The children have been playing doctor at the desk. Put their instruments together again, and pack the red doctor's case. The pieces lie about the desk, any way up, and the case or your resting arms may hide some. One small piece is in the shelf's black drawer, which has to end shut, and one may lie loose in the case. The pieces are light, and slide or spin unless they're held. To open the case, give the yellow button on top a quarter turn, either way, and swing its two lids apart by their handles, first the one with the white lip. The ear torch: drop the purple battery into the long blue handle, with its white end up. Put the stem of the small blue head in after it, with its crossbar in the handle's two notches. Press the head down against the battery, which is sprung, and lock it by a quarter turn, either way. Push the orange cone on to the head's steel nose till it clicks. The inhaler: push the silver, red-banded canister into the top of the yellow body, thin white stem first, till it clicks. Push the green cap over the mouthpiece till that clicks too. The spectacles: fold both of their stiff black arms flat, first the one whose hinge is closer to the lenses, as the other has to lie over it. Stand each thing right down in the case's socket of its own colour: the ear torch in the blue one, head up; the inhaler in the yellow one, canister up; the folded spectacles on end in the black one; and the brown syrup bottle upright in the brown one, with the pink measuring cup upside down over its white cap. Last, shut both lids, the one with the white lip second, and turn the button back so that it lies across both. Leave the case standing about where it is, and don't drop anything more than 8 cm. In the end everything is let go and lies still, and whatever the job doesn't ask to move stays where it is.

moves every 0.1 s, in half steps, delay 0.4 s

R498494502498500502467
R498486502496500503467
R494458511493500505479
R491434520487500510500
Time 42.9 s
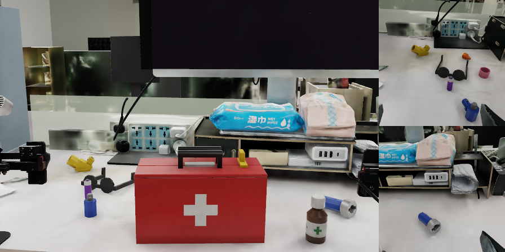C511 R575537386505509599600504495088 L431541407518514597598495482088

R484420543482502513500
R481418560478504514500
R474428581477504512500
R470436594477506510500
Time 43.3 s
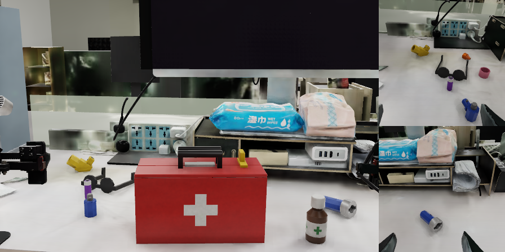C511 R573532388503517599600506496055 L431541407518514597598495482088

R457456606477506508500
R450466613479506505500
R441486614480506503500
R434500613480506503500
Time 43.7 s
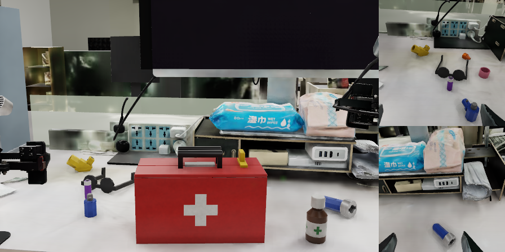C511 R568520403503533594599512493055 L431541407518514597598495482088

R427518606482506501500
R424526601484506498500
R419538591487506496500
R418546585487506496500
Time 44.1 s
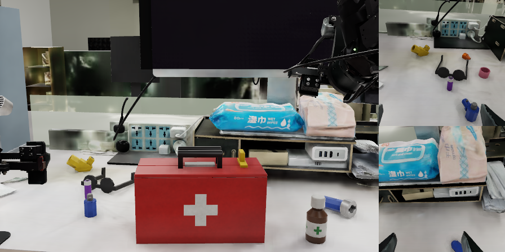C511 R556518425504547588599512490055 L431541407518514597598495482088

R416558575489506496500
R416564570491506495500
R416572557491506493500
R417574551493506493500
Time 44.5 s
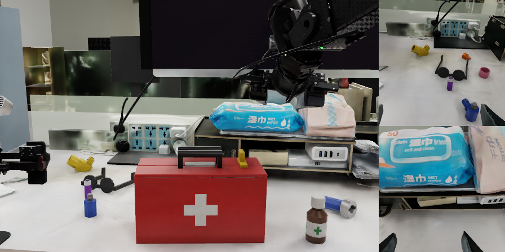C511 R540527444506557582599508487055 L431541407518514597598495482088

R431564537495504493500
R445554525497504494500
R468526515
R485508510502504498500
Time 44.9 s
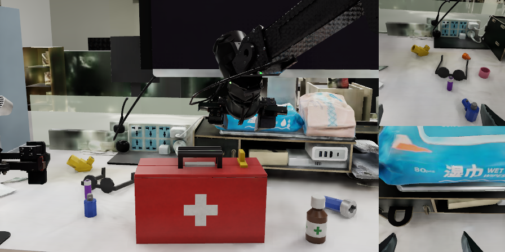C511 R523542456510563577599502486055 L431541407518514597598495482088

R497492507
R501488506
R503490504
R504490501
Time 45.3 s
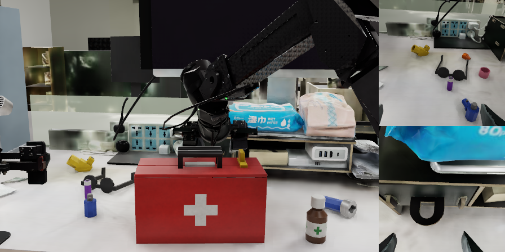C511 R514552458511565575599499486055 L431541407518514597598495482088

R504490501
R504490501
R502490502
R502490502
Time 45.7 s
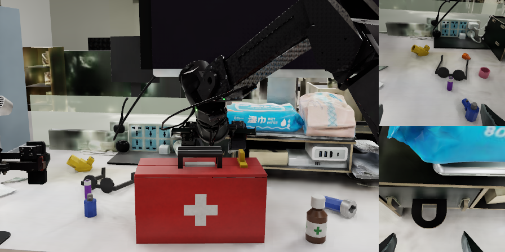C511 R514552459512564576599499485055 L431541407518514597598495482088

R504490501
R504490501
R502490502
R502490502
R502490502
R504490501
R504490501
R502490502
R502490502
R502490502
R502490502
R502490502
R502492502
R500494500
R500494500
R500494500
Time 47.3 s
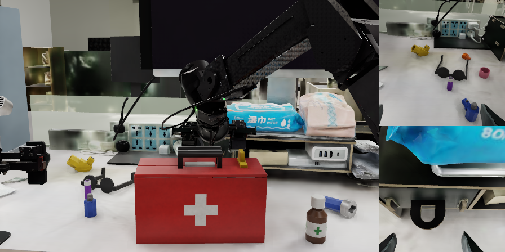C511 R515551459513564576599499485055 L431541407518514597598495482088

R500494500
R501496506
R500500510
R499508520
R500522528
R503526534
R501524534500500500500
R498520525
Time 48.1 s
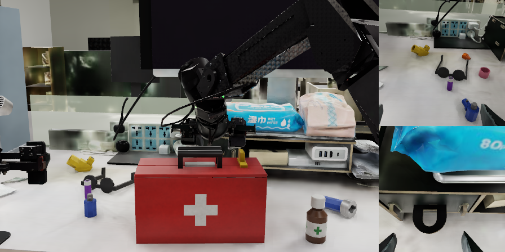C511 R514550461513563577599499484055 L431541407518514597598495482088

R496514517
R495506509
R497504505
R496504501
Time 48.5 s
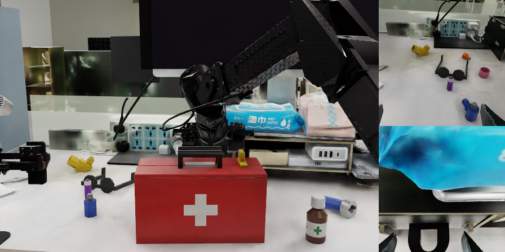C511 R515555466514563576598499482055 L431541407518514597598495482088

R496506501
R496506501
R496506501
R496504501
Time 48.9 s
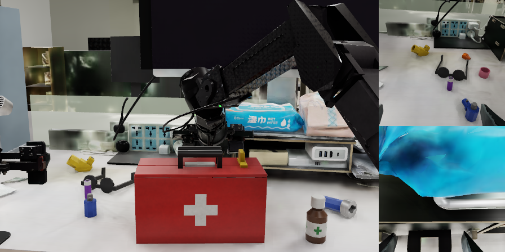C511 R515555467514563577598499482055 L431541407518514597598495482088

R496504501
R496504501
R498504500
R498504500
R498504502
R498504502
R500504500
hold
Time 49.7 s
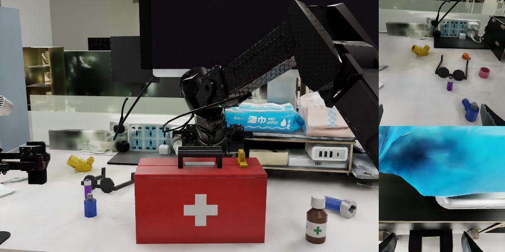C511 R515555467514563577599499483055 L431541407518514597598495482088

hold
R500500500500498500471
R500502500500498500471
R500500500500498502482
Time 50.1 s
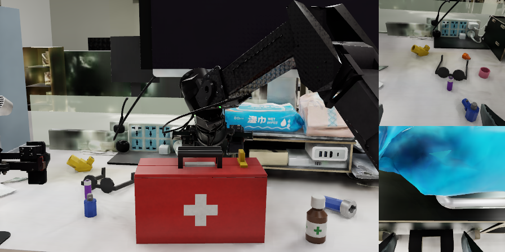C511 R515555467514563576599499483055 L431541407518514597598495482088

R496498501500498502489
R496498501500498502489
R496498501500498502489
R496498501
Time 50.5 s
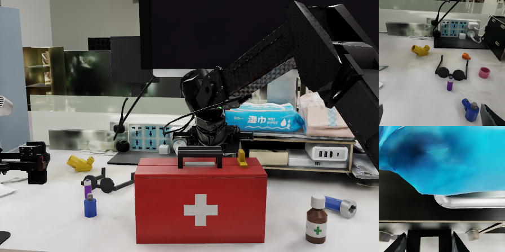C511 R515556467514563576599499483037 L431541407518514597598495482088

R496498501
R496498501
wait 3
R498498498
R497500494
R495500481496500503490
R493500467492500501490
R492504449480500503490
R490506435468500505490
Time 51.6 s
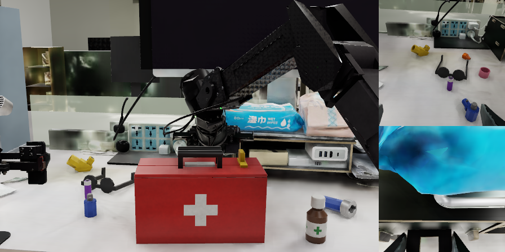C511 R515556467514562577599499483037 L431541407518514597598495482088

R488506423458498506490
R487508415452498505490
R489508413452498505490
R489508413454498505490
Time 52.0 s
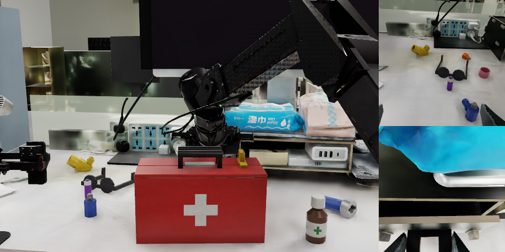C511 R514556461513568572599500483037 L431541407518514597598495482088

R490506423464500503490
R493506428472500502490
R495506442480500501490
R496506450486498500490
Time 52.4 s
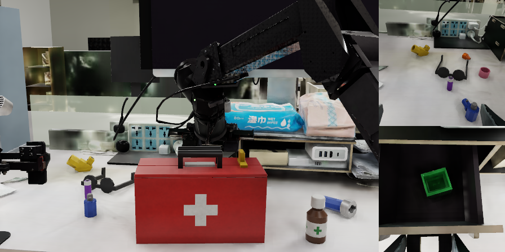C511 R512556449509584553599500483037 L431541407518514597598495482088

R499504464490500500490
R500504472492500499490
R501504480492500499490
R501504482494500499490
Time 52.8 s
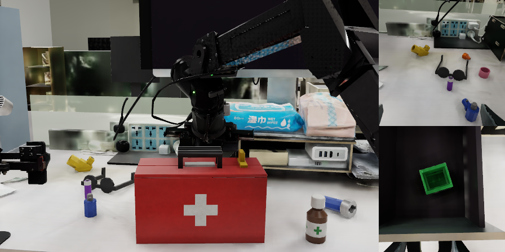C511 R510556441507589545599500483037 L431541407518514597598495482088

R502504484494500499490
R502504484494500499490
R502504486494500499490
R502504486494500499490
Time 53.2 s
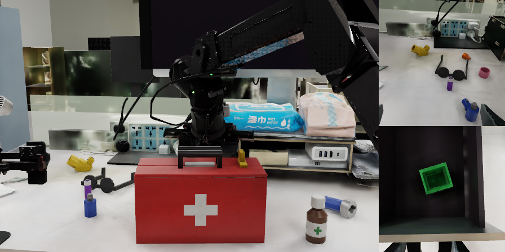C511 R510556439507589545599500483037 L431541407518514597598495482088

R502504486494500499490
R502504486494500499490
R502504486494500499490
R502504486494500499490
R502504490494500499490
R503504493
R503504495
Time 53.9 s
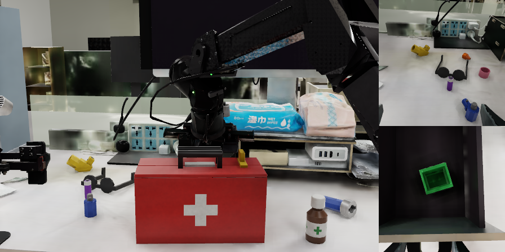C511 R510556439507589544599500483037 L431541407518514597598495482088

R504504497
R504504499
R504504499
R504504499
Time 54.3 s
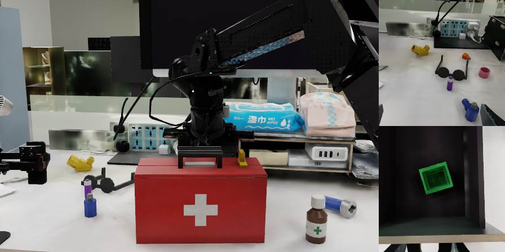C511 R510556438507590542599500483037 L431541407518514597598495482088

R504504499
R502504498
hold
hold
R504502499
R504502499
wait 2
R502502500500500498514
R502502500500500498514
R503500506504500497511
R500496514508500499500
R500496514508500499500
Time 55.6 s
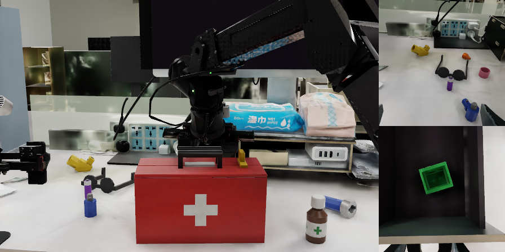C511 R510556437507591541599500484039 L431541407518514597598495482088

R498494516508502499500
R498494516508502499500
R500492516508502499500
R500490514508502499500
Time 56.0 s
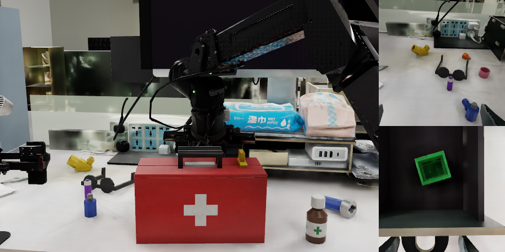C511 R510557435507592538599499484050 L431541407518514597598495482088

R498474510510504500500
R497458509510504500500
R494436513515512508500
R491418518520520513500
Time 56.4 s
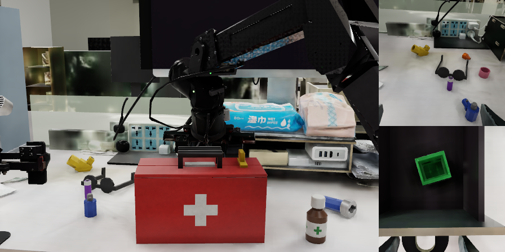C511 R510557435507592538599499484050 L431541407518514597598495482088

R490426526525528520500
R491440532526532522500
R495462533523528519500
R498474529520520513500
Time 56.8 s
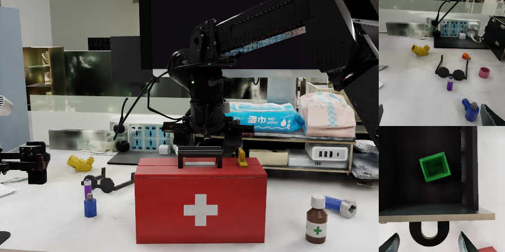C511 R509549435505591540598503480050 L431541407518514597598495482088

R502480524517512505500
R501482522514508502500
R503484520512506500500
R503484520512506500500
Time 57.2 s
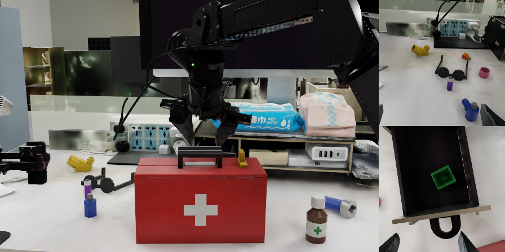C511 R507544436501589546593516467050 L431541407518514597598495482088

R503484520512504498500
R503484518512504498500
R503484518512504498500
R503484520512504500500
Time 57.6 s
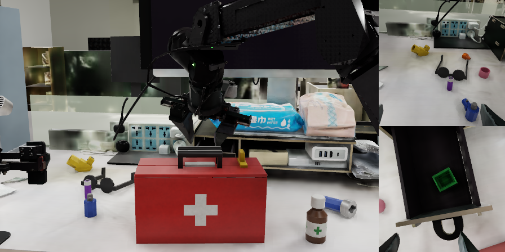C511 R507544437501588547592517466050 L431541407518514597598495482088

R503484520512504498500
R503484518510504498500
R503484518510504498500
R505488517510504498500
R505490517510504498500
R503490518510504498500
R502490516510504498500
R503490518510504498500
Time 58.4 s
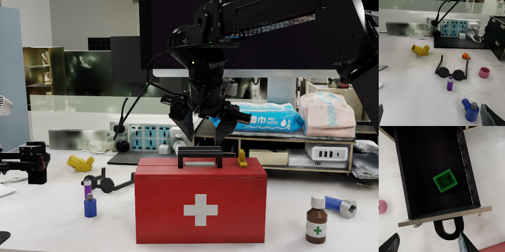C511 R507543437501588548592518466050 L431541407518514597598495482088

R503490518510504498500
R503490518510504498500
R502490516510504498500
R503490518510504498500
R502492514508504499500
R502492512508502499500
R502492512508502499500
R502494512508502499500
R502492512508504499500
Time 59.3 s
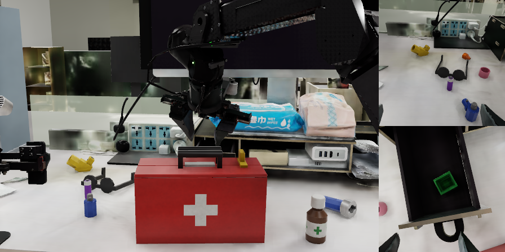C511 R507543438502587549592518465050 L431541407518514597598495482088

R502490512508504499500
R502490512508502499500
R502490512506502501500
R504494516506496497485
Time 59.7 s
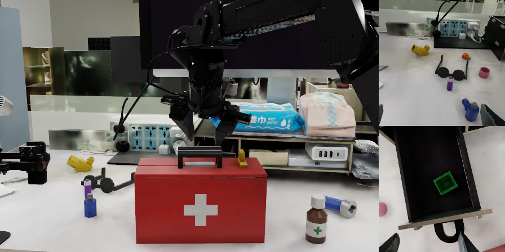C511 R507543438502587549592518465050 L431541407518514597598495482088

R505496519505492495485
R511506535500474486491
R517516548497458478500
R526524549494448473500
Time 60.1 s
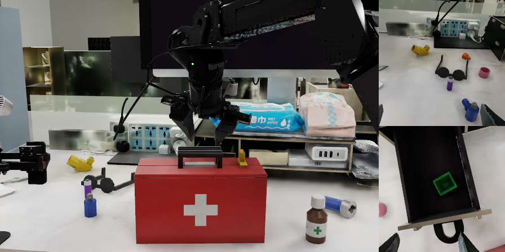C511 R507543438502587549592517466044 L431541407518514597598495482088

R527526546494446473500
R517516534497458480500
R510510523498472486500
R502500514501486494500
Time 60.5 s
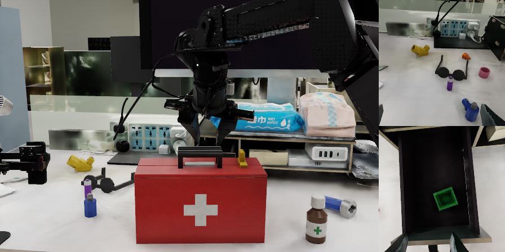C511 R511546444501589546599506485036 L431541407518514597598495482088

R497498509504494497500
R497496509
R499496508
R499496508
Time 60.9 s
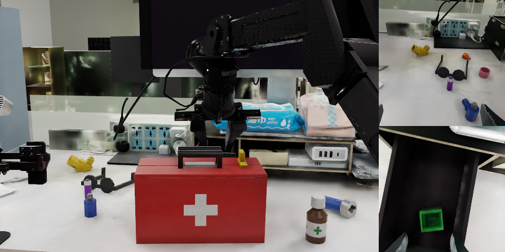C511 R513548448500591542600498505036 L431541407518514597598495482088

R500496510
R500494510
R498494510
R498492510
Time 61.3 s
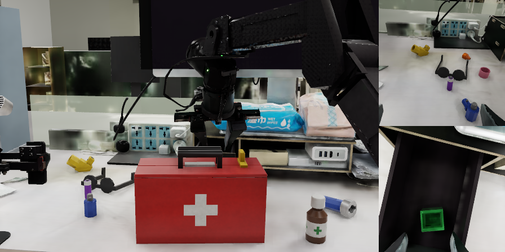C511 R513549448500591542600497506036 L431541407518514597598495482088

R500492510
R500492510
R500494510
R498494510
R498494510
R498494510
R500494510
R500492510
R500492510
R498494510
R498494510
R500492510
R500492510
R500494510
R498494510
R498494510
R498498514504500501500
R498504516
R497520523498500500500
R498532529494500499500
R502538524490500500500
R503536518490500500500
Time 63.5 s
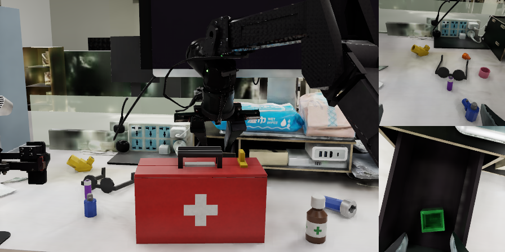C511 R513549449500591542600498506036 L431541407518514597598495482088

R502524514494500499500
R502514510
R503506506
R505504505
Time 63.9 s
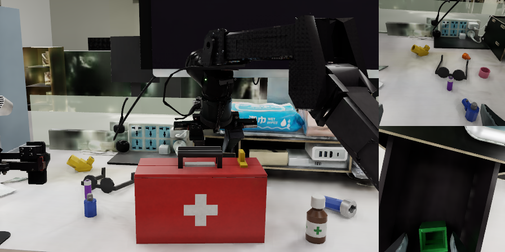C511 R513556452499593536600498506036 L431541407518514597598495482088

R505504505
R505504505
R505504507
R507502507
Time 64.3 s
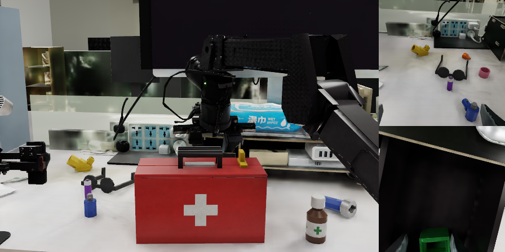C511 R512557453499594534600499507036 L431541407518514597598495482088

R507502507
R507502507
R507502507
R507502507
R507502507
R507502505
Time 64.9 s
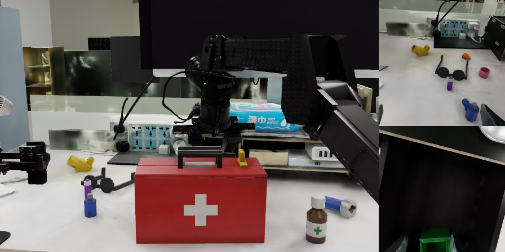C511 R512557453499594534600499507035 L431541407518514597598495482088

R507502505
R507502505
R509500505
R510502502499502496500
R512504502
R512506502497502496500
R514506500
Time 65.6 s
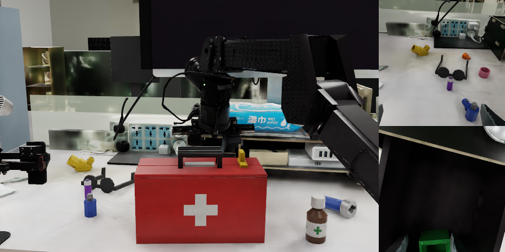C511 R512558453498594534600499507035 L431541407518514597598495482088

R514506500
R514506502
R514506502499504494500
R514504502499504494500
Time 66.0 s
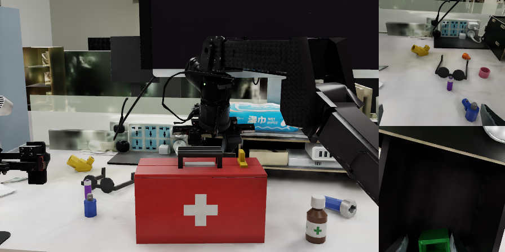C511 R512558453498594533600499507035 L431541407518514597598495482088

R514504502499502494500
R514504502
R514504502
R514506502
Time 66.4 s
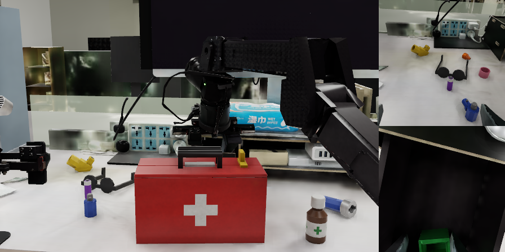C511 R512558453498594533600499507035 L431541407518514597598495482088

R514506502
R514506502
R514504502
R514504502
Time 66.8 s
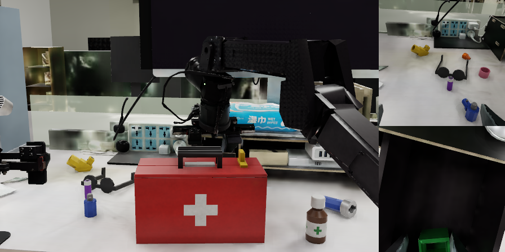C511 R512558453498594533600499507035 L431541407518514597598495482088

R514504502499504494480
R514506502499504496480
R509504503502502498488
R507502503502502498489
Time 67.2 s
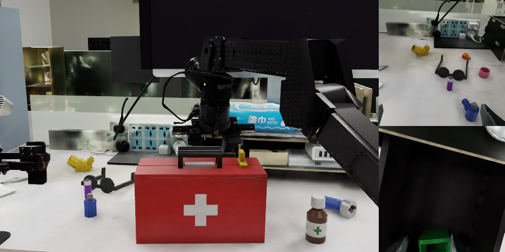C511 R512558453498594533600499507035 L431541407518514597598495482088

R507502503502502498489
R507504503499502496489
R507504503
R507504503
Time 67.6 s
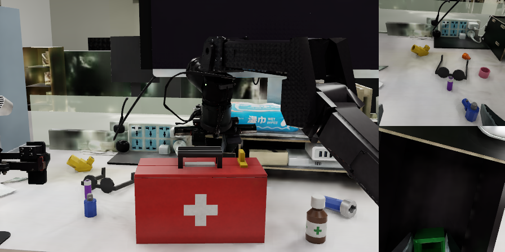C511 R513558452499594533600498507026 L431541407518514597598495482088

R507502503
R507502503
R507502503
R507502503
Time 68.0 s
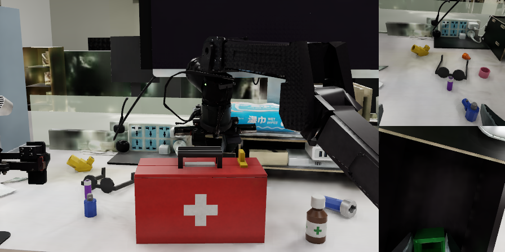C511 R513558452500595532600498507026 L431541407518514597598495482088

R507504503
R507502503
R507502503
R507504503
R507504503
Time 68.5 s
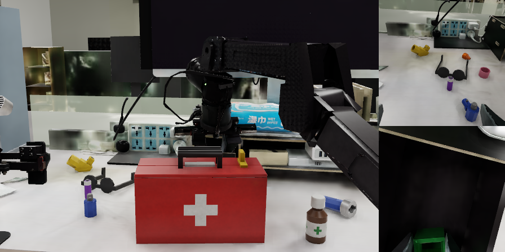C511 R513558452500595532600498507026 L431541407518514597598495482088

R507502505
R507502503
R507502503
R505504503
R507504503
R507502503
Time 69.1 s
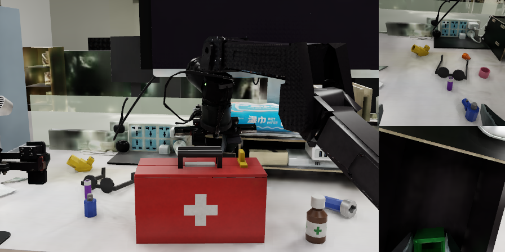C511 R513558452500595532600498507026 L431541407518514597598495482088

R507502503
R507502503
R507502503
R507504503
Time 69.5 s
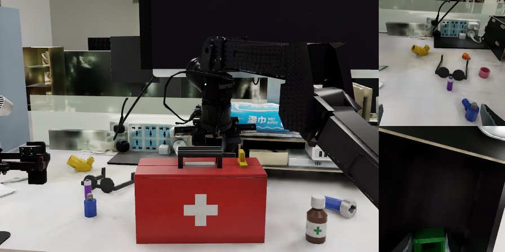C511 R513558452500595532600498507026 L431541407518514597598495482088

R507502503
R507502503
R507502503
R507502503
R507500503504502497490 L502498502500500498460
R506496501 L504496501499502494460
R506482499508502499490 L513484504502506484462
R505468493512502498490 L521474507502508475482
R500446490517504504490 L534460509502512461493
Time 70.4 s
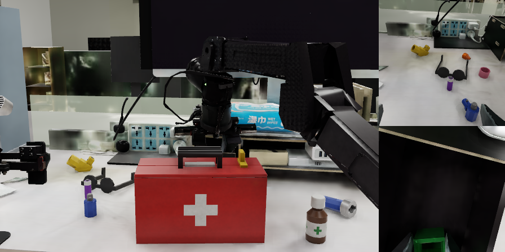C511 R513558452500595532600498507026 L431541407519514597598495482075

R493428491522508511490 L540452512501516451500
R471404494524518535490 L548446513499520443500
R453388495520526554490 L555442514497524438500
R435382488509534571490 L559440513494526434500
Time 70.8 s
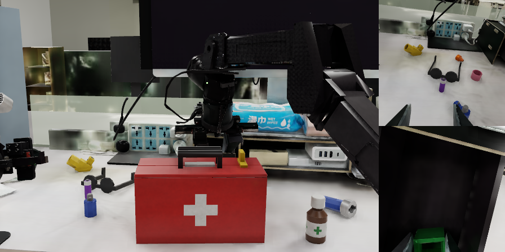C511 R514555450500594535600498506026 L434539408524513596596483478038

R428384481498536579490 L559440513492528434500
R424412469480536584490 L558444511488530435500
R424434463468536584490 L560446509486532437500
R427460457452536580490 L559450505483532440500
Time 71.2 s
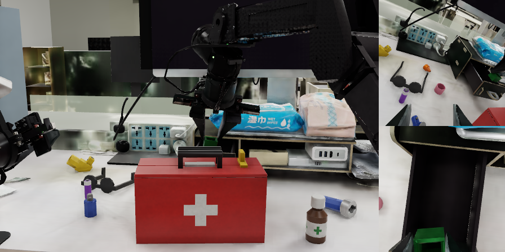C511 R508538447482588545597524492026 L444531410540506591580449468038

R428470454441534578490 L559452505481534440500
R432466450431530575490 L557458503479534443500
R437460447426528572490 L557462501477536445500
R447454443421524565490 L550466498479534453500
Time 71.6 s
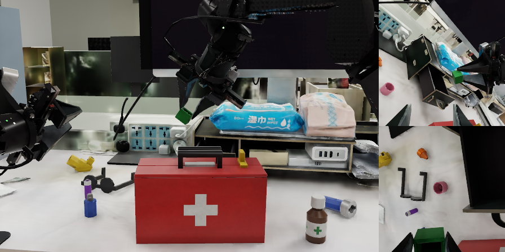C511 R495528439451579536570561463026 L455523412557497582548420464038

R450450441418520559490 L546470495480532459500
R461448445424512548490 L536476495483526468500
R470450452431508541490 L528482496486520476500
R483460466454504527490 L516486496492512485500
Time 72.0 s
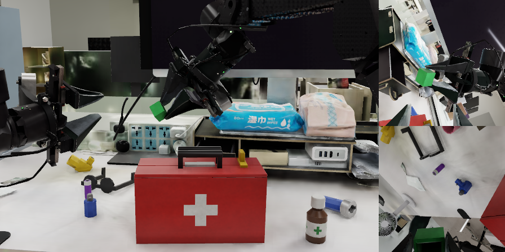C511 R484525429425565514533554423026 L465518413570489570513405472038

R489468479470502519490 L510490497497508490500
R495476491490500512490 L504492497499504494500
R495480497497498509490 L502494500
R496484499503498506490 L502494498
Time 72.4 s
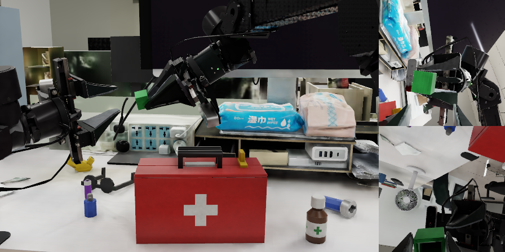C511 R478519419412548496516521404026 L470516413577484562495402482038

R496484499503498506490 L502494500
R496486499503498506490 L502494500
R496486499503498506490 L500496500
R496486499503498506490
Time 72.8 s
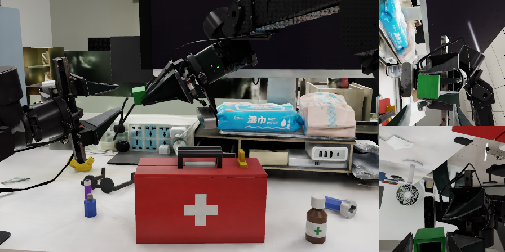C511 R478518418411545494515516402026 L470515413577483561493402483038

R498486498503498506490 L500496498
R496486499505498505490 L500496498
R496486499505498503490 L500496500
R496486499505498505490
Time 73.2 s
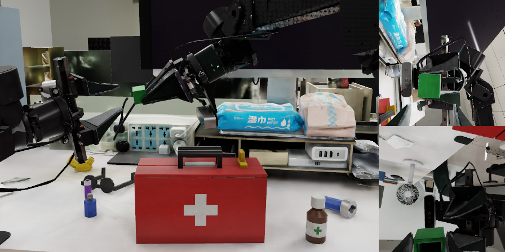C511 R478517419411545494515515402026 L471515413578483561492402483038

R498486498505498503490
R498486498505498503490
R496486499503498504490
R496486501505498505490
R496486501505498505490
R496488501505498505490
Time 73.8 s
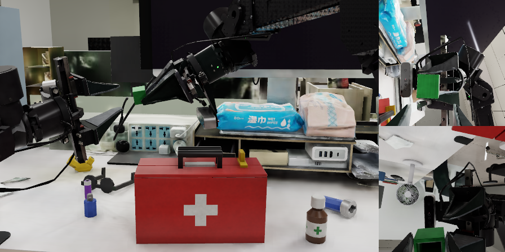C511 R478518418411545493515515402026 L471515413578483561492402483038

R496488499503498504490
R496488499503498504490
R496488499503498504490
R496488501505498505490
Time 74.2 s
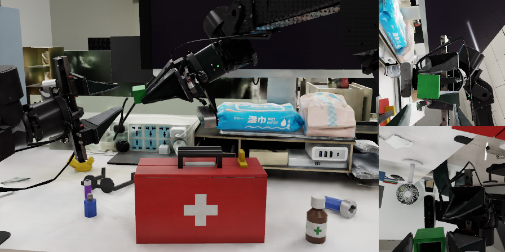C511 R478517418411545493515515402026 L471515413578483561492402482038

R496488501505498505490
R496490501
R498492498
R498492498
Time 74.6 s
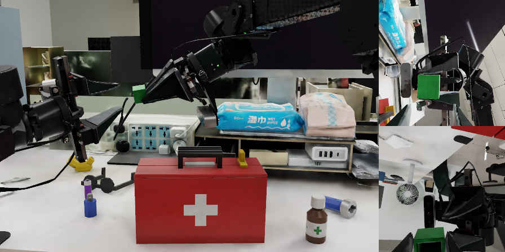C511 R478517418411545493515515402026 L471515413578483561492402482038

R498492498
R498492498
R498492498 L505500503
R500492498 L511500508502500500500
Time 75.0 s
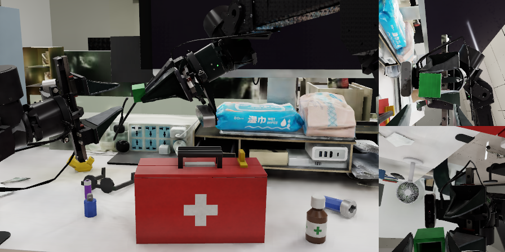C511 R477517419411544493515516403026 L471515413578483561492402482038

R500492498 L521498519506500499500
R500494498 L529496528508500497500
R500494498 L531492528508500497500
R498496498 L528488526
R500496498 L519490519
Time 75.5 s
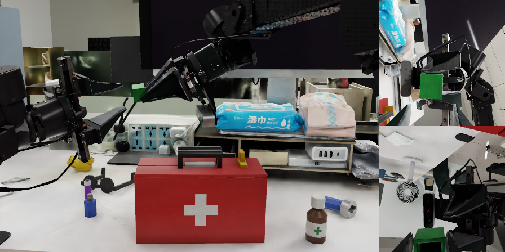C511 R477517419410544493515517403026 L473515414578482560492402482038

L512496512
L505500507
R500496500
hold
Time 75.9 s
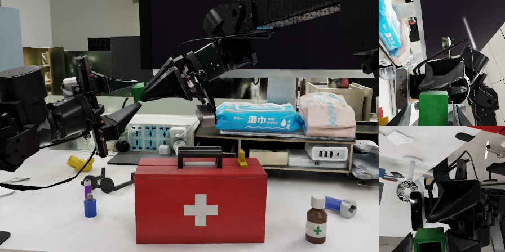C511 R477516419410544493515517403026 L479514419579479558490403479038

hold
hold
hold
hold
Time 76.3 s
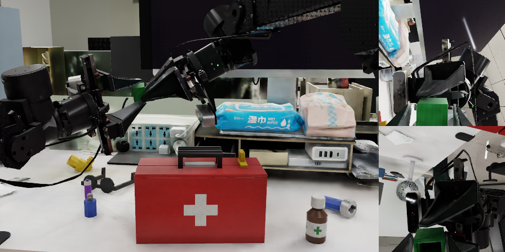C511 R477516418410544493515517403026 L479514419578479558490403479038

L500500500500500500475
L500500500500500500475
L500500500500500500486
L500504500498500500490
L500504500498500500490
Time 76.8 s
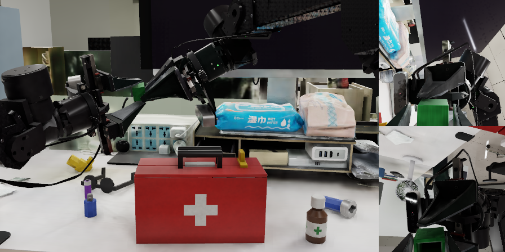C511 R477516418410544493515517403026 L479513420578479559490403479027

L500504500498500500490
L500504500
L500504500
L500504500
L500504500
L500504500
L500504500
L500504500
L500504500
L500504500
L500504500
L500504500
L500504500
L500504500
L500504500
L500504500
L500504500
L500504500
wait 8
R498500498500500500514
R500500500500500500513
R500502500500500498510
R503514506499504492500 L500480498508500497490
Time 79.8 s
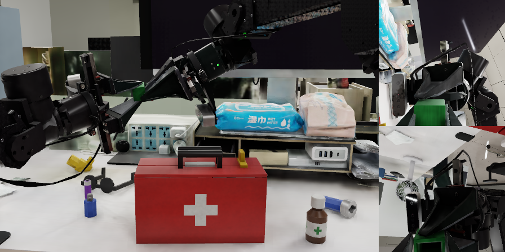C511 R477516418410544493515517403026 L479513420578479559490403478024

R503520506497506492500 L500480498508500497490
R503524506497506490500 L500482498508500497490
R505524505497506490500 L500482500508500497490
R507522505497506490500 L500482500508500499490
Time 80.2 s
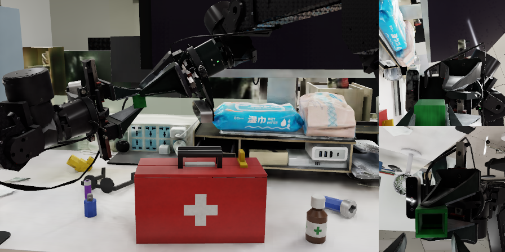C511 R477513418409540492517519403038 L479516420578482559492402482024

R517516507497506490500 L503488504504498501490
R529510508497506490500 L503490508
R552494508499504492500 L507502529500490514490
R566484508499504492500 L510512549498484525490
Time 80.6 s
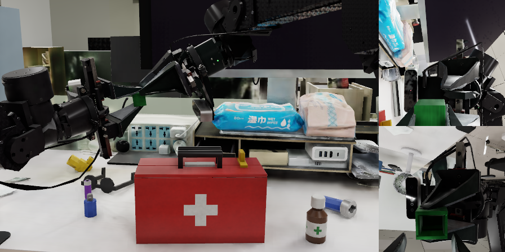C511 R477513418409540492517519403038 L479515420578481559491402481024

R564482506499504492500 L513540569493476544490
R555486502497504490500 L514558577490474556490
R532502497497502490500 L507586574489476573490
R518514497495502491500 L500606565486480583490
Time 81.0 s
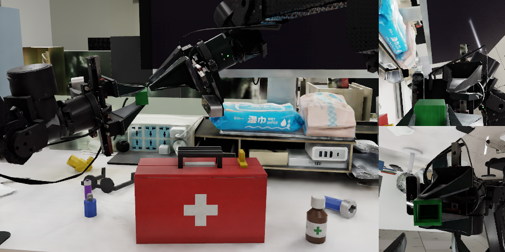C511 R484509419409540493516520403038 L481516424577488562499402482024

R508524501494502489500 L491622548486490593490
R504524501495502491500 L483628535485498597490
R503530504495504491500 L472622516485508599490
R503532504495504491500 L464612503483514600490
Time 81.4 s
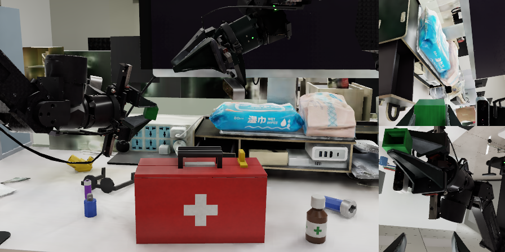C511 R491503419408540493516521403038 L483531438566523572540409493024

R503528506495504491500 L458596490482522596490
R503522504497504490500 L453584483480526592490
R503522504495504491500 L455562481481526576490
R505524503495504491500 L461542482483524561490
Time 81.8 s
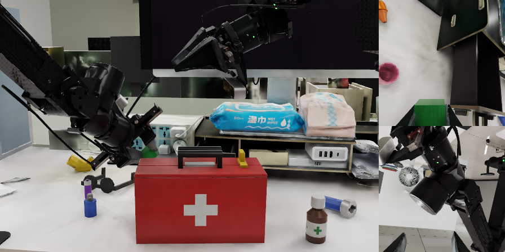C511 R491504419408539493517521404038 L479554442541564565585447499024

R503526504495504491500 L474520488492516538490
R503526504495504491500 L485506494497510523490
R505526503495504491500 L494498501502504510490
R505526503495504491500 L497496505503502506490
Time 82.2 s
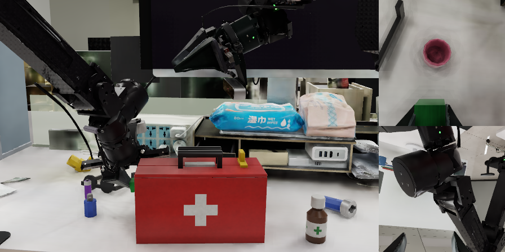C511 R491503419408539493517521404038 L472568438514585550599490488024

R503526504495504491500 L499494504
R503526504495504491500 L499494504
R503526504495504491500 L499494504
R503526504495504491500 L499494504
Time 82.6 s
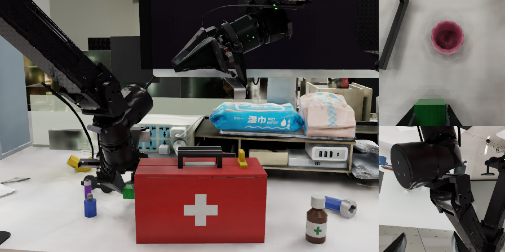C511 R491503419408539493517521404038 L470569437509587548599498484024

R503526504495504491500 L499494504
R503524504495504491500 L501494504
R503518504497504492500 L501496504
R503512504497502494500
R503510504
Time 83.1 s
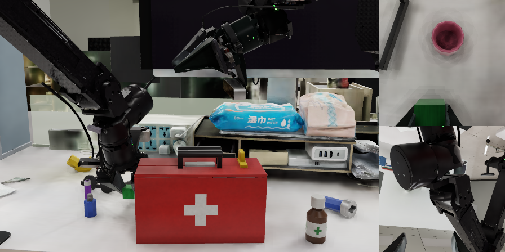C511 R492504419409540493517520403038 L470569437508587548599499484024

R500508502
R500508502
R500506502
R501506504
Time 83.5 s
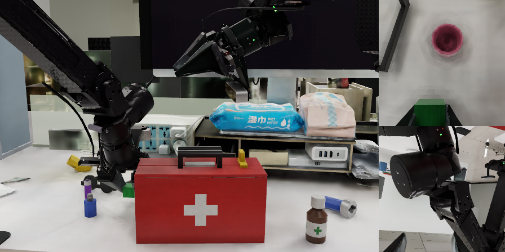C511 R492505419410542493516518403038 L470569437508587549599500484024

R501506504
R500506502
R500508502
R500508502
R500508502
R500506502
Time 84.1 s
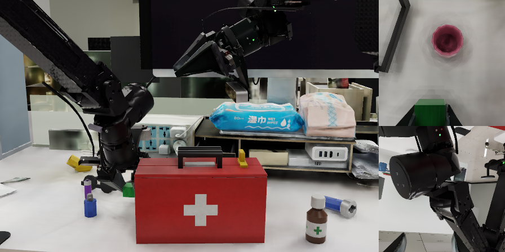C511 R492506419410542493516518403038 L470569437508587549599500484024

R501504504
R501504504
R500506502
R502508502
R500508502
R500504502
R500504502
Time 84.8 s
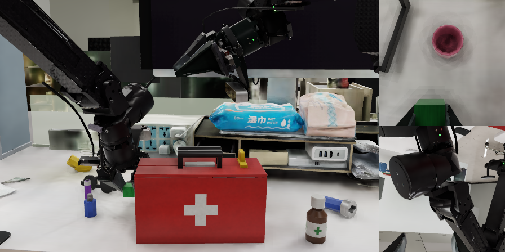C511 R492505419410542493516518403038 L470569437508587549599500484024

R500506502 L500502500
R500504502 L500506498
R501506504 L500510500
R500506502 L500514500
R500504502 L500514500
R500504502 L502514500
R500506502 L502514500
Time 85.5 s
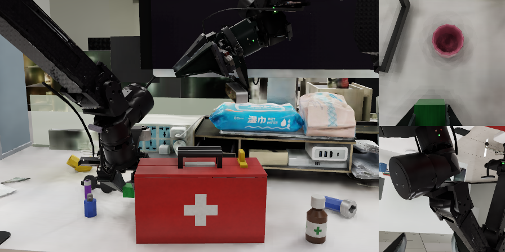C511 R492506419410542493516518403038 L470569437508587549599500484024

R500504502 L502510500
R501504504 L502506500
R500506502 L502504500
R502506502 L502504500
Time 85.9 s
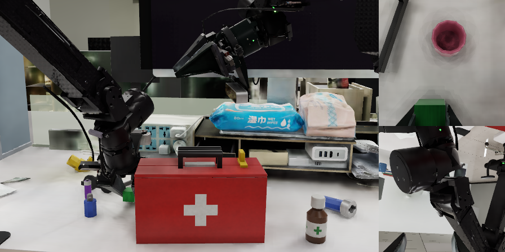C511 R492506419410542493516518403038 L470572437508587549599500484024

R500506502 L500504500
R500504502
R500504502
R500504502
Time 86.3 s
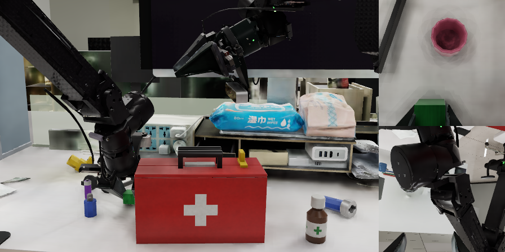C511 R492506419410542493516518403038 L470572437508587549599500484024

R500504502
R500504502
hold
hold
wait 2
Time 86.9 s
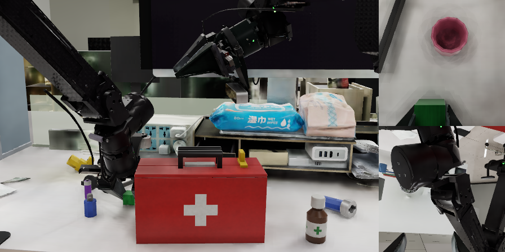C511 R492506419410543493516518403038 L470573437508587549599500484024

R502500502 L502500498498500500514
R507500503 L502500498498500500512
R513496506500504500500 L500498498498500500509
R522496509500506500500 L501494496
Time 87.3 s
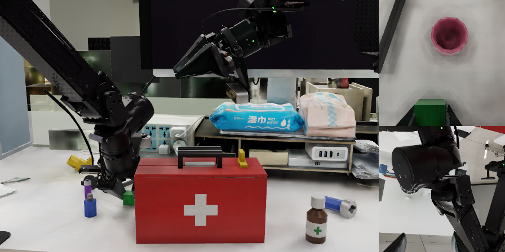C511 R492506420410543493516518403038 L470573437508587549599500484024

R535492515502510502500 L499478496
R543484518504512501500 L499462496
R554478520504514501500 L496434517
R560478519504516501500 L493416535
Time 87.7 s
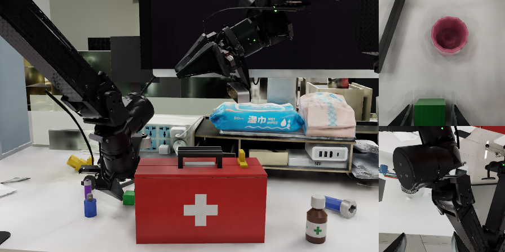C511 R494506420410544494514517403038 L470573437508587548599500484035

R567480518504518499500 L492408542496502499500
R571478517504518501500 L492410538492502499500
R573478517504520501500 L513434492490504500500
R573478515504520501500 L533458448488504502500
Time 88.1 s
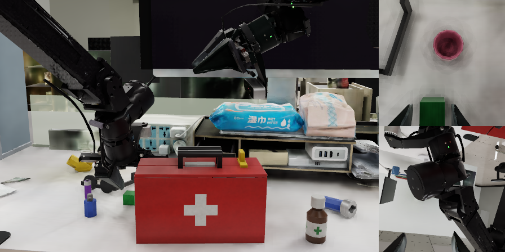C511 R503504424410543503506520402038 L470563441508587549599500484035

R573476511506518499500 L555474407488502502500
R572476509506518499500 L563474395492500499500
R567482504504518499500 L571480420494498501500
R563484502504516499500 L577490450494496501500
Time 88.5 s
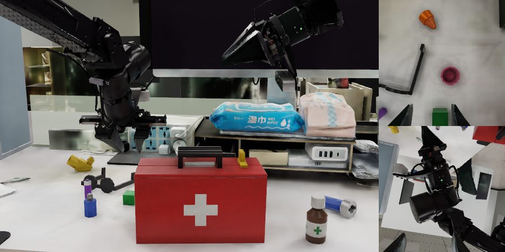C511 R517500428411543516493522403038 L471550443509589546598500482035

R551486502504514499500 L593502498496494503500
R545488501502512500500 L605514524496496503500
R530490497502508500500 L596522532
R522492499502506500500 L581524524
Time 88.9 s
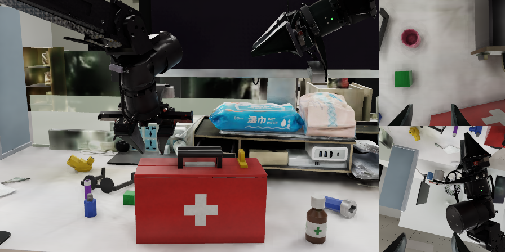C511 R529496429414543527482524405038 L486545429510590543598499481035

R512496496 L550516513
R508498497 L527512504
R504500497 L506502499
hold
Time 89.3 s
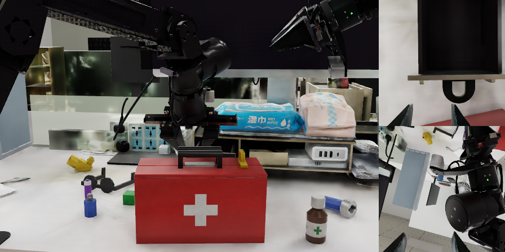C511 R536494430416543533476526406038 L506549434509590542598499481035

L498496498
L498496498
hold
hold
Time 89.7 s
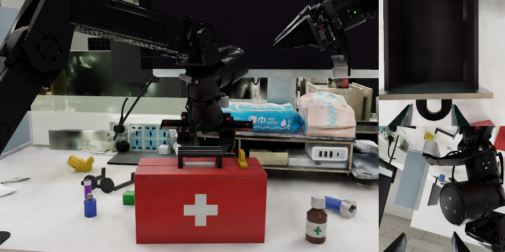C511 R536495429416543534476526406038 L509551435508591541598499482035

hold
hold
L500500502498500500500
L501500508
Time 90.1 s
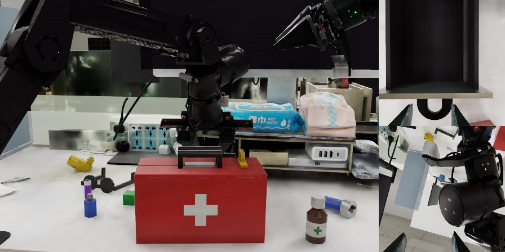C511 R537494429416543534476526407038 L509551435508591541598500482035

L502500524500500500500
L503500536502500500500
L506502554512500498500
L511502569522500497500
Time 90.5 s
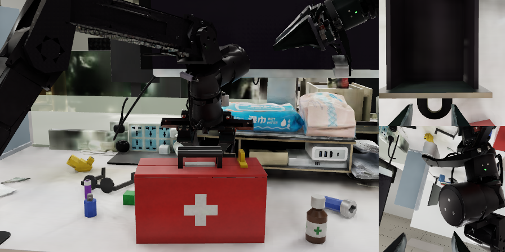C511 R537494429416543534476526407038 L509550435507591541598500482035

L513496587534500495500
L514490595539500492500
L514488593537500492500
L514488589535498493500
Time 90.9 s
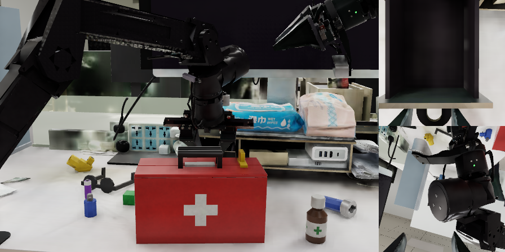C511 R537494429416543534476526407038 L511552442508589545598500482035

L511488571528498496500
L507488558520500497500
L503486548512500498500
L504486542510500497500
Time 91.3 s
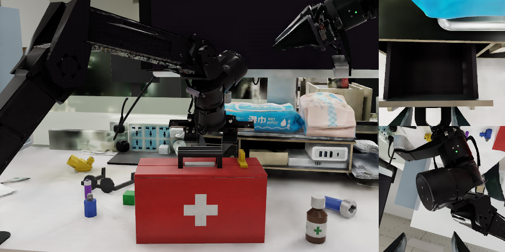C511 R537494429416543534476526407038 L513552457511578561598500482035

L503488530508498497500
L501490522506500499500
L499486508
L495480497
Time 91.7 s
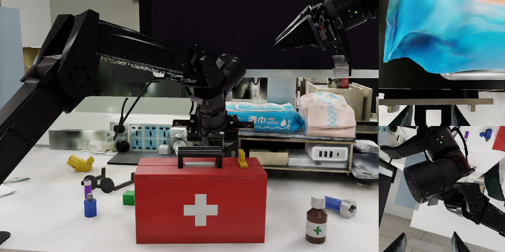C511 R537494429416543534476526407038 L515552465512574567598500482035

L493470483
L495454470
L500456476505500495500
L500470484503500495500
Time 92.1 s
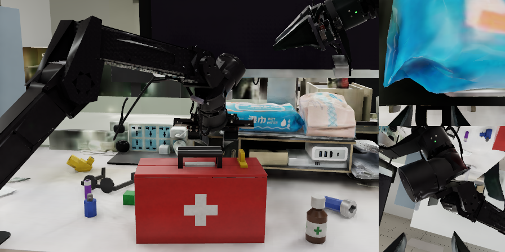C511 R537494429416543534476526407038 L514553466511573567598501482035

L497486496
L498488500
L500486502
L500486502
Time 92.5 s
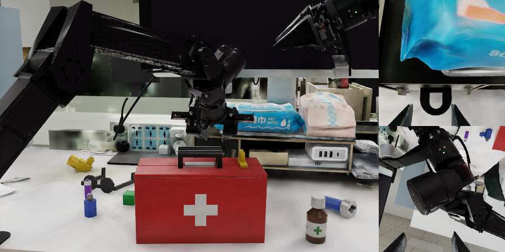C511 R537494429416543534476526407038 L514548462512573568598501482035

L500486502
L500486502
L498486502
L500486502
L500492502
L500496502
L500496502
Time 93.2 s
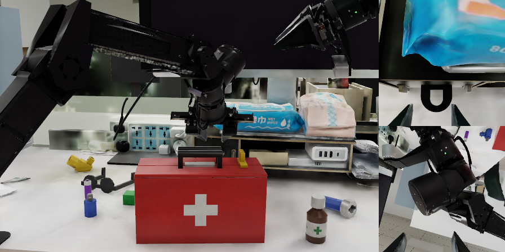C511 R537494429416543534476526407038 L514547461512573568598501482035

L500496502
L500496502
L500496502
hold
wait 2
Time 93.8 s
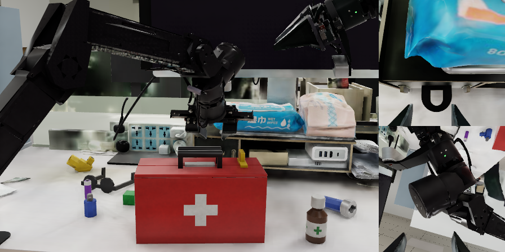C511 R537494429416543534476526407038 L514546461512572568598501482035

R496504501503498495486 L496496503
R490510500504496489486 L495494505502498500500
R475530498514488472491 L485490510502496500500
R463550496521482454500 L476486514500494500500
R458568488529470437500 L461476522500492500500
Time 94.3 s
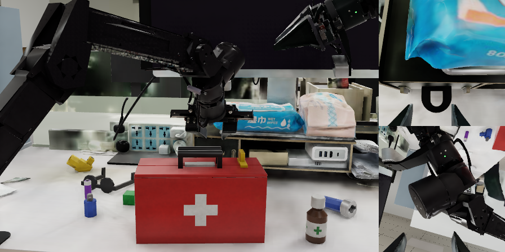C511 R537494429416543534476527407033 L513546462512572568598500482035

R459574482533460426500 L449468526500490500500
R464576475535452422500 L438464530502488500500
R471576472535446422500 L432466531502486500500
R483574470533442424500 L426472530500486500500
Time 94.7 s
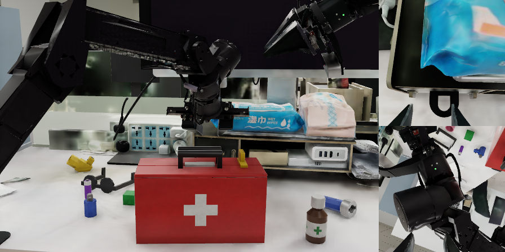C511 R530501427423557530496542409024 L509544465510571569599500486035

R489574469531438424500 L422480530500484500500
R495574468527436425500 L419486527500484500500
R499574468525432425500 L421494524500484500500
R506564471523432428500 L430500521500486500500
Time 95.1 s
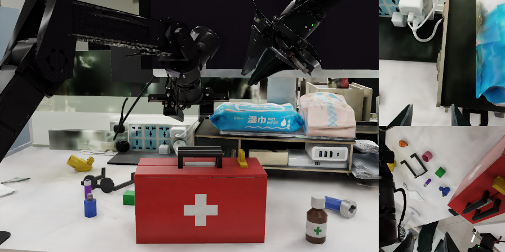C511 R523513422446581523546551428024 L497537471505570571600499495035

R510556472522432430500 L438502520502488500500
R511538478517440439500 L453504513502492500500
R512526484514450449500 L465502509502494500500
R513514492509468466500 L481502507
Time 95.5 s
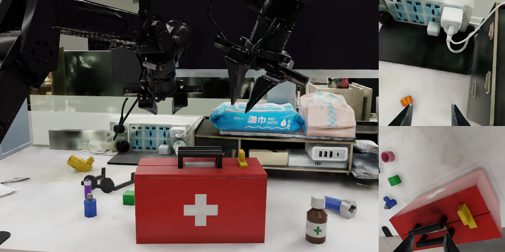C511 R520525415475595519588531465024 L482535476497570571600499505035

R514508498507482477500 L490502503
R512500502504494487500 L496502501
R510500502503498491500
R508500501503500493500
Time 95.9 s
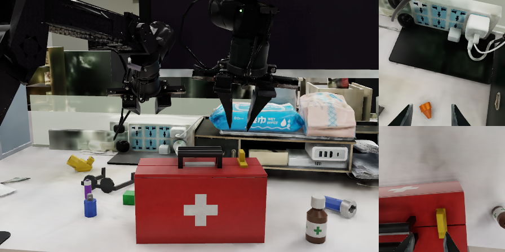C511 R520530411496597522600505499024 L475535478494569572599498510035

R508500501503500493500
R509500503503502493500
R509498503503502493500
R509500503
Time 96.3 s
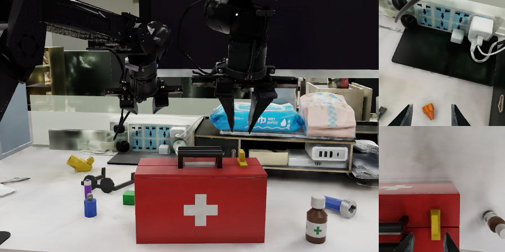C511 R521531411498597523600502502024 L474535478494569572599498511035

R509500503
R509498503
R509498503
R509500503
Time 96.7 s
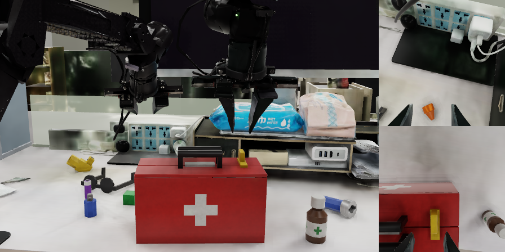C511 R521531411498597523600501502024 L474535478494569572599498510035

R509500503
R509498503
R509498503
R509500503
R509500503
R509498503
R509498503
R509500503
R509500503
R509498503
R509498503
R509500503
R509500503
R509498503
R509506503493502495500
R507514503483502495500
R506532499469502495500
R509546495458500492500
R509546493467500493500
R509544491479500493500
R507526495493500495500
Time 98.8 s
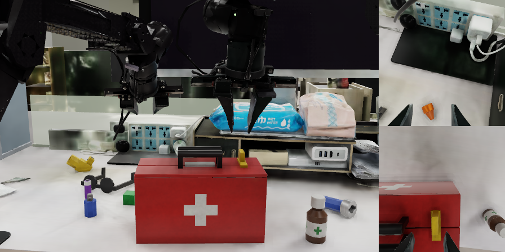C511 R521532412498599515600502501024 L474535478494569572599498510035

R506520497
R504512499
R504502499
R506498499
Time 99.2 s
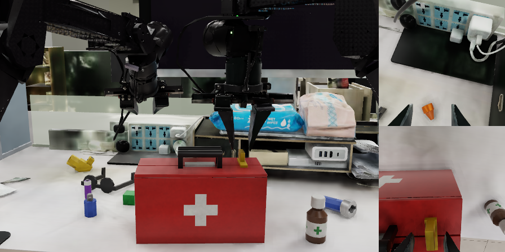C511 R522540411500600500600500501024 L474535478494569572599498510035

R506498499
R506498499
R506498499
R506498499
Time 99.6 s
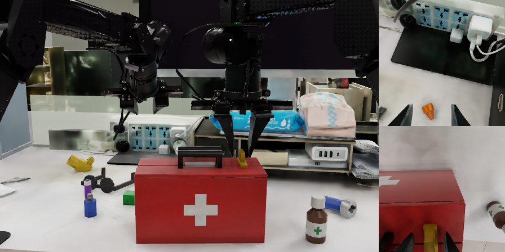C511 R522541411500600499600500501024 L474535478494569572599498510035

R506498499
R506498499
R506498499
R504498497
R504500499
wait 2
R502500500500500498484
R502500500500500498484
R502500500500500500492
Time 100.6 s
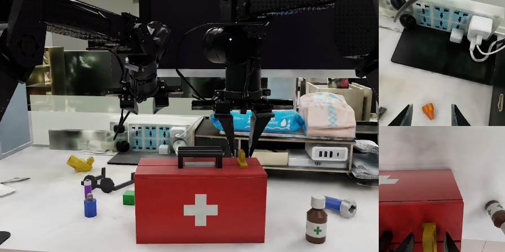C511 R522541411501600499600499501024 L474535478494569572599498510035

R504502499
hold
hold
hold
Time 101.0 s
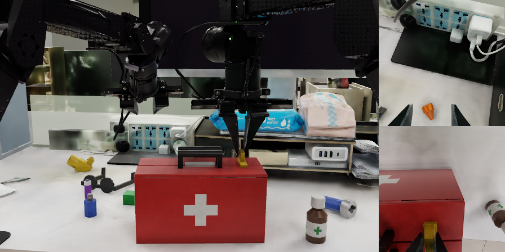C511 R522541411501600499600499501008 L474535478494569572599498510035

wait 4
R502502500500490498500
R502502500500480498500
R502502500500452498500
R502504498500430498500
R502504498499412496500
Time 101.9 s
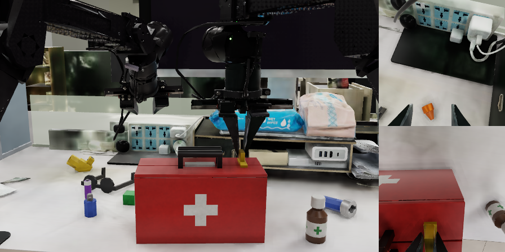C511 R522541411500600500600500503008 L474535478494569572599498510035

R502504498499404496500
R502502500499402496500
R502500500500402498500
R502500500502400498500
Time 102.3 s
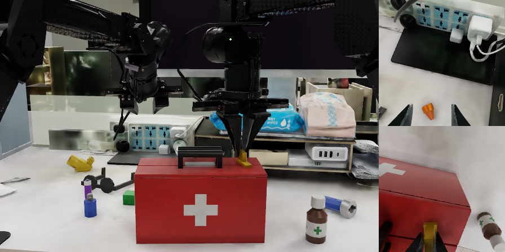C511 R521541411500600499592500538008 L474535478494569572599498510035

R500502502502400498500
R502502500501406496500
R502502500499410496500
R502500500500434498500
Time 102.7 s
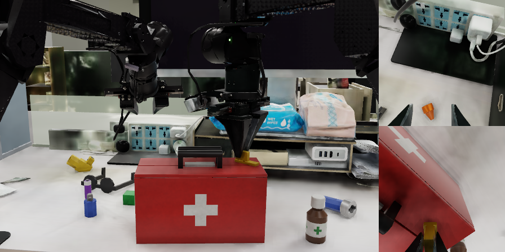C511 R521541412500600499555501584008 L474535478494569572599498510035

R502500500500454498500
R500500502500478498500
R500500500500490498500
hold
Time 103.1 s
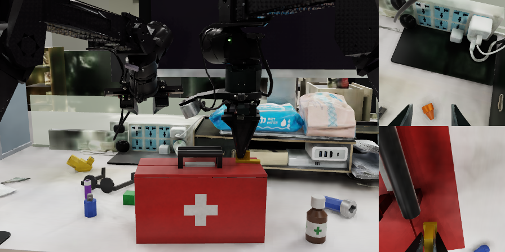C511 R520541412501600499505501600008 L474535478494569572599498510035

hold
hold
R500502502500500500512
R500502502500500500512
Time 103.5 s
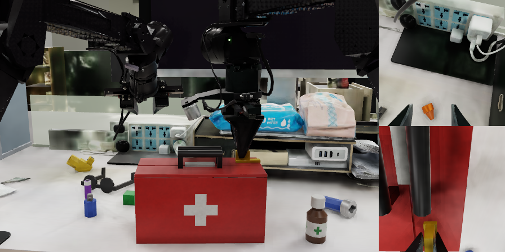C511 R520541412501600499495501600008 L474535478494569572599498510035

R498502500500500502508
R496502501
R494500501
R494498501
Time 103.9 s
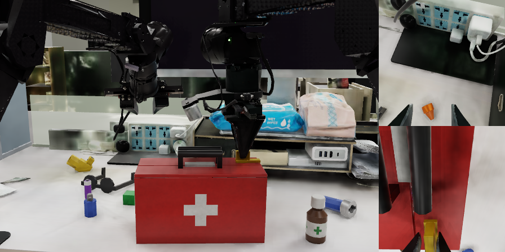C511 R521541412502600499495501600018 L474535478494569572599498510035

R496496501
R494492501
R490480498
R485470494501500506500
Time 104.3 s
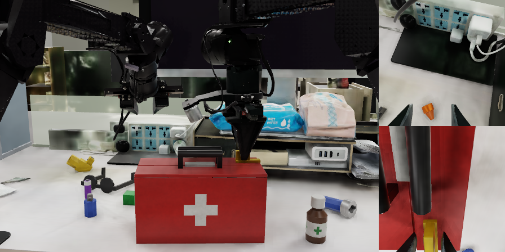C511 R521542412502600499495501600020 L474535478494569572599498510035

R463464483499502518500
R441458473498504529500
R424456463498506537500
R421456461498506541500
R439470473497504533500
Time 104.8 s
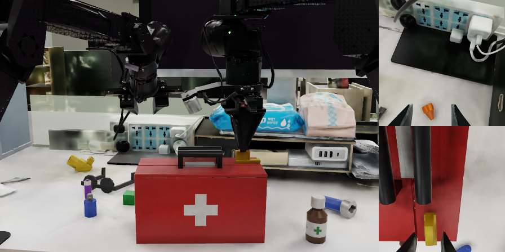C511 R520537411500600500495500600020 L474535478494569572599498510035

R457482482497502523500
R476492491498502512500
R485494496499502508500
R490494498499500506500
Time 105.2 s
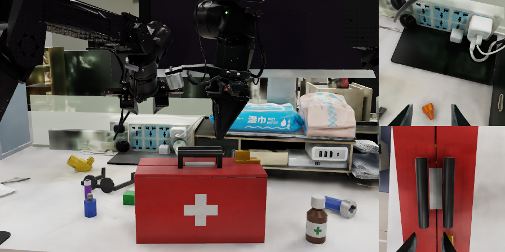C511 R508530405480598500497500600020 L474535478494569572599498510035

R490494498499500506500
R490494498499500506500
R490494498499500506500
R490494498499500506500
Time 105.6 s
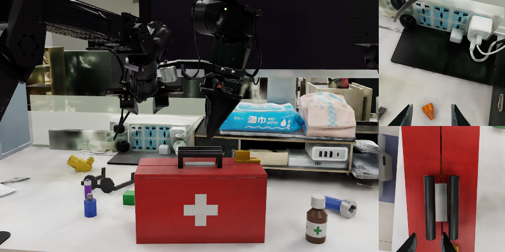C511 R506530405478597499498500600020 L474535478494569572599498510035

R490494498499500506500
R493494497
R496496499
R498496498
R498498500
hold
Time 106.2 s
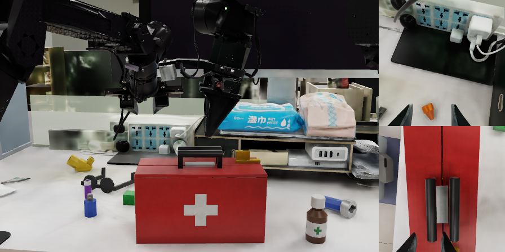C511 R505530405476597499498501600020 L474535478494569572599498510035

R494506501
R490512500
R486528500
R484538500499500504500
R486538502
R486532502
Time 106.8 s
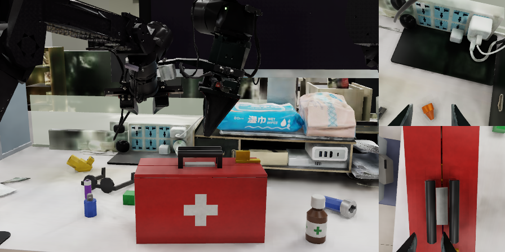C511 R505531405476597499498501600020 L474535478494569572599498510035

R488520502
R492512499
R496504501
hold
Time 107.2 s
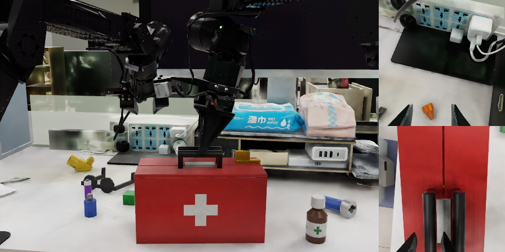C511 R503538404475597498498502600020 L474535478494569572599498510035

hold
hold
R498498498500500500495
R498498498500500500495
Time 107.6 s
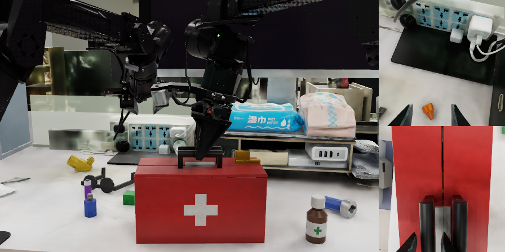C511 R502540405474597498498501600020 L474535478494569572599498510035

R500498500500500500495
R500500500500500500495
R500500500500500500495
R502500500500500500495
R500500502502500500495
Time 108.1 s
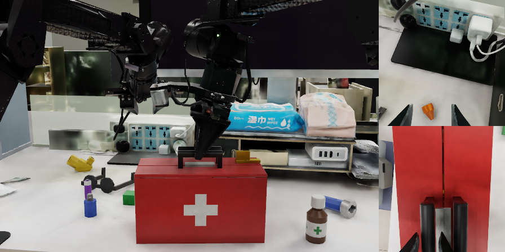C511 R502539404474597498498501600015 L474535478494569572599498510035

R500500500502500500495
R500500502502500500495
R500500502500500500509
hold
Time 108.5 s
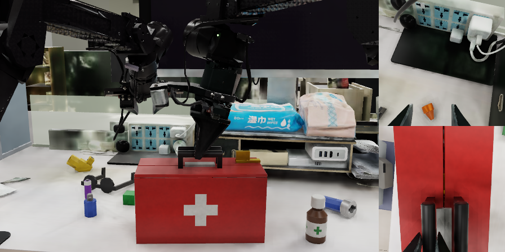C511 R502539404474597498498502600011 L474535478494569572599498510035

hold
hold
R500498500508500499500
R500496498514500500500
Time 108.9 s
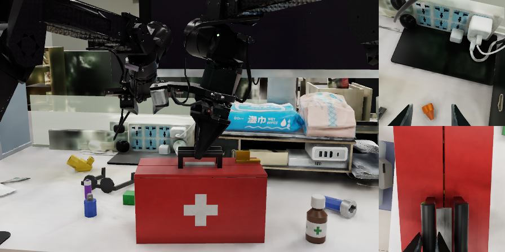C511 R502539404474597498498501600011 L474535478494569572599498510035

R501492494532500499500
R500488490544500499500
R502486486552502498500
R502488484555502500500
R501490480555502500500
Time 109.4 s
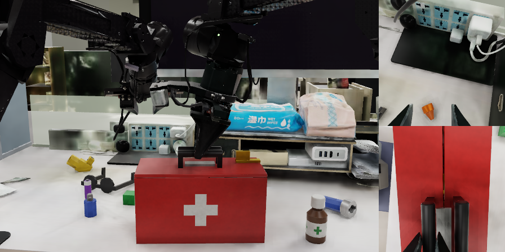C511 R502539404473596507498492600011 L474535478494569572599498510035

R501492478557502499500
R500496474555502500500
R500500472555502502500
R500506472551502500500
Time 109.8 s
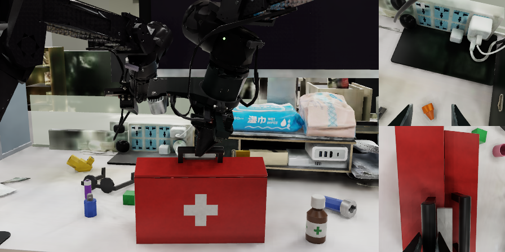C511 R502536400473588540498458591011 L474535478494569572599498510035

R500510472547502501500
R500516474540502500500
R500522474536500500509
R501528478530500499500
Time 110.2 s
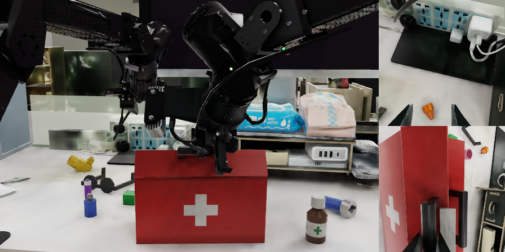C511 R502534395473568568499429571012 L474535478494569572599498510035

R501528482526502500500
R503518491523506503500
R505522493516504502500
R504516497510504500500
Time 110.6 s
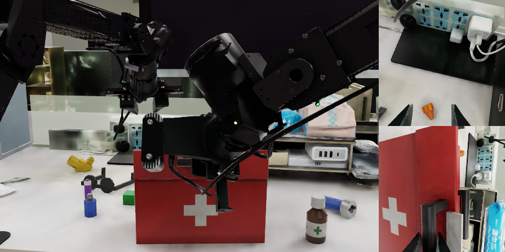C511 R501539388472552581497416553011 L474535478494569572599498510035

R504510499506504499500
R504504501
R504504501
R504502501
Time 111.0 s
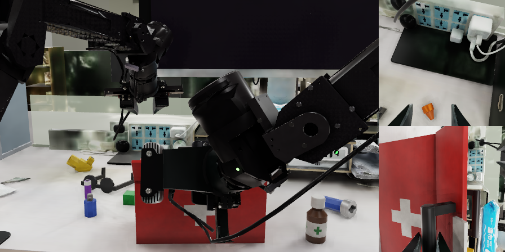C511 R501543387472543586499411545012 L474535478494569572599498510035

R504502501
R504502501
R504502501
R504502501
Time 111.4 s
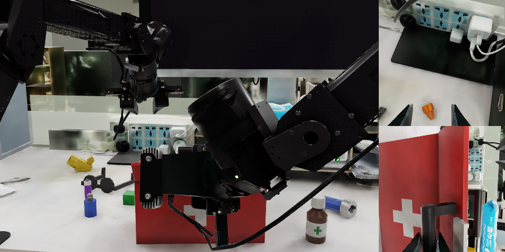C511 R501543387472543586499410544012 L474535478494569572599498510035

R504502501
R504502501
R504502501
R504502501
R504502501
R504502501
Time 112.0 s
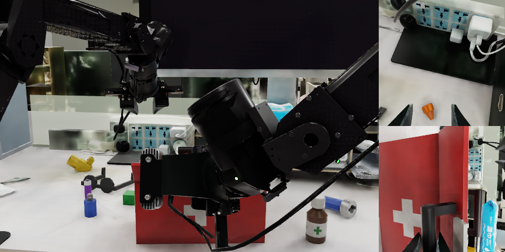C511 R501543386472542586499410544012 L474535478494569572599498510035

R504500501
hold
hold
hold
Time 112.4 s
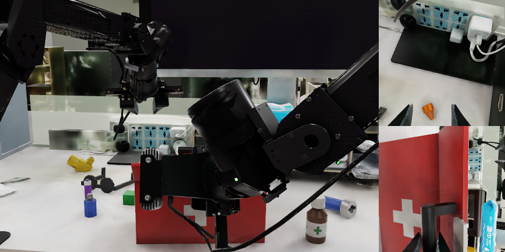C511 R501543386472542587499410543012 L474535478494569572599498510035

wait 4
R502500502500500500514 L505498495498506500487
R502500502500500500507 L512496488496512501487
R496496501 L531490463490536502492
R492494499 L548480440486556500500
R491494497 L566468413486580500500
R493492495 L573464394488594500500
R494488487 L572472378493600497500
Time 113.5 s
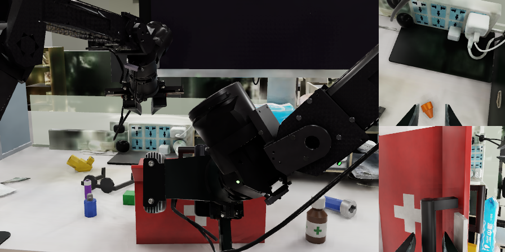C511 R503544387474543587498410543019 L476535476499571570600499502023

R495486479 L569480370499602492500
R497480470 L562496365506600487500
R502476463 L558506364511598482500
R504472461 L546516362517592477500
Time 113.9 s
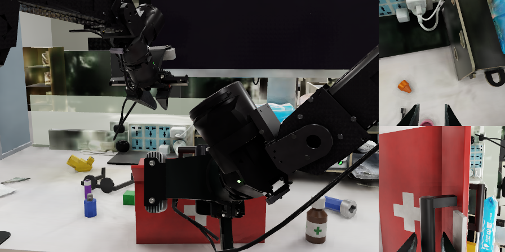C511 R503543386475542587498410543019 L487529457534576556588495452023

R504470463 L537518361520588473500
R501472469 L525514375522576470500
R500476476499500506500 L519506388522566470500
R498484484 L513500423517544477500
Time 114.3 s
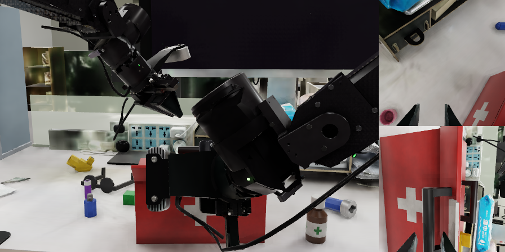C511 R505540380474542587497410543019 L494531432566570528546491412023

R497486490499500506500 L511494452512530484500
R493490497499498506500 L507494479506516489500
R492490499499498506500 L506494487501508494500
R490492500499498506500 L505494493499504496500
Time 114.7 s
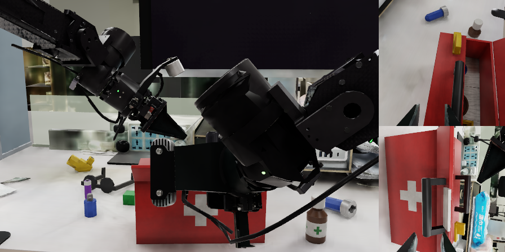C511 R506536375474542587497409542019 L496535412582557505508497400023

R488494498499498506500 L503494493
R488494498499498506500 L503496495
R490494500499498506500 L503496495
R490492500499498506500 L503496495
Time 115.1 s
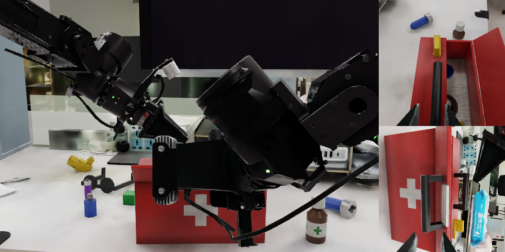C511 R507536375475542587498409542019 L497534410584554503503500400023

R490492498499498506500 L503498495
R490492498499498506500 L503496495
R490492500499498506500 L503498495
R490492500499498506500 L503498495
R490492500499498506500 L503498495
R488492498499498506500 L503498495
R488492498499496506500 L503498495
R490492500499498506500 L503498495
R490494500499498506500
R490494498499498506500
R488494498499496506500
R490494500499498506500
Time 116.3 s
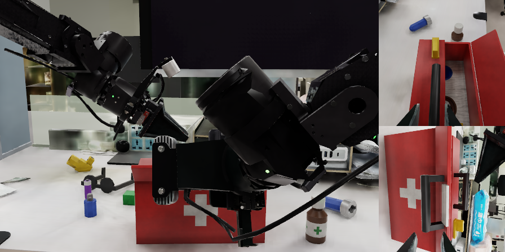C511 R507536375475542587498409542019 L497534409585553502502500400023

R490494500499498506500
R490494498499498504500
R490494498499496504500
R490494500499498506500
R488494498499498506500
R488494498499498506500
R490494500499498506500
R490494500499498506500
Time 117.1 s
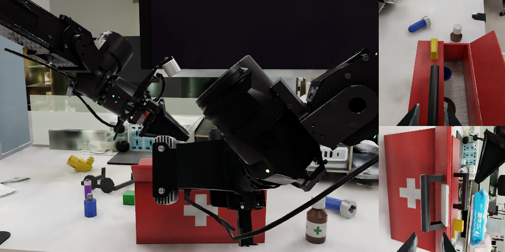C511 R507536375475541587497409542019 L497533409585553501502500400023

R490494500499498506500
R490494498499498506500 L506504501
R488494498499496506500 L512508502
R490494500499498506500 L527518502
R490494500499498506500 L535524503
R490494498499498506500 L535526507
R490494498499498506500 L532522509
R490494500499498506500 L522516509
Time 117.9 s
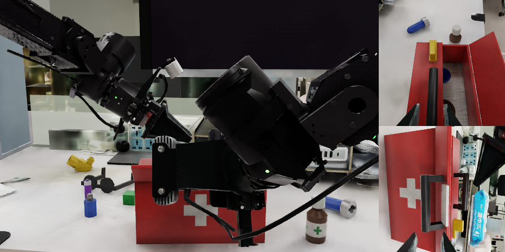C511 R507536375475541587497409542019 L500535409585552500501499400023

R490494500499498506500 L513510506
R490494500499498506500 L505504507
R490494498499496506500 L501504506
R490494498499496506500 L499504506
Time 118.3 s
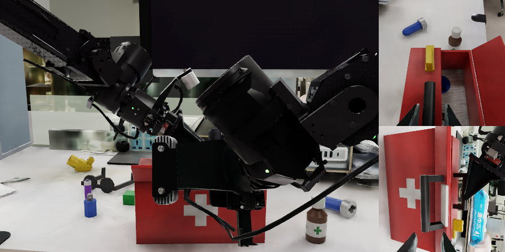C511 R507536375475541587497409542019 L506539408585553500500499400023

R490496498 L499504506
R491500497 L499504506
R491500497 L499504506
R491500497 L499502504
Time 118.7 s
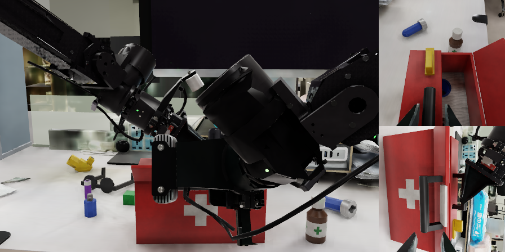C511 R506535375474541588499409542019 L507539408585552500501499400023

R491500497
R491500497
R493500497
R496500499
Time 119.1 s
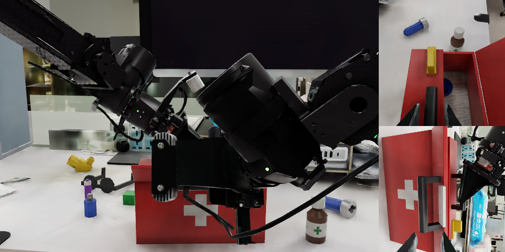C511 R506535375474541588499409542019 L507540409585553501502499400023

hold
hold
L500500500502500500495
L500500500502500500495
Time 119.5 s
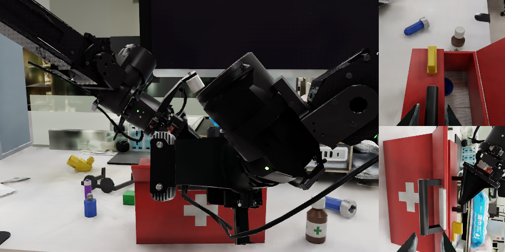C511 R506535374473541587499409542019 L507540409585553501502500400023

L500500500500500498495
L500498500500500498495
L500498498500500500495
L500498498500502500495
L500500498500500500495
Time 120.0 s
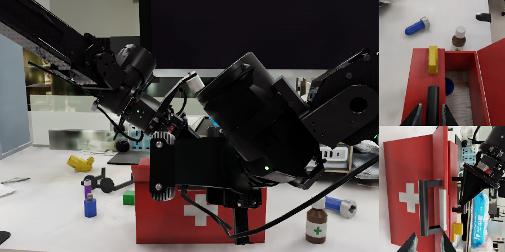C511 R505535374472541587499409542019 L507540409585553502502500400018

L498500500500500500495
L498500502502500500495
L498500502502500500495
L498498502502500500495
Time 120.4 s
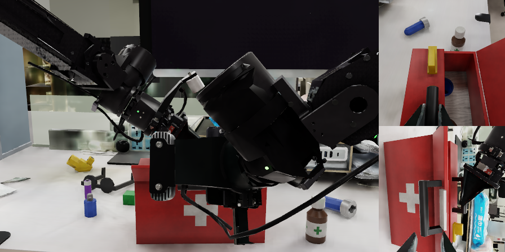C511 R505535374472541587499409543019 L507540409585553501502499400011

L498500502502500500509
hold
hold
hold
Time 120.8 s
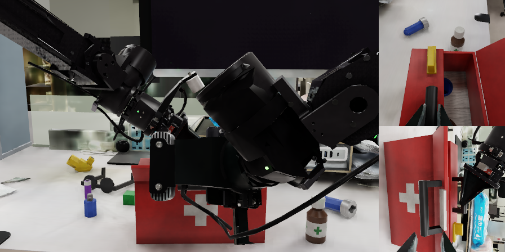C511 R505535374472541587499410543019 L507540409585553501502499400011

L499496504494500499500
L499494506486500500500
L500490510467500499500
L500484516453500499500
L500484524443500499500
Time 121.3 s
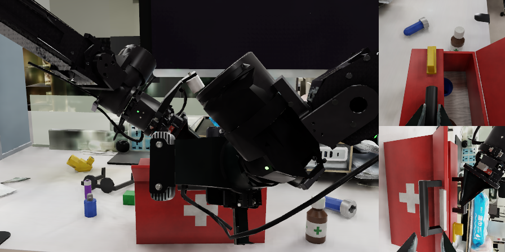C511 R505535374472541587499410543019 L507540409585553501501499400011

L498486529441500499500
L497490531441500499500
L497494531441500501500
L497502531445500500500
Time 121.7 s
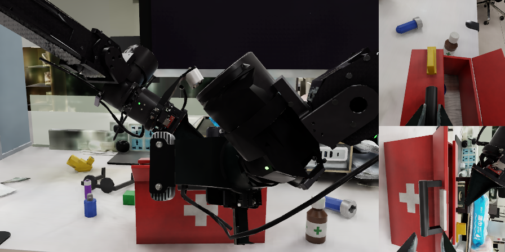C511 R505535374472541587499410543019 L507537412585550486501472404011

L497506531447500500500
L496514529454500501509
L494518527458500500500
L495522519464502501500
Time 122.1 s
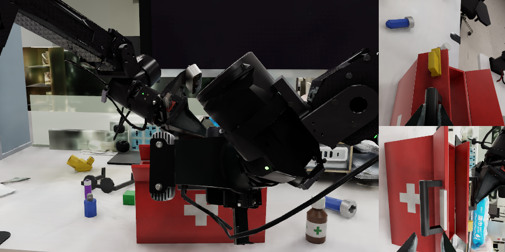C511 R505535374472541587499410543019 L507535418586541469500440420012

L498520512467502497500
L499522508477502497500
L499526506484500498500
L498518502490500500500
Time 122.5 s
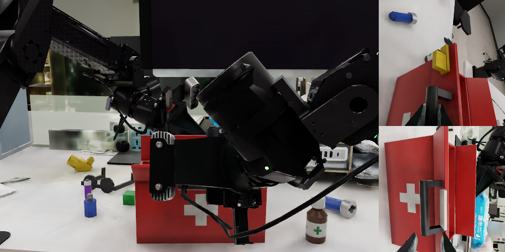C511 R505535374472541587499410543019 L507539426586534461502422437012

L500510500494500499500
L500504498
hold
hold
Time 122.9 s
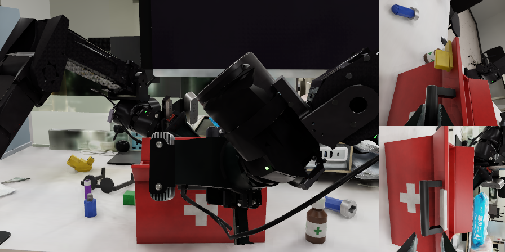C511 R505535374472541587499410543019 L507543428586529458501416446012

hold
hold
hold
hold
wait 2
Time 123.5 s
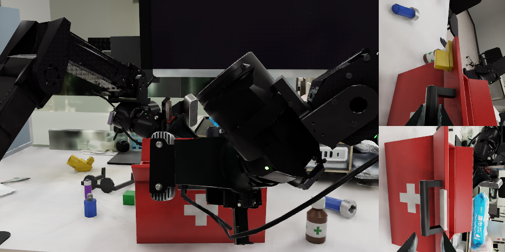C511 R505535374472541587499410543019 L507544428586528458501416446012

hold
L500502498498502502514
L500502498498502500507
hold
L500496498
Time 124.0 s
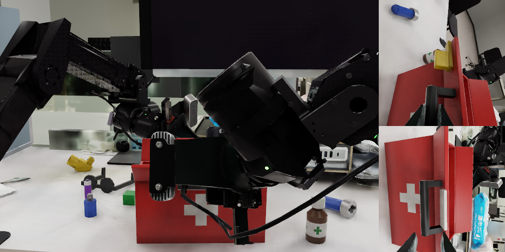C511 R505535374472541587499410543019 L507544428586528458501416446012

hold
hold
hold
L498496500
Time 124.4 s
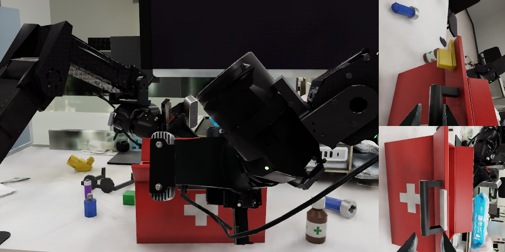C511 R505535374472541587499410543019 L506544428586528457500415447019

L494496501
L483484509504498499500
L474470514508498499500
L470442503520502499500
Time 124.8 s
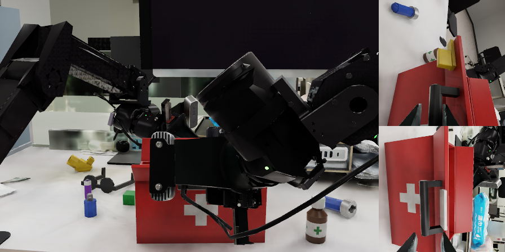C511 R505535374472541587499410543019 L506544428586528457500415447019

L472422488533506501500
L469418458555512514500
L464422439570516524500
L451444431580516532500
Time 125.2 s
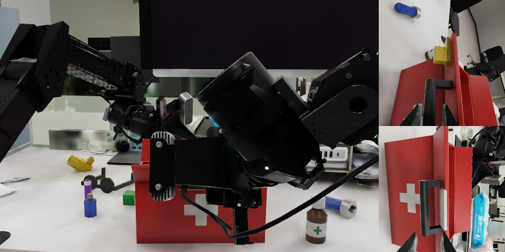C511 R505535374472541587499410543019 L502541429585531458502418443019

L439462432585514538500
L434476451578508535500
L438478465571504530500
L459488486547500517500
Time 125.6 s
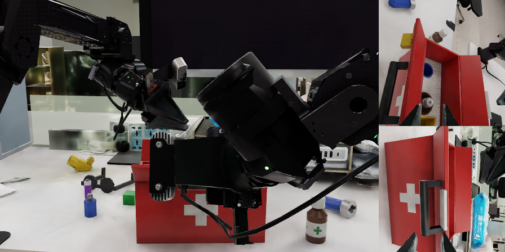C511 R505535374472541587499410543019 L495528418575557466504445417019

L477490497530498510500
L493494505514498502500
L501492504508500499500
L505490505505500495500
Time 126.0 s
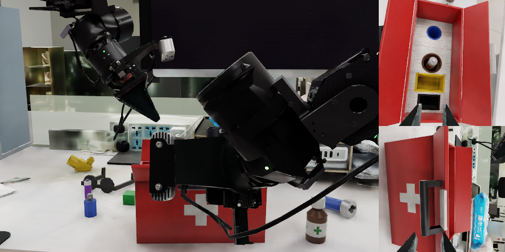C511 R505535374472541587499410543019 L482525409559580492507485401019

L505490503505500495500
L505490503503498495500
L505490503
L505490505
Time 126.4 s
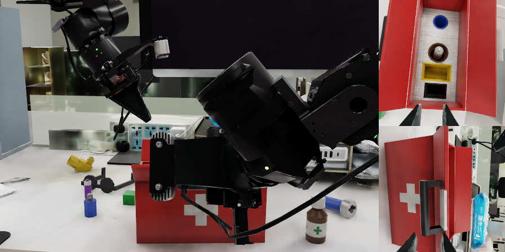C511 R505535374472541587499410543019 L481526409557582496507490401019

L505490505
L505490505
L505490505
L505490505
L505492503
L504494501
L502496500
hold
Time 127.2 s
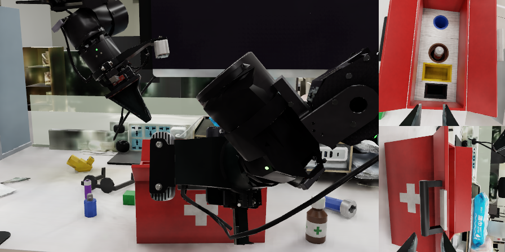C511 R505535374472541587499410543019 L481526409557582497507491401019

hold
hold
hold
hold
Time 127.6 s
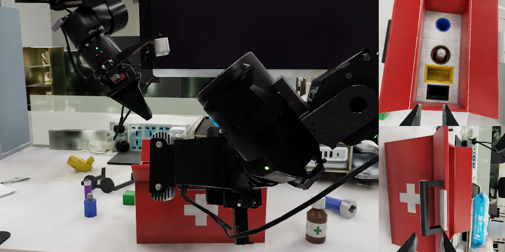C511 R505535374472541587499410543019 L481525409558581498508492401019

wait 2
L504498501504506501508
L506498501507510505508
L515500504516528514506
L519508507524544523500
L527522506533564529500
L529532506537576533500
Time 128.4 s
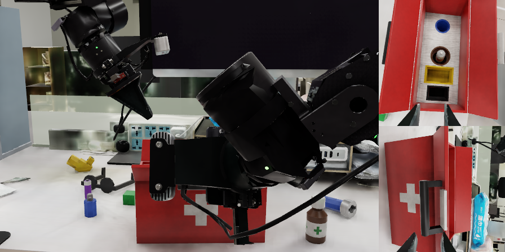C511 R505535374472541587499410543019 L482524409559581498506494400026

L531546503538584537500
L531556501538588537500
L530562499536590537500
L530564499534592535500
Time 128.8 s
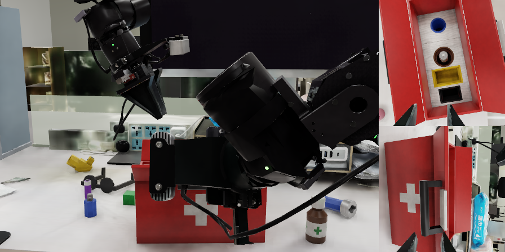C511 R505535374472541587499410543019 L488526411546589495471510405027

L528562498530592536500
L528560496526592537500
L523550494521582533500
L519542493519572530500
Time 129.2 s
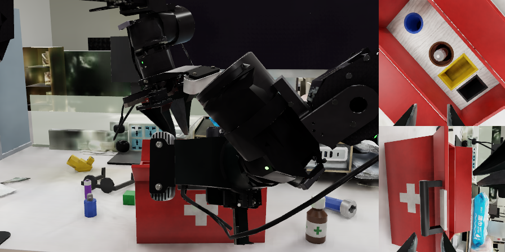C511 R505535374472541587499410543019 L495536412525597496423517438027

L508526497511548521500
L502518500506530515500
L494508503503514510500
L492506501503508508500
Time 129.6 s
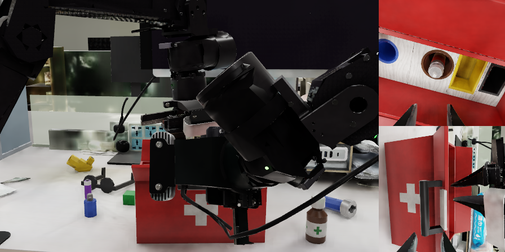C511 R505535374472541587499410543019 L502546411507600502401507486027

L492502499501504506500
L492504499501502506500
L492502499501502506500
L492502499
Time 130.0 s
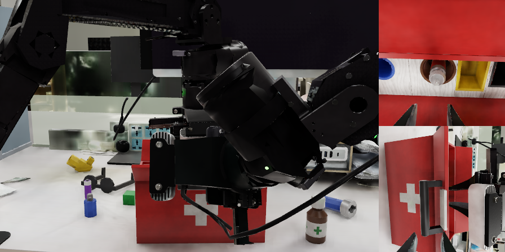C511 R505535374472541587499410543019 L503547411504600503400504499027

L492502499
L494502499
L494502499
L492502499
L492504501
L492504501
L492504499
L492504501
L492504501
L492504499
L492504499
L492504501
L492504501
L492504501
L492504501
L492504499
L492504499
L492504499
L492504501
L492510499497502507500
L493516495493502505500
L494530489483502505500
L496540484474504504500
L496546484470504503500
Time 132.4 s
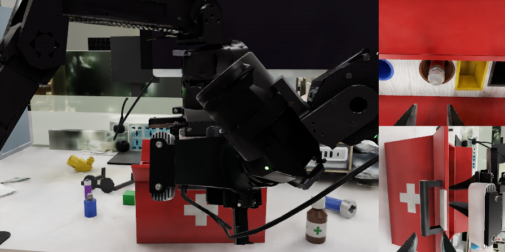C511 R505535374472541587499410543019 L503547411502600503400502499027

L496542484470502503500
L496528488478502501500
L497518490486502502500
L497506492492502501500
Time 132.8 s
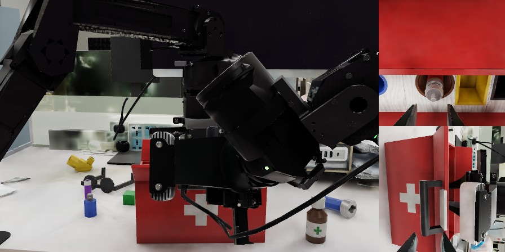C511 R505535374472541587499410543019 L503554409501600491400501500027

L497502494
L495502495
L495502497
L495502497
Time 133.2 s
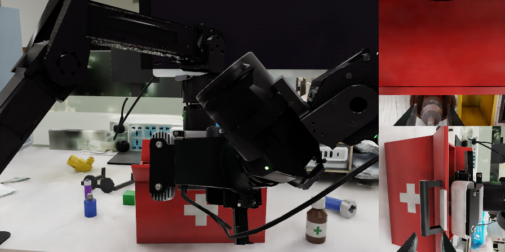C511 R505535374472541587499410543019 L503558408501598482400502500027

L495502497
L495502497
L495502497
L497502496
L497502496
hold
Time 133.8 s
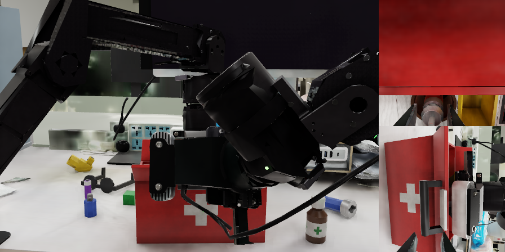C511 R505535374472541587499410543019 L503558408501598481400501500027

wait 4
L498500498500500500481
L500500498500500500481
L500498500500500500489
L502498502500500500491
L500498502500500500491
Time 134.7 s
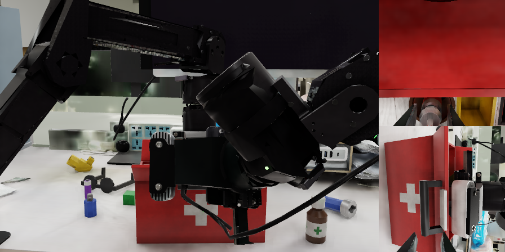C511 R505535374472541587499410543019 L502558407501598480400501500020

L500498500500500500491
hold
hold
hold
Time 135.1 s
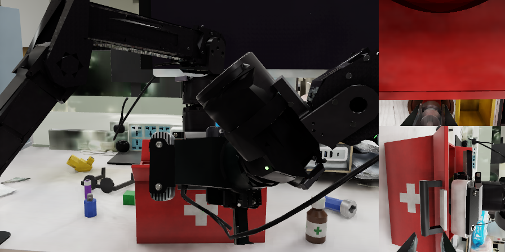C511 R505535374472541587499410543019 L502558407500598480400501501018

hold
R500500500500500500512 L500496500
R500500500500500500512 L500494500504500499490
R500500500500500500507 L500482498508500499490
L502470498514500498490
L506452497521498495490
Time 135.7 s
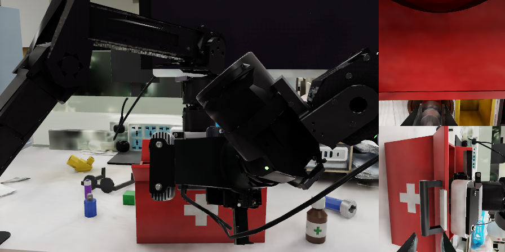C511 R505535374472541587499410543023 L502558407500598480400500501018

L508444497523496494490
R507492509500504510500 L523436492513492478490
R515486516501508520500 L535432489502490463490
R533468533507514543500 L554412484487488439490
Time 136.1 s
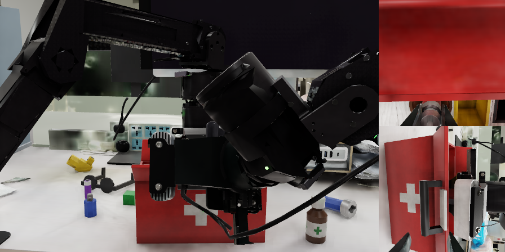C511 R505535374472541587499410543030 L502554406501599485400501501018

R549456545511520559500 L568396480478488424490
R568434548519522574500 L567378476473494417490
R578426545526522579500 L561368475473500417490
R572434532526518565500 L543382477479506430490
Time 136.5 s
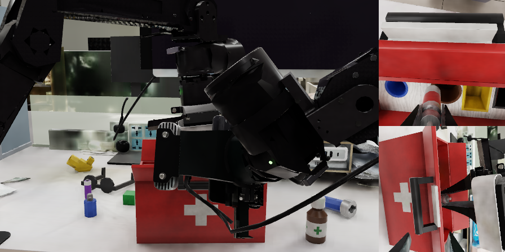C511 R509533377472537589512410541030 L507542403520597487402520497018

R558444520522514551500 L530398481485506444490
R533466507515506530500 L516436487491504465490
R516482502509502517500 L511460494495502479490
R502496500503498508500 L506480499498502490490
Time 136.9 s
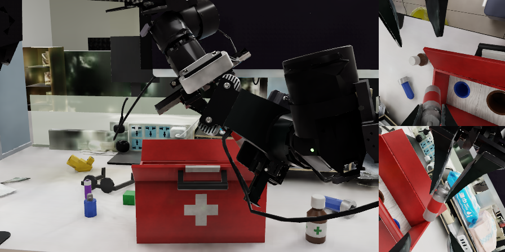C511 R524521386477511597556420523030 L517521399563573474422562487018

L504486501501500494490
L504488501501500494490
L504490501
L504488501
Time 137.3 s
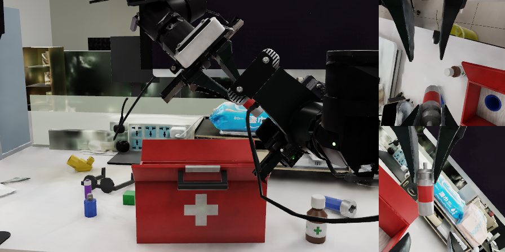C511 R529516387479502598567427515030 L519514397571563469431571486018

L504488501501500494490
L504488501
L504486501501500494490
L504486501
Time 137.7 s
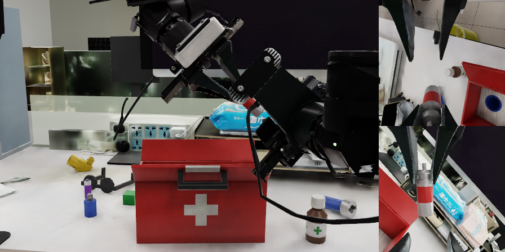C511 R529517387479501598567428516030 L519515397571563469431571486018

L504486501
L504488501
L504486501
L504490501
L502492502
L502492502
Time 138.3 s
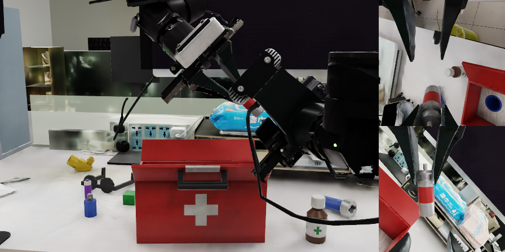C511 R528517387478501598567428516030 L519514397572562469432571486018

L504492501
L504492499
L504492499
L504492499
L502492500
L502492500
L502492500
L504492499
L504492499
L502494500
L502494500
R497500507 L502494502
R496502513 L502496502
R490502526502498502500 L502496500
R485500537505496503500 L502496500
R486494541505496505500 L502496502
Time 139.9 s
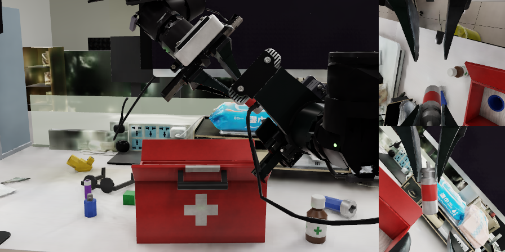C511 R528517387479502598567428516030 L519513397572562470432572486018

R488488538505496505500 L502496502
R490486528505498503500 L502496502
R493490517 L502496500
R495490509 L502496500
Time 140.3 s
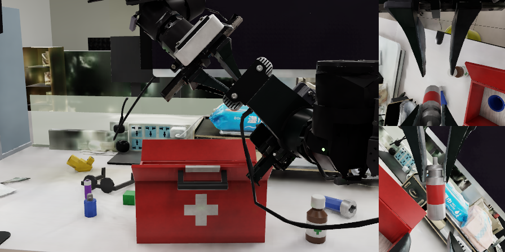C511 R527520393478502597567428517030 L519513397573562469432572486018

R499492504 L502496502
R498492500 L502496500
R498494500
R498494500
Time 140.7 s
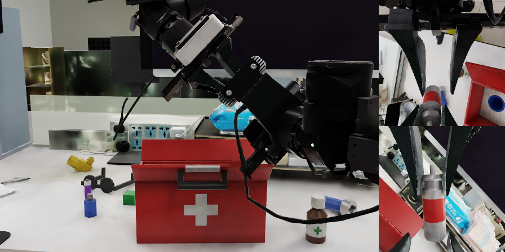C511 R526519397477500597568428516030 L519513397573562469433572486018

R500494500
R500494500
R498494500
R498494500
R500494500
R500494500
R498494500
R498494500
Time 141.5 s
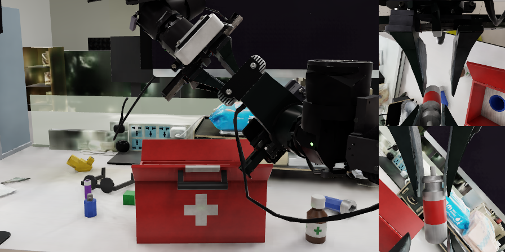C511 R526518397477500597568428516030 L519513397573561470433573486018

R498494500
R498496500
R500496500
R500496500
R500496500
R500496500
R500496500
R500496500
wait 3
R500498500500500500478
R500500500500500500478
R496502501500498500487
R494504499498498498491
R494504499498498498492
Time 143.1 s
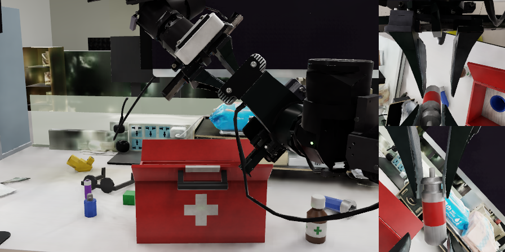C511 R526518398478499597568429515021 L519513397573561470433573486018

R496504499498498498492
R496504499
R496504499
R494504499
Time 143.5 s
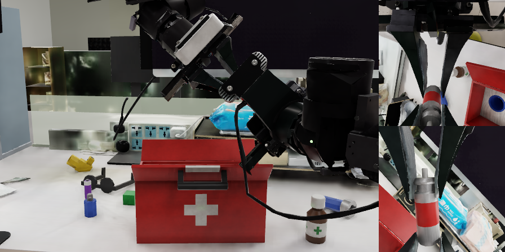C511 R526517398478499598569429515017 L519513397573561470433573486018

R494504499
R496504499
R494504499
R494504499
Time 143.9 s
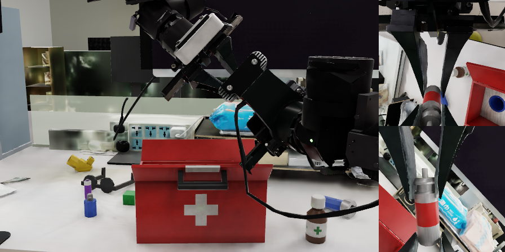C511 R526517398479499598569429515017 L519513397573561470433573486018

R496504499
R496504499
R494504499
R494504499
R494504499
R494504499
R494504499
R494504499
R494504499
R496504499
R496504499
R496504499
R496504499
R496504499
R496504499
R496504499
R496504499
R496504499
R496504499 L502500500500500500523
R496504499 L502500500500502500523
L500502500500500500517
R502496500 L496506501
R504496499 L494506501
R504494501 L494504501
R504494501 L494504501
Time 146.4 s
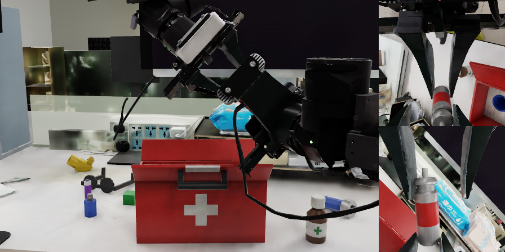C511 R525518398476501597568428517017 L520512397574561470434574487039

R504494501 L494504501
R504494501 L492504501
R504494501 L484496504
R504496501 L477490508
R506496501 L465486520495494507500
R506498501 L456486527491490509500
R506500501 L457508547483472521500
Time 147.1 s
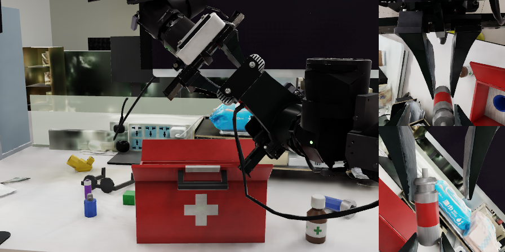C511 R525518397476501597568428517017 L520512397574561470434574487040

R510498502 L460536559473456533500
R513496504502506502490 L463570576464434542500
R513496504502506502490 L463584591459420547500
R512494502503508504490 L461588599458410543500
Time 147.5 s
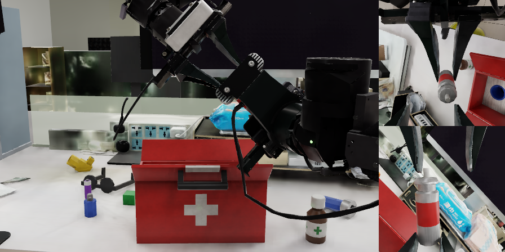C511 R524518397474501597567428519017 L514507403575561474434573481040

R513492504503508504490 L459588599460404541500
R515492504503508504490 L452580596463402534500
R515492504503508504490 L448580595466400529500
R507492507499504508490 L440576594469396525500
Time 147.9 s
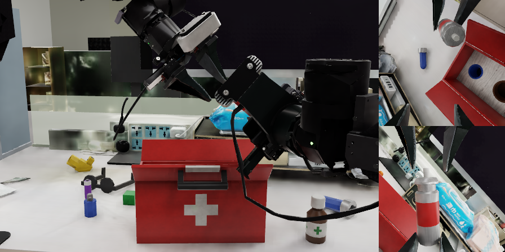C511 R524519397473501596566428519017 L509519417568573490438550440040

R500492512496502513490 L437574593471394523500
R479492523482492527490 L433570589474394516500
R462492532472482539490 L428568586478394514500
R451500536455476551490 L424562584483392509500
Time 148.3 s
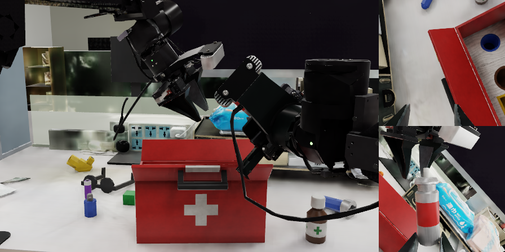C511 R523519397473501596567428520017 L502531434555583511479527406040

R445506535442474557490 L419562581487392506500
R452508528432478561490 L416556575492392503500
R459508520426482560490 L412554572496390501500
R470506515422488556490 L409550567501390496500
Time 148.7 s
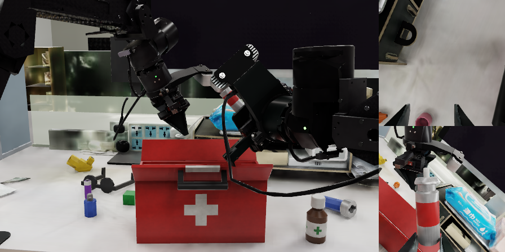C511 R516519402460511591575447540017 L493541449537588529538515409040

R475502510419492555490 L404548563505390493500
R484498502419498551490 L404542559511392492500
R490494500416500549490 L401540556515394492500
R495486497416504545490 L398538550521394489500
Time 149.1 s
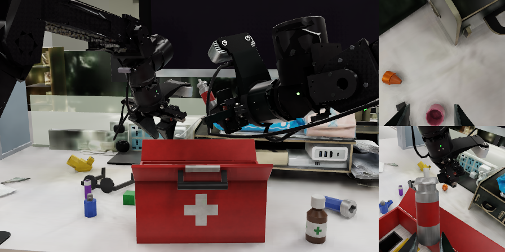C511 R507521406440531573577500563017 L481549462516588544585510449040

R499484492414506544490 L396534546524394488500
R502476490413508542490 L395530540530396485500
R506472489413508540490 L394526534534398487500
R508464487413508538490 L393520528540400486500
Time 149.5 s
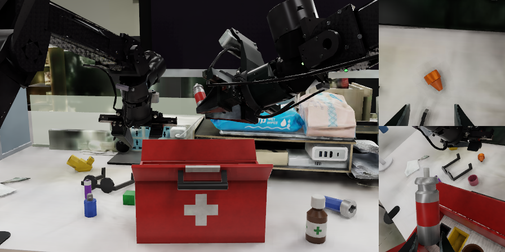C511 R503521406426544551567554551017 L468556473494584554600502509040

R510460486410508536490 L392520523544402485500
R514454486412508532490 L393516516549408487500
R516452485415508529490 L397514512549412488500
R516458487431508523490 L411508503543428493500
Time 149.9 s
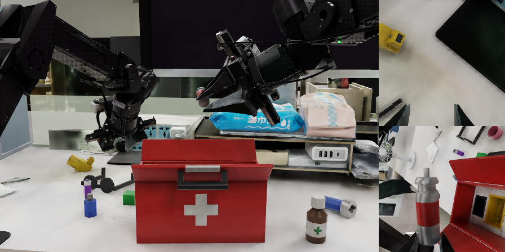C511 R503517403415545528549587508017 L453560482470575559576482562040

R515464492444506519490 L427504497536442497500
R510478498465506509490 L448500494523462503500
R506486501481504505490 L462502492511476506500
R505494503494504501490 L472502490502486510500
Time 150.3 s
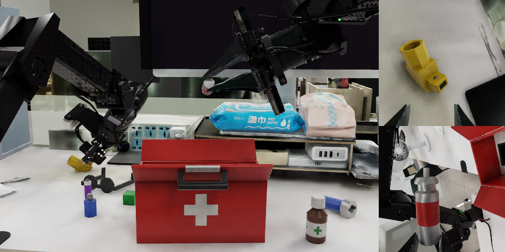C511 R505508399408537510531586460017 L439563486449563558535453581040

R505498505 L474502490498490510500
R503498506 L474502488496492513500
R503498506 L474502488496492513500
R505498505 L476502488496492513500
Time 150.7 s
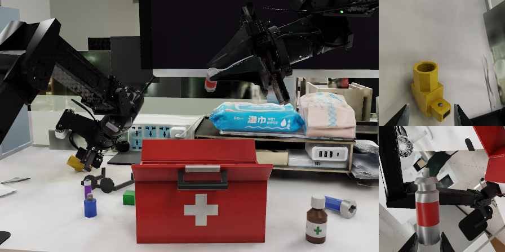C511 R506505398406534505526580446017 L435563487443559558521443579040

R505500505 L476502488496492513500
R505500505 L476502488496492513500
R503498506 L476502488496494513500
R503498506 L476502488496494513500
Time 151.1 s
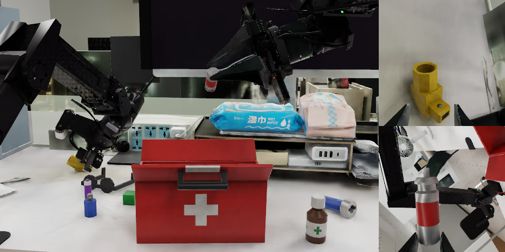C511 R506505398406534505525580445017 L435563487443559558520442579040

R503498506 L480502491495494509500
R503498506 L485498492497496509500
R503498506 L485500492497496509500
R503500506 L485500492497496509500
R505500503 L485498492497496509500
R503500504 L485498492497496509500
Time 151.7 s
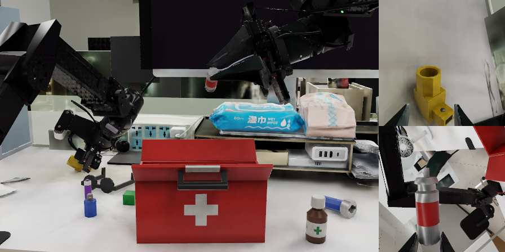C511 R506505398406534505525580445017 L434563487442558557520443580040

R503502504 L485498492497496509500
R503502504 L485498492497496509500
R503502504 L485498492497496509500
R503502504 L487500494497496507500
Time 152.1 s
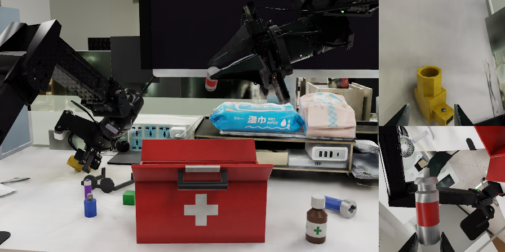C511 R506505398406533506525580446017 L434563486441558556520443580040

R503502504 L493500495
R503502504 L497500496
hold
hold
hold
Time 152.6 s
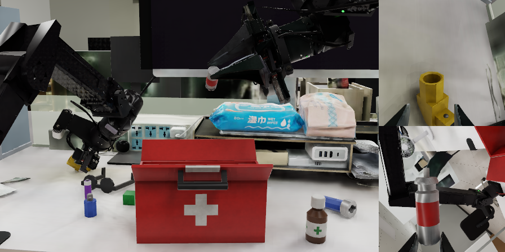C511 R506505398406534506525580446017 L432563486439557555521445581040

hold
L496504503
L493506507
L484514517500502498500
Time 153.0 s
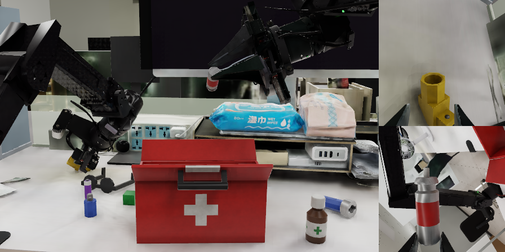C511 R506505399406534507525580446017 L432563486438557555521445581040

L477520524
L478524528499506496500
L480526527497506496500
L489518522499506496500
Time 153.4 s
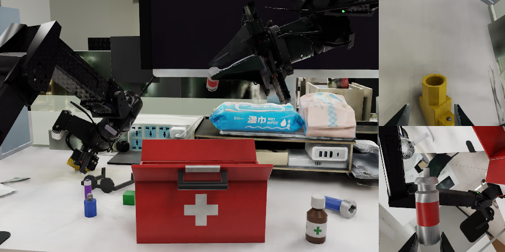C511 R506505399406534507525580446017 L430564486438556554521445581040

L496512517
L502506510
L505504507
L505502505
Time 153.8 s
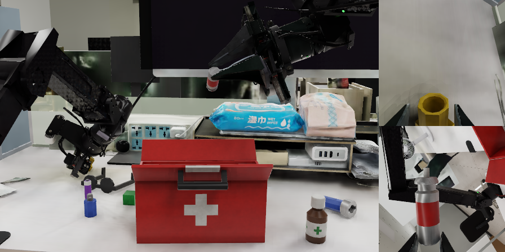C511 R506505399406534507525580446017 L425568490439557554521446581040

L505504503
L505504503
L505504503
L505504503
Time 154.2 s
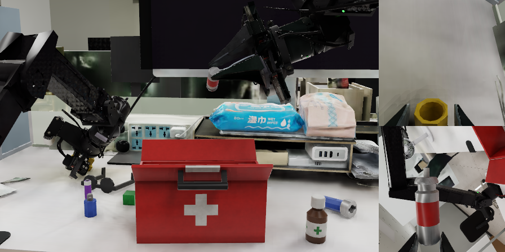C511 R506505399406534507525580446017 L425568491439557555521445581040

L505504503
L505504503
L502502502
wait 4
L500500502500500500475
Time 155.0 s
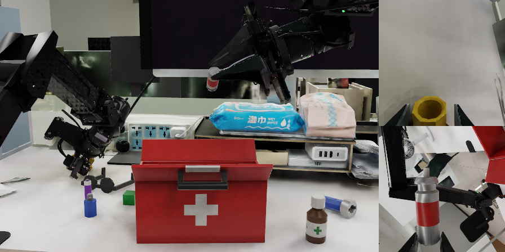C511 R506505399406534507525580446017 L426569491440558555522445581040

L500500502500500500475
L500500500500500500485
L500500500500500500490
L500500500500500500490
L500500500500500500490
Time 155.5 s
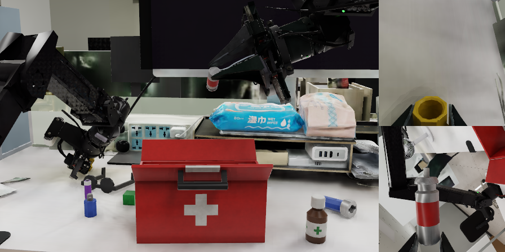C511 R506505399406534507525580446017 L426569491440558555522445581026

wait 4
L500494500
L500490502
L513470504498508500490
L525452506496516501490
L558426511496538499490
L583408516496554499490
L607400514498570502490
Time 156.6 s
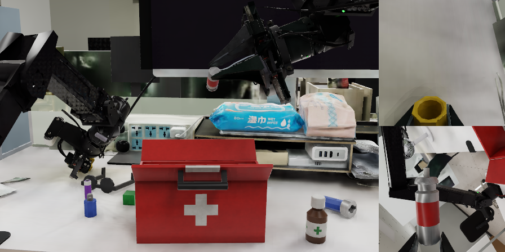C511 R506505399406534507525580446017 L426568491441559556523446581026

R500500498 L617402510501578506490
L624412503508584511490
L629418496512588514490
L634436488521590521490
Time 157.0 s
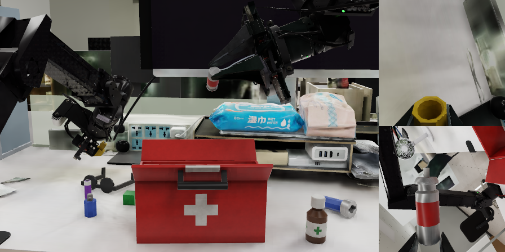C511 R506505399406534507525580446017 L439555493460561568545449573026

L636446479530592524490
L632450466540590526490
R498502500498498500490 L629442454549590527490
L620432439559586527490
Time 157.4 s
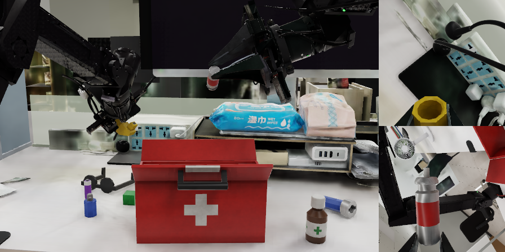C511 R506505399406534507525581446017 L462542491497556583579451536026

L614428428567582526490
R498500498 L602426412573576525490
L592426401577572525490
L580424389585568524490
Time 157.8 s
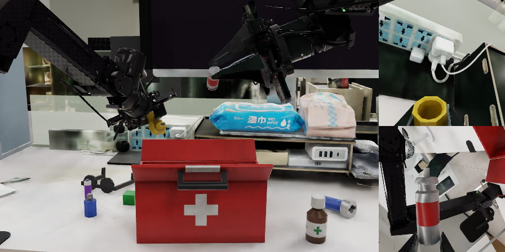C511 R506505399406534507526580446017 L484538482537540584590464477026

L570426378588564521490
L557430368592558518490
L545432360593554514490
L532440353597550510490
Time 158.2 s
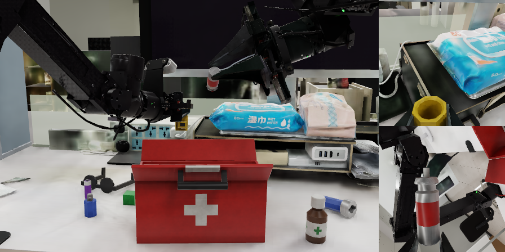C511 R506505399406534507526580446017 L500530464569516570572498430026

L522446351596546508490
L510456367585538503490
L503462384575530501490
L499474425552518498490
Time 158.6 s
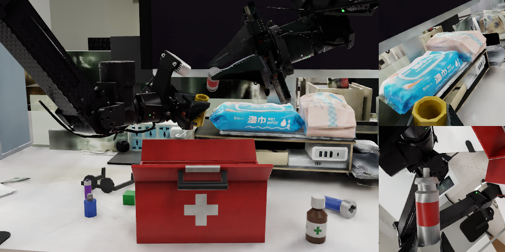C511 R506505399406534506526580446017 L509522440590494544542545421026

L499482454532512497490
L499488480516506498490
L500490490508504497490
L499490494
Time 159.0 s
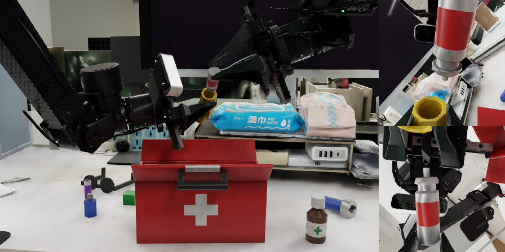C511 R506505399406534506526580446017 L510517419597482518526577442026

L499492494
L501494496
L501494496
L501494496
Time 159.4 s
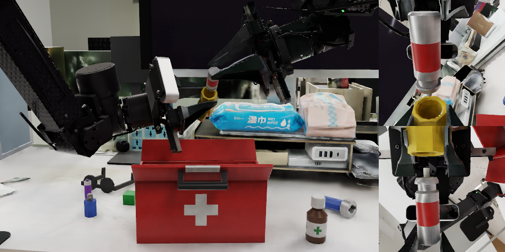C511 R506505399406534506526580446017 L510516417597480515525581447026

L501494496
L501496496
L501494496
L500496498
L500496498
L500496498
L500496498
L500496498
L500496498
L500496498
L500496498
hold
R496502501502502500490
R494504501504504499490
R494506501504506499490
R495504505506510497490
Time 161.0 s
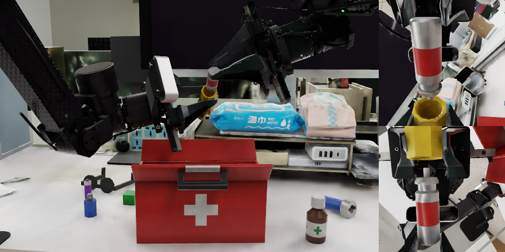C511 R506505399406534506526580446017 L510516417597479514525581447026

R497504507504508497490
R501502506502506498490
R503504504
R503504504
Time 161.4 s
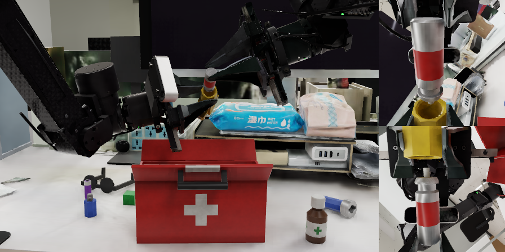C511 R505505398406533508524581447017 L510515417597479514525581447026

R503504504
R503504504
R503504504
R503504504
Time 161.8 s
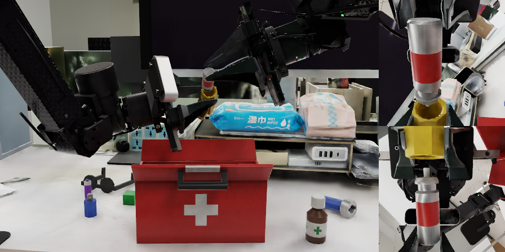C511 R504505398406534509524581447017 L510515417597479514525581447026

R503502504
R503502504
R503502504
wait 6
R501502506
R502504510
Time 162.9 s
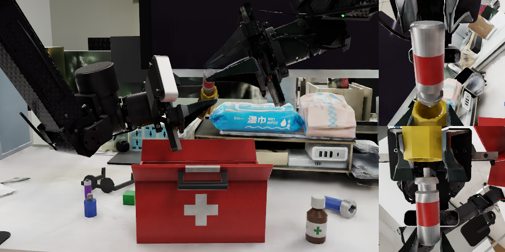C511 R504506398407534510524581447017 L510515417597479514525581447026

R502506512
R500506514
R498504514
R498504512
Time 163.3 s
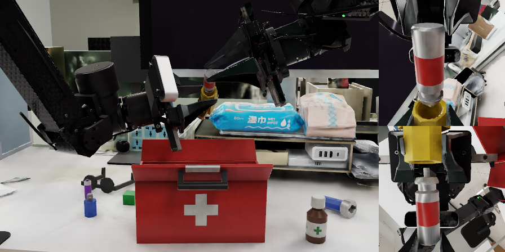C511 R505506399407534511524581447017 L510515417597479514525581447026

R498504512
R498506514
R500508512
R500508512
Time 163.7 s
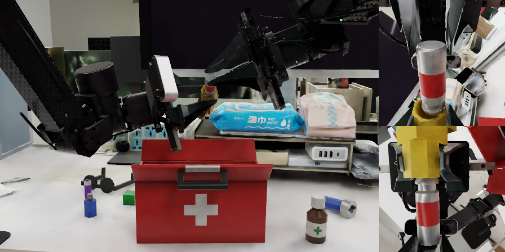C511 R505507401407535511524581447017 L510515417597479514526581447026

R500508512
R500506512
R500506512
R498508512
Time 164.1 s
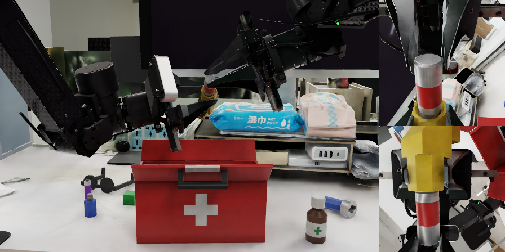C511 R505509404407535511524581447017 L510515416597479514525581447026

R500506510
R500506510
R500508512
R500508512
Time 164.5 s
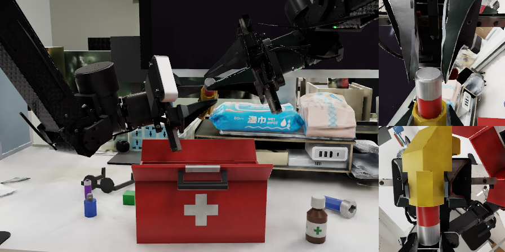C511 R505510406407535511524581447017 L510515416597479514525581447026

R498506510 L500498498
R498508512 L501494492
R500510514 L502492486
R500514516 L503492481
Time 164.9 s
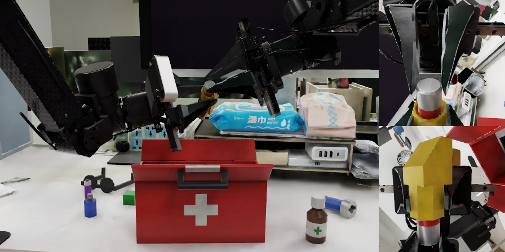C511 R505511408407534511524581447017 L510515417597479514526581447026

R501518520 L504490475
R501520522503504495490 L504488473502506500490
R502522526503506493490 L507486469504508499490
R505526532505508491490 L509482464504510499490
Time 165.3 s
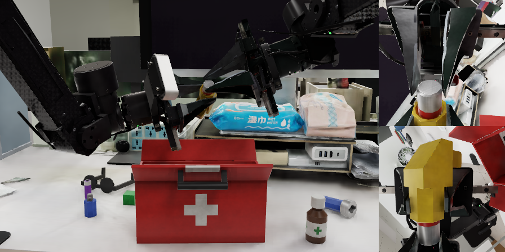C511 R504511408406532508523582447017 L509515417596479518527580446026

R505530534504508489490 L510480460506512499490
R506532538504510489490 L513478453508514499490
R508536539506512487490 L514478449508518497490
R509538543506514485490 L516474445510520497490
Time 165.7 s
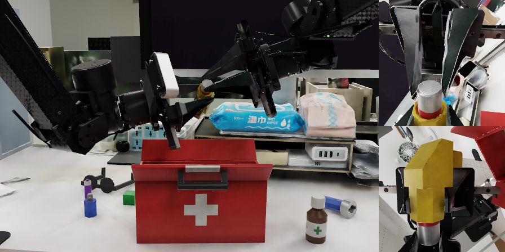C511 R504510409405529505522582447017 L508515418596481523529579446026

R509540547508516485490 L517470439510522497490
R510542549507516483490 L518468434512526496490
R500500500500500500490 L500500500500500500490
R500500500500500500490 L500500500500500500490
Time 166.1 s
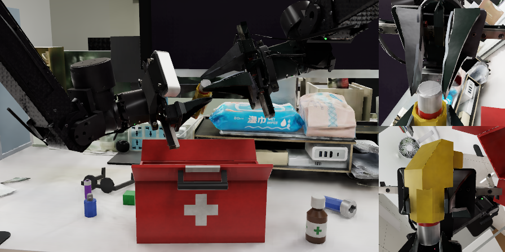C511 R503510409404527502521581446017 L507515418595482527530579446026

hold
hold
hold
R500500500498500500522 L500500502496500501490
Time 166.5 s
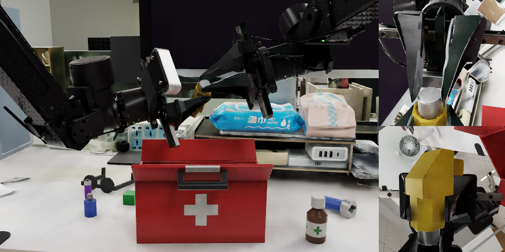C511 R503510410403526502521582446017 L507514417594483528531578446026

R500500500498500500522 L501502504494502501490
R500500500500500500516 L505508517476504502490
L508514529460506502490
L510524541434508504490
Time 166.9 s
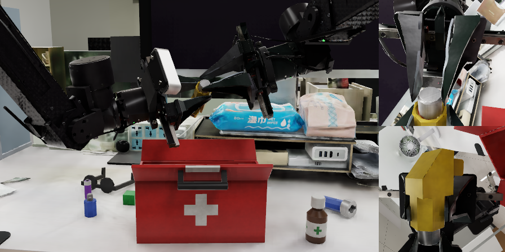C511 R503510410403526502521582446022 L507514418594483529531578446026

L509532547416510505490
L504536550403508503490
L501538546399508501490
L496542541397504500490
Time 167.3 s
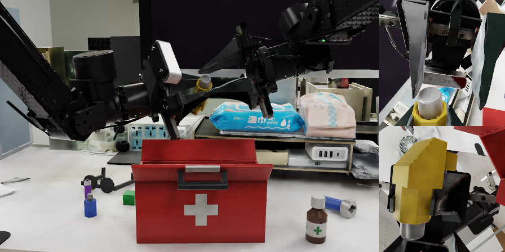C511 R503510410403526502521581446038 L508514422595489530530566431026

L493544535397502500490
L488546530396498498490
L486548526396496498490
R510498498 L483546521396492496490
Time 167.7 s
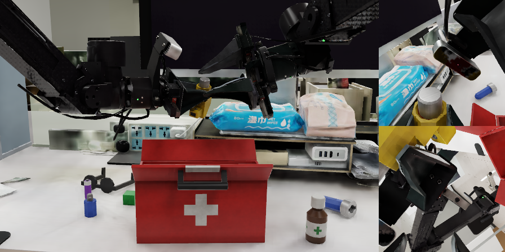C511 R503510410403526502521581446038 L507518432595506531529516406026

R518496499 L481542519396490496490
R527498502508498497500 L478538515398488495490
R529498504516496496500 L477534512398488493490
R515518516537496488500 L477532506398486493490
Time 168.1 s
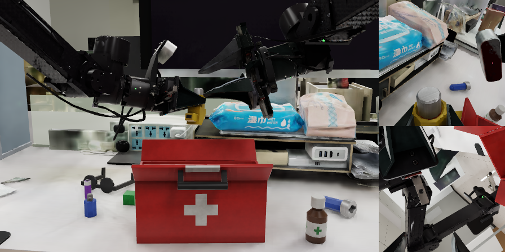C511 R504511410403526502521582446038 L505524439594523527534459416026

R498534525554496482500 L474528504400484493490
R478544542575496472500 L472522502400480493490
R467548552584496469500 L472520500400480493490
R462544558592498466500 L471516496400478493490
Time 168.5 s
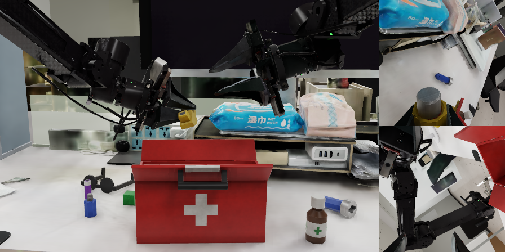C511 R509511412404529504524586455038 L500529444592534521540418459026

R463536562594500465500 L471514494400478493490
R461520565594502467500 L471508492398476493490
R463510564594504467500 L470506490398474491490
R465502562594506467500 L472502488402474493490
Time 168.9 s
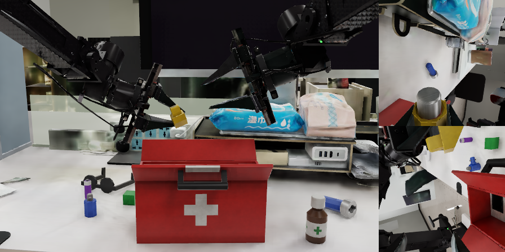C511 R504519420411541518541591500038 L494532447590542513539410518026

R467498560596510465500 L474498488408476492490
R469500551590514468500 L480496487426482491490
R474500542588516468500 L486496486440486491490
R482498531571516475500 L494496487463494494490
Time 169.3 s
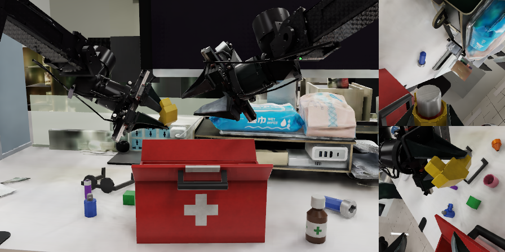C511 R496522430419541542558566547038 L488533449589545506528435571026

R491494522556514481500 L500496488477498493490
R498490512535510491500 L504496489487502494490
R501492508520508497500 L504496489491504493490
R501494506508504499500 L504498489493504493490
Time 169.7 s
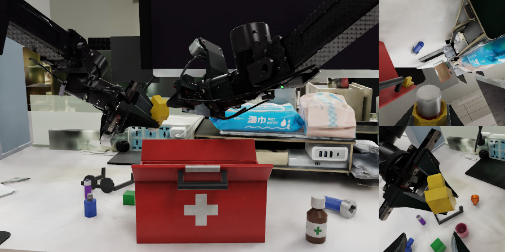C511 R491524437430528565571523567038 L484532449589545501517463591026

R501498504 L504496489493504493490
L502496490493504493490
L502496490493504493490
L504498489493504493490
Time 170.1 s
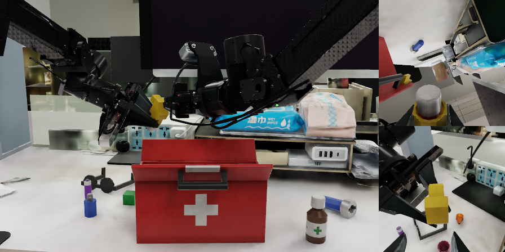C511 R491523439433521571574509567038 L484532449589545501517465592026

L504498489493504493490
L504496489493504493490
L504496489493504493490
L504498489493504493490
L504498489493504493490
L504498489493504495490
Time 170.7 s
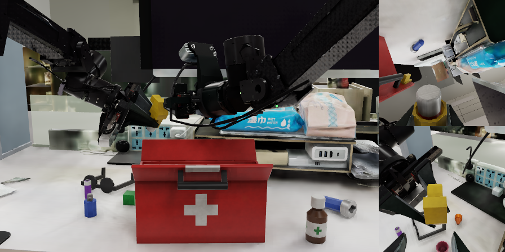C511 R491523439433521572574509566038 L484532449589545501517466592026

L504498489493504495490
L504498489493504495490
L504498489495504493490
L504498489495504493490
L503498491495504495490
L503498493495502497490
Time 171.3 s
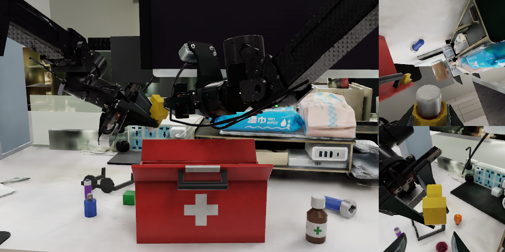C511 R491523439434521572574509566038 L484532449589545501517466593026

L503498493495502497490
L503498493497502496490
L503498493
L503498493
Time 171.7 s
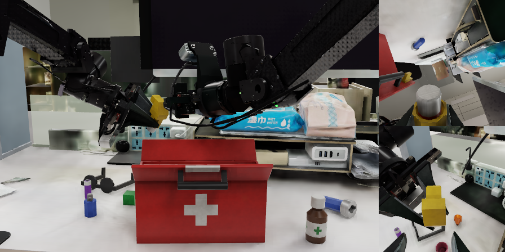C511 R491523439434521572574509566038 L485532448590544500517467593026

L503496493497502496490
L503496493497502496490
L501496494
L501496494
R495502505502500502500 L501496494
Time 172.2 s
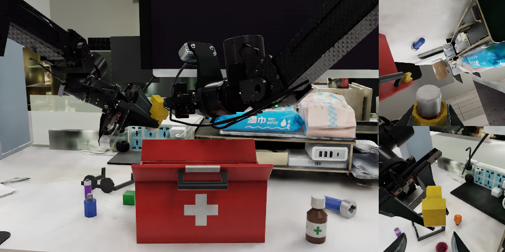C511 R491523439434521572574509566038 L485533448590544499517467593026

R492504511505500503500 L501494496
R483508523507500505500 L501494496
R476508530507500507500 L501494496
R474508530507498505500 L501494496
R476504528 L501494496
R483500521 L501494496
R488500512 L501494496
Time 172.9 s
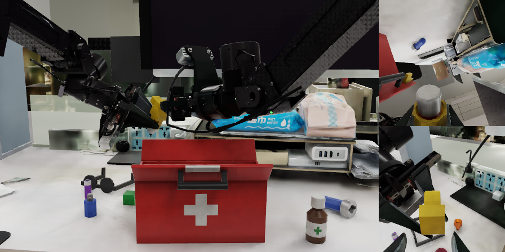C511 R488525443433517572574508567038 L485533448590544499517467593026

R494502503 L500496498
hold
hold
hold
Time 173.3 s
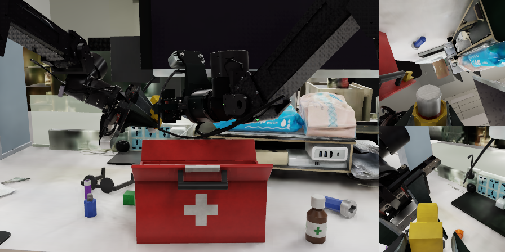C511 R484525447433514572574508567038 L485532448590543499517467593026

R500502500498500500477
R500502500498500500477
R500502500498500500486
R502502500500502500490
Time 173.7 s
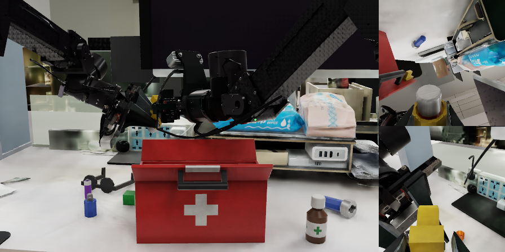C511 R484525447432514572574508567038 L485532448590543498517467593026

R502502502500502500490
R502502502500502500490
hold
hold
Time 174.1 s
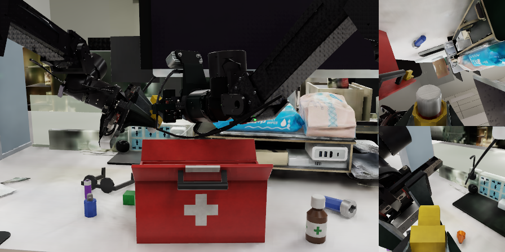C511 R484525447432514572574508567026 L485532448590543498517468593026

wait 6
R504502499 L502500500500500500514
R506500497 L502500500500500500513
R511496494502496498490 L498500500500500500510
R513486490506492499490 L494500501
R524474482510488498490 L478496501
R527464478514484498490 L464494501501500506500
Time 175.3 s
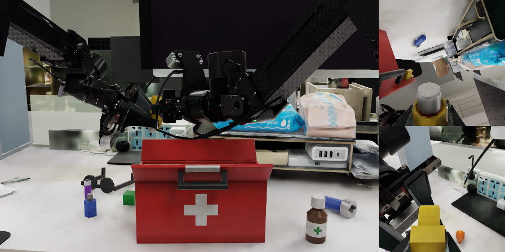C511 R484526447434515573575508566026 L485532447591542498517468593037

R536456472518480497490 L461508498510506515500
R541458465522478497490 L465526493518512526500
R546460457523478494490 L479570485531526546500
R547458450525478494490 L491598479544538560500
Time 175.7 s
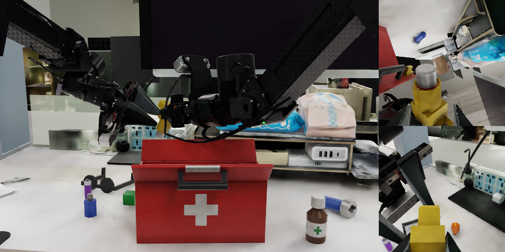C511 R489526446432516572573506568026 L482529447591542498517467593038

R544460447525476494490 L496612472549552569500
R544462443525476494490 L490608471551560571500
R540468443525476494490 L476600475549568571500
R536472444523478494490 L468590477545572572500
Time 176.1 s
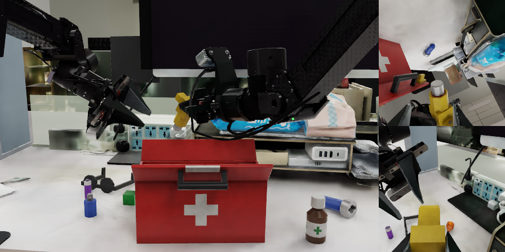C511 R499522440426511566566497575026 L479535445581559495537456582038

R529476449521480495490 L460578480539576571500
R525480452519482495490 L457564482537580569500
R516482461517486495490 L454548489528574563500
R511486468514488496490 L456538491521566556500
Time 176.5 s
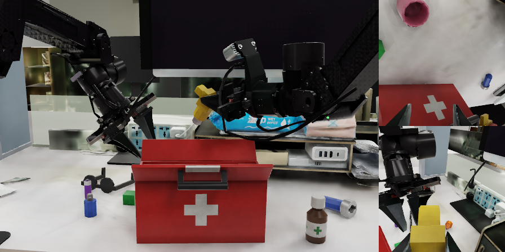C511 R508518431419506559558486581026 L479551439549587492580459544038

R505488477510490498490 L463528496512544541500
R501488482508492499490 L470518501508528529500
R498488486506492499490 L476516502503514520500
R496488488506494499490 L480514501502506514500
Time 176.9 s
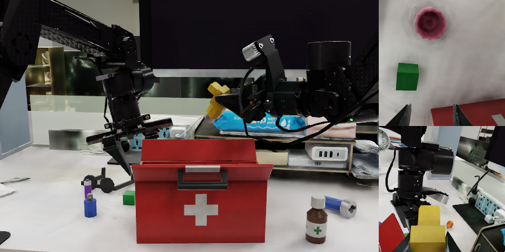C511 R513516425416504554552479582026 L474558435515599496599485496038

R497492490504494499490 L484512500500502512500
R497492492504494499490 L486512502502502510500
R497492492504494499490 L486510502502502510500
R497492492504494499490 L486512502502502510500
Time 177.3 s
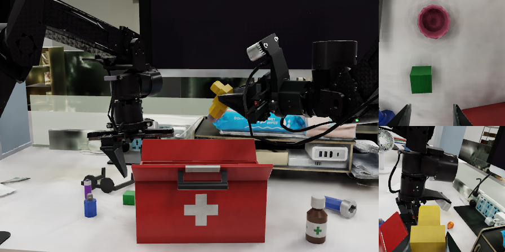C511 R513516424415504553551477583026 L472559435507600498598493484038

R497492492504494499490 L486510502502500510500
R497492492504494499490 L486510502502500510500
R497492494 L486510502502500510500
R497492496 L486510502502502510500
R497492496 L486510502502502510500
R497492496 L490508502501500508500
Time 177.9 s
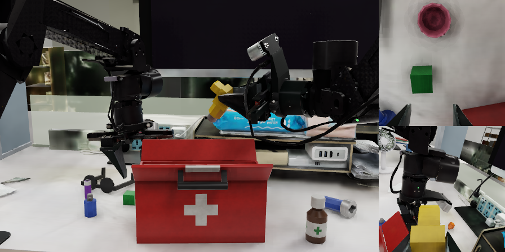C511 R513516423415504552550476583026 L472560435506600498598493484038

R497492496 L490508502501500508500
R497492496 L490508502501500506500
R497492496 L490508502499500506500
R497492496 L492508503
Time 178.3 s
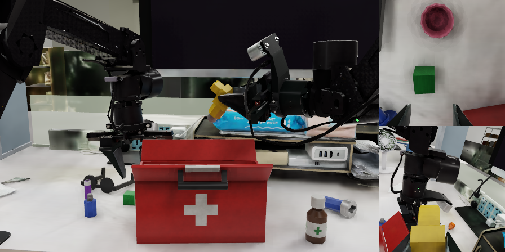C511 R513516423415504552550476583026 L471560435505600498599495484038

R497494496 L492506501
R500496498 L490508502501500506500
L490508500
L490506502
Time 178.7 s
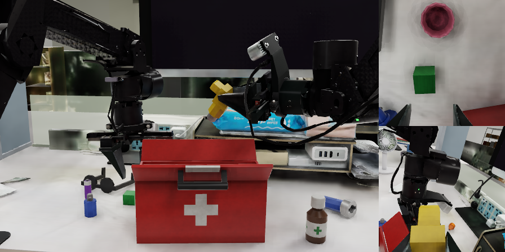C511 R513515423414503551549476584026 L472560435504600498599495484038

L492504503
L492502503
L492502503
L492502503
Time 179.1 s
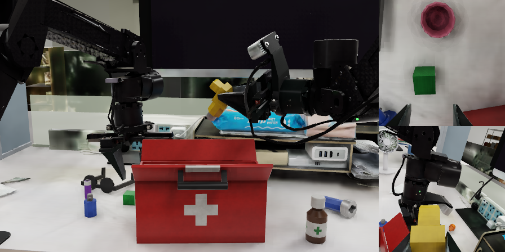C511 R513515423414503551549476584026 L471561434504600497599496484038

L492502503
L491508505501500506500
L491514505501500506500
L489530506501500506500
L487546506501498508500
L489552506501498506500
L493550507
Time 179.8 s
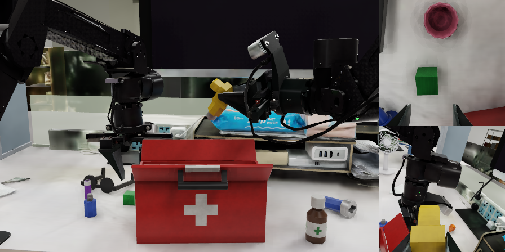C511 R513515423414503551549475584026 L471561435503600498599497483038

L495536505
L495528505
L496516503
L496512503
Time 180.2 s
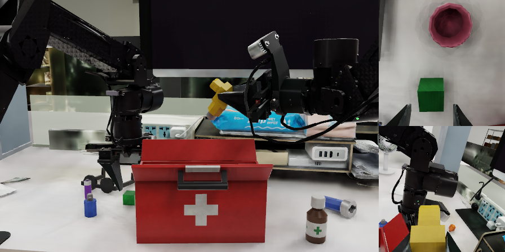C511 R513515423414503551549475584026 L470568435500600499599499484038

L494508501
L494508501
L494508501
L494508501
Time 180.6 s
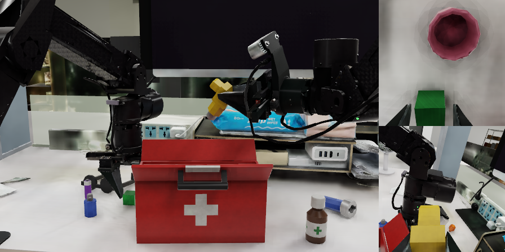C511 R513515423414503551549475584026 L470571436501600499599499484038

L494508501
L494508499
L496504501
hold
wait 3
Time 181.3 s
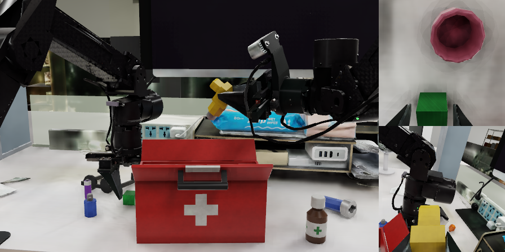C511 R513515423414503551549475584026 L469572436500600499599500484038

L498502500500500502475
L498502498500500502475
L500500498500500502485
L500500498500500500490
L500500498500500500490
L500500498500500500490
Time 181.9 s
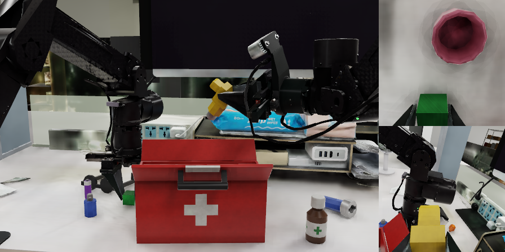C511 R513515423414503551549475584026 L469572436499600499599501484024

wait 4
L500498498
L500496498
L504480501500502498490
L507464505499502496490
L521434515498504484490
L531414519494506475490
L541398514492510463490
L547392501491514457490
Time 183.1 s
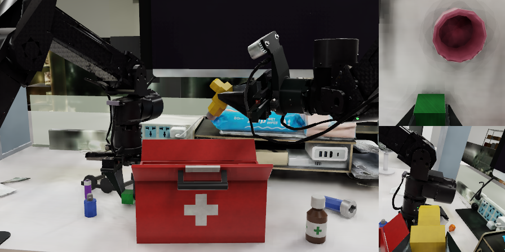C511 R513515423414503551549475584026 L469569437500600500599500484024

R498500498 L550386472492518449490
L549386452494520446490
R485504496500498500490 L546382432497520444490
R473506494498494500490 L545376422501520441490
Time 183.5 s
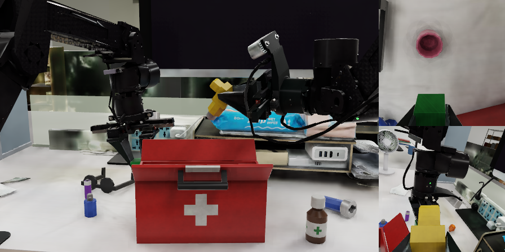C511 R513515423414503551549475584026 L476550441519598499596481480024

R445512486498486502490 L540382417503522443490
R426516481496482503490 L536388418505522443490
R424516477496480503490 L526410431505518453490
R434512480498484502490 L522424446506516461490
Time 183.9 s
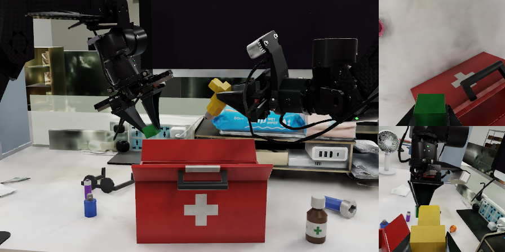C511 R510515422413503549547475585026 L483530431549587493583451472024

R462508490498490502490 L516454469504510475490
R479506495 L509472482502506484490
R494502501 L507484493500504490490
L508486497501504492490
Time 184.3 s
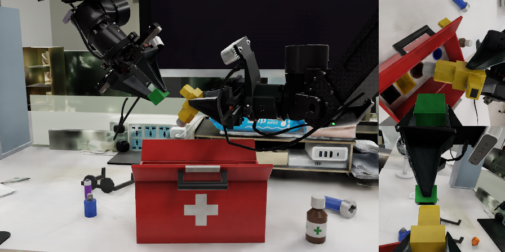C511 R497517418407503538536477590026 L487514418570571489563432463024

L508486497503504493490
L506488497501502494490
L506490497501502494490
L506488497501502494490
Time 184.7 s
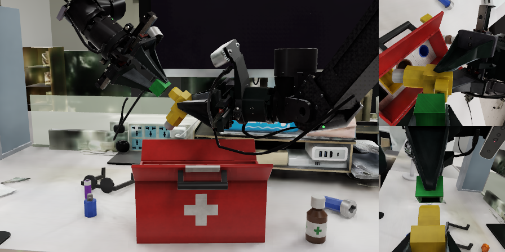C511 R495518417407502535534477591026 L487512416572568488560430462024

L506488497501502494490
L506488497501502494490
L506488497501502494490
L506488497501502494490
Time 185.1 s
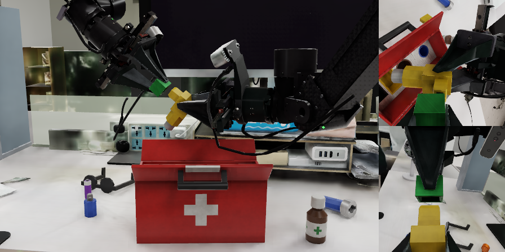C511 R495518417407502536534478591026 L487512416572568488560430462024

L506486497501502494490
L506488497501502494490
L504492499
L504494499
L504494499
L504496499
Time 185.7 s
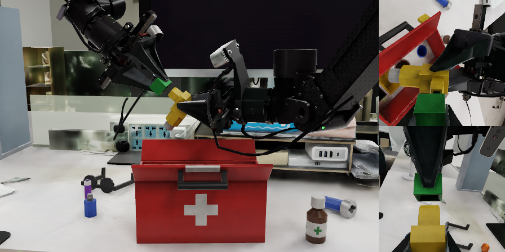C511 R495518417407502536534478591026 L488511415573567487559429462024

L502496500
L502496500
L502496500
L502496500
L502496500
L502496500
L502496500
L502496500
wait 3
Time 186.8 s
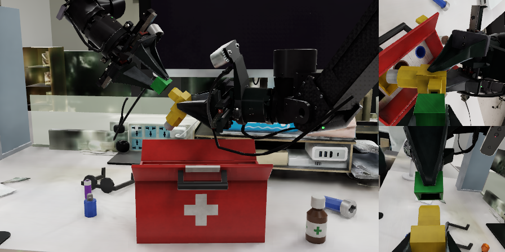C511 R495518417407502536534478591026 L488511415574566487558428461024

L504502499499502496490
L508506499497504494490
L508508499495504493490
L508508501495502493490
L504510501
L502508502
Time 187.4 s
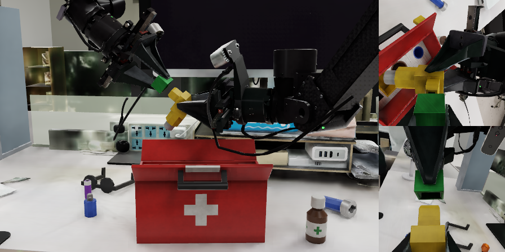C511 R495518417407502536534478591026 L488511415575565487556427461024

L500506502
hold
hold
hold
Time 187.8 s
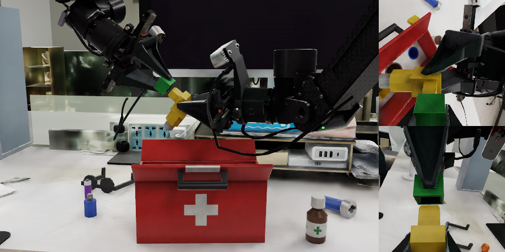C511 R495518417407502536534478591026 L489511415577562485553425462024

hold
hold
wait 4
L506504499
L510506498
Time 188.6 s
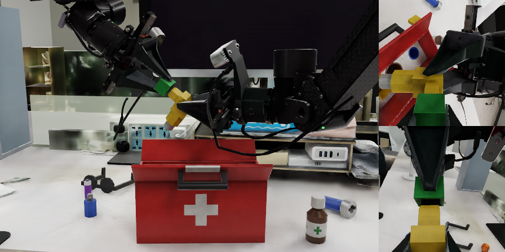C511 R495518417407502536534478591026 L489512415577562484553424462024

L514508496
L514508496
L512506496
L510506498
R496496499 L512506496
R492492499 L512506496
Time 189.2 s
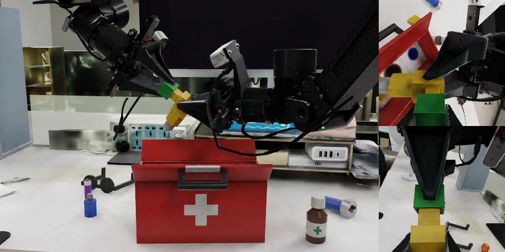C511 R495518417407502536534478591026 L491514415577562484553424463024

R488490500 L512504496
R486488502 L512504496
R484482498 L515506492
R500500500500500500490 L500500500500500500490
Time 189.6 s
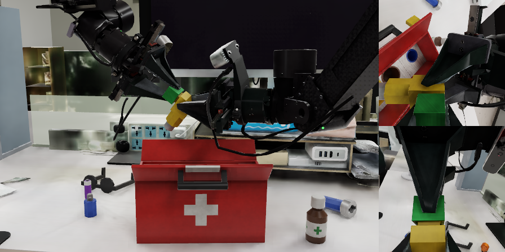C511 R494518417407503536535478591026 L493515415577562484553424463024

R500500500 L500500500
hold
hold
hold
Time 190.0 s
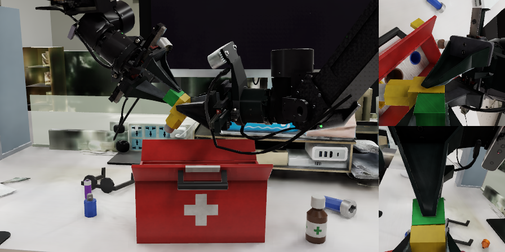C511 R494519418407505537536480591026 L493516416577562486555425463024

hold
L502500498500500500516
L502500498500500500516
L502500498500500500512
hold
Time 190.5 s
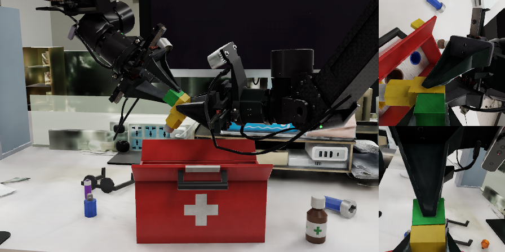C511 R494519418407504537536480591026 L493516416577562486554424463024

hold
hold
hold
R500502500496500499490 L496500503
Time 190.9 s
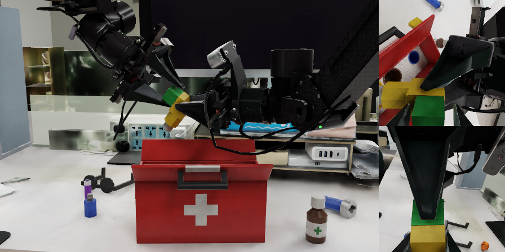C511 R494519418407503537536479591026 L493516415577562485554424463038

L496498503
R505498507488502502490 L488492504
R510490515481502505490 L481484507
R522482527457504509490 L483484507504500499500
R532480536435506512490 L488488504
R542480538416510517490 L491490505504504499500
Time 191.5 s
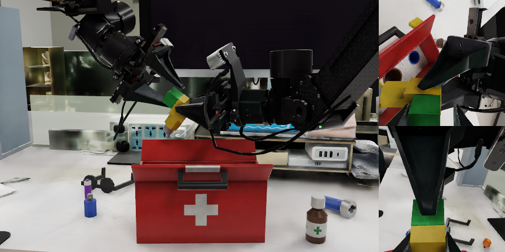C511 R494520418407505537536482592026 L493516416577562485554424464038

R548480535406514520490 L491486509506504497500
R553492530402516523490 L500480528521512491500
R557502526401516525490 L509470547536518482500
R556518522401518527490 L531472570557528473500
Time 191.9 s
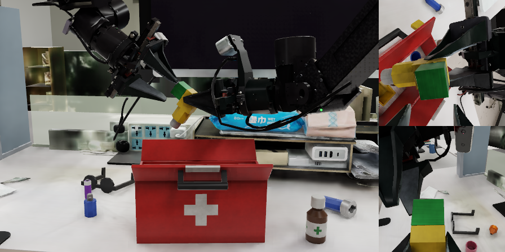C511 R499517425409512539540517590026 L491513417577562487553425462038

R556530522399520528490 L549480584570534469500
R555534518399520530490 L560496588582538465500
R557532516402522531490 L562506586588538464500
R557526514404524533490 L558510578592538466500
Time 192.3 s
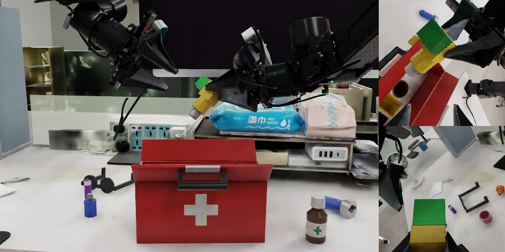C511 R510517431411521540543569559026 L492509425582556490542429443038

R558522511406526535490 L556514572594536465500
R558520507406526537490 L553516559592534468500
R557518505407526539490 L552516549590532468500
R555514502407526539490 L562518521575530472500
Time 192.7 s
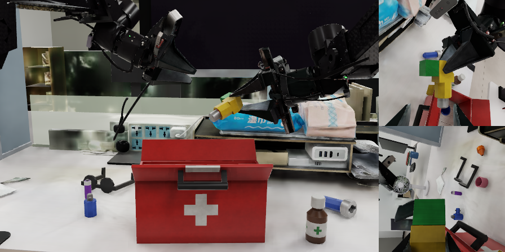C511 R522524435413530539532595500026 L503512441591541495512461409038

R557512499407528541490 L573522499559530479500
R554510498409526540490 L586522467536528486500
R554508496411526542490 L591524448519526491500
R542504494428522535490 L575516450507520495500
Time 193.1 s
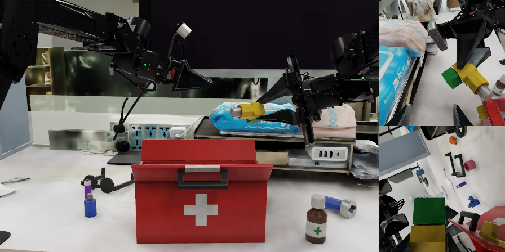C511 R533528437414533539506583444026 L513517450596526493490511401038

R531500493444516531490 L555512461504516497500
R515496494467508521490 L526504482504508499500
R505494493480502513490 L509500495
R497492492491498507490
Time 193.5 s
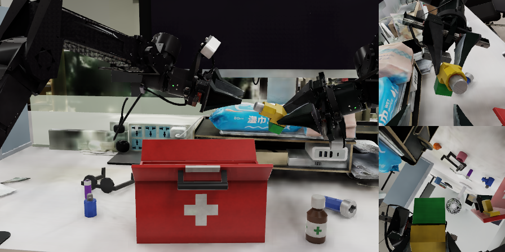C511 R544530437414534539477543412026 L529523441595522480474525407038

R497492492497498507490
R497494492499498506490
R495494495499496506490
R495492495499496504490
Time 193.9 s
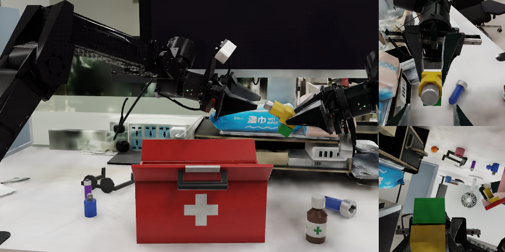C511 R546530437414534538470528409026 L533523439595522476471527408038

R497490492
R497494492
R497494492
R497494494
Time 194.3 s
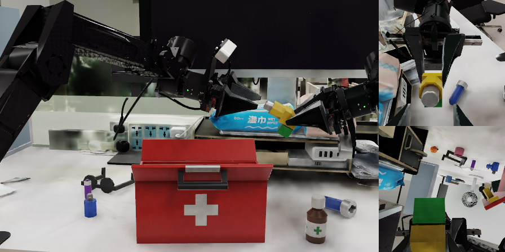C511 R546530437414533538470527409026 L533523439595522476471527408038

R497494494
R497494494
R497492494
R497492494
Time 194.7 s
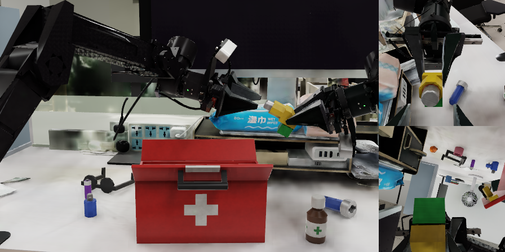C511 R546530437414534538470526408026 L533523439595522477471527408038

R497494496
R497496496
R497496496
R497496496
R497496496
R497496496
R497496496
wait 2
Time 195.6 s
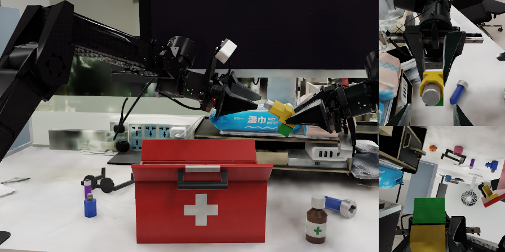C511 R546530437413533537470526408026 L533523439595522477471527408038

hold
L506502499498498500500
L512502496
L523506494496498503500
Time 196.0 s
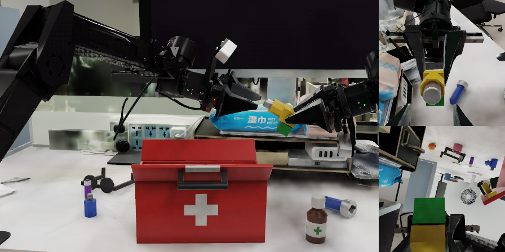C511 R545529436413532537471526408026 L533523439595522477471527408038

L533506491496498503500
L535508493
L533506493
L522502499
L514500500
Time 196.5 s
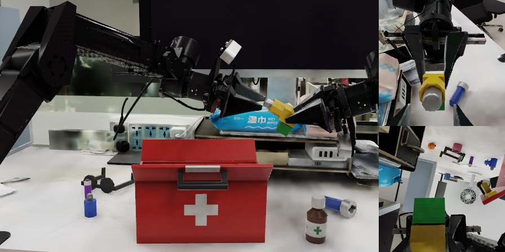C511 R545529436413532537471526408026 L536524438595523477472525408038

L507496503
L503496504
hold
hold
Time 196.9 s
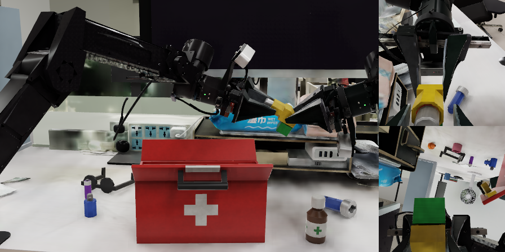C511 R545529436413532537471526408026 L541526436594524477471524407038

hold
L500498502500498500476
L500498502500498500476
L500498500500498500486
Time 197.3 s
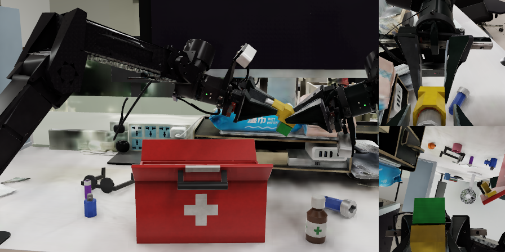C511 R545529436413532537471526408026 L542526436595524477472525407038

L500498500500500500490
L498498500500498500490
L498498500500498500490
hold
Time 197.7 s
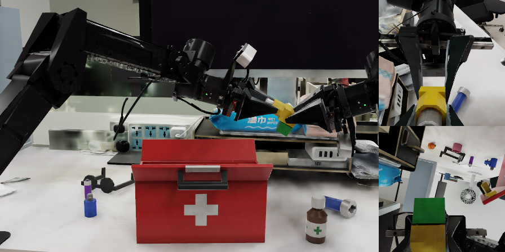C511 R545529436413532537471526408026 L542526437595523478472525407026

hold
hold
hold
R500500500500500502514
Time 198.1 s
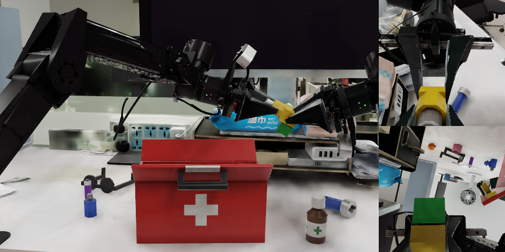C511 R545529436413532537471526408026 L542526437595523478472525407026

R500500500500500502513
R502502500500500500509
R504510501 L499492496
R504510501 L499492496
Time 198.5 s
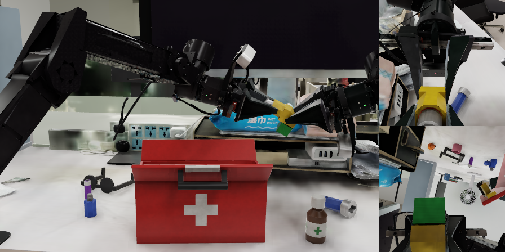C511 R545529436412532536471526408028 L542526437595523478473525407026

R504510501 L499492496
R506510501 L499492496
R506510501 L501494496
R514508498 L502488498495498505490
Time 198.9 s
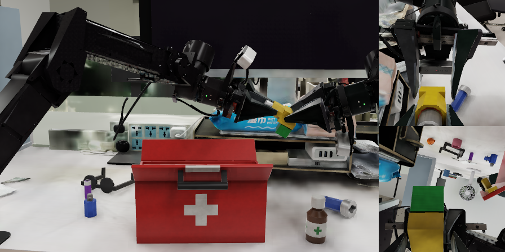C511 R545528436411530536472526408037 L542527437595524480474524407026

R521504495499504494500 L504486497487494510490
R539498488499504494500 L503480491471480523490
R550490482 L502482488457468535490
R555484477 L490478477446456543490
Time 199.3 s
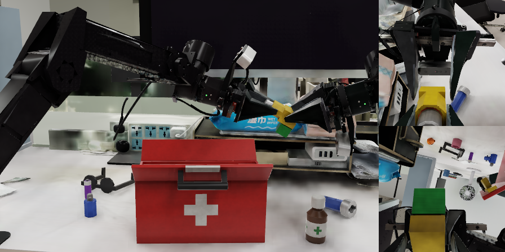C511 R545528436411530536472526408037 L541525437595524479473523407026

R553484474 L481480470440448548490
R539490476495500497500 L467496467439438550490
R527498480493500497500 L454510465441432551490
R512506488493498497500 L440516463445426549490
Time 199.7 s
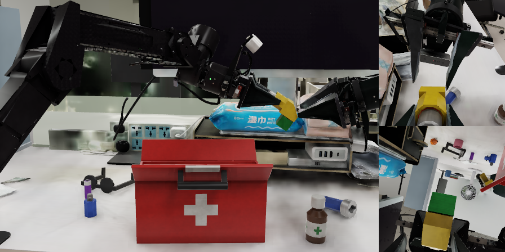C511 R553524434412530538470528409037 L542520433592537486486498401026

R505512493 L429516462448422546490
R504516497 L413514461456416543490
R504514497 L403512458462412542490
R504514497 L393516462470412543490
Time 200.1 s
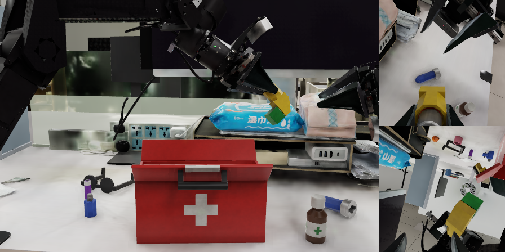C511 R559520430412530537470528409037 L534517425579561503529467410026

R502514498 L387524465476412542490
R502514500 L386552469481420547490
R504514499 L391572472484426551490
R504514497 L408592482487442550490
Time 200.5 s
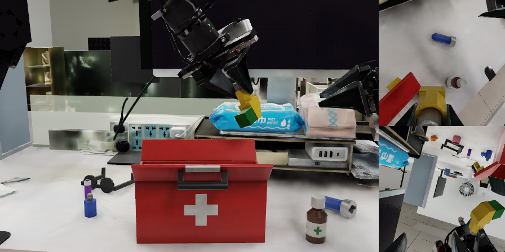C511 R559520430412530537471527408037 L519516416555581520575462446026

R502514498 L421600486491454548490
R502514498 L447594496497470535490
R504514497 L464590501502480526490
R504514499 L483570507504490514490
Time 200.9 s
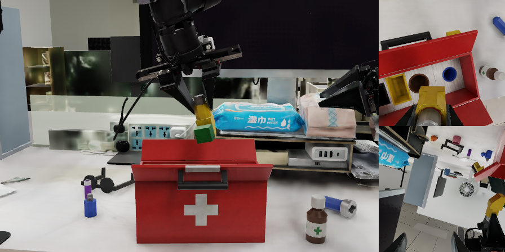C511 R559520430412530537471527408037 L501526409520595525598483487026

R502514498 L491552509505496507490
R502514498 L494530511507498505490
R502514500 L491516509505498507490
R504514497 L489506510505498507490
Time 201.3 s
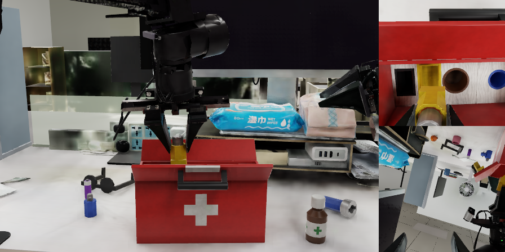C511 R559520430412530537471527408037 L494542407502597523600498500026

R502514498 L489504508505498507490
R502514498 L489504508505498507490
R502514498 L489506508505498507490
R504514497 L489506508505498507490
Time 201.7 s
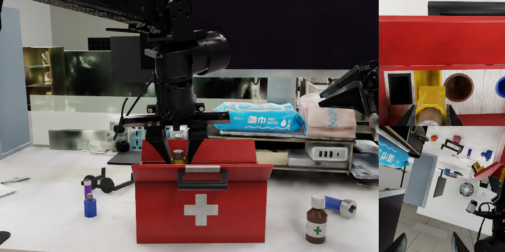C511 R559520430412530537471528408037 L495545407503597524600497500026

R504514497 L489504508505498507490
R502514500 L487504508505498507490
R502514500 L487504508505498507490
R504514499 L489506508505498507490
R504514499 L489506508503498510490
R502514500 L487506508503498510490
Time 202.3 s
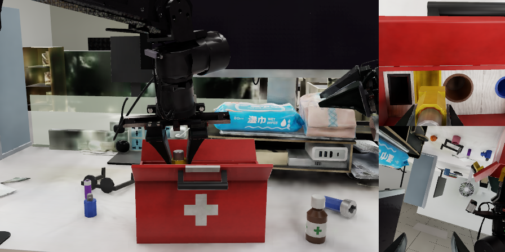C511 R559520430412530537471527408037 L495545407503597524600497500026

R502512500 L487506506503498510490
R502512500 L487510506503498510490
R502512500 L487510506503498510490
R502512500 L487510506503498510490
R502514500 L487510506503498510490
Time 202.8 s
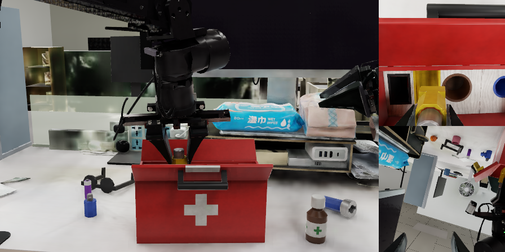C511 R559520430412530537471527408037 L495544407504597524600496500026

R504512499 L487510506503498510490
R504512499 L490508503503498508490
R502512498 L492506501
R502510500 L496504501
R502510500
R502508500
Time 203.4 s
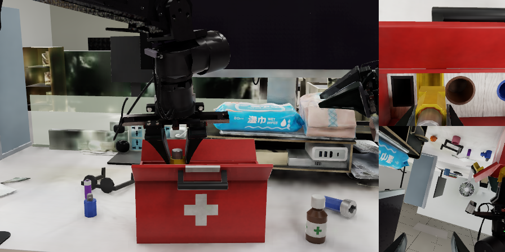C511 R559520430412530536471526408037 L494545408501597526600499501026

R502508500
R502508500
R502508500
R502508500
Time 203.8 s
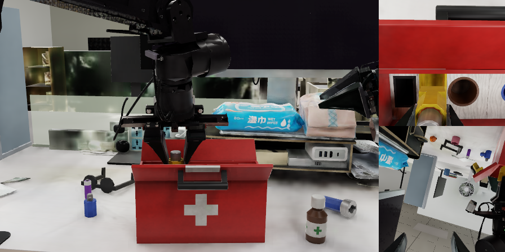C511 R559520430412530536471526408037 L494546408500597526600500501026

R502508500
R502506500
R502504498
hold
hold
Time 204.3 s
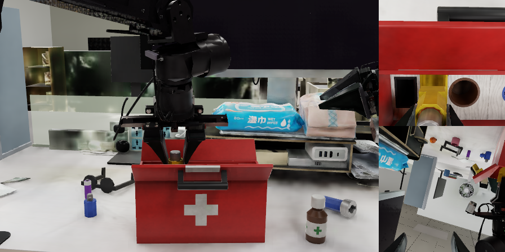C511 R559521430412531536471526408037 L493546408500596526600500501026

hold
L500502502
L500504502502500500490
L500510502506500499490
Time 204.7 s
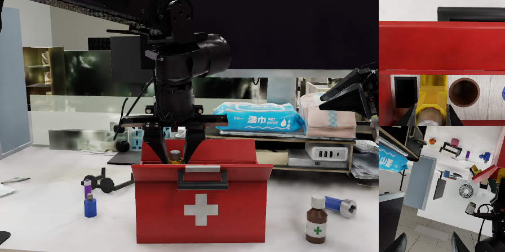C511 R559521430412532536471526408037 L493546408500596526600500501026

L500512502508500499490
L503506504508500497490
L503502506505500495490
L502506502
L500506502
L500506502
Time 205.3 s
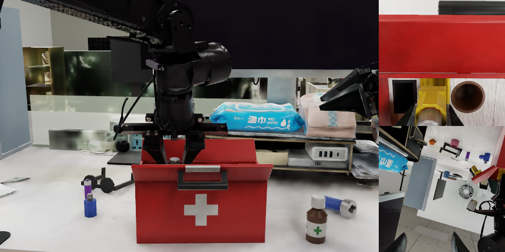C511 R559521430412532536471526408037 L493549408499596529600501501026

L500506502
L500504502
L503506504
L503508504
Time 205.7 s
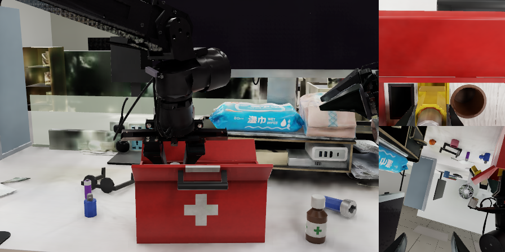C511 R559521430412532536471526408037 L493552408499596529600500501026

L500508502
L500508502
L500510502
L501510504
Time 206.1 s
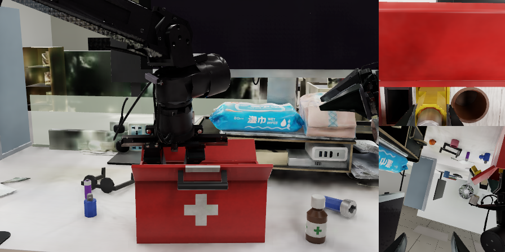C511 R559521430412532536471526408037 L494554408500595530600500501026

L500510502
L500514502
L500500500
hold
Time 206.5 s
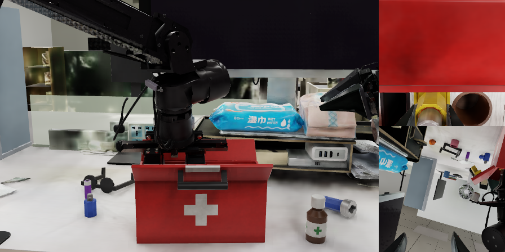C511 R559521430412532536471526408037 L493556408500595530600500501026

hold
hold
R496504501498500498500 L500502500500500500514
R492510499497500496500 L500502500500500500510
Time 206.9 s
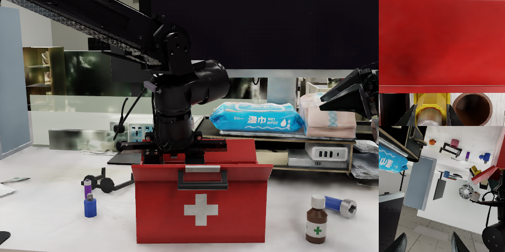C511 R559521430412532536471526408037 L493556408501595531600499501026

R476524491490496487500 L500498500500500500507
R464532487485494480500 L500494498
R449546473479492467500 L500472500
R444558464475490457500 L500452502
R446568450471488446500 L496420515500496500500
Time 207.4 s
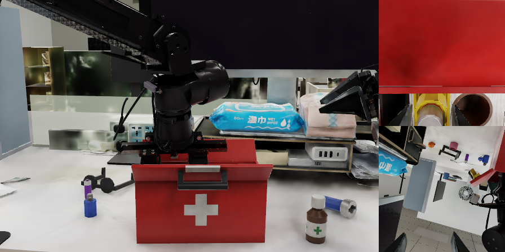C511 R558524430413536535472524407037 L493556408501595531600499501036

R451572443471488440500 L491402524500492502500
R466566436474488435500 L475404546501484504500
R476560435480486432500 L460420559501480506500
R492550434485486429500 L444456583501472506500
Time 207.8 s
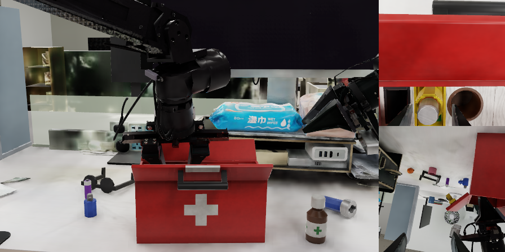C511 R548535423423561521486515402037 L495548410501595531600498501036

R502542435489486427500 L435482603503468506500
R515528441495486428500 L428510610505468505500
R524518446499486427500 L424524609505468505500
R530504455506486430500 L435548593506474501500
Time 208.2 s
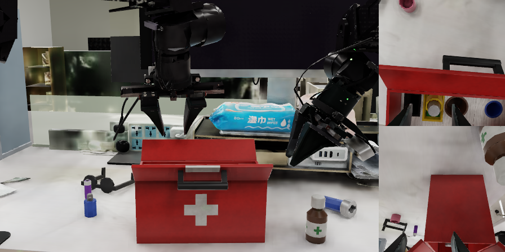C511 R541547410454589503501503400037 L490531422497594534599498514036

R531496463510484434500 L446572581506478501500
R529488475510486448500 L462586554504484499500
R528484484512490458500 L470588539504490499500
R521486493510494472500 L483562521504494499500
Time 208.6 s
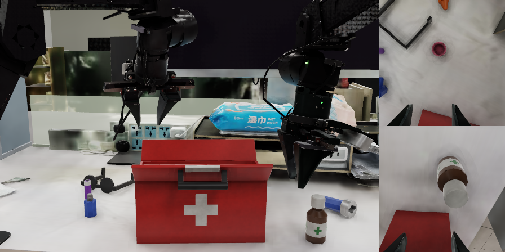C511 R543551400496600498514498401037 L476536443487593534594500535036

R514488498507498481500 L490532516506496497500
R510492500504500489500 L497508509506500497500
R508494501503502493500 L497498505
R506496501 L500490502
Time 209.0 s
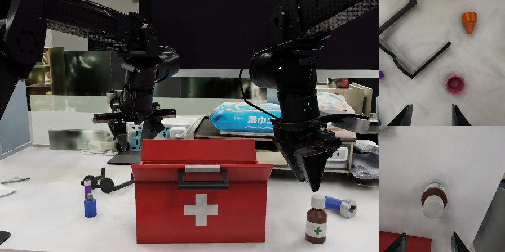C511 R547549396521598504523499403037 L469553450483593533590501543036

R506496501 L500490502
R506496501 L500490502
R506496501 L500490500
R504496501 L500492500
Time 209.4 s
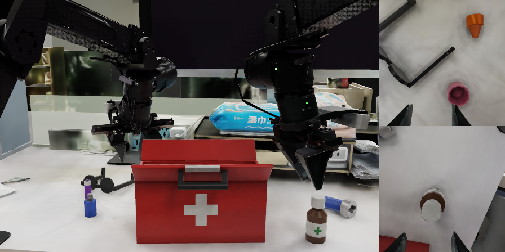C511 R547549396524597505523499403037 L469555451483592534590500543036

R504496501 L500492500
R502496502 L500490500
R502496500 L500490500
R502496500 L500490502
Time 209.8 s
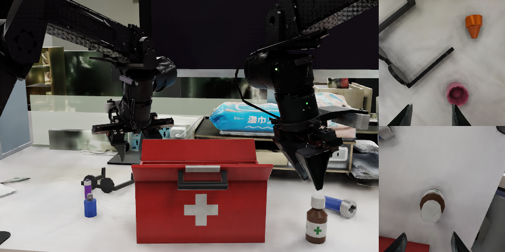C511 R548549396525597505523500403037 L469555451483592534590500543036

L500490502
L500490500
L500490500
L500490500
L500490500
L500490500
L500490500
L500490500
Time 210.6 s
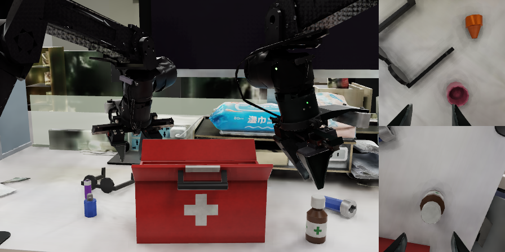C511 R548548396526596506523500403037 L469555451483592534590500543036

L500490500
L500494502
hold
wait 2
R502506502
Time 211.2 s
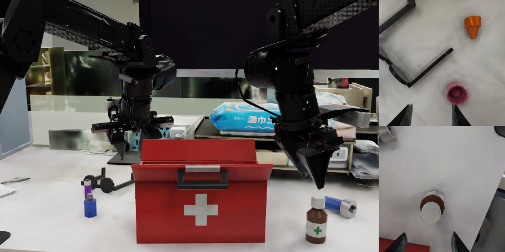C511 R548548396526596506523500403037 L469554451484592535590500543036

R502510502
R507526503
R511538504
R513542506
R511542506
R507532505
R505522505
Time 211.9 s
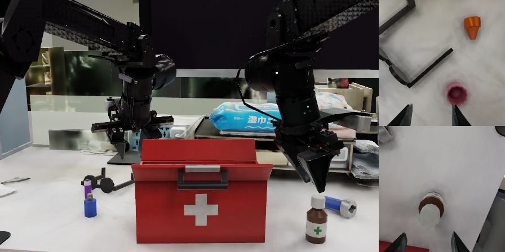C511 R549552396526596506522500402037 L469554451484592535590499543036

R503512504
R504510499
R502508498
R502506500
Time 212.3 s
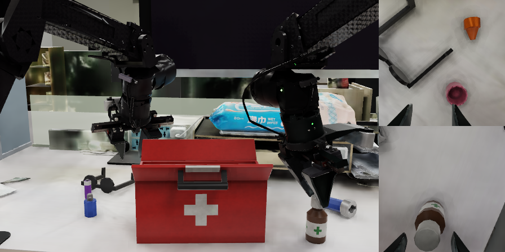C511 R550556397526596506522501403037 L469554451484592535590499543036

R502506500
R502506500
R502506500
R502506500
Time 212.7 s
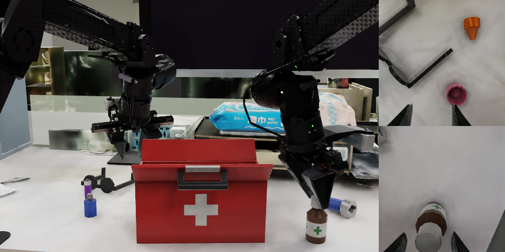C511 R551557397526596506522500403037 L469554451484592535590499543036

R502506500
R502506500
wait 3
R500502500500498500472
R500500500500498500472
R500500500500498500484
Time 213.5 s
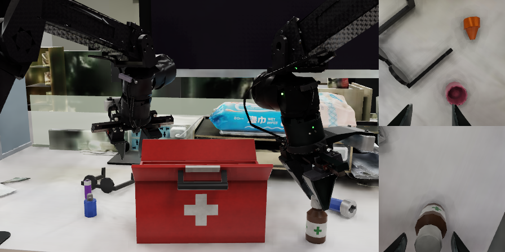C511 R551558397526596506523500403037 L469554451484592535590499543036

R500500500500500500489
R500498500500500500489
R500498500500500500489
hold
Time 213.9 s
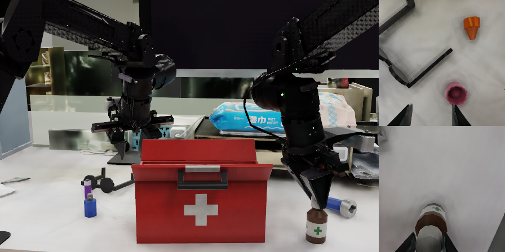C511 R551558397526596506523500403021 L469554451484592535590499543036

hold
R500500500
R498500500
R498494500 L500498498
R500490500 L498498500
R495470505504496501490
R491452507507494503490 L496498501500498500500
R478420517513484508490 L492498501
R469400523520474511490 L490498500500496500500
R461384522526464512490 L488496500
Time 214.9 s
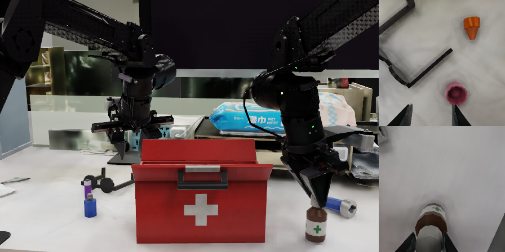C511 R551556397526596506524500403022 L469554451484592535590499543036

R454376519528460514490 L486494500500496500500
R450382514526452512490 L484494500
R449392508524448509490 L482494501500496500500
R436430508512436498490 L482494499500494500500
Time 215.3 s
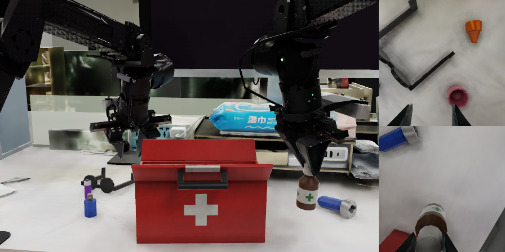C511 R546540402519596521536513408022 L468554452484592535590499544036

R425458510504426489490 L482492499
R410496510493414481490 L482492499500496500500
R404514509488408477490 L482494499500496500500
R402526505488402477490 L482494499500494500500
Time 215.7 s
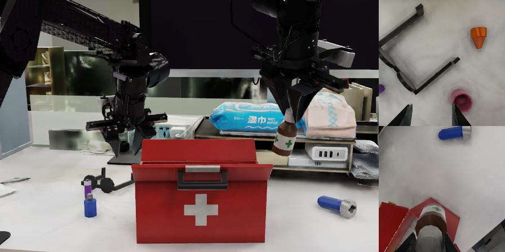C511 R538520405505592539562527427022 L465553452483592535589499546036

R401528501490402477490 L484494498
R408536496493410481490 L485494496
R414542493494418485490 L485494496500496500500
R437550496495440491490 L490496498
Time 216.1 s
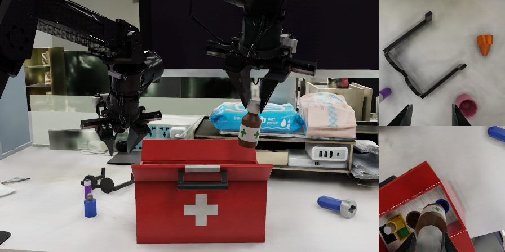C511 R521522408498594533594513469022 L462552453482592535588498548036

R454558501497460496490 L491496497
R474554500500480502490 L493496497
R482548503503490504490 L493496497
R486526502503496506490 L495496497
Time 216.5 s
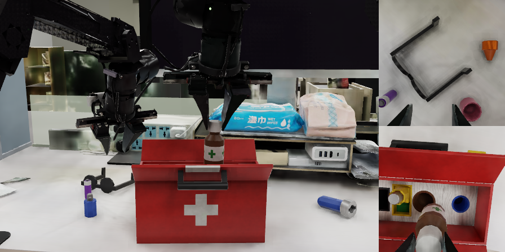C511 R507531407495597525598500518022 L460552453482592535587498549036

R486504502503498508490 L495498497
R488492502503498508490 L497498496
R490490502503498508490 L497498496
R492492499501498506490 L497496496
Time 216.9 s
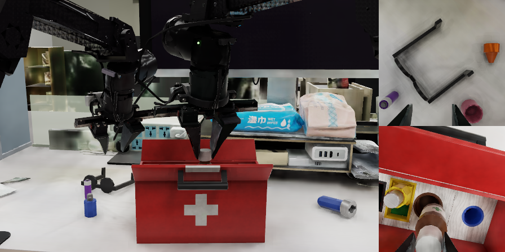C511 R505542407496597523596498526022 L459552454482592535587498550036

R492492499501500506490 L497498496
R492490499501500506490 L499498496
R492492499501500506490 L499496496
R492492499501498506490 L499496496
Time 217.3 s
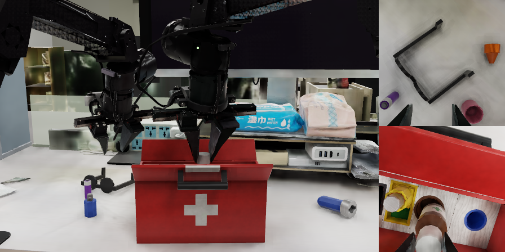C511 R505542407495597524596498527022 L459552454482592535587498550036

R492492499501498506490 L497498496
R490492498501498506490 L497496496
R490490498501500506490 L499496496
R492490499501500506490 L499498496
R492492499501500506490 L499498496
R492492499501500506490 L497496496
R492490499501498506490 L497496496
R492490499501498506490 L499498496
R492492499501500506490 L499498496
R490492500501500506490 L497496496
R490492500501500506490 L499498496
R492492499501498506490 L499496496
R492490499501500506490 L499498496
R490490500501500506490 L499498496
R492492499501500506490 L497498496
R492492499501500506490 L499498496
R492492499501498506490 L499496496
R492492499501498506490 L499496496
R490494498503500506490 L497498496
R488498498505500507490 L499498496
R488500498507500507490 L499496496
R488498500509500507490 L499496496
R490494502507500505490 L499498496
R490490503505500505490 L499498496
R492492503 L499496496
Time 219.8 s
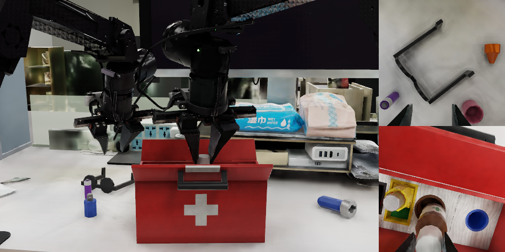C511 R505543407494597525596499527022 L459552454482592535587498550036

R492492503 L499496496
R492492501 L499498496
R492492501 L499496496
R494492501 L499496496
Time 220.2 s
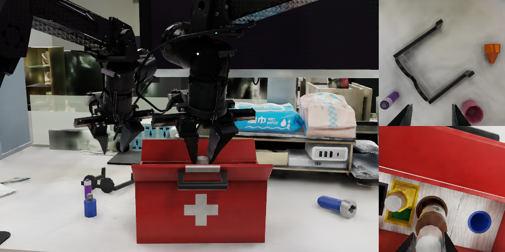C511 R504544406494596527596498528022 L459552454482592535587498550036

R494490501 L499498496
R494490503 L497498496
R494492503 L499496496
R492490501 L499498496
R492490501 L497498496
R494492501 L499496496
R494492501 L499496496
R494490503 L497498496
R494490503 L499498496
R492490501 L499496496
R492490501 L499496496
R494492501 L499496496
R494492501 L497498496
R494490503 L499498496
R494490503 L499498496
R492490501 L499498496
R492490501 L499498496
R494492501 L499498496
R492492503
R492492503503502506490
R491498505503502506490
R491504505503502506490
R490508503503502506490
R492510503
R494506501
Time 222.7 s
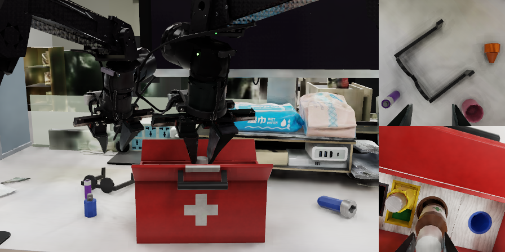C511 R504544407494596527596499527022 L459551453482592535587498550036

R494506503
R492508501
R492506501
R492506503
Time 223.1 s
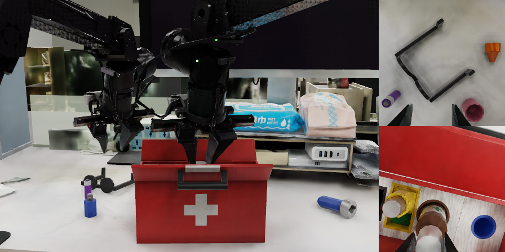C511 R504546407493596528596499527022 L459551453482592535587498550036

R492508503
R492508501
R492508503
R492510503
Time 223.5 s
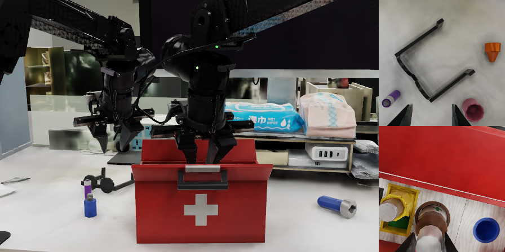C511 R504549407493596528596499526022 L459551453482592535587498550036

R492510501
R492510501
R492512503
R500500500500500500490
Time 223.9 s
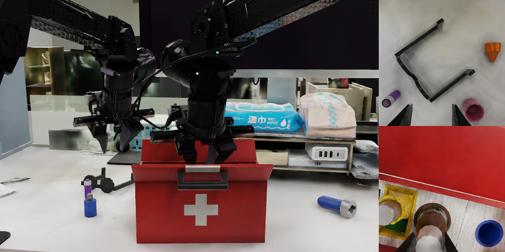C511 R504551407493596528596499526022 L459551453482592535587498550036

hold
hold
hold
R500502500500500500514 L500500500500498500507
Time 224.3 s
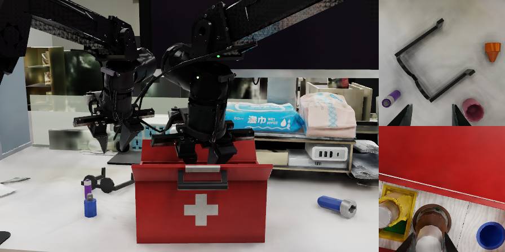C511 R504552407493596528596500526022 L459551453482592535587498550036

R500502500500500500510 L500500500500498500507
R498500500500500500507 L500500500500498500505
R496500499
hold
R496498501
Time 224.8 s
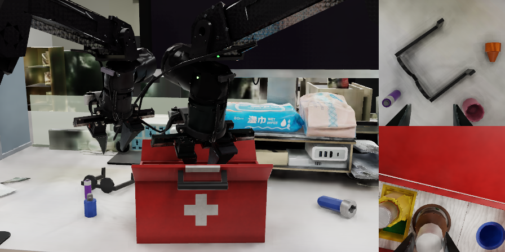C511 R504552407494596528596499526032 L459551453482592534586498550041

R496496501
R496496501
R496486499 L500502502
R498476498 L504504501500502502500
R503450495 L522514499500506502500
R511426490 L538524498498510502500
R524404482 L564542494498516502500
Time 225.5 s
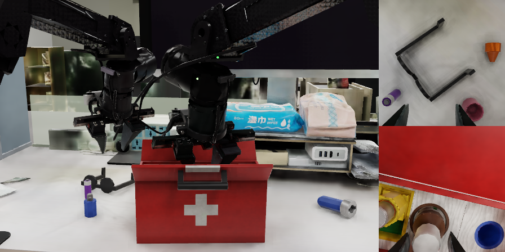C511 R504552407495596527596498526032 L459551453482592535586498551042

R533396477 L578552492498520502500
R535412474 L575546490498520502500
R531428475 L559540489498516502500
R519458481 L532522497500508500500
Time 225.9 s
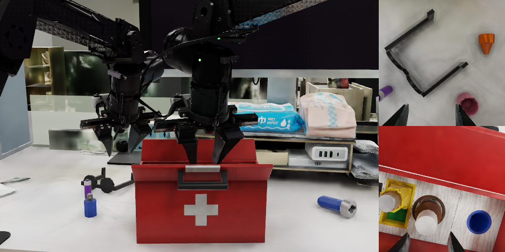C511 R506541405494596528596498526032 L465554452483592535589499546042

R508476489 L516512502500504500500
R499488494 L505508503
R496492499 L502506502
R496492499 L500506500
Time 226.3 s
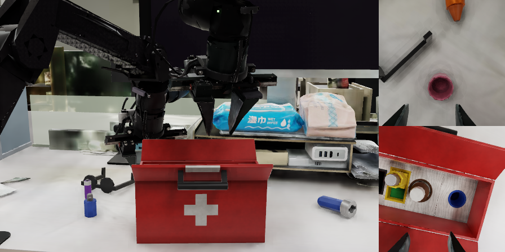C511 R512527402495596528597498526032 L477561449486593535593500537042

R496492499 L500504500
R496492499 L500504500
R494492499 L500504500
R494494499 L500504500
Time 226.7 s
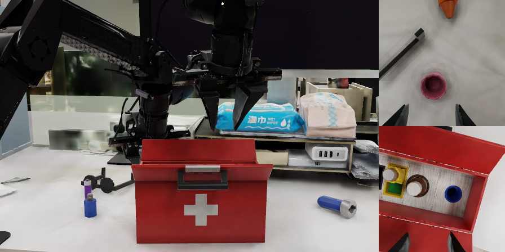C511 R513527401495596528597498526032 L478562449486593535593500537042

R496494501 L500504500
R494494501
R494494501
R494494499
R496496499
R496496499
R494496499
R494496499
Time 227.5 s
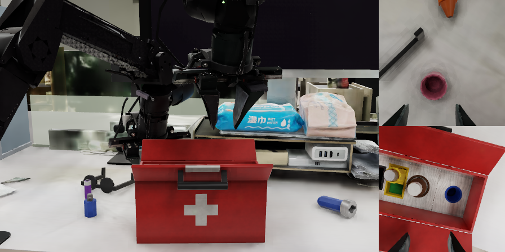C511 R513526401495596528597498526032 L478562449486593535593501536042

R496496499
R496496499
R494496499
R494496499
R496496499
R496496499
R494496499
R494496499
R496496499
R496496499
R496496499 L498506502
R494496499 L499512504
R496496499 L496528511
R496496501 L494540513
R496498501 L492544515
R496498501 L494540515
R496498501 L496526511
R496498501 L497516507
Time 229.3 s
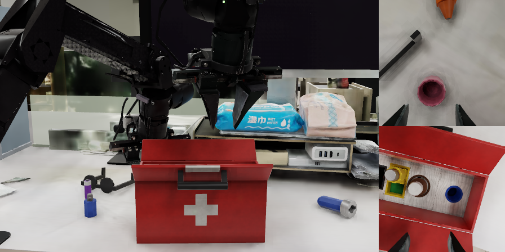C511 R513526401494596528596498526032 L477566451486593535593500536042

R496498501 L498506502
R496498501 L498504500
R496498501
R496498501 L498504498
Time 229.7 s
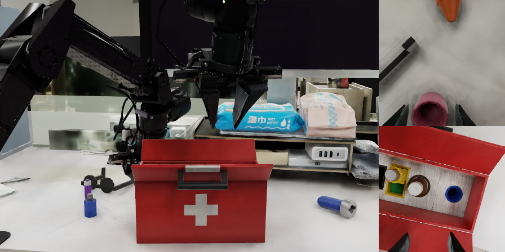C511 R513526401494596528596498526032 L477571453486593535593500536042

hold
hold
hold
hold
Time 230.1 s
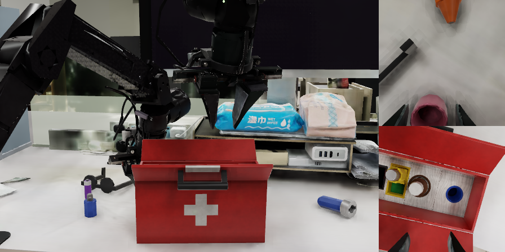C511 R513526401494596528596499526032 L476572453486593535593500536042

L500500498500502500475
L500500500500502500475
L500498500500502500485
L500496500502500500489
L500496500502500500489
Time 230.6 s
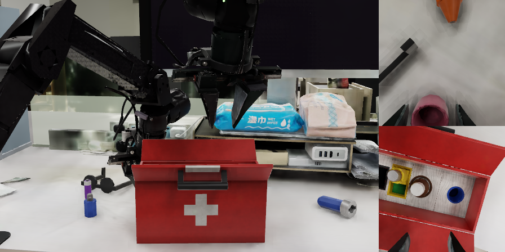C511 R512526401493596528596499526032 L476572453486593535593501536033

L500496500500500500489
hold
hold
hold
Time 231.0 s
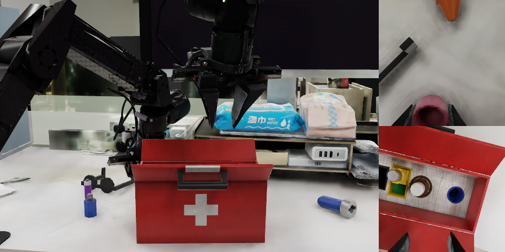C511 R512526401493596528596499526032 L476573453486593535594501535030

hold
hold
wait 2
R500500500500500500510 L500496502
R500500500500500500510 L500494500
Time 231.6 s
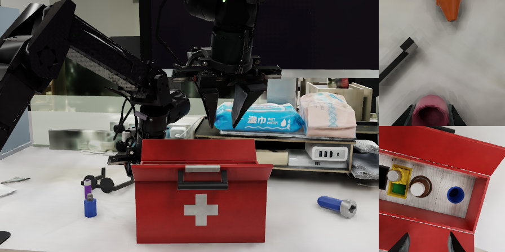C511 R512526401493596528596499526032 L476572453486593535594501535030

R500500500500500500506 L504486501501496496490
L507478503503494491490
R496500503499500504500 L522470511506484473490
R493502505497500507500 L533464517507476456490
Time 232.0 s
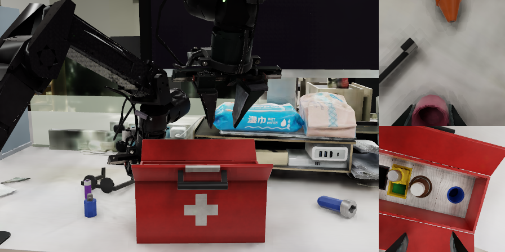C511 R512526401493596528596499526040 L476572453486593535594501535030

R470506529496502525500 L551460529510466434490
R451510548494502539500 L562460533510460420490
R430506584494498564500 L568450534506460410490
R418496601496494580500 L570436534506462406490
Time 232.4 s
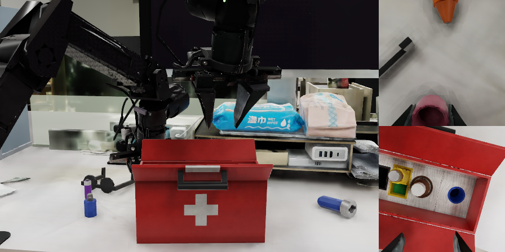C511 R512526401491596527597501526041 L479568455495593536590488542029

R429472618502488591500 L567416528501468403490
R443454620508482592500 L564404523497474401490
R477436613518474590500 L554386512491484398490
R499426601525468587500 L549374501489492399490
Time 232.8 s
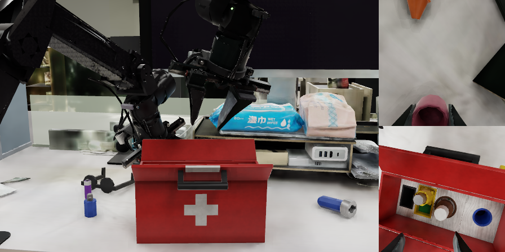C511 R502528415459588524591535523041 L490561460531585542560448561029

R526428575530466574500 L533362479485504401490
R538436553530466562500 L524354460483514403490
R530454526522474541500 L507360440481526414490
R520468509516482526500 L497368428480534424490
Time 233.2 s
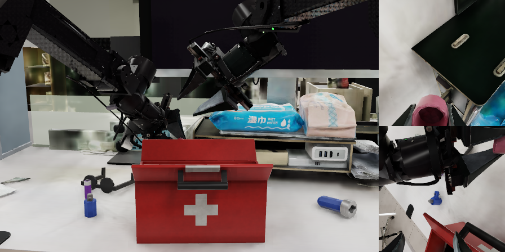C511 R498520437417551522556575535041 L498545462568558544513430571029

R504484499508488513500 L489398431486532448490
R497492496505492505500 L489424439490528463490
L494454460495518481490
L497474478498510490490
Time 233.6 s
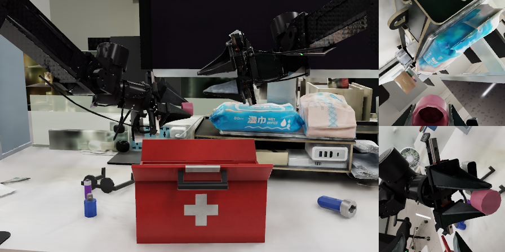C511 R505512445404522516527581552041 L499522454593520531486441580029

L498486490501504496490
L499490494
L499490494
L499490494
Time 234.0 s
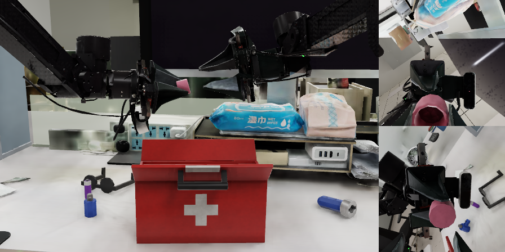C511 R504511445403520514524581554041 L498514447598506519487449585030

L499490494
L499490494
L499490494
L499492496
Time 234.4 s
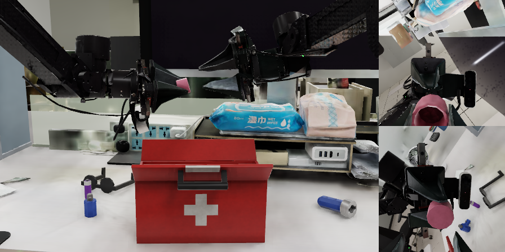C511 R504511445403520513523581554041 L498514447598506519487449585030

L500494498
hold
hold
hold
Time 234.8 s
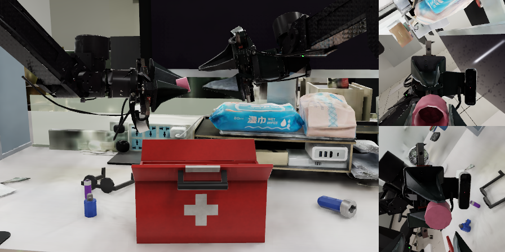C511 R504511445403520513523581554041 L498513446598505518487448584030

R494504503
R488506504498500502500
R475510506
R463512508
R459514510
R463512512
R477504512
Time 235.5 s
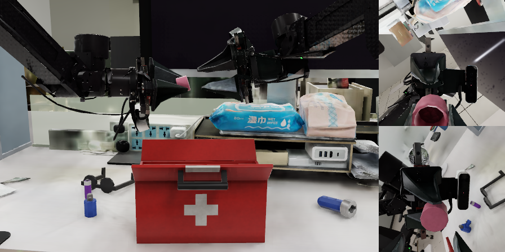C511 R502512445402518512522581554041 L498512446598505518487448584030

R489500510
R497498509
R499500508
R501500508
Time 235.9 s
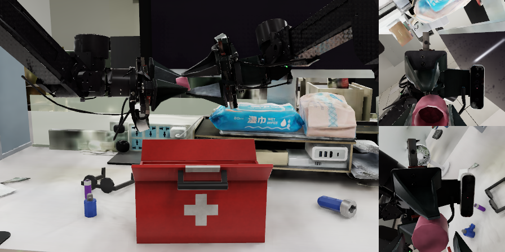C511 R495514445402518510521582554041 L498512446598505518487448584030

R501500506
R501500506
R501500506
R501500506
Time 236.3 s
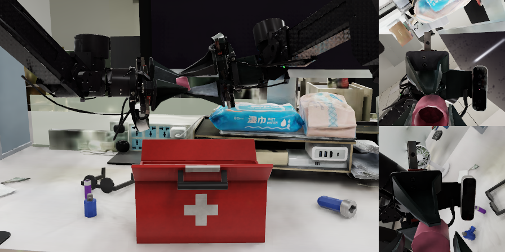C511 R494514446402518511521581554041 L498512446598505518487448584030

R501500506
R501500506
R501500504
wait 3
R500500500500500502477
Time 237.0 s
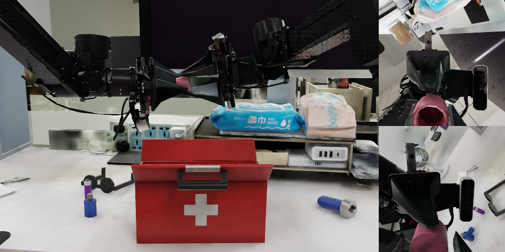C511 R495514447403519512522581554041 L498512446598505518487448584030

R500500500500500502477
R500500500500500500486
R502500500500500500489
R502500500500500500489
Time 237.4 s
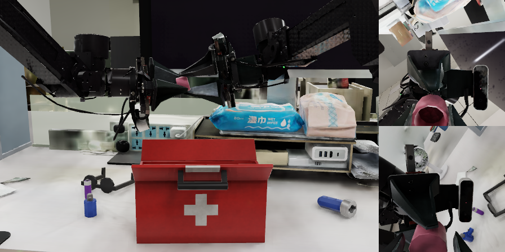C511 R495514447403518513522581554032 L498512446598505518487448584030

R500500498500500500489
hold
hold
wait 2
L500498500500502500514
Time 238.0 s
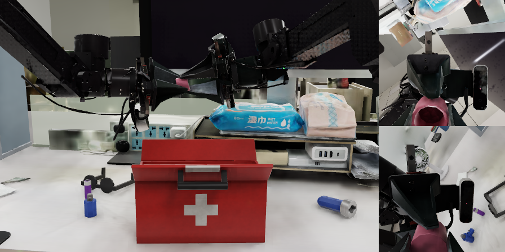C511 R494514447402518513522581554030 L498513446598505519487448584030

L500498500500500500513
L500500500500500500510
L500504502
L500506502
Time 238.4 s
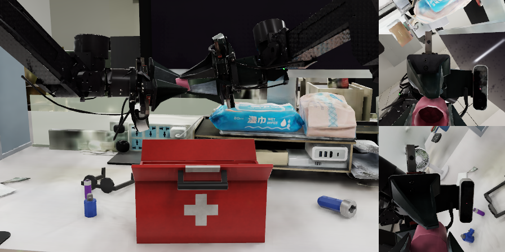C511 R494514447402518513522581554030 L498512446598505518487448584032

L500506502
L498506502
L496506503
L484506500
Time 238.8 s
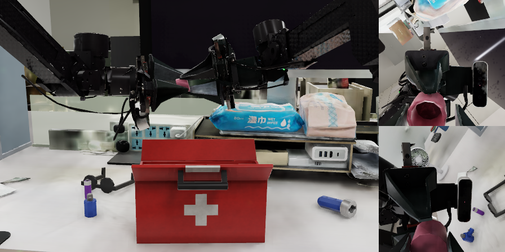C511 R494515447402518513522581554030 L498511446598504517487447584041

L471506498
L446502494
L430498490
R489502496497506492490 L429494489
R479506493496510484490 L435496488
R464522473493518465490 L460502490
R455536458492522449490 L477506495
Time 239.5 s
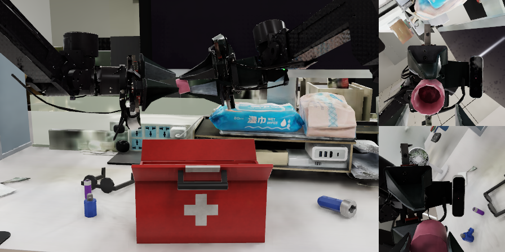C511 R494514447402518513522581554030 L489510444598504518487447584041

R471548430493522426490 L491510497
R492556410495520414490 L494512501
R532552392500512405490 L498510500
R557544386503504402490 L498510502
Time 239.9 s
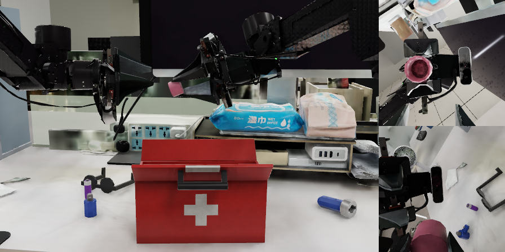C511 R489517442409537520542577548030 L481508443598503518487447584041

R575540395502496409490 L496510503
R581542409499492415490 L498510502
R565566437489490431490 L498510502
R549586460483492444490 L498510502
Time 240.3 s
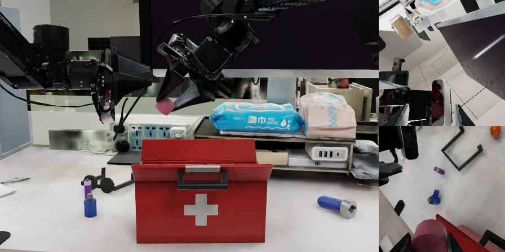C511 R490523422444579526579542545030 L480508443598503518487447584041

R528594482480496463490 L498510502
R519592489480498475490 L498510502
R509560495486500486490 L498510502
R506534497493500491490 L498506502
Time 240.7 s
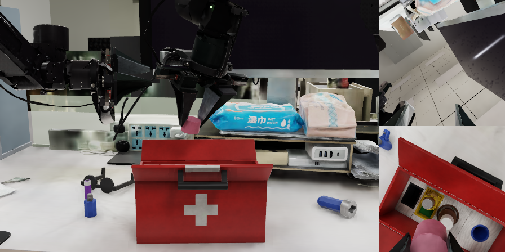C511 R501531409480596520586507550030 L480508443598503517487447584041

R504516497 L498504502
R506512499 L498504502
R506512497 L498504502
R504512497 L498502502
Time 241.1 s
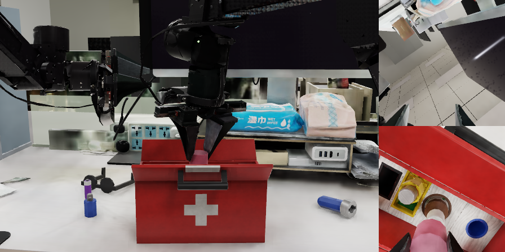C511 R503542408490599512586503551030 L480509442598504517487448584041

R504512499
R506512499
R506512497
R504512497
R506512499
R506512499
R506512497
R504512497
R504512499
R506512499
R506512499
R506512499
R504512497
R504512497
R506512499
R506512499
R504512499
R504512497
R506512497
R504512499
R504512499
R504514499
R504516499497502494490
R504522499495502493490
R504526499495502491490
R506522499495502493490
R506522499495502495490
R504524499495502495490
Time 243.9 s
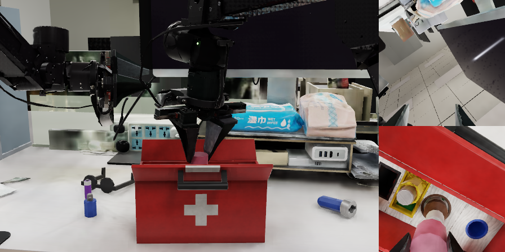C511 R503543408491599512586502551029 L480509443598504518487448584041

R504526497497500494490
R504528497
R504526499
R502522500
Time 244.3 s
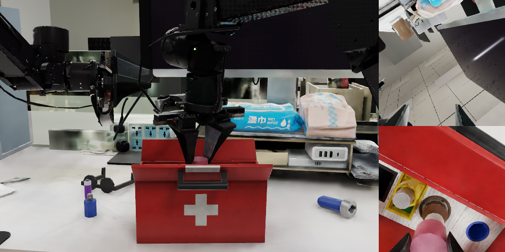C511 R503545408493599510586501551029 L480509443598504518487448584041

R502522500
R502524500
R504522499
R504522499
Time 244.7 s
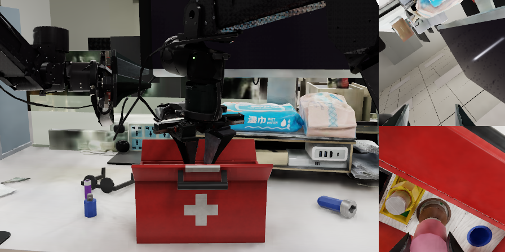C511 R503548408494599510586500551029 L480509443598504518487448584041

R504522499
R504520497
R504520497
R504520499
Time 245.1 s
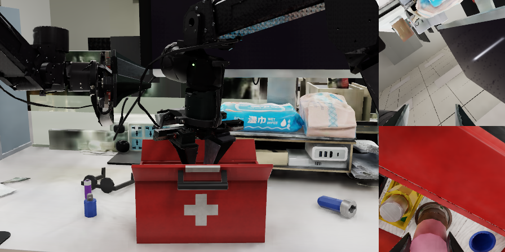C511 R503551408494599510586500551029 L480509443598504518487448584041

R502520500
R502520500
R504520497
R504520497
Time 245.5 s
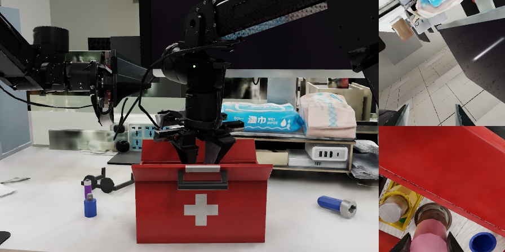C511 R503551408493599511586500551029 L480509443598504518487448584041

R502520500
R502520500
R504520499
R502520498
R504520499495502497514 L502500510498496502477
R502520500495502497510 L503500520497494505477
R502520498495502497507 L509502547494484511486
R504514497 L513508569488476516500
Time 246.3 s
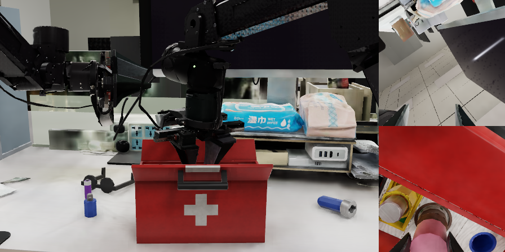C511 R503551408493599511586500551029 L480509443598504518487448584041

R504512497 L511524585482466527500
R504512497 L508536592477464536500
R503510495 L500562581475464548500
R503508495 L492586568476466554500
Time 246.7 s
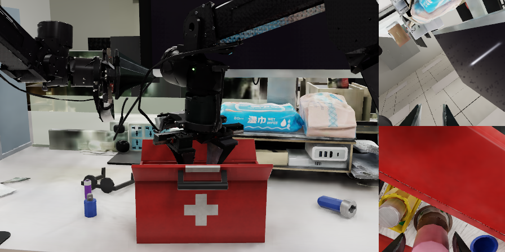C511 R503552408494599510586500551039 L481508451596510527482449584019

R504502497 L479618548475470564500
R506496497 L469634535475476573500
R505488495 L455638513474484581500
R505486495 L445636496473490585500
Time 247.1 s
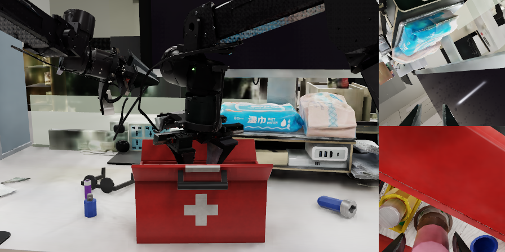C511 R503552408494599510586500551039 L482516467581538544475454585019

R505478495 L434622478471500587500
R507474493 L428610466471506589500
R509474491 L420586454469514590500
R509474491495502497500 L417570450469520590500
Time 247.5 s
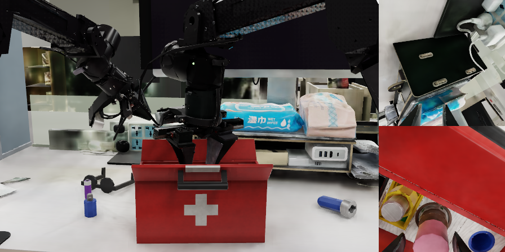C511 R503548408493599511586500551039 L475540472547577543486458590019

R509478491 L415546446467526586500
R509482491495502497500 L415532446466530584500
R507488491495502497500 L426514453469528574500
R505492493495502497500 L435502461471528565500
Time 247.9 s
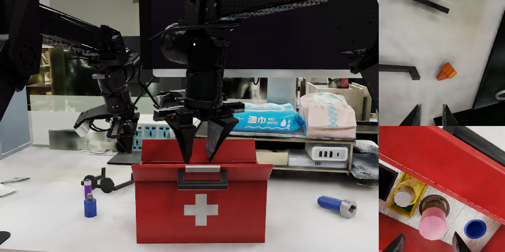C511 R503541408493599511586500551039 L463556466502596527512473595019

R505500495495502497500 L455496472481520545500
R505506495495502497500 L469494481486512530500
R503512495495500495500 L482496491492506515500
R503512495495500497500 L489500492493504509500
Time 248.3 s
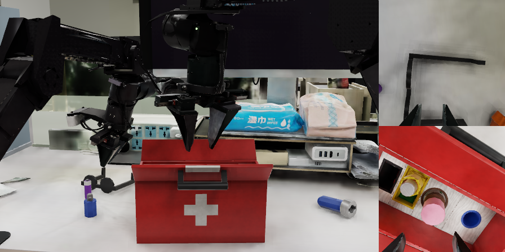C511 R504536407493599511586500551039 L451560459463592514535500594019

R504512497 L491500493497502507500
R504512497 L493500495497500507500
R502510498 L493500495497500507500
R501510496 L493500495499500506500
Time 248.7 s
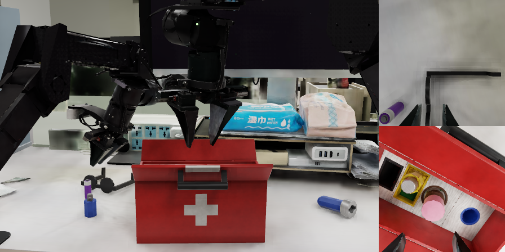C511 R504535407493599511586500551039 L449560457455589512540508591019

R501510496 L493502493497500507500
R502510498 L493500495
R502510498 L493496497
R502510498 L493498495
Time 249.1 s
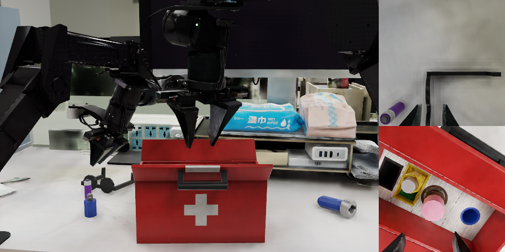C511 R504535407493599511586500551039 L448560457454588511540509591019

R502510498 L493500495
R502510498 L493500495
R502508498 L493500495
R502506498 L493502495
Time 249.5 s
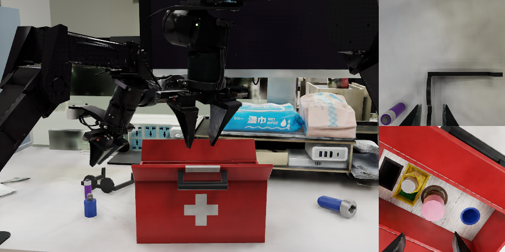C511 R504535407493599511586500551039 L448560457454588511540509591019

L493502495
L493502495
L493502495
L493500495
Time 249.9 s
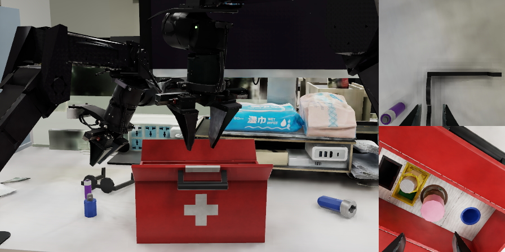C511 R504536407494599510586500551039 L448560457454588512540509591019

L493500495
L495500495
L495500497
L495500497
L495500497
L495500497
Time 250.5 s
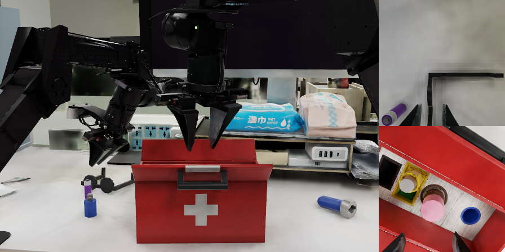C511 R504537407494599509586500551039 L448560457454588511540510591019

L495500497
L497500496
hold
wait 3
L498508498497500496500
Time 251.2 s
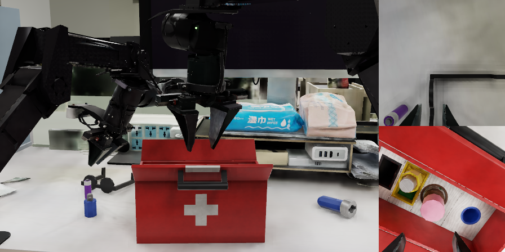C511 R504537407494599509586500551039 L448560456453587511540511591019

L498512498497500492500
L494524501493498483500
L494528503492498475500
L496532503492498471500
L496534503491498469500
L503522504494500475500
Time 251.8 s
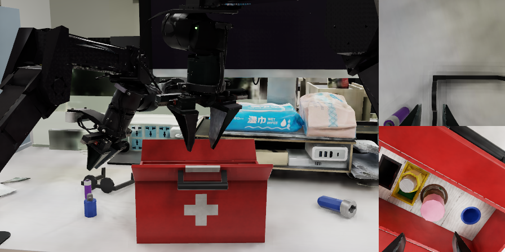C511 R504537407494599509586500551039 L447563456454589507540513591019

L505510505497500480500
L509500503500502488500
L506498501501502492500
L507494503
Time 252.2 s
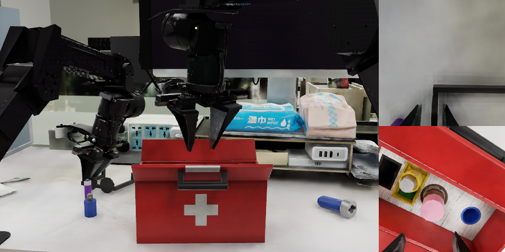C511 R504537407494599509586500551039 L444570455468595500539513591019

L507490505
L507490503
L505492503
L505492503
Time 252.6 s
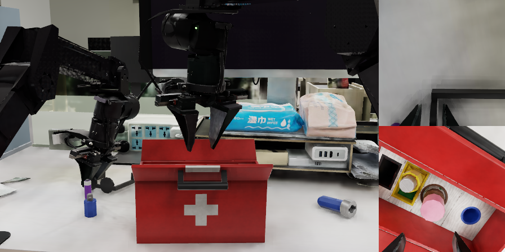C511 R504537407494599509586500551039 L444571455470596499540513591019

L505492503
L507492503
L507492503
L505492503
L507492503
L507492503
L507492503
L507492503
L507492503
L505492503
L507492503
L507492503
L505492503
L507492503
L507492503
L507492503
L507492503
L507492503
L507490505
L507490505503500495500
L507490503503500493500
L507492503501500494500
L509492503501500494500
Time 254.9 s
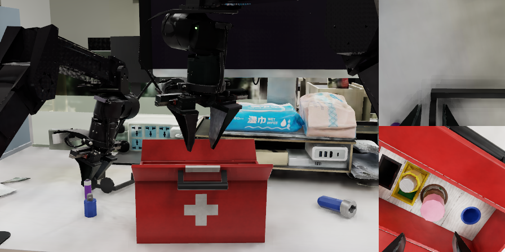C511 R504537407494599509586500551039 L444571455471596499540513591019

L507492503
L504496499
L504496499
L504496499
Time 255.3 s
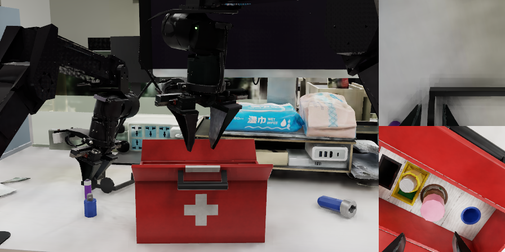C511 R504537407494599509586500551039 L445570456471596500540512591019

L504496501
L504496501
L502496500
hold
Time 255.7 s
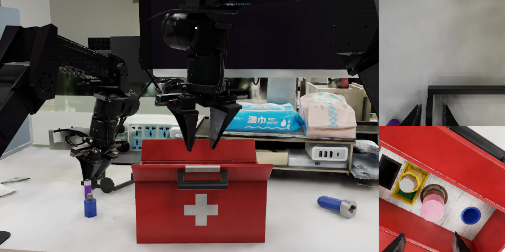C511 R504537407494599509586500551039 L445570456472596500540512591019

L502498500
L504496501
L504496501
L502496502
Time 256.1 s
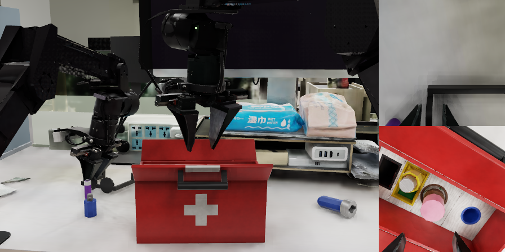C511 R504537407494599509586500551039 L445570456472596500540512591019

L502496502
L502494502
L502496502
L502496502
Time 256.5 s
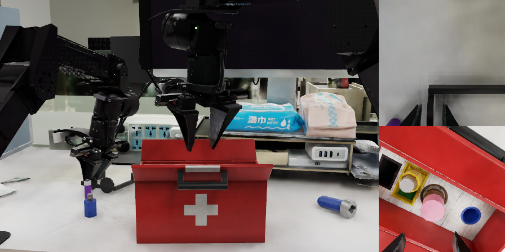C511 R504537407494599509586500551039 L445570456473596500540512591019

L503496504
L502496502
L502494502
L502496502
L502496502
L502496502
L502496502
L502496502
L502496502502500498481
L502496502502500498481
L502496502502500500492
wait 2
L500496502
L500496502
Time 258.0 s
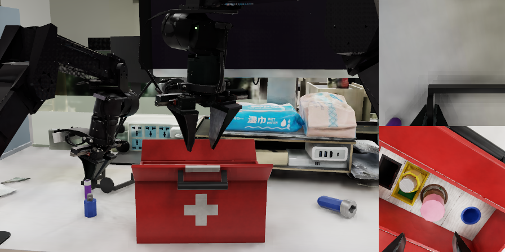C511 R504537407494599509586500551039 L445570456473596500540512591005

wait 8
R497496505500504502507 L500496500
R493494509499506506507 L500490500
R483484523499512520505 L512472498503492493496
R477476534497518533500 L521458493506486489496
R468466557497526549500 L554440480512468472496
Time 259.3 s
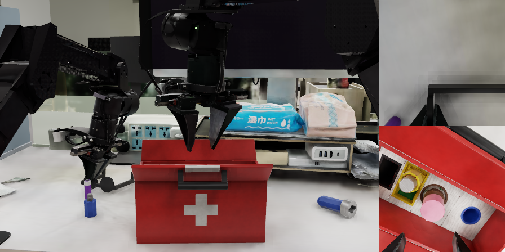C511 R504537407494599510586500551042 L445570456473596500540511591005

R460464569497530561500 L579430472516454459496
R460460583498530569500 L601422462514442445496
R463458589499528575500 L609420457513436437496
R476452583501522573500 L608418449504436433496
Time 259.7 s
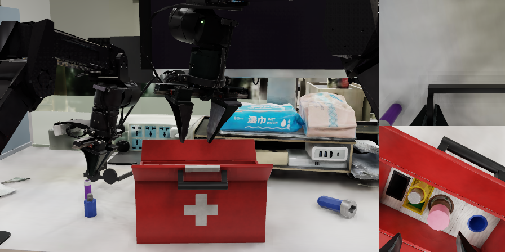C511 R501533413478597510590516541046 L449562456479598504533503594005

R487446577503516570500 L607414445498438432496
R495440557507508558500 L589424448491450439496
R498444543507504547500 L576436452488460447496
R497460521505500530500 L548460470489474465496
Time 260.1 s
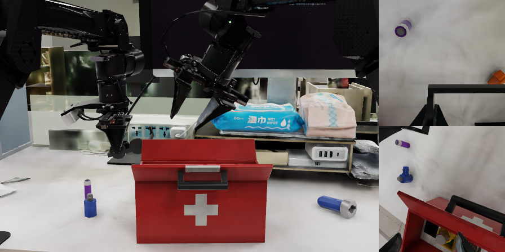C511 R496530428443580516581554522046 L467546448511599511496490599005

R495470509505498517500 L532476483490484477496
R496480501503498510500 L517494493494492489496
R496484499503498506500 L512500496497496492496
R496484499505498503500 L510500498497500494496
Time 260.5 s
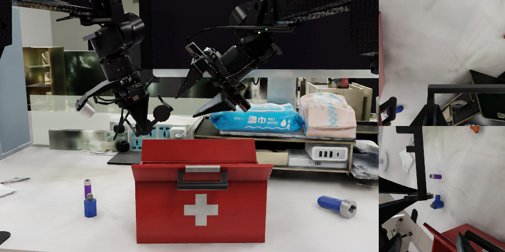C511 R496523437423561521564574518046 L480532439537592514468499595005

R498484498505498503500 L508500501
R498484500505498503500 L508500499
R498484500505498503500 L506504499
R498484498505498503500 L506504499
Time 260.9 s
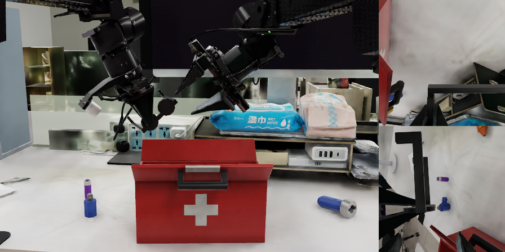C511 R496523437422559521563576518046 L481532438539591513464502593005

R498484498505498503500 L506504499
R498484500505498503500 L506504499
R496484501 L506504499
R496484499505498503500 L506504499
R498484498 L506504499
R498484500 L506504499
R498486500 L504504499
R498484498 L502504500
R496484499
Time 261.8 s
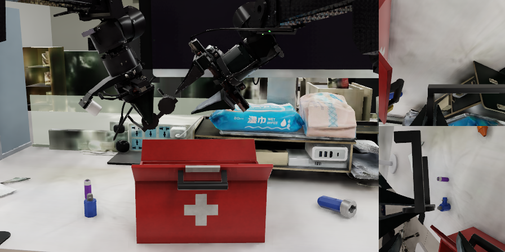C511 R496523437422559521562576519046 L481531438540591513465502594005

R498486500
R498486500
R498484500
R498484500
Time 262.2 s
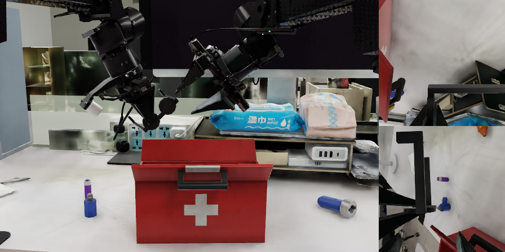C511 R496523437422559521562576519046 L481532438541590512465503594005

R498484498
R496484499
R498484500
R498484500
R498484498
R498486500
R490484500505498505500
R484484500505498505500
R470488505507498507500
R458494506507496507500
R457502509507498507500
R463512512
R476506512
R485502510
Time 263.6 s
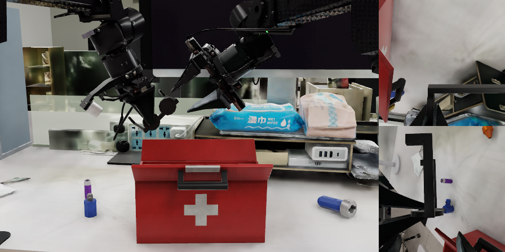C511 R492522438420557522560577521046 L481532438541590512465503594005

R493496507
R497492507
R497492507
R497492505
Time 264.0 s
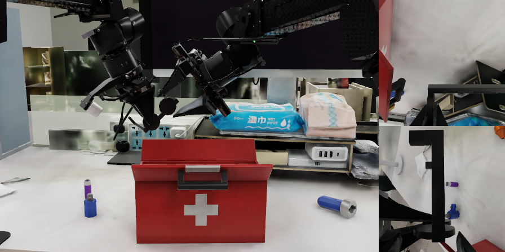C511 R487525438420556521559578521046 L481532438541590512465503594005

R499492506
R499492506
R499492504
R497492505
R497492505
R499492504
R499492506
R499492504
R497492505
R499492504
R499492504
R499492504
R499492504
R499492504
R499494504
R498494502
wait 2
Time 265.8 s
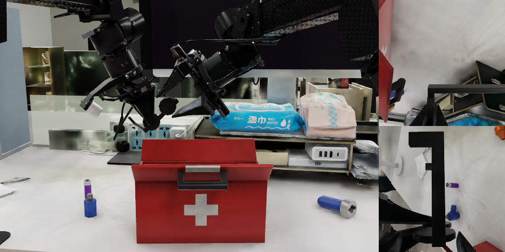C511 R487524439420555522559578521046 L481532438541590512465503594005

R500502502500500498500
R501504504
R500508502498498498500
R502510500
R502508498
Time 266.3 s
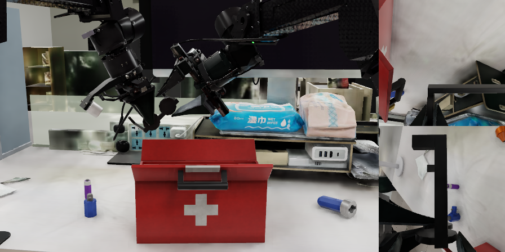C511 R487524439420555522559578522046 L481532438541590512465503594005

R500504498
R500504498
R500504498
hold
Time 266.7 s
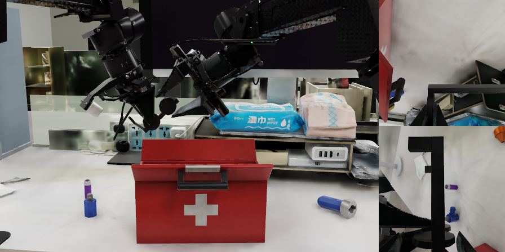C511 R486525440420556522560577522046 L481532438541590512465503594005

hold
hold
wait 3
R500500498500500498476
R500500500500500498476
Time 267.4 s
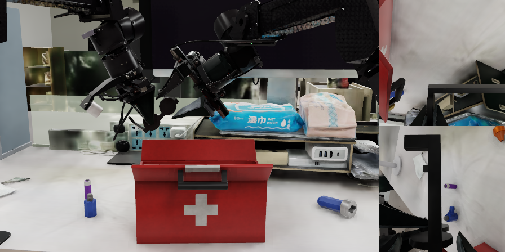C511 R486525440420556521560577522046 L481532438541590512465503594005

R500500500500500500486
R500496500500500502490
R498496498500500502490
R498496498500500502490
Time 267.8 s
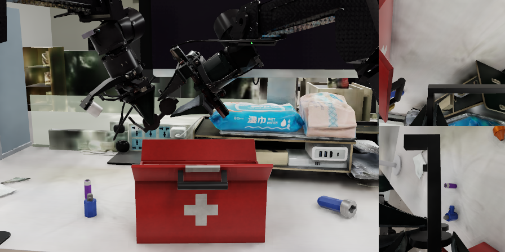C511 R487526440420557521560577521034 L482532438541590512465504594005

R498496498
R498496498
R498496498
R498496498
R498496498
R500496498
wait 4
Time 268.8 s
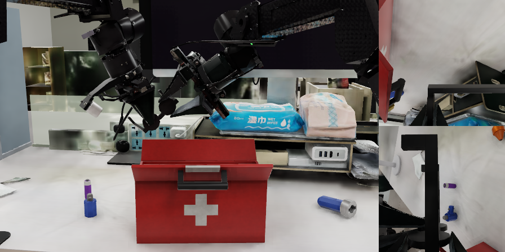C511 R487526440420556521560577521034 L481532438541590512465503593005

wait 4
L500500502500500500514
L500500502500500500513
L500500500500500500510
hold
R498504502
R498504502
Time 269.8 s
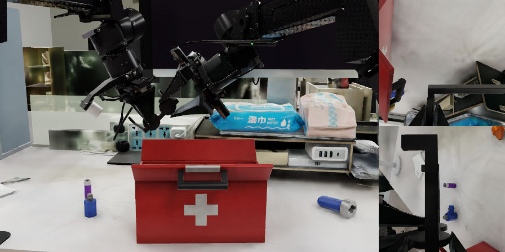C511 R487525439420556521560577521034 L481532438541590512465504594016

L500498500
hold
R503500504498502500490 L496488499
R507496503494506501490 L490478498
R526480508481520505490 L490476498
R544466511467534507490 L489482496
R573440515450552514490 L493486495502502500500
R587424515438566520490 L493488497
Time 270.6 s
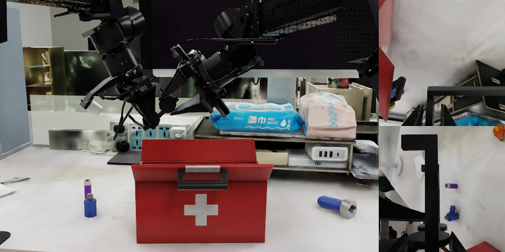C511 R487524440420556522560578520034 L481530438541590513465503593016

R599422511431574525490 L504478501515512504500
R600428505427578527490 L513470506527522506500
R599442497428578531490 L541478516546538511500
R598454493428578533490 L563486527563548513500
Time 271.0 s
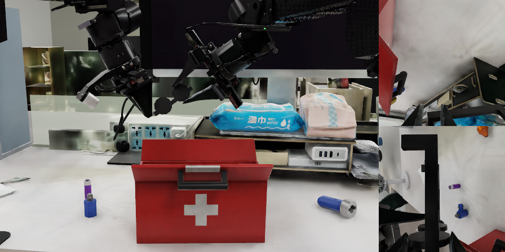C511 R498515442422556529553583483034 L480527438541590513465503594016

R594478492431576537490 L583492528573552517500
R594498490431576539490 L591484529582552518500
R591510488435578540490 L598470519588550517500
R589512488440578542490 L599462511590550517500
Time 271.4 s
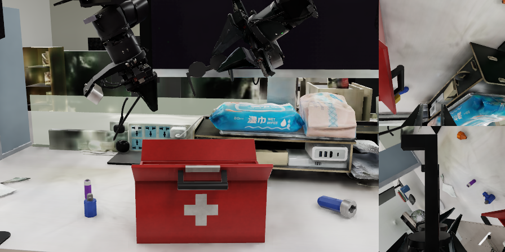C511 R515501442428556542516572432033 L487525439541588525486480597016

R581514486446572543490 L598450495592544516500
R575516485451568540490 L595440484595540516500
R553514488464550530490 L587426462597532513500
R537510492477536520490 L579418447599526511500
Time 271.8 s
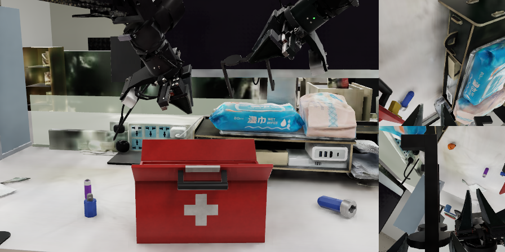C511 R532500438436557551465537414033 L506524439546574549521437575016

R520510497487518510490 L561414438594516508500
R512508500492510503490 L547414434588510505500
R507506503496506501490 L530428469575502503500
R506508501 L521444505565496500500
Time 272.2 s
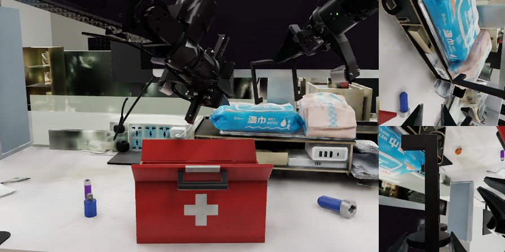C511 R541502435442557558434508425033 L524517430556545570542412523016

R504508501 L515474558553492500500
R506508501 L514500589543492504500
R506506501 L520512566533500503500
R504506501 L527508530528506500500
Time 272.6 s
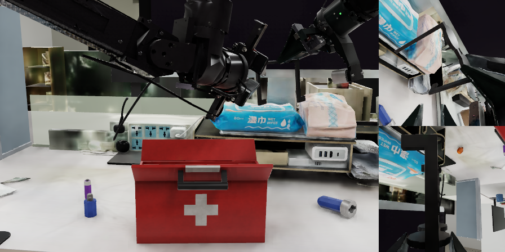C511 R542502435442557558431505427033 L532507421560511579545413478016

R506506501 L545506463518516497500
R506506501 L551508421510520498500
R504506501 L558506418506520499500
R504506501 L560504440504516499500
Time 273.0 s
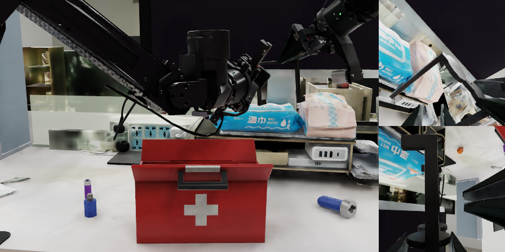C511 R542502435442557558431504428033 L535512434559498581548421463016

R504506501 L550498486504508497500
R504506501 L544494511
R506506501 L527494520
R504506501 L512496514
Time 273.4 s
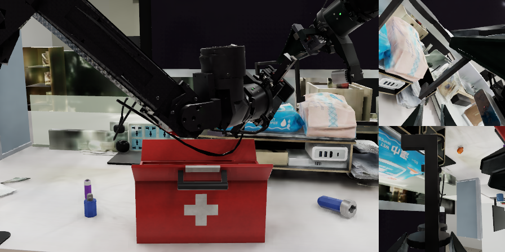C511 R542502435442557558431504428033 L546516420569496573544422454016

R502504500 L503492508
R502504500 L503492504
R502504500 L500494502
R502504500 L500494502
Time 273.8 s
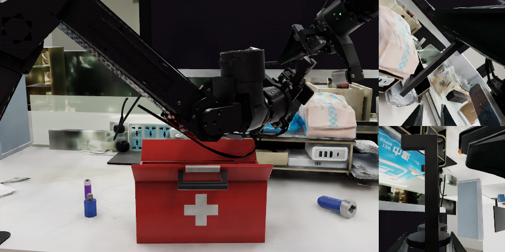C511 R542502435443558559431505428033 L552516422570495572542422453016

R502504500 L500494502
R502504500 L500494502
L500494502
L500494502
L500494502
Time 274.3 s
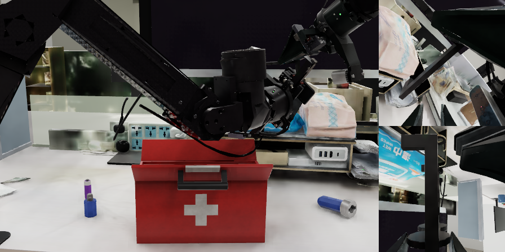C511 R543502436443558559430505428033 L552515422570495572542422453016

L500496502
hold
hold
L498496502
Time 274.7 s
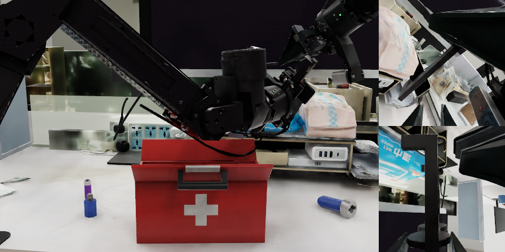C511 R543502436444558559430505428033 L552515422570495572542423453016

L498496502
L498496500
hold
hold
hold
L500496500
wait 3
L507496507498500500483
L514496514498500500483
L518504526496500503494
L517512532494500503500
L499514533
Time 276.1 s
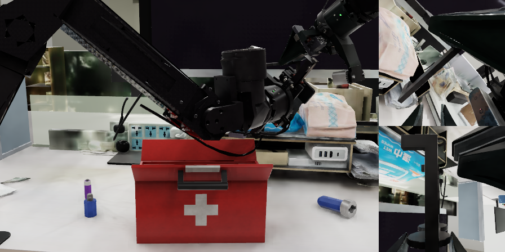C511 R543502435444558559430505428033 L553514423569494572542422453006

L481514531
L472510531
L466500531
L464482532
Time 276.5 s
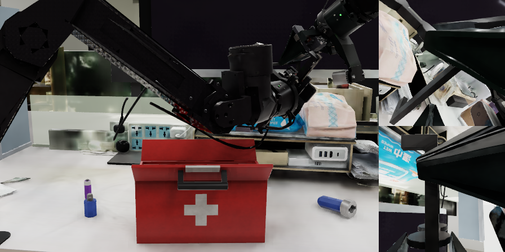C511 R543502435444558559430505428033 L555514428569495572542422454000

L464476530
L466472527
L469470523
L474466518
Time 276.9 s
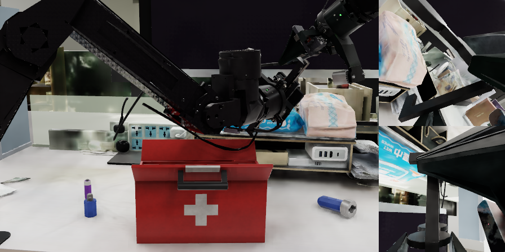C511 R543502436444558559430505428033 L551516433570497571543422454000

L478464515
L485464510
L489466506
L492474501
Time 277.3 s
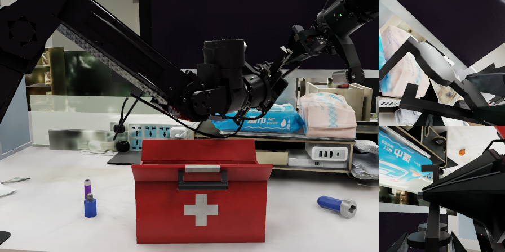C511 R543502436444558559430505428033 L545512437570497571543422454000

L494482501
L496500499
L495514497
L482522487
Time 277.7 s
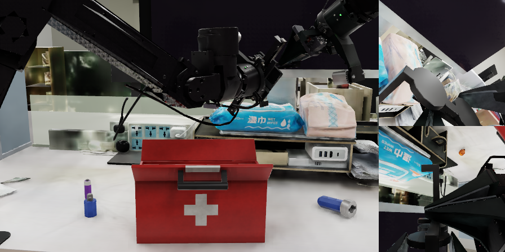C511 R543502436444558559430505428033 L544508439570497571543422455000

L468528477
L452530501
L442524529
L447528553502500498500
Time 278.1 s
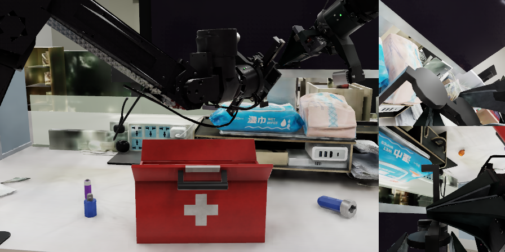C511 R543503435444559558430504428033 L543511438570497571543422454000

L460528555
L498516539
L522510527
L535500503
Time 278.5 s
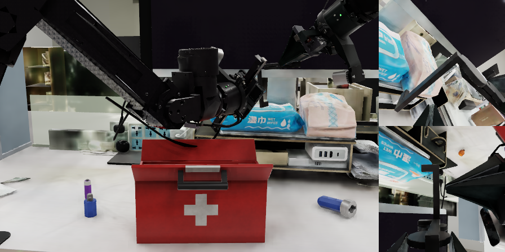C511 R543503435444559558430504428033 L533517442568497573544422455000

L536502484
L536502472
L534500469
L531492467
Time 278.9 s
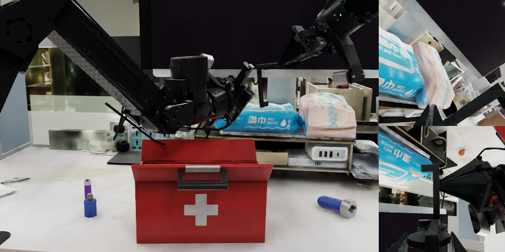C511 R543503435444558558430504428033 L534519448569495572543422454000

L530486469
L526478474
L523470476
L517462479
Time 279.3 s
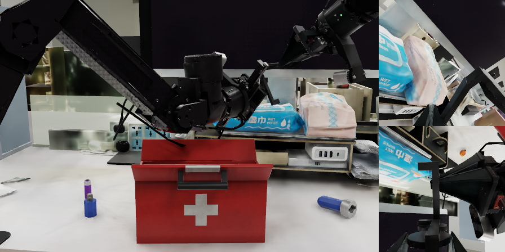C511 R543503436444559559430505429033 L540518443569496572543422454000

L511454482
L504454487
L499460492
L497472496
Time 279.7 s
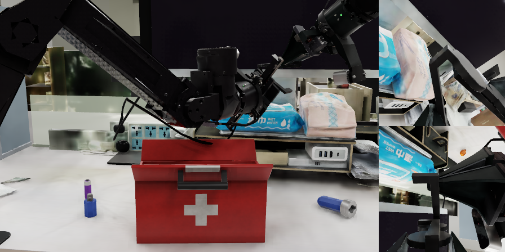C511 R543502436444558559430505429033 L544515439569498572544422455000

L498478498
L500494498
L500504498
L501512496
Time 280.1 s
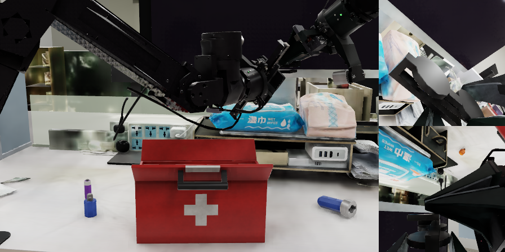C511 R543502436444558559430505428033 L545509438570498572544422455000

L501518496
L502516498
L502510500
hold
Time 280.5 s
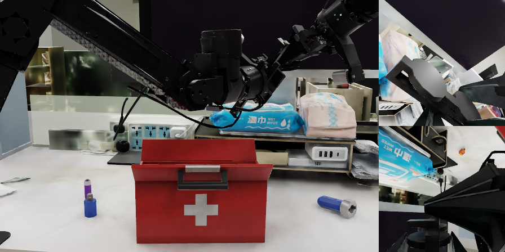C511 R543502435444558558430504428033 L545509437570497571543422454000

hold
hold
hold
L499504496
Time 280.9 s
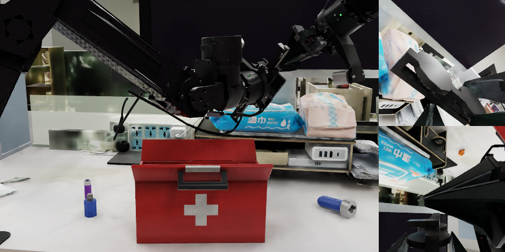C511 R543503435444558558430504428033 L546511437570496571543422454000

L497504496
L489508492502502502500
L480510487503502506500
L471512496514510522500
L467510507524518535500
L461520524536530553500
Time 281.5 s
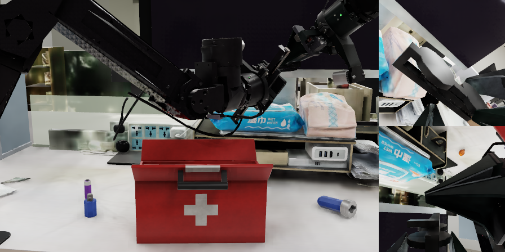C511 R543503435444558558430504428033 L545513436570497571543422454000

L456532533544538566500
L446532529553550569500
L437528522557558566500
L418516508561566553500
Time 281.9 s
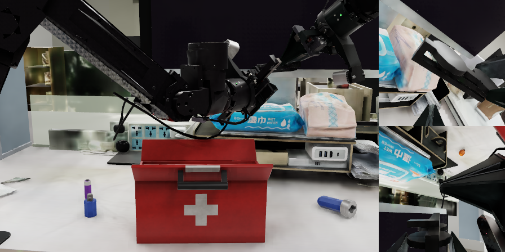C511 R543503435444558559430504429033 L539517438577503564552438441000

R498500500500498500490 L404508496562570545500
R484508504504488499490 L392492480561570527500
R471516508506478501490 L386480469561570513500
R438532516515452504490 L403472464551560500500
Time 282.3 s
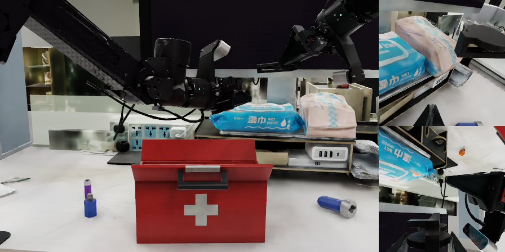C511 R543503435444558559430505429033 L526523445590519540543483411000

R414544519521432507490 L420470466540546494500
R399550513532418513490 L455476470523528492500
R396550506539414518490 L477482479511516494500
R415536497540430520490 L494490487504508497500
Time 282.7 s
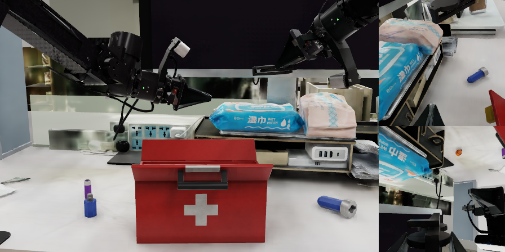C511 R538506437437556553439507421033 L505521444597521509505520402000

R436526492534446521490 L495492491
R464506491523466517490 L497494492
R483500495514482510490 L497494492
R493492495507492505490 L497494492
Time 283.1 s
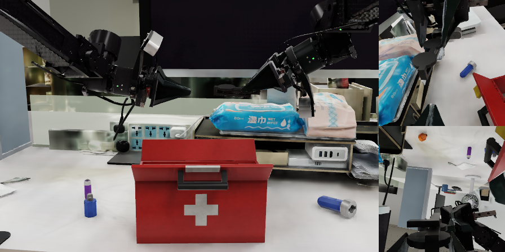C511 R521518440413543525481519404033 L499519441599517500494531405000

R495490497503494506490 L497492492
R495492495501496504490 L497494492
R495494495499496504490 L497494492
R497496494 L497494492
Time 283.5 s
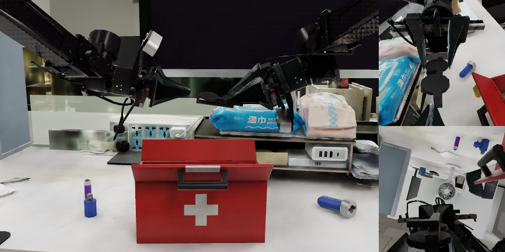C511 R517520439408535518493529405033 L499518441599517500494531405000

R497496494 L497494492
R497496494 L497492492
R497496494 L497494494
R497496494
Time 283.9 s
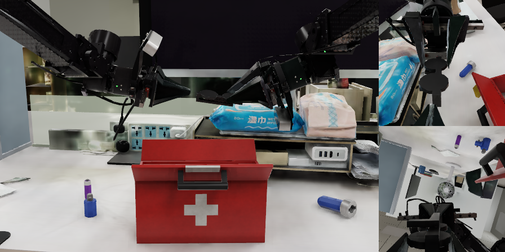C511 R517519439408535518493530405033 L499518441599517500494532405000

R497496494
R499496496
hold
hold
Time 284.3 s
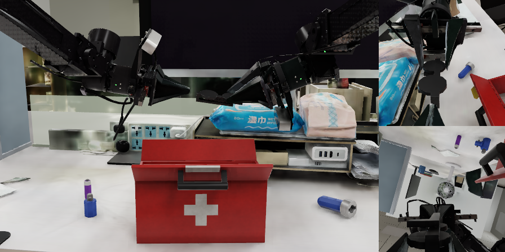C511 R517519439408534517493529405033 L499518440599516499494531405000

hold
hold
L500500500500500500540
L500500502500500500540
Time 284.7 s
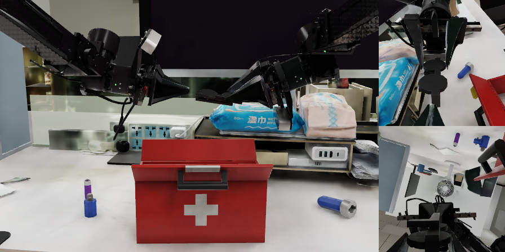C511 R516519439407534517493529404033 L499518440599516498493531405000

L500500502500500500537
L500500500500500500517
L500504500498500500505
hold
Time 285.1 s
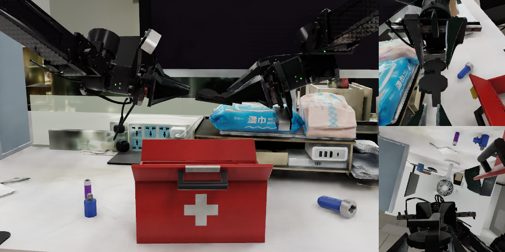C511 R516519439407533516494529404033 L499517440599516498493531405030

hold
hold
L508504501
L514504500496502501500
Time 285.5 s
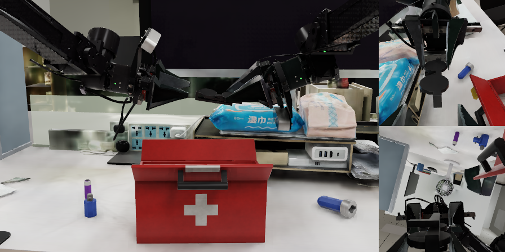C511 R516519439407533516494529404033 L499517440599516498493531405046

L530506499496502499500
L543510502
L545512503
L541510506
L526508508
L517506507
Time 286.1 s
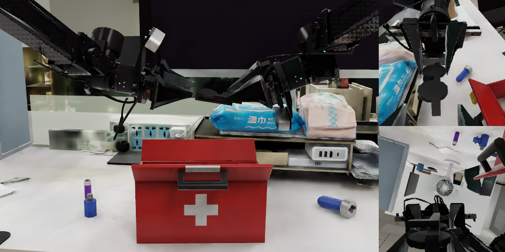C511 R516519439407533516494529404033 L503517439599515496492529405046

L507506507
L505504507
L503504506
L503506506
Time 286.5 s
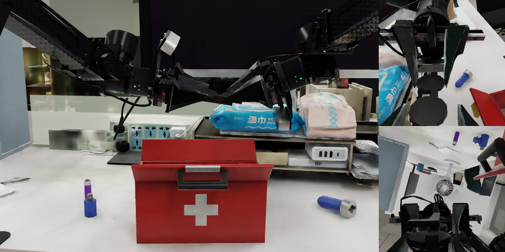C511 R516519439407533516494529404033 L508518439599515496492528404046

L503506506
L503506506
L503506506
L503506506
L503506504
L502504502
hold
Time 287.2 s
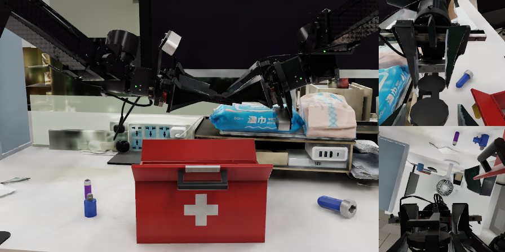C511 R516519439407533516494529404033 L508518439599515496492529405046

hold
L500502502498500500477
L500502502498500500477
L500500500498500500486
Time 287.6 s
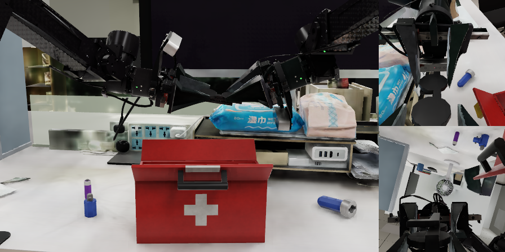C511 R516519439407533516494529404033 L509519440599516497493529405046

L500500500500500500490
L500500500500500500490
L500498500500500500490
hold
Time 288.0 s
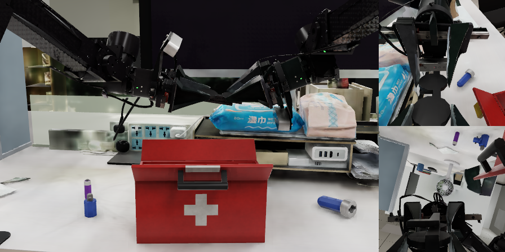C511 R516519439407533516494529404033 L509519440599516497492528404033

hold
hold
hold
R498500500500500500514
R500500500500500500513
R500500500500500500510
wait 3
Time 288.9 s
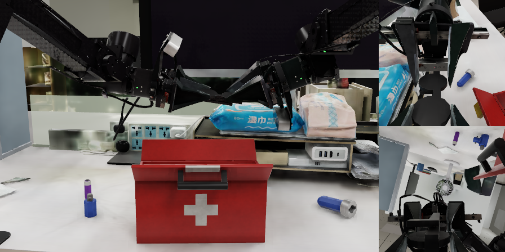C511 R516519439407533516494529404045 L509519440599516497493528404033

hold
R502502502
R512498500
R520496499
R540492496 L500488500
R551492492498502498500 L502478502
R559510491486508490500 L508462499495494507490
R559528491477514481500 L513452494492488511490
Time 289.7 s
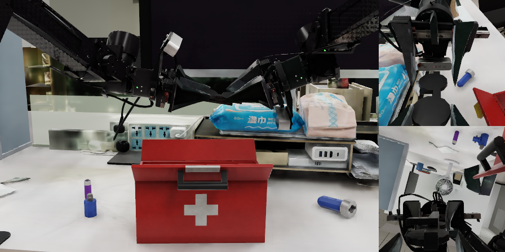C511 R518518439407533516494529404045 L509519440599516497493528404033

R562566493461528468500 L517458481488480526490
R566592494451538455500 L518470471484474539490
R575606487443546448500 L503496453482470553490
R582604477443552444500 L487516441483468563490
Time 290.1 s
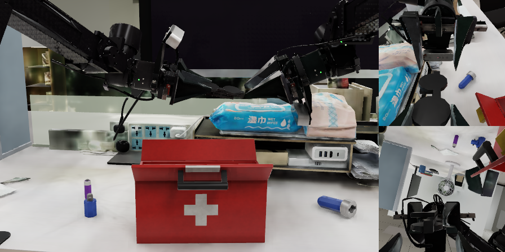C511 R528517437409538518491524403045 L510513440598519500495525403033

R594600467445556442500 L457522428490470570490
R601594462446558439500 L435520419495474574490
R612580453450560437500 L410512415499480575490
R617572444454560436500 L398506414503486574490
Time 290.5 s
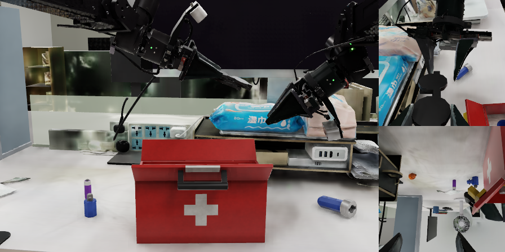C511 R540535435430568521471499404045 L513509432587547512505516401033

R609552443465554441500 L396518427503492570490
R597538447471548446500 L404528438500496567490
R569520461480534461500 L429562462491498558490
R548512472486522474500 L454586479484500551490
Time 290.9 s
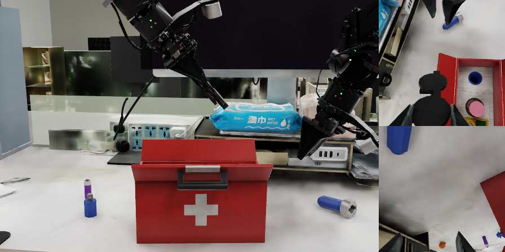C511 R557550427467593513438489422045 L500510416556580522510519402033

R528506482492512485500 L474614492474502544490
R518504485495506491500 L482624491472502539490
R512504488497504492500 L484602490474502530490
R511502490497502494500 L485580492481500523490
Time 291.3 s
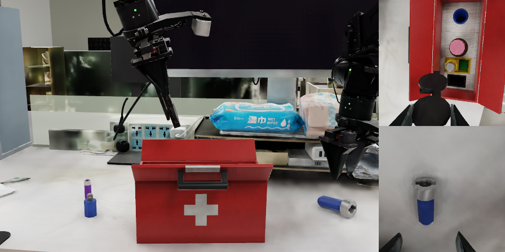C511 R569554421492600505422497438045 L487518408524595519504518402033

R511500492497502494500 L487546496488500516490
R511500494497502494500 L491526497493500509490
R509500495497502494500 L493510497
R509500493497502494500 L491504497
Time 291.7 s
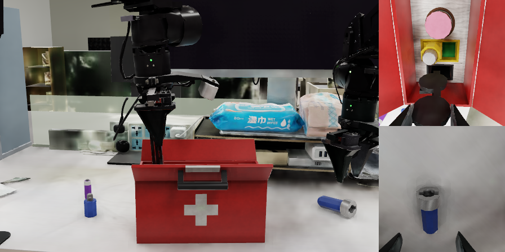C511 R570555420494600504421498439045 L485537406504600503501503400033

R511502492497502494500 L491504497
R511502492497502494500 L491504497
R511502492497502494500 L492504499
R511502492497502494500 L492504499
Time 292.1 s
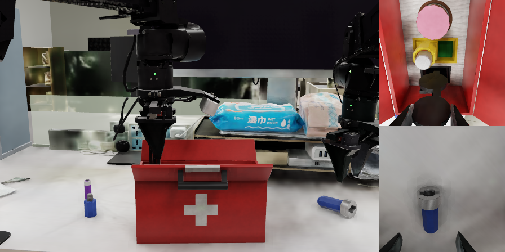C511 R570555420494600504421498439045 L484540406502600500501500400033

R511502492497502494500 L494502499
R507500493 L493502497
R503500495 L493502497
L493502497
L493502497
L493502497
L493502497
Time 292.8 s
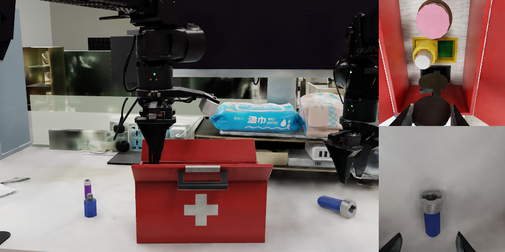C511 R571555420496600503420499440045 L484540406502600500501500400033

L496502499
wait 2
L498504500
L496506501
L496510501500500502490
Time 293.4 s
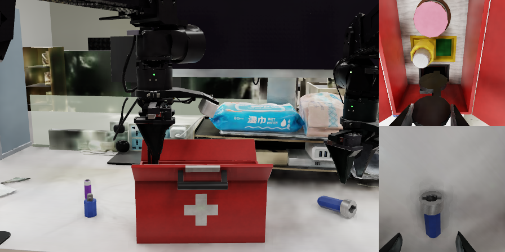C511 R572555420497600503420499440045 L484540406501600499501499400033

L496512503502500502490
L499510504
L501510504
L501510504502502500490
L500510502
L500512502
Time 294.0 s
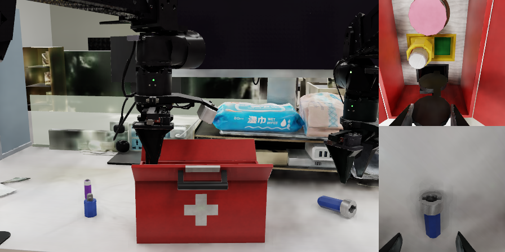C511 R572555420497600503420499440045 L483543405499600499501499400033

L500512502
L503510504
L503510504
L503512504
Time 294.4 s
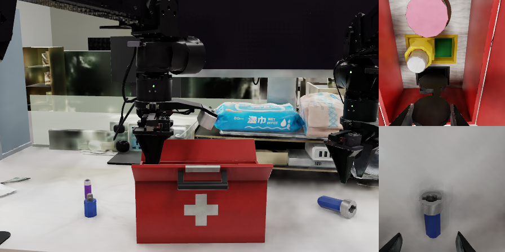C511 R572555420497600503420499440045 L483545405498600499500499400033

L500510502
L500510502
L500512502
L500510502
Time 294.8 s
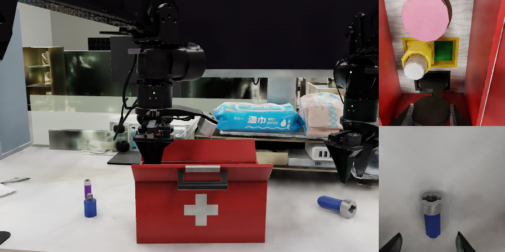C511 R572555420497600503420499440045 L483548405499600499500499400033

L500510502
L500512502
L500512502
L500512502
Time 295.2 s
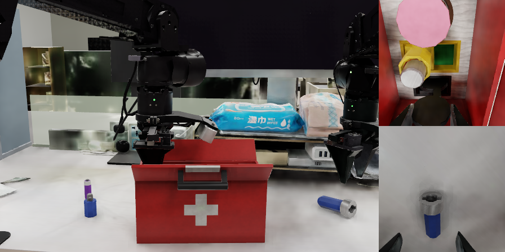C511 R572555420497600503420499440045 L483550405499600499500499400033

L500512502
L498512502
L500512502
L500516502
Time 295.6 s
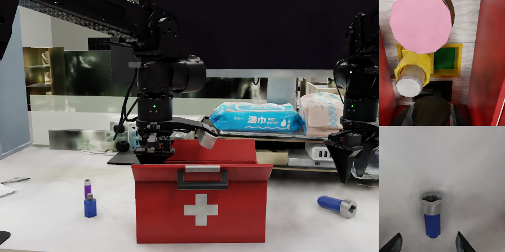C511 R572555420497600503420499440045 L483553405499600499500499400033

L500518502
L500500500
hold
hold
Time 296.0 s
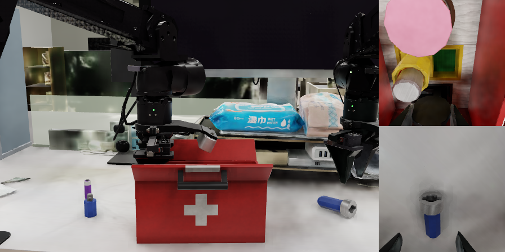C511 R572555420497600503420499440045 L483553405499600500500500400033

hold
hold
L500502500500500500514
L500502500500500500510
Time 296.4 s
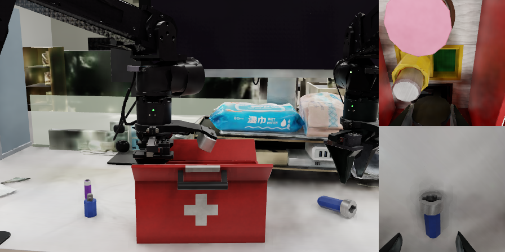C511 R572555420497600503420499440045 L483553405500600500500500400033

L500500500500500500507
R500502500 L500498498
L498482502500496498500
R500504500 L499466504501492496500
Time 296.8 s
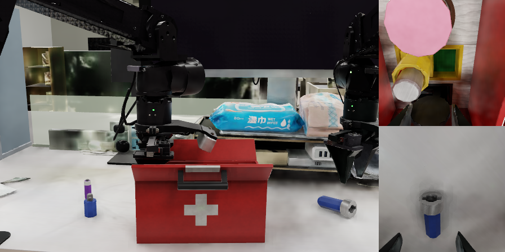C511 R572555420497600503420499440045 L483553405499600500500500400043

R500504502 L492440515502474488500
R500506502 L485422521501458480500
R500506502 L478404530499438468500
R500506502 L471400535496424460500
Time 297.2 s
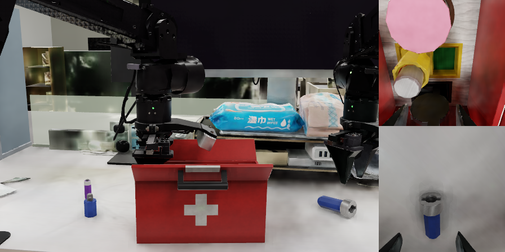C511 R572555419497600503420499440045 L483551406500600500501500400043

R501506504 L467414533490416459500
R501508504 L467430533484414462500
R500508502 L467470535471416470500
R498510502 L467500537462416474500
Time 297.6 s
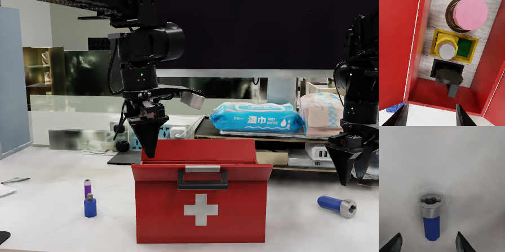C511 R572556419497600503420499440045 L479536412515599504535498406043

R498510502 L466530540452416479500
R500510502 L466544542447416482500
R500512502 L462548540445418482500
R500512502 L459544539447418482500
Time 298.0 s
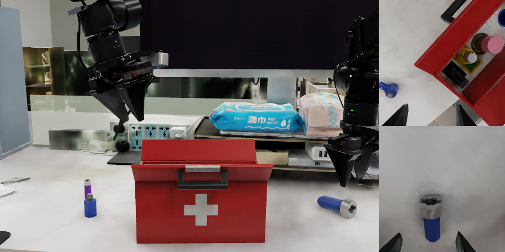C511 R572557419497600503420499440045 L472528419532595503576476440043

R500512502 L457540537447418482500
R500512502 L457542537445418482500
R500510502 L453540536442418480500
R500510502 L451538534442418480500
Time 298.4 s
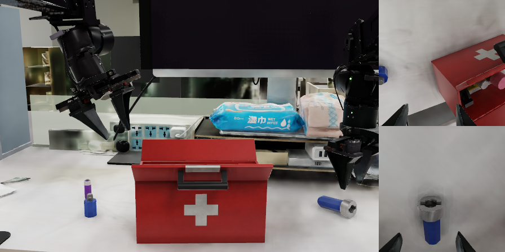C511 R572558419497600504420500440045 L464537427542590491591458496043

R500512502 L446534532442420478500
R500512502 L444534533442422478500
R498512502 L442532531442424477500
R500510502 L442530529442424477500
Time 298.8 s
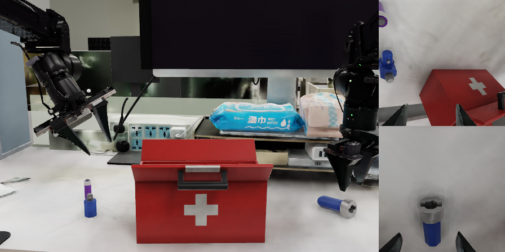C511 R572559419497600504420500440045 L454545435556582486573460556043

R500510502 L449522524448436478500
R500510500 L457516521456446478500
R500510500 L477506512471466484500
R500508502 L489498506482478489500
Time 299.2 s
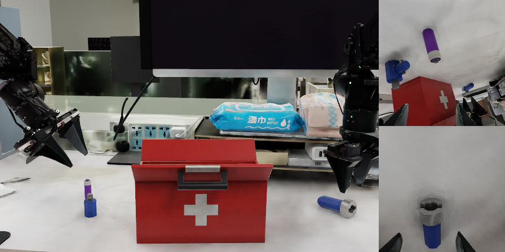C511 R572560420497600504420500440045 L441552441571570490532481593043

R500506502 L500496502491490493500
R500506502 L502496500495494495500
R500506502 L504496499
R500506502 L504496499
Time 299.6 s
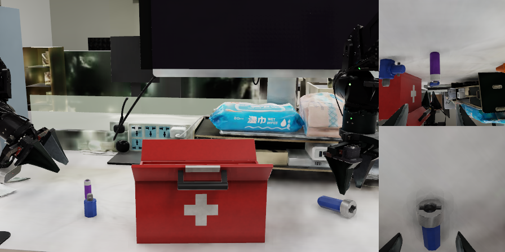C511 R572560419497600504420500440045 L435555444578563495507499600043

R498506502 L504496501
R500506502 L504496501
L504494501
L504494499
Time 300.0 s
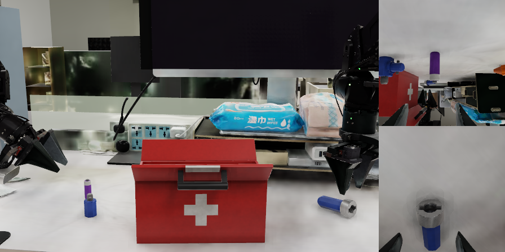C511 R572560419497600504420500440045 L435555444578562495505501600043

L504494499
L504494501
L504494501
L504494501
L504494501
L502494502
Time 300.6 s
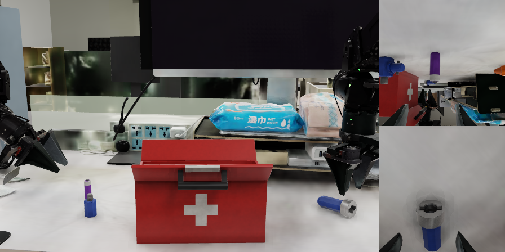C511 R572561420497600503420500440045 L435555444578562495505501600043

L504494501
L502496500
L502496500
L502496500
L502496502
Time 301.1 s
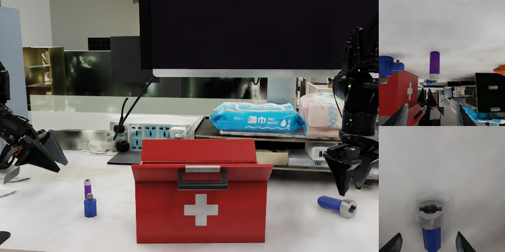C511 R572561420497600503420499440045 L435555444579562496505501600043

L502496502
hold
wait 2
R500504500
R500510500
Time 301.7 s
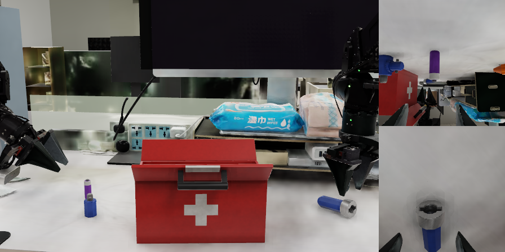C511 R572561420497600503420499440045 L435555444579561496505501600043

R500524502
R500536502
R501542504
R501542504502502500500
R501530504
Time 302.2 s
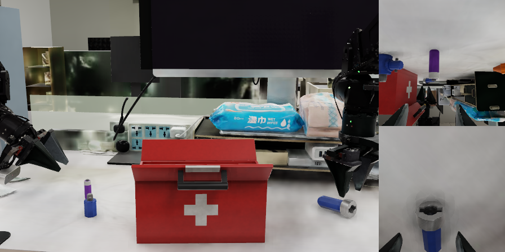C511 R572563420497600503420499440045 L435555444579561496504501600043

R501518504
R500506502
hold
hold
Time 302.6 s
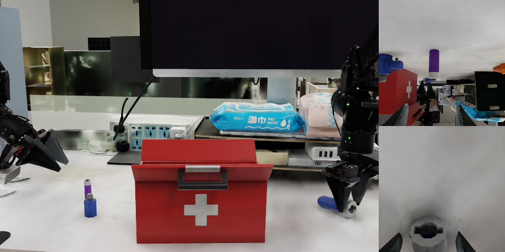C511 R572571420497600503420499440045 L435555444579561496504501600043

hold
hold
R500500500500500498473
R500500500500500498473
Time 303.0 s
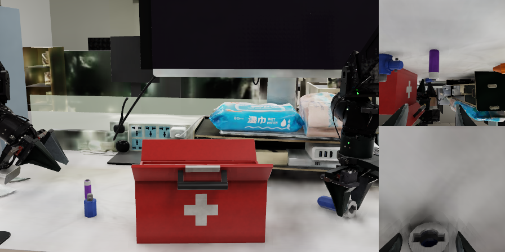C511 R572571420497600504420500440045 L435555444579561496504501600043

R500500500500500500484
R500500500500500500489
R500500500500500500489
R500500500500500500489
hold
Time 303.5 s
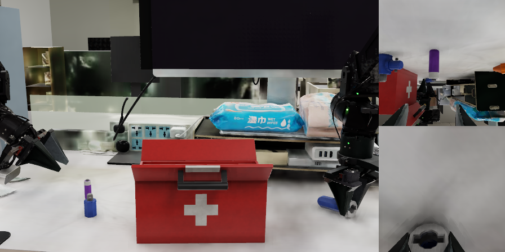C511 R572571420497600504420500440031 L435555444579561496504501600043

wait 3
R500496500 L500500500500500500485
R500490500 L500500500500500500485
R495468509502496502490 L500500500500500500491
R493448517505492503490 L502500500
R479418536513480506490
R468400545519468507490 L502502500
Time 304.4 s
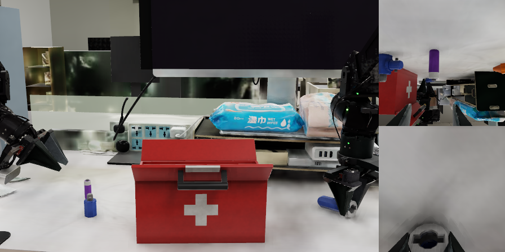C511 R572571420497600504420500440031 L435555444579561496504501600029

R455380551526458508490 L504504497
R451374552530452510490 L506504497
R443382549534446509490 L506504499
R437392548537440506490 L504502499
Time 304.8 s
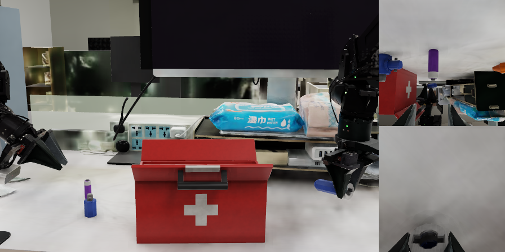C511 R570559426495599510426503433031 L435555445579561496504500600029

R427414554545432503490 L504504499
R418430561553424502490 L506504497
R411442566561420499490 L506504499
R408438571568418498490 L506504499
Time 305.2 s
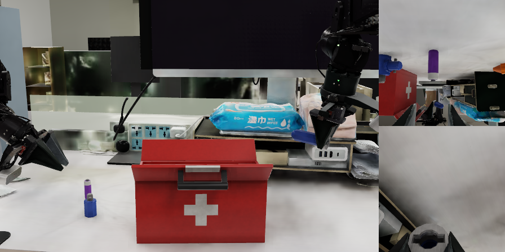C511 R561538437485595527449516416031 L436555445579561496504500600029

R407434565574418493490 L506504499
R405430555577420490490 L508506497
R406424545581424488490 L508504497
R404414535583426487490 L506504499
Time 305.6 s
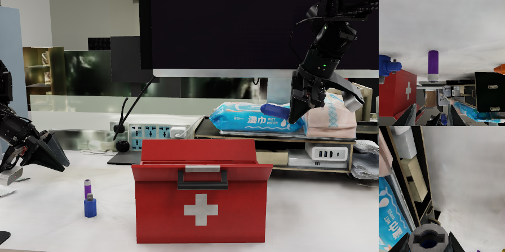C511 R546530448468583545491545411031 L437556445579561496504500600029

R407408524587428487490 L506504499
R407406514589430484490 L506506499
R411408503593436484490 L506504499
R414406495597438483490 L506504499
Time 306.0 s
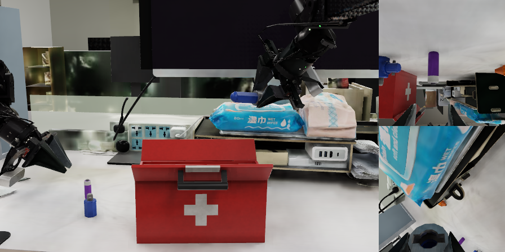C511 R530521457448563557530576443031 L438556444579561496504500600029

R416406482599442483490 L506504497
R421402474601446485490 L506504497
R426414465601450485490 L506504499
R429422460603454486490 L506504499
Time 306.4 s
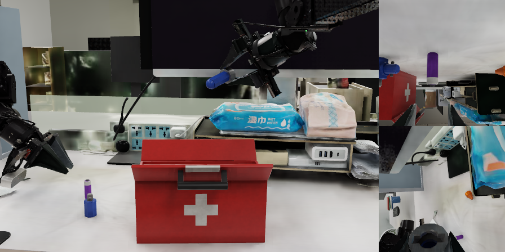C511 R514509460429540559550587502031 L438557444579561496504500600029

R437460459599458489490 L506504499
R441492458598462491490 L504504497
R450536453592468492490 L504502497
R456560450588472495490 L504502497
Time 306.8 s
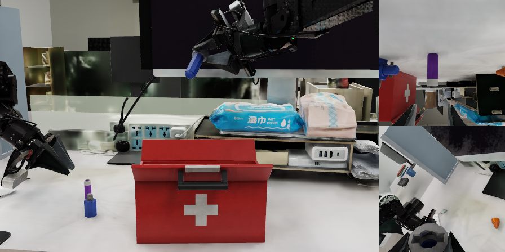C511 R500498456415517550548564561031 L439557444579561496504500600029

R468558446576476496490 L504502499
R476544447569482500490 L504502499
R488514461549488501490 L504502499
R494500475533492501490
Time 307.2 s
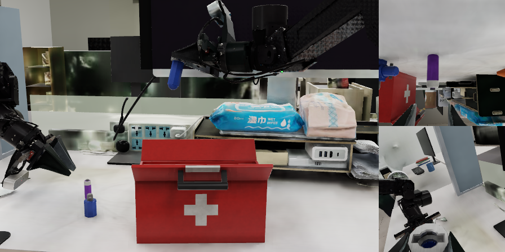C511 R490505448406500535534521592031 L440558444579561496504500600029

R498490488518496501490
R501490492512498502490
R501490496508498501490
R499490496506498501490
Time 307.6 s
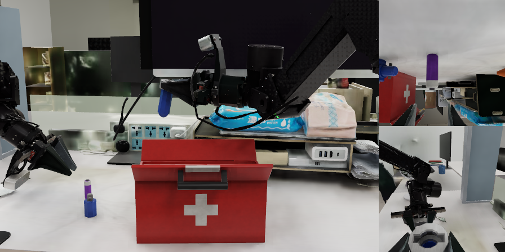C511 R486513441404493525526495596031 L440558444579561496504500600029

R499490496506498501490
R499490496506498501490
R500490498
R500490498
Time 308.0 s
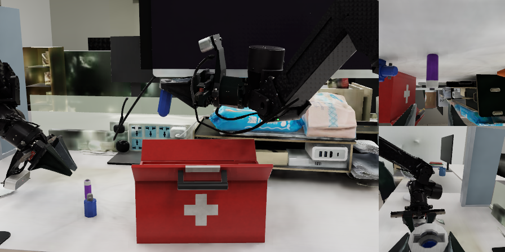C511 R486513441403492525526492596031 L440558444579561496504501600029

R499490496
R499490496
R502490498
R502490498
R499490496
R499488496506498501490
R499488496506498501490
R499490496
R499490496
R499488496
R502488498
R502490498
R499490496
R499490496
R499490496
R499488496
R499490496
R502490498 L504504499
R502490498 L508508499
R500490498 L520516499
R499490496 L528520500502500500500
R499490496 L533522501
R500490498 L531520503
R500490498 L523514503
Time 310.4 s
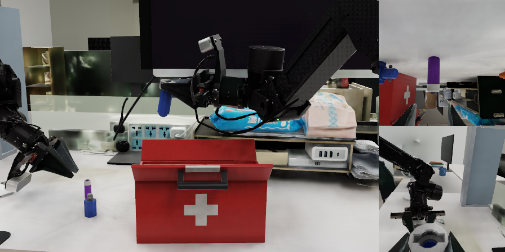C511 R486513441403492525525492596031 L442560444579561496504502600029

R500490498 L515508504
R500490498 L505500503
R500490498
R500492498
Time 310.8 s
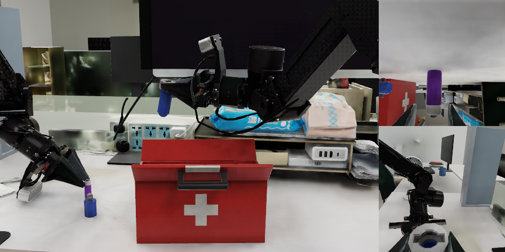C511 R486513441403492525525492596031 L448564443579561495505501600029

R500494498
hold
hold
hold
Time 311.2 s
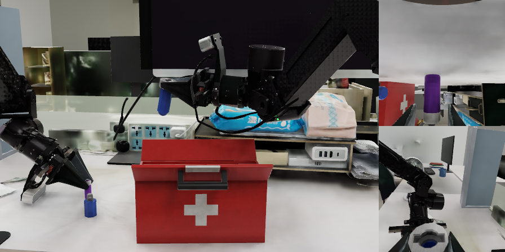C511 R486512441403491524525490596031 L448565443579561496505501600029

hold
L500500502500500500478
L500500500500502500478
L500500500500500500488
L500502500500500500493
L500502500500500500493
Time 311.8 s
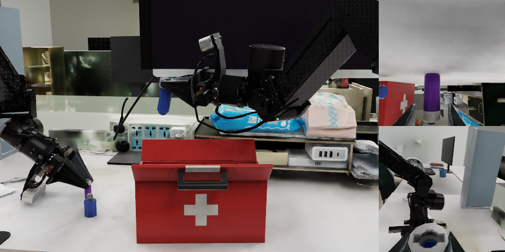C511 R486512441403491524525490596031 L448564443579561496504500600018

L500500500500500500493
hold
hold
hold
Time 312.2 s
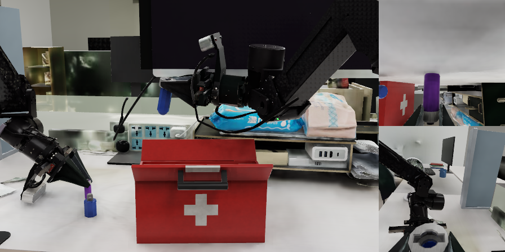C511 R486512441403491524525490596031 L448564444579561496504500600014

hold
L500498500
L500496500
L502478502
L505460503500500502490
L518428509501498508490
L526406510502496514490
L538386508503490520490
L539378504503486522490
L540374496505480519490
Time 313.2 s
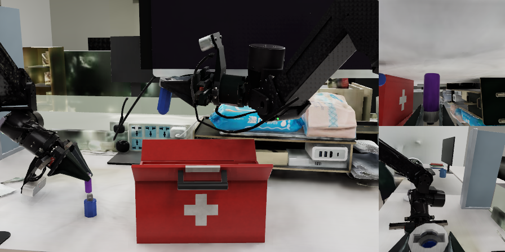C511 R486511440403491524525490596031 L449558445579562497504499600014

L537374490507478517490
R498502498 L531374481506476515490
R493502497498498500490 L530374473508474511490
R476508488498494500490 L533388465507478507490
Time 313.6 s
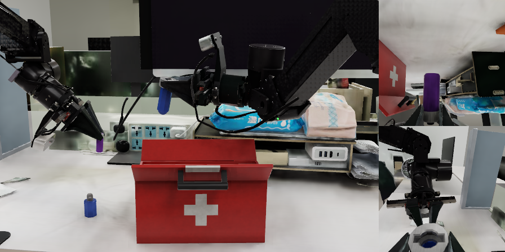C511 R486511440403491524525490596031 L458534446572570505498494600014

R459514480498490500490 L539398462509480503490
R452520477496488499490 L557438465504494501490
R454526479494488499490 L574466468500504502490
R470522486496494499490 L574498479498512502490
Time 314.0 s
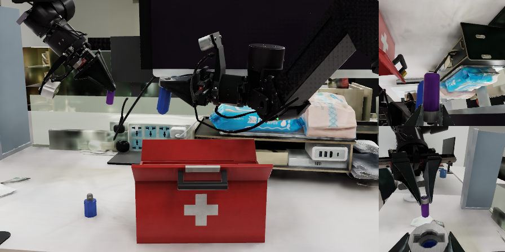C511 R485511440403491523524489597031 L465509441566573519486487598014

R483518495 L563514486497514505490
R494512501 L536516499499508504490
R499512506 L517512504
R501512506 L503506508
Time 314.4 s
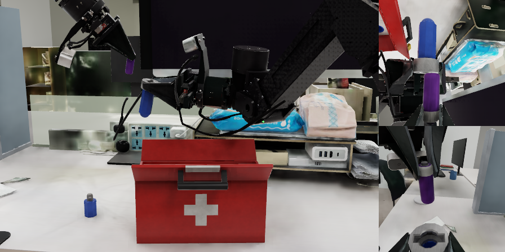C511 R476513435402491516517490598031 L478499433567572519488485598014

R501512506 L502504510
R501512506 L502502510
R501512506 L500502510
R501512506 L500504510
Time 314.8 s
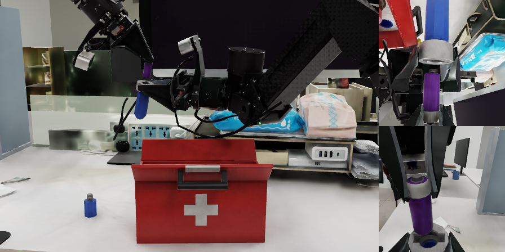C511 R475513434402491515516490598031 L483501431567573514493487599014

R501512506 L500504510
R501510504 L500504510
R500506502 L500504510
R500504500 L500504510
R500506500 L501504508
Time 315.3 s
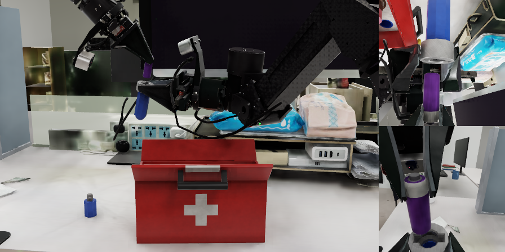C511 R476513435402491516517490598031 L483501431567573514492487599014

R500504500 L501502506
hold
hold
hold
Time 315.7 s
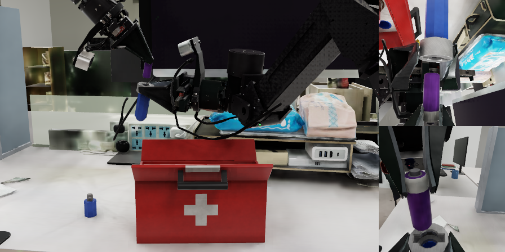C511 R476514435402491516517491598031 L483501432566573516492486599014

hold
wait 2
L500506502
L500510502497500496490
L500510502
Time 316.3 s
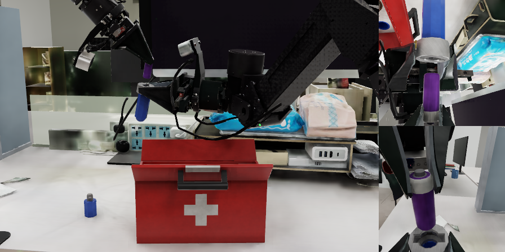C511 R476514435402491516517491598031 L483501433566573516492486599014

L500504502499500494490
L500496500501500494490
L500494498
L501492496
L501492496
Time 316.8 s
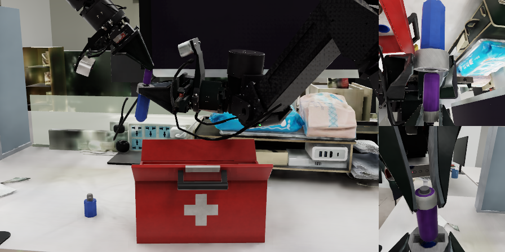C511 R476514435402491516517491598031 L483504433566573515492488599014

L501494496
L501494496
L501492496
L501492496
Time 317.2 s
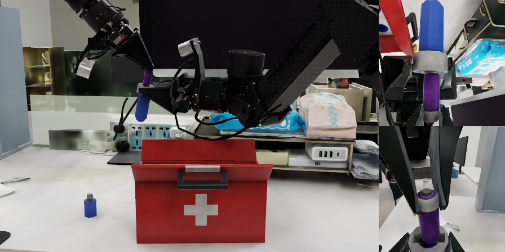C511 R476514435402491516517491598031 L483504434567573515491487599014

L501492496
L501492496
L501492496
L501492496
L500494498
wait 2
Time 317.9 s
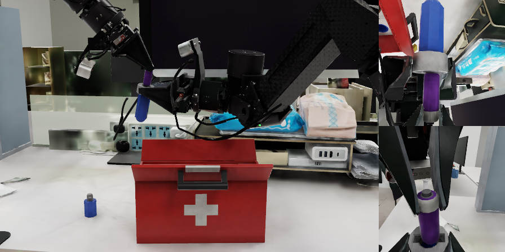C511 R476514435402491516517491598031 L483504434567573515491487599014

hold
hold
L500504500
L498510500
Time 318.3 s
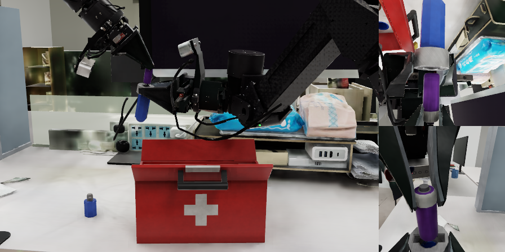C511 R476514435402491516517491598031 L483504433568572515491487599014

L498514502
L496514503
L498514502
L498514502
L498510502
hold
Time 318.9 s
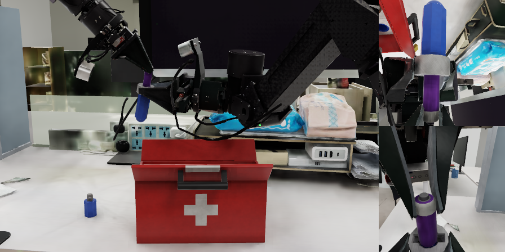C511 R476514435402491516517491598031 L482506434568572515491488599014

hold
hold
hold
hold
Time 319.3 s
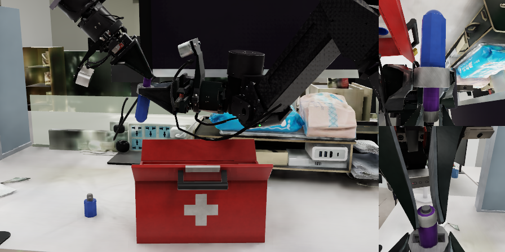C511 R476514435402491516517491598031 L482508434568572515490488599014

L500500500500500500523
R502498498 L500498500500500500523
R506498497504502499490 L498498498500500500517
R509494495506504499490 L496496499
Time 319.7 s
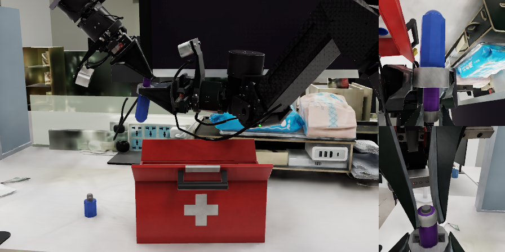C511 R476514435402491516517491598031 L482508434568572515491488599014

R515486490510506500490 L486488498503502504500
R520478487514508502490 L477480495507504507500
R526478484518512501490 L463492496518512524500
R530478481522514499490 L453508497530520538500
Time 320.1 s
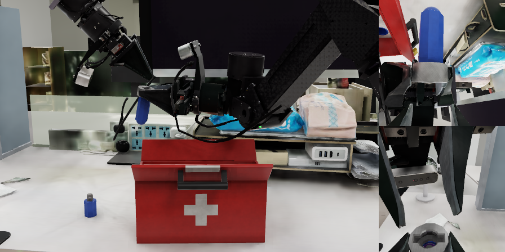C511 R476516435402492517518491598031 L482507434568572516491487599035

R535476476526516498490 L441544499541530554500
R538476474528518498490 L437572499548538565500
R544480469530520497490 L430596494550546573500
R545480467530522497490 L426604495550550577500
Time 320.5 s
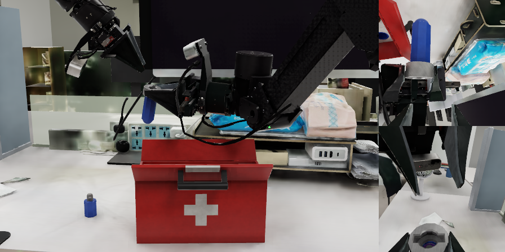C511 R480514431403492522523483596031 L477504433562576519500476597035

R545482465530522497490 L419608488544552578500
R545484465530520495490 L415606485541552581500
R545488467529520493490 L414604479534552578500
R544490467527520494490 L414602477530550576500
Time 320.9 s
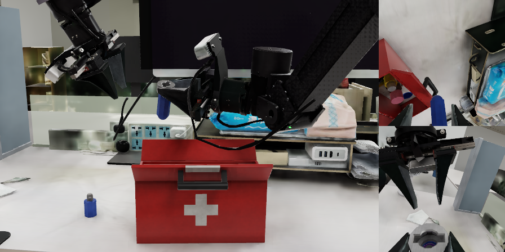C511 R488512425406490532533468589031 L465521429535589528539459582035

R538492470524518496490 L426598477523544569500
R532494473522514497490 L438592481518538562500
R527494480517512495490 L476566486513536547500
R524494482516510496490 L506544489509534535500
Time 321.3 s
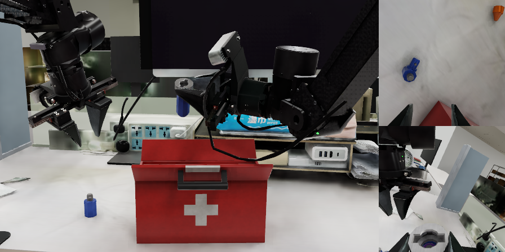C511 R496511418410488541542453578031 L450543422504592540579472555035

R516496487512508498490 L538524496507530521500
R513498490508506499490 L548522497502524514500
R507494495506504499490 L536520500502514510500
R506492497 L518516501501506508500
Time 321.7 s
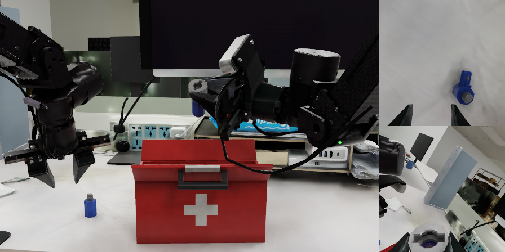C511 R501511414413487547546444569031 L445558417490588547595494531035

R504496499 L503506506503500506500
R504498499 L495502505503498506500
R502496500 L492500503503498506500
R502496500 L492502503503498506500
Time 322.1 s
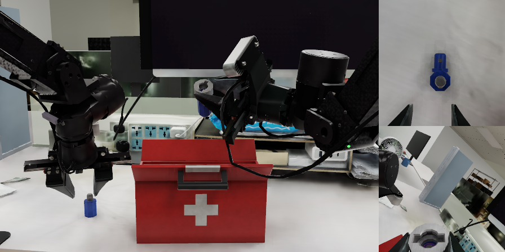C511 R503511412414486548547441566031 L453562415493587548598498519035

R502496498 L492502503503498506500
R502494498 L490500503503498506500
R502494500 L490500503503498506500
R502496500 L490500503503498506500
L493498505503498506500
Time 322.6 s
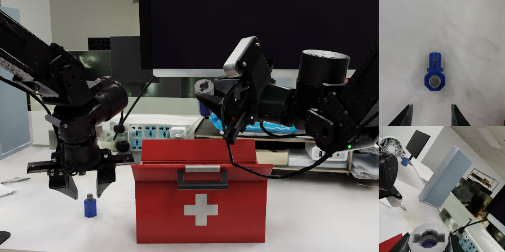C511 R503511412414486549547441566031 L454562416493587548598497518035

R500496500 L493498505503498506500
R500496500 L493498505503498506500
L493498505503498506500
L493498505503498506500
R500496500 L494500503
L496500501
hold
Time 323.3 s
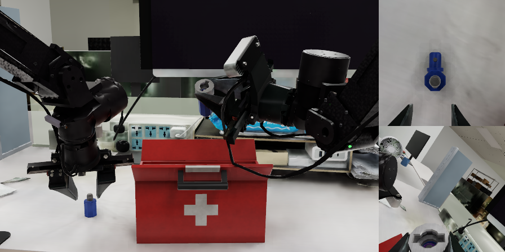C511 R503511412414486549547441566031 L453562416493587549598498519035

hold
hold
L499506504
L499512506
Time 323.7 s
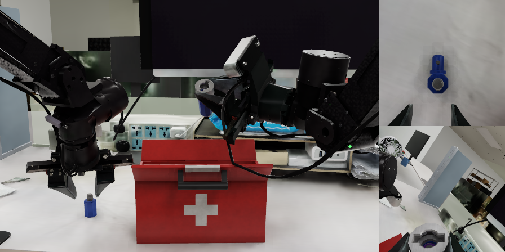C511 R503511412414486549547441566031 L453562416491587549598499519035

L500524516
L499534522500498502500
L500540524
L502538524
L500524516
L502514510
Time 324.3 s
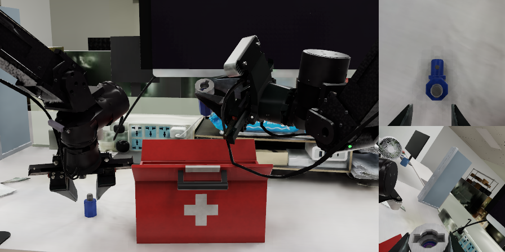C511 R503510412414486549547441566031 L453566418490587549598500519035

L501506504
L500506500
L500504498
hold
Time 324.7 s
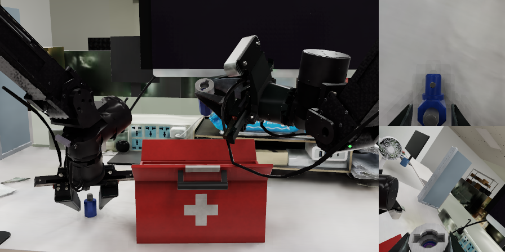C511 R503510412414486549547441566031 L453571422489586550598501520035

L500504498
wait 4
L500500500498500500476
L500500500498500500476
L500500500500500500485
L500500500500500500490
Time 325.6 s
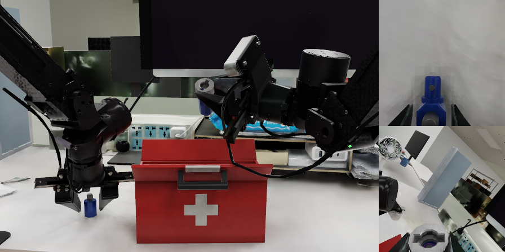C511 R503510412414486549547441566031 L453571422490586549598500520035

L500498500500500500490
L500498500500500500490
hold
hold
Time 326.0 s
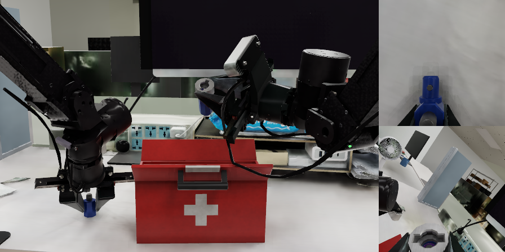C511 R503510412414486549547441566031 L453571422490586549598501520021

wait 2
L500498500
L500494500
L502476502504498497490
L505460503507496493490
L510428511521484477490
L514408512531476465490
L516388514542466445490
L516378512549460434490
L513370508549458424490
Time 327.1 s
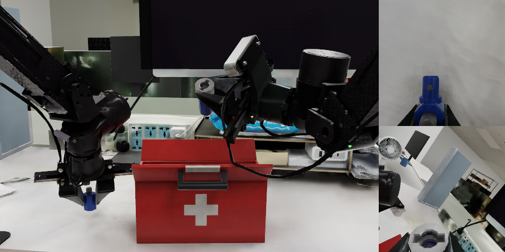C511 R503510412414486549547441566031 L453565422492585553597495523021

L513368504550460417490
L524380500545464412490
L540388498543468410490
L564406492534474406490
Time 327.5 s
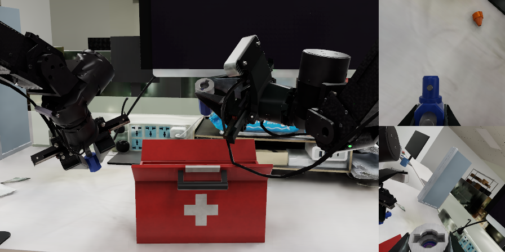C511 R503510412414486549547441566031 L457543424508567574580452535021

L577414488529476400490
L582426477523482397490
L578432468518484394490
L568438457512488393490
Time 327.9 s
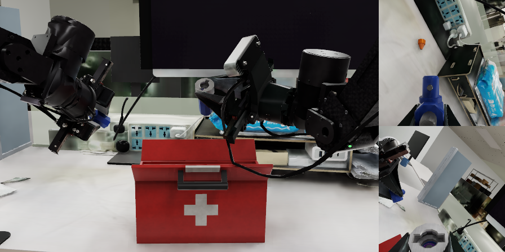C511 R503510412414486549547441566031 L464523423520538590537412529021

L559442449506492392490
R487502494500496500490 L546448442500496391490
R474504490498492500490 L539454437495500389490
R448512478496486501490 L529464435490502394490
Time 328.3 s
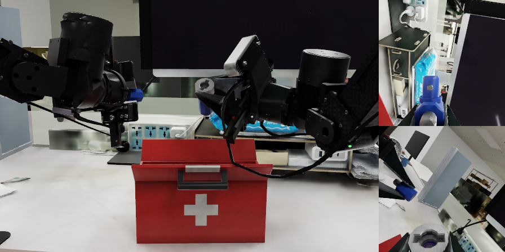C511 R503510412414486549547441566031 L480512416529514595477405521021

R431518470494480499490 L520470434487504399490
R432520468496480499490 L511478450487504417490
R443516470496482499490 L504486463488502435490
R465514481496488499490 L501490480494502460490
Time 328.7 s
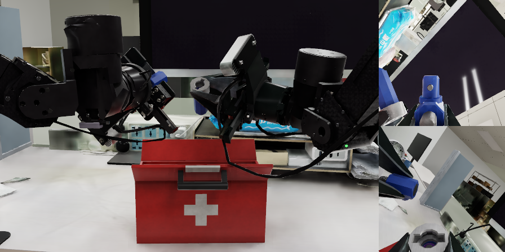C511 R498510410412485545544441568031 L488505405532497595426437523021

R482508491498494498490 L498494490497502478490
R493508497 L499496496498500490490
R496508499 L501496496499500494490
R498508498 L500496498
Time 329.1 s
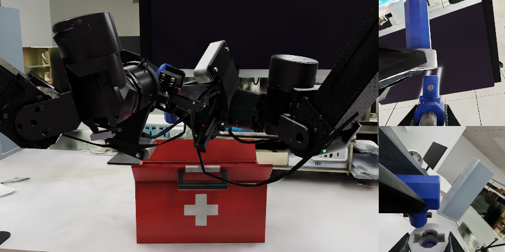C511 R487512405407486535536442573031 L489503397530491595408472527021

R498508500 L500494498
R498508500 L502494498
R498508500 L502494498
R498508500 L502494498
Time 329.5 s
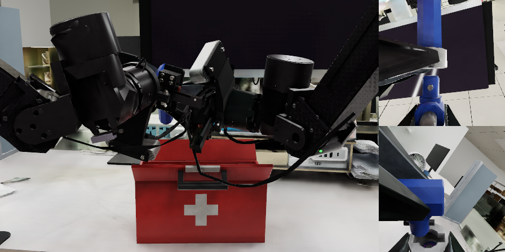C511 R487512405407486535536442573031 L489503397530492595407474527021

R498508500 L502494500
R498506500 L502494500
R498504498 L502494500
L500494500
L500494500
L502496500
L502496500
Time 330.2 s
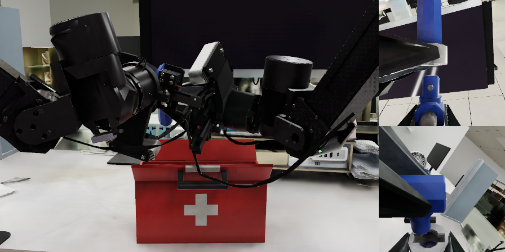C511 R487513405407487535535443574031 L489503397530491595407475527022

L500496500
L500496500
L500496500
L502496500
L502496500
L502496500
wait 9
L500502502500504500490
L501506506502506500490
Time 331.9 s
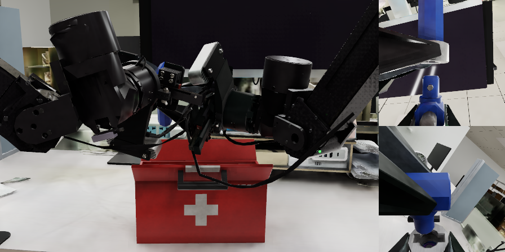C511 R486513405407487534535442574031 L489503397530491595407476527022

L501508506502506502490
L501510506500506502490
L501506504
L498506500
L498506498
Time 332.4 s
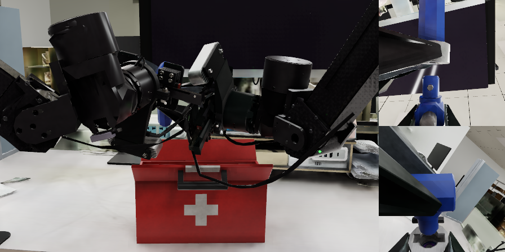C511 R486513405407487534535443574031 L489503398532490594407476529022

L498504500
L500504500
L500504500
L500504498
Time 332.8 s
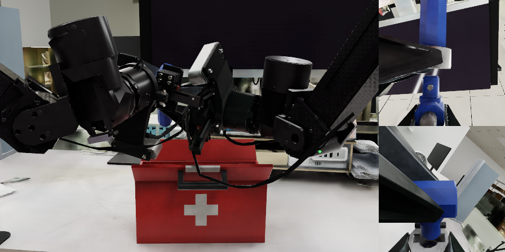C511 R486513405407487534535443574031 L489503398534490594408477531022

L500504498
L498504498
hold
L498504500
L500504500
L500504500
L500504498
L500504500
L500504500
L500504500
L500504498
L500504498
L500504500
L498504500
L498504500
L498504500
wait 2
L498508502
L499512504
L499512504
L499512506
L499510508
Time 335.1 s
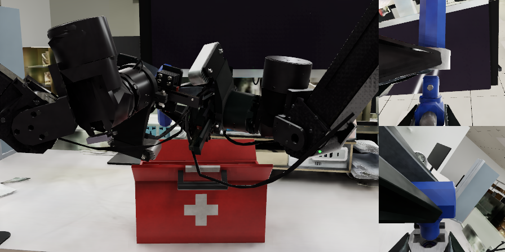C511 R486513405407487534535443574031 L489504398534490594408476531022

L501510508
R502496498 L501510508
R501492494 L499510508
R501488492 L499510506
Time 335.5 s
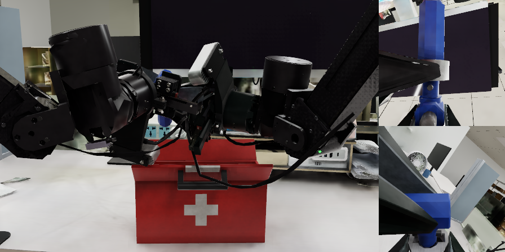C511 R486513405407488534535443574031 L489506399534491594408476531022

R500484490 L499510508
R500480486 L498514510
R497476482 L498518510
R495474481505494503490 L496520511
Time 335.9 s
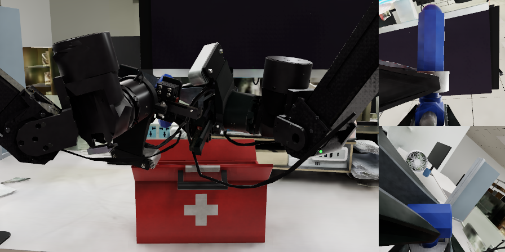C511 R487514405407489536535443574031 L489507400535490593408476532022

R494474477505494503490 L494522513
R494472475507492505490 L494522511499496504490
R490472473509488505490 L493520507497494507490
R500500500500500500490 L500500500500500500490
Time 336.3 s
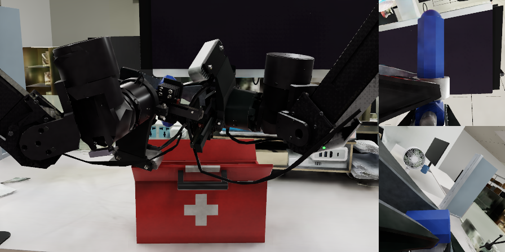C511 R488513405408490539537444574031 L490508401536488593408478533022

hold
hold
R497492494 L496504503
R497490494 L496504503
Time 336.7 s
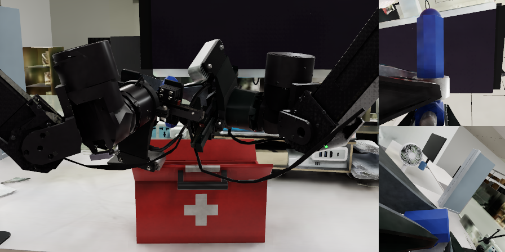C511 R488514405409491541539445574031 L491508402538487592408479534022

R497492494 L497508505496498501490
R497492494 L499510508494500501490
R497490494 L500516512488504504490
R497490494 L500520514487506506490
R497490490504496501490 L502518512490516516490
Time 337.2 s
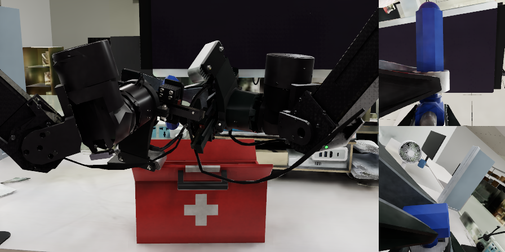C511 R489514406410492542539446574031 L491508402538487592409479535022

R497490490504494501490 L503514508495526523490
R494488489504494501490 L505514503499540535490
R494488487504492501490 L504516499502550540490
R492488485504492501490 L504518497503554544490
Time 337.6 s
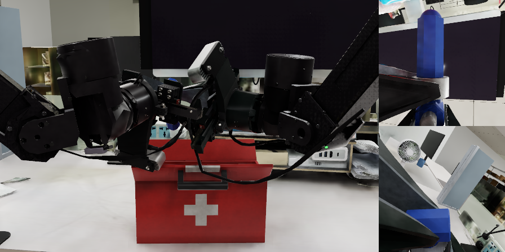C511 R489515407410493544540446574031 L491509403543493590411480541022

R492486485505492503490 L504518497503554546490
R492486485505492503490 L504520497504556550490
R492486485505492503490 L503520495504558550490
R492486485505490503490 L501522494504562552490
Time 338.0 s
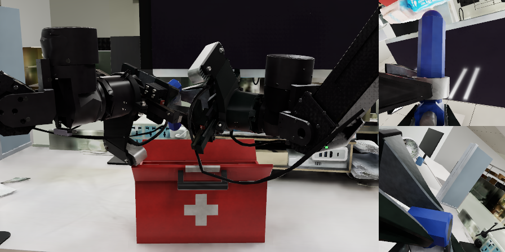C511 R489515407411493544541446574031 L492510404569504573433464565022

R491488483504490501490 L499522492504564552490
R491486483504490501490 L497524490506564550490
R491488483504490501490 L496522488505560546490
R491486483505490503490 L495520491504556540490
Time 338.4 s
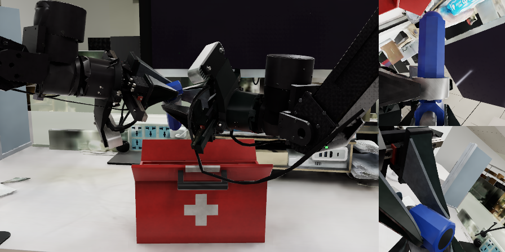C511 R490515407411493545541446573031 L493510403587524543473449582022

R491484483507490503490 L493518491506552538490
R491484483507490503490 L494514489504538528490
R491484483507490503490 L492512489505526519490
R492484485507492503490 L492502487502512512490
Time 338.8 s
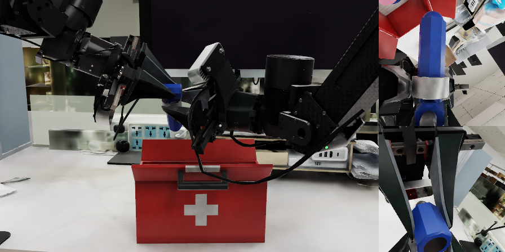C511 R490515407411493545541446574031 L494511402588547510519447583021

R494484489505494503490 L494494487501506508490
R497486492505496503490 L497492490
R497488494 L497494492
R500490498 L497498496
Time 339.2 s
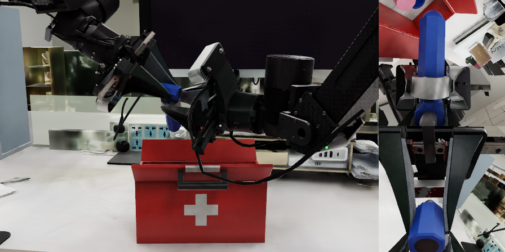C511 R489515406410493542539446575031 L493511401582557495540449576021

R500492498
R500492500
R500492500
R502492500
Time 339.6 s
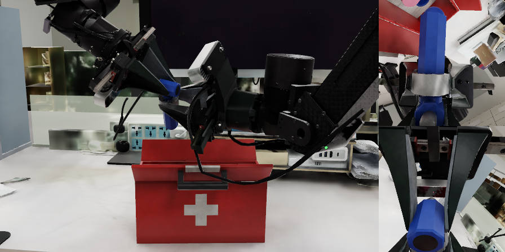C511 R488514405409492540538445575031 L493510399581558494541450576021

R502494500
R502492500
R502492502
R502494502
R500492500
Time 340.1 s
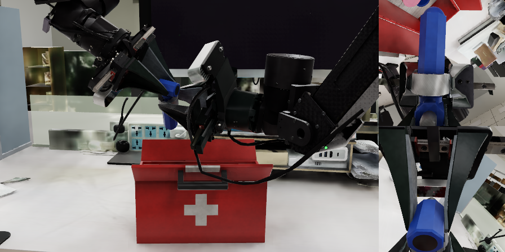C511 R488514405409492540538445575031 L492510399581559494542450576021

R502492502
R502492502
R502492502
R502494502
R502492502
R500492500
R500494500
R502494502
R502494502
R500494500
R500492500
R502492502
R502494502
R502494502
R500494502
R500492500 L500500500500500500515
R502492502 L500500500500500500515
R502494502 L502498498500500498511
R503498506 L503496495
R503500506 L503496495
R503500506 L504494497
R503500506 L504494497
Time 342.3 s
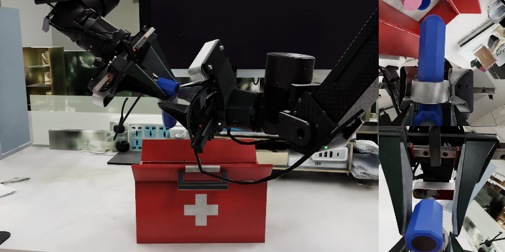C511 R488513404408491539537445575031 L492510400580560496542450576035

R503500506 L501494496
R503500506 L501492496
R503500506 L491486497
R505502507 L482480499
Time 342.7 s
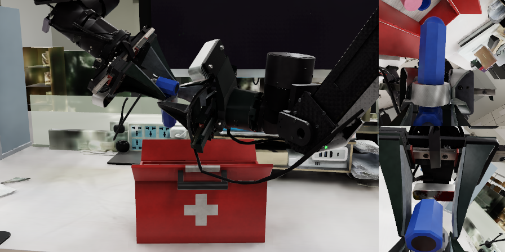C511 R488513404408490539537445574031 L492510400580560496542449575035

R520504509493504497490 L466470501500502500500
R534506511491504495490 L456466505
R570514508485502492490 L462486528505502509500
R598526503476500488490 L473512551509502519500
R608528494470500490490 L486546583517500534500
R603530482469500493490 L492566604522498541500
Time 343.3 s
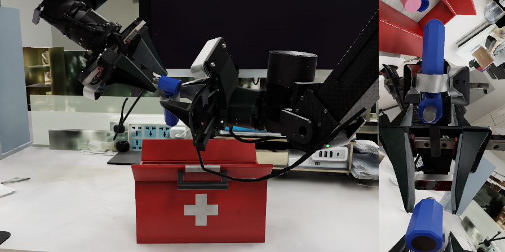C511 R491512405409491540538445574031 L486505401580560498541448575035

R572528479473498494490 L493580614525498547500
R546522481479498497490 L492582617526498549500
R521518489488498498490 L490584617528500550500
R507514495492498499490 L486586618526502551500
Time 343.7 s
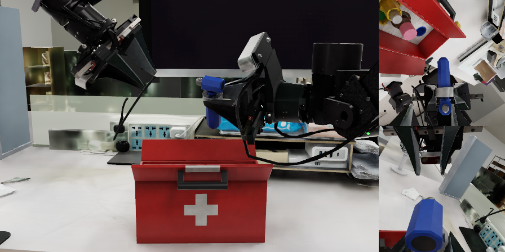C511 R510515405410501543537454580031 L483511416568573504549450571035

R502510498 L483588616527504555500
R502508498 L479590613525504555500
R502508500 L474592609525506559500
R500508500 L470594608525506561500
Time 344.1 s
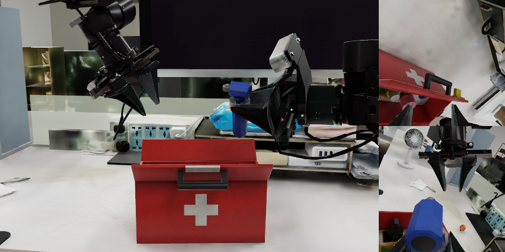C511 R516516403409505542536459584031 L482528438542589517564457564035

R500508500 L466594598524508565500
R500508500 L466590592522508565500
R500508500 L470570569518506554500
R500508500 L473552551515504542500
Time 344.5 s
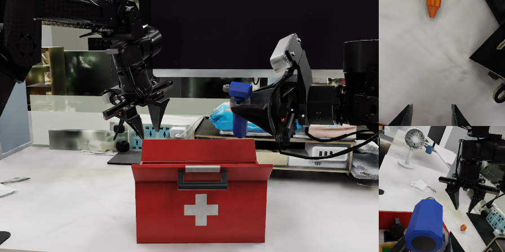C511 R516516403409505541536459584031 L478547458510595529578474556035

R500508500 L482520531510502527500
R500506500 L491506518506502515500
L495498505503502508500
L496498501
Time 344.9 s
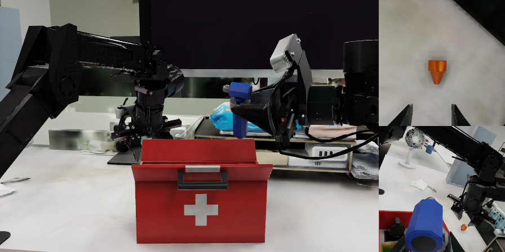C511 R516516403409505541536460584031 L473563471480590539586497551035

hold
L498494500
L498494500
L498496500
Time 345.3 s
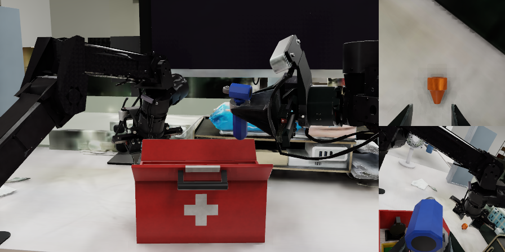C511 R516517403409505541536460584031 L472564473476588541587500550035

L496496501
L496494501
L498492502
L498490502
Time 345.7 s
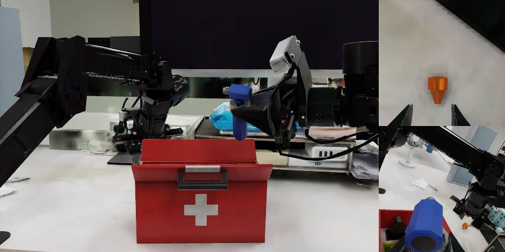C511 R516517403409506541536461585031 L472565473476588542587501550035

L498490502
L496492501
L496494501
L496494501
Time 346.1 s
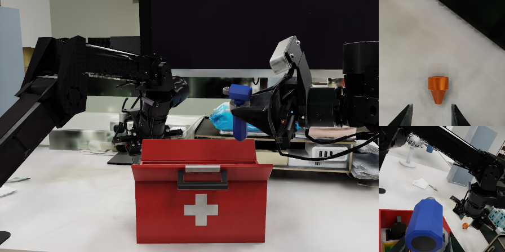C511 R516517403409506541536461585031 L472565473476588541587501550035

L498492502
L498492502
L498492502
L496494501
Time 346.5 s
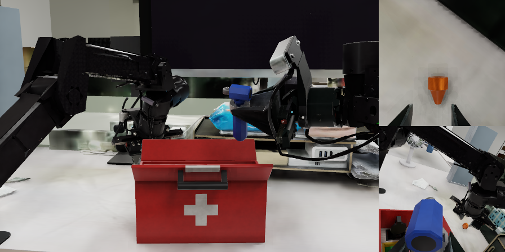C511 R516517403409506541536461585031 L472565473476588541587501550035

L496494501
L496496501
L496496499
L496496499
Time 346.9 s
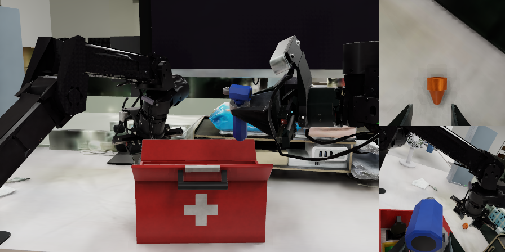C511 R516517403409506541536461585031 L472565473476588542587500550035

L496494501
L496492503
L498492502
L496494501
L496494501
L497498505
L497500509
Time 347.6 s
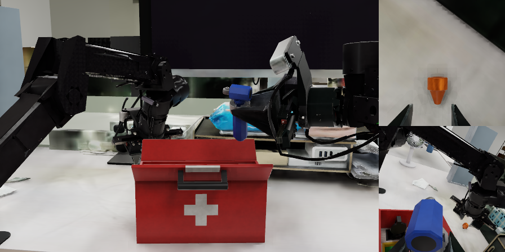C511 R516517403409506541536461585031 L472565473476588542587501550035

L494514515
L491530518
L489536520
L491532520
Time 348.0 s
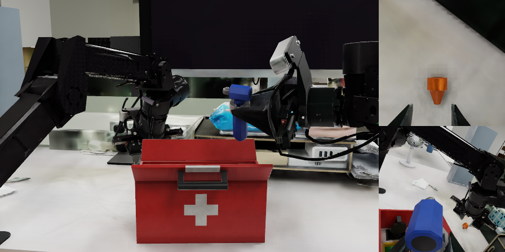C511 R516517403409506541536461585031 L473564474476587543587500549035

L494520515
L496512511
L497504507
L499502504
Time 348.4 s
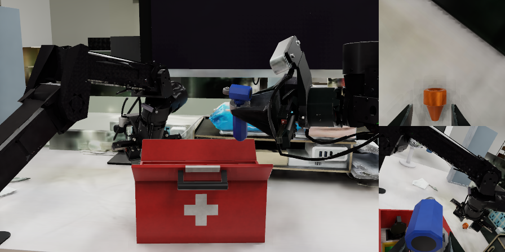C511 R516517403409506541536461585031 L471570476475587542587501550035

hold
hold
hold
hold
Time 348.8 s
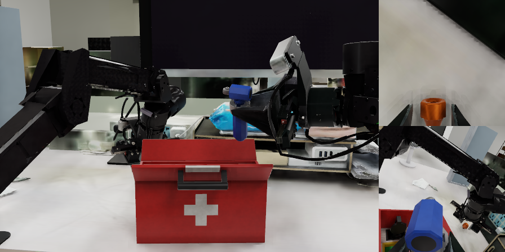C511 R516517403409506541536461585031 L471571478475587542587501550035

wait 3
L500502500500500500476
L500502498500500500476
L500500500500500500485
L500502498500500500490
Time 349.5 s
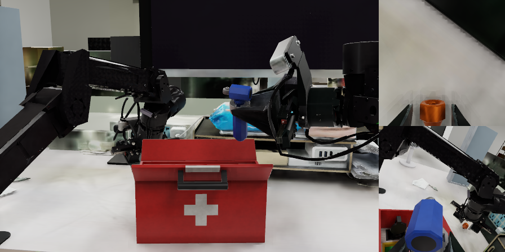C511 R516517403409506541536461585031 L471571478475587542587501550035

L500502498500500498490
L500502498500500498490
hold
hold
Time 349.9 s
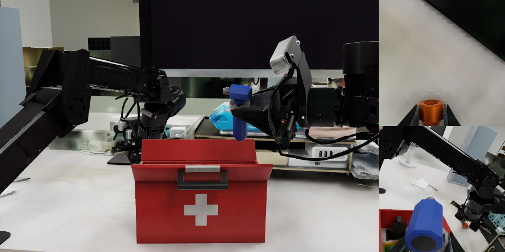C511 R516517403409506541536461585031 L471571478475587543587501550021

hold
hold
L500496498
L500492498
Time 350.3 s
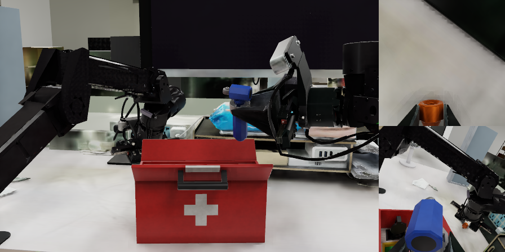C511 R516517403409506541536461585031 L471571478475587543587500550021

R498500498 L502468498
L502446500504502499490
R496500499500498500490 L514422488504514499490
R494500499 L525406478502526502490
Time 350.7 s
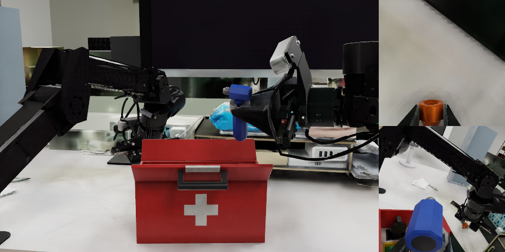C511 R516517403409506541536461585031 L470571478476587542587500550021

R491500497 L548394456499552504490
R490498498500496500490 L564398440493572507490
R490498500 L573410422491590509490
R490498500 L574422412492598513490
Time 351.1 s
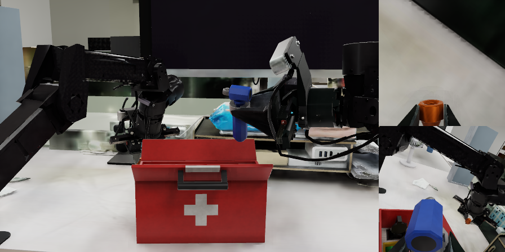C511 R516518403409506541536461585031 L472561477479587544590499544021

R488498498500496500490 L569426407496602515490
R490498500 L566426405502602512490
R490496500 L558428400506602511490
R490496500500498500490 L553430397509602509490
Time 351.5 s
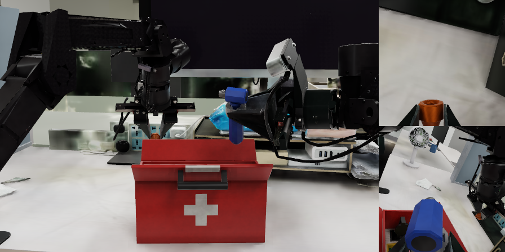C511 R514518402408506539534462586031 L483544462498590544600504495022

R490496502 L546434392513604506490
R490498502500498500490 L542438388517604505490
R492498499 L533440388521602503490
R492496501500498500490 L529444386524602500490
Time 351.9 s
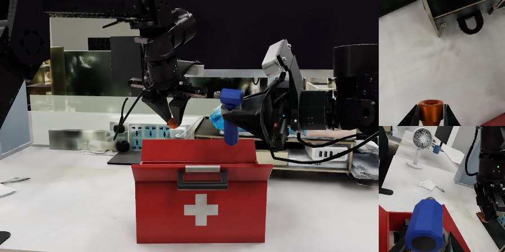C511 R512519401407507537532462587031 L493532443519590538577510437022

R494496501 L523450383526600498490
R494496501 L519452384528598496490
R496496501 L513462403525582494490
R496496501 L508470422523568492490
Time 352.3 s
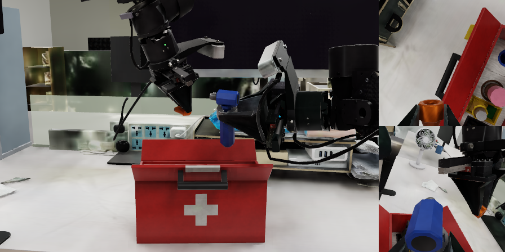C511 R511519401407507535530463588031 L497522422538588528525519405022

R498496502 L507482452516542496490
R498498502 L508486472510524497490
R499496504 L506492489504510497490
R499496504 L505494493501506496490
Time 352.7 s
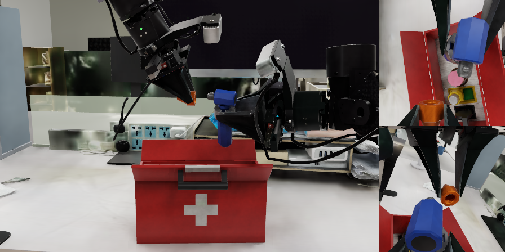C511 R510519400406507534530463588031 L498516404552584516476533409021

R501496504 L505494495
R500496502 L506492497
R498496502 L506492499
R498496502 L506492499
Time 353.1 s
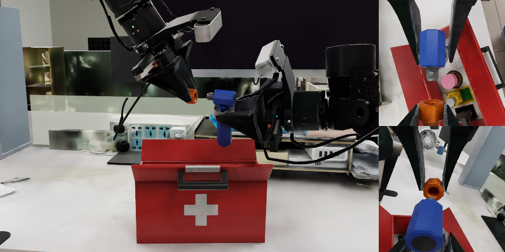C511 R510519400406507534529463588031 L498515401554583514467536413021

R500496502 L506492497
R501496504 L506492497
R501496504 L506492497
R498496502 L508492497
R498496502 L508492497
R500496502 L506492499
R500496502 L506494499
R501496504 L506494499
R500496502 L504494499
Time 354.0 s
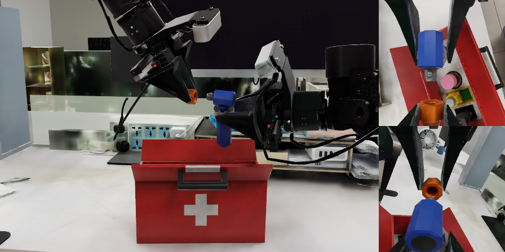C511 R510519400406507534529463588031 L498515401555583514467537413021

R498496502 L504494499
R498496502 L504494499
R500496502 L504494499
R501496504 L504494499
R501496504 L504494499
R500496502 L504496499
R498496502
R498496502
R500496502
R501496504
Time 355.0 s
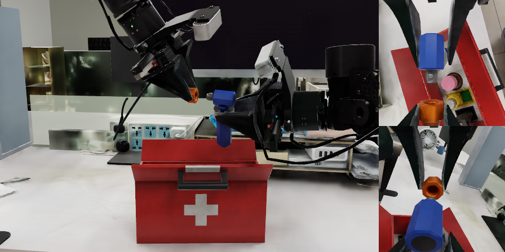C511 R510519400406507534529463588031 L499514401555582514467537413021

R500496502
R498496502
R498496502
R501496504 L502500498
R501496504 L506500497500498502490
R500496502 L510500497503498506490
R498496502 L512502496503496508490
R498496502 L506508497501494508490
R500496502 L502510500499494508490
R500496502 L498508502501496506490
R500496502 L496508503501496504490
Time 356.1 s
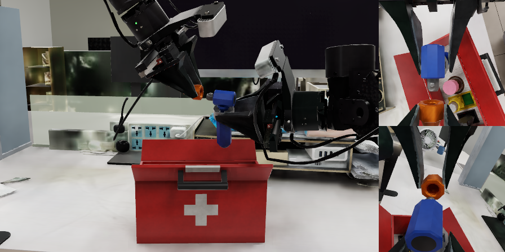C511 R510519400406507534529463588031 L501513399555582515466539414022

R500496502 L496508503
R500496502 L496506503
R500496502 L496502503
R500496502 L496502503
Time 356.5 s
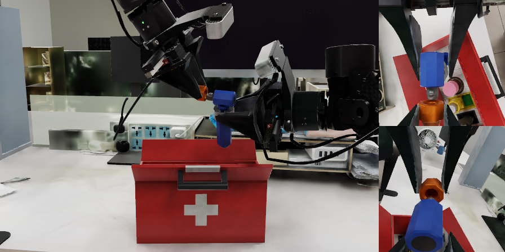C511 R510519400406507534529463588031 L502514399554583516467538414022

R498496502 L496502503
L496502503
L497502505
L496502503
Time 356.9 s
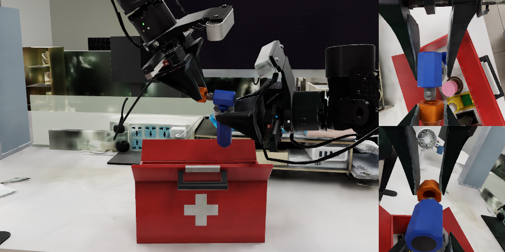C511 R510519401407507535530463588031 L502514399553583516467538414022

hold
hold
hold
hold
hold
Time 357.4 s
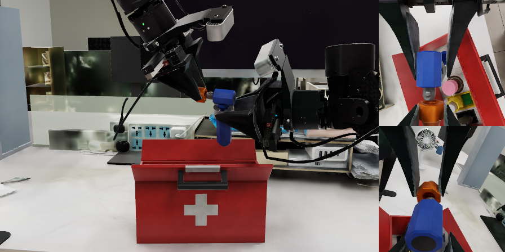C511 R510519401407507535530463588031 L502514399553583517468538413022

L502502500
L508500499
L514500498
L516502496
R496500501 L514506496
R492500501 L516504496
R488498504 L517502495
R486496504 L521502493
R486498504 L521500493
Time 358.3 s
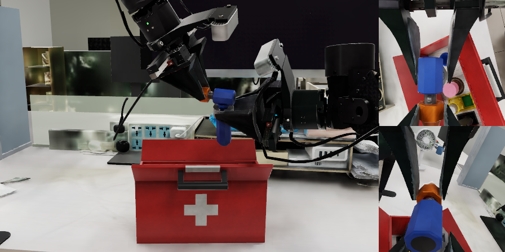C511 R509519401407507535530463588031 L504514399552584517468538413022

R484498502 L526500488495504497490
R482496499 L532500483495506495490
R482492499 L539496478495508491490
R500500500500500500490 L500500500500500500490
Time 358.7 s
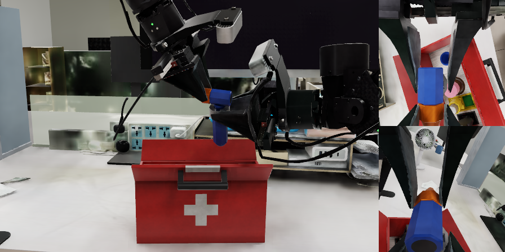C511 R508519402407508536531463588031 L504515399549585520469539413022

R500500500 L500500500500500500490
L504500497
L506500497
L505500495
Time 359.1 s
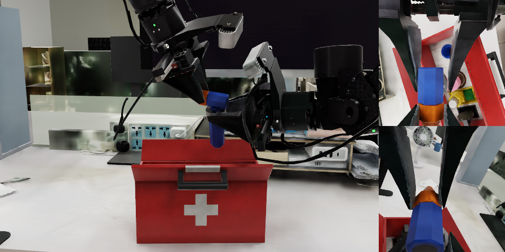C511 R507520403408509537532464588031 L503515400545586523470539413022

L505500495500502498514
L506500497500502498514
L506500497500502498510
L504500497
L504500497
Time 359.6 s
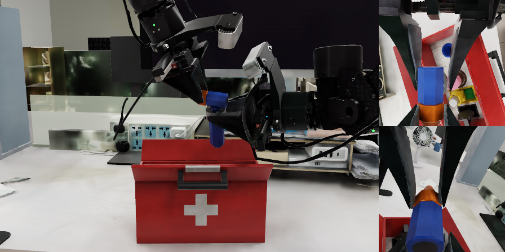C511 R507520403408508537532464588031 L503515401545586523470539413024

L504500497
L504498497
L504496497
L497486494
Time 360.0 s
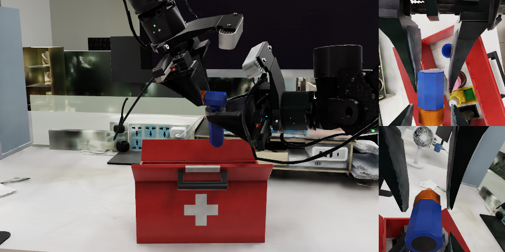C511 R507520403407508537532464588031 L503516400545586523470539413034

L493476493
L493458495493492495500
R500500502 L495444497489482492500
R508494513504506499490 L511446506475462484500
R514490526508512499490 L522454515464448479500
R535476555517526495490 L538474526453434473500
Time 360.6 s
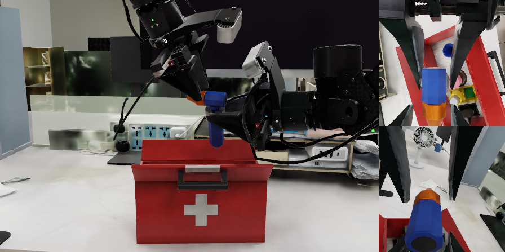C511 R507520403407508537531464588031 L502511400547585524472539412034

R553468579527536492490 L545488530448424467500
R573472596533544489490 L550506535444420464500
R582482599532548487490 L554510538441418460500
R589508596532550485490 L557510544441418456500
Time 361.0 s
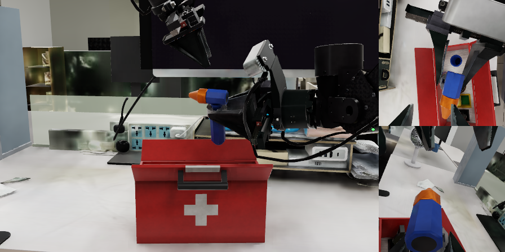C511 R509518407409507542536460584031 L506500403551582524504526404034

R593528589534550485490 L557510542441418456500
R592546571530546485490 L555510544439420457500
R589548555528542486490 L555512544436422455500
R568530534523532488490 L554518546435424455500
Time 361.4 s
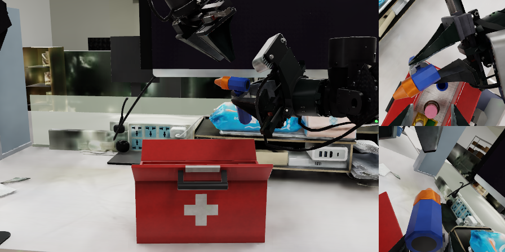C511 R523515424425503566552442562031 L516502410557579524553487416034

R550516521517524491490 L554520546433426456500
R526502508512512496490 L549538545435432457500
R515502504506508497490 L545554544437436459500
R508500501 L535550533450450467500
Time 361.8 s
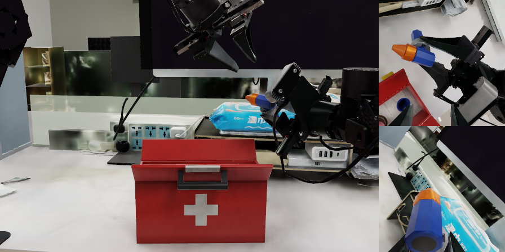C511 R538525435444498583559430539031 L525504417564573526576446463034

R506500501 L528538526463462471500
R506500501 L516520514479478483500
R506500501 L509504509490490489500
R504500501 L507492505499498494500
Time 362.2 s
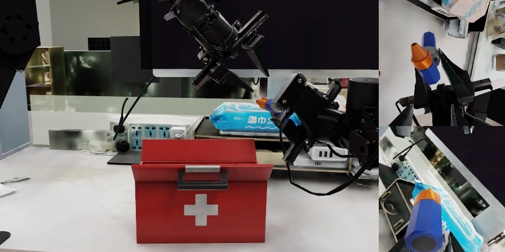C511 R541525436447496585559427534031 L533513425569568526566427518034

R504500501 L504496501
R506500501 L502498502
R506500501
R504500501 L502496502
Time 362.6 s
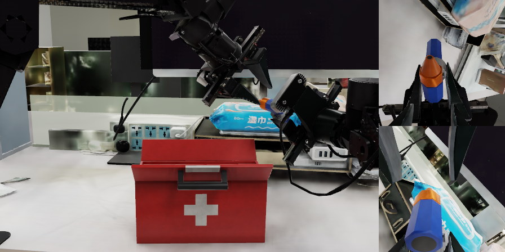C511 R541525436447496585559427533031 L535517427571566526558425531034

R504500501
R506500501 L502496500
R506500501 L502498500
R504500501 L502498502
R504500501 L502496502
R506500501 L502496502
R506500501 L502496502
R504500501 L502496502
R504500501 L502494502
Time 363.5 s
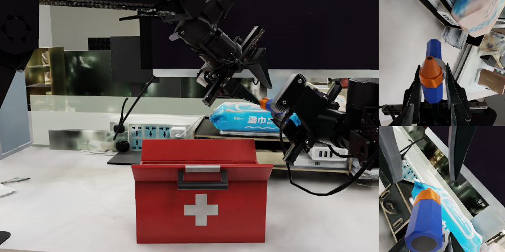C511 R541525436447496585559427533031 L534517427571566526558425532034

R504500501 L504496501
R506500501 L502496502
R506500501 L502496502
L502496502
L502496502
L502496502
L502496500
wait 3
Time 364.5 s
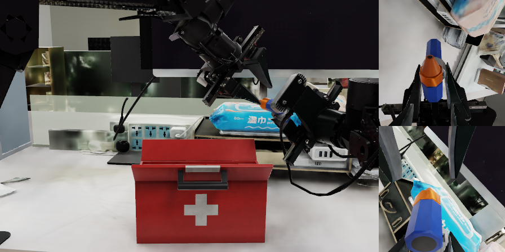C511 R541525436448496585559427533031 L535516427571566526558425531034

L505504503498502498500
L507508507493504497500
L512518514489508496500
L517530518485510496500
L522536511488508500500
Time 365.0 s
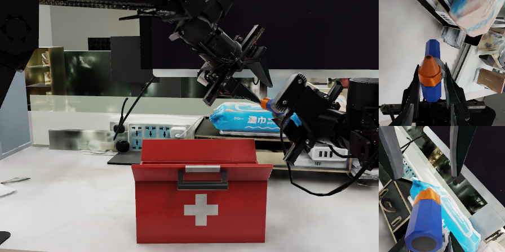C511 R542525436448496585560426532031 L535516427572565526558424531034

L523534505492504501500
L520524499
L514514498
L508506499
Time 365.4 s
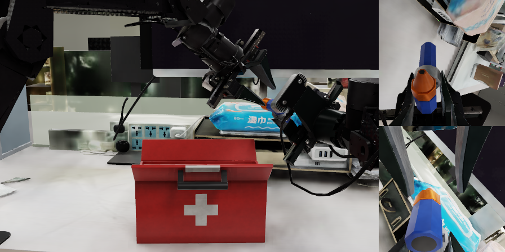C511 R542525436448496585560426532031 L538519431575564519556424533034

L504504499
L504504499
L504506499
L504506499
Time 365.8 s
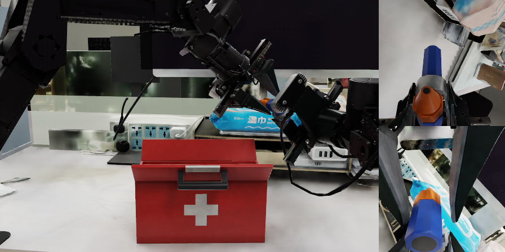C511 R542525436448496585560426532031 L540522430575564517557425533034

L502506500
L502504500
L502504500
L502506500
L502508498
L502508498
L502508498
L502508498
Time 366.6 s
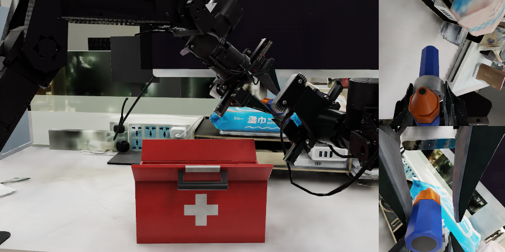C511 R542525436448496585560426532031 L541522431575564518557425533034

L502506498
L502506498
L502508498
L502508498
L502506498
L502506498
L502508498
L502508498
L502506498
L502508498
L502506498
L502508498
L502508498498500502477
L502508498498500502477
L502506498498500502486
L500506498498500500489
L500506500498500500489
L500506498498500500489
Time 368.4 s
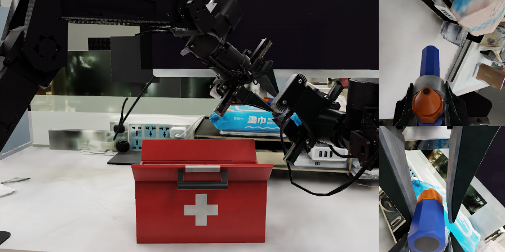C511 R542525436449496586560426532031 L541522431575564517557425533022

L500504498
L500504498
L500504498
L500504498
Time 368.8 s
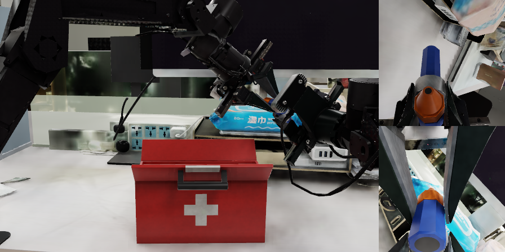C511 R542526436449496586560427532031 L541522431575564517557425533022

L500504498
L500504498
L500504498
L500504498
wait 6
R500500500500498500514
R500500500500498500513
R500500500500500500510
R505506503 L502494502
R505508505496504501500 L503494504
R507508505496504501500 L503494504
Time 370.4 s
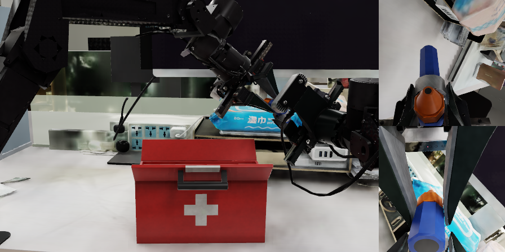C511 R541524435446495584559426533042 L541523430574565516558426535022

R507508503496504501500 L502494502
R506510501496504501500 L502494502
R513512492494504501500 L500494502
R521512481494504501500 L500494502
R534512460494504501500 L497480496492492499490
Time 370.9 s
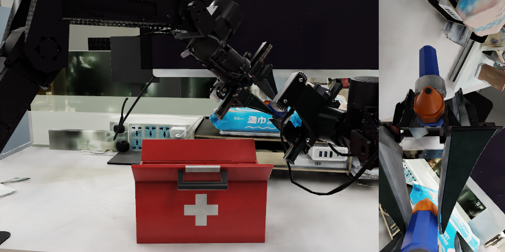C511 R541524435446494584559426532043 L541523430574565516557426535022

R542512447494504501500 L494466489484484498490
R544508441494504501500 L483436470467466495490
R541508439494502501500 L475412455450452493490
R531510453492502501500 L456386440440438491490
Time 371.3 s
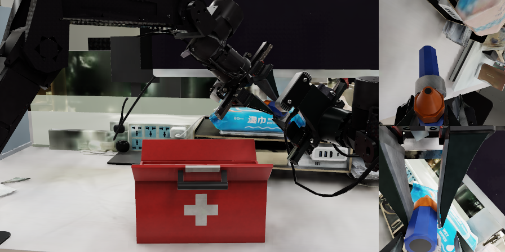C511 R544524431447494584559426532043 L541523430574565516557427537022

R519514469490502502500 L443378430434430490490
R510518486490502502500 L432402427432430494490
R508522497488502502500 L429426430433432496490
R507522503488504502500 L439488447441444509490
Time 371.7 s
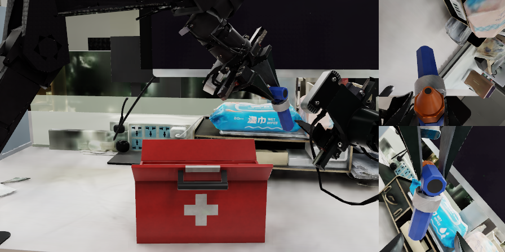C511 R551521420447492585559425530043 L538509423571568517542439567022

R507520503490504503500 L454534463448456520490
R507518503492504503500 L473594482458474533490
R507518503492504501500 L482626491464486540490
R507518503490504502500 L489626496471494537490
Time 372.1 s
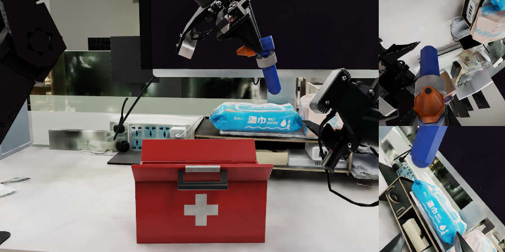C511 R551521418447493584558425531043 L526493411566573518507470595022

R507520505490504502500 L489610496479496532490
R507518505492504501500 L490592498487498520490
R507518505492504501500 L494580501494498511490
R507518505492504501500 L499554504
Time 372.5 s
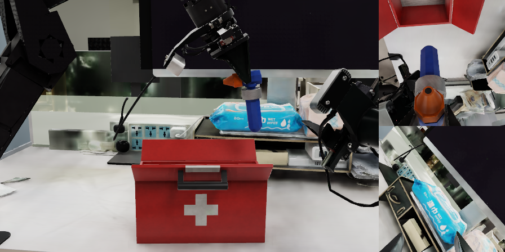C511 R551521418447493584558425531043 L523514408546588504501495600022

R507516505492504501500 L499536506505498495490
R507516503492504501500 L499518506505498495490
R507516503492504501500 L499506508
R507518505492504501500 L499496506
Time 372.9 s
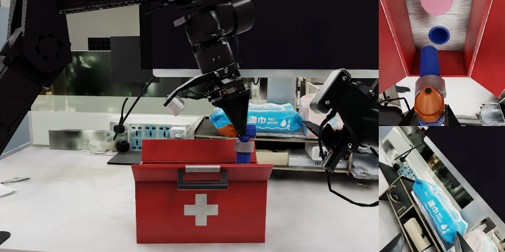C511 R551522418447493584558425531043 L522532407535593497501503600022

R507518505492504501500 L496494503
R507518505492504501500 L494492503
R507518503492504501500 L494492503
R507516505492504501500 L494492503
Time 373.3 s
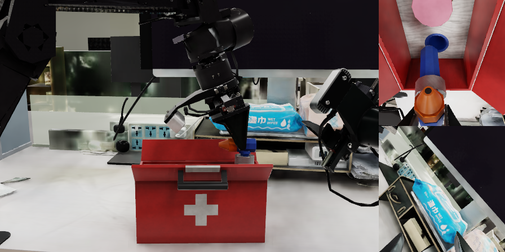C511 R551521418447493584558425531043 L522536407537593499500501600022

R507516505492504501500 L494492503
R507518503492504501500 L494492501
R507518503492504501500 L496494501
R507516505492504501500
R507516505492504501500
R507518505492504501500
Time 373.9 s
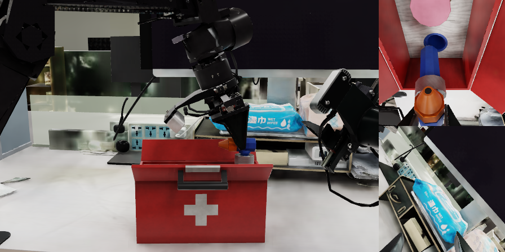C511 R551522418447493584558425531043 L522535407538593499500501600022

R507518505492504501500
R507518503492504501500
R507516503492504501500
R507516503492504501500
R507516505492504501500
R507518505492504501500
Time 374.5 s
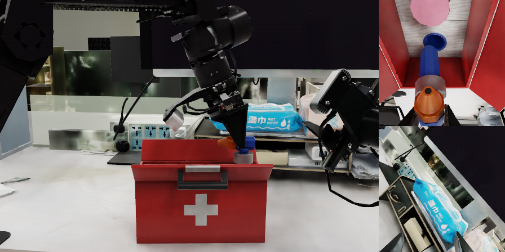C511 R551522418447493584558425531043 L521535407538593500500501600022

R507518505492504501500
R507518505492504501500
R507518505492504501500
R507516503492504501500
R507514503494504501500
R505510503
R504508501
R504506501
R504506501
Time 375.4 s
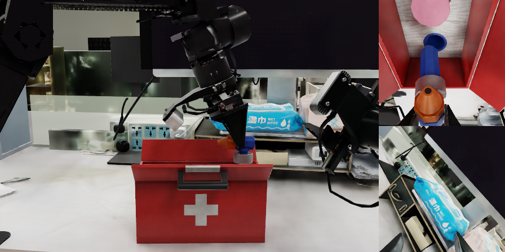C511 R552523418447495585559426532043 L521534407537593500500501600022

R504506501 L500502500504500499490
R504506501 L500506500508498497490
R502506502 L500506502510498497490
R502506502 L503502504511496494490
R502504500 L503500506507498495490
L505498503
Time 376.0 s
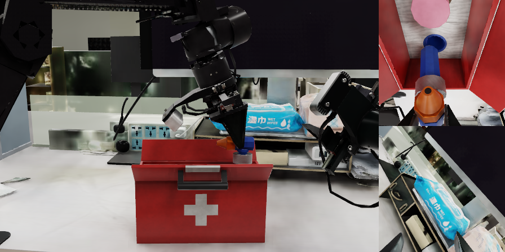C511 R552523418447495585559426532043 L521535407537593501499499600022

L505498503
hold
hold
L502502502
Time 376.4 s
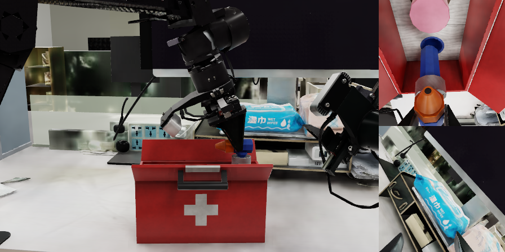C511 R552523418448495585559426532043 L521536407539592505498495600022

L503504504
L502506502
L502508502
L502506502
L502502502
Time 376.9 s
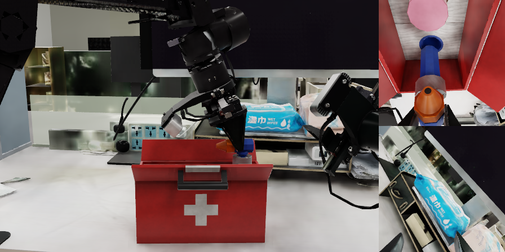C511 R552524418448495585559426532043 L521536407539592506498495600022

L502506502
L500510502
L500512502
L500512502
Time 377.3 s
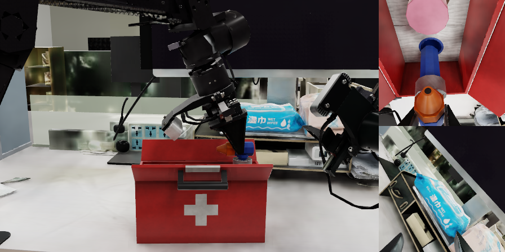C511 R552524418448496585559426532043 L521537407539592506498495600022

L502510502
L502512502
L502516500
L502518500
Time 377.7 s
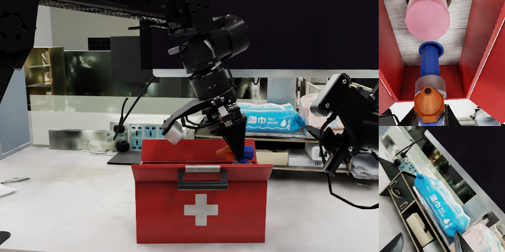C511 R552524418448496585559426532043 L521539407539592505498495600022

L502514502
L502516502
L502514502
L502512502
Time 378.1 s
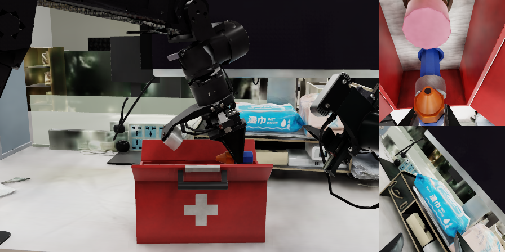C511 R552524418448496585559426532043 L521542408539592506498495600022

L502514500
L502512500
L502512502
L502512502
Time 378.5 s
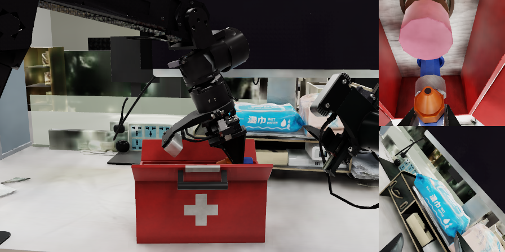C511 R552524418448496585559426532043 L521544408539592506498495600022

L502512500
L502512500
L502514500
L502512502
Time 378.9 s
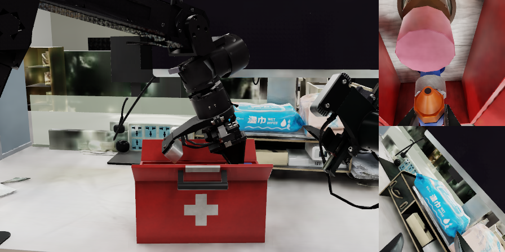C511 R552524418448496585559426532043 L521547408539592506498495600022

L502512502
L502514502
L500514500
L500514498
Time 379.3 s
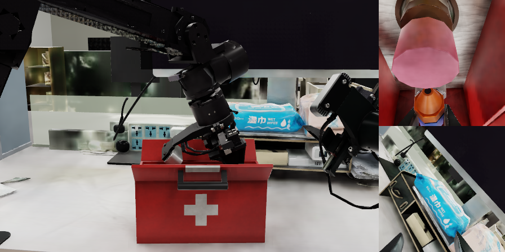C511 R552524418448496585559426532043 L521549408539592506498495600022

L500514498
L500514498
L500512498
L500510498
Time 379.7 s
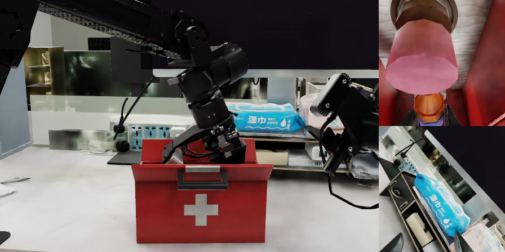C511 R552524418448496585559426532043 L521550408540591506497494600022

L500510498
L500510498
L500510498
L500510498
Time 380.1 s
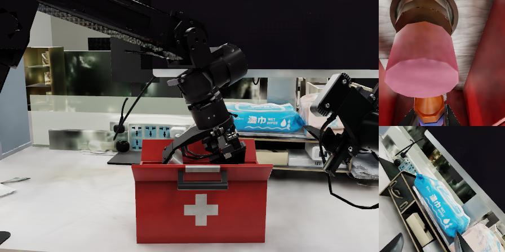C511 R552524418448496585559426532043 L521550408540591507497494600022

L500510498
R498498502 L500510498500500502514
R496496503498500500500 L500510498500500502510
R493490505 L500506498498500502507
R487484508496500503500 L498500500
R481476511494500503500 L496482503
R478470514492500503500 L494466501
R472464512490502502500 L496434503
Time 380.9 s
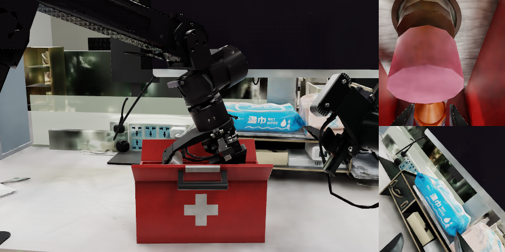C511 R552523418448497586560427533043 L521551407540591506498494600032

R467462509488502502500 L494414501
R460464502486502500500 L490408500500510502500
R457470498484502500500 L483422495499520504500
R450484491483504496500 L479456495501544504500
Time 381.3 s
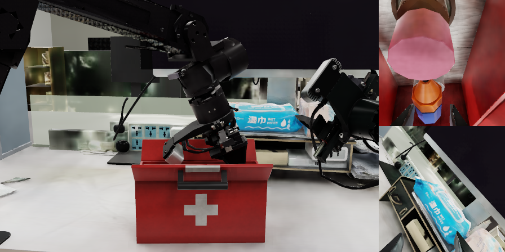C511 R548518420448499586560428535043 L521544408541591507497494600032

R448492488481504497500 L477482497505564503500
R443506482481504493500 L476508504510584497500
R438514477480504491500 L479518505514594488500
R437524469480504487500 L481516509519598477500
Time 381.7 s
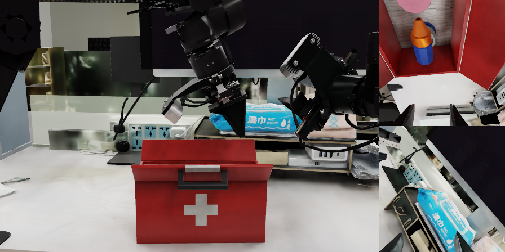C511 R539512420449506586560431541043 L521527409543590504509492599032

R438526465481504483500 L483512511522598470500
R443526458483504480500 L484506513525594462500
R446526454486504478500 L482504513526592458500
R451524445490504473500 L482498515531586451500
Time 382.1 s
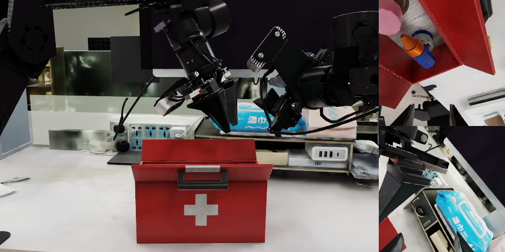C511 R527515415451520585556433549043 L517529411547587487556482581032

R456520440492502471500 L480496517534582446500
R464514435495502470500 L481490521539576439500
R470510434497502468500 L479490523541572437500
R478510433503500467500 L480484527546564432500
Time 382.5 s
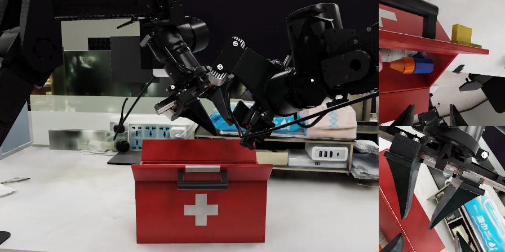C511 R515520406456536582546431555043 L514530414556577471581455537032

R486512433507500467500 L478482528550558430500
R492520436509500468500 L477478534558550426500
R495526440512498470500 L475476536559544424500
R498536448514498472500 L475486538556534429500
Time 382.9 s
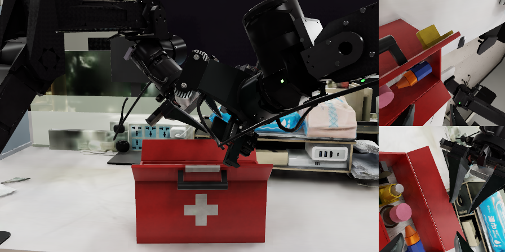C511 R508523392463545581530423557043 L509528420568562462563423489032

R501542453514498476500 L475498536549528436500
R505542465513500480500 L482532527528516455500
R506536471512500486500 L489560518506510473500
R505526479511500492500 L497572507488504490500
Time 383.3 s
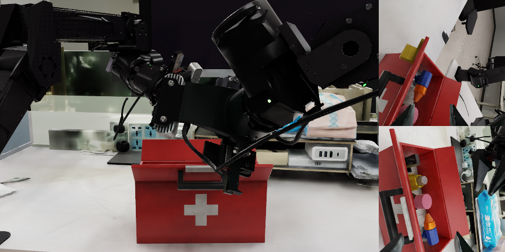C511 R506528380469546583513415552043 L503526427581543461519416449032

R504518485509500495500 L498572498480502499500
R501508494506500499500 L499542494484500500500
R501504496 L499520496488500498500
L502500500493498497500
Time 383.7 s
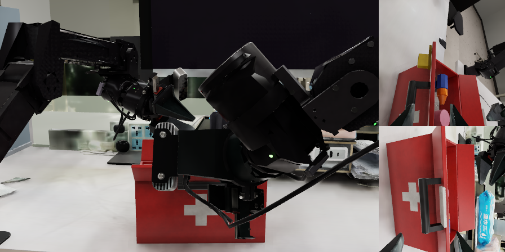C511 R507536373472544585501411546043 L500537432585531458500420440032

L502496500495498497500
R500496502 L502494500
R500496502 L500490500
L500488498
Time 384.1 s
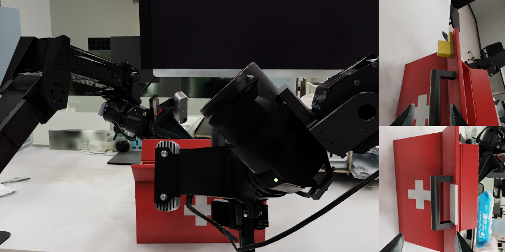C511 R507538372472543586499410544043 L500544431584530455501416446032

L500488498
L502488498
L502488500
L502488500
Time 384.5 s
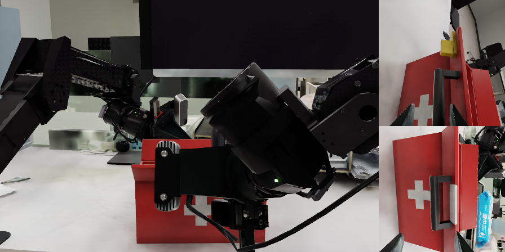C511 R507537372472542586500410544043 L500544431584530455501416446032

L500486500
L502486500
L500488500
L500488498
L500488498
L500488498
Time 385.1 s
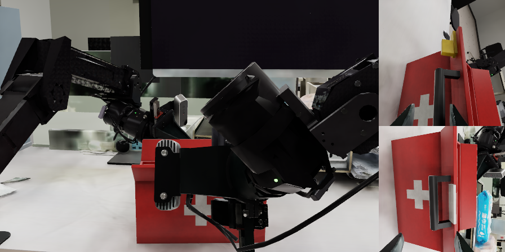C511 R507537372472542587500410543043 L500544431584530455502416446032

L500488500
L500486500
L502486500
L500488498
L500488498
L502488498
L502486500
L502486500
L502486500
L500488498
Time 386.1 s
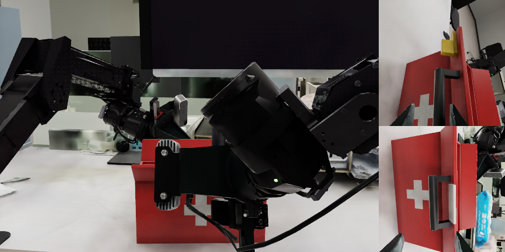C511 R507537372472542587500410543043 L500545431584530455502416446032

L500488498
L506488497497498496488
L509488495497498494488
L521488489497500494493
L528490484497500494500
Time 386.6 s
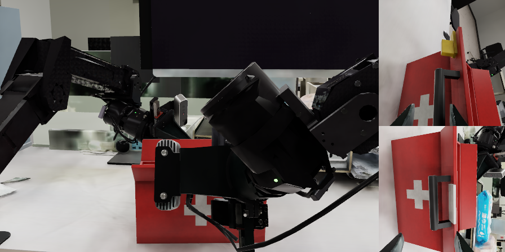C511 R507537372472542587500410543043 L500545431584530455502416446032

L531494481
L530496485
L519494493
L515494492
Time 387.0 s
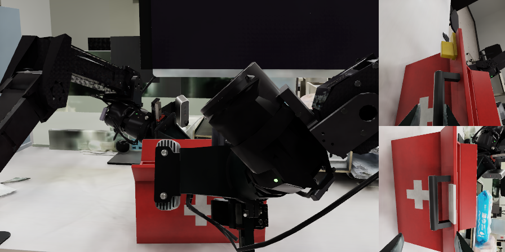C511 R507537372472542587500410543043 L503545430585529455501415447021

L509494493
L507494493
L505496491
L505496493
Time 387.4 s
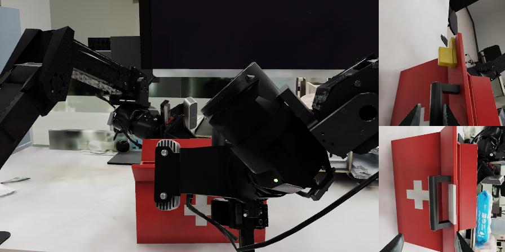C511 R507537372472542587500410543043 L506545428585528456501415447021

L505496493
L505496493
L505496493
L505496493
L503496493
L501498496
L501498496
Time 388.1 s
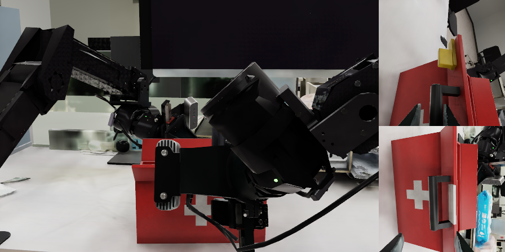C511 R507537372472542587500410543043 L506545428585528456500415447021

L501498496
hold
hold
hold
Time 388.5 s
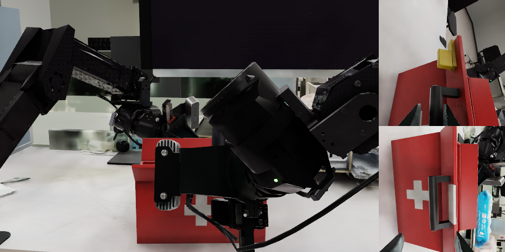C511 R507537372472542587500410543043 L507545428585527456500415447021

hold
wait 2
L500500500500500500495
L500500500500500500495
L498502500500500500495
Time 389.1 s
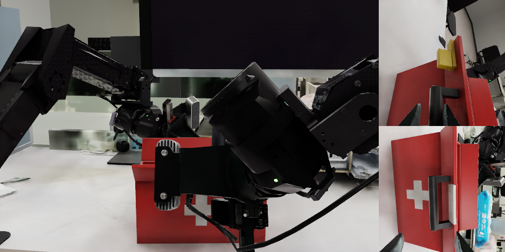C511 R507537372472542587500410543043 L507544427585527456500415447021

L498502502500500500495
L498504502500500500495
L498504502502500502495
L498504502502500502495
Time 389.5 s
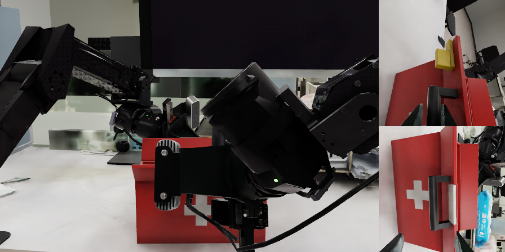C511 R507537372472542587500410543043 L507544427585527455500415448016

L498506502502500502495
L498506502502500502495
L499506504502500502509
L499506504
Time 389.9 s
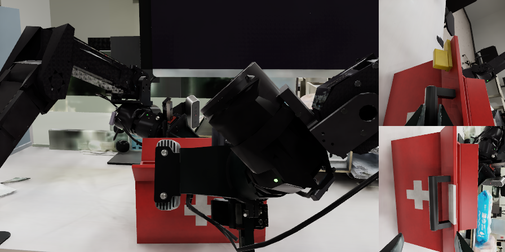C511 R507537372472542587500410543043 L507544427585526455499414449012

L498506502
L498506502
L499506504
L499506504
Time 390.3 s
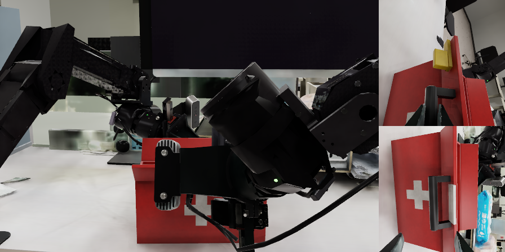C511 R507537372472542587500410543043 L507544427585527455500414448012

L498506502
L498506502
L499506504
L498506502
L498506502
L499506504
L498506502
L498506502
L498506502
L499506504
L499506504
L498506502
L498506502
L498506502
L498506502
L498506502
L499506504
L498506502
L498506502
L498500502
L498496500504500501500
L497486496509500503500
L498474490512500502500
L500466484516500502500
L501460478518500499500
L500466476526498498500
L501472478534498497500
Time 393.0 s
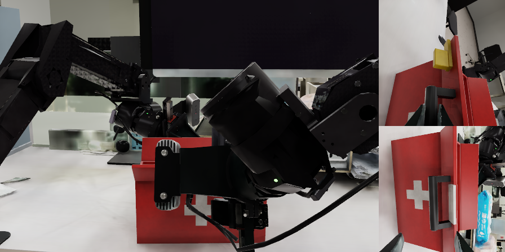C511 R507537372472542587500410543043 L507543426585531456501418443012

L501478478540498498500
L500482474544498497500
L502490473550498496500
L503494477556498495500
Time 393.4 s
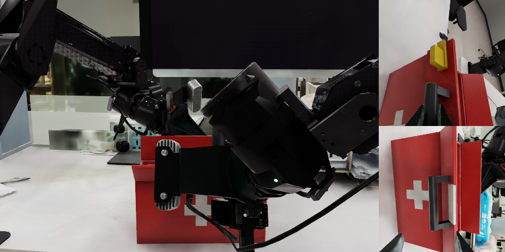C511 R507537372472542587500410543043 L507538421584538462501428431012

L502500484560498495500
L502502490562498495500
L503502495560498495500
L501502496556498495500
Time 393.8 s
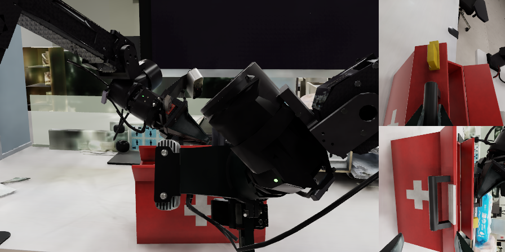C511 R507537372472542587500410543043 L507537413584548474501451413011

L502498500538500496500
L503494504524500496500
L503490508512500496500
L503490508507500495500
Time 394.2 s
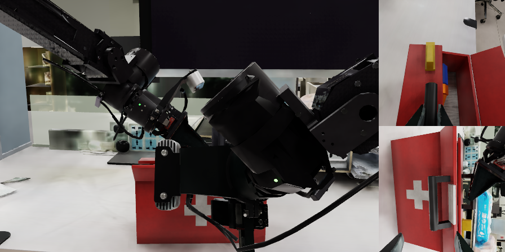C511 R507537372472542587500410543043 L507540409584554493501485401011

L501490506
L503490506
L503490506
L503490506
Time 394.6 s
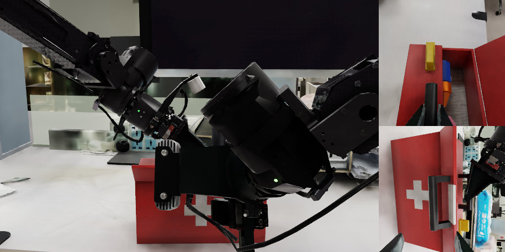C511 R507537372472542587500410543043 L507541409584555498501494400011

L503490506
L501490506
L501490506
L501492506
L501492506
L501492506
L501492506
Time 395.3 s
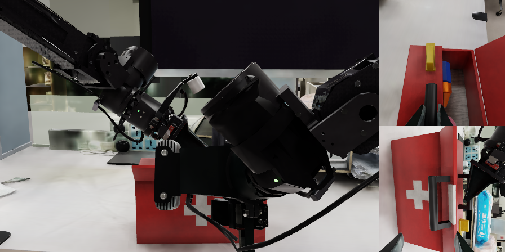C511 R507537372472542587500410543043 L507540409584554498501495400011

L501492506
L501494506
L501496504
hold
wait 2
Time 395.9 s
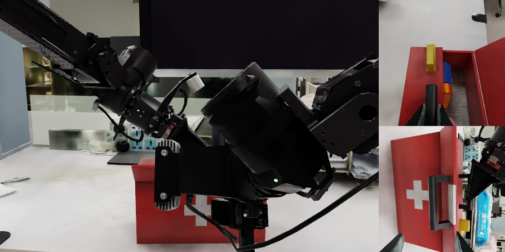C511 R507537372472542587500410543043 L507540409585553498500495400011

R498500500502500498479 L500500502500500500514
R498502502502500498479 L500500502500500500507
R497502505502500500487 L498500500
R497502509 L496502499
R498504510 L482492501
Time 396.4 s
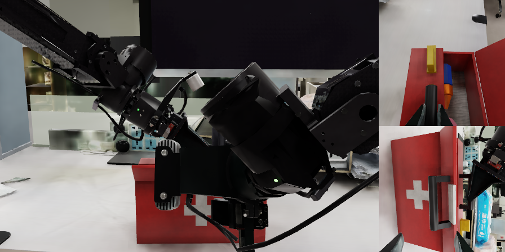C511 R507537372473542587500410543035 L507539410585553498500496400016

R496506511 L470482503498498502500
R492508511 L446468514498490502500
R492510513 L431462525500484502500
R492508511 L412472536500478500500
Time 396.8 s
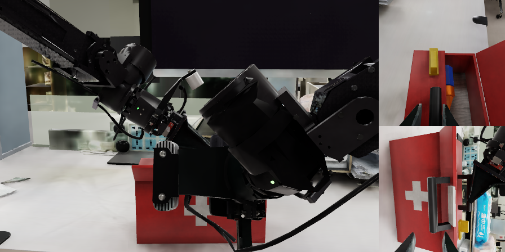C511 R507538374473541587501409542022 L506538410585552498500496400019

R491508509 L403484541500474500500
R493506507 L408506534498474500500
R495506507 L419518527498476500500
R495504505 L449518512498484500500
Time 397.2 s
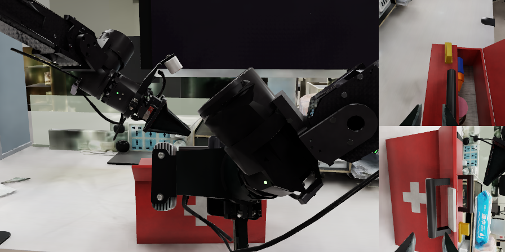C511 R506539376473541587501409542022 L494530416585551509510499401019

R496504503 L473510506500492500500
R496502501 L492506499
R496502499 L496506499
L499506496
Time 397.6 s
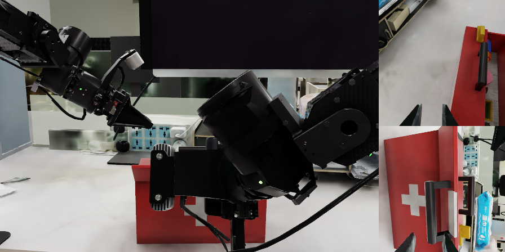C511 R505539377473541587501409542022 L479531423583551523527500404019

L499506494
L501506494
L501506494
L501506494
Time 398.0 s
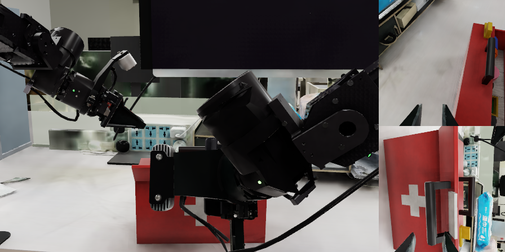C511 R505540378473541587500409543022 L478531423582551525528501404019

L501506494
L501508494
L499506496
L499504496
L500502498
hold
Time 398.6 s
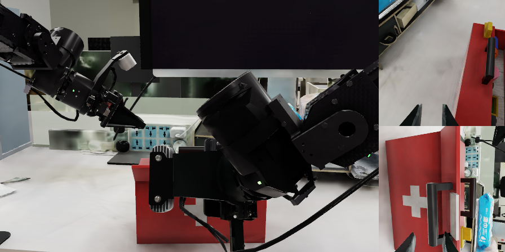C511 R505540377473541587500410543022 L478532423582551524528501404019

L500502498
L499502496
L500502498
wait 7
R499502508
R498504514
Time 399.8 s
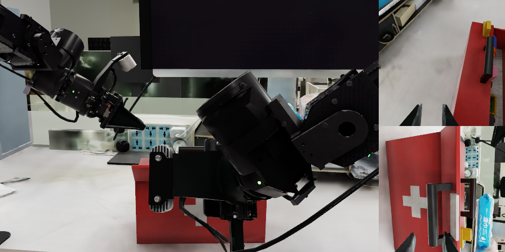C511 R505540377473541587500410543022 L478532423582551524528500404019

R494510527
R489514536
R490516538
R489512534
R491506522
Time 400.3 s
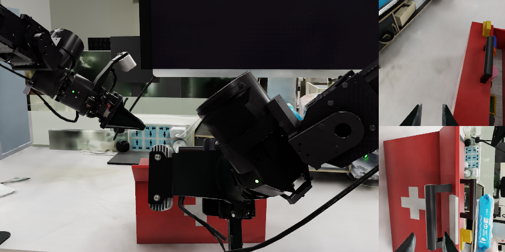C511 R504541380473541587500410543022 L478532423582551524528500404019

R494502511
R497500505
hold
hold
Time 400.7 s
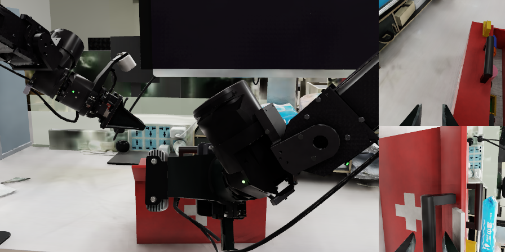C511 R503544386473542587500410543022 L478532423582551524528500404019

hold
R500500500500502500495
R500500500500502500495
R502500500500502500495
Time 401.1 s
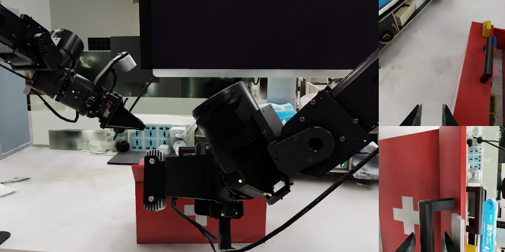C511 R502544387472541587500410543022 L478532423582551524528500404019

R504502501502502500495
R504502501502502500495
R504500501502502500495
R504498499500502500495
R504500499500502500495
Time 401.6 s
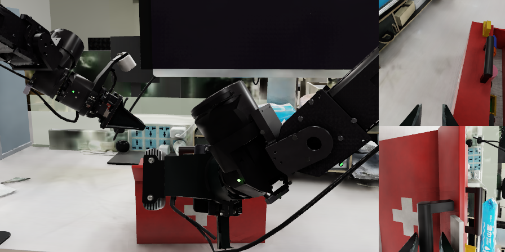C511 R502544387472542587500410543015 L478532423582551524528500404019

R504500499500502498495
R504500501500502500495
R504500501500502500509
hold
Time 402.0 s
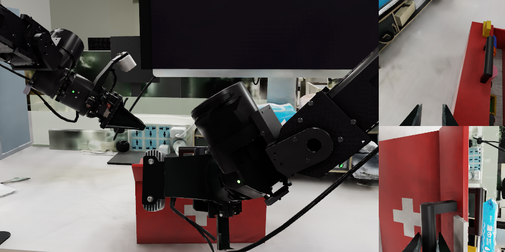C511 R502544387472541587500410543012 L478532423582551524528500404019

hold
hold
hold
hold
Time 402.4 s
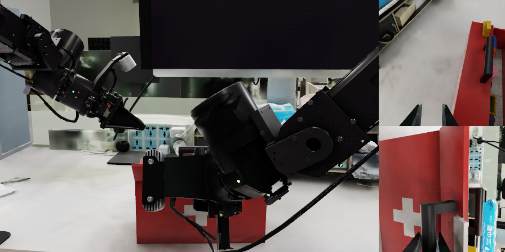C511 R502544387472542587500410543012 L478532423582551524528500404019

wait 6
R502494502
R504490501
R503478508496502499500
R502466512492502499500
R499462520484502500500
R497468521478498499500
R495478523467496499500
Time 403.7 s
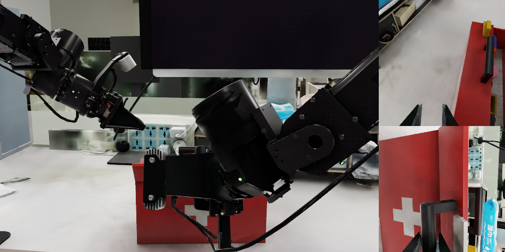C511 R502543387473543586499411545012 L478532423582551524528500404019

R496480527462496500500
R495486531456496501500
R495494531449496500500
R494502527441496501500
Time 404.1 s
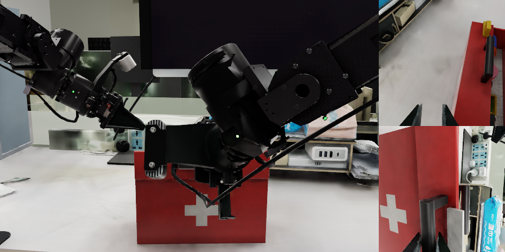C511 R503536391474554580500417556012 L478532423582551524528500404019

R493508521437494499500
R493512517438494501500
R495514517438494501500
R494514513440494503500
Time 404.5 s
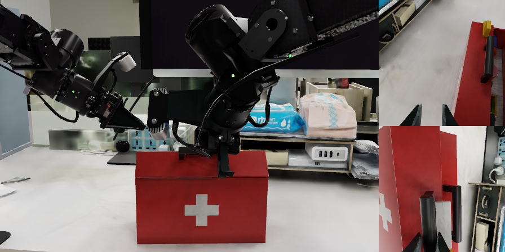C511 R503534399475576560501438578011 L478532423582551524528500404019

R494514511442494503500
R495510505456496503500
R494506501470496503500
R494502499486496502500
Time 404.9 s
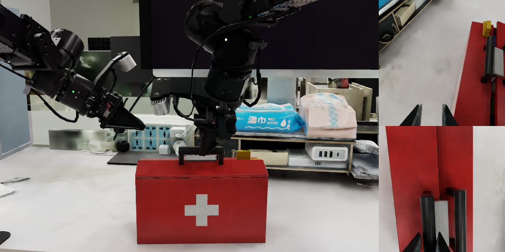C511 R503537403475593526501474597012 L478532423582551524528500404019

R494502501494496503500
R494500501
R494500501
R494500501
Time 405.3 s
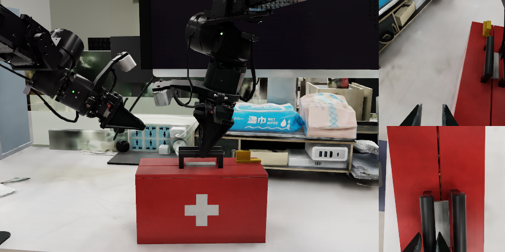C511 R503539404475597505501495600011 L478532423582551524528500404019

R494500501
R494500501
R494500501
R494500501
R496500501
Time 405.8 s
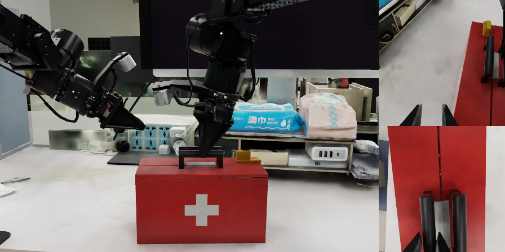C511 R503539404475597505501496600011 L478532423582551524528500404019

R496500501
R496500501
R496500501
R496500501
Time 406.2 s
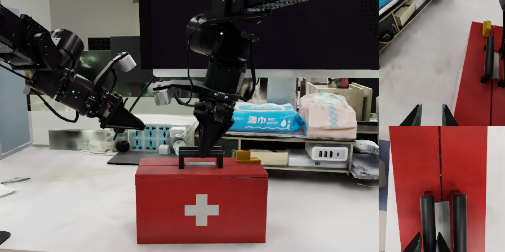C511 R503539404475597504500496600011 L478532423582551524528500404019

R496500501
R496500501
R496500501
R496500501
R496500501
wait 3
R500500502502500502514
R500500502502500500513
R504498497500500498507
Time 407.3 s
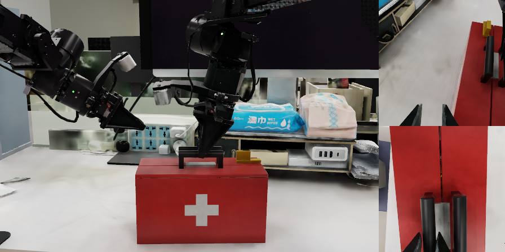C511 R503539404474597504500496600011 L478532423582551524528500404019

R509498493
R511498492
R511500492
R511498492
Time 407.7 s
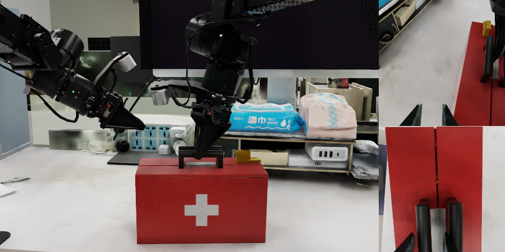C511 R501539405472596505500494600023 L478532423582551524528500404019

R511494492
R519484495
R528472498497500494500
R555468506498500488500
R579468514502500484500
R595480512499498478500
R595486510497498478500
R571492501495496483500
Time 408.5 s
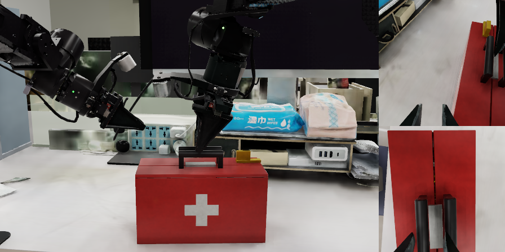C511 R504534408471595508500492600023 L478532423582551524528500404019

R549500492494496485500
R528504486492498489500
R520504483493500491500
R516504483493500493500
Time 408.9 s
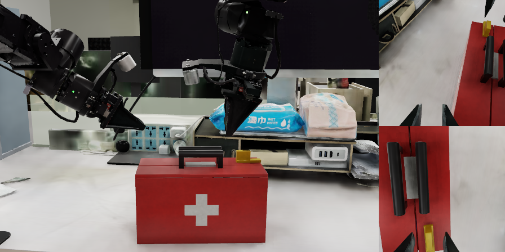C511 R518530413479597511499489599023 L478532423582551524528500404019

R516504483493500493500
R514504484493500493500
R514504484493500493500
R514504484493500493500
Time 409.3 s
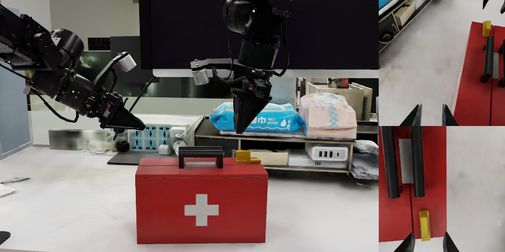C511 R519530413480597510498489599023 L478532423582551524528500404019

R514502484493500493500
R514502484493500493500
R514504484493500493500
R515504481493500493500
R515504481493500493500
R516504483493500493500
R514502484493500493500
R514502484493500493500
R514502484493502493500
R513504482493500493500
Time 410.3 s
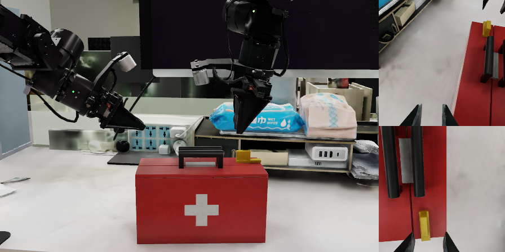C511 R519530413480597510497489599023 L478532423582551524528500404019

R515504481493500493500
R516504483493500493500
R514504484493500493500
R514502484493502493500
R514502484493502493500
R514502484493500493500
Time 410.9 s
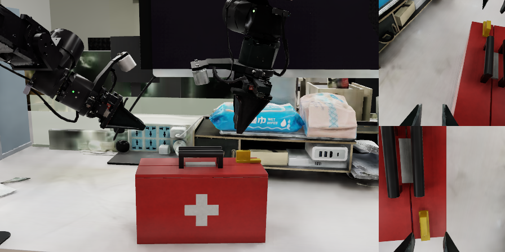C511 R519530413480597510497489599023 L478532423582551524528500404019

R514504484493500493500
R513504482493500493500
R513504482493500493500
R515512481492500489500
R515518481491502483500
R516534483492502475500
R515546481492502471500
R516548483492502475500
R516542487493502483500
R514528488494502489500
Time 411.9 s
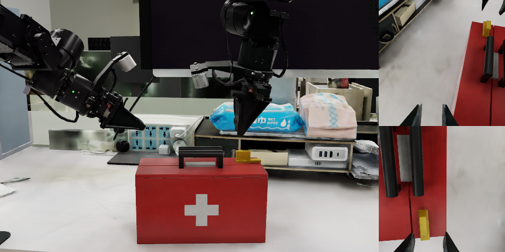C511 R519532413485598510497489599023 L478532423582551524528500404019

R514518488495502493500
R514510486495500493500
R516504485493500493500
R516500483493500493500
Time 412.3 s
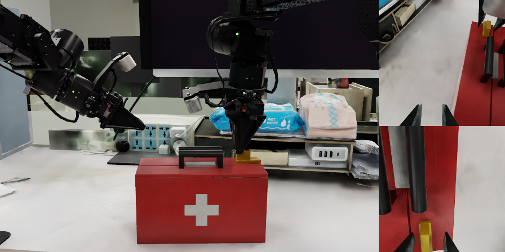C511 R519540413493599509496490599023 L478532423582551524528500404019

R516500483493500493500
R516500483493500493500
R515500481493500493500
R516500483493500493500
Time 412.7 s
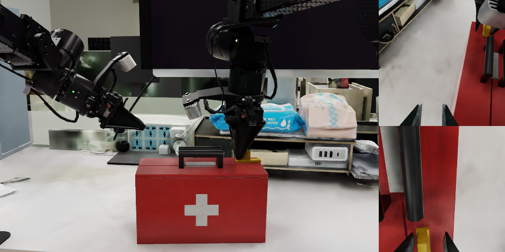C511 R519541414493599510496490599023 L478532423582551524528500404019

R516500483493500493500
R516500483493500493500
R515500481493502493500
R515500481493502493500
R512500488495500495500
R510500488497500494500
R510500488497500494500
R511500490497500494500
R511498490
R511498490
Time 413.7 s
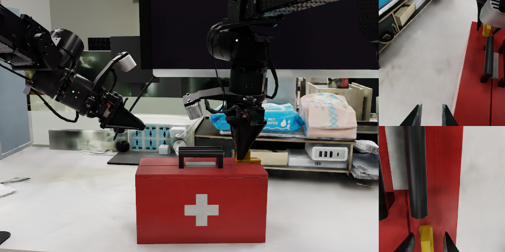C511 R520541413494599508496491600023 L478532423582551524528500404019

R511498490
R511498490
R511498490
R507498491
R505498493
R503500495
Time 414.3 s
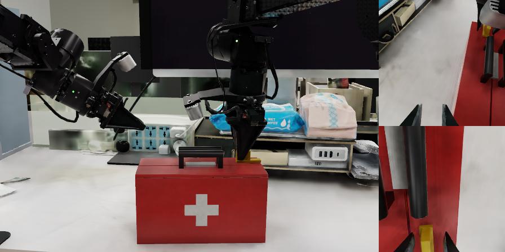C511 R520541413495600508496492600023 L478532423582551524528500404019

hold
hold
hold
R502500498498500500485
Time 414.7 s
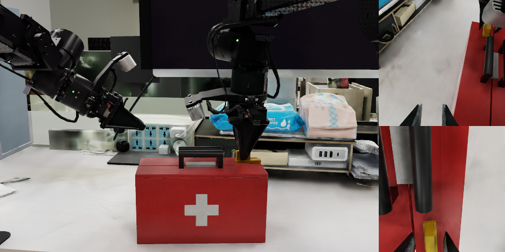C511 R521541412496600507496492600023 L478532423582551524528500404019

R502500498498500500485
R500500498500500500491
hold
hold
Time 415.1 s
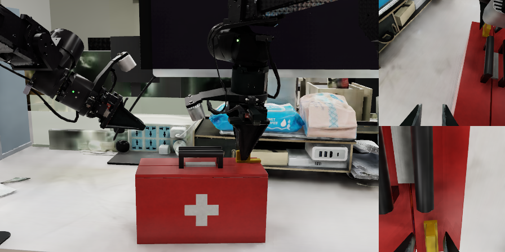C511 R521541412496600507496493600017 L478532423582551524528500404019

hold
hold
hold
hold
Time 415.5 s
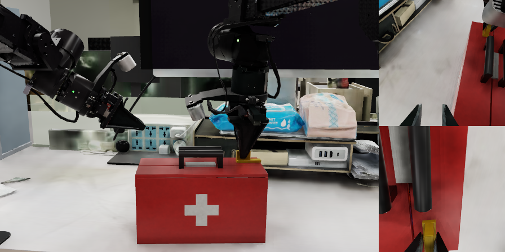C511 R521541412496600508496492600009 L478532423582551524528500404019

hold
R500500498498512500500
R498500500498522502500
R498500500497552507500
R496500503495574509500
R494502503494592511500
R494502503494598511500
R494502503494602513500
R496502503494604511500
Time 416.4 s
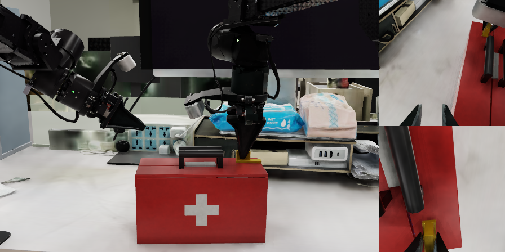C511 R521541412496600508522493597009 L478532423582551524528500404019

R497502505494604511500
R497502505494604511500
R497502505496598511500
R497502507495590509500
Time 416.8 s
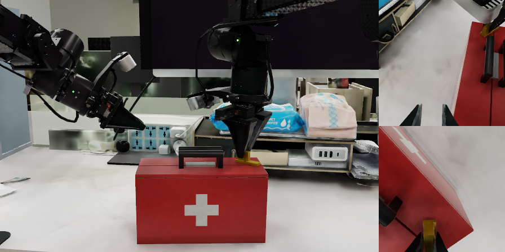C511 R522541411496600507573498568008 L478532423582551524528500404019

R499502506497564507500
R499502506499540504500
R499502506500520502500
R499502506500508502500
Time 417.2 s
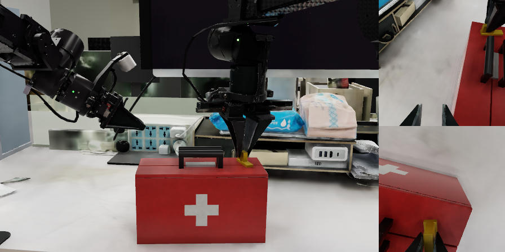C511 R522541411496600507599503516008 L478532423582551524528500404019

R501502506
R501502506
R499502506
R501502506
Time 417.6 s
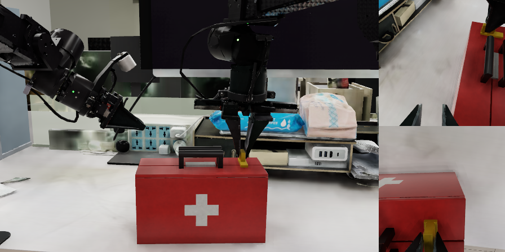C511 R522541410496600507600504499008 L478532423582551524528500404019

R501502506
R501502506
R501502506
R501502506
R501502506
R499502506
R499502506
R499502506
R499502506
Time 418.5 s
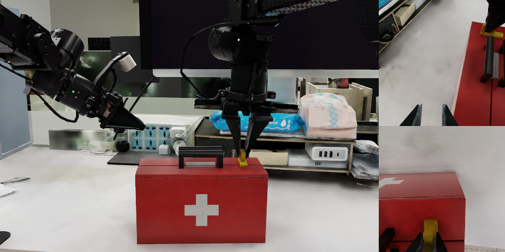C511 R522541410495600507600505499008 L478532423582551524528500404019

R499502506
R499502506
R499502504
R499502504
R499502504502502500512
R499500504502502500512
R500500500502500500508
R501498496
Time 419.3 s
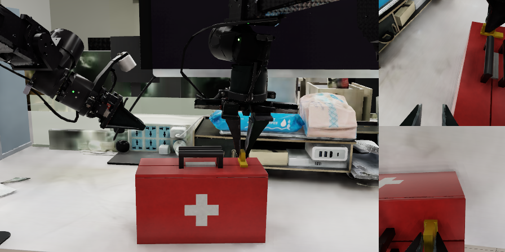C511 R522541410495600506600505499008 L478532423583551524528500404019

R501498494
R501496494
R501492494
R503486493
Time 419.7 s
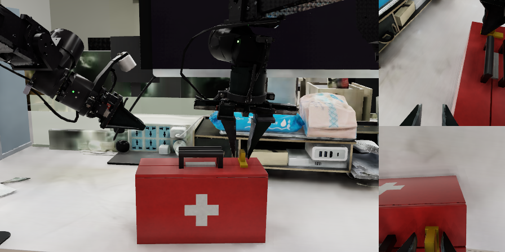C511 R522542412495600508600505498019 L478532423583551524528500404019

R504464489504498497500
R507446483508500499500
R511428476518500499500
R510420472524500498500
R509442476520500499500
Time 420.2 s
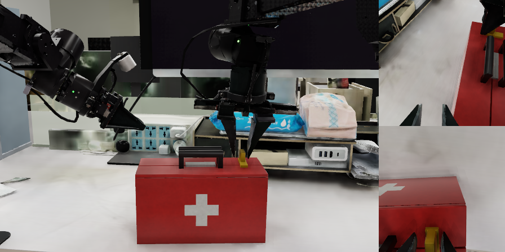C511 R522541412495600509600505497019 L478532423582551524528500404019

R507466483512500498500
R504488489
R503494493
R501496494
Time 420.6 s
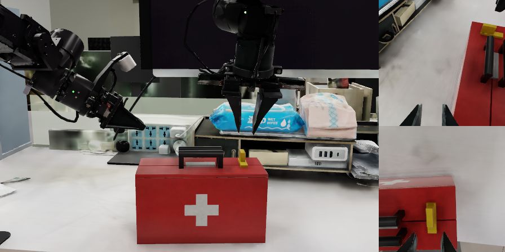C511 R523528409495597522600506498019 L478532423582551524528500404019

R501494494
R501494494
R501494494
R501494494
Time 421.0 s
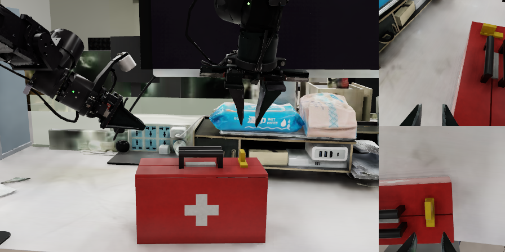C511 R524527409496597523600505498019 L478532423582551524528500404019

R501494492
R499494494
R501494494
R501494494
R501494494
R501494494
R501494494
R501496494
R499498494
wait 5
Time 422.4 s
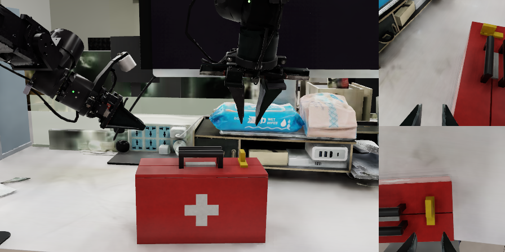C511 R524526408496597524600505498019 L478532423582551524528500404019

hold
hold
hold
hold
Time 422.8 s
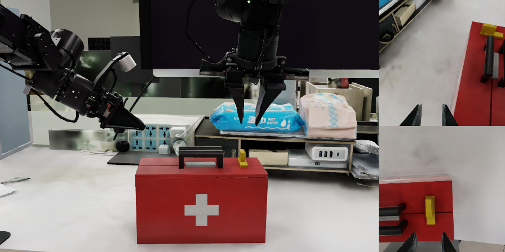C511 R524526408496597523600505498019 L478532423582551524528500404019

hold
hold
hold
hold
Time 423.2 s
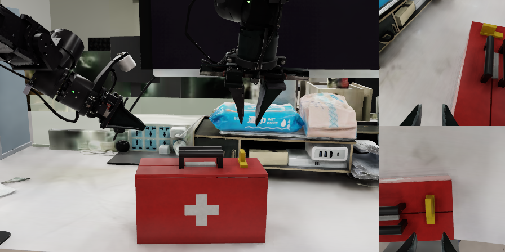C511 R524526408496597523600505498019 L478532423583551524528500404019

hold
hold
hold
hold
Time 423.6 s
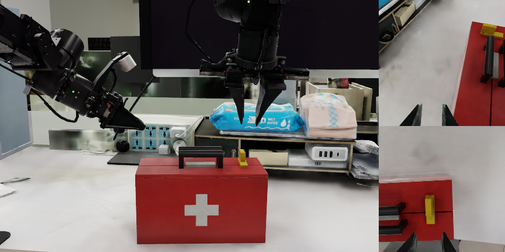C511 R524526408496597523600505498019 L478532423583551524528500404019

done
